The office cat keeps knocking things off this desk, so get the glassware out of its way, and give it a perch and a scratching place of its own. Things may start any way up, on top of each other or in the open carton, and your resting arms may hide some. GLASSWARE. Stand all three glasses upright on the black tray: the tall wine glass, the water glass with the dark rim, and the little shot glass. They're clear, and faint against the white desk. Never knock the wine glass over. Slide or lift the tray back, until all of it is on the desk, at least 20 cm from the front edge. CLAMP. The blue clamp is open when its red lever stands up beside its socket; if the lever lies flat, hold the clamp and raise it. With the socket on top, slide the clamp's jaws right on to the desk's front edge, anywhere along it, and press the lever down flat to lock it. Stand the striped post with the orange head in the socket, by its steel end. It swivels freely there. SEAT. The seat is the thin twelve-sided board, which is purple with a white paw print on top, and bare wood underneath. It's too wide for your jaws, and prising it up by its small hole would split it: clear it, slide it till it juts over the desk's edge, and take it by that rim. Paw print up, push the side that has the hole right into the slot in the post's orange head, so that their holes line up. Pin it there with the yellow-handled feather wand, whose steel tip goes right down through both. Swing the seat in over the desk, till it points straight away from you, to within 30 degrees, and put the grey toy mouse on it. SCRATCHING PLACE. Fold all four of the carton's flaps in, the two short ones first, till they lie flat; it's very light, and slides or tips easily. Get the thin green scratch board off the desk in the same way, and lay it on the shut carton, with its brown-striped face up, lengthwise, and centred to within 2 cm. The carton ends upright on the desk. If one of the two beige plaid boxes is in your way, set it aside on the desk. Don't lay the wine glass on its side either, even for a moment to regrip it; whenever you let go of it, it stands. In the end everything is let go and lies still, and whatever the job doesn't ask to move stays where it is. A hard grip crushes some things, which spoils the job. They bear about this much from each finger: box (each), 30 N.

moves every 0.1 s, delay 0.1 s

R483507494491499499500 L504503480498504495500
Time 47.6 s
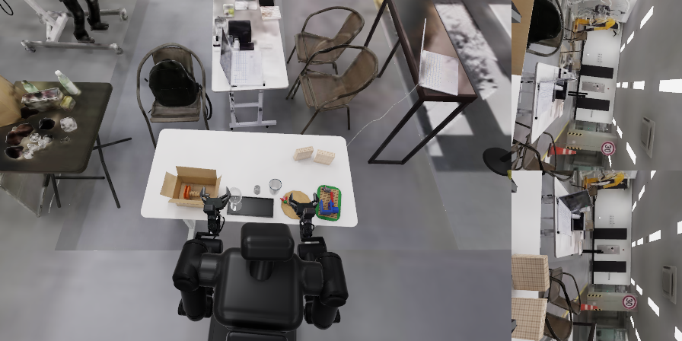C563 R563810384500497600600499500107e565796245 L453803389500488599600492499107e445795248

R467515489482497498500 L508505460495509490500
R456514486480496499500e510496491 L510508450494511489500e465475458
R457513488481496499500e514499501 L510508450494511490500e457472463
R455513492481495498500 L513509449494512490500
R456511497481496499500 L513508448493511489500
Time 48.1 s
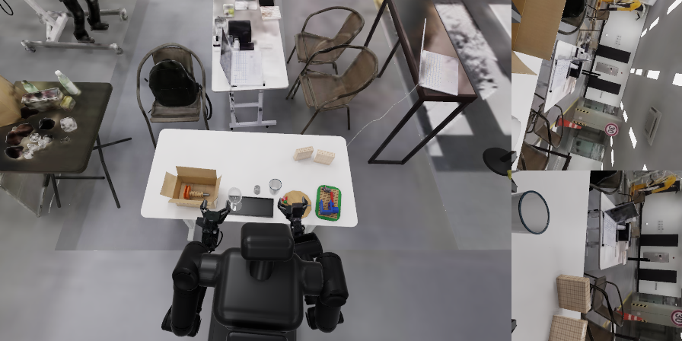C563 R545820379496534594600496506107e566796246 L458805367516495599595472483107e433785235

R457510503481496499493e493510537 L511508449493511489500e463465475
R458509508481496499493e492511549 L511507450494511489500e459465482
R460508515482495497483 L508506469496507494500
R459509519482496498487 L504504488498502498500
R459511524481497499479
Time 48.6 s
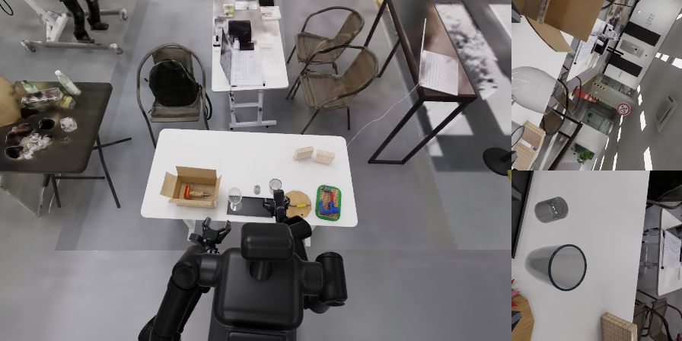C563 R524829381491566574599498513091e560798269 L461808349528500596587458474107e422773226

R463510530481496498486 Le490499504
R466510535481496497479e507475594 Le488499505
R466512535481496496486e505462593
R483507524489498496491
R499500513498499496500
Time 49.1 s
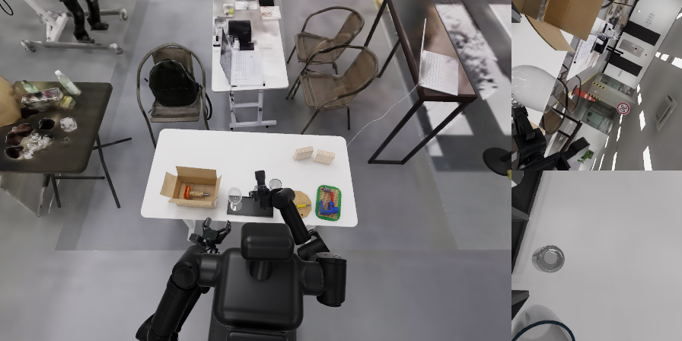C563 R507835394490586549598500519066e561791303 L461808349528500596587458474107e420773226

hold
hold
hold
hold
hold
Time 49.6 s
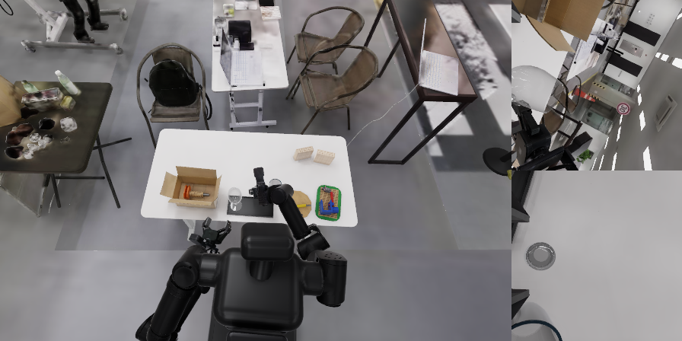C563 R506836394490586549598500520066e561788308 L461808349528500596587458474107e419773227

hold
R499513506
R498526512
R500528513
R500523511e507490514
R499520511e507489515
R503520513
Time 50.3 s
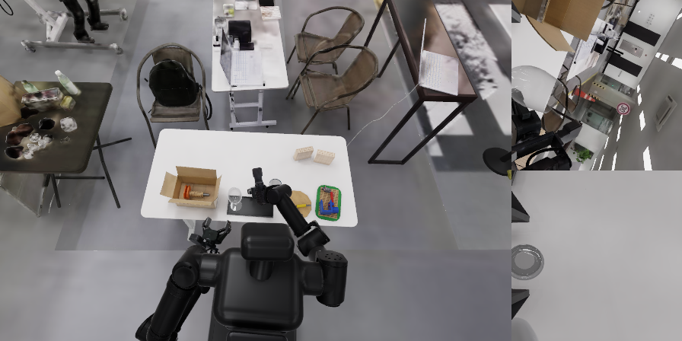C563 R505848400490587549598500520066e561785312 L461808349528500596587458474107e419773227

R502512508500500499460
R500503502500501500460
R499499500500500500460
R500500500500500500462
R500500500500500501461
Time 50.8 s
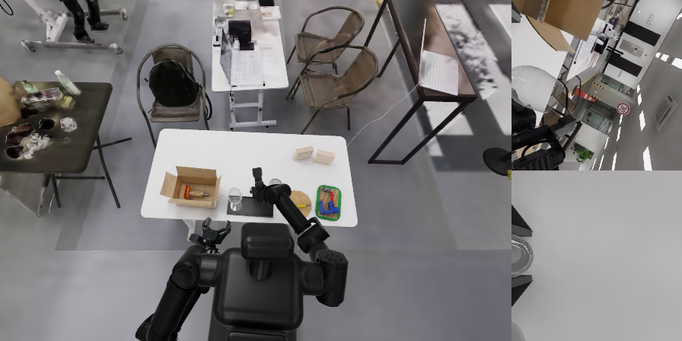C563 R505850401491587549598499520039e561784314 L461808349528500596587458474107e419773227

R500500500500500501461
R501489500
R501477500
R500470502
R500470503e512492509
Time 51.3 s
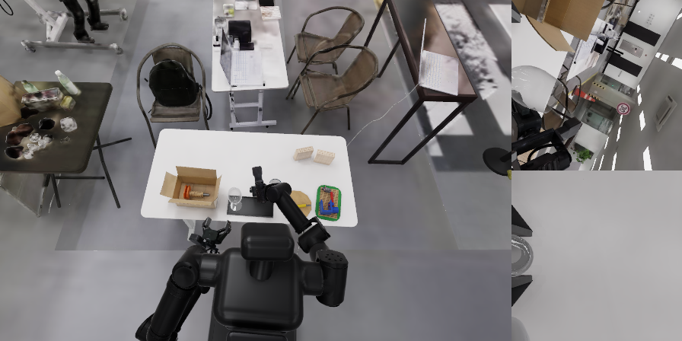C563 R505844401490587548598500520039e562783315 L461808349528500596587458474107e419773227

R501482503e512492509
R504493505
hold
hold
hold
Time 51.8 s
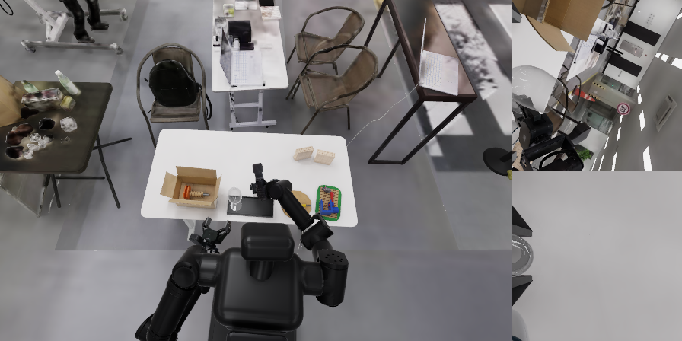C563 R505839401490587549598500520039e568783314 L461808349528500596587458474107e419773227

R505478496505501509490
R509456492509501518490
R516452489510501521490 L514499505492501496496
R517457488510500521490e547509467 L529497510484502491495
R520467486510501521490e545507461 L537490512483503489492
R522474484510501521490 L537490512483503489494
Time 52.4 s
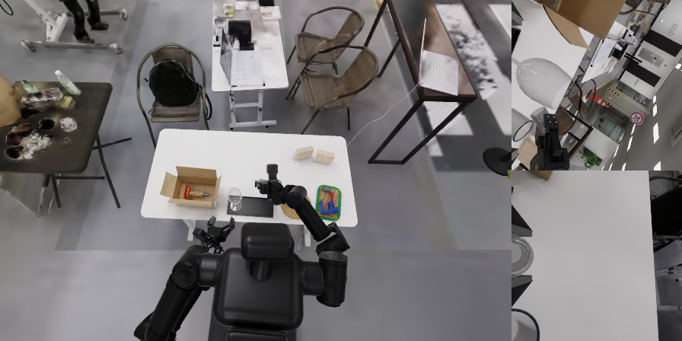C563 R511817397462568563592532522039e585787300 L470809352530516594582445483102e418774229

R523484480509501521490 L537490513484503489492
R525489479509501520490 L538490514484503489494
R526495478509501520490 L537490514484503489492
R527499478509501521490 L536488515484503489495
R528503477508501521490 L536489515484502489492
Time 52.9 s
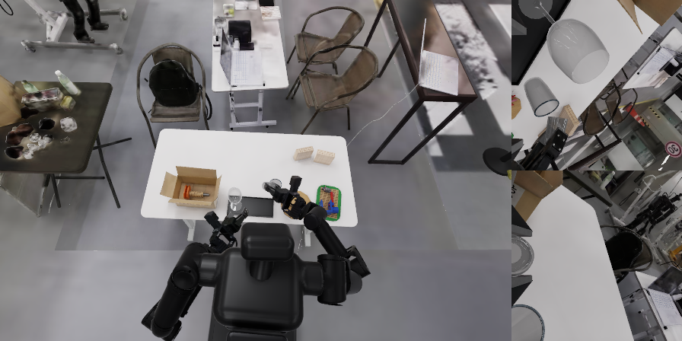C563 R522809388441535573574560531039e599788277 L488808357539540583569428502091e422784239

R529505476508502520490 L536488516485502489495
R528506479508502520490 L537489515484502488492e518527544
R525507481508501520490 L536491516484502489495e516524548
R520506486508502520490 L536492516484503489492
R516505489508502520490 L536491516484503489494
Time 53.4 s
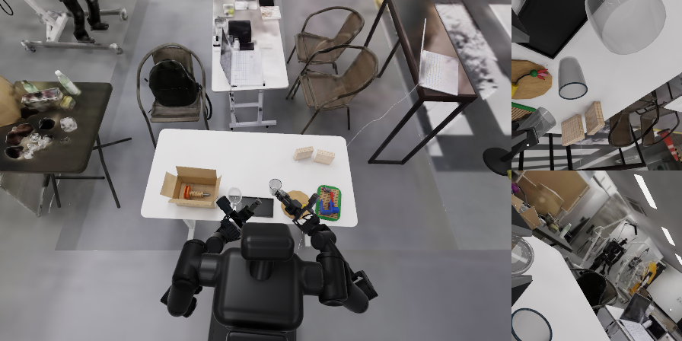C563 R533808377435493576544578545039e598789260 L508805364553557563553420528079e434797261

R511503492508501521490 L536492515483502489492e521513547
R510503495509502521490 L537492515483502489494e517509548
R506503498509502521490 L537493514483503490492
R504502500509501521490 L537492514483502489494
R501501501505501512490 L522494510491501493500e512500525
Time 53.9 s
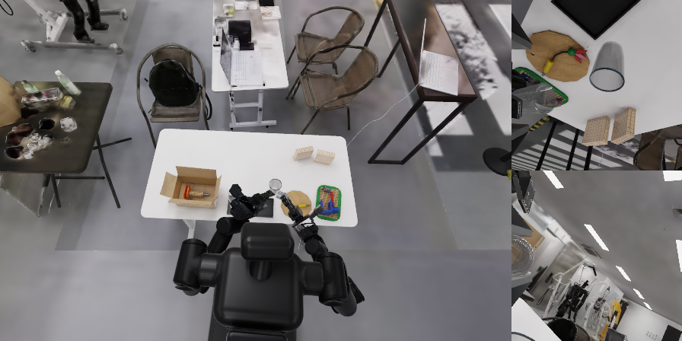C563 R537808374444460573517580557039e589794258 L524803369565563543540424551069e443801277

R500503502501501503490 L507497505e496499512
hold
hold
hold
hold
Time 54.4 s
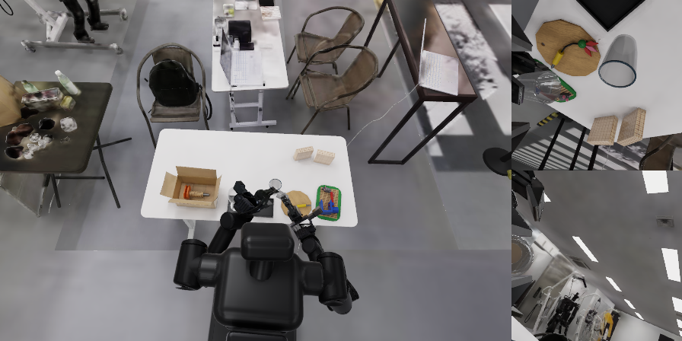C563 R537809375446458573515580558039e585795260 L527803371566562541539424552068e445801284

L508507505
L515513509
L514512507e492498516
L511509506e486497518
L509509506
L510508504
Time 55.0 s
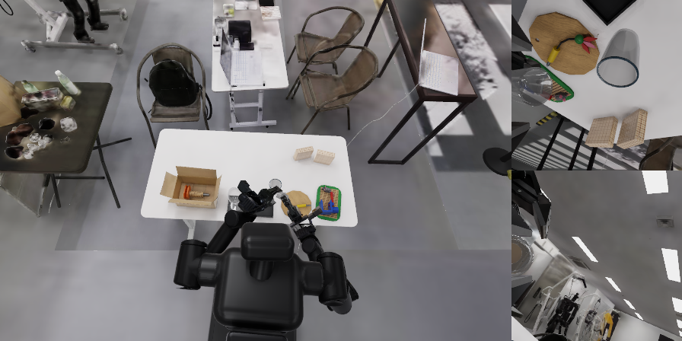C563 R537809375446458573515580558039e585795260 L532808374567562541539424552068e443800289

L506505503e489497513
L505503503e485496516
L504504503
L506504502
L505505503e494497511
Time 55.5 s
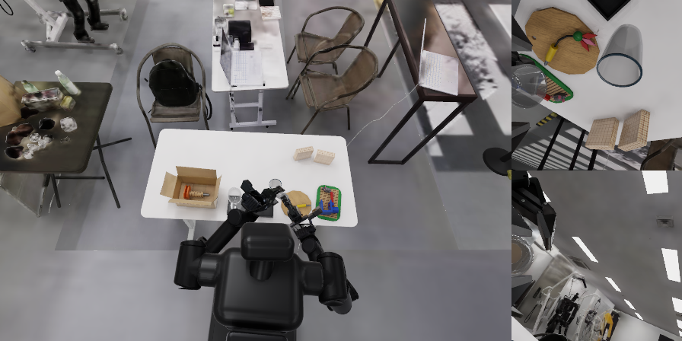C563 R537809375446458573515580558039e585795260 L535811376567562541539424552068e440799294

L505504503e492496514
L504504503
L503501501501501500460
L501500500500500500460
L500500500500500500460
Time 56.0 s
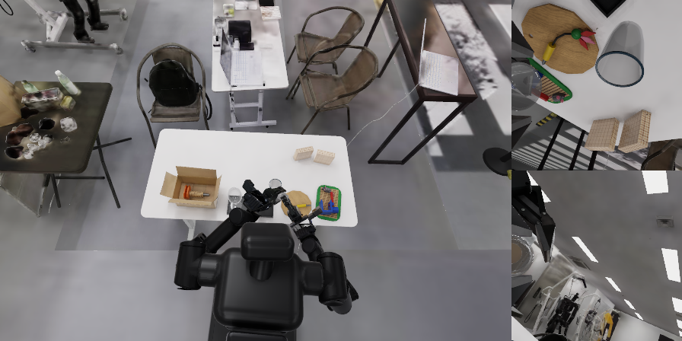C563 R537809375446458573515580558039e585795260 L536812376567562541539424551041e439798297

L500499500500500500460
L500499500500500500460
L500499500500500500460
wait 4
R500499500500500500528
R500500500500500500528
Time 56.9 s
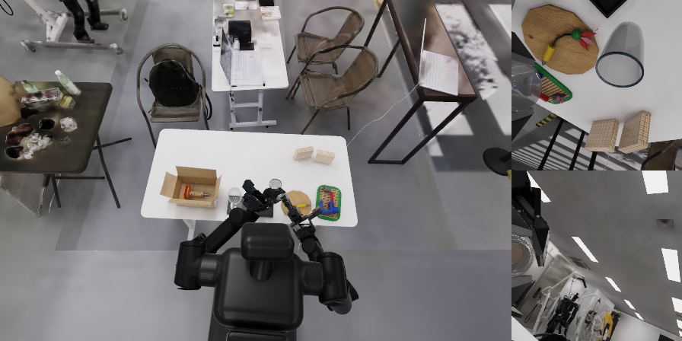C563 R537809375446458573515580558040e585795260 L536812376566562541539424551041e439798297

R500500500500500500525
R500500500499500500509
hold
hold
hold
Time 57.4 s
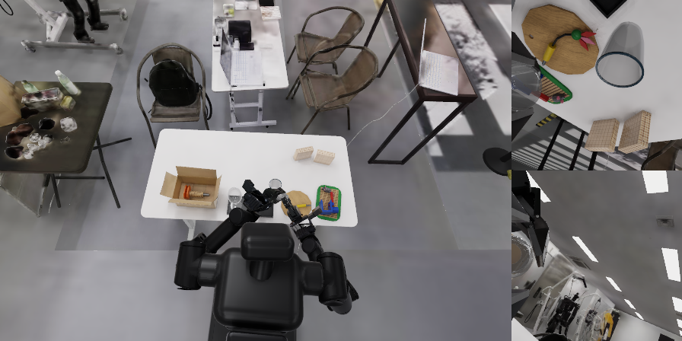C563 R537809375446458573515581557066e586795259 L536812376567562541539424551041e439798297

hold
R507505492
R511508486
R512510485
R507506492
R507506493
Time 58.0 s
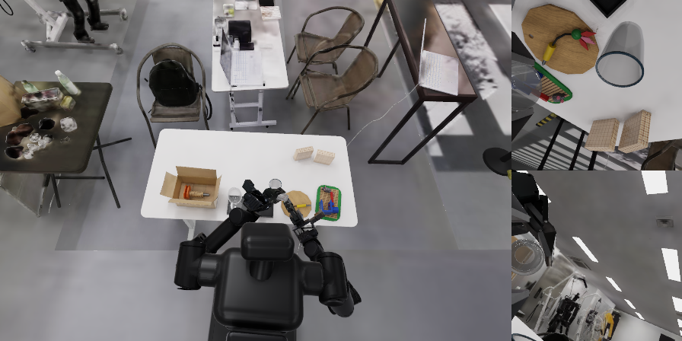C563 R540811370446458573514581557066e587794256 L536812376567562541539424551041e439798297

R507505493
R507506492
R506505494
R505504495
R505504495
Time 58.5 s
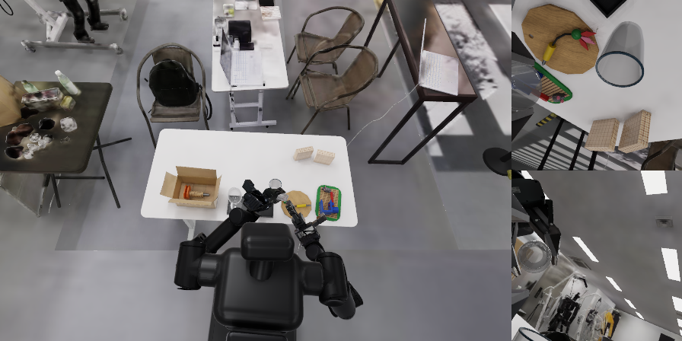C563 R543813367446458573514581557066e588794254 L536812376567562541539424551041e439798297

R505504494
R505504495
R503503498
R502502500
hold
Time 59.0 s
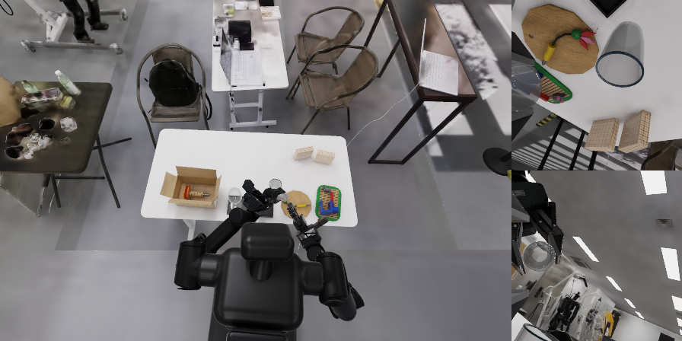C563 R544815365446458573515581557066e589793253 L536812376567562541539424551041e438798297

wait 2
R498507499501502491500 L492502501505502508490
R495513498502505482500 L484504502511503515490
R492516497502505480500 L481505502513504518490
R491515497502505480500 L482506500512505518490
R491515500501505480500 L482506501512505518490e481492513
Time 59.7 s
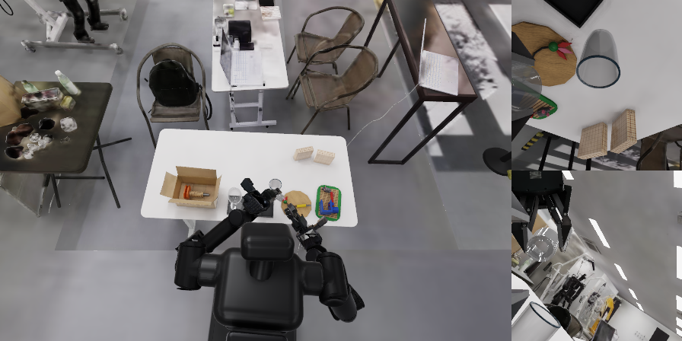C563 R542821365442472576541571557066e589793251 L529813378553568550559428537041e434796300

R491515502501505480500 L481507502512504518490e482492512
R492514505502505480500 L481509502513504519490
R493514507502505480500 L482511501512505519490
R493515512502505480508 L481514501512505518490
R493515515502505480508 L480515502512504518490
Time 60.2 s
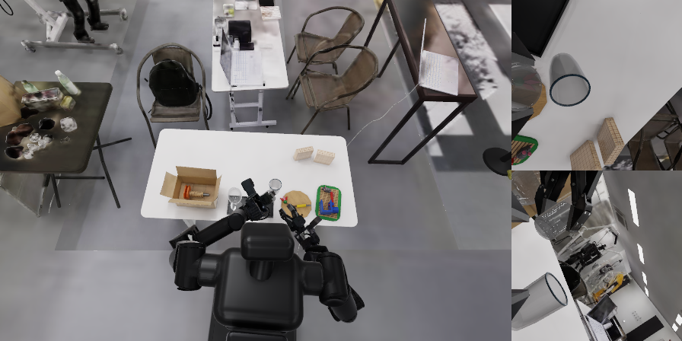C563 R539829368443493582570548553068e588793252 L519817380535569563581444517041e427793304

R493514520502505480512 L480519501512504519490
R493514523502505480508 L480521501512504519490
R493514528502505480512 L480525501511504519490
R493514532502505480509 L480527501511504519490
R493513534502505480513 L479529501511504519490
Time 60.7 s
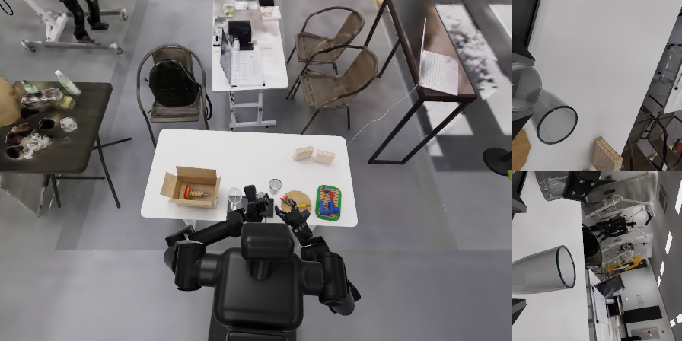C563 R537837381452511587587516546086e587795260 L510827381518562577596472501041e422791304

R493513534502505480509 L479530501511504519490e496501492
R495507520501503489506 L481531501511504517490e498502492
R496500507 L482533499509503516490
R498501500 L488532498505502510490
R498500500 L494530499501501504490
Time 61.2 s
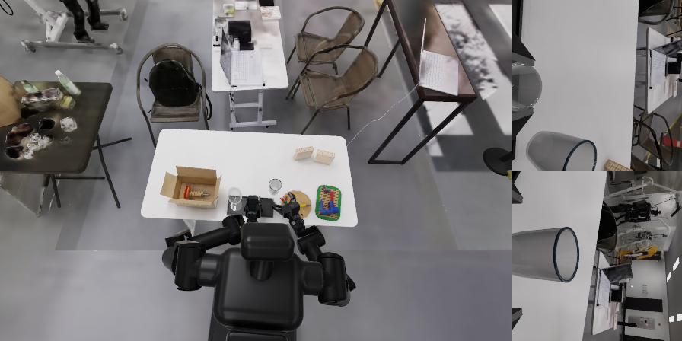C563 R536841389459517590591500542094e584796267 L501840382508550586600499492041e421792302

R498500500 L497523499
R498500500 L498518499
L499510499
L499505498
L499502499
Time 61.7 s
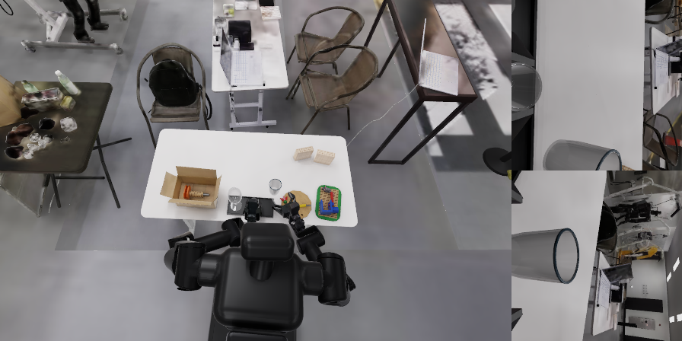C563 R536841389459517590591500542094e584796267 L501847382507550586600499492041e423793300

L499502500
L499501500500499501522
L499500500501500501522
L500500500500500500520
L499502500500500500506
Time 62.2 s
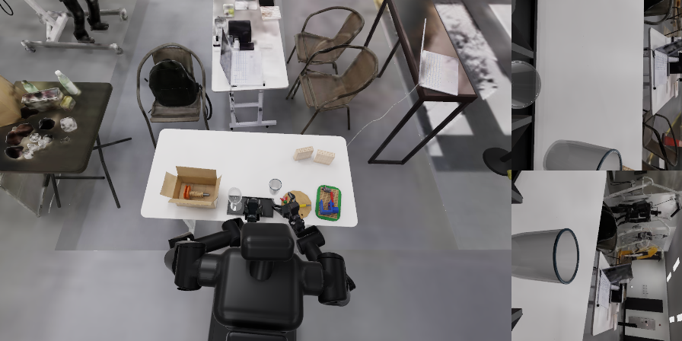C563 R536841389459517590591500542094e584796267 L501847382507550586600500492061e423793300

hold
hold
hold
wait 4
R494503513 L499492487
R488505526 L498485474
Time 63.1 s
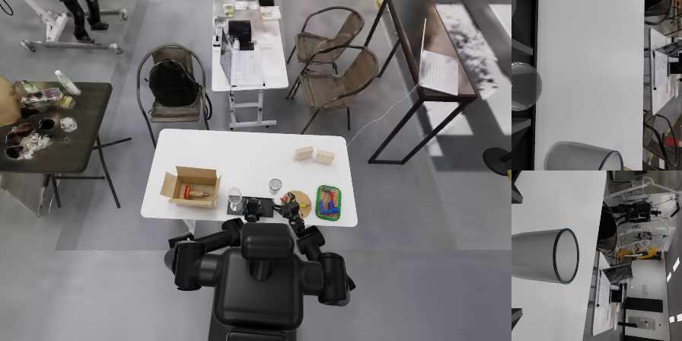C563 R534842392459518589591500542094e582797270 L500846379506550587600500493062e422793299

R490501521 L500489479
R493500517 L498495477498500500500
R492504517 L494497470497500500500
R493501514 L497499474
R495500512e500497517 L495506476497500500526
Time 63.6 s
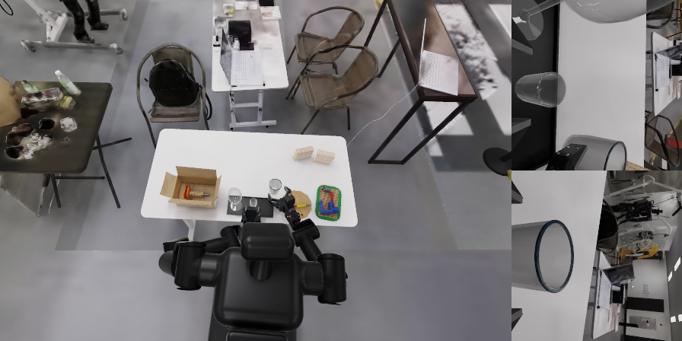C563 R530843400459517590591500542094e578797279 L499844368507552585600500492062e417792294

R495502512e500497518 L492511472495500500526
R494502513 L490515468494500501518
R496501509 L493510478496500501505e495501482
R497500504500499500460 L498504491e499502488
R499500501500499500460
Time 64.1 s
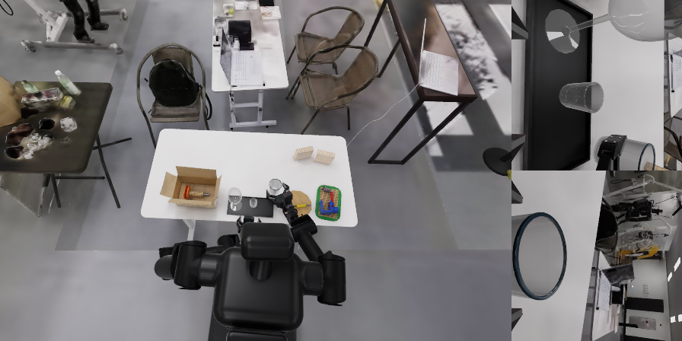C563 R528844405459518589591500542086e576796284 L495849357506558582600501492087e414792289

R500500500501500500460 L501498501
R500500500500500500460
R500500500500500500460
R501500499500500500460
R501491499
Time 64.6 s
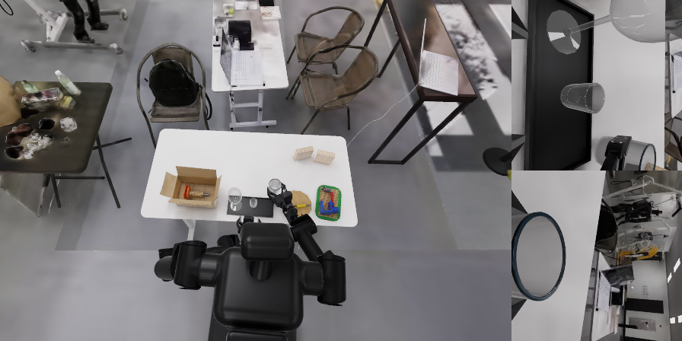C563 R528844405459517589591500542067e577796284 L495848357506557582600501493087e414792288

R501484500
R500479501e516496498
R500485502e513496501
R498488501
R498487501
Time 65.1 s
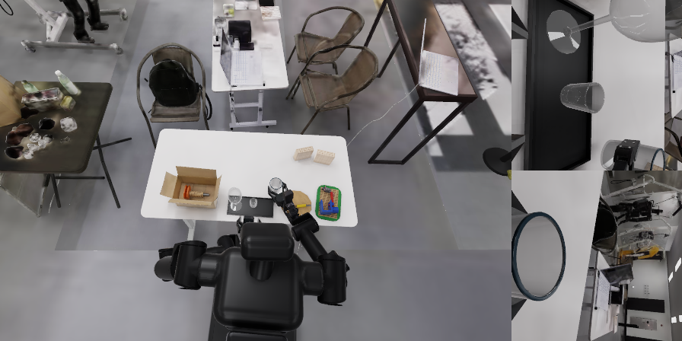C563 R528838405459518589591500542067e582795283 L495848357506557582600500492087e414792288

R499485501
R500488501
R500488501
R501488502
R501488502
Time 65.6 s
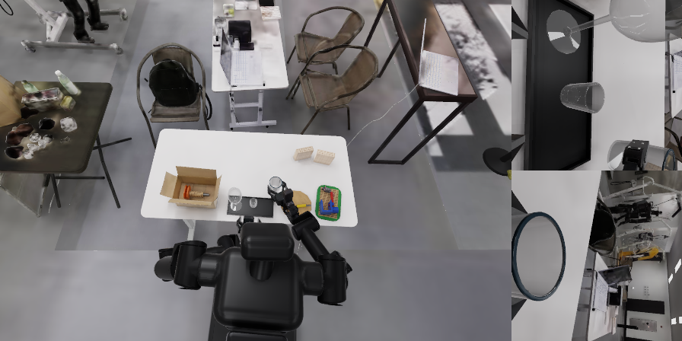C563 R528835404458518589591500542067e583795282 L495848357506557582600500492087e414792288

R501491502
R501494502 Le501501495
R501496502 Le501501495
R501496502
R501496502
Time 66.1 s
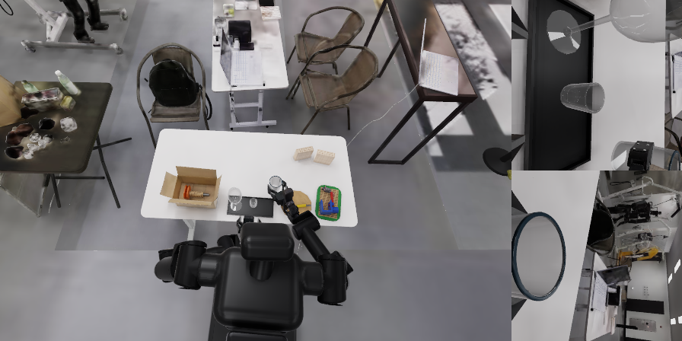C563 R528833404458518589591500542067e584795282 L495848357506558582600500493087e414792287

R501496502
R501496501
R500497501
hold
hold
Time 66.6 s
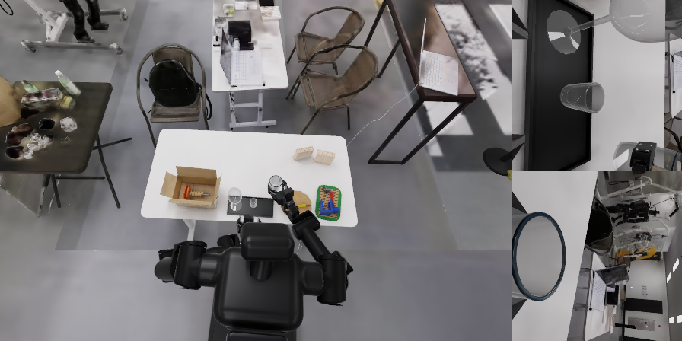C563 R528832405459517589591500542067e584795281 L495848357506558582600500493087e414792287

hold
R494501487
R487502473
R484504472
R483505471
R484503469
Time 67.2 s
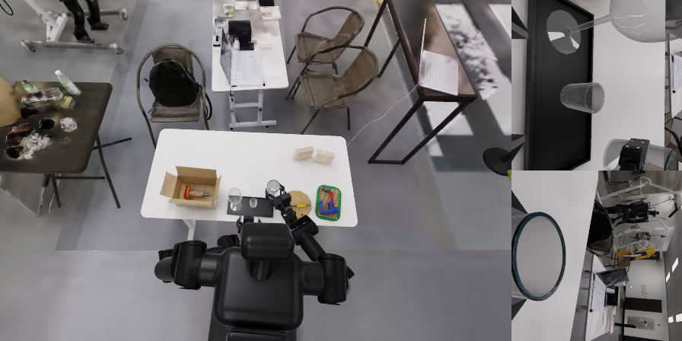C563 R524833396460517590591500541067e585796276 L495848357506558582600500493087e414792287

R484504472
R486506474499498500490
R487506477
R488507477
R492504487
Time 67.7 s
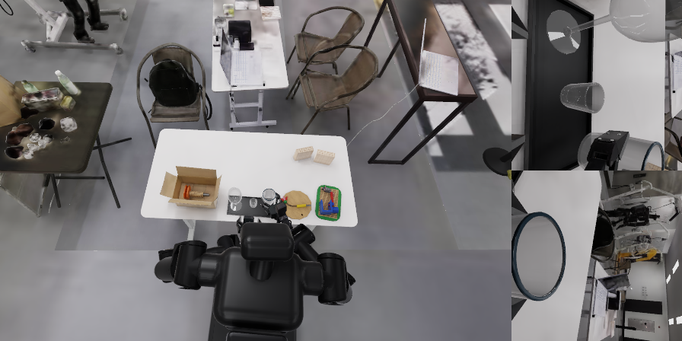C563 R518835384458517589591500542067e585796269 L495848357506558582600500493087e414792287

R495507494
R498510498
R497513497
R497510498
R497508498
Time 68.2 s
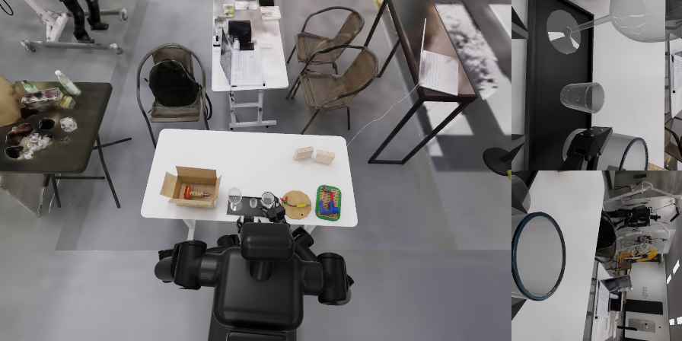C563 R517839383458517589591500542067e583797268 L495848357506558582600500493087e414792287

R497507499
R497507499
R497508499
R498507499
R497504498
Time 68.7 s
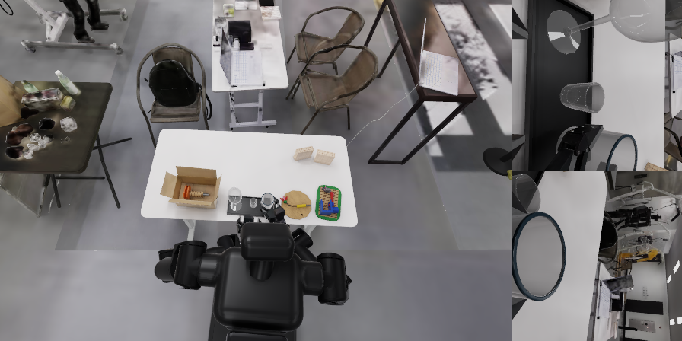C563 R517843383458517589591500542067e582797269 L495848357506558582600500493087e414792287

R497501499
R497501499
R498501499
R498501498500499500522
R498501498500499500522
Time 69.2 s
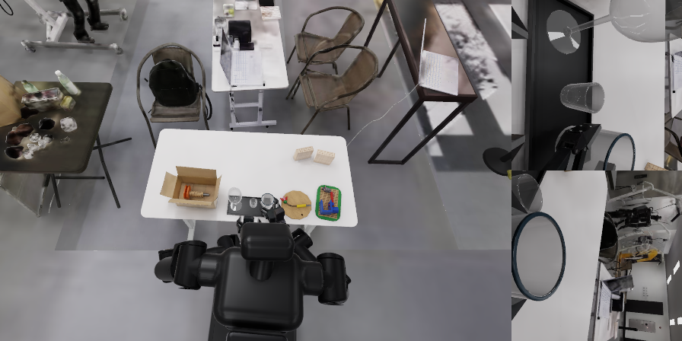C563 R517843383458517589590500543068e581797269 L495848357506558582600500493087e414792287

R499501499500500500520
R500502499500500500506
R500502499
hold
hold
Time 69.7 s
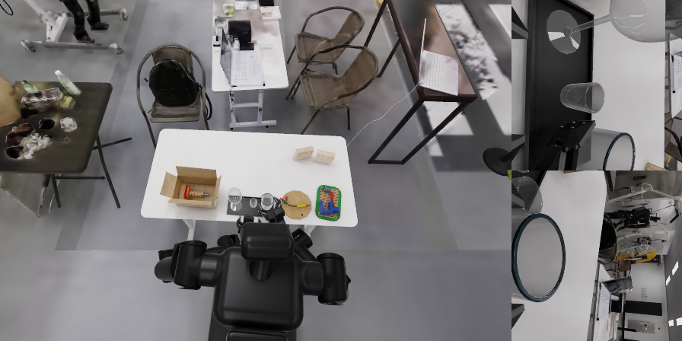C563 R517843382458517589590500543088e583797267 L495848357506558582600500493087e414792287

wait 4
R506498487
R512495475
R521495471497501499500
R525494475495502499500
R537493486489505497492 L500509507
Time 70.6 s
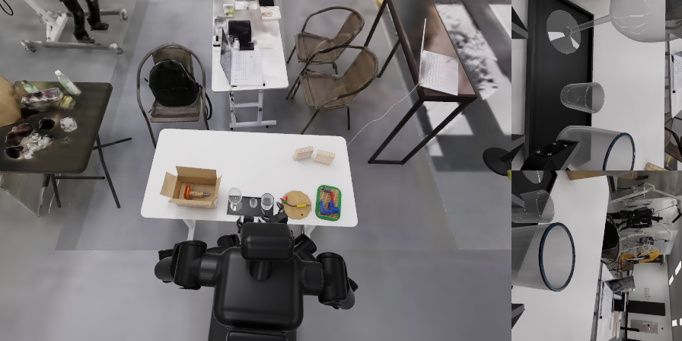C563 R525841372460524589591502541087e592792261 L496849357506558582600500492087e415793287

R546494495483507496492 L500519514
R550488501483507495488 L498519517
R550488502483507495492 L498514516
R550488502482507495488 L499507515
R551488503483507495492 L499503514
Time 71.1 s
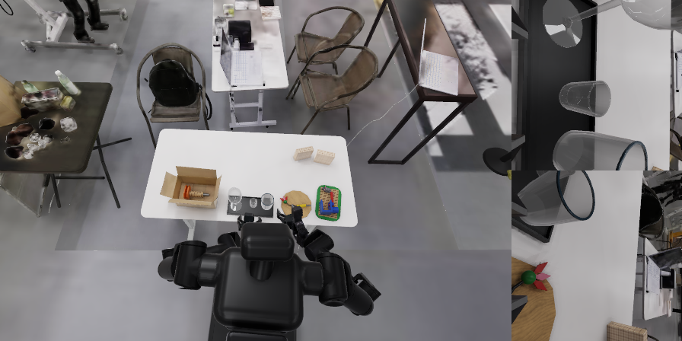C563 R549840370474556578596507527071e607784259 L496855364506558582600500492087e418794289

R551487504483508495488e517487508 L500500514
R552487505483508494492e512491512 L500500515
R552485506484508495488 L500500518
R553486507484508495492 L499501521
R554488507483508494488 L498502522500498500500e508502505
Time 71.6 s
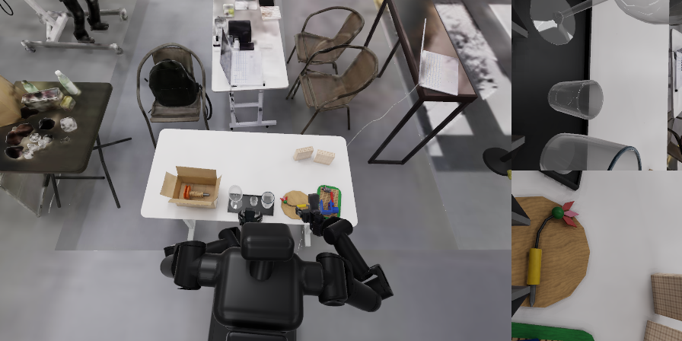C563 R571837369487579559599506513056e613778266 L497854371507557582600500492089e420794292

R554488507483508494492 L498502521e509502505
R554487508483508494489 L497503520
R554488507483508495492 L497503521
R533490508491505497495 L497502521
R513494507498502498500e510486510 L498502521
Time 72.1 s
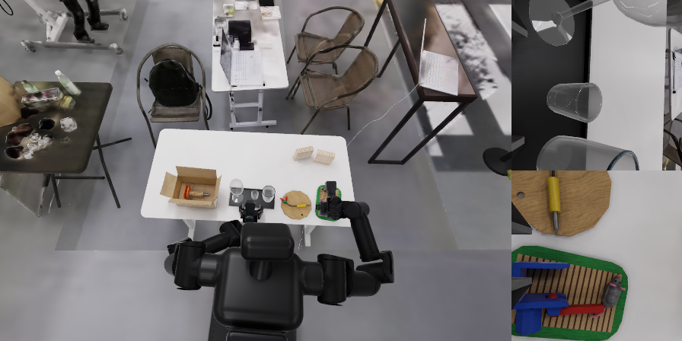C563 R595833370500594535600500500042e616774280 L498854382506557582600499493089e424795297

Re511487502 L498502521
R503500499 L498502521
L497502521
L497502521
L497502521500498501500
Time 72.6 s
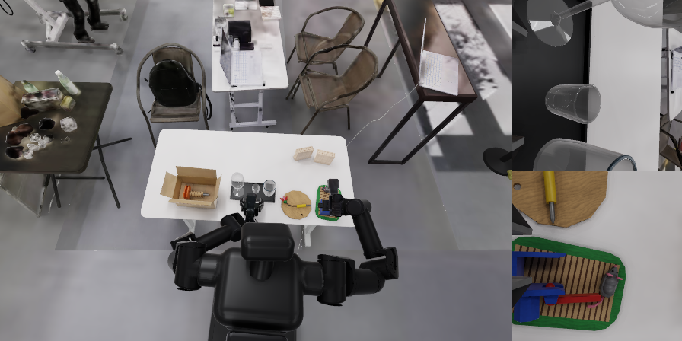C563 R595833370500594534600500500042e619771281 L499854392506557582600499493090e428794302

Re507491500 L498502521
Re508490500 L498502520
L497502521
L497502521
L497502521
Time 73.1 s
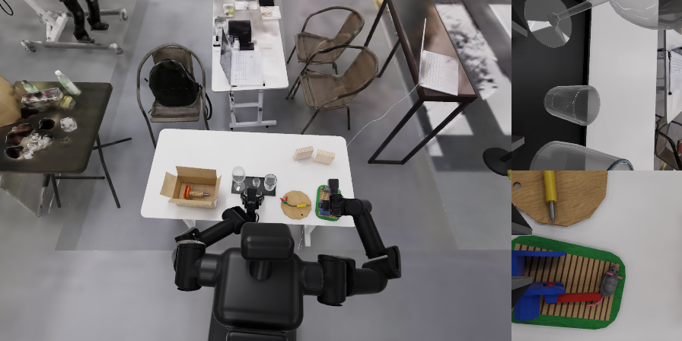C563 R595833370501594534600499500042e620769281 L500854401505557582600499494090e433794307

L497502520
L497503520
L498503520
L497502520500498501500
L500500500500500500500
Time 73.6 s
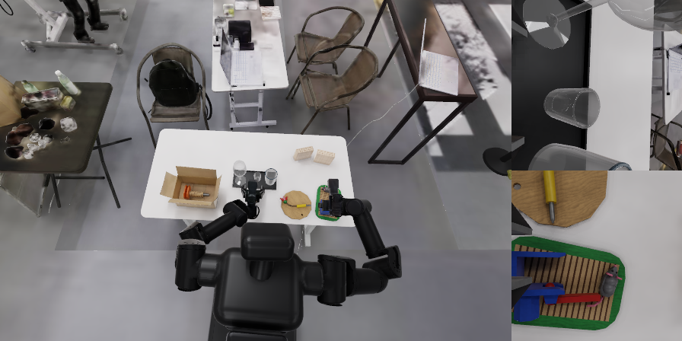C563 R595833370501594534600499500042e620769281 L501855409505557582600499495089e436793311

L500500500
L500502497
L499501501
hold
hold
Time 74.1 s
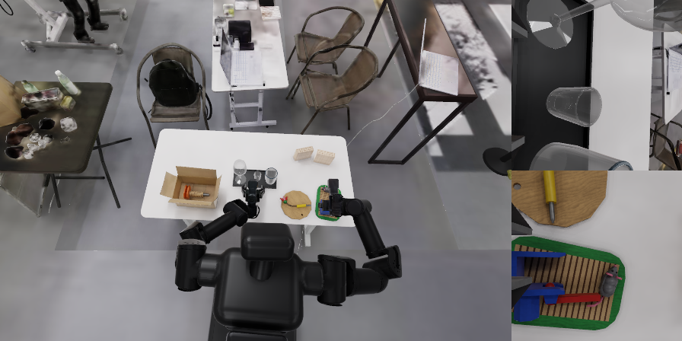C563 R595833370501594534600499500042e620769282 L501854409505557582600499494089e436793311

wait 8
R500512505 L499492488
R499525509 L499483476
R498523506499501501500 L501485477
R498520506 L503493488
R500521509 L502498496
R498524507 L502499499
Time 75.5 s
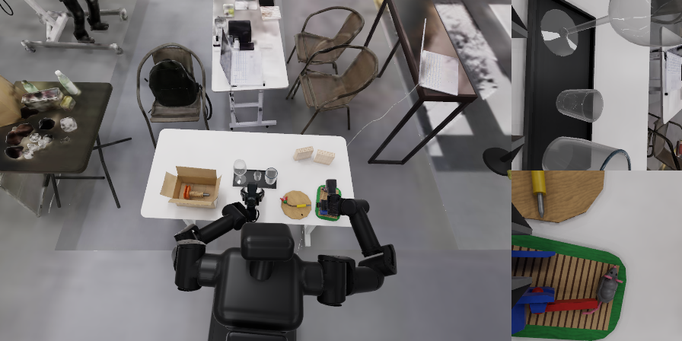C563 R595844375500594534600500500042e617772285 L500850402505557582600499494089e431793308

R499524507
R500515504500501500460
R499505501500501500460
R500501500500501500469
R500501499499500500489
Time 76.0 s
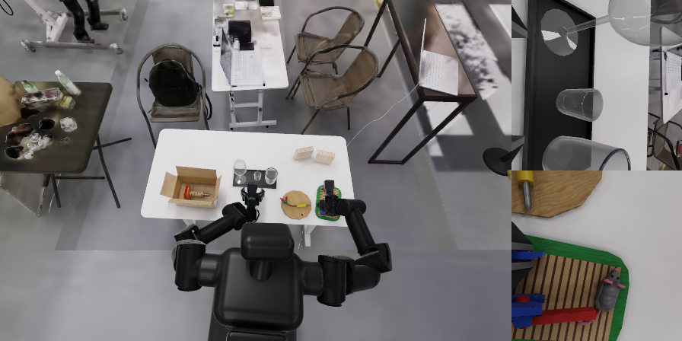C563 R595849376501594535600500499007e615774286 L500850402505557582600499494089e431793308

R500501499499500500493
R500501499500500500493
R500501500500500500493
R500492499
R500485499
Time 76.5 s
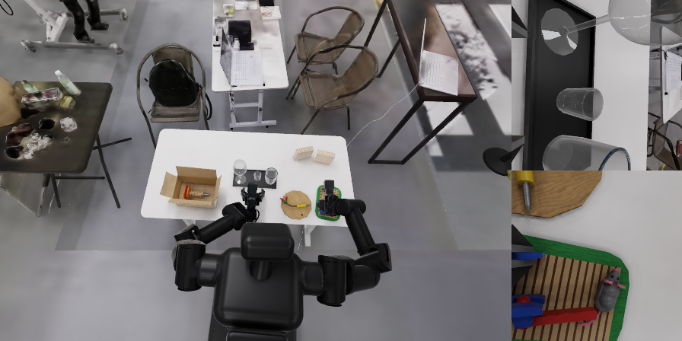C563 R594848375500594533600500499007e615774286 L500850402505557582600499494089e431793308

R501481503
R502487504
R502488503
R502488502
R502487503
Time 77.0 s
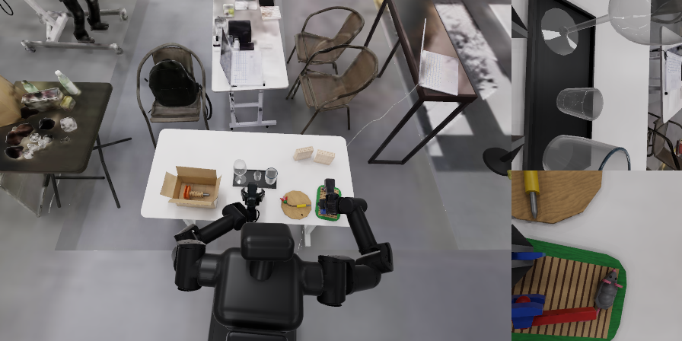C563 R594843375500594533600500499007e616773286 L500850402505557582600499494089e431793308

R501489503
R502489503
R502489503
R502489503
R501492503
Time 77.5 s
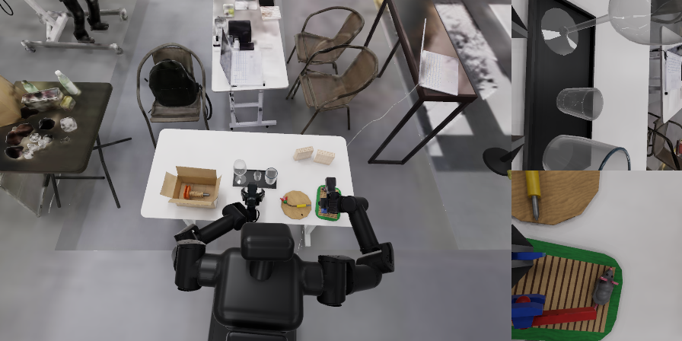C563 R594839375500594533600500499007e616772287 L500850402505557582600499494089e431793308

R502495503
R502496503e504495501
R501496502
R501497502
R500498502
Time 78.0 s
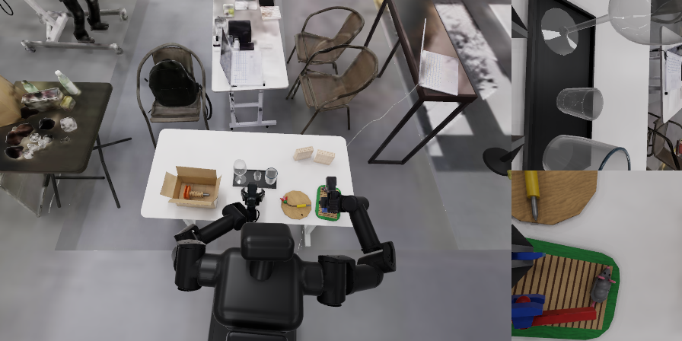C563 R594838376500594534600500499007e617771287 L500850402505557582600499494089e431793308

R501498502
R500498501
hold
hold
hold
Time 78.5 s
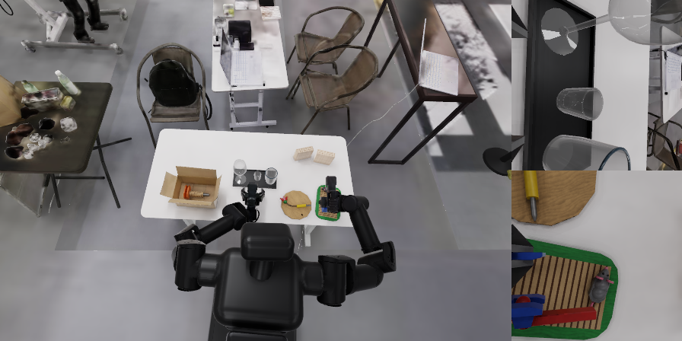C563 R595838376500594534600500499007e618771286 L500850402505557582600499494089e431793308

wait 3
R492501498503492495493
R484501495506484491493
R477502491507480490493
R478503491507481489493
R477503491506481489493
R477503491506480490493
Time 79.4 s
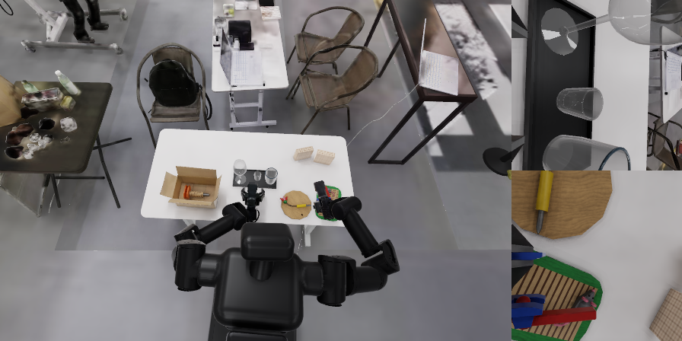C563 R585838374505588548592477531007e620768283 L500850402505557582600499494089e431793308

R478502492507480489493
R478501492507480489493
R476502491506480490493 L505493494496508500500
R478502492506481489493 L510486488493516500500
R478502492507481489493 L509478490493519500500
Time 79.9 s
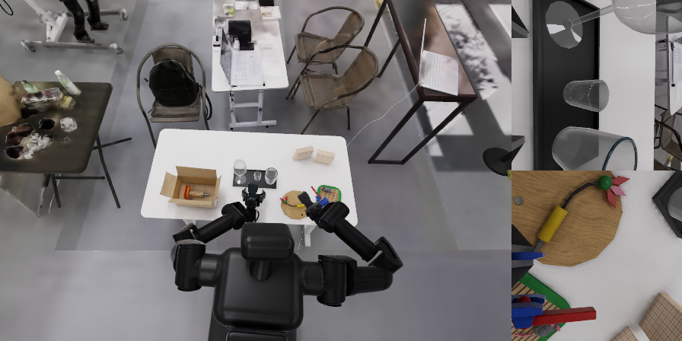C563 R575838371504579561570455555007e622766283 L503847398517563575598498479089e426790310

R477502492507480489493 L510478489492520499500
R478502491506480489493 L510477490493520499500
R478502491506480489493 L509477491493519500500
R479502492507481489493 L510478491493519500500
R478502492507481490493 L510478492493520500500
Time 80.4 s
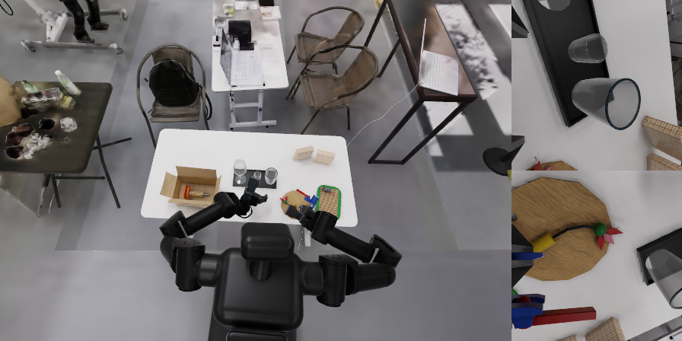C563 R565839369497572570540437566007e623763285 L509838391541572556586491450089e417781318

R478502492507480489493 L509479491493520500500
R479502492507480489493 L509478491493519500500
R479503492506481489493 L509479490493519500493
R479502492506481489493 L509480491493519500493
R478501493507481489493 L508481492492519501489
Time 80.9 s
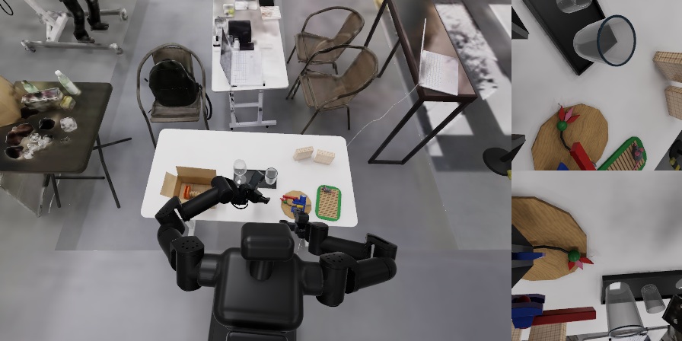C563 R555839365485564575503424565007e623761289 L515829383557578526562480424083e417771329

R478502493507480489493 L509480492492519501493
R479503493507480489493 L510479492493519500489e514481522
R480503493507481489493e497500508 L509481492493519500493e515480521
R480503493507481488493e496501509 L510481490492519500489
R480504493507481489493 L509481491493518501493
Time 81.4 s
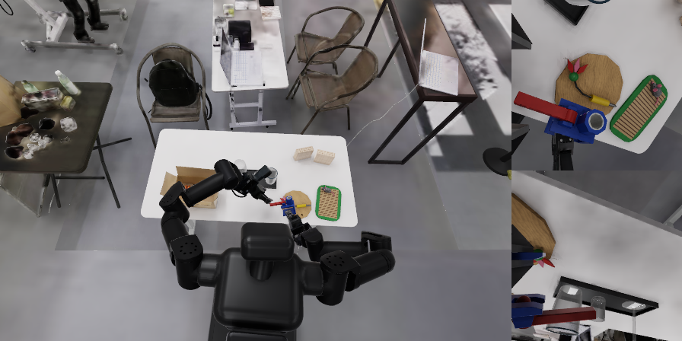C563 R542840361469559575463420547007e621760295 L522818375561579487528464411068e424759340

R480503494508481489493 L509481491493519501489
R481502495508481488493 L509482491493519500493
R488501497504489493493 L505490498497510501495
R497500500501497498493 L500498502
L498501502
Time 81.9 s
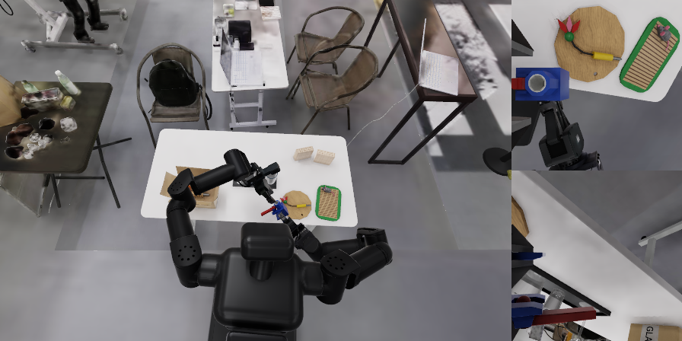C563 R536840359461557572446422532007e620759300 L525812371556577469510457410059e430752347

L499501502
L499501502
L499500502
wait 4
L506510497499500500500
L512518495498500499500
L511517493
L509514494498500500500
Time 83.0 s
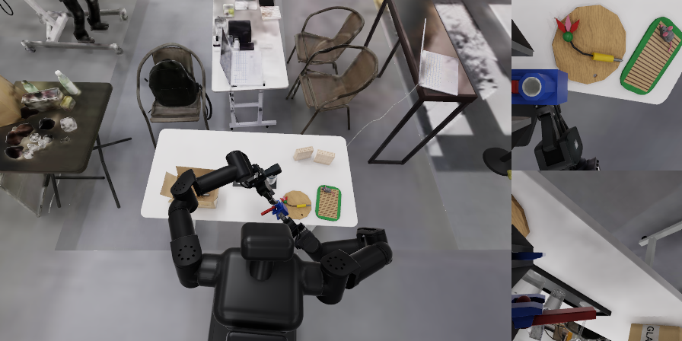C563 R536840360461557572446422532007e620759300 L528817370556576468510456411059e433754347

L509512495
L508511495
L504506497
L504505498
L505505497
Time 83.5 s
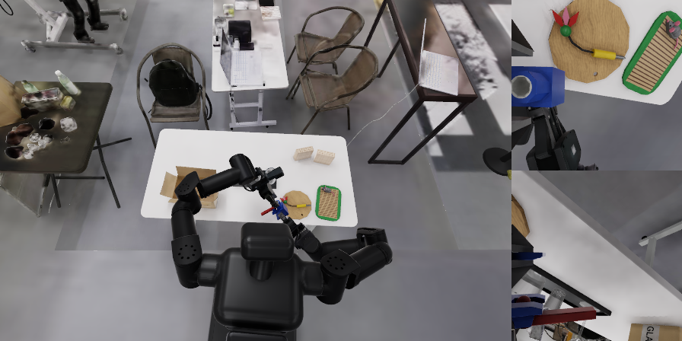C563 R536840360461557572446422532007e620759300 L530821369556576468511455411059e435756346

L506506496
L505506497
L505507497
L504506497
L503503498499500500460
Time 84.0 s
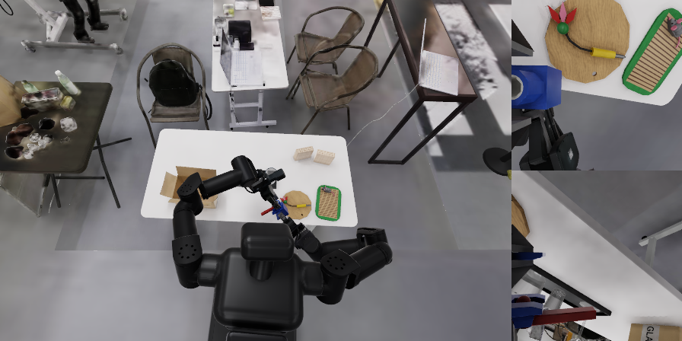C563 R536840360461557572446422532007e620759300 L532824367556576468511455411054e437757346

L501501499500500500460
L501500499500500499460
L500500499500500499469
L500500500500500500469
L500499500500500500469
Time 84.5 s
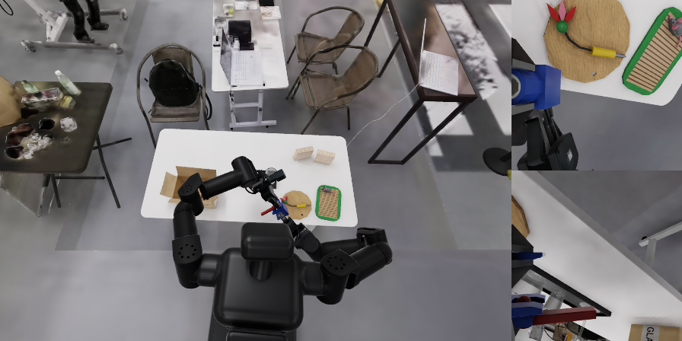C563 R537840360461557572446423532007e620759300 L533824367556576468511455411032e437758346

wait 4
R500500500500500500527
R500500500500500500527
R501501500500500500522
R501501500500500500507
hold
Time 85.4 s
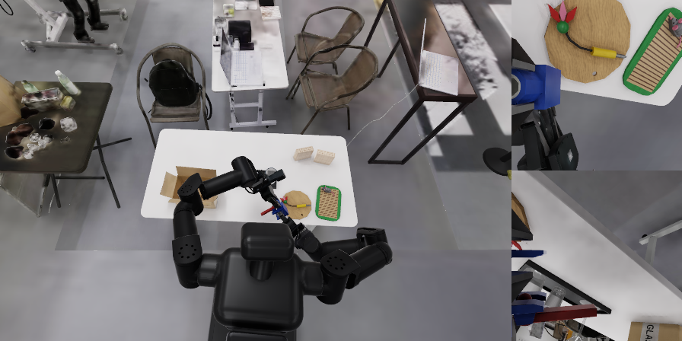C563 R536840360461556573446422531033e620759300 L532824367556576468511455411032e437758346

R501502499
hold
hold
R506492489
R512484479
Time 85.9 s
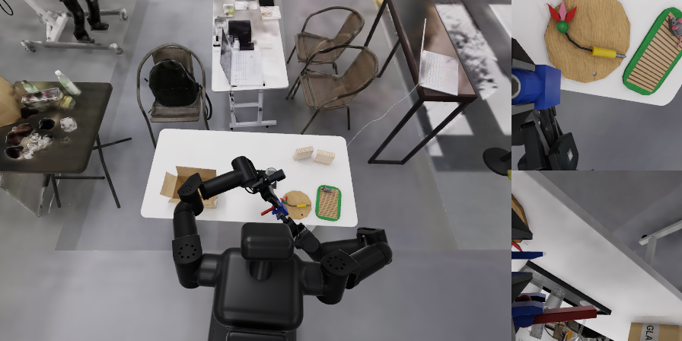C563 R537839359461556573446422531033e619760300 L532824367556576468511455412032e437758346

R505485476502504499494
R495488481504508497494
R476499484506510497486
R468506490508512496489
R465510491507511496484
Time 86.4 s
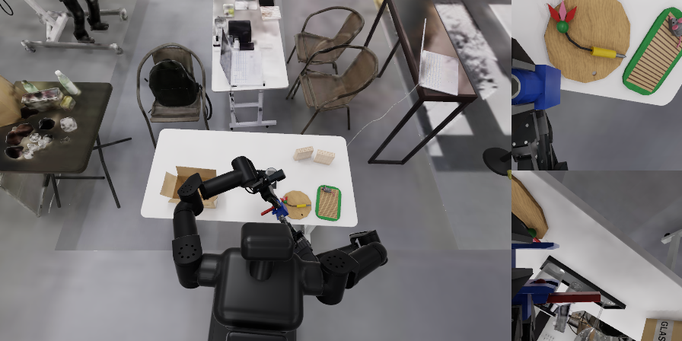C563 R534834353478550584446422532020e612768299 L532824367556576468511455412032e437758346

R470509493506509496489e450544496
R478508496505508496493e466536481
R490507498503506498500
R491504499503504499490
R491502500503505499491
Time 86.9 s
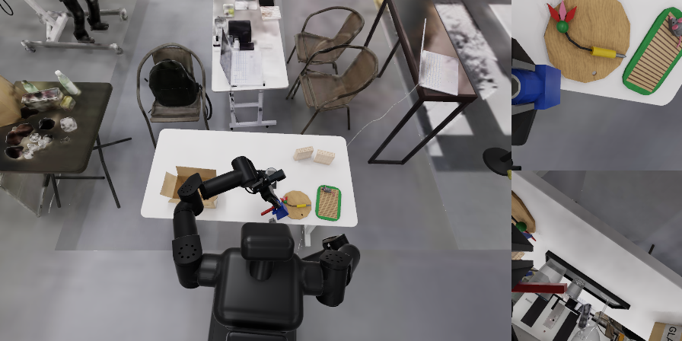C563 R524836351492543590446422532002e593786297 L532824367556576468511455412032e437758346

R489502499503505499500e489517473
R491502499502504499500e493516470
R496504498501505499500
R495503500502504499500
R492502499502503499500
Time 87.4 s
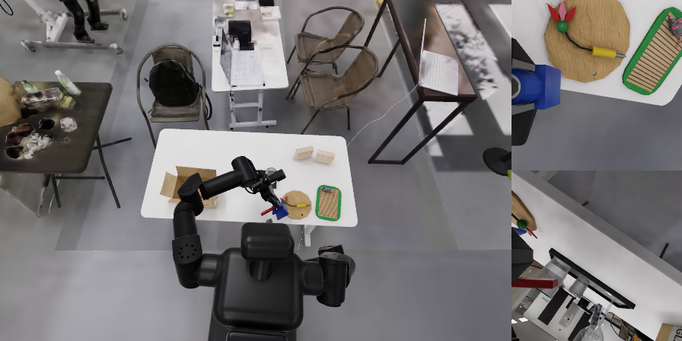C563 R520837351499539592446422532000e588792288 L532824367556576468511455412032e437758346

R493501499501503499500e492509477
R496501500e497507480
R501502498
hold
hold
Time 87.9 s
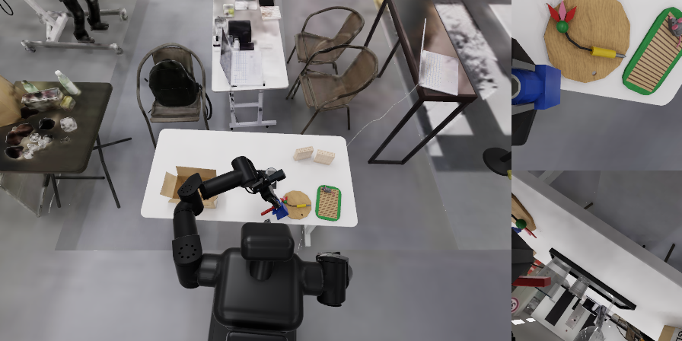C563 R519838351501539592446423533000e585794285 L532824367556576468511455411032e437758346

hold
R499504513
R499509526501499501500
R497505530e494501503
R495502526e493503497
R494497516
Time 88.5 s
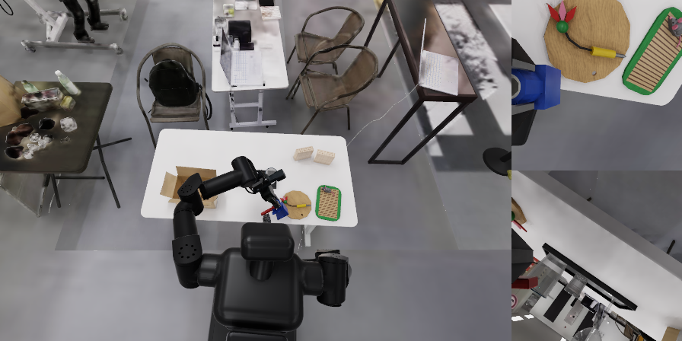C563 R518841361500538593446422532000e583794287 L532824367556576468511455411032e437758346

R490488510
R487484507
R487482508e493502500
R489481509e496501500
R493481508
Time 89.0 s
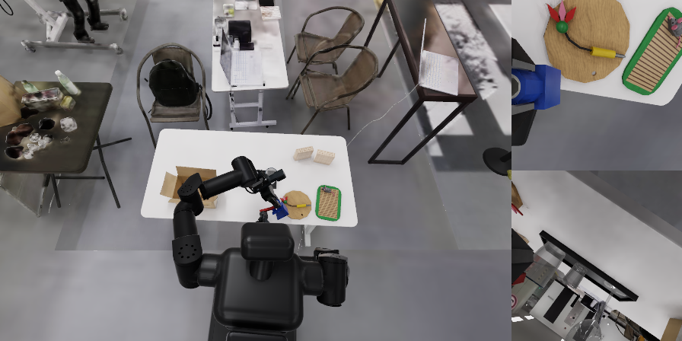C563 R514834365501538592446423533000e582794288 L533824367556576468511455411032e437758346

R496480509
R498478511
R502480512
R505480511
R508481511
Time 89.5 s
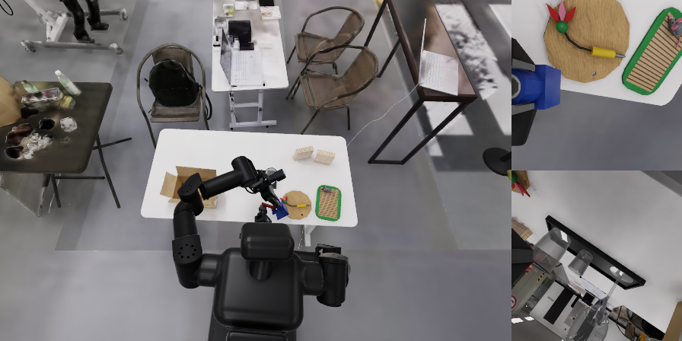C563 R513826369500539592446422533000e583793291 L533824367556576468511455411032e437758346

R509482510
R502489499
R494494488
R493499488
R495499488e497504490
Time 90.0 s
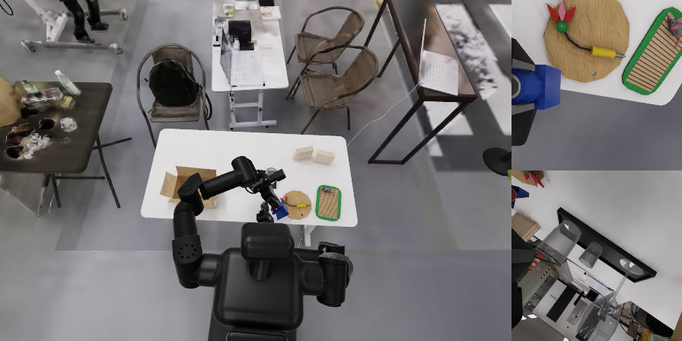C563 R514821368500537593446422532000e586792291 L533824367556576468511455411032e437758346

R498496488e499504489
R499497488
R500497491
R499497492
R499498492
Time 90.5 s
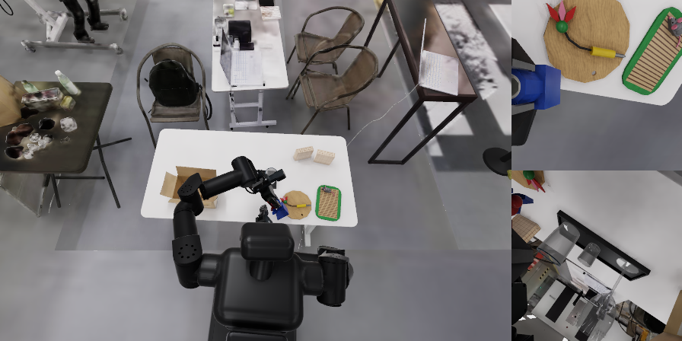C563 R514819363501538593446422532000e586793287 L533824367556576468511455411032e437758346

R499498492
R499498492
R499499494
R499500496
R499500498
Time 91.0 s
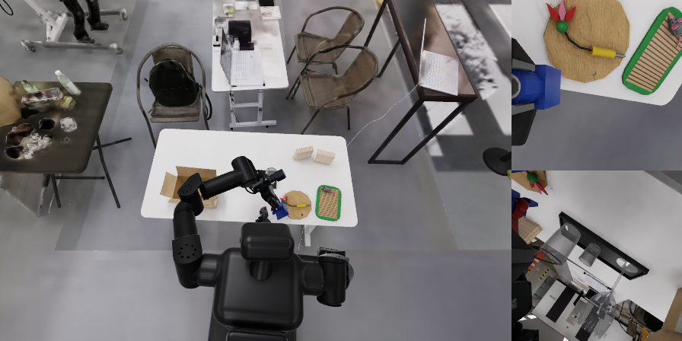C563 R514818361501538593447422532000e588793286 L533824367556576468511455411032e437757346

hold
hold
R505498496506493497500 L497500505504509500490
R511496493512487495500 L493501510507517501490
R517499491513485493500 L491500512510520502490
R516499491512485493500 L490500510510520501490
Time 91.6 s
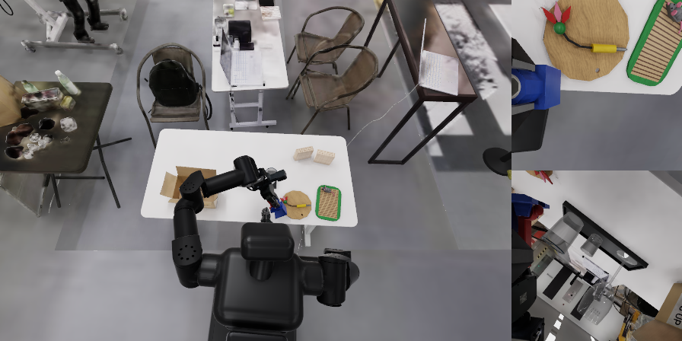C563 R517817358486523596437423509000e597788285 L530824370548580463489464407032e439753348

R516502491512485493500 L490500506510520501490
R516503492513485493500 L488501505510519502490
R517507492513485492500 L489500501509520501490
R517509492513485492500 L489500498509520501490
R517513492513485493500 L487500495509520501490
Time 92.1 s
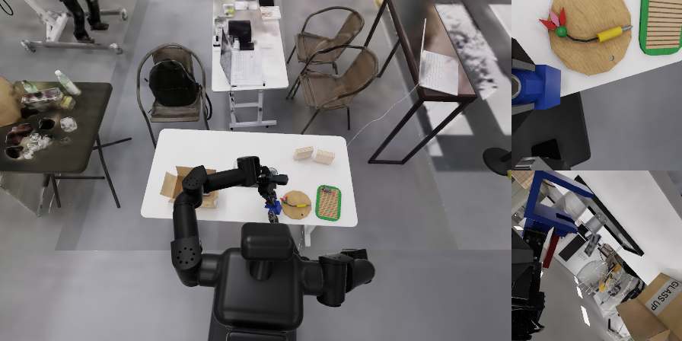C563 R523818354463505593432431476000e608781284 L525824371534586462460477411032e439747350

R517515492513485493500 L486499493509520501490
R517519493513485492500e509493494 L485500490510520501490
R517521493513485492500e505497494 L485500487510521501490
R519524493512486492500 L485500484509521502490
R518524493513486492500 L485499485509520501490e488495499
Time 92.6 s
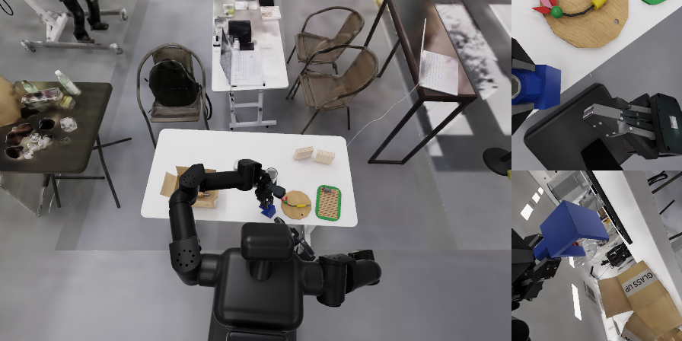C563 R531826349437490577436449442000e612778283 L518825365519593468430490429032e435742351

R511516496508492495500 L485500483509520501490e487497498
R503506500502498498500 L486502482509520501490
L487504479509521501490
L486505479509520501490
L486507476509520501490
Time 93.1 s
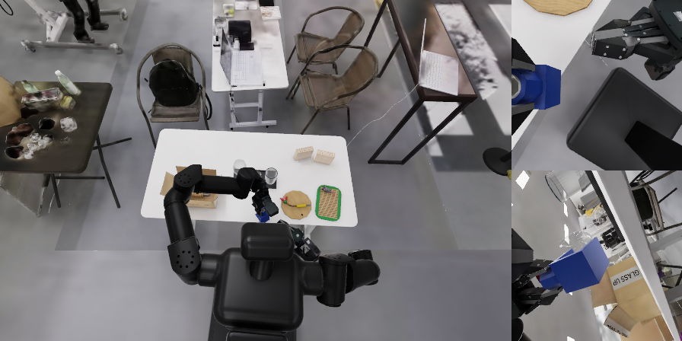C563 R534830348432488572439456435000e611778283 L510827354507598480408499461032e430739350

L487509474509521501490
L487513470508521501490
Re500501494 L488515468508520501490
Re500502494 L488525467508519501490
R502500501 L489533468508519501490
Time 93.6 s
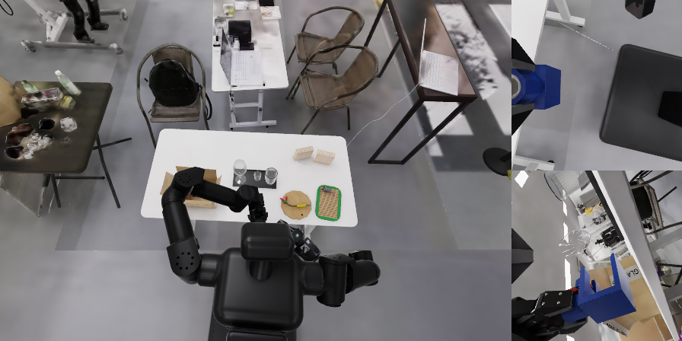C563 R533830348432488572439456435000e612778283 L505834342502600494400501493032e429739350

L492545479504512501490e509525497
L496552491501505501490e511533495
L497535499
L499512498
hold
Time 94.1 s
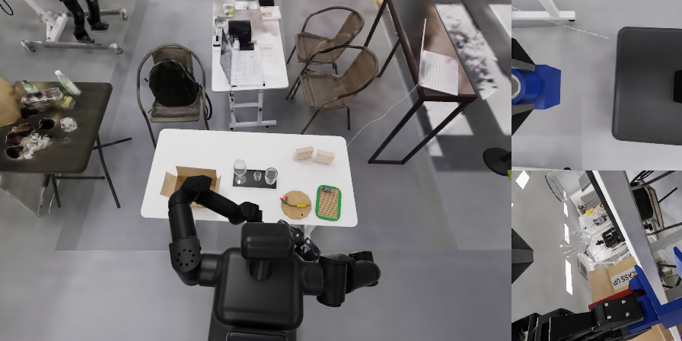C563 R533830348432488572439456435000e612779282 L503851336500600497400500504032e433747349

L501500502
L501500502
L501500502
hold
hold
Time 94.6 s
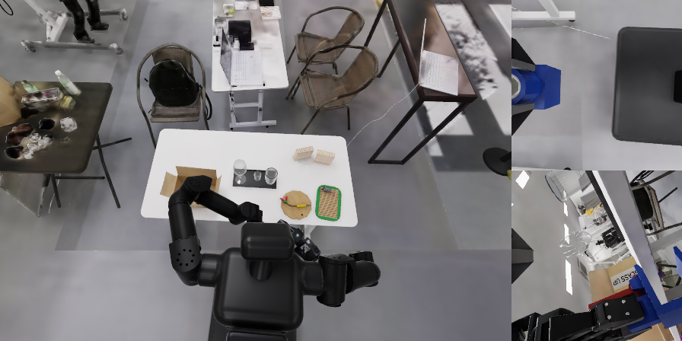C563 R534830348432488572439456435000e612779282 L503851337500600498400500504032e433747349

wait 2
L500500505
L500500509
L500500512
L500500512
L500499511
L500499510
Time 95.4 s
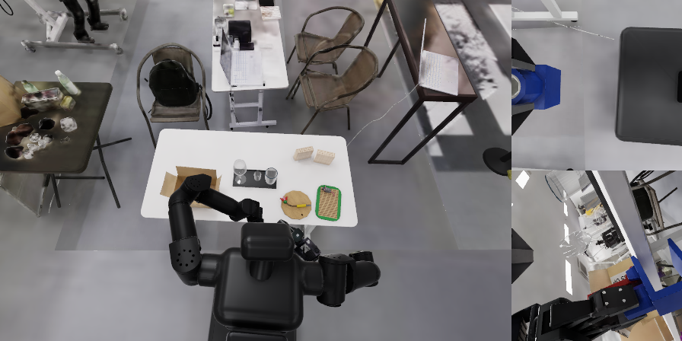C563 R534830348432488572439456435000e612779282 L503851342500600498400500504032e434746349

L501499508
L501500508
L500500508
L500500508
L500500506
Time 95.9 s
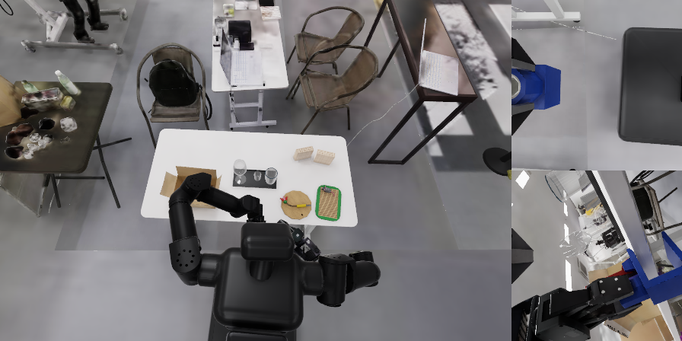C563 R534830348432488572439456435000e612779282 L504851345500600498400500504032e434746350

L500499502
hold
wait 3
L500500507
L500500514
L500500519
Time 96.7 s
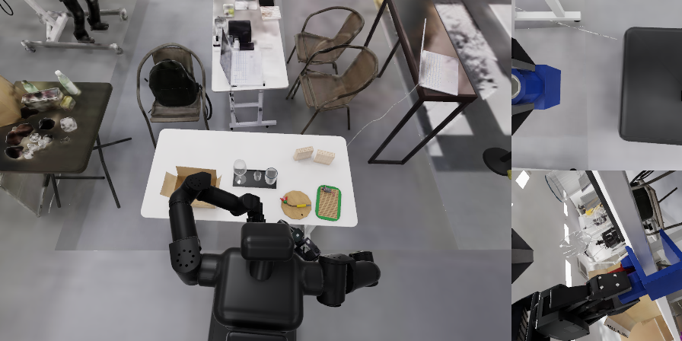C563 R534830348432488572439456435000e612779282 L504851349500600497400500504032e435745350

L501499517
L501500512
L501500510
L500500508
L501499509
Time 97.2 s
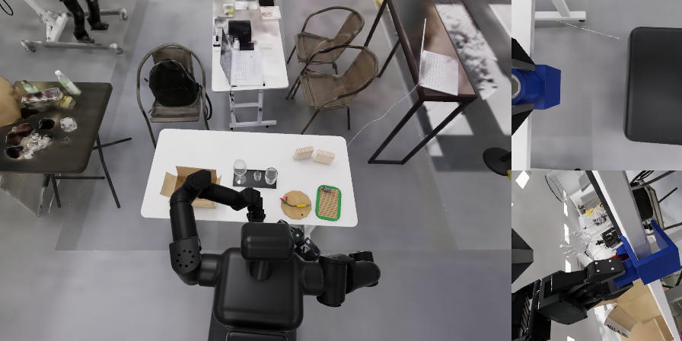C563 R534830348432488572439456435000e612779282 L504851354500600498400500504032e435745350

L501500505
L501500506e498505498
L501500507e498505498
L500501508
L500500505
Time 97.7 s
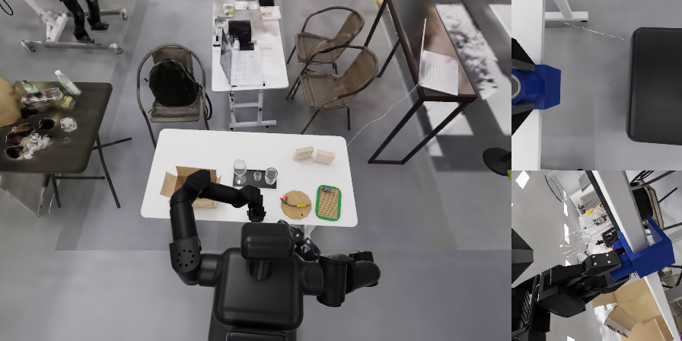C563 R534830348432488572439456435000e612779282 L504851356500600497400500505032e436745350

L500500504
L500500503
L500500503
L500500503
L500500503
L500500503
L500500503
L500500503
L500500503
L500500503
L500500503
L500500503
L500500503500499500524
L500500503500499500524
L500500501500500500521
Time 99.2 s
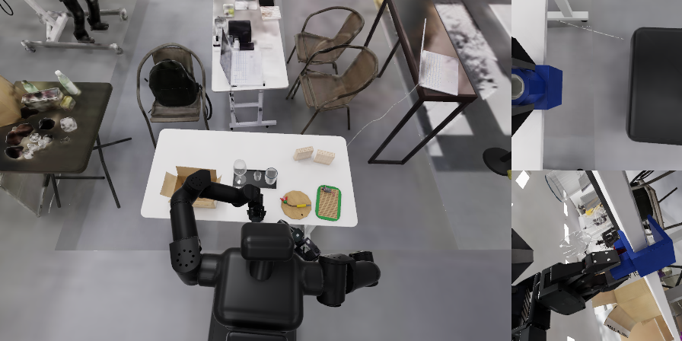C563 R534830348432488572439456435000e612779282 L504850358500600498400500503049e436745350

L499501494499501500506
L499501495
L499501497
L499500498
hold
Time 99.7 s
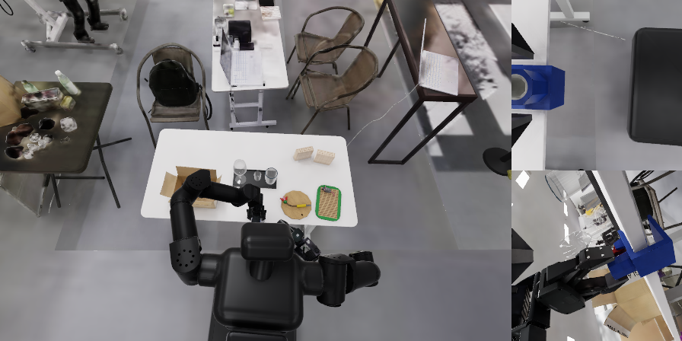C563 R533831348430490571439457434001e615775283 L504850357500600497400500504054e434744350

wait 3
R505501504499495492514 L500486500
R510503509498490483506 L500472500
R517499516499489480506 L502471502509500499500
R514497516499489480500 L502477501516500499500
R514498515499489480500 L501485493518501499460
R513497515499489481500 L501489494520500499460
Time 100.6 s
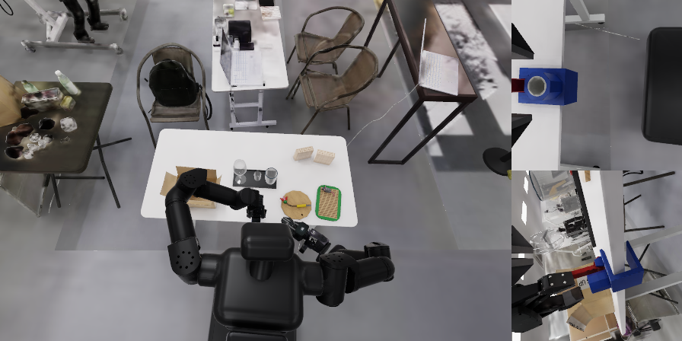C563 R540833353419521555441475423006e624760287 L504839358501598521400500503034e431740350

R513497515499489480506 L500495492511500500460
R513496515499488480506 L501500492502501500476
R513496516499488481507 L501499508501500500489
R513496516499489481500 L501499517
R512496516500489480506 L502497523503500500500e499500500
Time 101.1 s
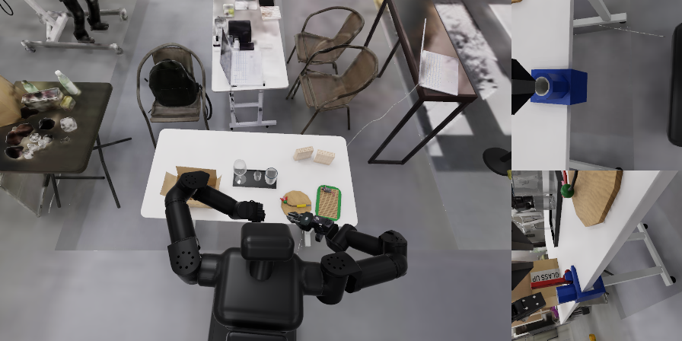C563 R547835358422550538451489413013e629748290 L504838358501597526400500504000e431740350

R512495517500488480500 L502496524504500500500e499500500
R511495517499488481506 L502498522504499499500
R510495517499488481500 L501500523504499499500
R510496516499488481505e493494518 L501504523504500500500
R510497516499488481500e491496520 L501506523505500500500
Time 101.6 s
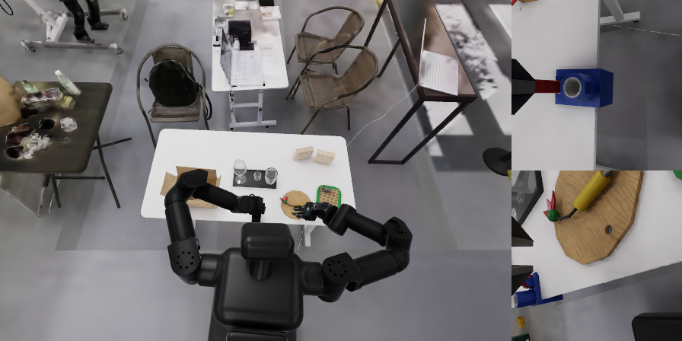C563 R556836364440578520469500405021e628741298 L505838368501595532400500504000e431740350

R509497516499489481506 L501509520505500500500
R509498515499488481500 L500512518504499500500
R510498514499487481506 L500514517504499500500
R512500513499488480500 L500515516504499500500
R512500514498489480506 L500517513505500500500
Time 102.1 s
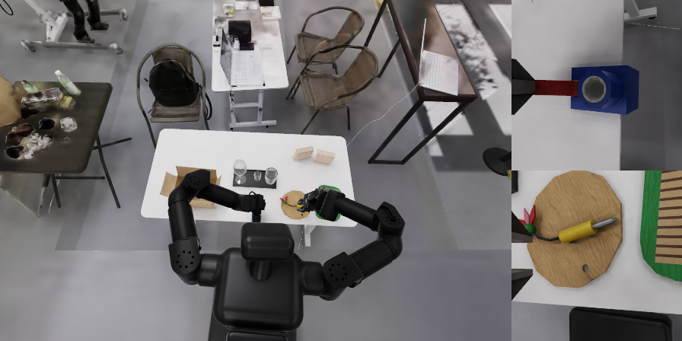C563 R563836370468595507491504401029e621738311 L505844377502592538400500504000e434743350

R512501513498488480500 L500519511505500500500
R513501514498488479506 L499513506
R513501513498488479500 L499505502e498508497
R507500509499493488500 Le497506498
R502500503500498496500 L499502500
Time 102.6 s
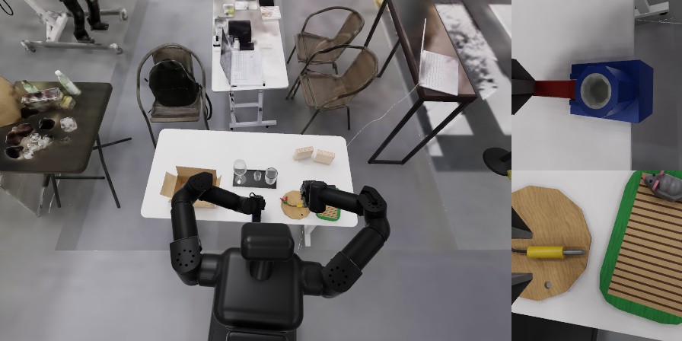C563 R569837376500600500510500400036e611735323 L505848380502591542400500504000e436746350

L499502500
L499502500
L499501500
L499501500
L499502500
L499501500
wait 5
R500515500 L497484500
R500530500 L495466501499501501500
R501535498 L480462508496507504500
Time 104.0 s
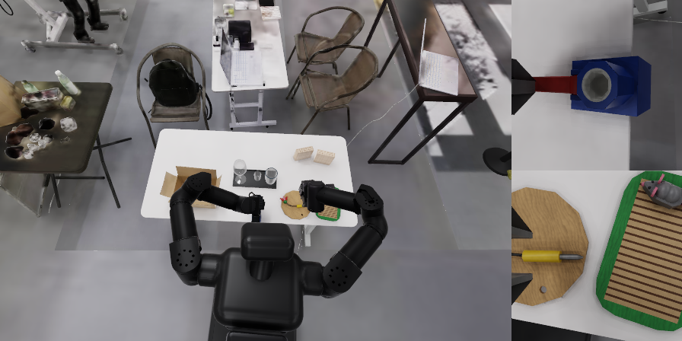C563 R568842377500600501510501401036e609737325 L503843379501591541400499505000e433743350

R501530498 L465468514492513506500
R501526499 L452473519491515508500
R501526499 L449474522491516509500
R502516499499500500464 L453471521492518507500
R501506499499500500464 L457467521493520505500e487471495
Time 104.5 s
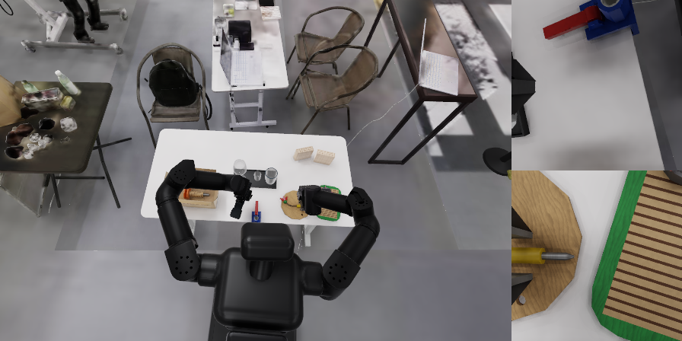C563 R568854376500600500510500401025e605743326 L482831384498597523407490535000e424725349

R501490500500500500476 L464462521494521502500e488474494
R501478500500500500484 L471460520495520500500
R501471501501500500484 L477457519496521498500
R501471502501500500484 L480457518497521496500
R500482501 L480461517497521496500
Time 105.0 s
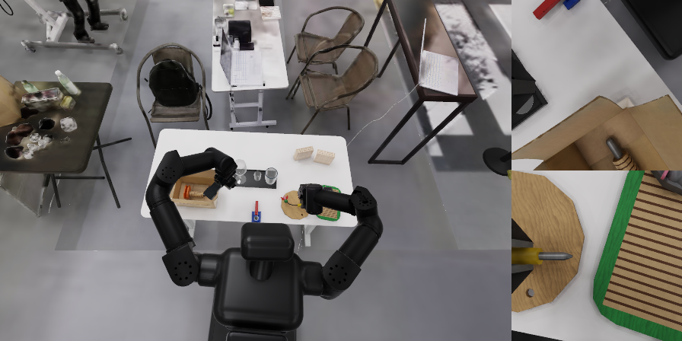C563 R568844376500600500511500401016e607739325 L466811392507599510432498573000e418712346

R501493502 L479467514497521497500
L475479510497522498514
L471489506498522499508
L465510501498522502518
L462524498499521503513
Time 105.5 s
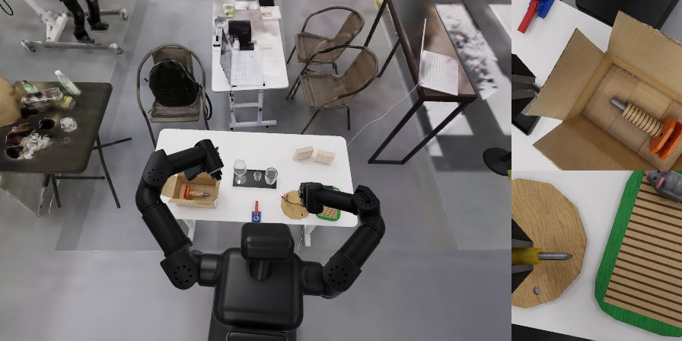C563 R569843376500600500511500401016e608738325 L451807396509600502466502594014e411709341

L461537493499519504522e481516492
L461541492500517505515e482520493
L464545490500516504521
L464545491500516504515
L461545492500516504522
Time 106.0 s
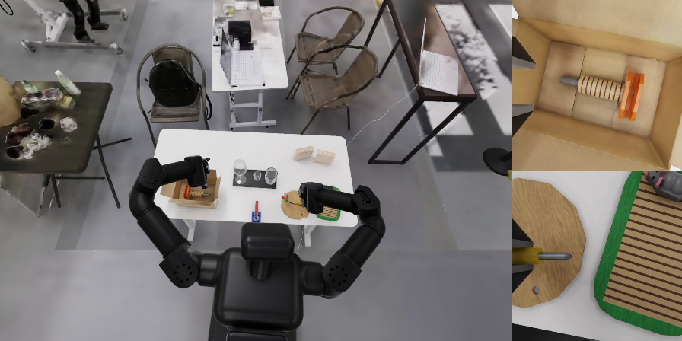C563 R569843376500600500510500401016e608738325 L431828394502600502497498600045e404716338

L461544492500516505515
L476526494499508503509
L493509497
L502499502
L503499501
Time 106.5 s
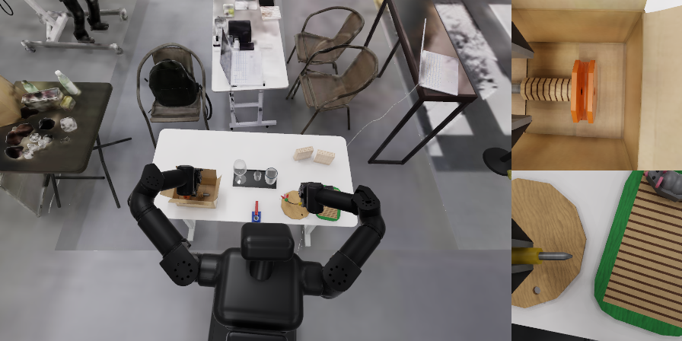C563 R569843376500600500511500401016e608738325 L422837392498600501507499600056e402721338

L503499501
L503499501
L503499501
L502499501
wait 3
R515501498500503500490
R530502495500505500490
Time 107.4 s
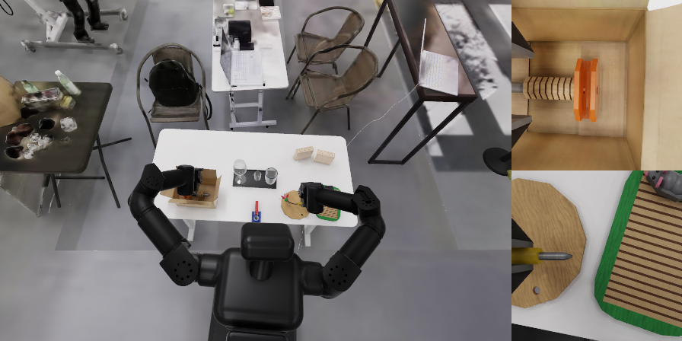C563 R572843376500600500508500400016e611737323 L423837392498600501507499600056e402720338

R535502494500506500490
R534502494500505500490
R535502494500505500490
R535502494500506499490
R536502494500506499490
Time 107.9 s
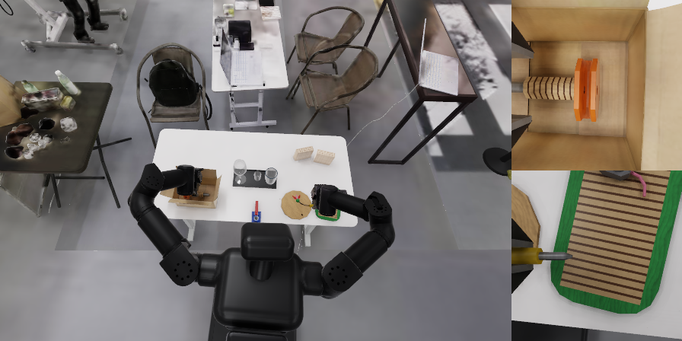C563 R589844373500600500499500400016e618736315 L423837392498600501507499600056e402720338

R536502495500506500490
R536502495500506499490
R536502494500505499490
R536503493500505500490
R536503494500506499490
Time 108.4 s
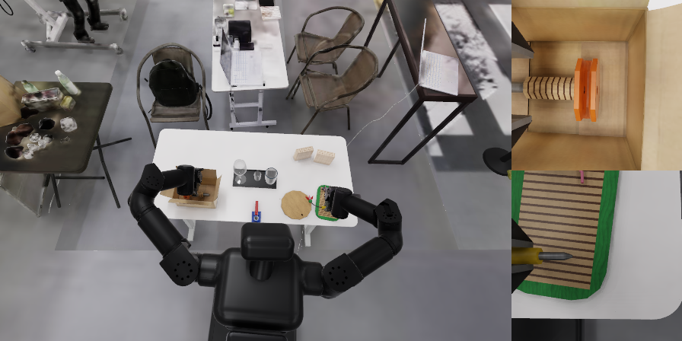C563 R604845370499600501490501400016e623736309 L423837392498600501507499600056e402720338

R531505494499505499490
R526507494499504500490
R522507495500504499490
R513511496
R504513498
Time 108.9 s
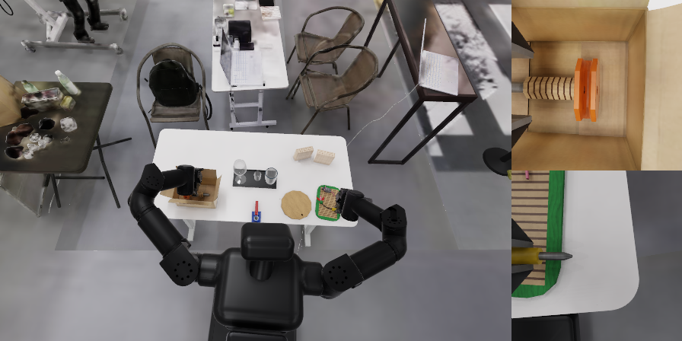C563 R616848368500600501483501401016e625736306 L423837392498600501507499600056e402720338

R501513498e495503507
R500510499
R502506500
R501506500
R501508499
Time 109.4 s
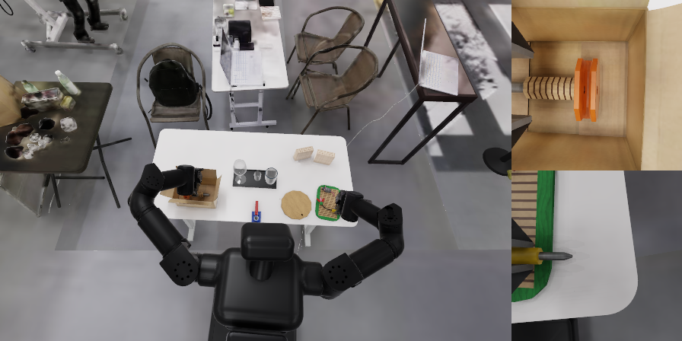C563 R616852368500600501483501401016e624738308 L423837392498600501507499600056e402720338

R500509499
R500508499
R500504499
hold
R500501500500500500522
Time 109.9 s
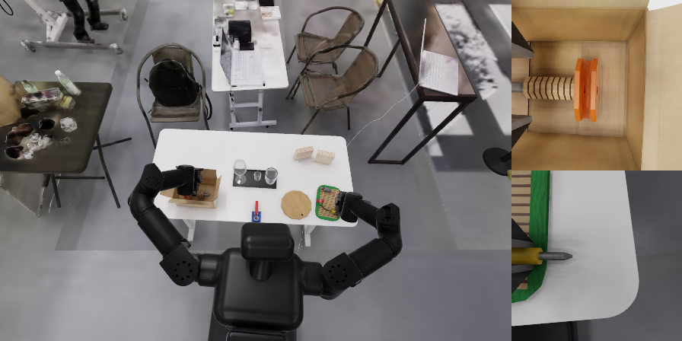C563 R616854368500600501483501401016e623739308 L423837392498600501507499600056e402720338

R500501500500500500522
R500501500500500500519
R499500500500500500506
hold
hold
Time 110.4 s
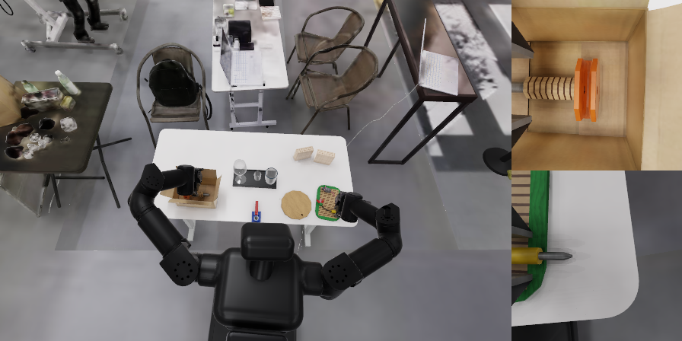C563 R616854368500600501483501401037e623738308 L423837392498600501507499600056e403722338

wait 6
R500486500 L500515500
R500471500 L500530501
R497467506501495499500 L498534499
R492471509503490497500 L497530498
R485484512504484495500 L498526499
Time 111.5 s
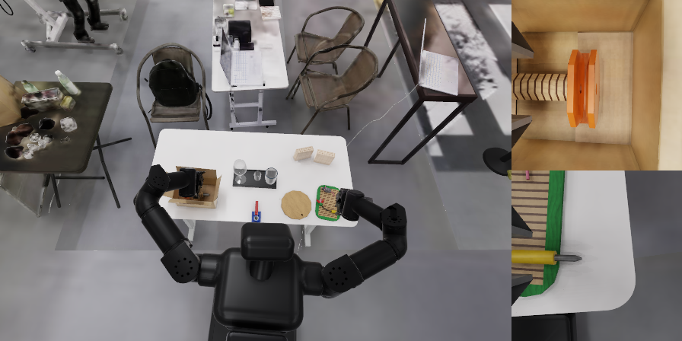C563 R614843370503600502491502400037e624734307 L423848393499600502508499600056e406727340

R482494513504481494500 L498525499
R478500515503479494500 L498515500500500501460
R477500516503479494500e485487523 L498506499500500501460
R475500518504479494500e481485527 L499490501500500500460
R475498521504479493500 L498478500500500500471
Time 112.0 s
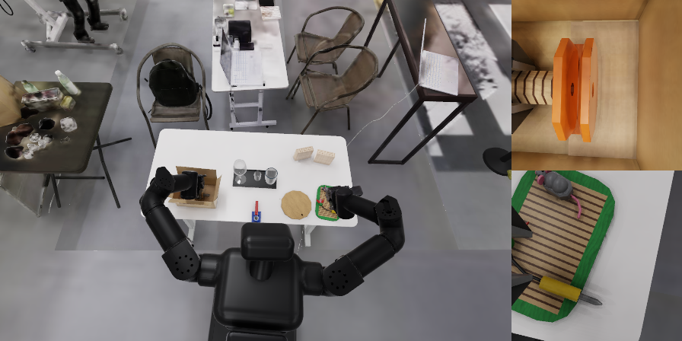C563 R602842379512598513531509405037e619729315 L424852392499600501508499600030e407730341

R473500521504479493500 L497471502501500500471
R471501522504479493500 L498471502500500501471
R472501522504479493500e470487529 L498482502
R472500522504479493500e465484530 L498493502
R476499523504479492500 L497500499
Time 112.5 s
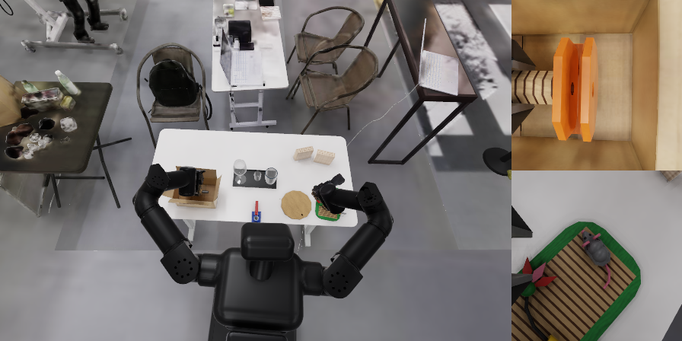C563 R587842391516595526565510425037e605725328 L424843393498600501508499600030e405724340

R476501522504479493500 L497500499
R476505520504479493500e457490524 L498500500
R478506520504479492505 L497500500
R481508519504479492519 L498500500
R481511518504480492518
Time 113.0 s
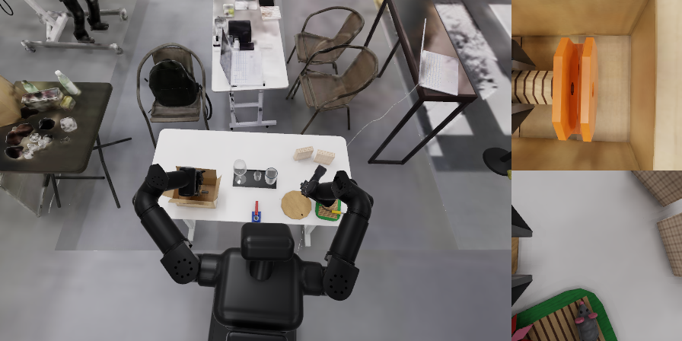C563 R575844400514592538587507451045e587722338 L423843393498600501508500600030e405724340

R482513516504479492525e452506513
R482515515504479492517
R493510508502488494510
R500505502501497498500
R503501501
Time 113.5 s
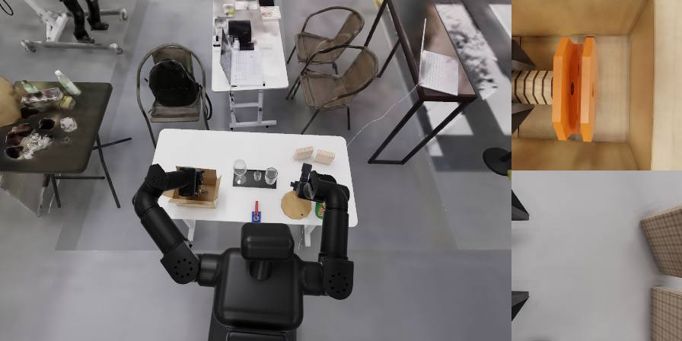C563 R568849406512588546597500475069e572724342 L423843393498600501508499600030e404724339

hold
hold
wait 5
L501476500500499499490
L502452499
L513443496496494495490
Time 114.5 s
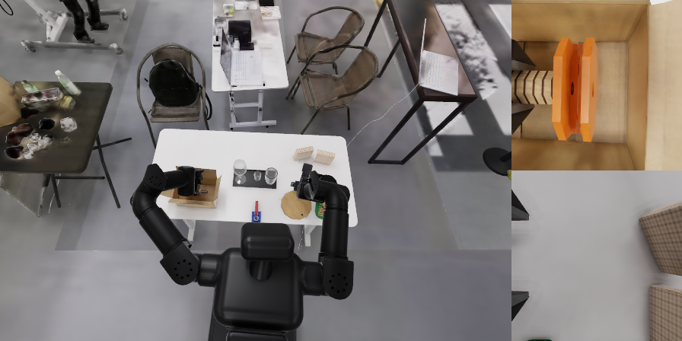C563 R568849406512588546597500475069e572725342 L423834392498600500507500600030e403720338

L524448490491490491490
L531457487488488489490
L533462486487487488490
L534466485487486488490
L533466487487486489490
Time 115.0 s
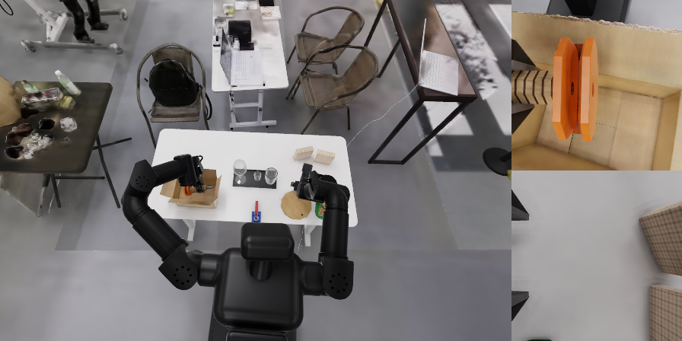C563 R568849406512588546597500475069e572725342 L439812382522595477484527595030e400711334

L532468486486486489490
L531470486486485489490
L529476485486485489490
L527480484486485490490
L524486482485485491490
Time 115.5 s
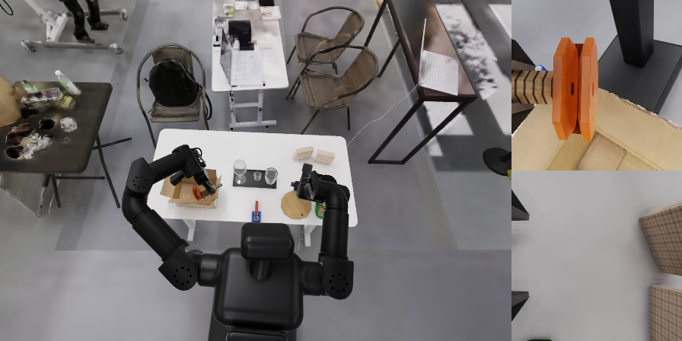C563 R568849406512588546597500475069e572725342 L452799374544582463469552579030e401710334

L523489482485485491490
L521494483484485492490
L519496482484485492490
L518499482484485493490e494517498
L518500481483485493490
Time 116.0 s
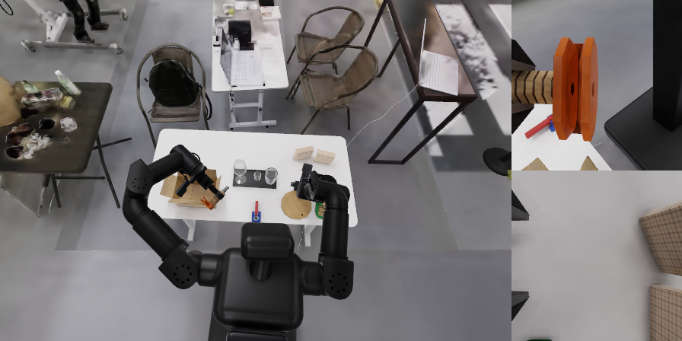C563 R568849406512588546597500475069e572725342 L463796365566563458460576550030e399714334

L518502481483484492490
L516505481483484493490
L514507481482485494490
L514508480482485494490
L514509480482485494490
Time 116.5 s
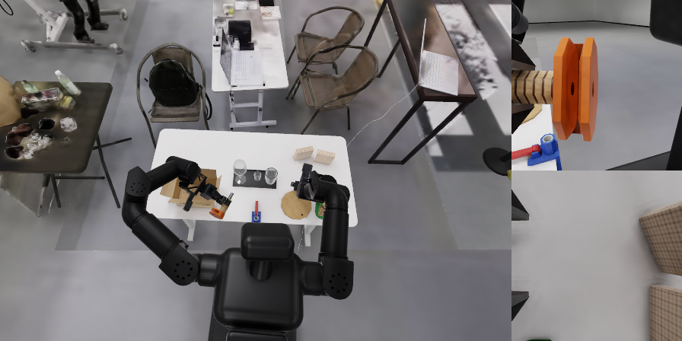C563 R568849406512588546597500475069e572725342 L473797355585539465462592509030e395724331

L514509479482485493490
L514510480482485493490
L514510480482485494490
L514511482482486494490
L514511484481486494490
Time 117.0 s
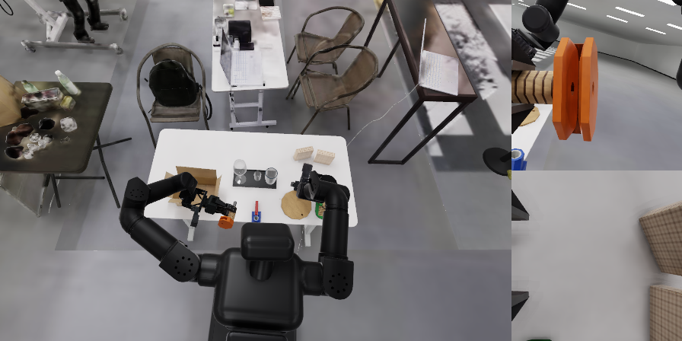C563 R568849406512588546597500475069e572725342 L480801347596519481475592471030e391732327

L515512487481486494490
L515512488481487494490e498523493
L515513490480487493490e501524495
L515513493480486493490
L516515496481487494490
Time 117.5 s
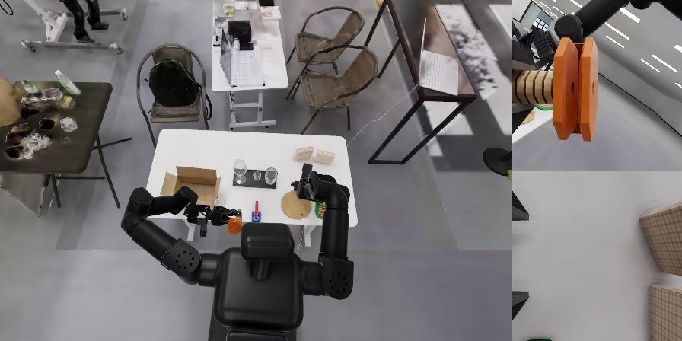C563 R568849406512588546597500475069e572725342 L487807344600505502497578438030e392742325

L516515496481488493490
L516516499480488493490
L516518502480488494490
L516518504480489494490
L516518506480489493490
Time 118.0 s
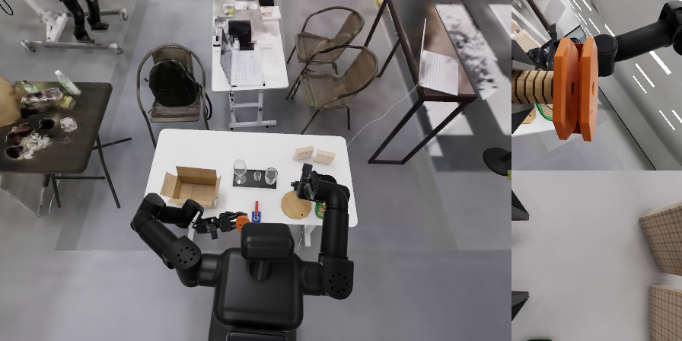C563 R568849406512588546597500475069e572725342 L495813346598498522519554418030e398752327

L516520509480489493490
L516520511480490493490e519530499
L516520513480490492490e519529497
L516520514480489492490
L518520513480490493490
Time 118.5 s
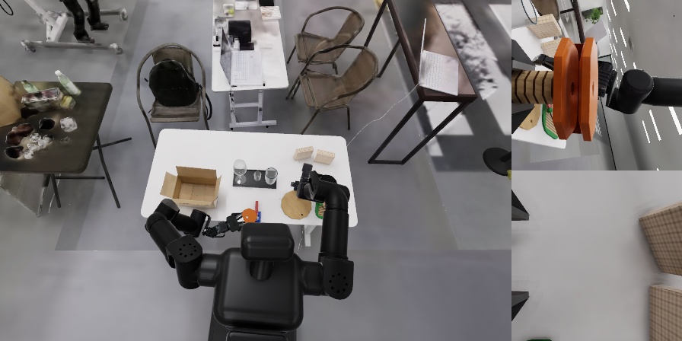C563 R568849406512588546597500475069e572725342 L503824355589498545544515412030e408765328

L517519513480490492490
L511512505488495495490
L505505497496499499490
hold
hold
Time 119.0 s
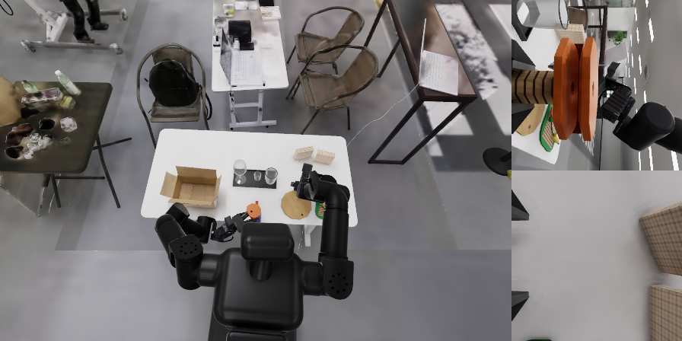C563 R568849406512588546597500475069e572725342 L506828358586500551551500414030e414771327

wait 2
L499502499
L498504499501499500490
L499511499
L501515500
L501516500
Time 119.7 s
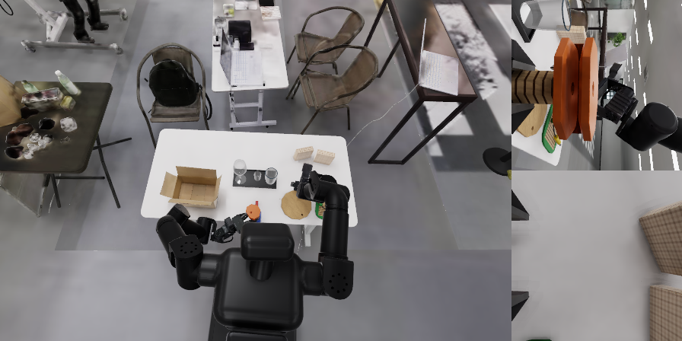C563 R568849406512588546597500475069e572725342 L506832357586499551551501414030e415774326

L500514500
L500511501
L500509501
L500508501
L500508501
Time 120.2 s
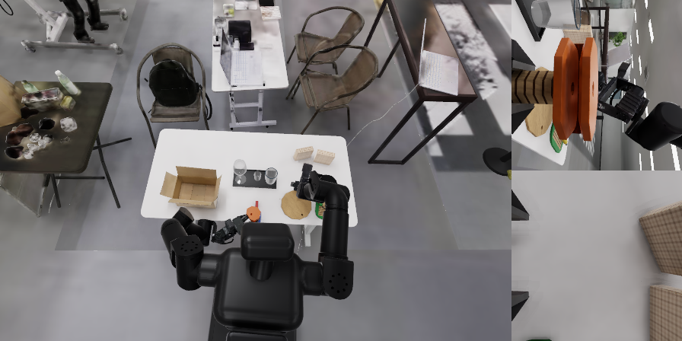C563 R568849406512588546597500475069e572725342 L506837357586500551551501414030e419778324

L500508501
L500507501
L500506501
L500503501
hold
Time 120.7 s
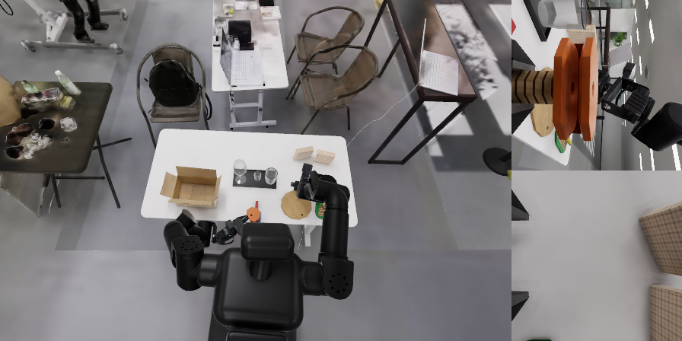C563 R568849406512588546597500475069e572725342 L506840357586500551551501414030e421780322

hold
hold
L500500501500499500522
L500500501500499500522
L500500500500500500519
L500501499500501500506
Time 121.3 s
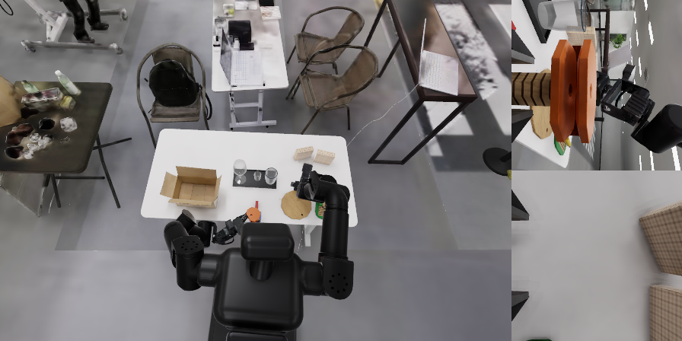C563 R568849406512588546597500475069e572725342 L506839358586499552552501414050e421780322

hold
hold
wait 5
R500510500 L487500491
R501521500 L474500483
R499522498 L464498482502500503500
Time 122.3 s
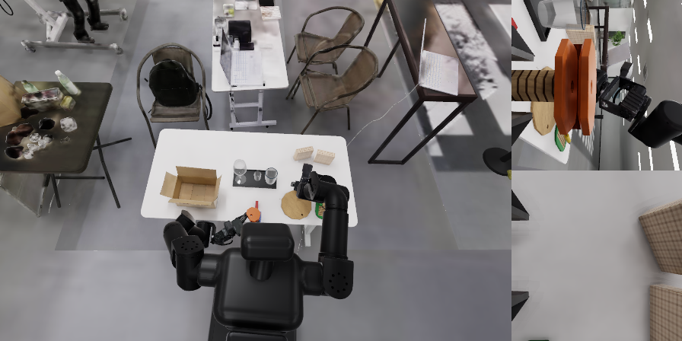C563 R569854406512588546597500474069e572728342 L499839353586499551551502414050e415777321

R499516498 L464494483505501506500
R499507500 L464487489511503510500
R499503500 L466482493516505513500e456465494
R497501496 L467476502516506515500e453456493
R496501491 L467473506514506516500
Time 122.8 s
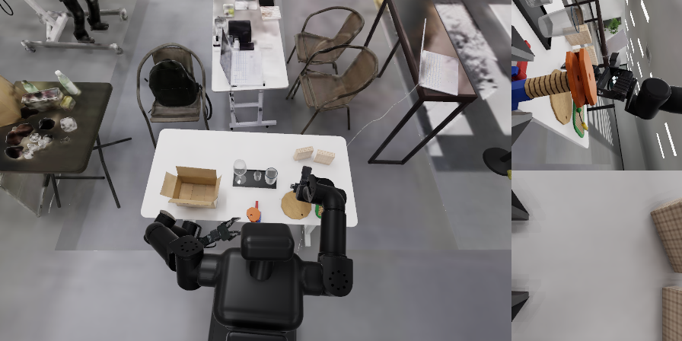C563 R569856406512588547597500474069e571731342 L484834346590507544540528413050e399765317

R495501486 L472468515510508518500
R495501483 L475465521506508520500
R494501479 L480461529504508519500
R493501475 L483462531503509518500
R493501474 L488466531503511518500
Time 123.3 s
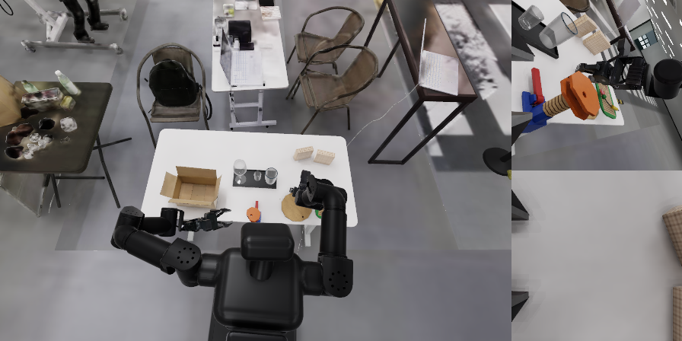C563 R566856397512587547597500475070e571729342 L471820356588540526506545411050e382740310

R492501474 L491470529504511518500
R492501474 L495473528505513517500
R492501474 L496476526504514516500
R494501483e492496501 L498480525504514516500
R496501492e492497501 L499483523504515516500e507492517
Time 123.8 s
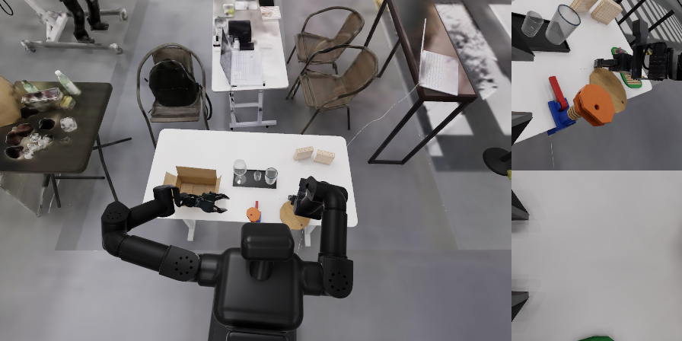C563 R564856388512588547597500474070e571728342 L468811366577563509473545415050e380731309

R498501497 L498486522504515517500e509492521
R499501498 L498487522504515516500
R499501498 L498489520504516516500
R499501498 L498491519504516516500
R499501498 L497493517504516516500
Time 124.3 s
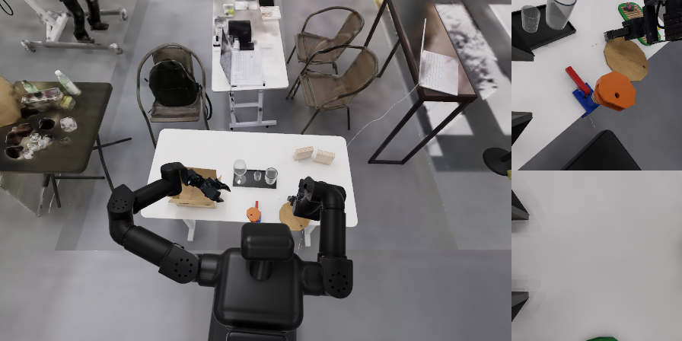C563 R563856388512588546597500475070e569727342 L466807374555583493438535430050e387726321

L497494516505516516500
L497497515505516516500
L497498513504516515500
L496500512504516515500e520496521
L495501511504516516500e520497519
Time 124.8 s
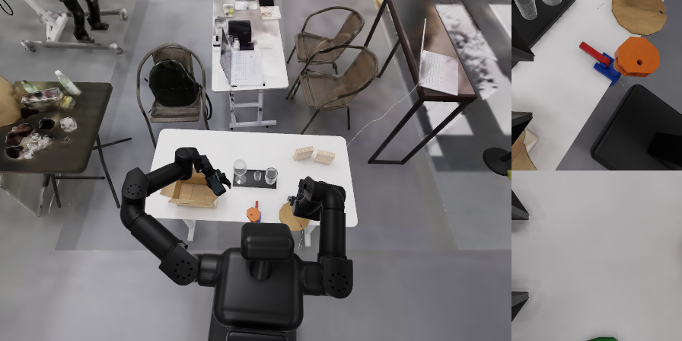C563 R563856387512588546597500475070e569727342 L463806381525596488413517455050e397721333

L497502510504516515500
L497502510504517515500
L495502510504517515500
L495503510504516515500
L495503510504516516500
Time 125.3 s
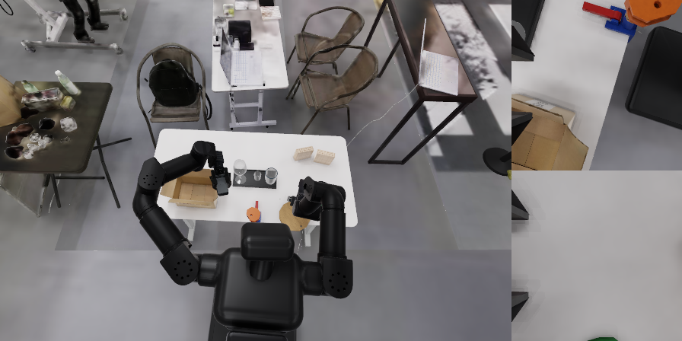C563 R563856387512588546597500475070e569727342 L460808385494600492402493483050e409718342

L496503509504517516500
L496502509504517516500
L495502509504516515500
L498501506502509509500
L500500502500503503500
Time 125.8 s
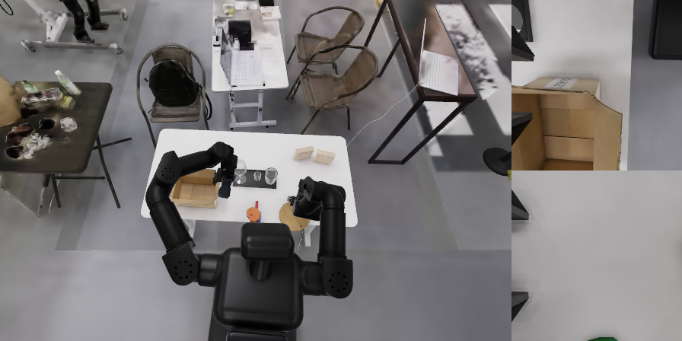C563 R563856387512588546597500475070e569727342 L458809389469595503405468508050e419717347

hold
hold
hold
R501488501 L497508500
R502476503499500500500 L494516500
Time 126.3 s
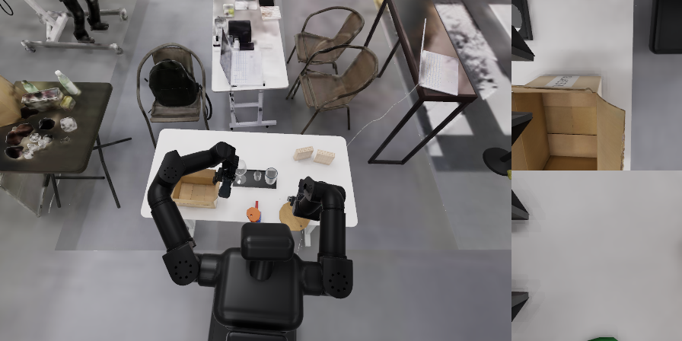C563 R563856386511589545597500475070e571724342 L458810390468595503406468509050e421717348

R503469493495504506500 L492520500
R503470479491509512500 L492520501
R502474469488511515500 L492519501
R501476468488511515500 L492520500
R501477468489511515500 L496512500500499500465
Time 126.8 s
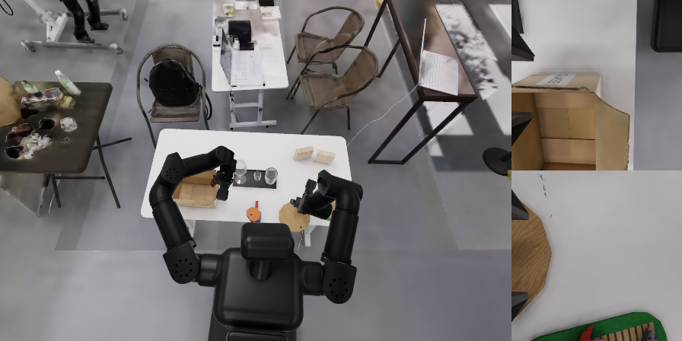C563 R564845372498596526591512461070e582711338 L454820390468595503406468509050e420721348

R501478468489512515500 L499504500500499500465
R503481472488512515500 L497495501500500497460
R503484476488512515500 L492491501500500494477
R503486483488513514500e529496482 L490491502500500487490
R503488486489513514500e530502482 L491494502499500481500
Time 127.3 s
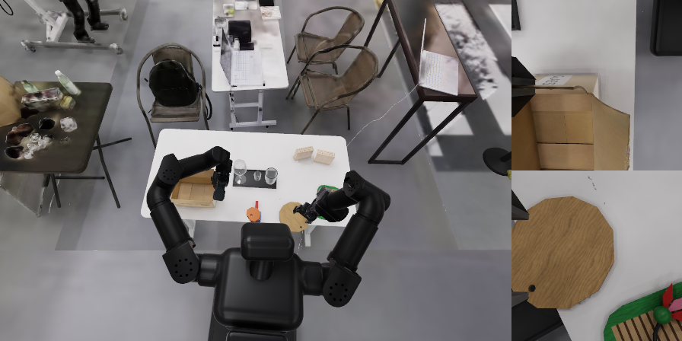C563 R562837354474596505576524439070e599704329 L452819390478597502403478509003e415722346

R504490491489513514500 L490496502499499479500
R504491491488513514500 L489496503499499479500
R503493494489513513500 L489498502498499480497
R503495494488514513500e535526475 L489499502498499480497
R503497496488514513500e535532473 L490500502499499479497e484515488
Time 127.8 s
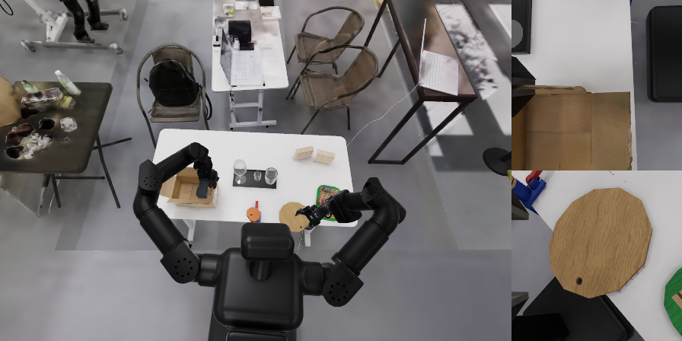C563 R561832346450586492554524419070e612710321 L447818390516599498402516510003e404724339

R500496499489514515500 L489500502499498479497e487517489
R499497500488513514500 L490502502498498479497
R501499500488514513500 L491502502498499479497
R502500500488514513500e514529484 L491503502498499480497
R502501500487513513500e513530483 L491504501498499480497
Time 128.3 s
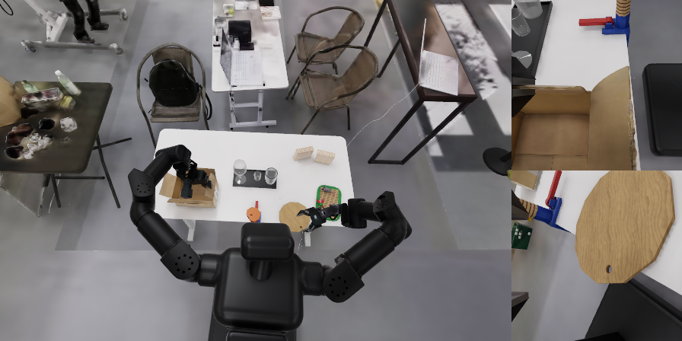C563 R559829344426567489527514405070e621723313 L443819391552585496415552508003e401731336

R501501502488514513500 L491506501498499480497
R500501501488513513500 L492506501498499480497
R501501499487513513500 L494505501499500489540
R501502499487513513500 L497505500500500498540
R501502498487513512500 L493506501500500500534
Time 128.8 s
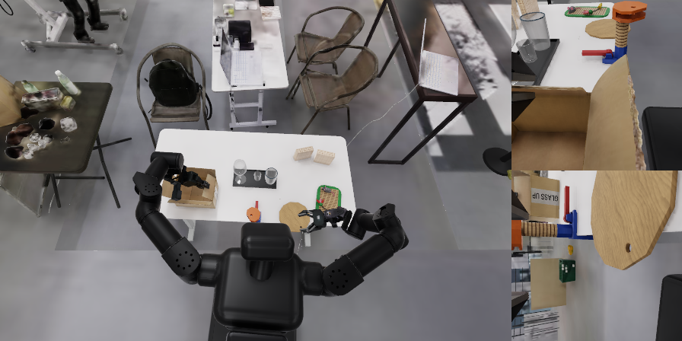C563 R557828345408540497499492400070e623737308 L440821391572569494431572506035e404737338

R501501498487513512500 L485511501500500500515
R501500498487513513500 L480515502501500504505
R500501498487513513500 L481515502501500508500
R500502497487513513500 L486511502501500515500
R499500497487513514500 L490507501502500520500
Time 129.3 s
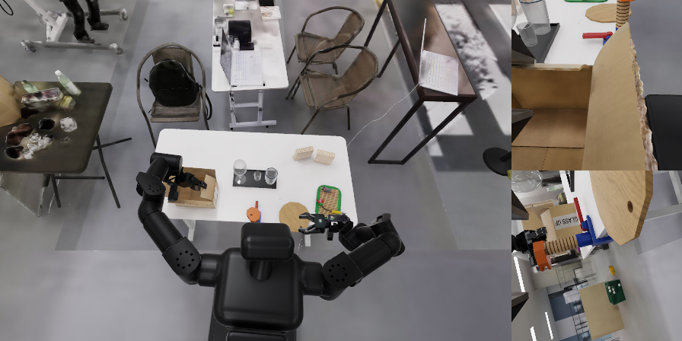C563 R556827344402517514481466408070e624746303 L431829392559581495419559507045e404737338

R499501496488513514500 L496501501502500519500
R499502496488513514500 L497501501502500519500
R499503495488513514500 L499502501502501520500
R498504495488514514500 L500502501502501520500
R499506495488514514500 L501506501502501518500
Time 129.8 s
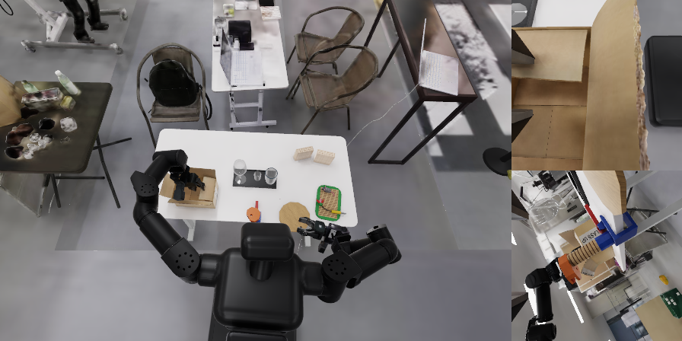C563 R555827343406499534472444422070e623754298 L428830392528596497404528508045e402734337

R499506494488514513500 L502511501502500516500e502507500
R498507494489515513500 L503508499501500509500e502508500
R498508494490515514500 L505503499
R498510493490515514495
R498511493490515513495
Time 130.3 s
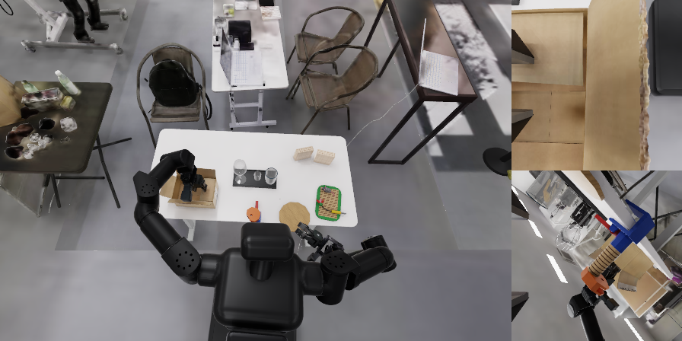C563 R555832341423486563470422446068e620764291 L429833392513599499401513508045e402736337

R499512492490516513493
R499513492490517513495
R499515491491517513493
R499515491491517513495e489523474
R500517491491517512493e488522471
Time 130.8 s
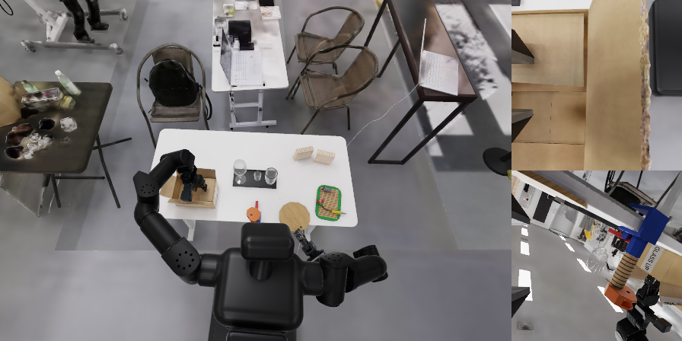C563 R555839337450484585476408469058e615775282 L429833392514599499401514508045e402736337

R502519491491518512495
R501520491492519512492
R502520491492519511494
R502521491492518511493
R503521491492518511495e479517467
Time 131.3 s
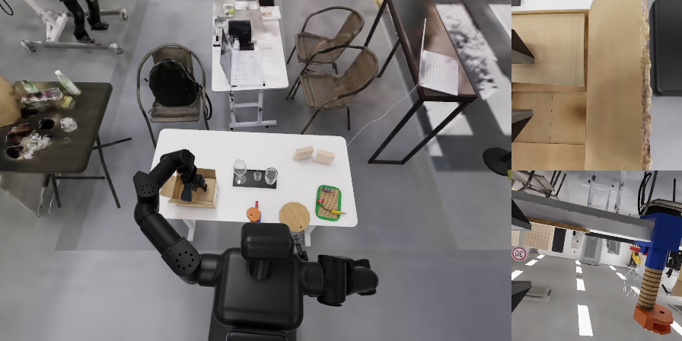C563 R555848333481491598488401488049e607784272 L429833392514599499401514508045e402736337

R503521491492519511493e477516463
R506523488491520511495
R504513493495512506500
R502503499500504501500
R503500502
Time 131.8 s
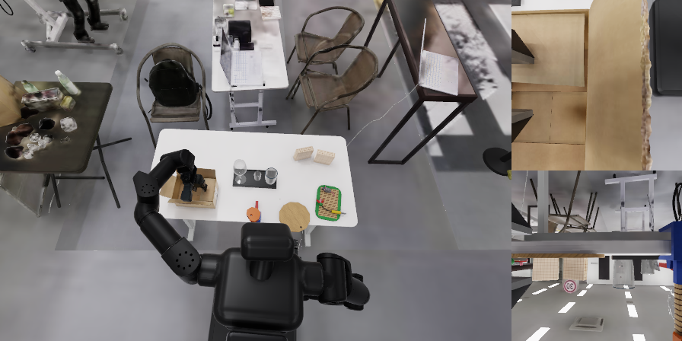C563 R556856329505500600500400500043e599789261 L429833392514599499401514508045e402736337

R502500502
R503500501
R503500501
R502500501
hold
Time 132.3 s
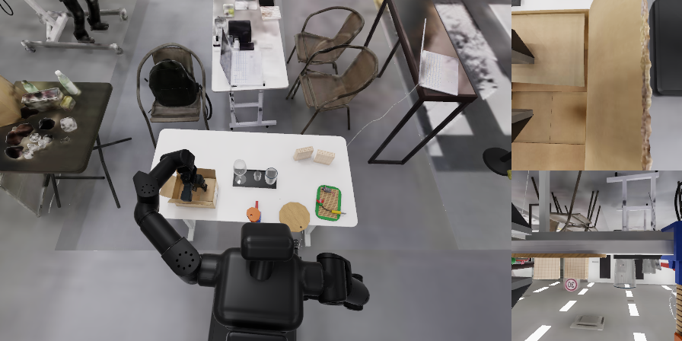C563 R556856329505500600500400500043e599789261 L429833392514599499401514508045e401735336

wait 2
L499485499
L497469499500500499500
L488459501503497496500
L479458502505495494500
L468461500506493493500
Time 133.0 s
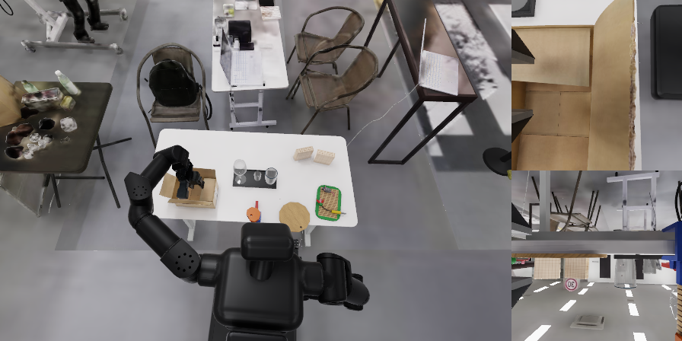C563 R556856330505500600500400500043e599789261 L424820392518598503402518504045e396731331

L466463500506493492500
L464474499507493493500
L465483501507494493500
L469490499506496493500
L469491500507497493500
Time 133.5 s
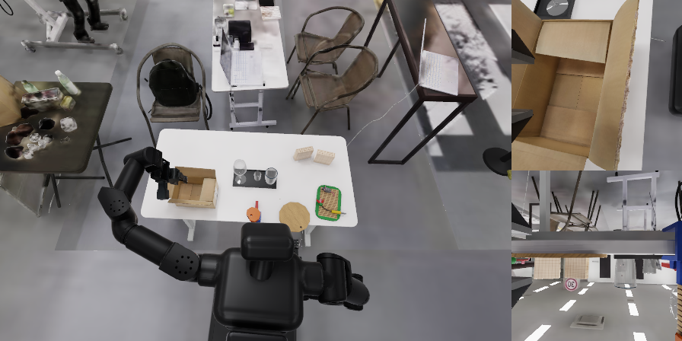C563 R556856330505500600500400500043e599789261 L406808392530594516405531497045e385727319

L466492499507498493500
L467493499506498494500
L468499500506499494500
L468505500506500493500
L469510498504500494500
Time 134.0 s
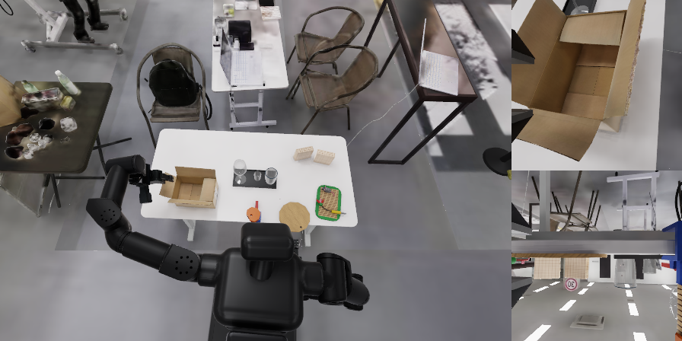C563 R556856330505500600500400500043e599789261 L389807392543586528410544501045e382728313

L481508497502499497500
L487509498501500498510
L488510499501501497510
L487512498501501498507
L490510499
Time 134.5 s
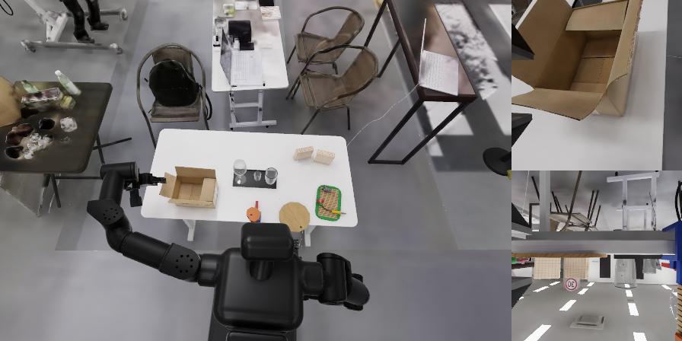C563 R556856330505500600500400500043e599789261 L381811392547583531413549503054e382729313

L492508499500500499500
L494507499
L494506499500501499500
L495506499
L495506499501500499500
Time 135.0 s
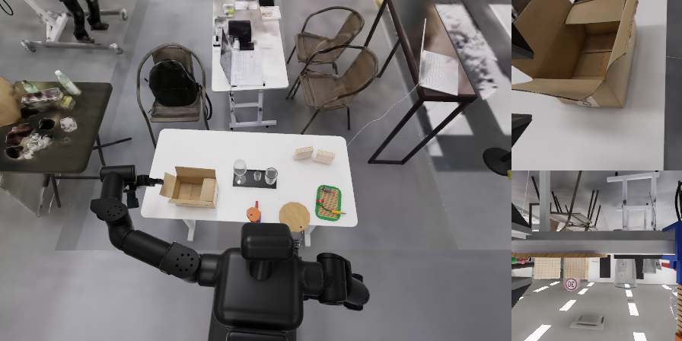C563 R556856330505500600500400500043e599789261 L378813392549581532414550505054e383731315

L495505499
L497504499
L500502499
hold
hold
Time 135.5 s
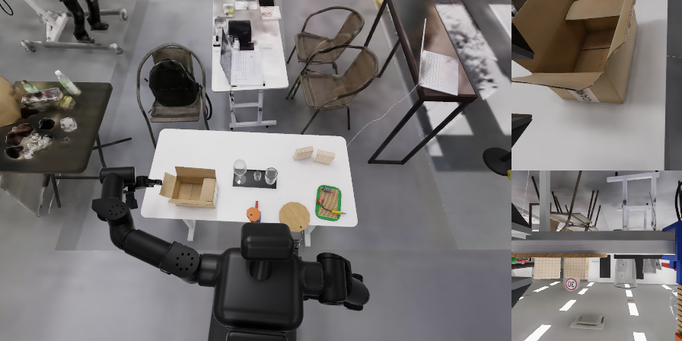C563 R556856330505500600500400500043e599789261 L377814392549581532414551505054e383732316

hold
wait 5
L504506503
L509512506
L512516507
L512516506
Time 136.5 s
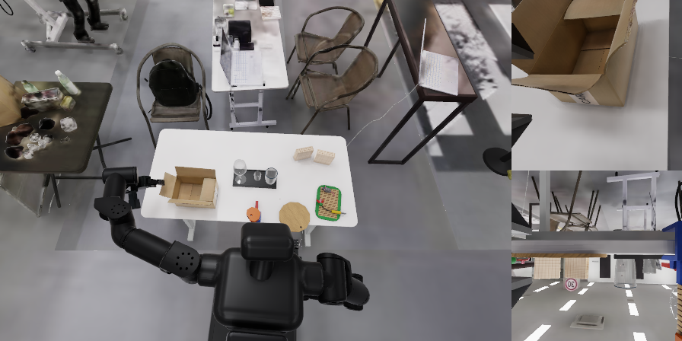C563 R556856330505500600500400500043e599789261 L380818393550581532414551505054e385733317

L512515507
L512515507500501500500
L507509505500501500461
L501504502500501500461
L499501501500500500472
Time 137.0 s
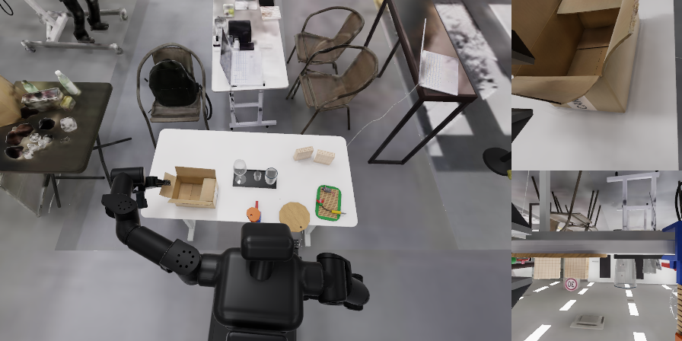C563 R556856330505500600500400500043e599789261 L385823396550581531414551506022e387736320

L499501500500500501491
hold
hold
hold
hold
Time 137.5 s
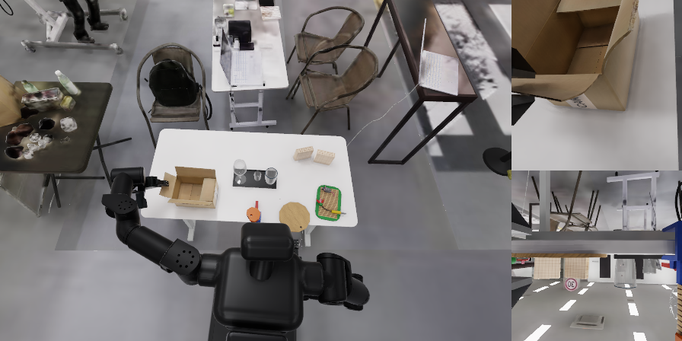C563 R556856330505500600500400500043e599789261 L384824396550581531414551505017e386735319

L504494500500500500483
L508489500500500500483
L511488501501500507491
L512491499501500515500
L515489500502501519500
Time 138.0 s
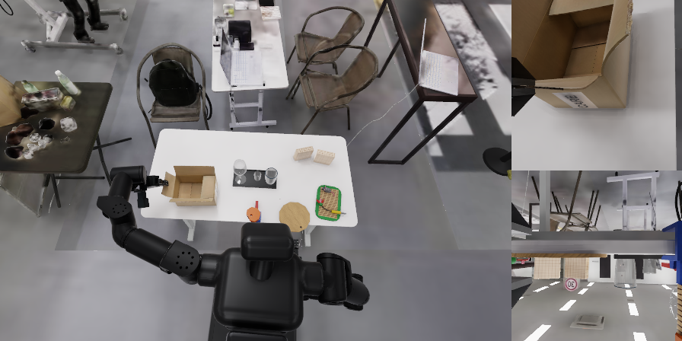C563 R556856330505500600500400500043e599789261 L387821395539586532408540504002e384733315

L515491500502501521500
L515493500502501521498
L515495500502502521498
L515497500501502522498
L515498500501501522498
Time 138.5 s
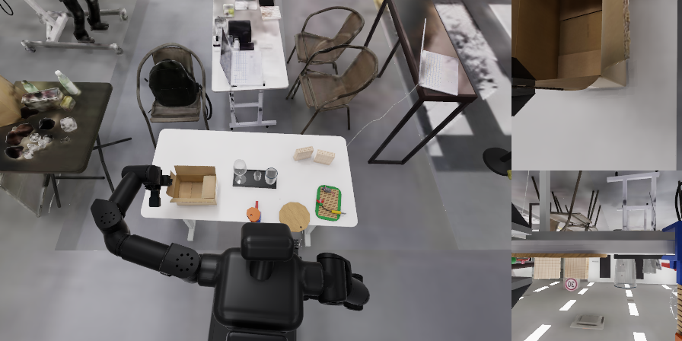C563 R556856330505500600500400500043e599789261 L392818395501594534400499505002e381730311

L515499500502501522498
L515502499501501522498
L515504498500502522498
L515505498500502522498e512513518
L514507497501501523498e514516520
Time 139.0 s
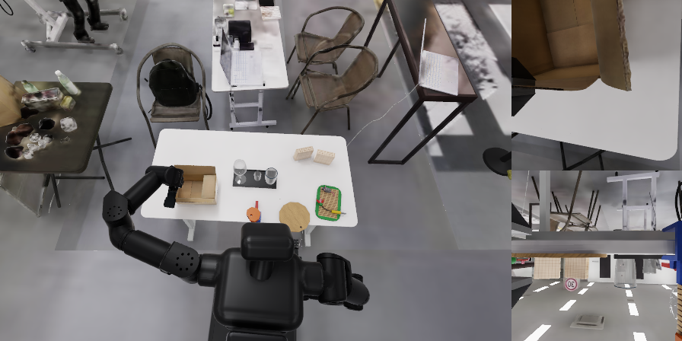C563 R556856330505500600500400500043e599789261 L397818396462585537410458505002e385732317

L515509497501501522498
L514509497500501522498
L512509497500501522498
L507507498499501513540
L503505498499500503540
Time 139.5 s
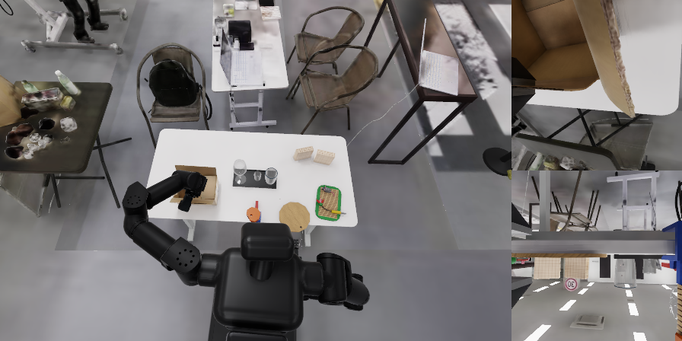C563 R556856330505500600500400500043e599789261 L402821395435566539430428505010e392739326

L498501499500499500535
L499501499500500500516
L499501499500500500506
hold
hold
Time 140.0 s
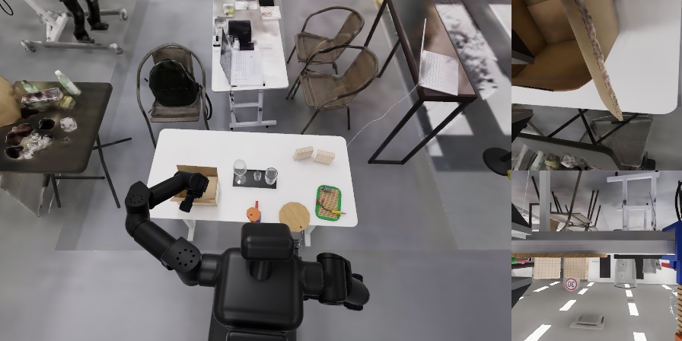C563 R556856330505500600500400500043e599789261 L402821395435565539430428504045e393740328

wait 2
L508506499
L516512498
L520515497499500496500
L517514497499500492500
L512509499499500486500
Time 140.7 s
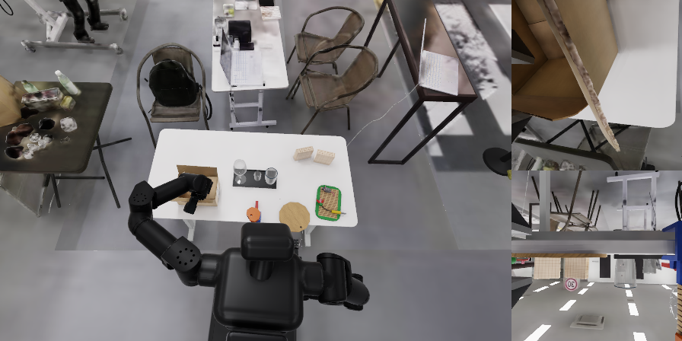C563 R556856330505500600500400500043e599789261 L409827394441571538424435505045e393741327

L509505498499500481500
L505501500499499479500
L505502500499500479500
L503502501499500480500
L502502500499500480500
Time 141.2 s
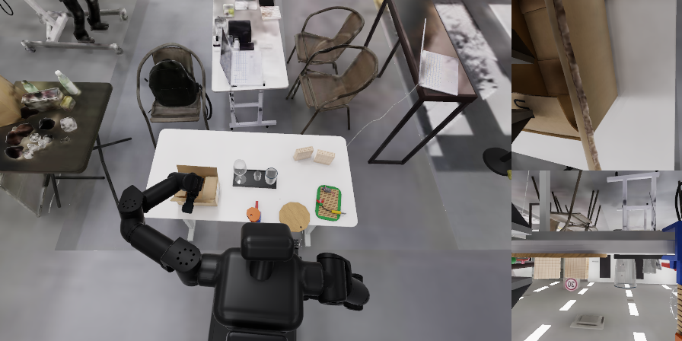C563 R556856330505500600500400500043e599789261 L413829393472589536405468507045e388738321

L500506501500499481500
L498510501500499483500
L497508500499499491500
L496503500
L497503499
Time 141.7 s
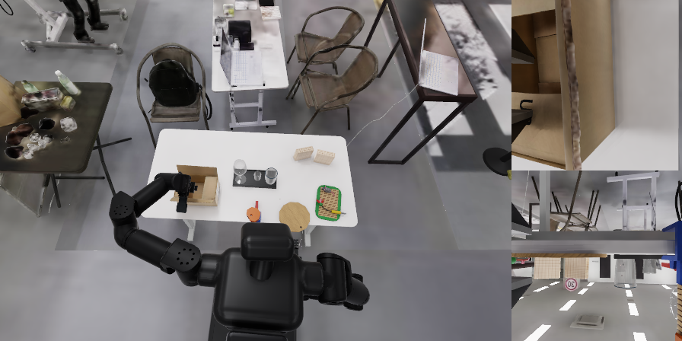C563 R556856330505500600500400500043e599789261 L414831394490593536401487506046e385737316

L498503498
L498503498e500505498
L498503498
L498503498
L498502498
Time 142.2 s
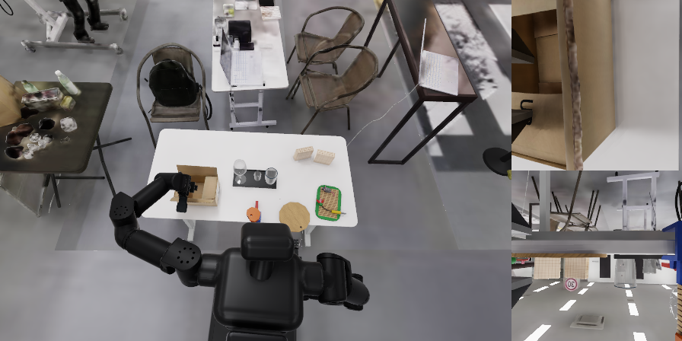C563 R556856330505500600500400500043e599789261 L414831394490593536401487506046e385738316

L498502498
L498502498
L498502498
L498502498
L498502498
L498486499499499500500
L499469501499497500500
L504457515501490499500
L509457524501483498500
L510463527500480497500
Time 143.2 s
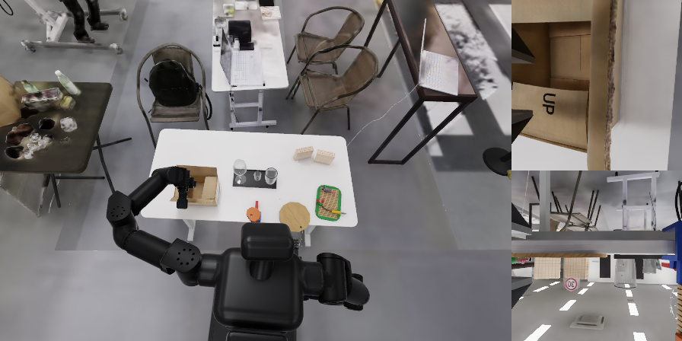C563 R556856330505500600500400500043e599789261 L415817398485594530401488488046e386735319

L509467526500479496500
L508475522499478496500
L507481520499479496500
L507488517498479496500
L506491514497479496500
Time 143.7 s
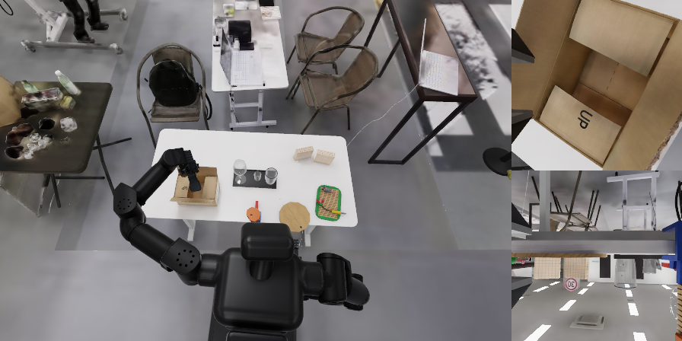C563 R556856330505500600500400500043e599789261 L418808406481596521411493454046e391735325

L506495512497479495500
L505498511497479495500e511511510
L504500509497479495500e511512509
L506502508496479494500
L505501508496479495505
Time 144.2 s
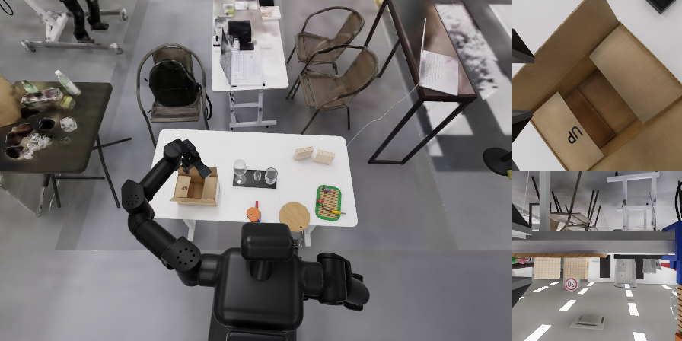C563 R556856330505500600500400500043e599789261 L420807411484599506438495422047e397739331

L505501509497479495505
L506501509497479495505
L505501509496479495500
L506501509496479495500
L505501509496479495500
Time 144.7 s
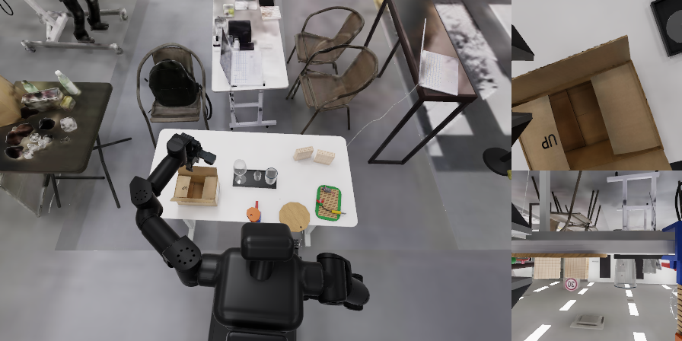C563 R556856330505500600500400500043e599789261 L422808415491599496468493406052e403741336

L506501509496479494500
L506501509497478494500
L504500505498487497500
L503500501499497499500
hold
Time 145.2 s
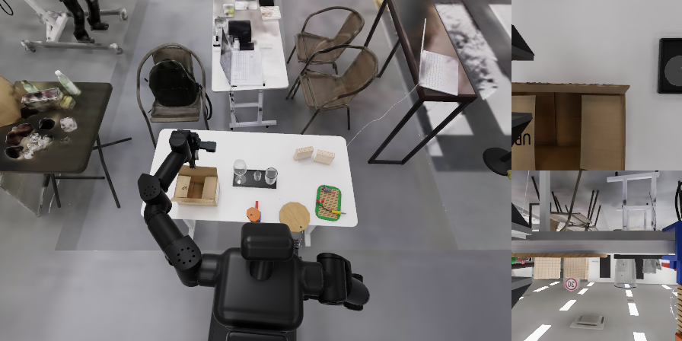C563 R556856330505500600500400500043e599789261 L423808418499599490493489401052e409742340

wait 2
L501507500
L501516499
L501521497
L501522496
L501522497
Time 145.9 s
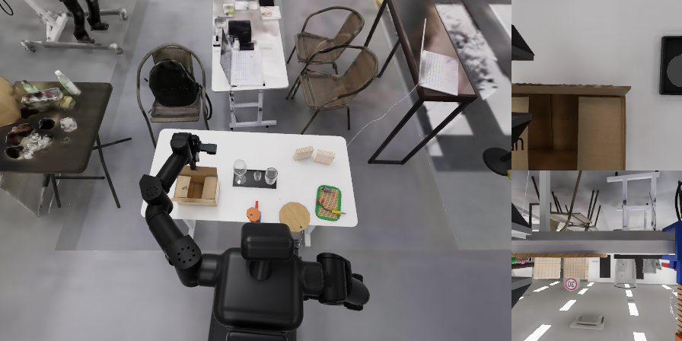C563 R556856330505500600500400500043e599789261 L424816417499599490493490401052e410745340

L501522497
L501513497500500499464
L501505498500499499464
L500500500500500499474
L501500500500500499492
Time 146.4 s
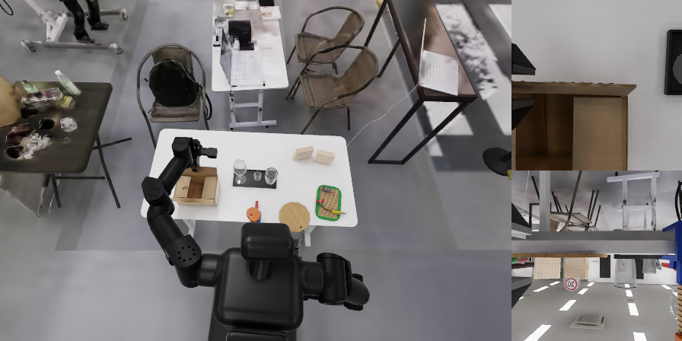C563 R556856330505500600500400500043e599789261 L423821416499599490493490401018e410747340

hold
hold
hold
hold
L500496495503500500483
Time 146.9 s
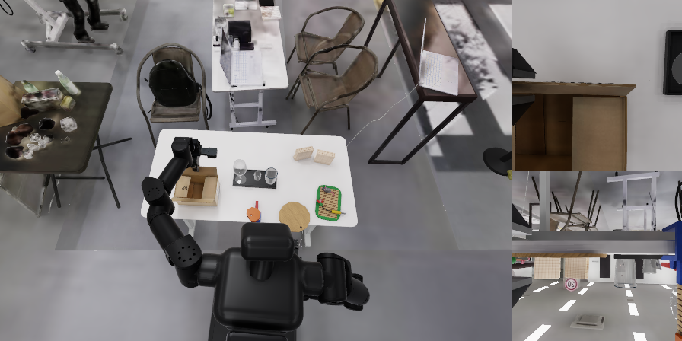C563 R556856330505500600500400500043e599789261 L424820416500600491494491401013e406747336

L499492489507500500483
L498495485514500499492
L499499485520501499500
L500501482522501499500
L500502482522501499500
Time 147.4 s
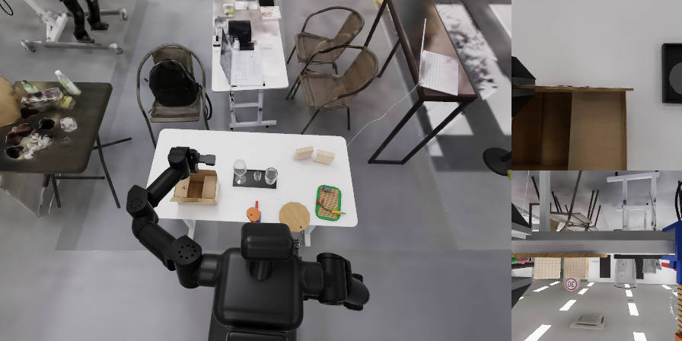C563 R556856330505500600500400500043e599789261 L423818411502597523494523403004e392746322

L500503481522501499497
L500504481521501499497
L500506481521500499497
L500508482521500499497
L500509481520501499497
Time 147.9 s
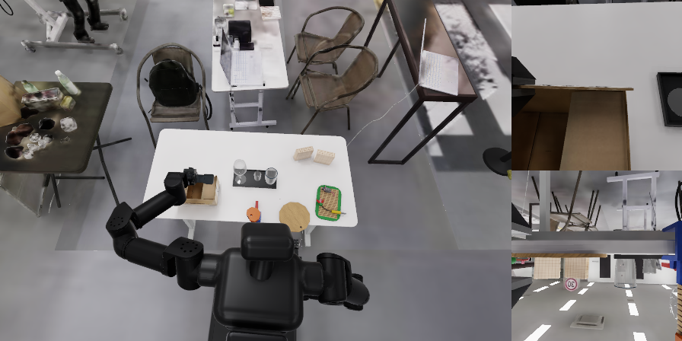C563 R556856330505500600500400500043e599789261 L423819405504578562495562422004e381744306

L499509481520501498497
L499509486511500499540
L500508490501500500540
L501501498500500500534
L500500500500500500515
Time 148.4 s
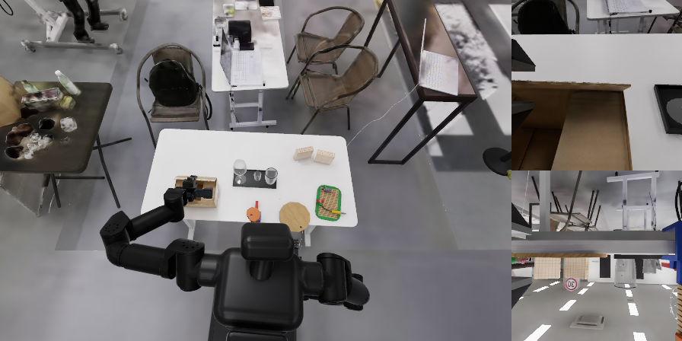C563 R556856330505500600500400500043e599789261 L423821401505569572496572431042e378743300

L499501500500500500505
hold
hold
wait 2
L499506492
L499512484
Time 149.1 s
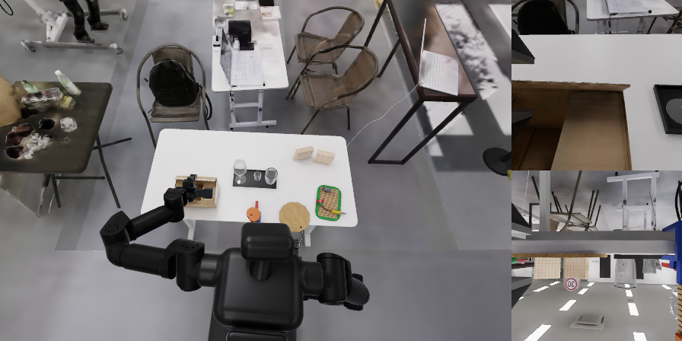C563 R556856330505500600500400500043e599789261 L422821400505568573496573432045e378743299

L500515480495500501500
L501514480491500501500
L501508487485500501500
L501505491480500501500
L501499499481500501500
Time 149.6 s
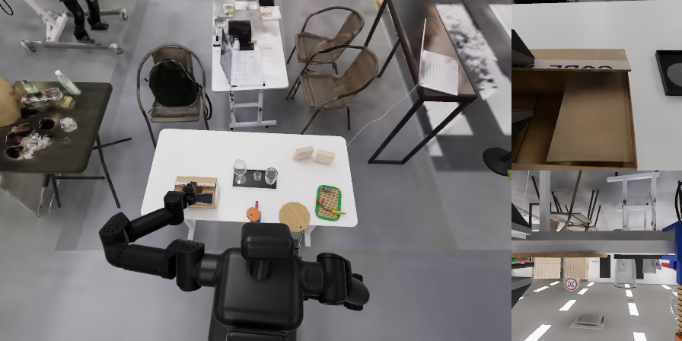C563 R556856330505500600500400500043e599789261 L422828390503585552495552415045e379743301

L501499500481500501500
L501500501481500501500
L501500502481500500500
L501505502483500500500
L500509503484500501500
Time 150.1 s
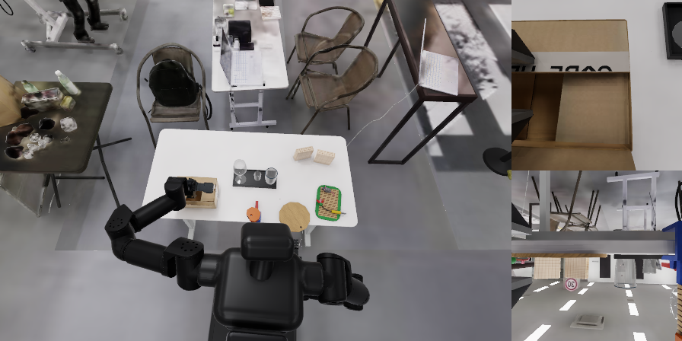C563 R556856330505500600500400500043e599789261 L422830389502597522494522403045e382745307

L501506502490500501500
L501501504
hold
hold
hold
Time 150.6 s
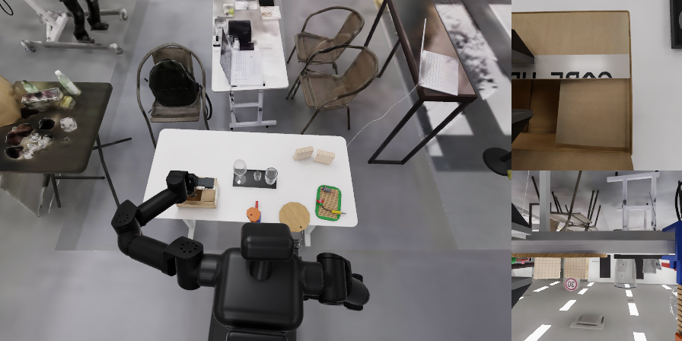C563 R556856330505500600500400500043e599789261 L422831389501599514494514401045e384745311

hold
L500483498501501501500
L500465497
L499450492505502508500
L499444486509503514500
L503453470512503514500
L501461461514501513500
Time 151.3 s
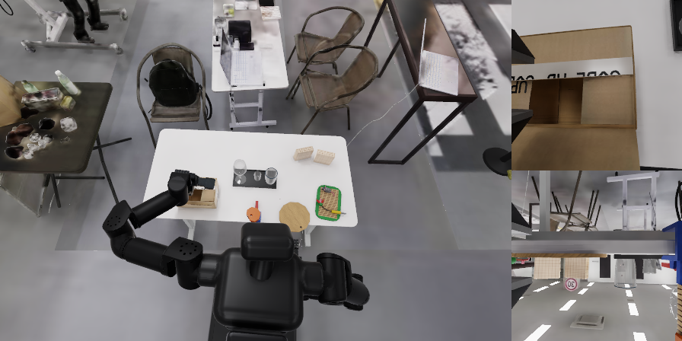C563 R556856330505500600500400500043e599789261 L420808381482594528488526404045e379737302

L502481453514500501500
L503496453514500488500
L497513460513500484509
L499524470513502482509
L498520480507501489507e498475471
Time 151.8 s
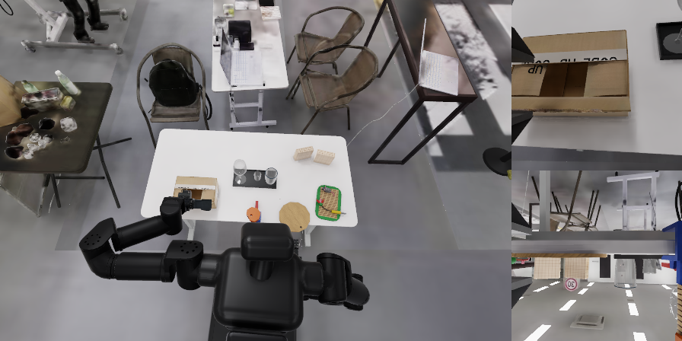C563 R556856330505500600500400500043e599789261 L421811364502587550495550413053e374725285

L493509489501499497500
hold
hold
L500498501
L500498501
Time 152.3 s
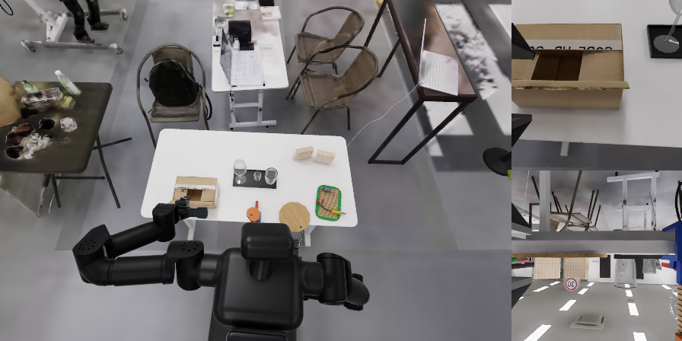C563 R556856330505500600500400500043e599789261 L420812362503587550496550414054e373721281

hold
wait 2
L501507505
L501514509
L500518511
L499519510
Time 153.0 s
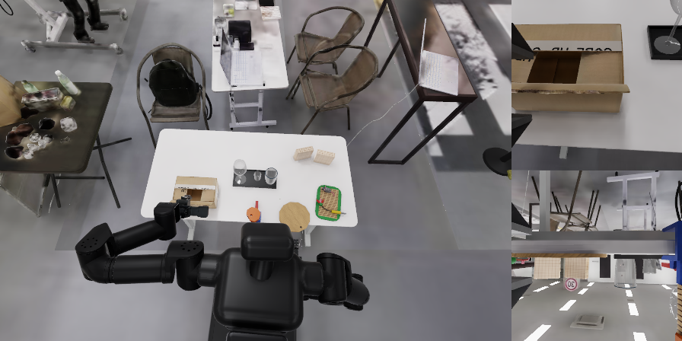C563 R556856330505500600500400500043e599789261 L420817366503586550496550414054e374725284

L500519510
L501519510
L501512506500499500461
L500505502500499500461
L500502500499500500472
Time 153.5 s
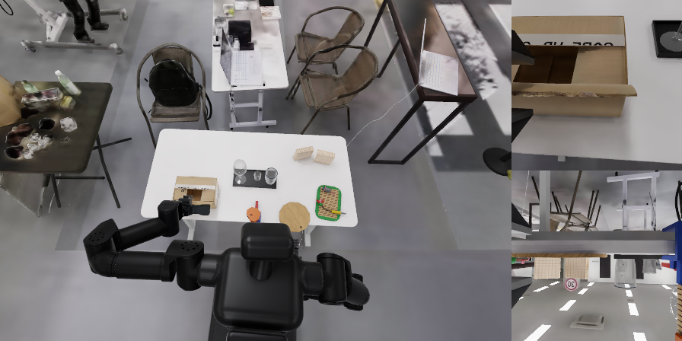C563 R556856330505500600500400500043e599789261 L420822369502586550497550414021e374729288

L500501500499500500491
hold
hold
hold
hold
L500495504497500501483
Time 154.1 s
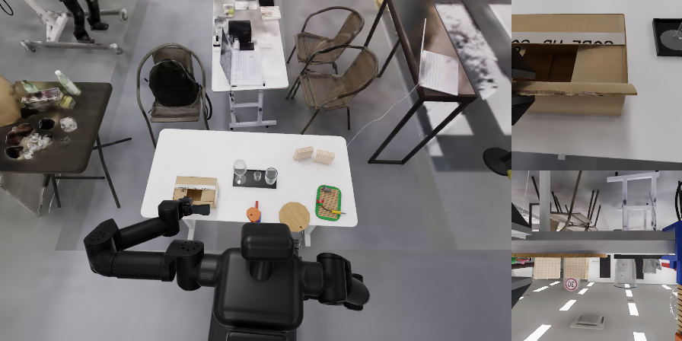C563 R556856330505500600500400500043e599789261 L421823369502587550497550413017e374730289

L500490507493500501483
L501489511486500500491
L501493511480500500500
L501492515480500500500
L501494515479500501500
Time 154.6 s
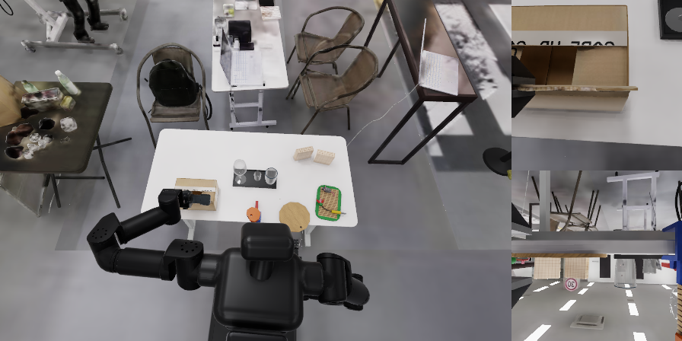C563 R556856330505500600500400500043e599789261 L420820372501598522496522403005e377734297

L501495515479500501496
L501497515479500500496
L501498514479500500496
L500499513478500501496
L500501512478500501496
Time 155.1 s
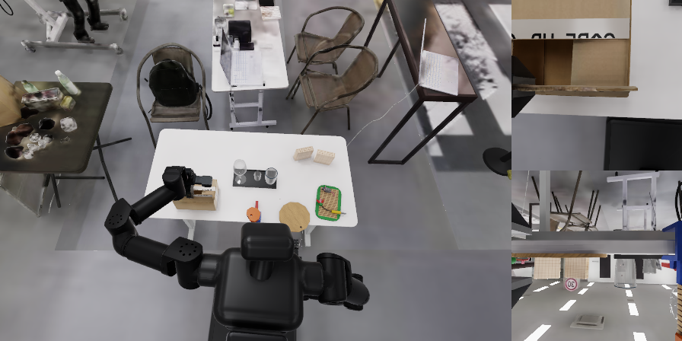C563 R556856330505500600500400500043e599789261 L421818377499597477495477403005e387743316

L500502512478500501496
L500503512478500501496
L500503512477500501496
L500502507487499501540
L498499505497499502540
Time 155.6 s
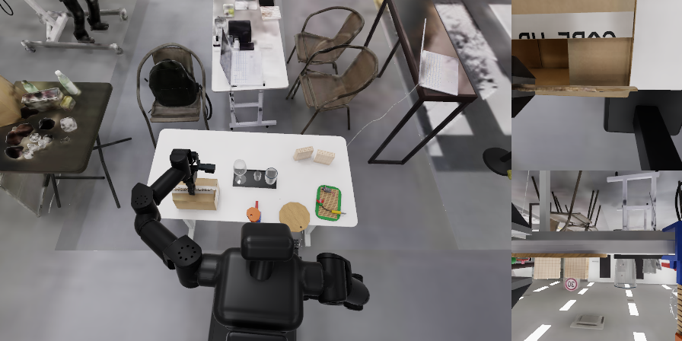C563 R556856330505500600500400500043e599789261 L422819381498585447496447415012e399747331

L498500500500500501533
L499501499500500500514
hold
hold
hold
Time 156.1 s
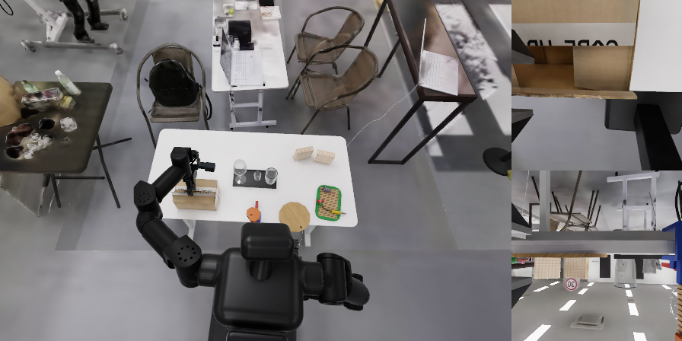C563 R556856330505500600500400500043e599789261 L421819381498585447497447415045e401746333

hold
L501504509
L501508518
L501510522505500500500
L500509521509500500500e504491506
L500506515515500500500e487486494
L498503512520500501500
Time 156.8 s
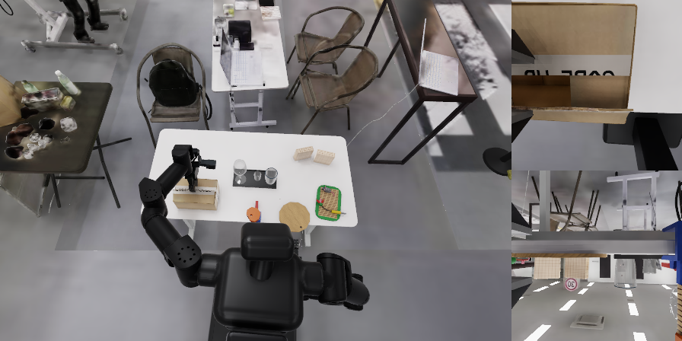C563 R556856330505500600500400500043e599789261 L422824391499591459496459409045e403746334

L498503507521500499500
L500504505521501499500
L501505503521500499500
L501505501521500499500
L500510500519501499500
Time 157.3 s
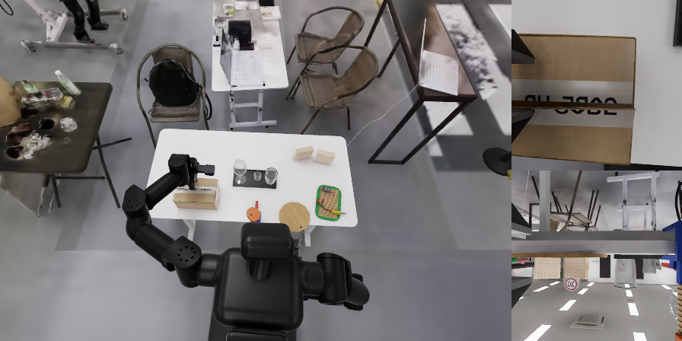C563 R556856330505500600500400500043e599789261 L421827395500600502496502400045e391743323

L501514499516501500500
L500510497508500500500
L500504497
L500501499
hold
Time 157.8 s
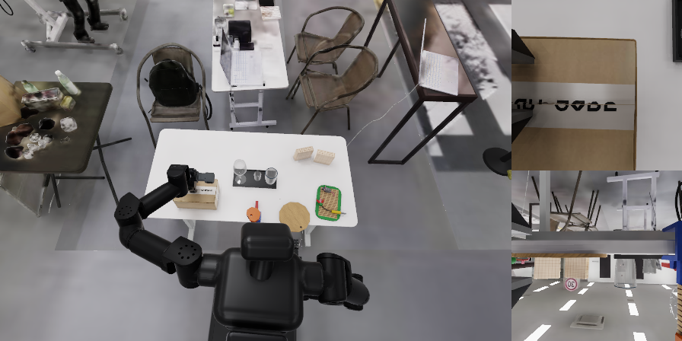C563 R556856330505500600500400500043e599789262 L422830395501599512496512401045e386743317

hold
R500500514 L503485499500500498500
R500500529 L506469498499501496500
R499498533 L519468500498503489500
R499498528e495503504 L532479498496505482500
R500499524e495503501 L533487495495505480500
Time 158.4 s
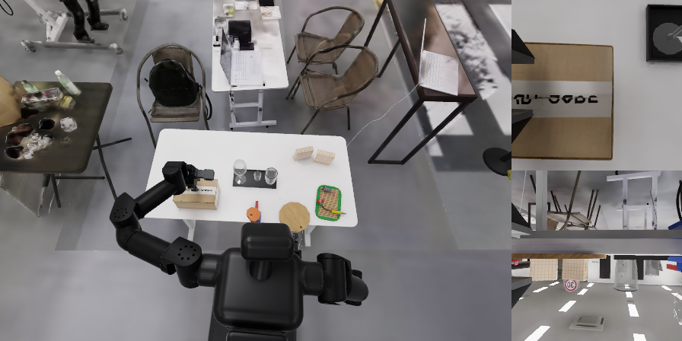C563 R556856341504499600500400499043e598790266 L430820392517598507493508401045e385741316

R503501521 L531490495494505480500
R501500513500501500460 L532492495494505480500
R500499507500501500460 L533492496495505480500
R499489501500500500469 L533492495494505480500
R499477501500500501489 L533493494494505480500
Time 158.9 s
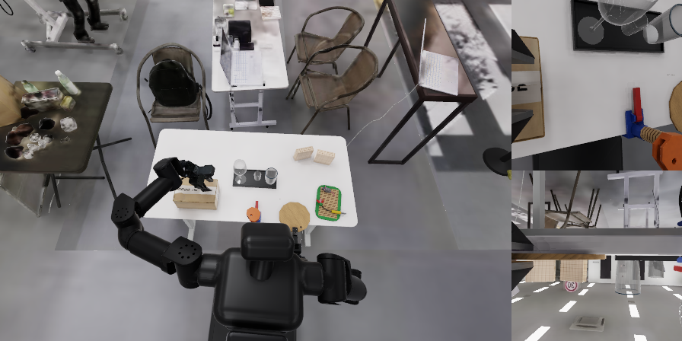C563 R557855346506500600499400500006e599790267 L448815389552585493484501401045e387744318

R499471500500500501494 L534493494494505480500
R498471499500500500494 L534493494494505480500
R498483499501500500494e507495493 L534493495494505480500e516525509
R498494499e501499494 L534494494494506480500e519527509
L535493494494505479500
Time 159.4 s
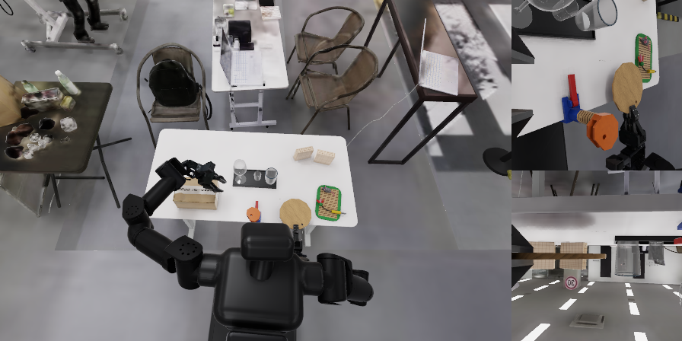C563 R557845346506500600499400500006e603787265 L466810385578559478474498404045e393752322

L534494494494505479500
L519497497496503488500
L506502500499500497500
L499499502
hold
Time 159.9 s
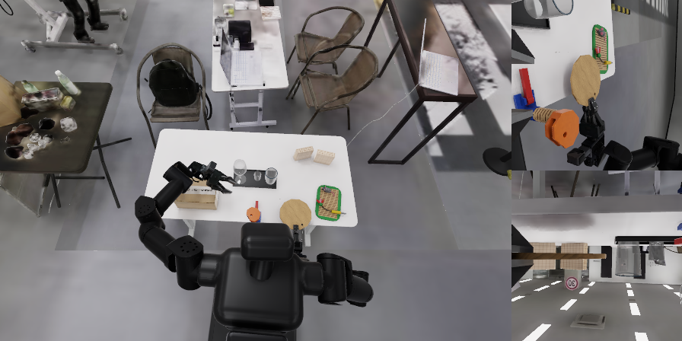C563 R557845346506500600500400500006e605786265 L475809383586542472470498405045e400759324

hold
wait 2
R498492504492497506494
R496484507484495511494
R495476510482494512494
R494475509482494513494
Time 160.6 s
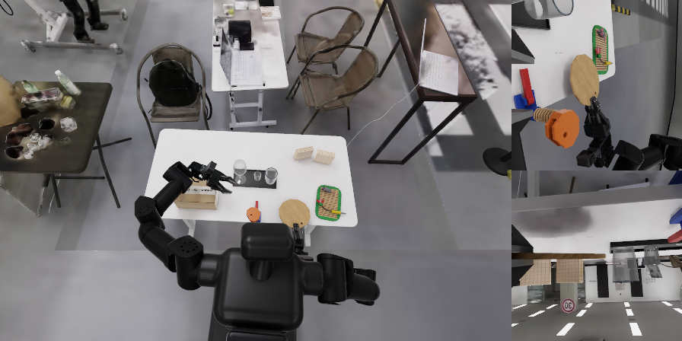C563 R555840348498523597513404523006e613778267 L475809383586542472470498405045e399759324

R495475510483494513494
R495474511483494513494
R496473512483494512494
R496473512483494512494
R496473512483494513494
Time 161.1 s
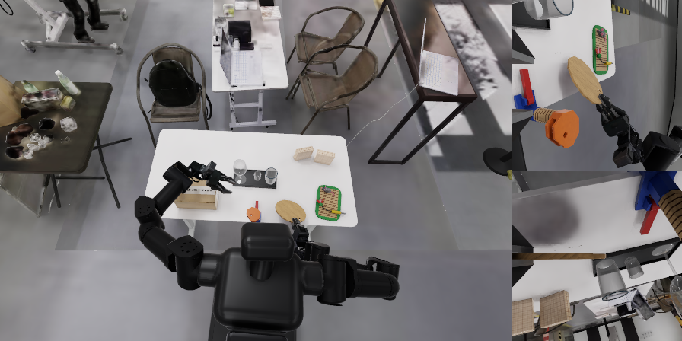C563 R552831352479553582530423557006e626762272 L475809383586542472470498405045e399759324

R496472513484495512494
R497472514484495512494
R496472514484495512494
R498472515485495511494
R496473514484494512494
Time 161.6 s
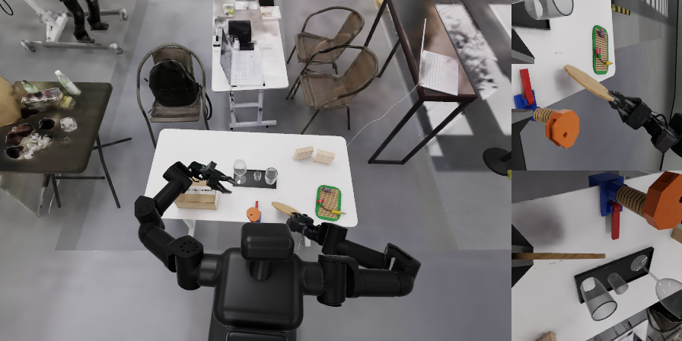C563 R549820355457570558537455581006e632748275 L475809383586542472470498405045e399759324

R499474515484495512494
R500474515484495512494
R499475514484495511494 L520500493495499498500
R498475515483496511494 L539500486490498495500
R496475514483495512494 L550500479488499493500
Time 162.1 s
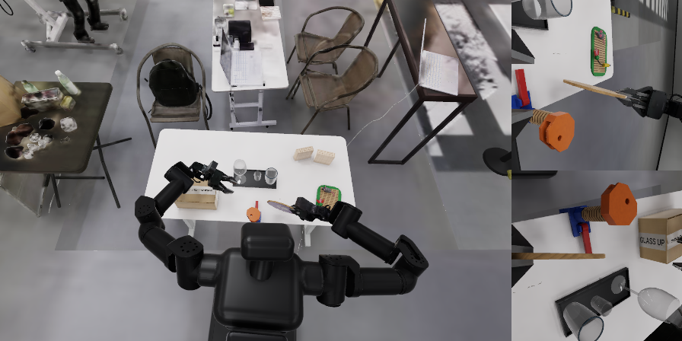C563 R547810359439573531535490593006e632745280 L482808382588538471472493404045e400760325

R497475514483495512494 L550501479488498494500
R497476513483496512494 L550501480488498494500
R496475514483496513494e488516523 L549500479488498494500
R498484510490497508494e491512514 L529501486493499496500
R499493506498500503494 L510501493497501499500e504508497
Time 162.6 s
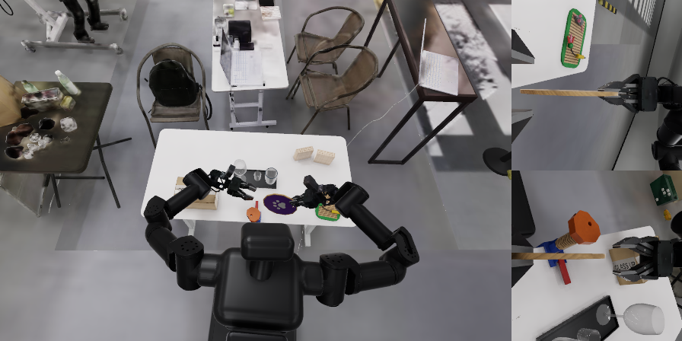C563 R545800364424564505526523594006e629750288 L504808373592524469474478406045e405765325

hold
hold
hold
hold
hold
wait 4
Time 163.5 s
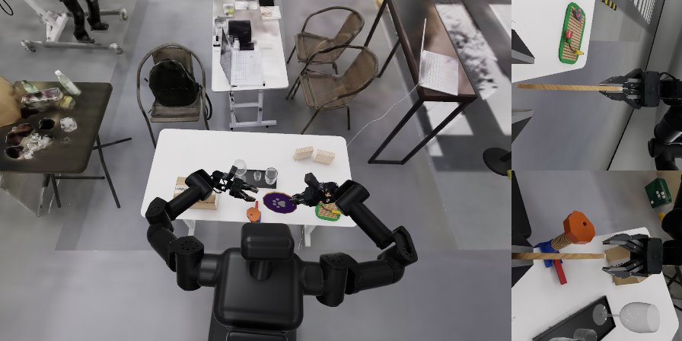C563 R545799364423564505526523594006e628751289 L505808373592524469474477406045e407768325

L510504497
L519507494
L518507493
L515506493
L513505494
L513505494
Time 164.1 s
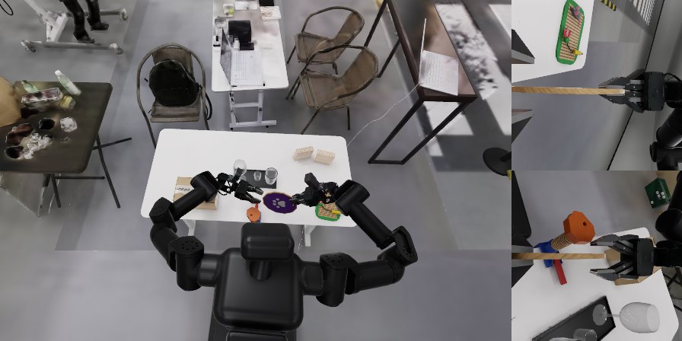C563 R545799364423564505526523594006e628751289 L513811370592524469474477406045e410769326

L508503496
L506502497
L506503497
L508503496
L507503496
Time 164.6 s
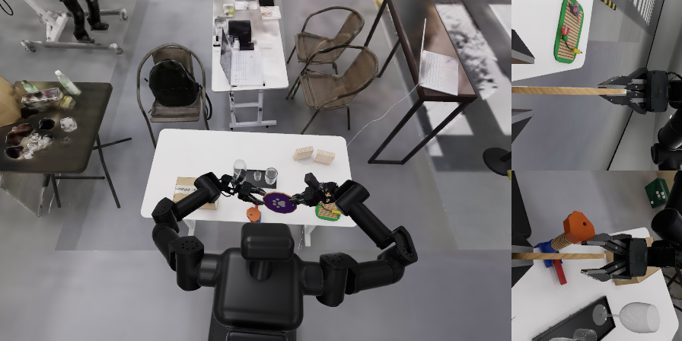C563 R545799364423564505526523594006e628751289 L516812369592524469474477406045e411771326

L507502496
L506502497
L504501497501500500460
L501501499501500500460
L500501499500500500466
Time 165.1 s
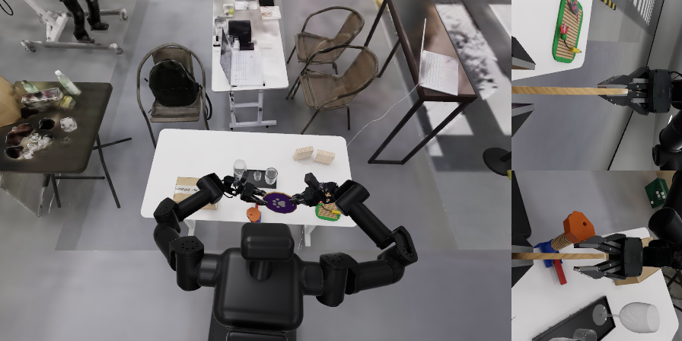C563 R545799364423564506526523594006e628751289 L518812368592524469474478406010e412771326

L500501499500500500486
L500501500500500501495
L500501500500500501495
L499501501500500500494
hold
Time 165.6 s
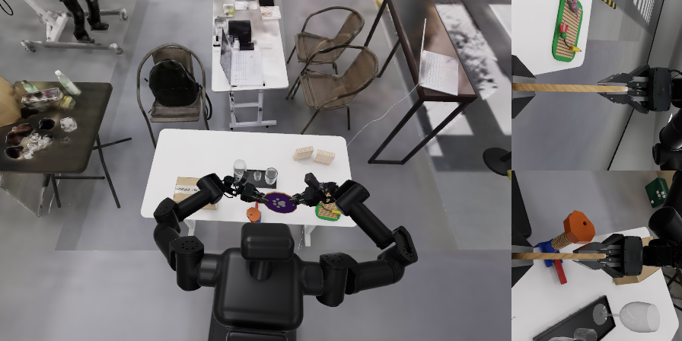C563 R545799364423564506526523594006e628751289 L518812368592524469474477406006e412771326

hold
hold
hold
R499500500500500500536
R499500500500500500536
R500501501500500499529
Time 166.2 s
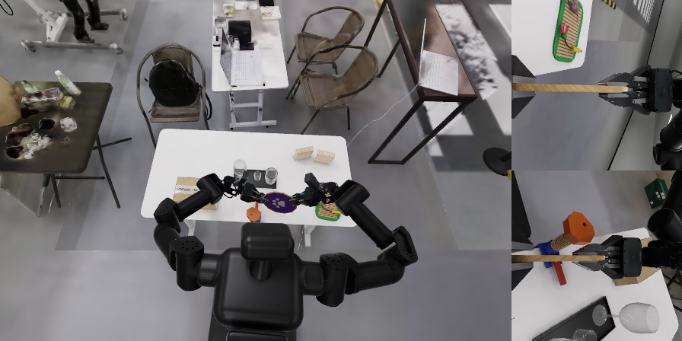C563 R545799364423564505525523594031e628751289 L517813369592524469474477406006e412771326

R501501501500500499510 L502498498
L502498498
L501498499
hold
hold
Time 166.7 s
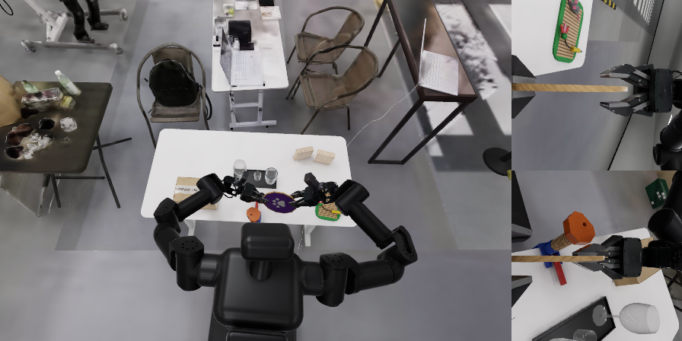C563 R546799363423564504525523594040e629749288 L518813368592524469474477406006e412771326

R514489500
R527478499
R538482502501500496500
R541494502501499493500
R544514504501498487500 L494493495494493498494
R546529504501497483500 L487485491488487495495
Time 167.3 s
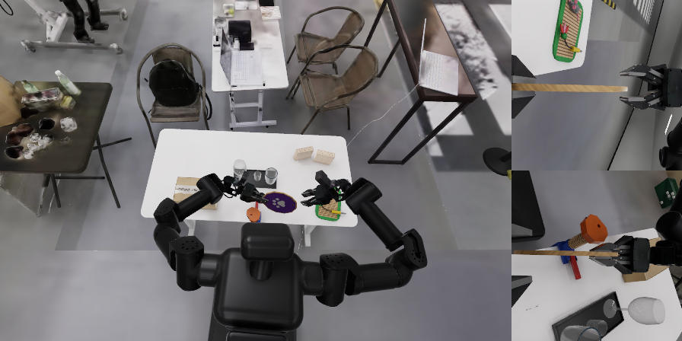C563 R563796364431572504525519595040e632744285 L518811368594521472478475406006e409771323

R545535503500496482500 L480485486485486494494
R546535503500496482500 L481486485485486494494
R544535503500497482500 L479487483485486494494
R544535503500496482500 L477488482484487494495
R543535502500496482500 L475490481484488494494
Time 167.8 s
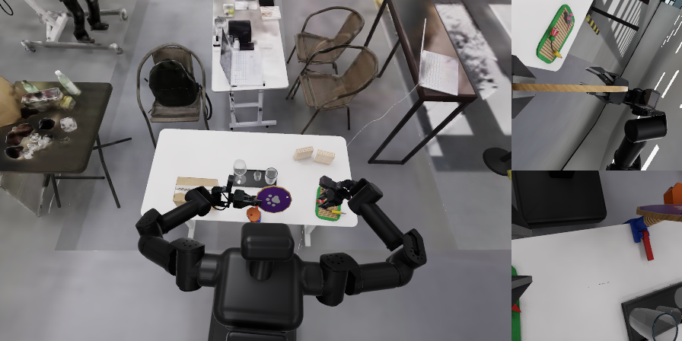C563 R589816366462593501523509597040e631744286 L506802361600504496499448415006e394766309

R544535502501496482500 L474491480483489494494
R544535502500496483500 L470494477482490494494
R545535502500496483500 L468497475482491494494
R544535502500497482495 L465501473481492494495
R544536502500497482495 L463503471480494494494
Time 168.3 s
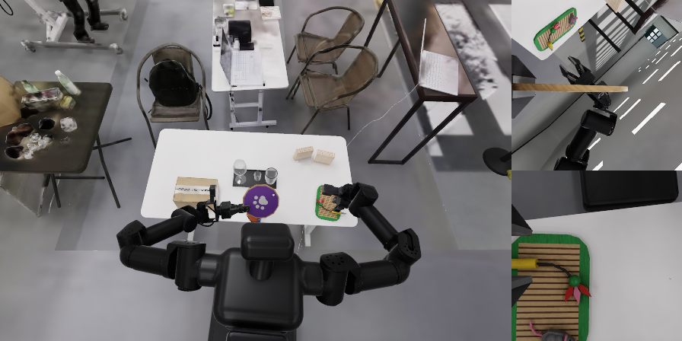C563 R613833368495600501517500599038e630747288 L490799351599493514503423436006e383756296

R525522501499498490500 L463508470479495495495
R507507499e498507500 L464511471479496495494
Re499504498 L465518471478498496494
L465524473477500498494
L467532475478502500495
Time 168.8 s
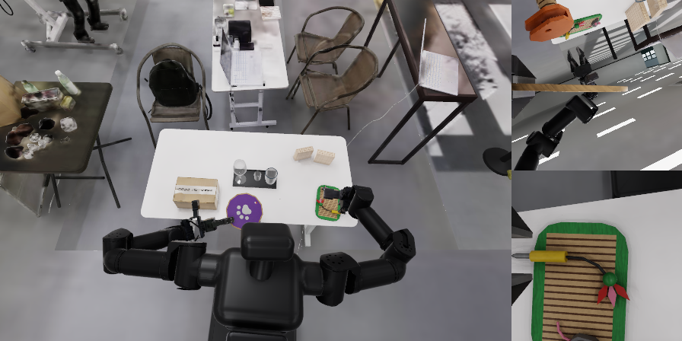C563 R617837368500600500516500599036e629750289 L474804338597491521499406467006e377747290

L469537477479503501494
L472544480479505502494
L474547482479507502495
L485528492489504501494
L495510499
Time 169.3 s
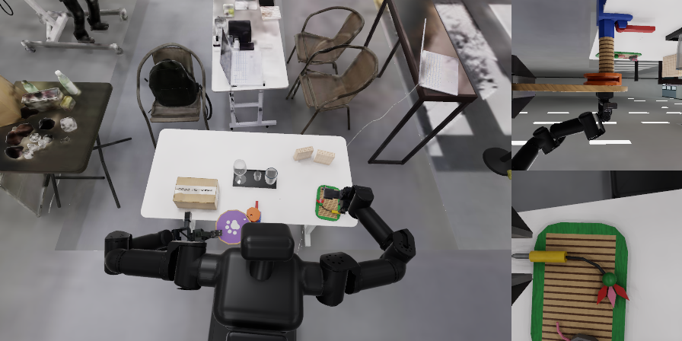C563 R617837368500600500516500599036e629750289 L461823329599499514499400500006e378749290

hold
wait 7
L500501502499501500494
L501501504499502501494
L504500506
L506499506
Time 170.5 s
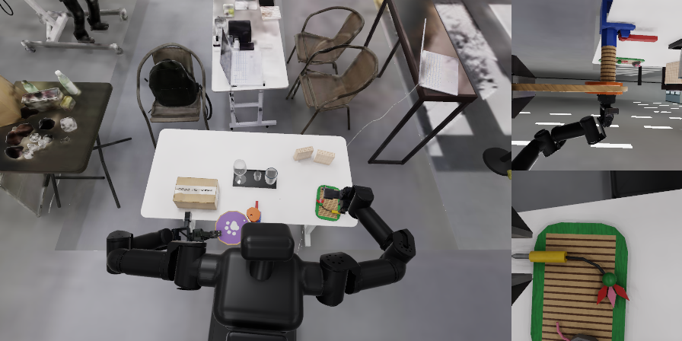C563 R617837368500600500516500599036e628750289 L462823331599500512500400500006e379751291

L506499504
L506499504
L506499504
L506499504
L504500502
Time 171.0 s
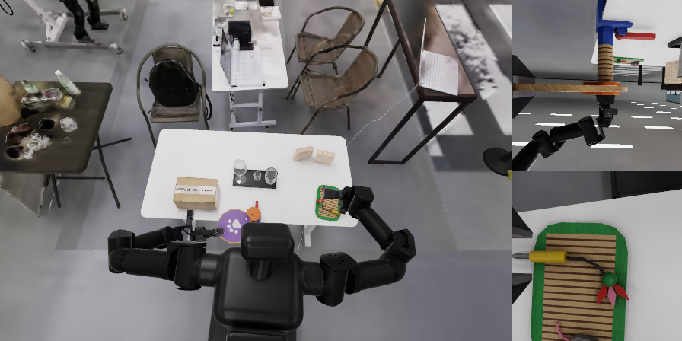C563 R617837368500600500516500599036e628750289 L464823332599500512500400500006e379752292

L502500501
hold
hold
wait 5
L505500503
L509500506
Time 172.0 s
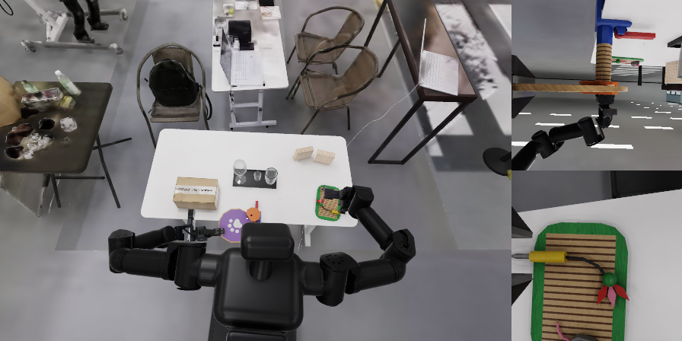C563 R617837368500600500516500599036e628750289 L466823333599501512501400500006e380753292

L508500505
L507500504
L507501504
L507500504
L504500503
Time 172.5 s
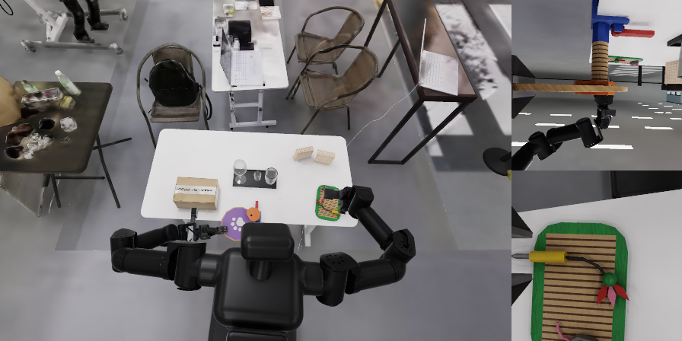C563 R617837368500600500516500599036e628750289 L469823335599500512500400500006e381754293

L505500503
L506501504
L506500504
L503501503
L501501501
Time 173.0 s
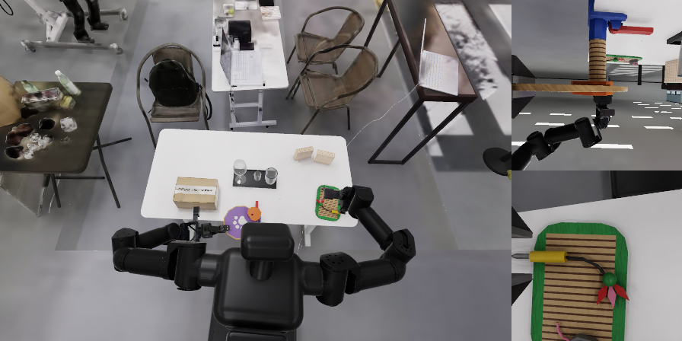C563 R617837368500600500516500599036e628750289 L471823336599500512500400500006e381756293

L501501501
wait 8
L500501501500500500540
L500501501500500500540
L500501500500500500540
L499501499500500500523
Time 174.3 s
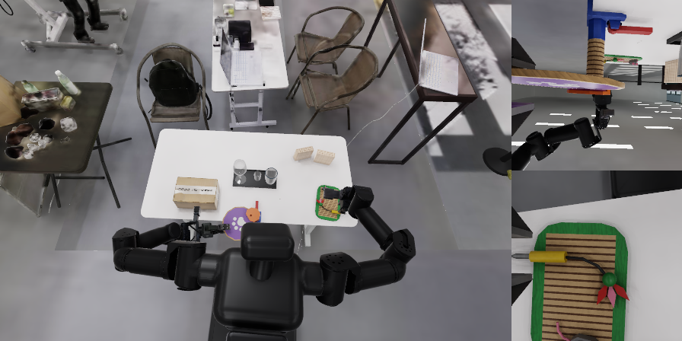C563 R617837368500600500516500599036e628750289 L472823337599500512500400500048e381756294

L499501499500500500511
hold
hold
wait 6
R500515500 L489501499
R500530499 L477503497
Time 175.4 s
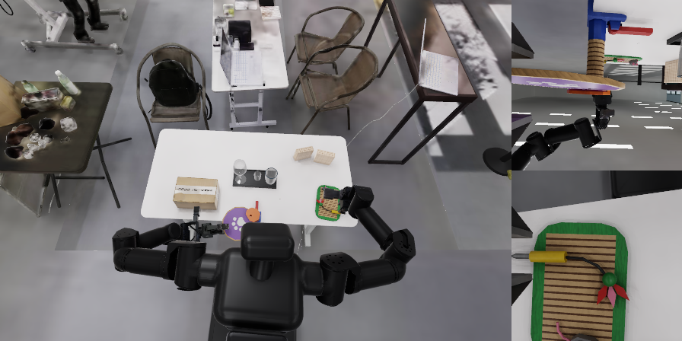C563 R617838368500600501516499599036e628751290 L470823336599499512499400500055e381755293

R500525497 L481504498
R500520497 L481504497
R501521500 L476503496
R500526498 L481505498
R500526498 L494503499
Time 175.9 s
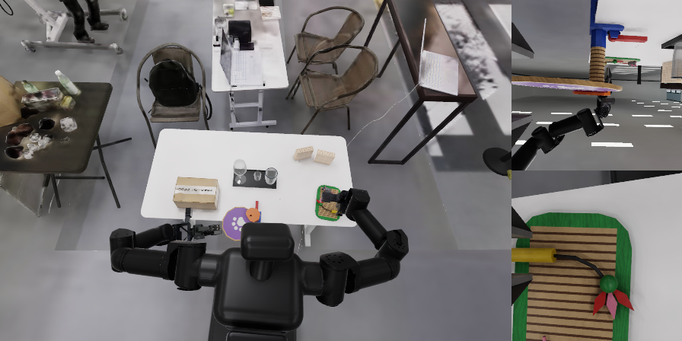C563 R617852368500600500516500599036e625756292 L459825335599500512500400500055e380753293

R500515498500500500464
R500506498500500500464
R501501499500500500475
R501500499500500500484
R501500499500500500484
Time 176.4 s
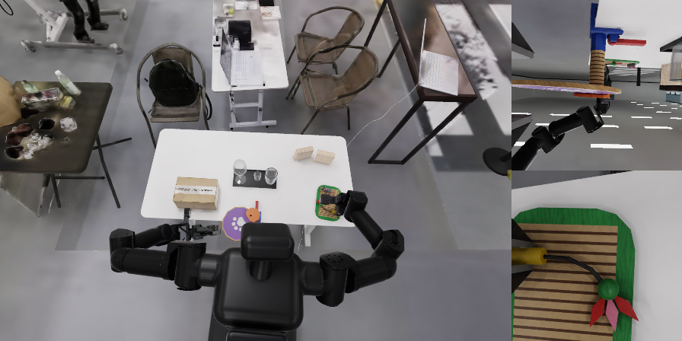C563 R617854367500600500516500599016e624757292 L459825335599500512500400500055e380753293

R501500499500500500484
R500491500
R500484500
R500481502
R500488502
R500490502
R500490501
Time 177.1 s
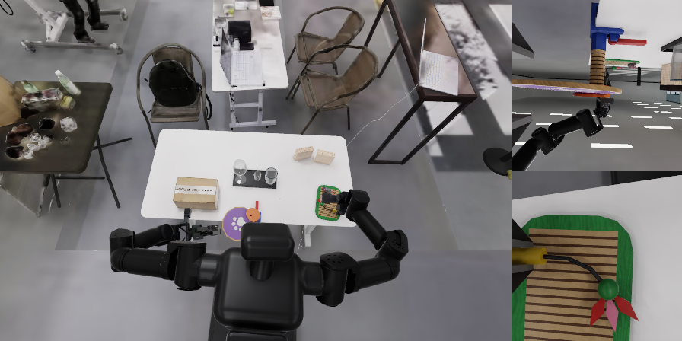C563 R617849367500600500515500599016e626755291 L459825335599500512500400500055e380753293

R500489503
R500490502
R500490502
R500490502
R500491502
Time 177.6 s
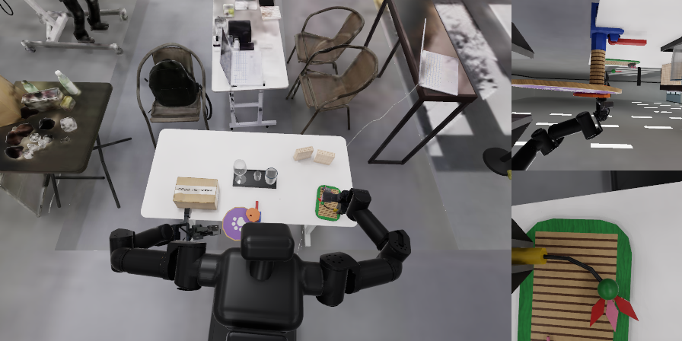C563 R617844367500600500515500599016e627753290 L459825335599500512500400500055e380753293

R500494502
R500497502
R500498502
R500498502
R500498501
R500498501
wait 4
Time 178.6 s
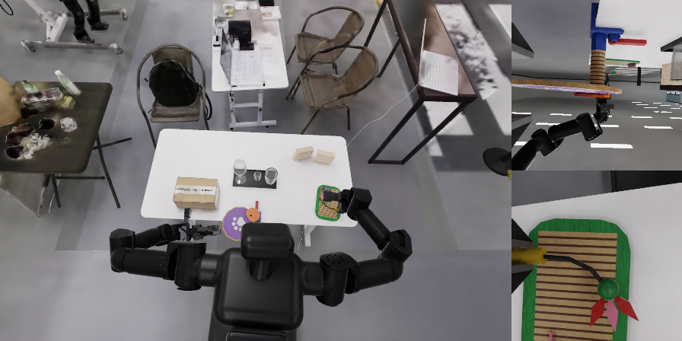C563 R615842367498600500516500599016e628751288 L459825335599500512500400500055e380753293

R480486498501501507490
R461472495503503514490
R454466495504503516490
R455467493503503515490
R453468493504503516490
R452469493504503517490
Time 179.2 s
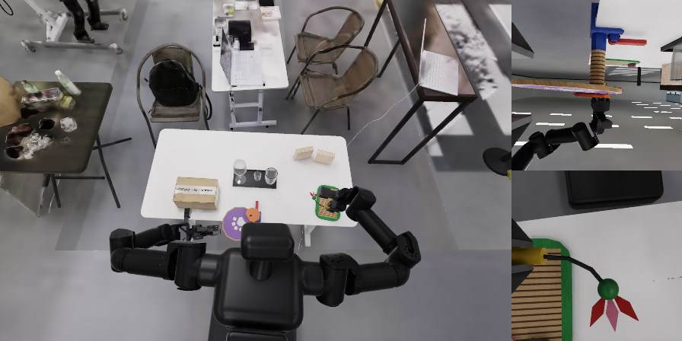C563 R591826365469595508523500597016e631747283 L459825335599500512500400500055e380753293

R451474491504503517490
R449476492505503517490
R448480491505503518490
R447482491505503519490
R447484489505503519490
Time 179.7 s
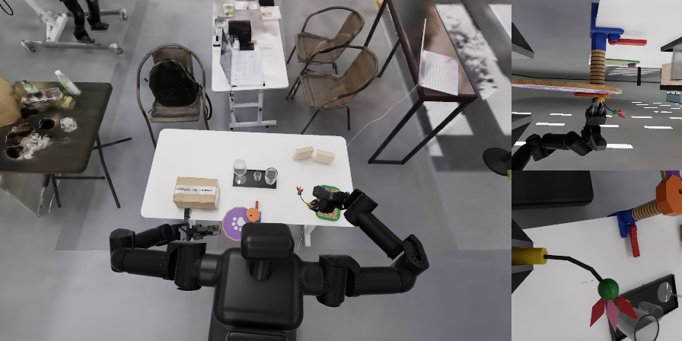C563 R564814361440578519530499596016e633745278 L459825335599500512500400500055e380753293

R446484489505503519490
R446485489505503518490e497514491
R445485490506503519490e495520492
R443485489506504520490
R444488488506504519490
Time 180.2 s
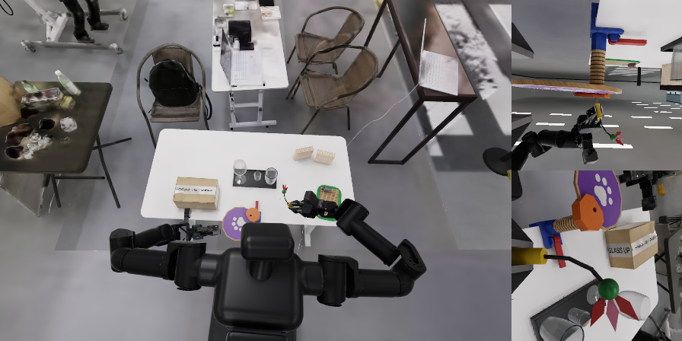C563 R537805358421551533537498593016e629754275 L459825335599500512500400500055e380753293

R442491487506503520490
R441496486506503520490
R441502487506503520490
R442505488507504520490
R443508488506504520490
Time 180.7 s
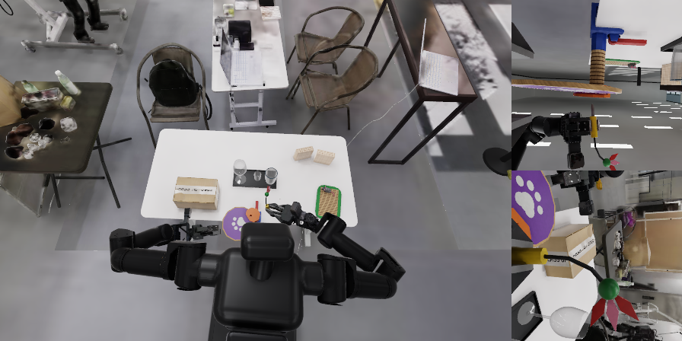C563 R511802355412519543543497590016e620770273 L459825335599500512500400500055e380753293

R442509488506504520490
R465508492503502512490e463533489
R487506495499500504490e485512492
R501502501
hold
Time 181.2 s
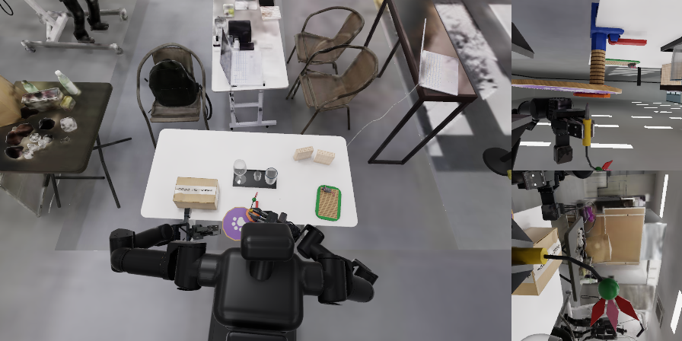C563 R496804352411501546546500589016e605785269 L459825335599500512500400500055e380753293

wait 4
R500502501499501499490
R500504503
R499508502
R500514501
R500516500
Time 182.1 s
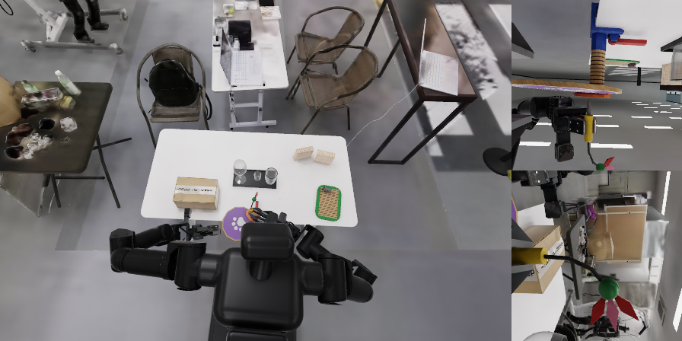C563 R496808353411502546546500589016e604786269 L459825335599500512500400500055e380753293

R500514499
R499511499
R500509499
R500508499
R500507500
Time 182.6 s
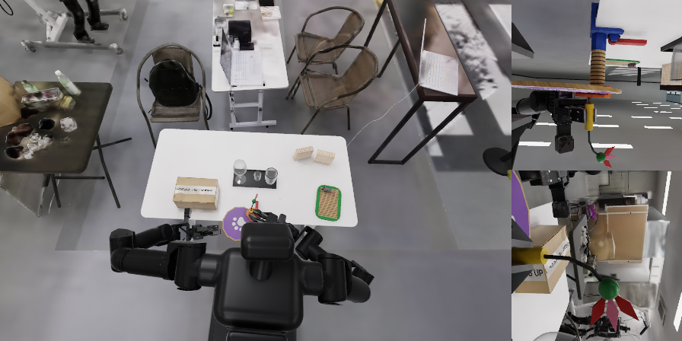C563 R497812353411502546546500589016e602788269 L459825335599500512500400500055e380753293

R499508499
R499508499
R500507499
R500504500
hold
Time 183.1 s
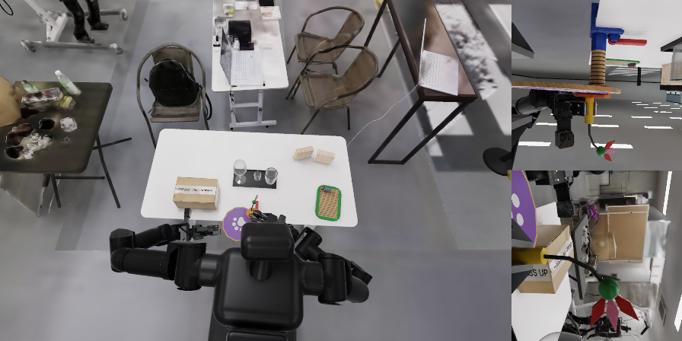C563 R497815353411502546546500589016e601788269 L459825335599500512500400500055e380753293

hold
hold
R499500499500500500524
R500500499500500500524
R500500500500500500521
R500500500500500500506
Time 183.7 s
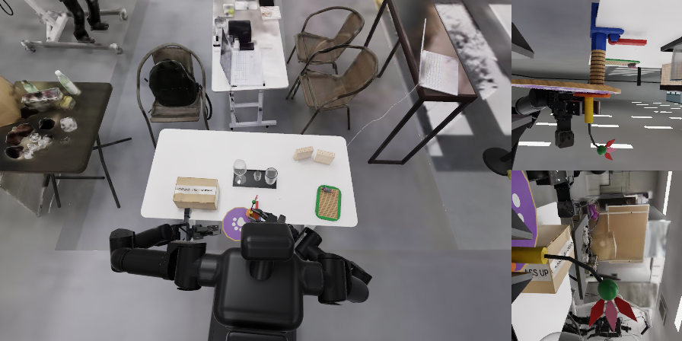C563 R496815353411502546546500589038e602788268 L459825335599500512500400500055e379752292

hold
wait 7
R514500493 L507499485507497506500
R527500486 L514499469515494512500
R539504495497501494500 L517497456515494514500
R542506506495501488500 L517497456515495514500
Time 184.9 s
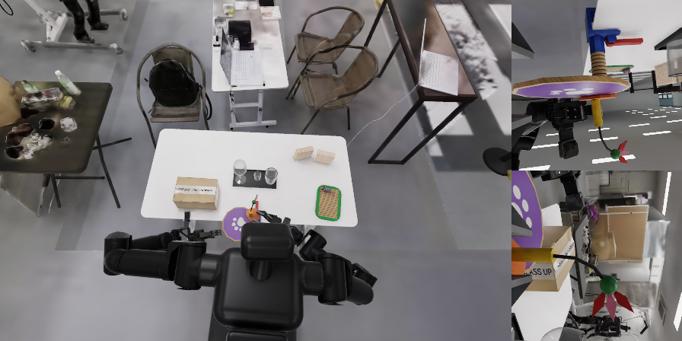C563 R505816349412506547547501588039e608783267 L464825327597512520516403482055e377746288

R547506519495501483500 L516496461515495515500
R549507525494501480500 L516497466514495515500
R551506529494501479500 L514497473513496515500
R550505528494501480500 L513498479513497516500
R550505529494501480506 L513498484513498518500
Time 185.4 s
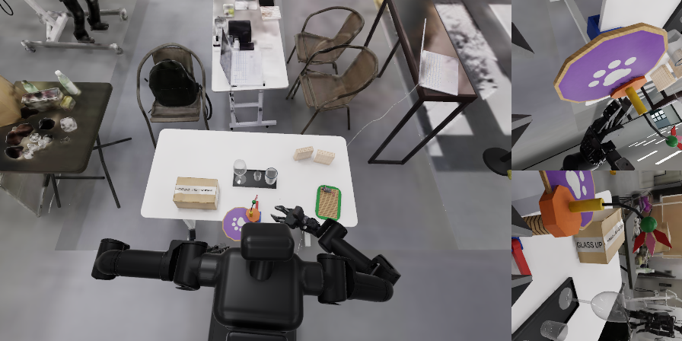C563 R530822360421541545548497588039e622769272 L471825312588533533545421458055e375741283

R550505529494501479506 L515498486513499518500
R550504530494501479505 L520496491512500518500
R550504530494501480500 L524496494511500518500
R551505531495501479500 L529494499511502519500
R551506530494501479500 L532493503510503519500
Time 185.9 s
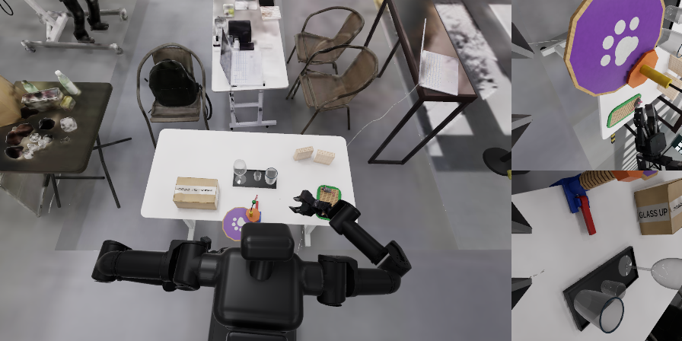C563 R559828374446576537546490588045e625760283 L482825307570557543570457443055e377747283

R549506529493501480500e493501525 L534490512510504519485
R548506530494502480500e491501528 L533490517509504519485
R547507529494502481505 L532489527508506519464
R548507529493501480505 L532490533507507519471
R549508529493502479505 L527497534507506515466e536554521
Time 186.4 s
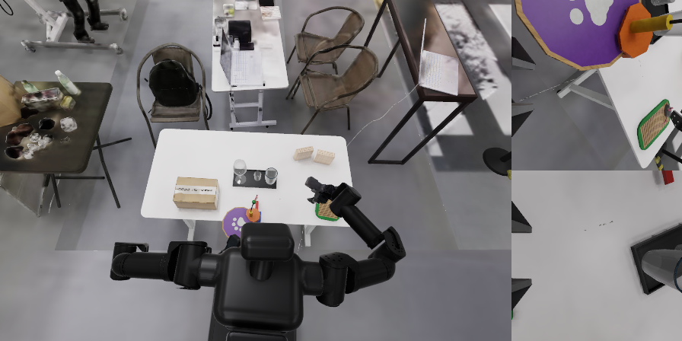C563 R583832386475593527544486589049e622759295 L495825315550574544574489433020e383761287

R548507529493502480500 L523506529506505511480e536545517
R549508527492501480500 L508515520503501507492
R550508528493501479500 L501515515
R528504517496501488500 L492511511
R508500506499501497500 L489505511
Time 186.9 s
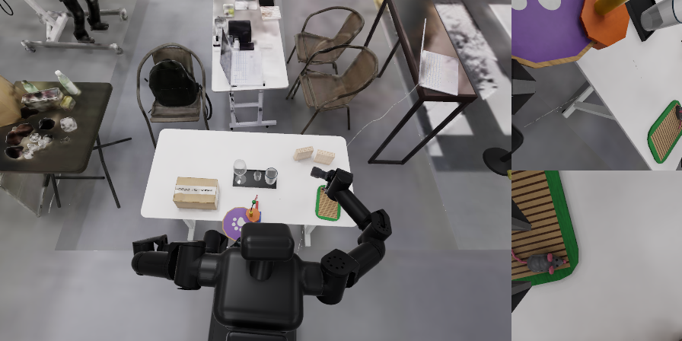C563 R606836398507598516541482590051e615756310 L500829323545577545571500430000e391772292

L478501513
L468501514
L464500517
L466500519
L468499524
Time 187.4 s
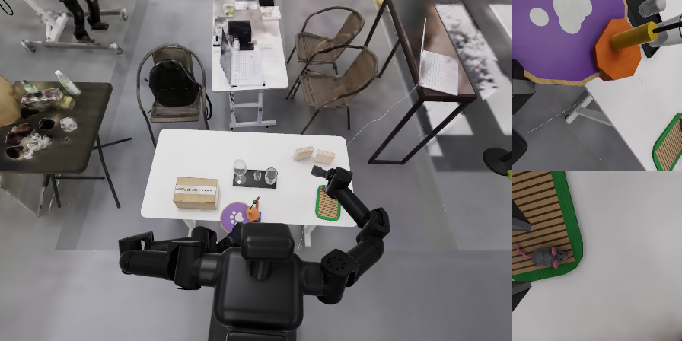C563 R606836398507598516541482590051e614756311 L485829331546577545571499430000e383759292

L469500528
L473500532
L475500534
L479500537
L483500538
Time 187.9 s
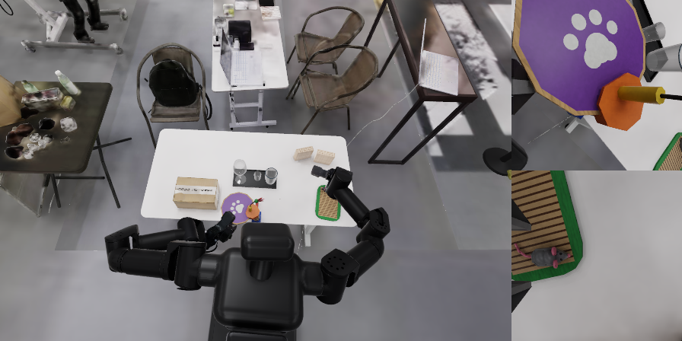C563 R606836398507598516541482590051e614756311 L475830344545577545571499430000e379750293

L488499540
L491498541
L496498542
L498498541
L503498541
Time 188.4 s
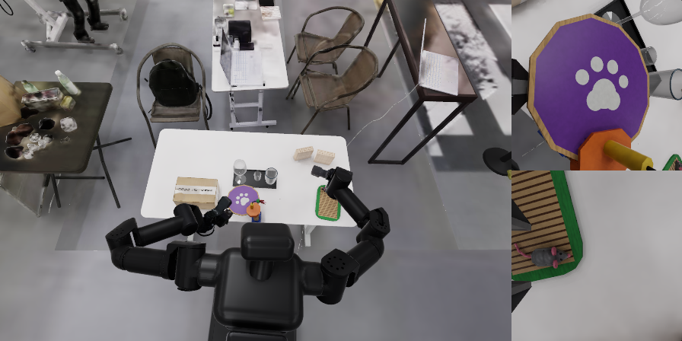C563 R606836398507598516541482590051e614756311 L472830364545577545571500430000e383754299

L506498541
L511497539
L514497537e520524517
L515497530e519521515
L515498524
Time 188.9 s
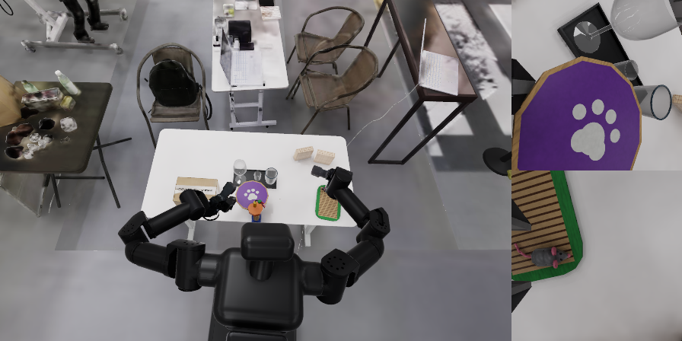C563 R606836398507598516541482590051e614756311 L478830379545577546571500430000e389762307

L513499521
L514499519
L508499512
L502499505
L498500502
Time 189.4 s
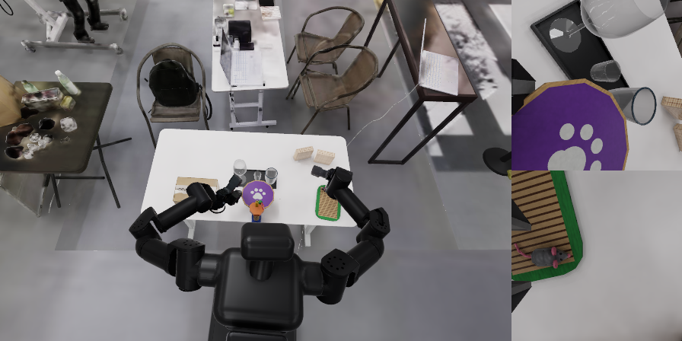C563 R606836398507598516541482590051e613756312 L483829385545577546572500430000e395766311

hold
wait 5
R501515502 L494494494
R502530505500499500500 L489488488
R500524501 L493490491
R501519500 L496482494
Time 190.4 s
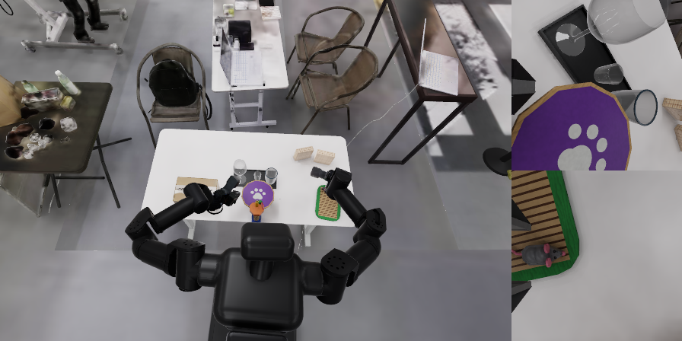C563 R606844400507598517540482590051e610759313 L480826382544577546572500430000e392763310

R501521504 L496471492
R501526502 L496477497
R501525502 L499491501
R501516500499499500460
R499506499499499500460
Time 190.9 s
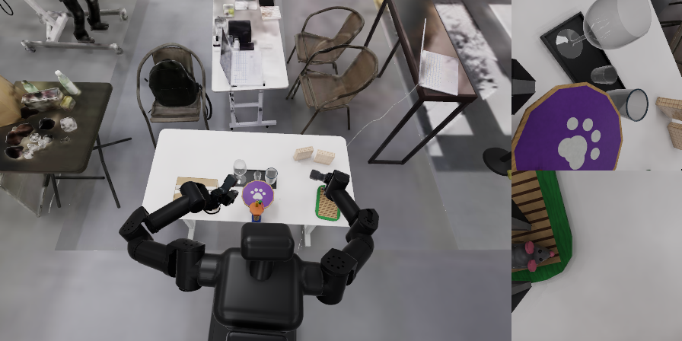C563 R607853401507598516540482590034e605762315 L478820381545577546572500430000e389760309

R500501500499500499460
R499500500500500499474
R499500500500500500474
R500501499500500500474
R501492499
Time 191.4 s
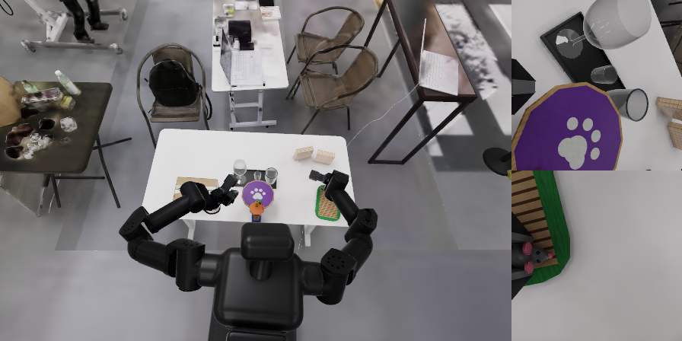C563 R607853401507598516540482590027e605762315 L478820381545577546572500430000e389760309

R500484499
R500481502
R499488503
R500490502
R500490501
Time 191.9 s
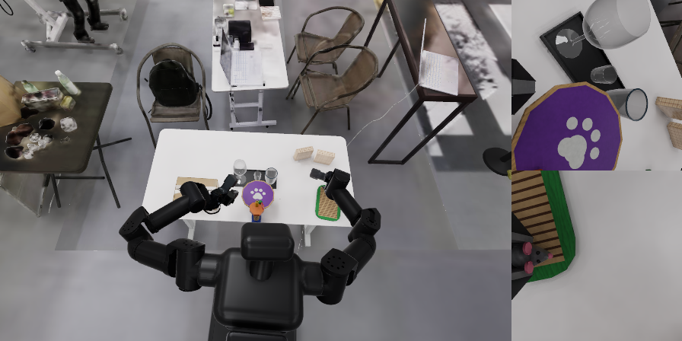C563 R607847401507599516540483590027e608760315 L478820381545577546572500430000e389760309

R501489502
R500490501
R500491501
R500491502
R500491502
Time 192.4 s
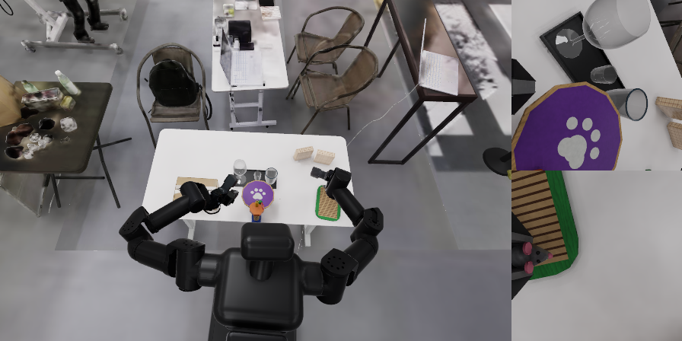C563 R607843401507598516540483590027e609759314 L479820381545577546572500430000e389760309

R500494502
R500497501
hold
hold
R487493498500496500490 L488498493503496499500
R473486496499493500490 L476497487505492497500
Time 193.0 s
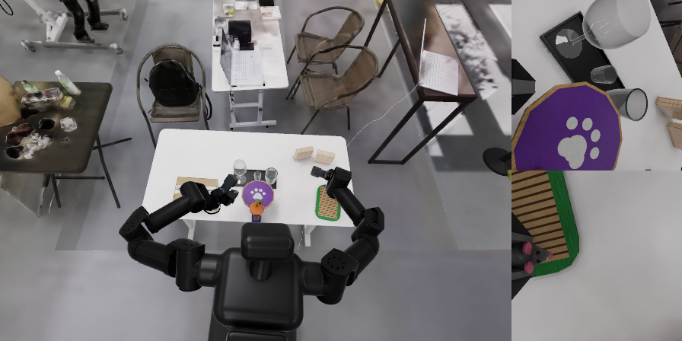C563 R605842400507599516538483591027e610758314 L477818381544575549573501432000e387758306

R465483496500491500490 L469501481505490498500
R466483497500491500490 L469502480505489498500
R467483495500491501490 L470502478505490497500
R467483496500491501490 L469502478504490498500
R467483495500491500490 L469503478504490498500
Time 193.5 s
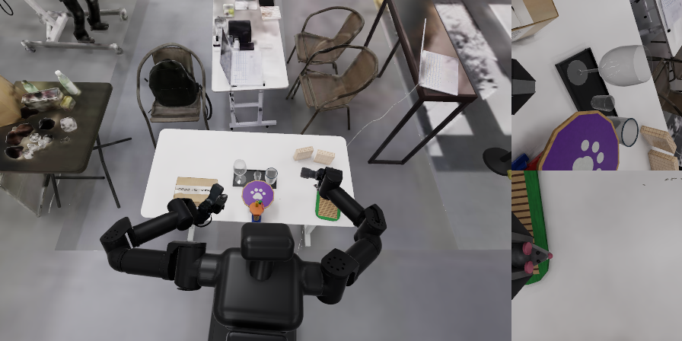C563 R588834398504599515524484596027e611756314 L462816373537566565585504447000e378745294

R466483496500491500490 L470503478504490498500
R465483496500490500490 L469504477504490498500
R465483496500490500490 L470503478504490498500
R465484495500491501490 L469504478504489498500
R465484496500491501490 L469503478504489497500
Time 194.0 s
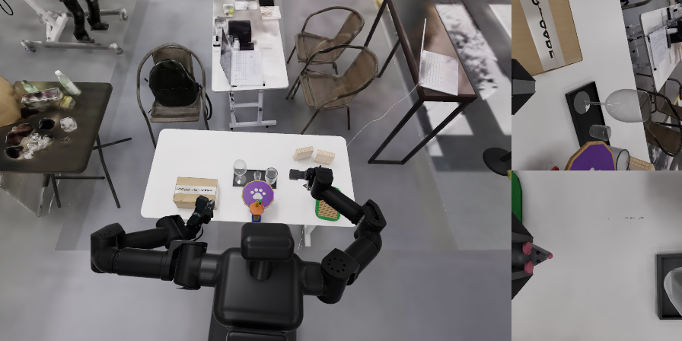C563 R572826395501599515509485599027e610754317 L447815365527556578593504465000e374731289

R464485495500491500490 L468504478504490497500
R463486495500490500490 L467504479504490498500
R463487495500490501490 L467504480504489498500
R464488496500490501490 L467503480504489498500
R463489495500490500490 L468503480504489498500
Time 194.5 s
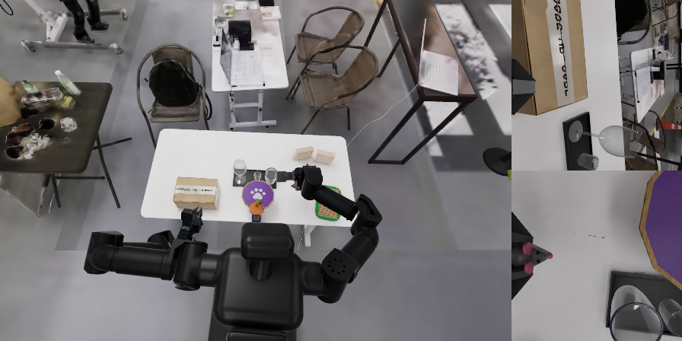C563 R553819392498599513491487599027e605752322 L430813356513545588599501485000e374728287

R462490494500490500490e485503510 L468502480505489498500
R462492494499490501490e484504510 L481503487502494499500
R461494494499490501490 L493505494
R463493495500491501490 L498502499
R463494495500491500490 L498502499
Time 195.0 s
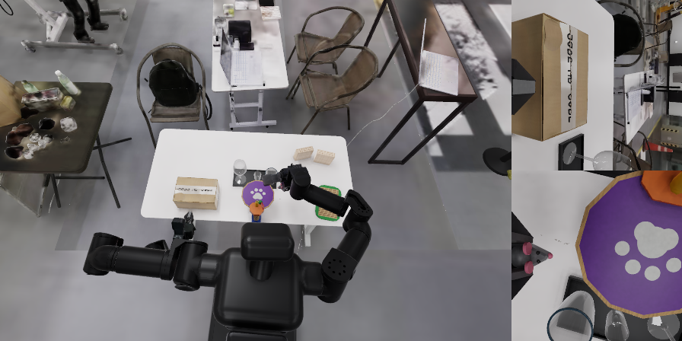C563 R535816389495599511475488596027e597753327 L424814352508542590600500492000e374729286

R463495494500490500490 L498502499
R462496494500490500490
R464496495499490501490
R463496495499490501490
R464496495500491500490
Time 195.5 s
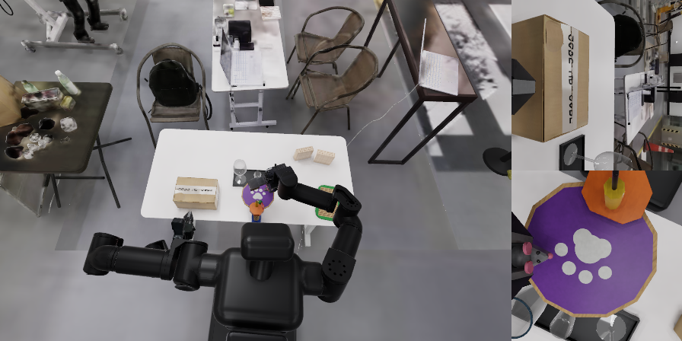C563 R516814386492599509459489590027e588752332 L423814352507542590600500492000e374729286

R465498494500491500490
R469499496500492500490
R475499497500494500490
R485499498500496500490
R493506499
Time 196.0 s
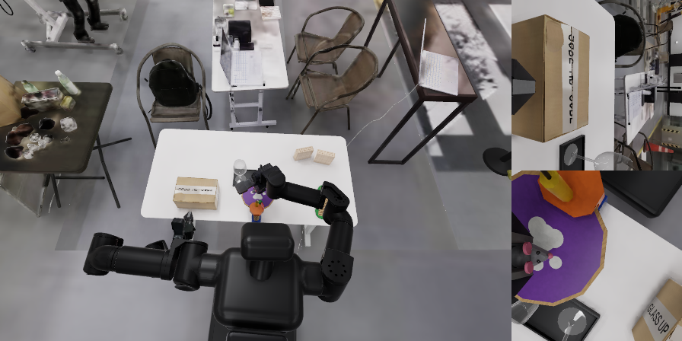C563 R504814385491599508449489585027e580753335 L423814352507542590600500492000e374729286

R497511500
R497513498
R498511499
R498508499500499500490
R499507500
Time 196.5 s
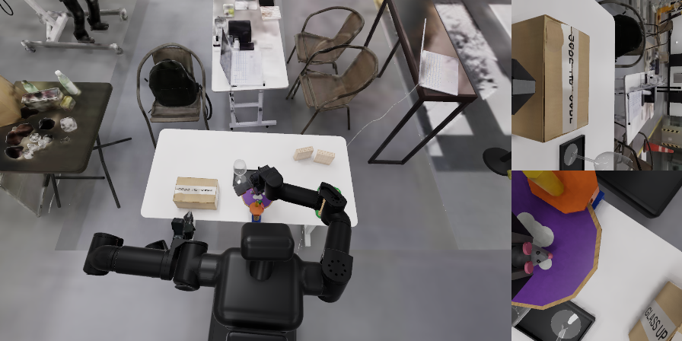C563 R504819384492599508449489585027e578754335 L423814352507542590600500492000e374729286

R499507500
R499508500
R499507499
R499504500
hold
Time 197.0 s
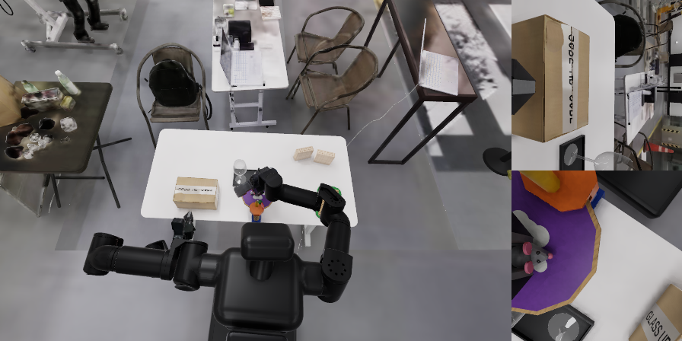C563 R504821384492599508449489585027e578755334 L423814352507542590600500492000e374729286

R499500500500500500522
R499500500500500500522
R499500500500500500520
R499500500500500500506
hold
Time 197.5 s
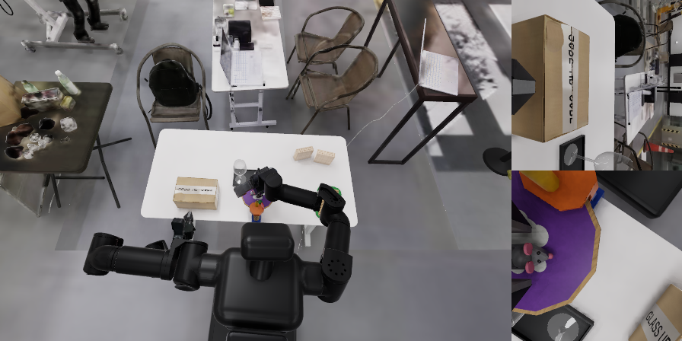C563 R503821384492599508449489585048e578755334 L423814352507542590600500492000e374729286

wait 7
R502485499
R503469498
R511466502501505502500
R520473506502511504500
R532490509502517505500
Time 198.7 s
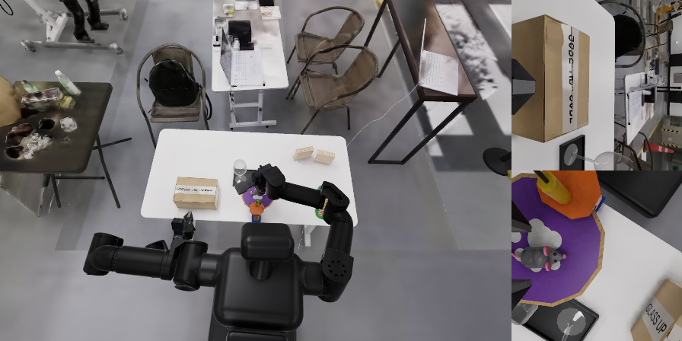C563 R508811385491599509456488589048e583753334 L423814352507542590600500492000e374729286

R536501510502521506500
R539508510502522506500
R539507510502522506500
R539507510501522506500
R539507510501523506500
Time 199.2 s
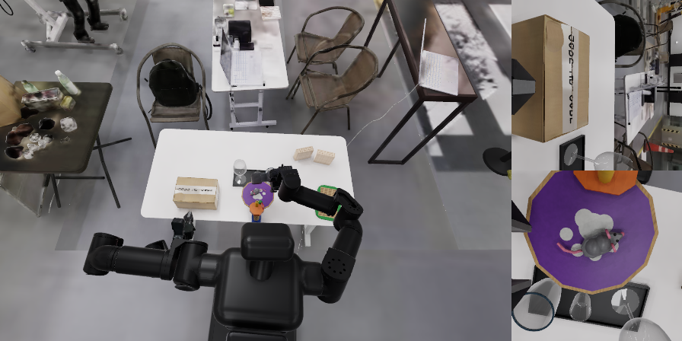C563 R529813391486597519499481598048e594758326 L423814352507542590600500492000e374729286

R539507510502523506500
R539507510502522506500
R539508510502522506500
R540509510502523506500
R540511510501523506500
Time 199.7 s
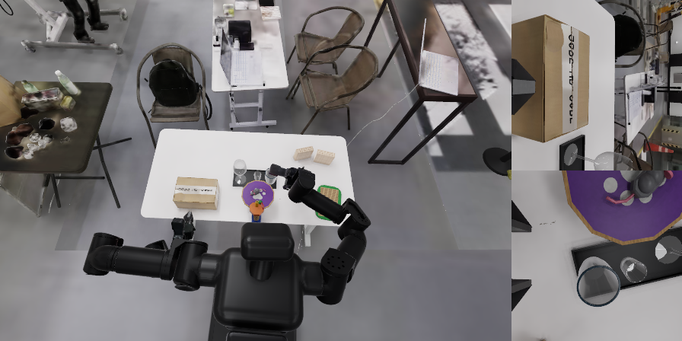C563 R547817396486595528535478591048e599765318 L423814352507542590600500492000e374729286

R541513511501523506500
R541514511502523507500
R539516510502523507500
R539518509501524507500
R539519510501523507500
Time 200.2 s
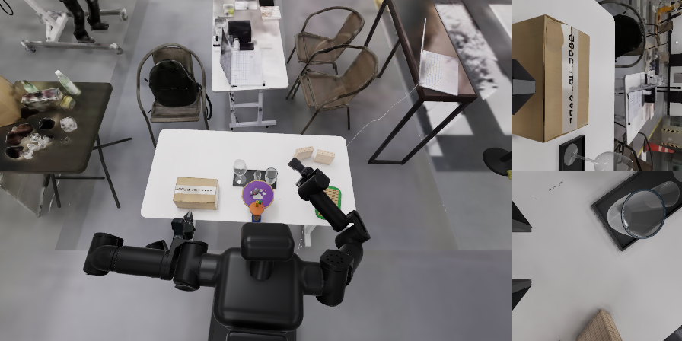C563 R570824403490592538573481565048e596775311 L423814352507542590600500492000e374729286

R540520510501523506500
R540521510502523506500e478518493
R539522510502524507500e475516496
R539525509501524507500
R540523510501523507505
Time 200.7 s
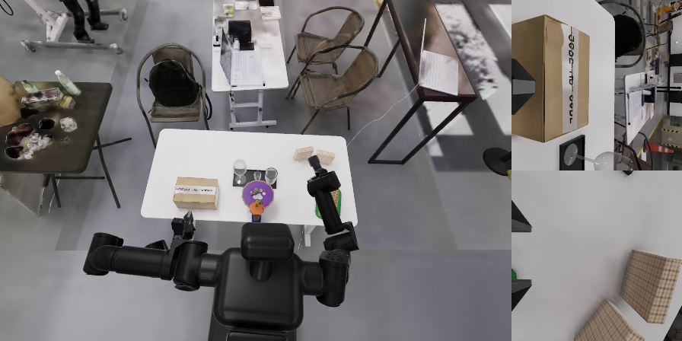C563 R588834408498590543593486533048e587781309 L423814352507542590600500492000e374729286

R540521511502523507505
R540521511503524507505
R539521512503524507500
R539521511502523508500
R539520512502523508500
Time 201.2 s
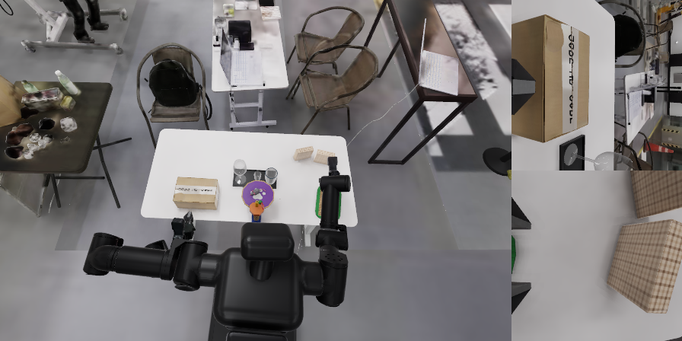C563 R609846414507589546600496493053e580780315 L423814352507542590600500492000e374729286

R523510508502514505500
R504501503501504503500
R499498502
hold
hold
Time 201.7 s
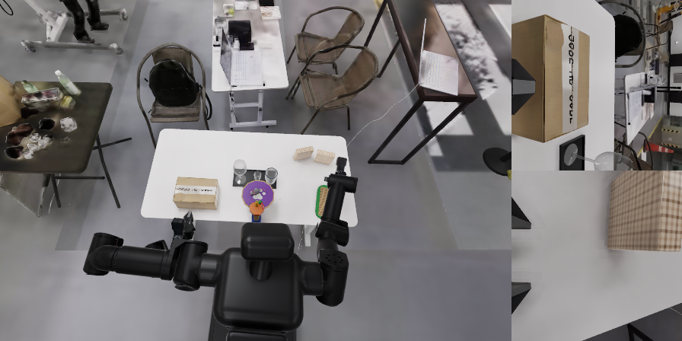C563 R614849416509588546598500481053e580775320 L423814352507542590600500492000e374729286

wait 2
R501510501
R501521501
R500522497
R500514498
R501506500
R501502499
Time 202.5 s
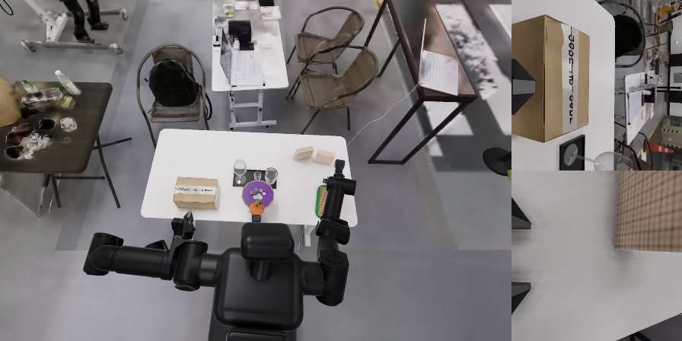C563 R614856416509588546598500481053e580775320 L423814352507542590600500492000e374729286

R501500496
R500500492
R498502486e504517481
R496502483e505519478
R500502478
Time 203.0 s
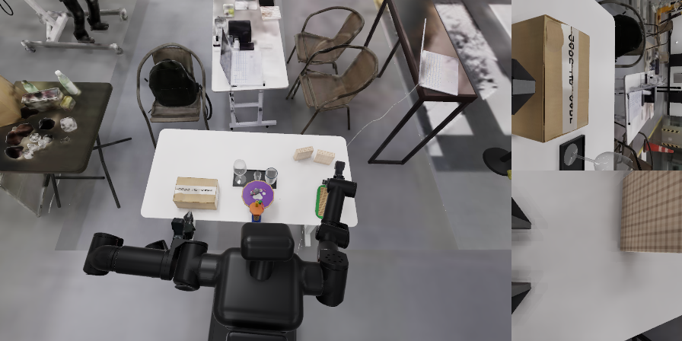C563 R613855411509588547598501481053e580780314 L423814352507542590600500492000e374729286

R497502476
R496504476
R496504479
R496503482e505511481
R497502489e508505487
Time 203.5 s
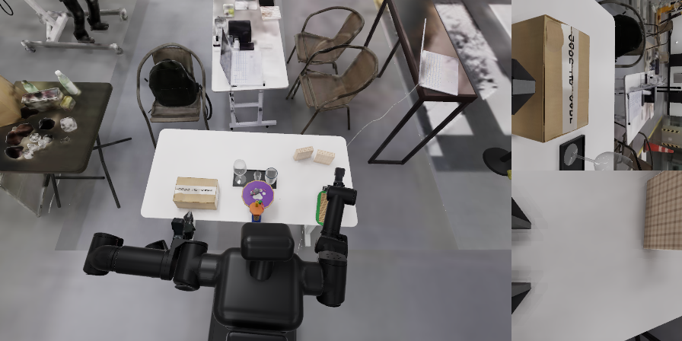C563 R611855402508588547598501481053e581787305 L423814352507542590600500492000e374729286

R501502490
R500502491
R499502490
R499502490
R499502491
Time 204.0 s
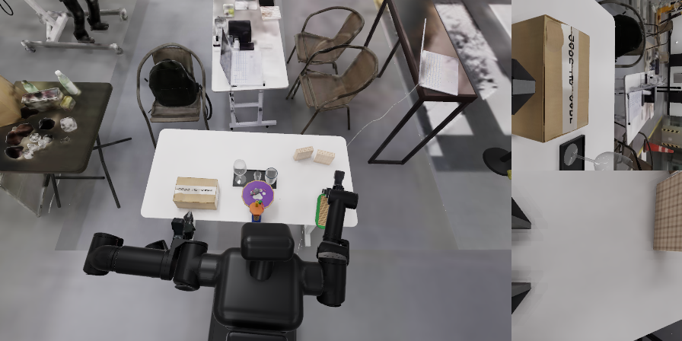C563 R611855398509588547598500481053e582789300 L423814352507542590600500492000e374729286

R499502491e507503490
R499502493e508501492
R503501495
R500501498
hold
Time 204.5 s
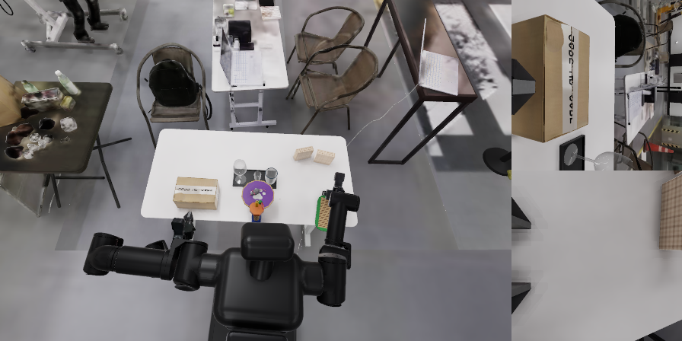C563 R610855396509588546598500481054e584790298 L423814352507542590600500492000e374729286

hold
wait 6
R500488502
R501476504
R499470491507505506500
R496472473512509511500
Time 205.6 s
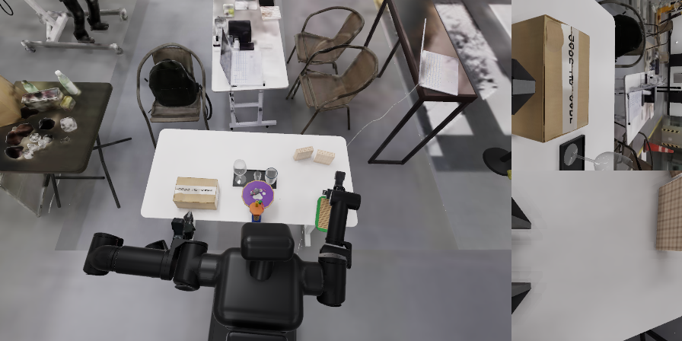C563 R610847396507587549598504480053e582791294 L423814352507542590600500492000e374729286

R496483455513512514500
R495485453514512515500e480519442
R496486452513512516500e480514442
R501487450513512515500
R499487452513512515500
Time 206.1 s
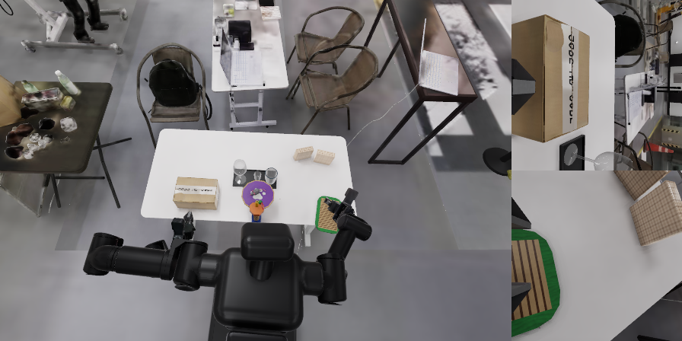C563 R605837373495571571585540467054e573798266 L423814352507542590600500492000e374729286

R498489452513512515500
R500494456513513514500
R501504455511513514500
R498510458510511515500
R495513462511510515500
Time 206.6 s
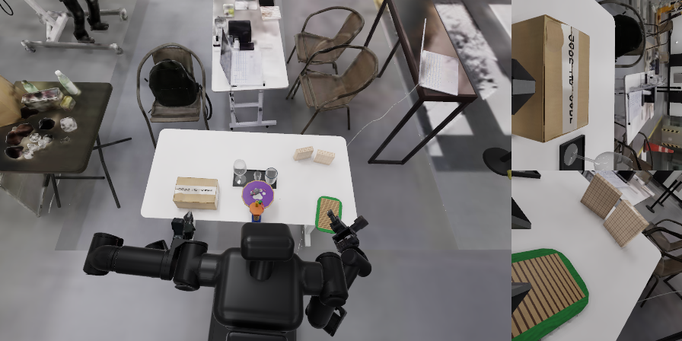C563 R603833356494550586565567465053e566794240 L423814352507542590600500492000e374729286

R494516466511511515500e497476454
R493519467511511515500e498478463
R493522470511510515495
R493524472511510516495
R495525476512511516494e498494491
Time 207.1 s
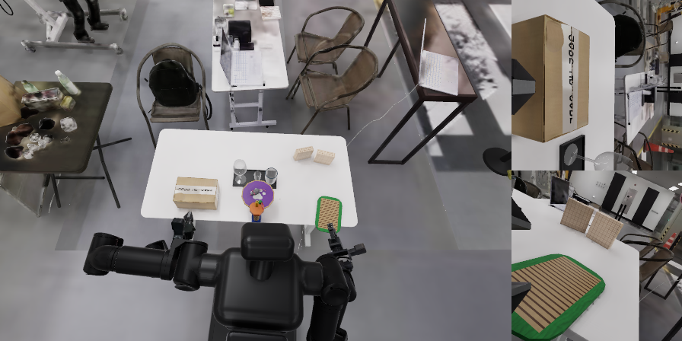C563 R601839342501527596538589475050e564786224 L423814352507542590600500492000e374729286

R495527477512511516500e500497496
R493529479512510515495
R494528480512510515500
R495527482512511516500e500509512
R495527483512511515500
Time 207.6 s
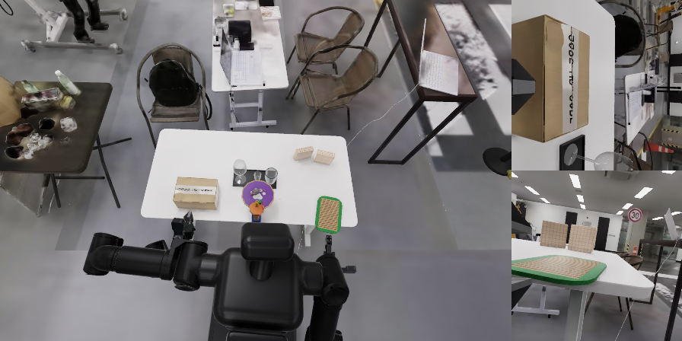C563 R599852330518503598505600496044e562786225 L423814352507542590600500492000e374729286

R495518491507505508500
R498508499502502503500
hold
hold
hold
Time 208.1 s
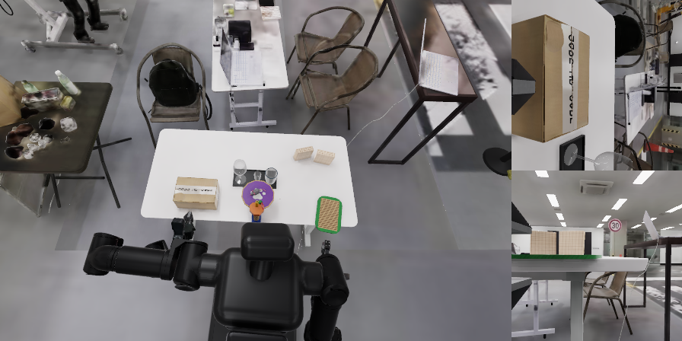C563 R598856329521500598500600500044e563789229 L423814352507542590600500492000e374729286

hold
R504500514
R507500528
R508498533
R507498528e520506513
R506499524e524504511
R501500524
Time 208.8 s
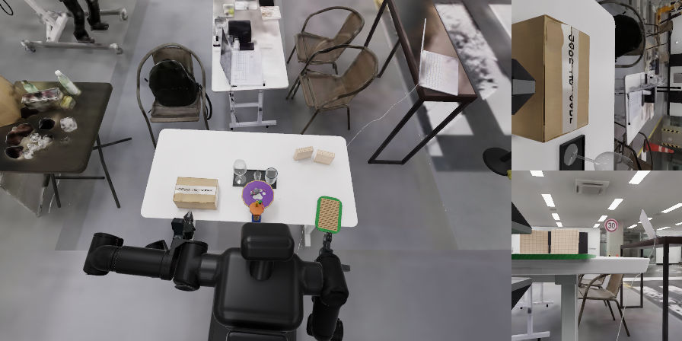C563 R602856341522500598500600500044e566792234 L423814352507542590600500492000e374729286

R499500515500499500460
R500499506500500500460
R500501500499500500467
R500500500500500500487
R500500500500500500494
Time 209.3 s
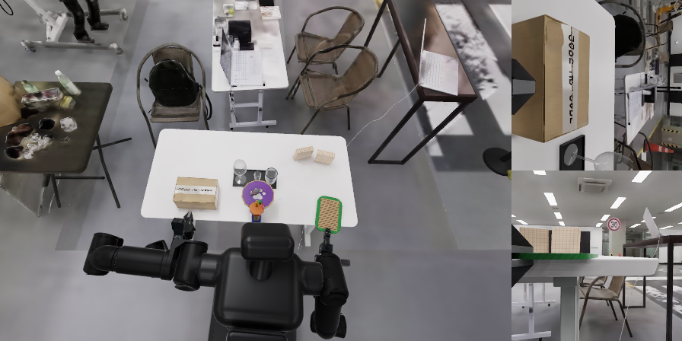C563 R602856345521500598500600500006e570792235 L423814352507542590600500492000e374729286

R500500500500500500494
R500500500500499500494
R500489500
R500478500
R501470500e513487480
R501469499e518486480
R496482500
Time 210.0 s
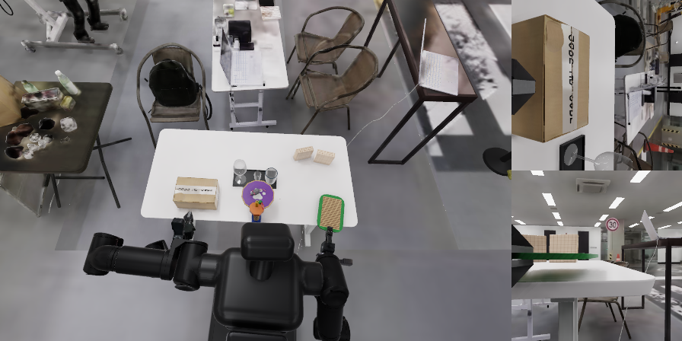C563 R602846345522501598500600499006e572790231 L423814352507542590600500492000e374729286

R496493500
hold
R500498501
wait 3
R484485509503495502494 L521490508496504493514
R468471517506489504494 L541480516492508486508
R460465520507486505494 L551470522492510483508
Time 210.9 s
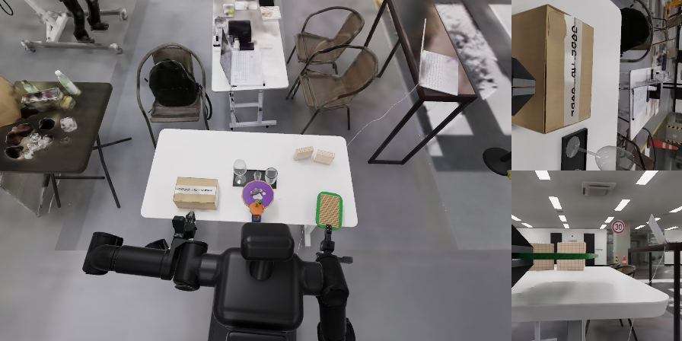C563 R595839349514497599497600504006e576787228 L431812354516548586599489487008e374726287

R461466519507487504494e523495502 L551470521492510483500
R460466520507487505494e524496505 L552469521492510483508
R457466520507485505494 L552469522493510483507
R459465521507486505494 L551468522493510483510
R461464521507487505494 L551468522493510483506
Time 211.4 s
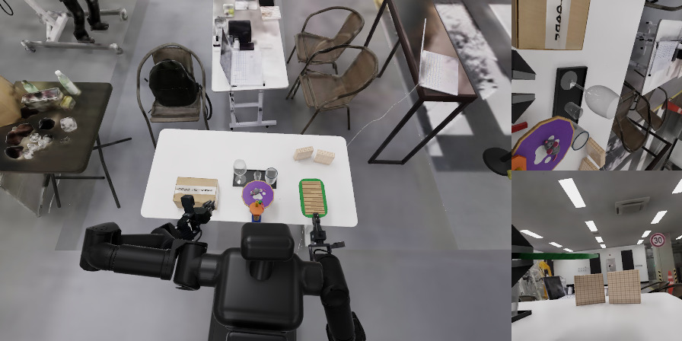C563 R574821359489484598485598514006e584787232 L459799364548553570585454476018e374724290

R460463521508486505494 L552467523494510483509
R461464521508486505494 L552467523494510483507
R461464521507487504494 L550468524493510483510
R460464521507487504494 L549467525493510482507
R460463521508486505494 L548467526493509482509
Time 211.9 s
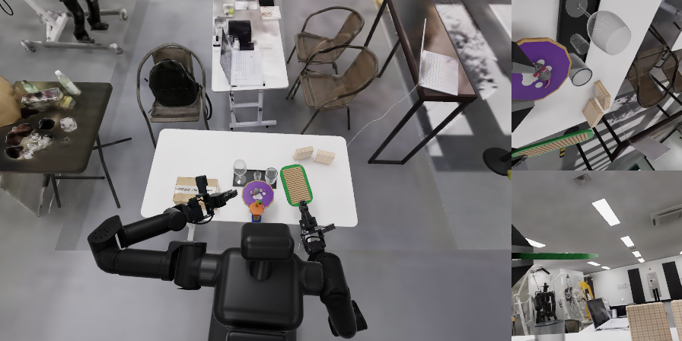C563 R553803369468471590472594521006e587790242 L485785373575544550562426473031e379742296

R461463521508486505494 L548468526493509483507e530568527
R462464521507486505494 L549468525493509483510e537561533
R462465521507486505494 L548468525492508482507
R477479513505492503494 L528481515496505489500
R493492506 L509493506500501497500
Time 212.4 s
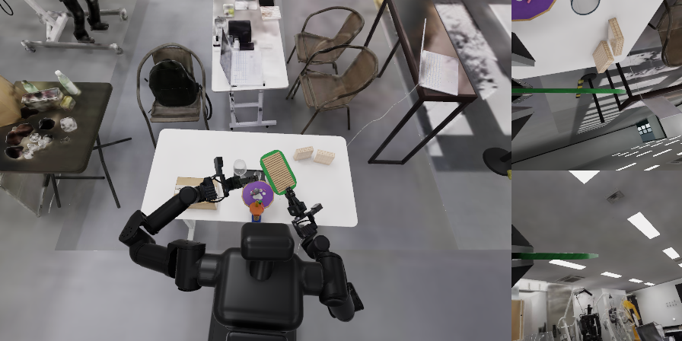C563 R538789378454459578462589524006e588794253 L505773382589529535538411476041e391764307

hold
hold
hold
hold
L511503504
L519505508
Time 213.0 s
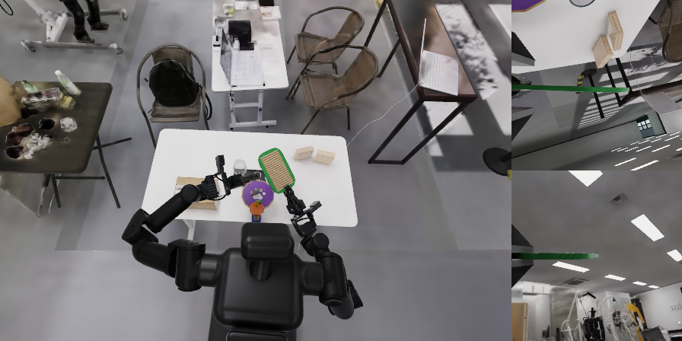C563 R538789378454459578461589524006e588794255 L506774383589529536539411476041e393766309

L518505507
L513504507
L512504506
L511504505
L507503504
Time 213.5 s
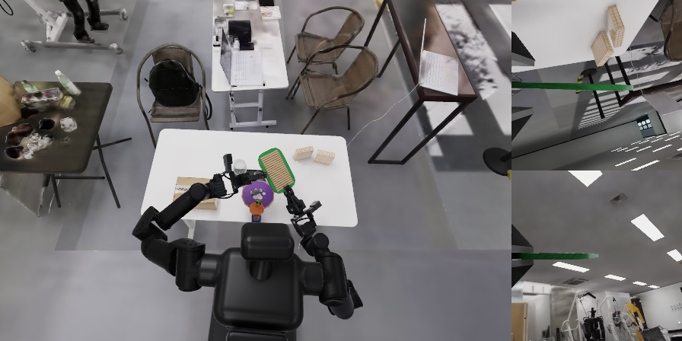C563 R538789378454459578461589524006e588794255 L514776385589529535538411476041e400770314

L505503504
L505503504
L506503504
L506503504
L506502504
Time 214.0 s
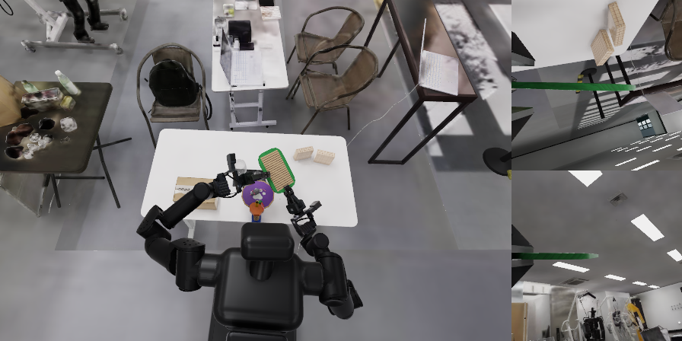C563 R538789378454459578461589524006e588794255 L517777387589529535538411476041e402772315

L504502503
L501501502500500500460
L499501502500500500460
L499501501500500500471
L499501500500500500490
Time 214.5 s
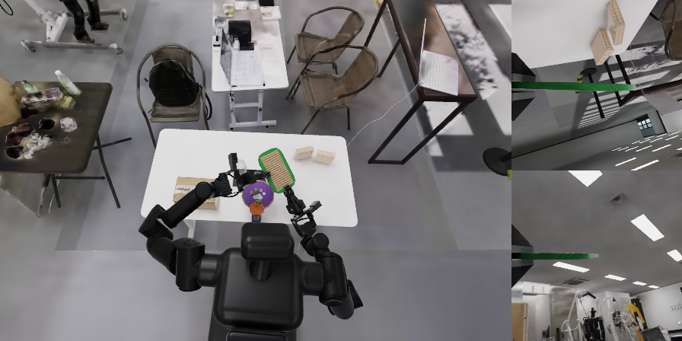C563 R538789378454459578461589524006e588794255 L518778387589529535539411476006e404773316

L500500500500500500495
L500500500500500500494
L500500500500500500494
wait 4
R500501500500500500536
R500501500500500500536
R500501500500500500529
R499500500500500500510
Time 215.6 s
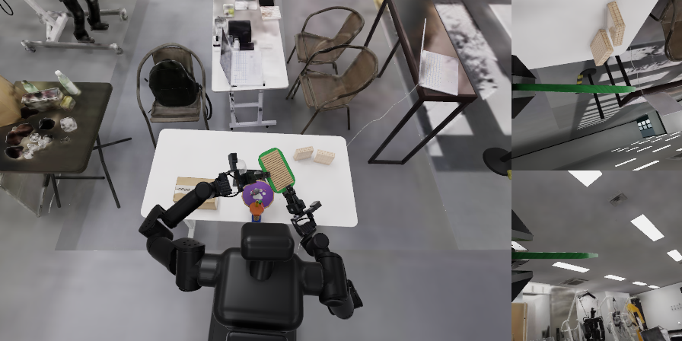C563 R538789378454459578461589524039e588794255 L518778387589529535539411476006e404773316

hold
hold
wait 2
R508507486
R517514472
R523520468499502493500
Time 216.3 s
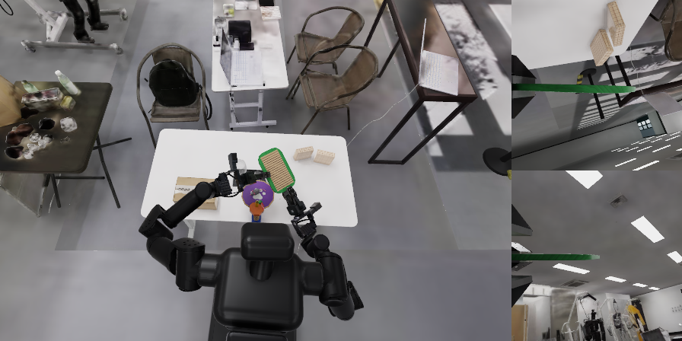C563 R541791373454458578461589524040e590792251 L518778387589529535539411476006e402772315

R525518471498503488500
R526512479498504483500 L488484488495496492494
R524510484498504478500 L475468475490492485495
R524507487498505477500 L465468472489490483494
R524507487498505477500 L464475474489489484495
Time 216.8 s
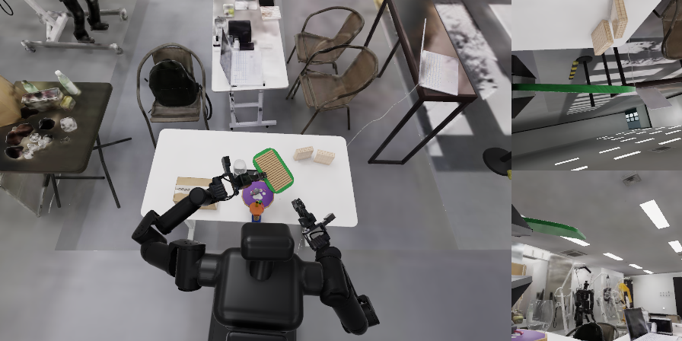C563 R553799362449479583497597522040e599782238 L508766379589515543521403492006e393768303

R523507486498505477500 L458491481490487485495
R523507486498504477500 L453503486491485486494
R523507486497504478500 L448518490491484489495
R524507487498505477500 L447523490492484490494e478466457
R523507487498505477500e504481481 L448529492494485493494e487474459
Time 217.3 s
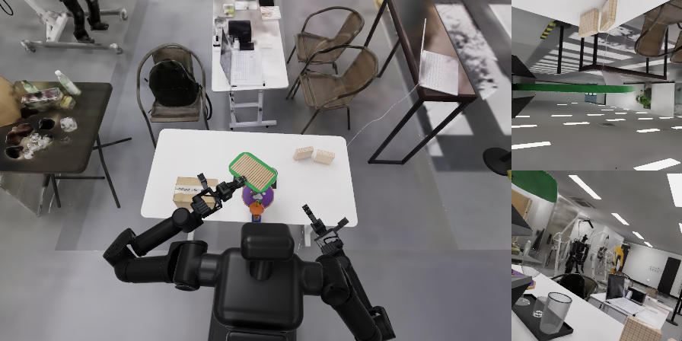C563 R564803357452502588535592517040e605772229 L486767375578502562498400506006e381757283

R523507486498505478500 L448531493495485495495
R524506487498505478500 L448534493496485498495
R523507487497504478500 L447534494497485498494
R522506487498504478500 L447534493499485499494
R522506487498504477500 L449534493500486501494
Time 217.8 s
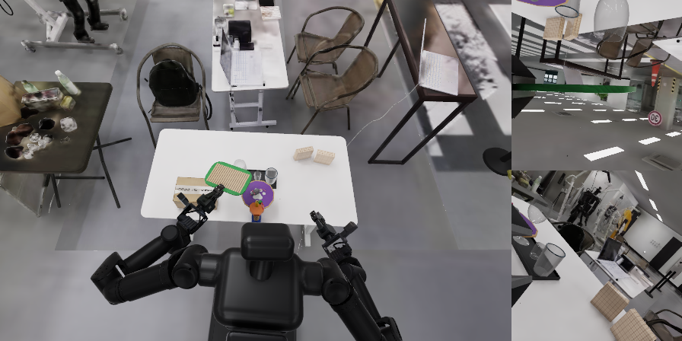C563 R576807350465523591571570510040e606763221 L460782372560500580490401508006e380753263

R523507486498505478500 L451537493500488502494
R523507487498505478500 L452538495500488503494e512508475
R522507487498505478500 L455541497500489504494e512513482
R522506487498504478500 L458543498501490503494
R523507486498504478500 L460544500502491504494
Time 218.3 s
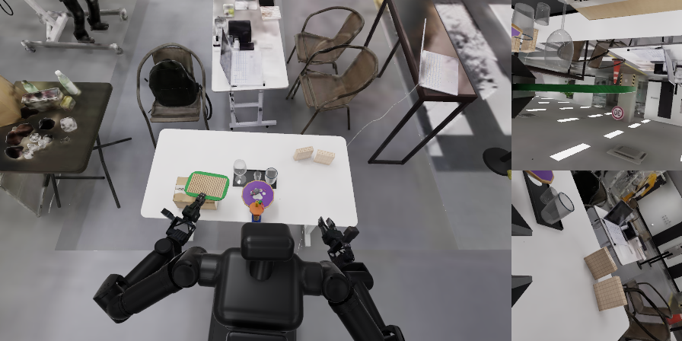C563 R589811343488538592595531499040e605756215 L435803370541500591494400503006e385758252

R523507487498505478500 L462546501502492505494
R522507487497505478500 L466543501502493505494
R521506487497505478500 L470539501502493505494
R512504492499503487500 L482533501501496503494e512521503
R502502497 L492530501
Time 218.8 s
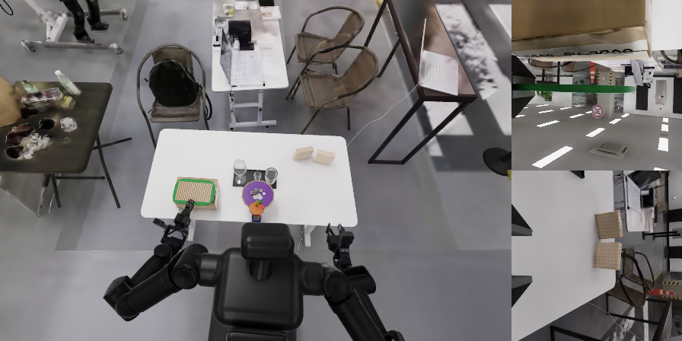C563 R598814338508542590600500492040e604752212 L422821370532500595500400500006e389765254

L498522502
L499517502
L500509501
L500503500
L500500500500500500518
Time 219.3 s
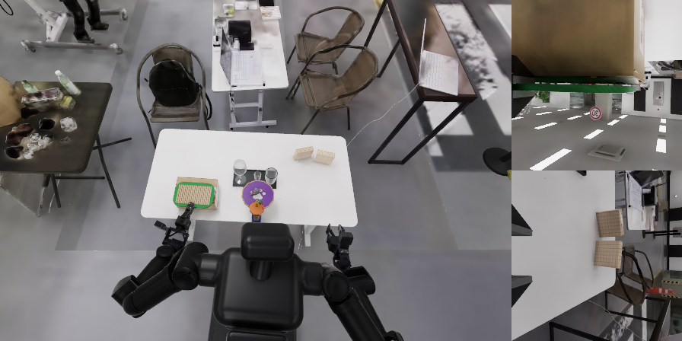C563 R598814338508542590600500492040e604752212 L421828370532500595500400500007e392770255

L500500500500500500518
L500500500500500500515
L500500500500500500505
hold
hold
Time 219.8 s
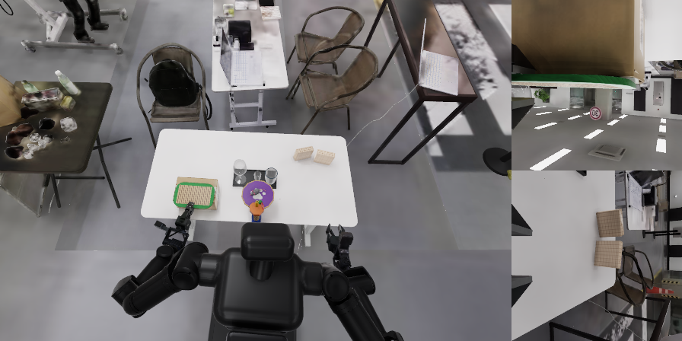C563 R598814338508542590600500492040e604752212 L421828370532500595500400500023e392770254

hold
L500501488
L499502475
L498503478499493500500
L498502487499486500500
L502499494500482499500
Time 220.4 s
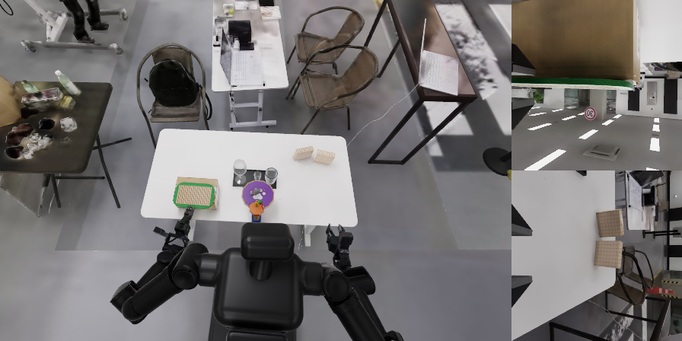C563 R598814338508542590600500492040e604752212 L420828363519500598501400500023e396770248

L502500497500481499500
L503499499500489499476
L503499500501497499476e511506495
L500499501500500500486e505503498
hold
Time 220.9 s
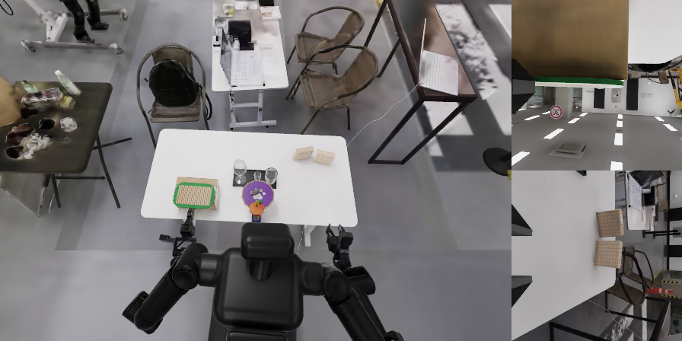C563 R598814338508542590600500492040e604752212 L421828362506500600500400500000e404775242

hold
hold
L500501505
L500500510
L500500513
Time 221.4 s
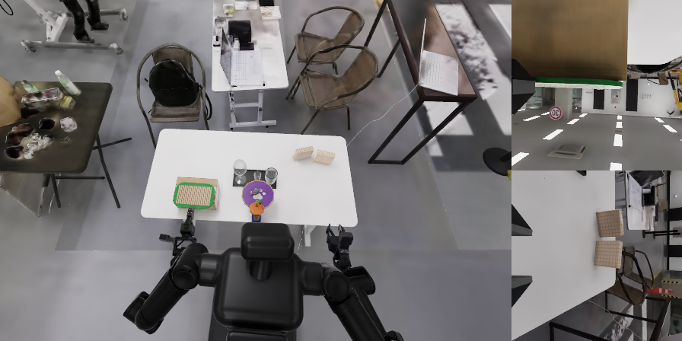C563 R598814338508542590600500492040e604752212 L421828364506500600500400500000e404776243

L501501513
L500501513
L500501514
L500501514
L500500513
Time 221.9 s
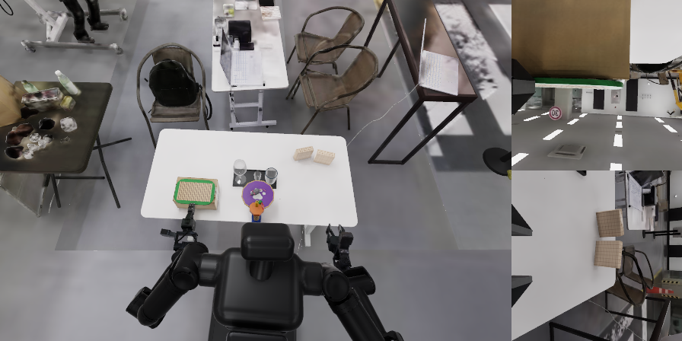C563 R598814338508542590600500492040e604752212 L421828371506500600500400500000e405778247

L500500508
L500501503
hold
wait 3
L499499486
L498496471
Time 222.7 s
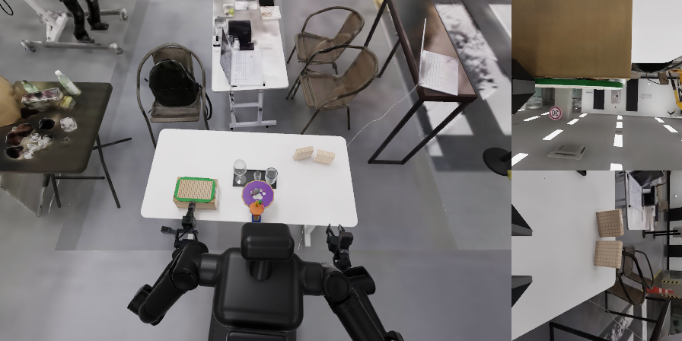C563 R598814338508542590600500492040e604752212 L421827369507500600500400500000e404777246

L498498475
L498495476500499501523
L498489472501499501523
L498491469500500500518
L498495482500500500505
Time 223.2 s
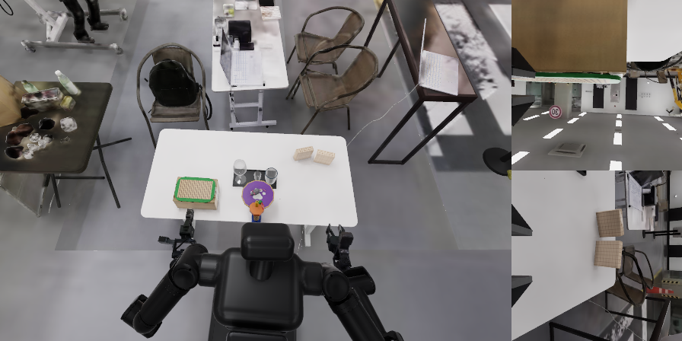C563 R598814338508542590600500492040e604752212 L420825356506500600500400500021e404771238

L499495486500500500528
L499493485500500500528
L499494484500500500519
L499495487500500500505e504492488
L499496489e505493490
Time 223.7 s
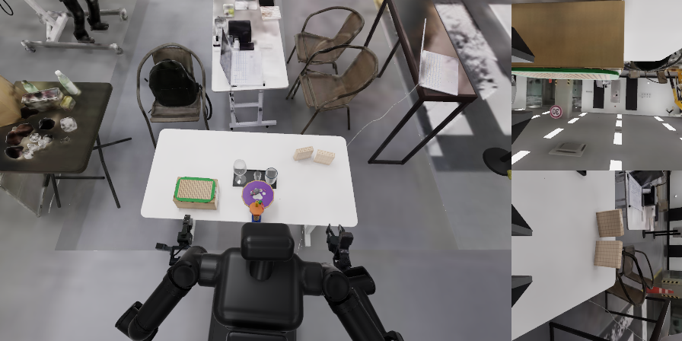C563 R598814338508542590600500492040e604752212 L420822350507500600500400500049e403766233

L498496491
L499496493
L500496493
L500496493
L500496494
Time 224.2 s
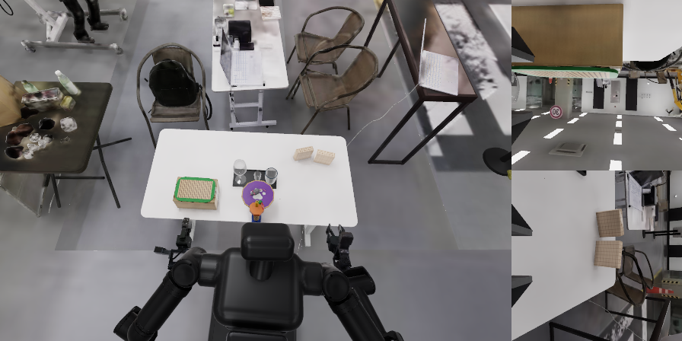C563 R598814338508542590600500492040e604752212 L419821346506500600500400500049e404763230

L500497496
L500498499
hold
hold
hold
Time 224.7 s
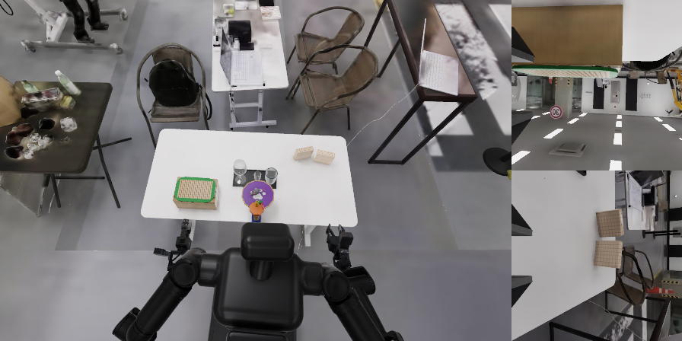C563 R598814338508542590600500492040e604752212 L419821345506500600500400500049e404762229

hold
hold
hold
hold
hold
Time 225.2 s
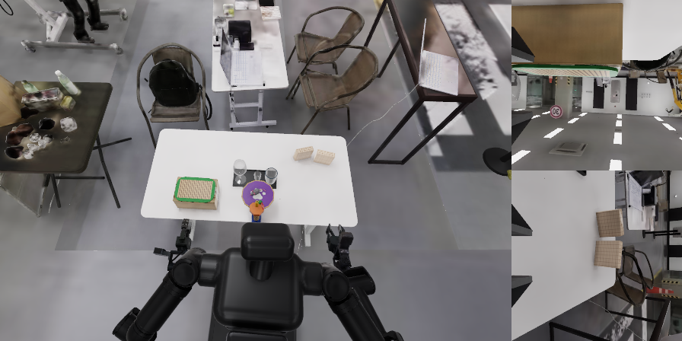C563 R598814338508542590600500492040e604752212 L419821345506500600500400500049e404762229

hold
hold
hold
hold
hold
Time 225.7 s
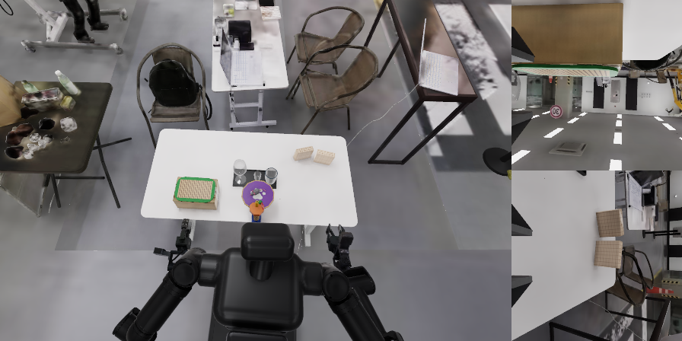C563 R598814338508542590600500492040e604752212 L419820345506500600500400500049e404762229

done
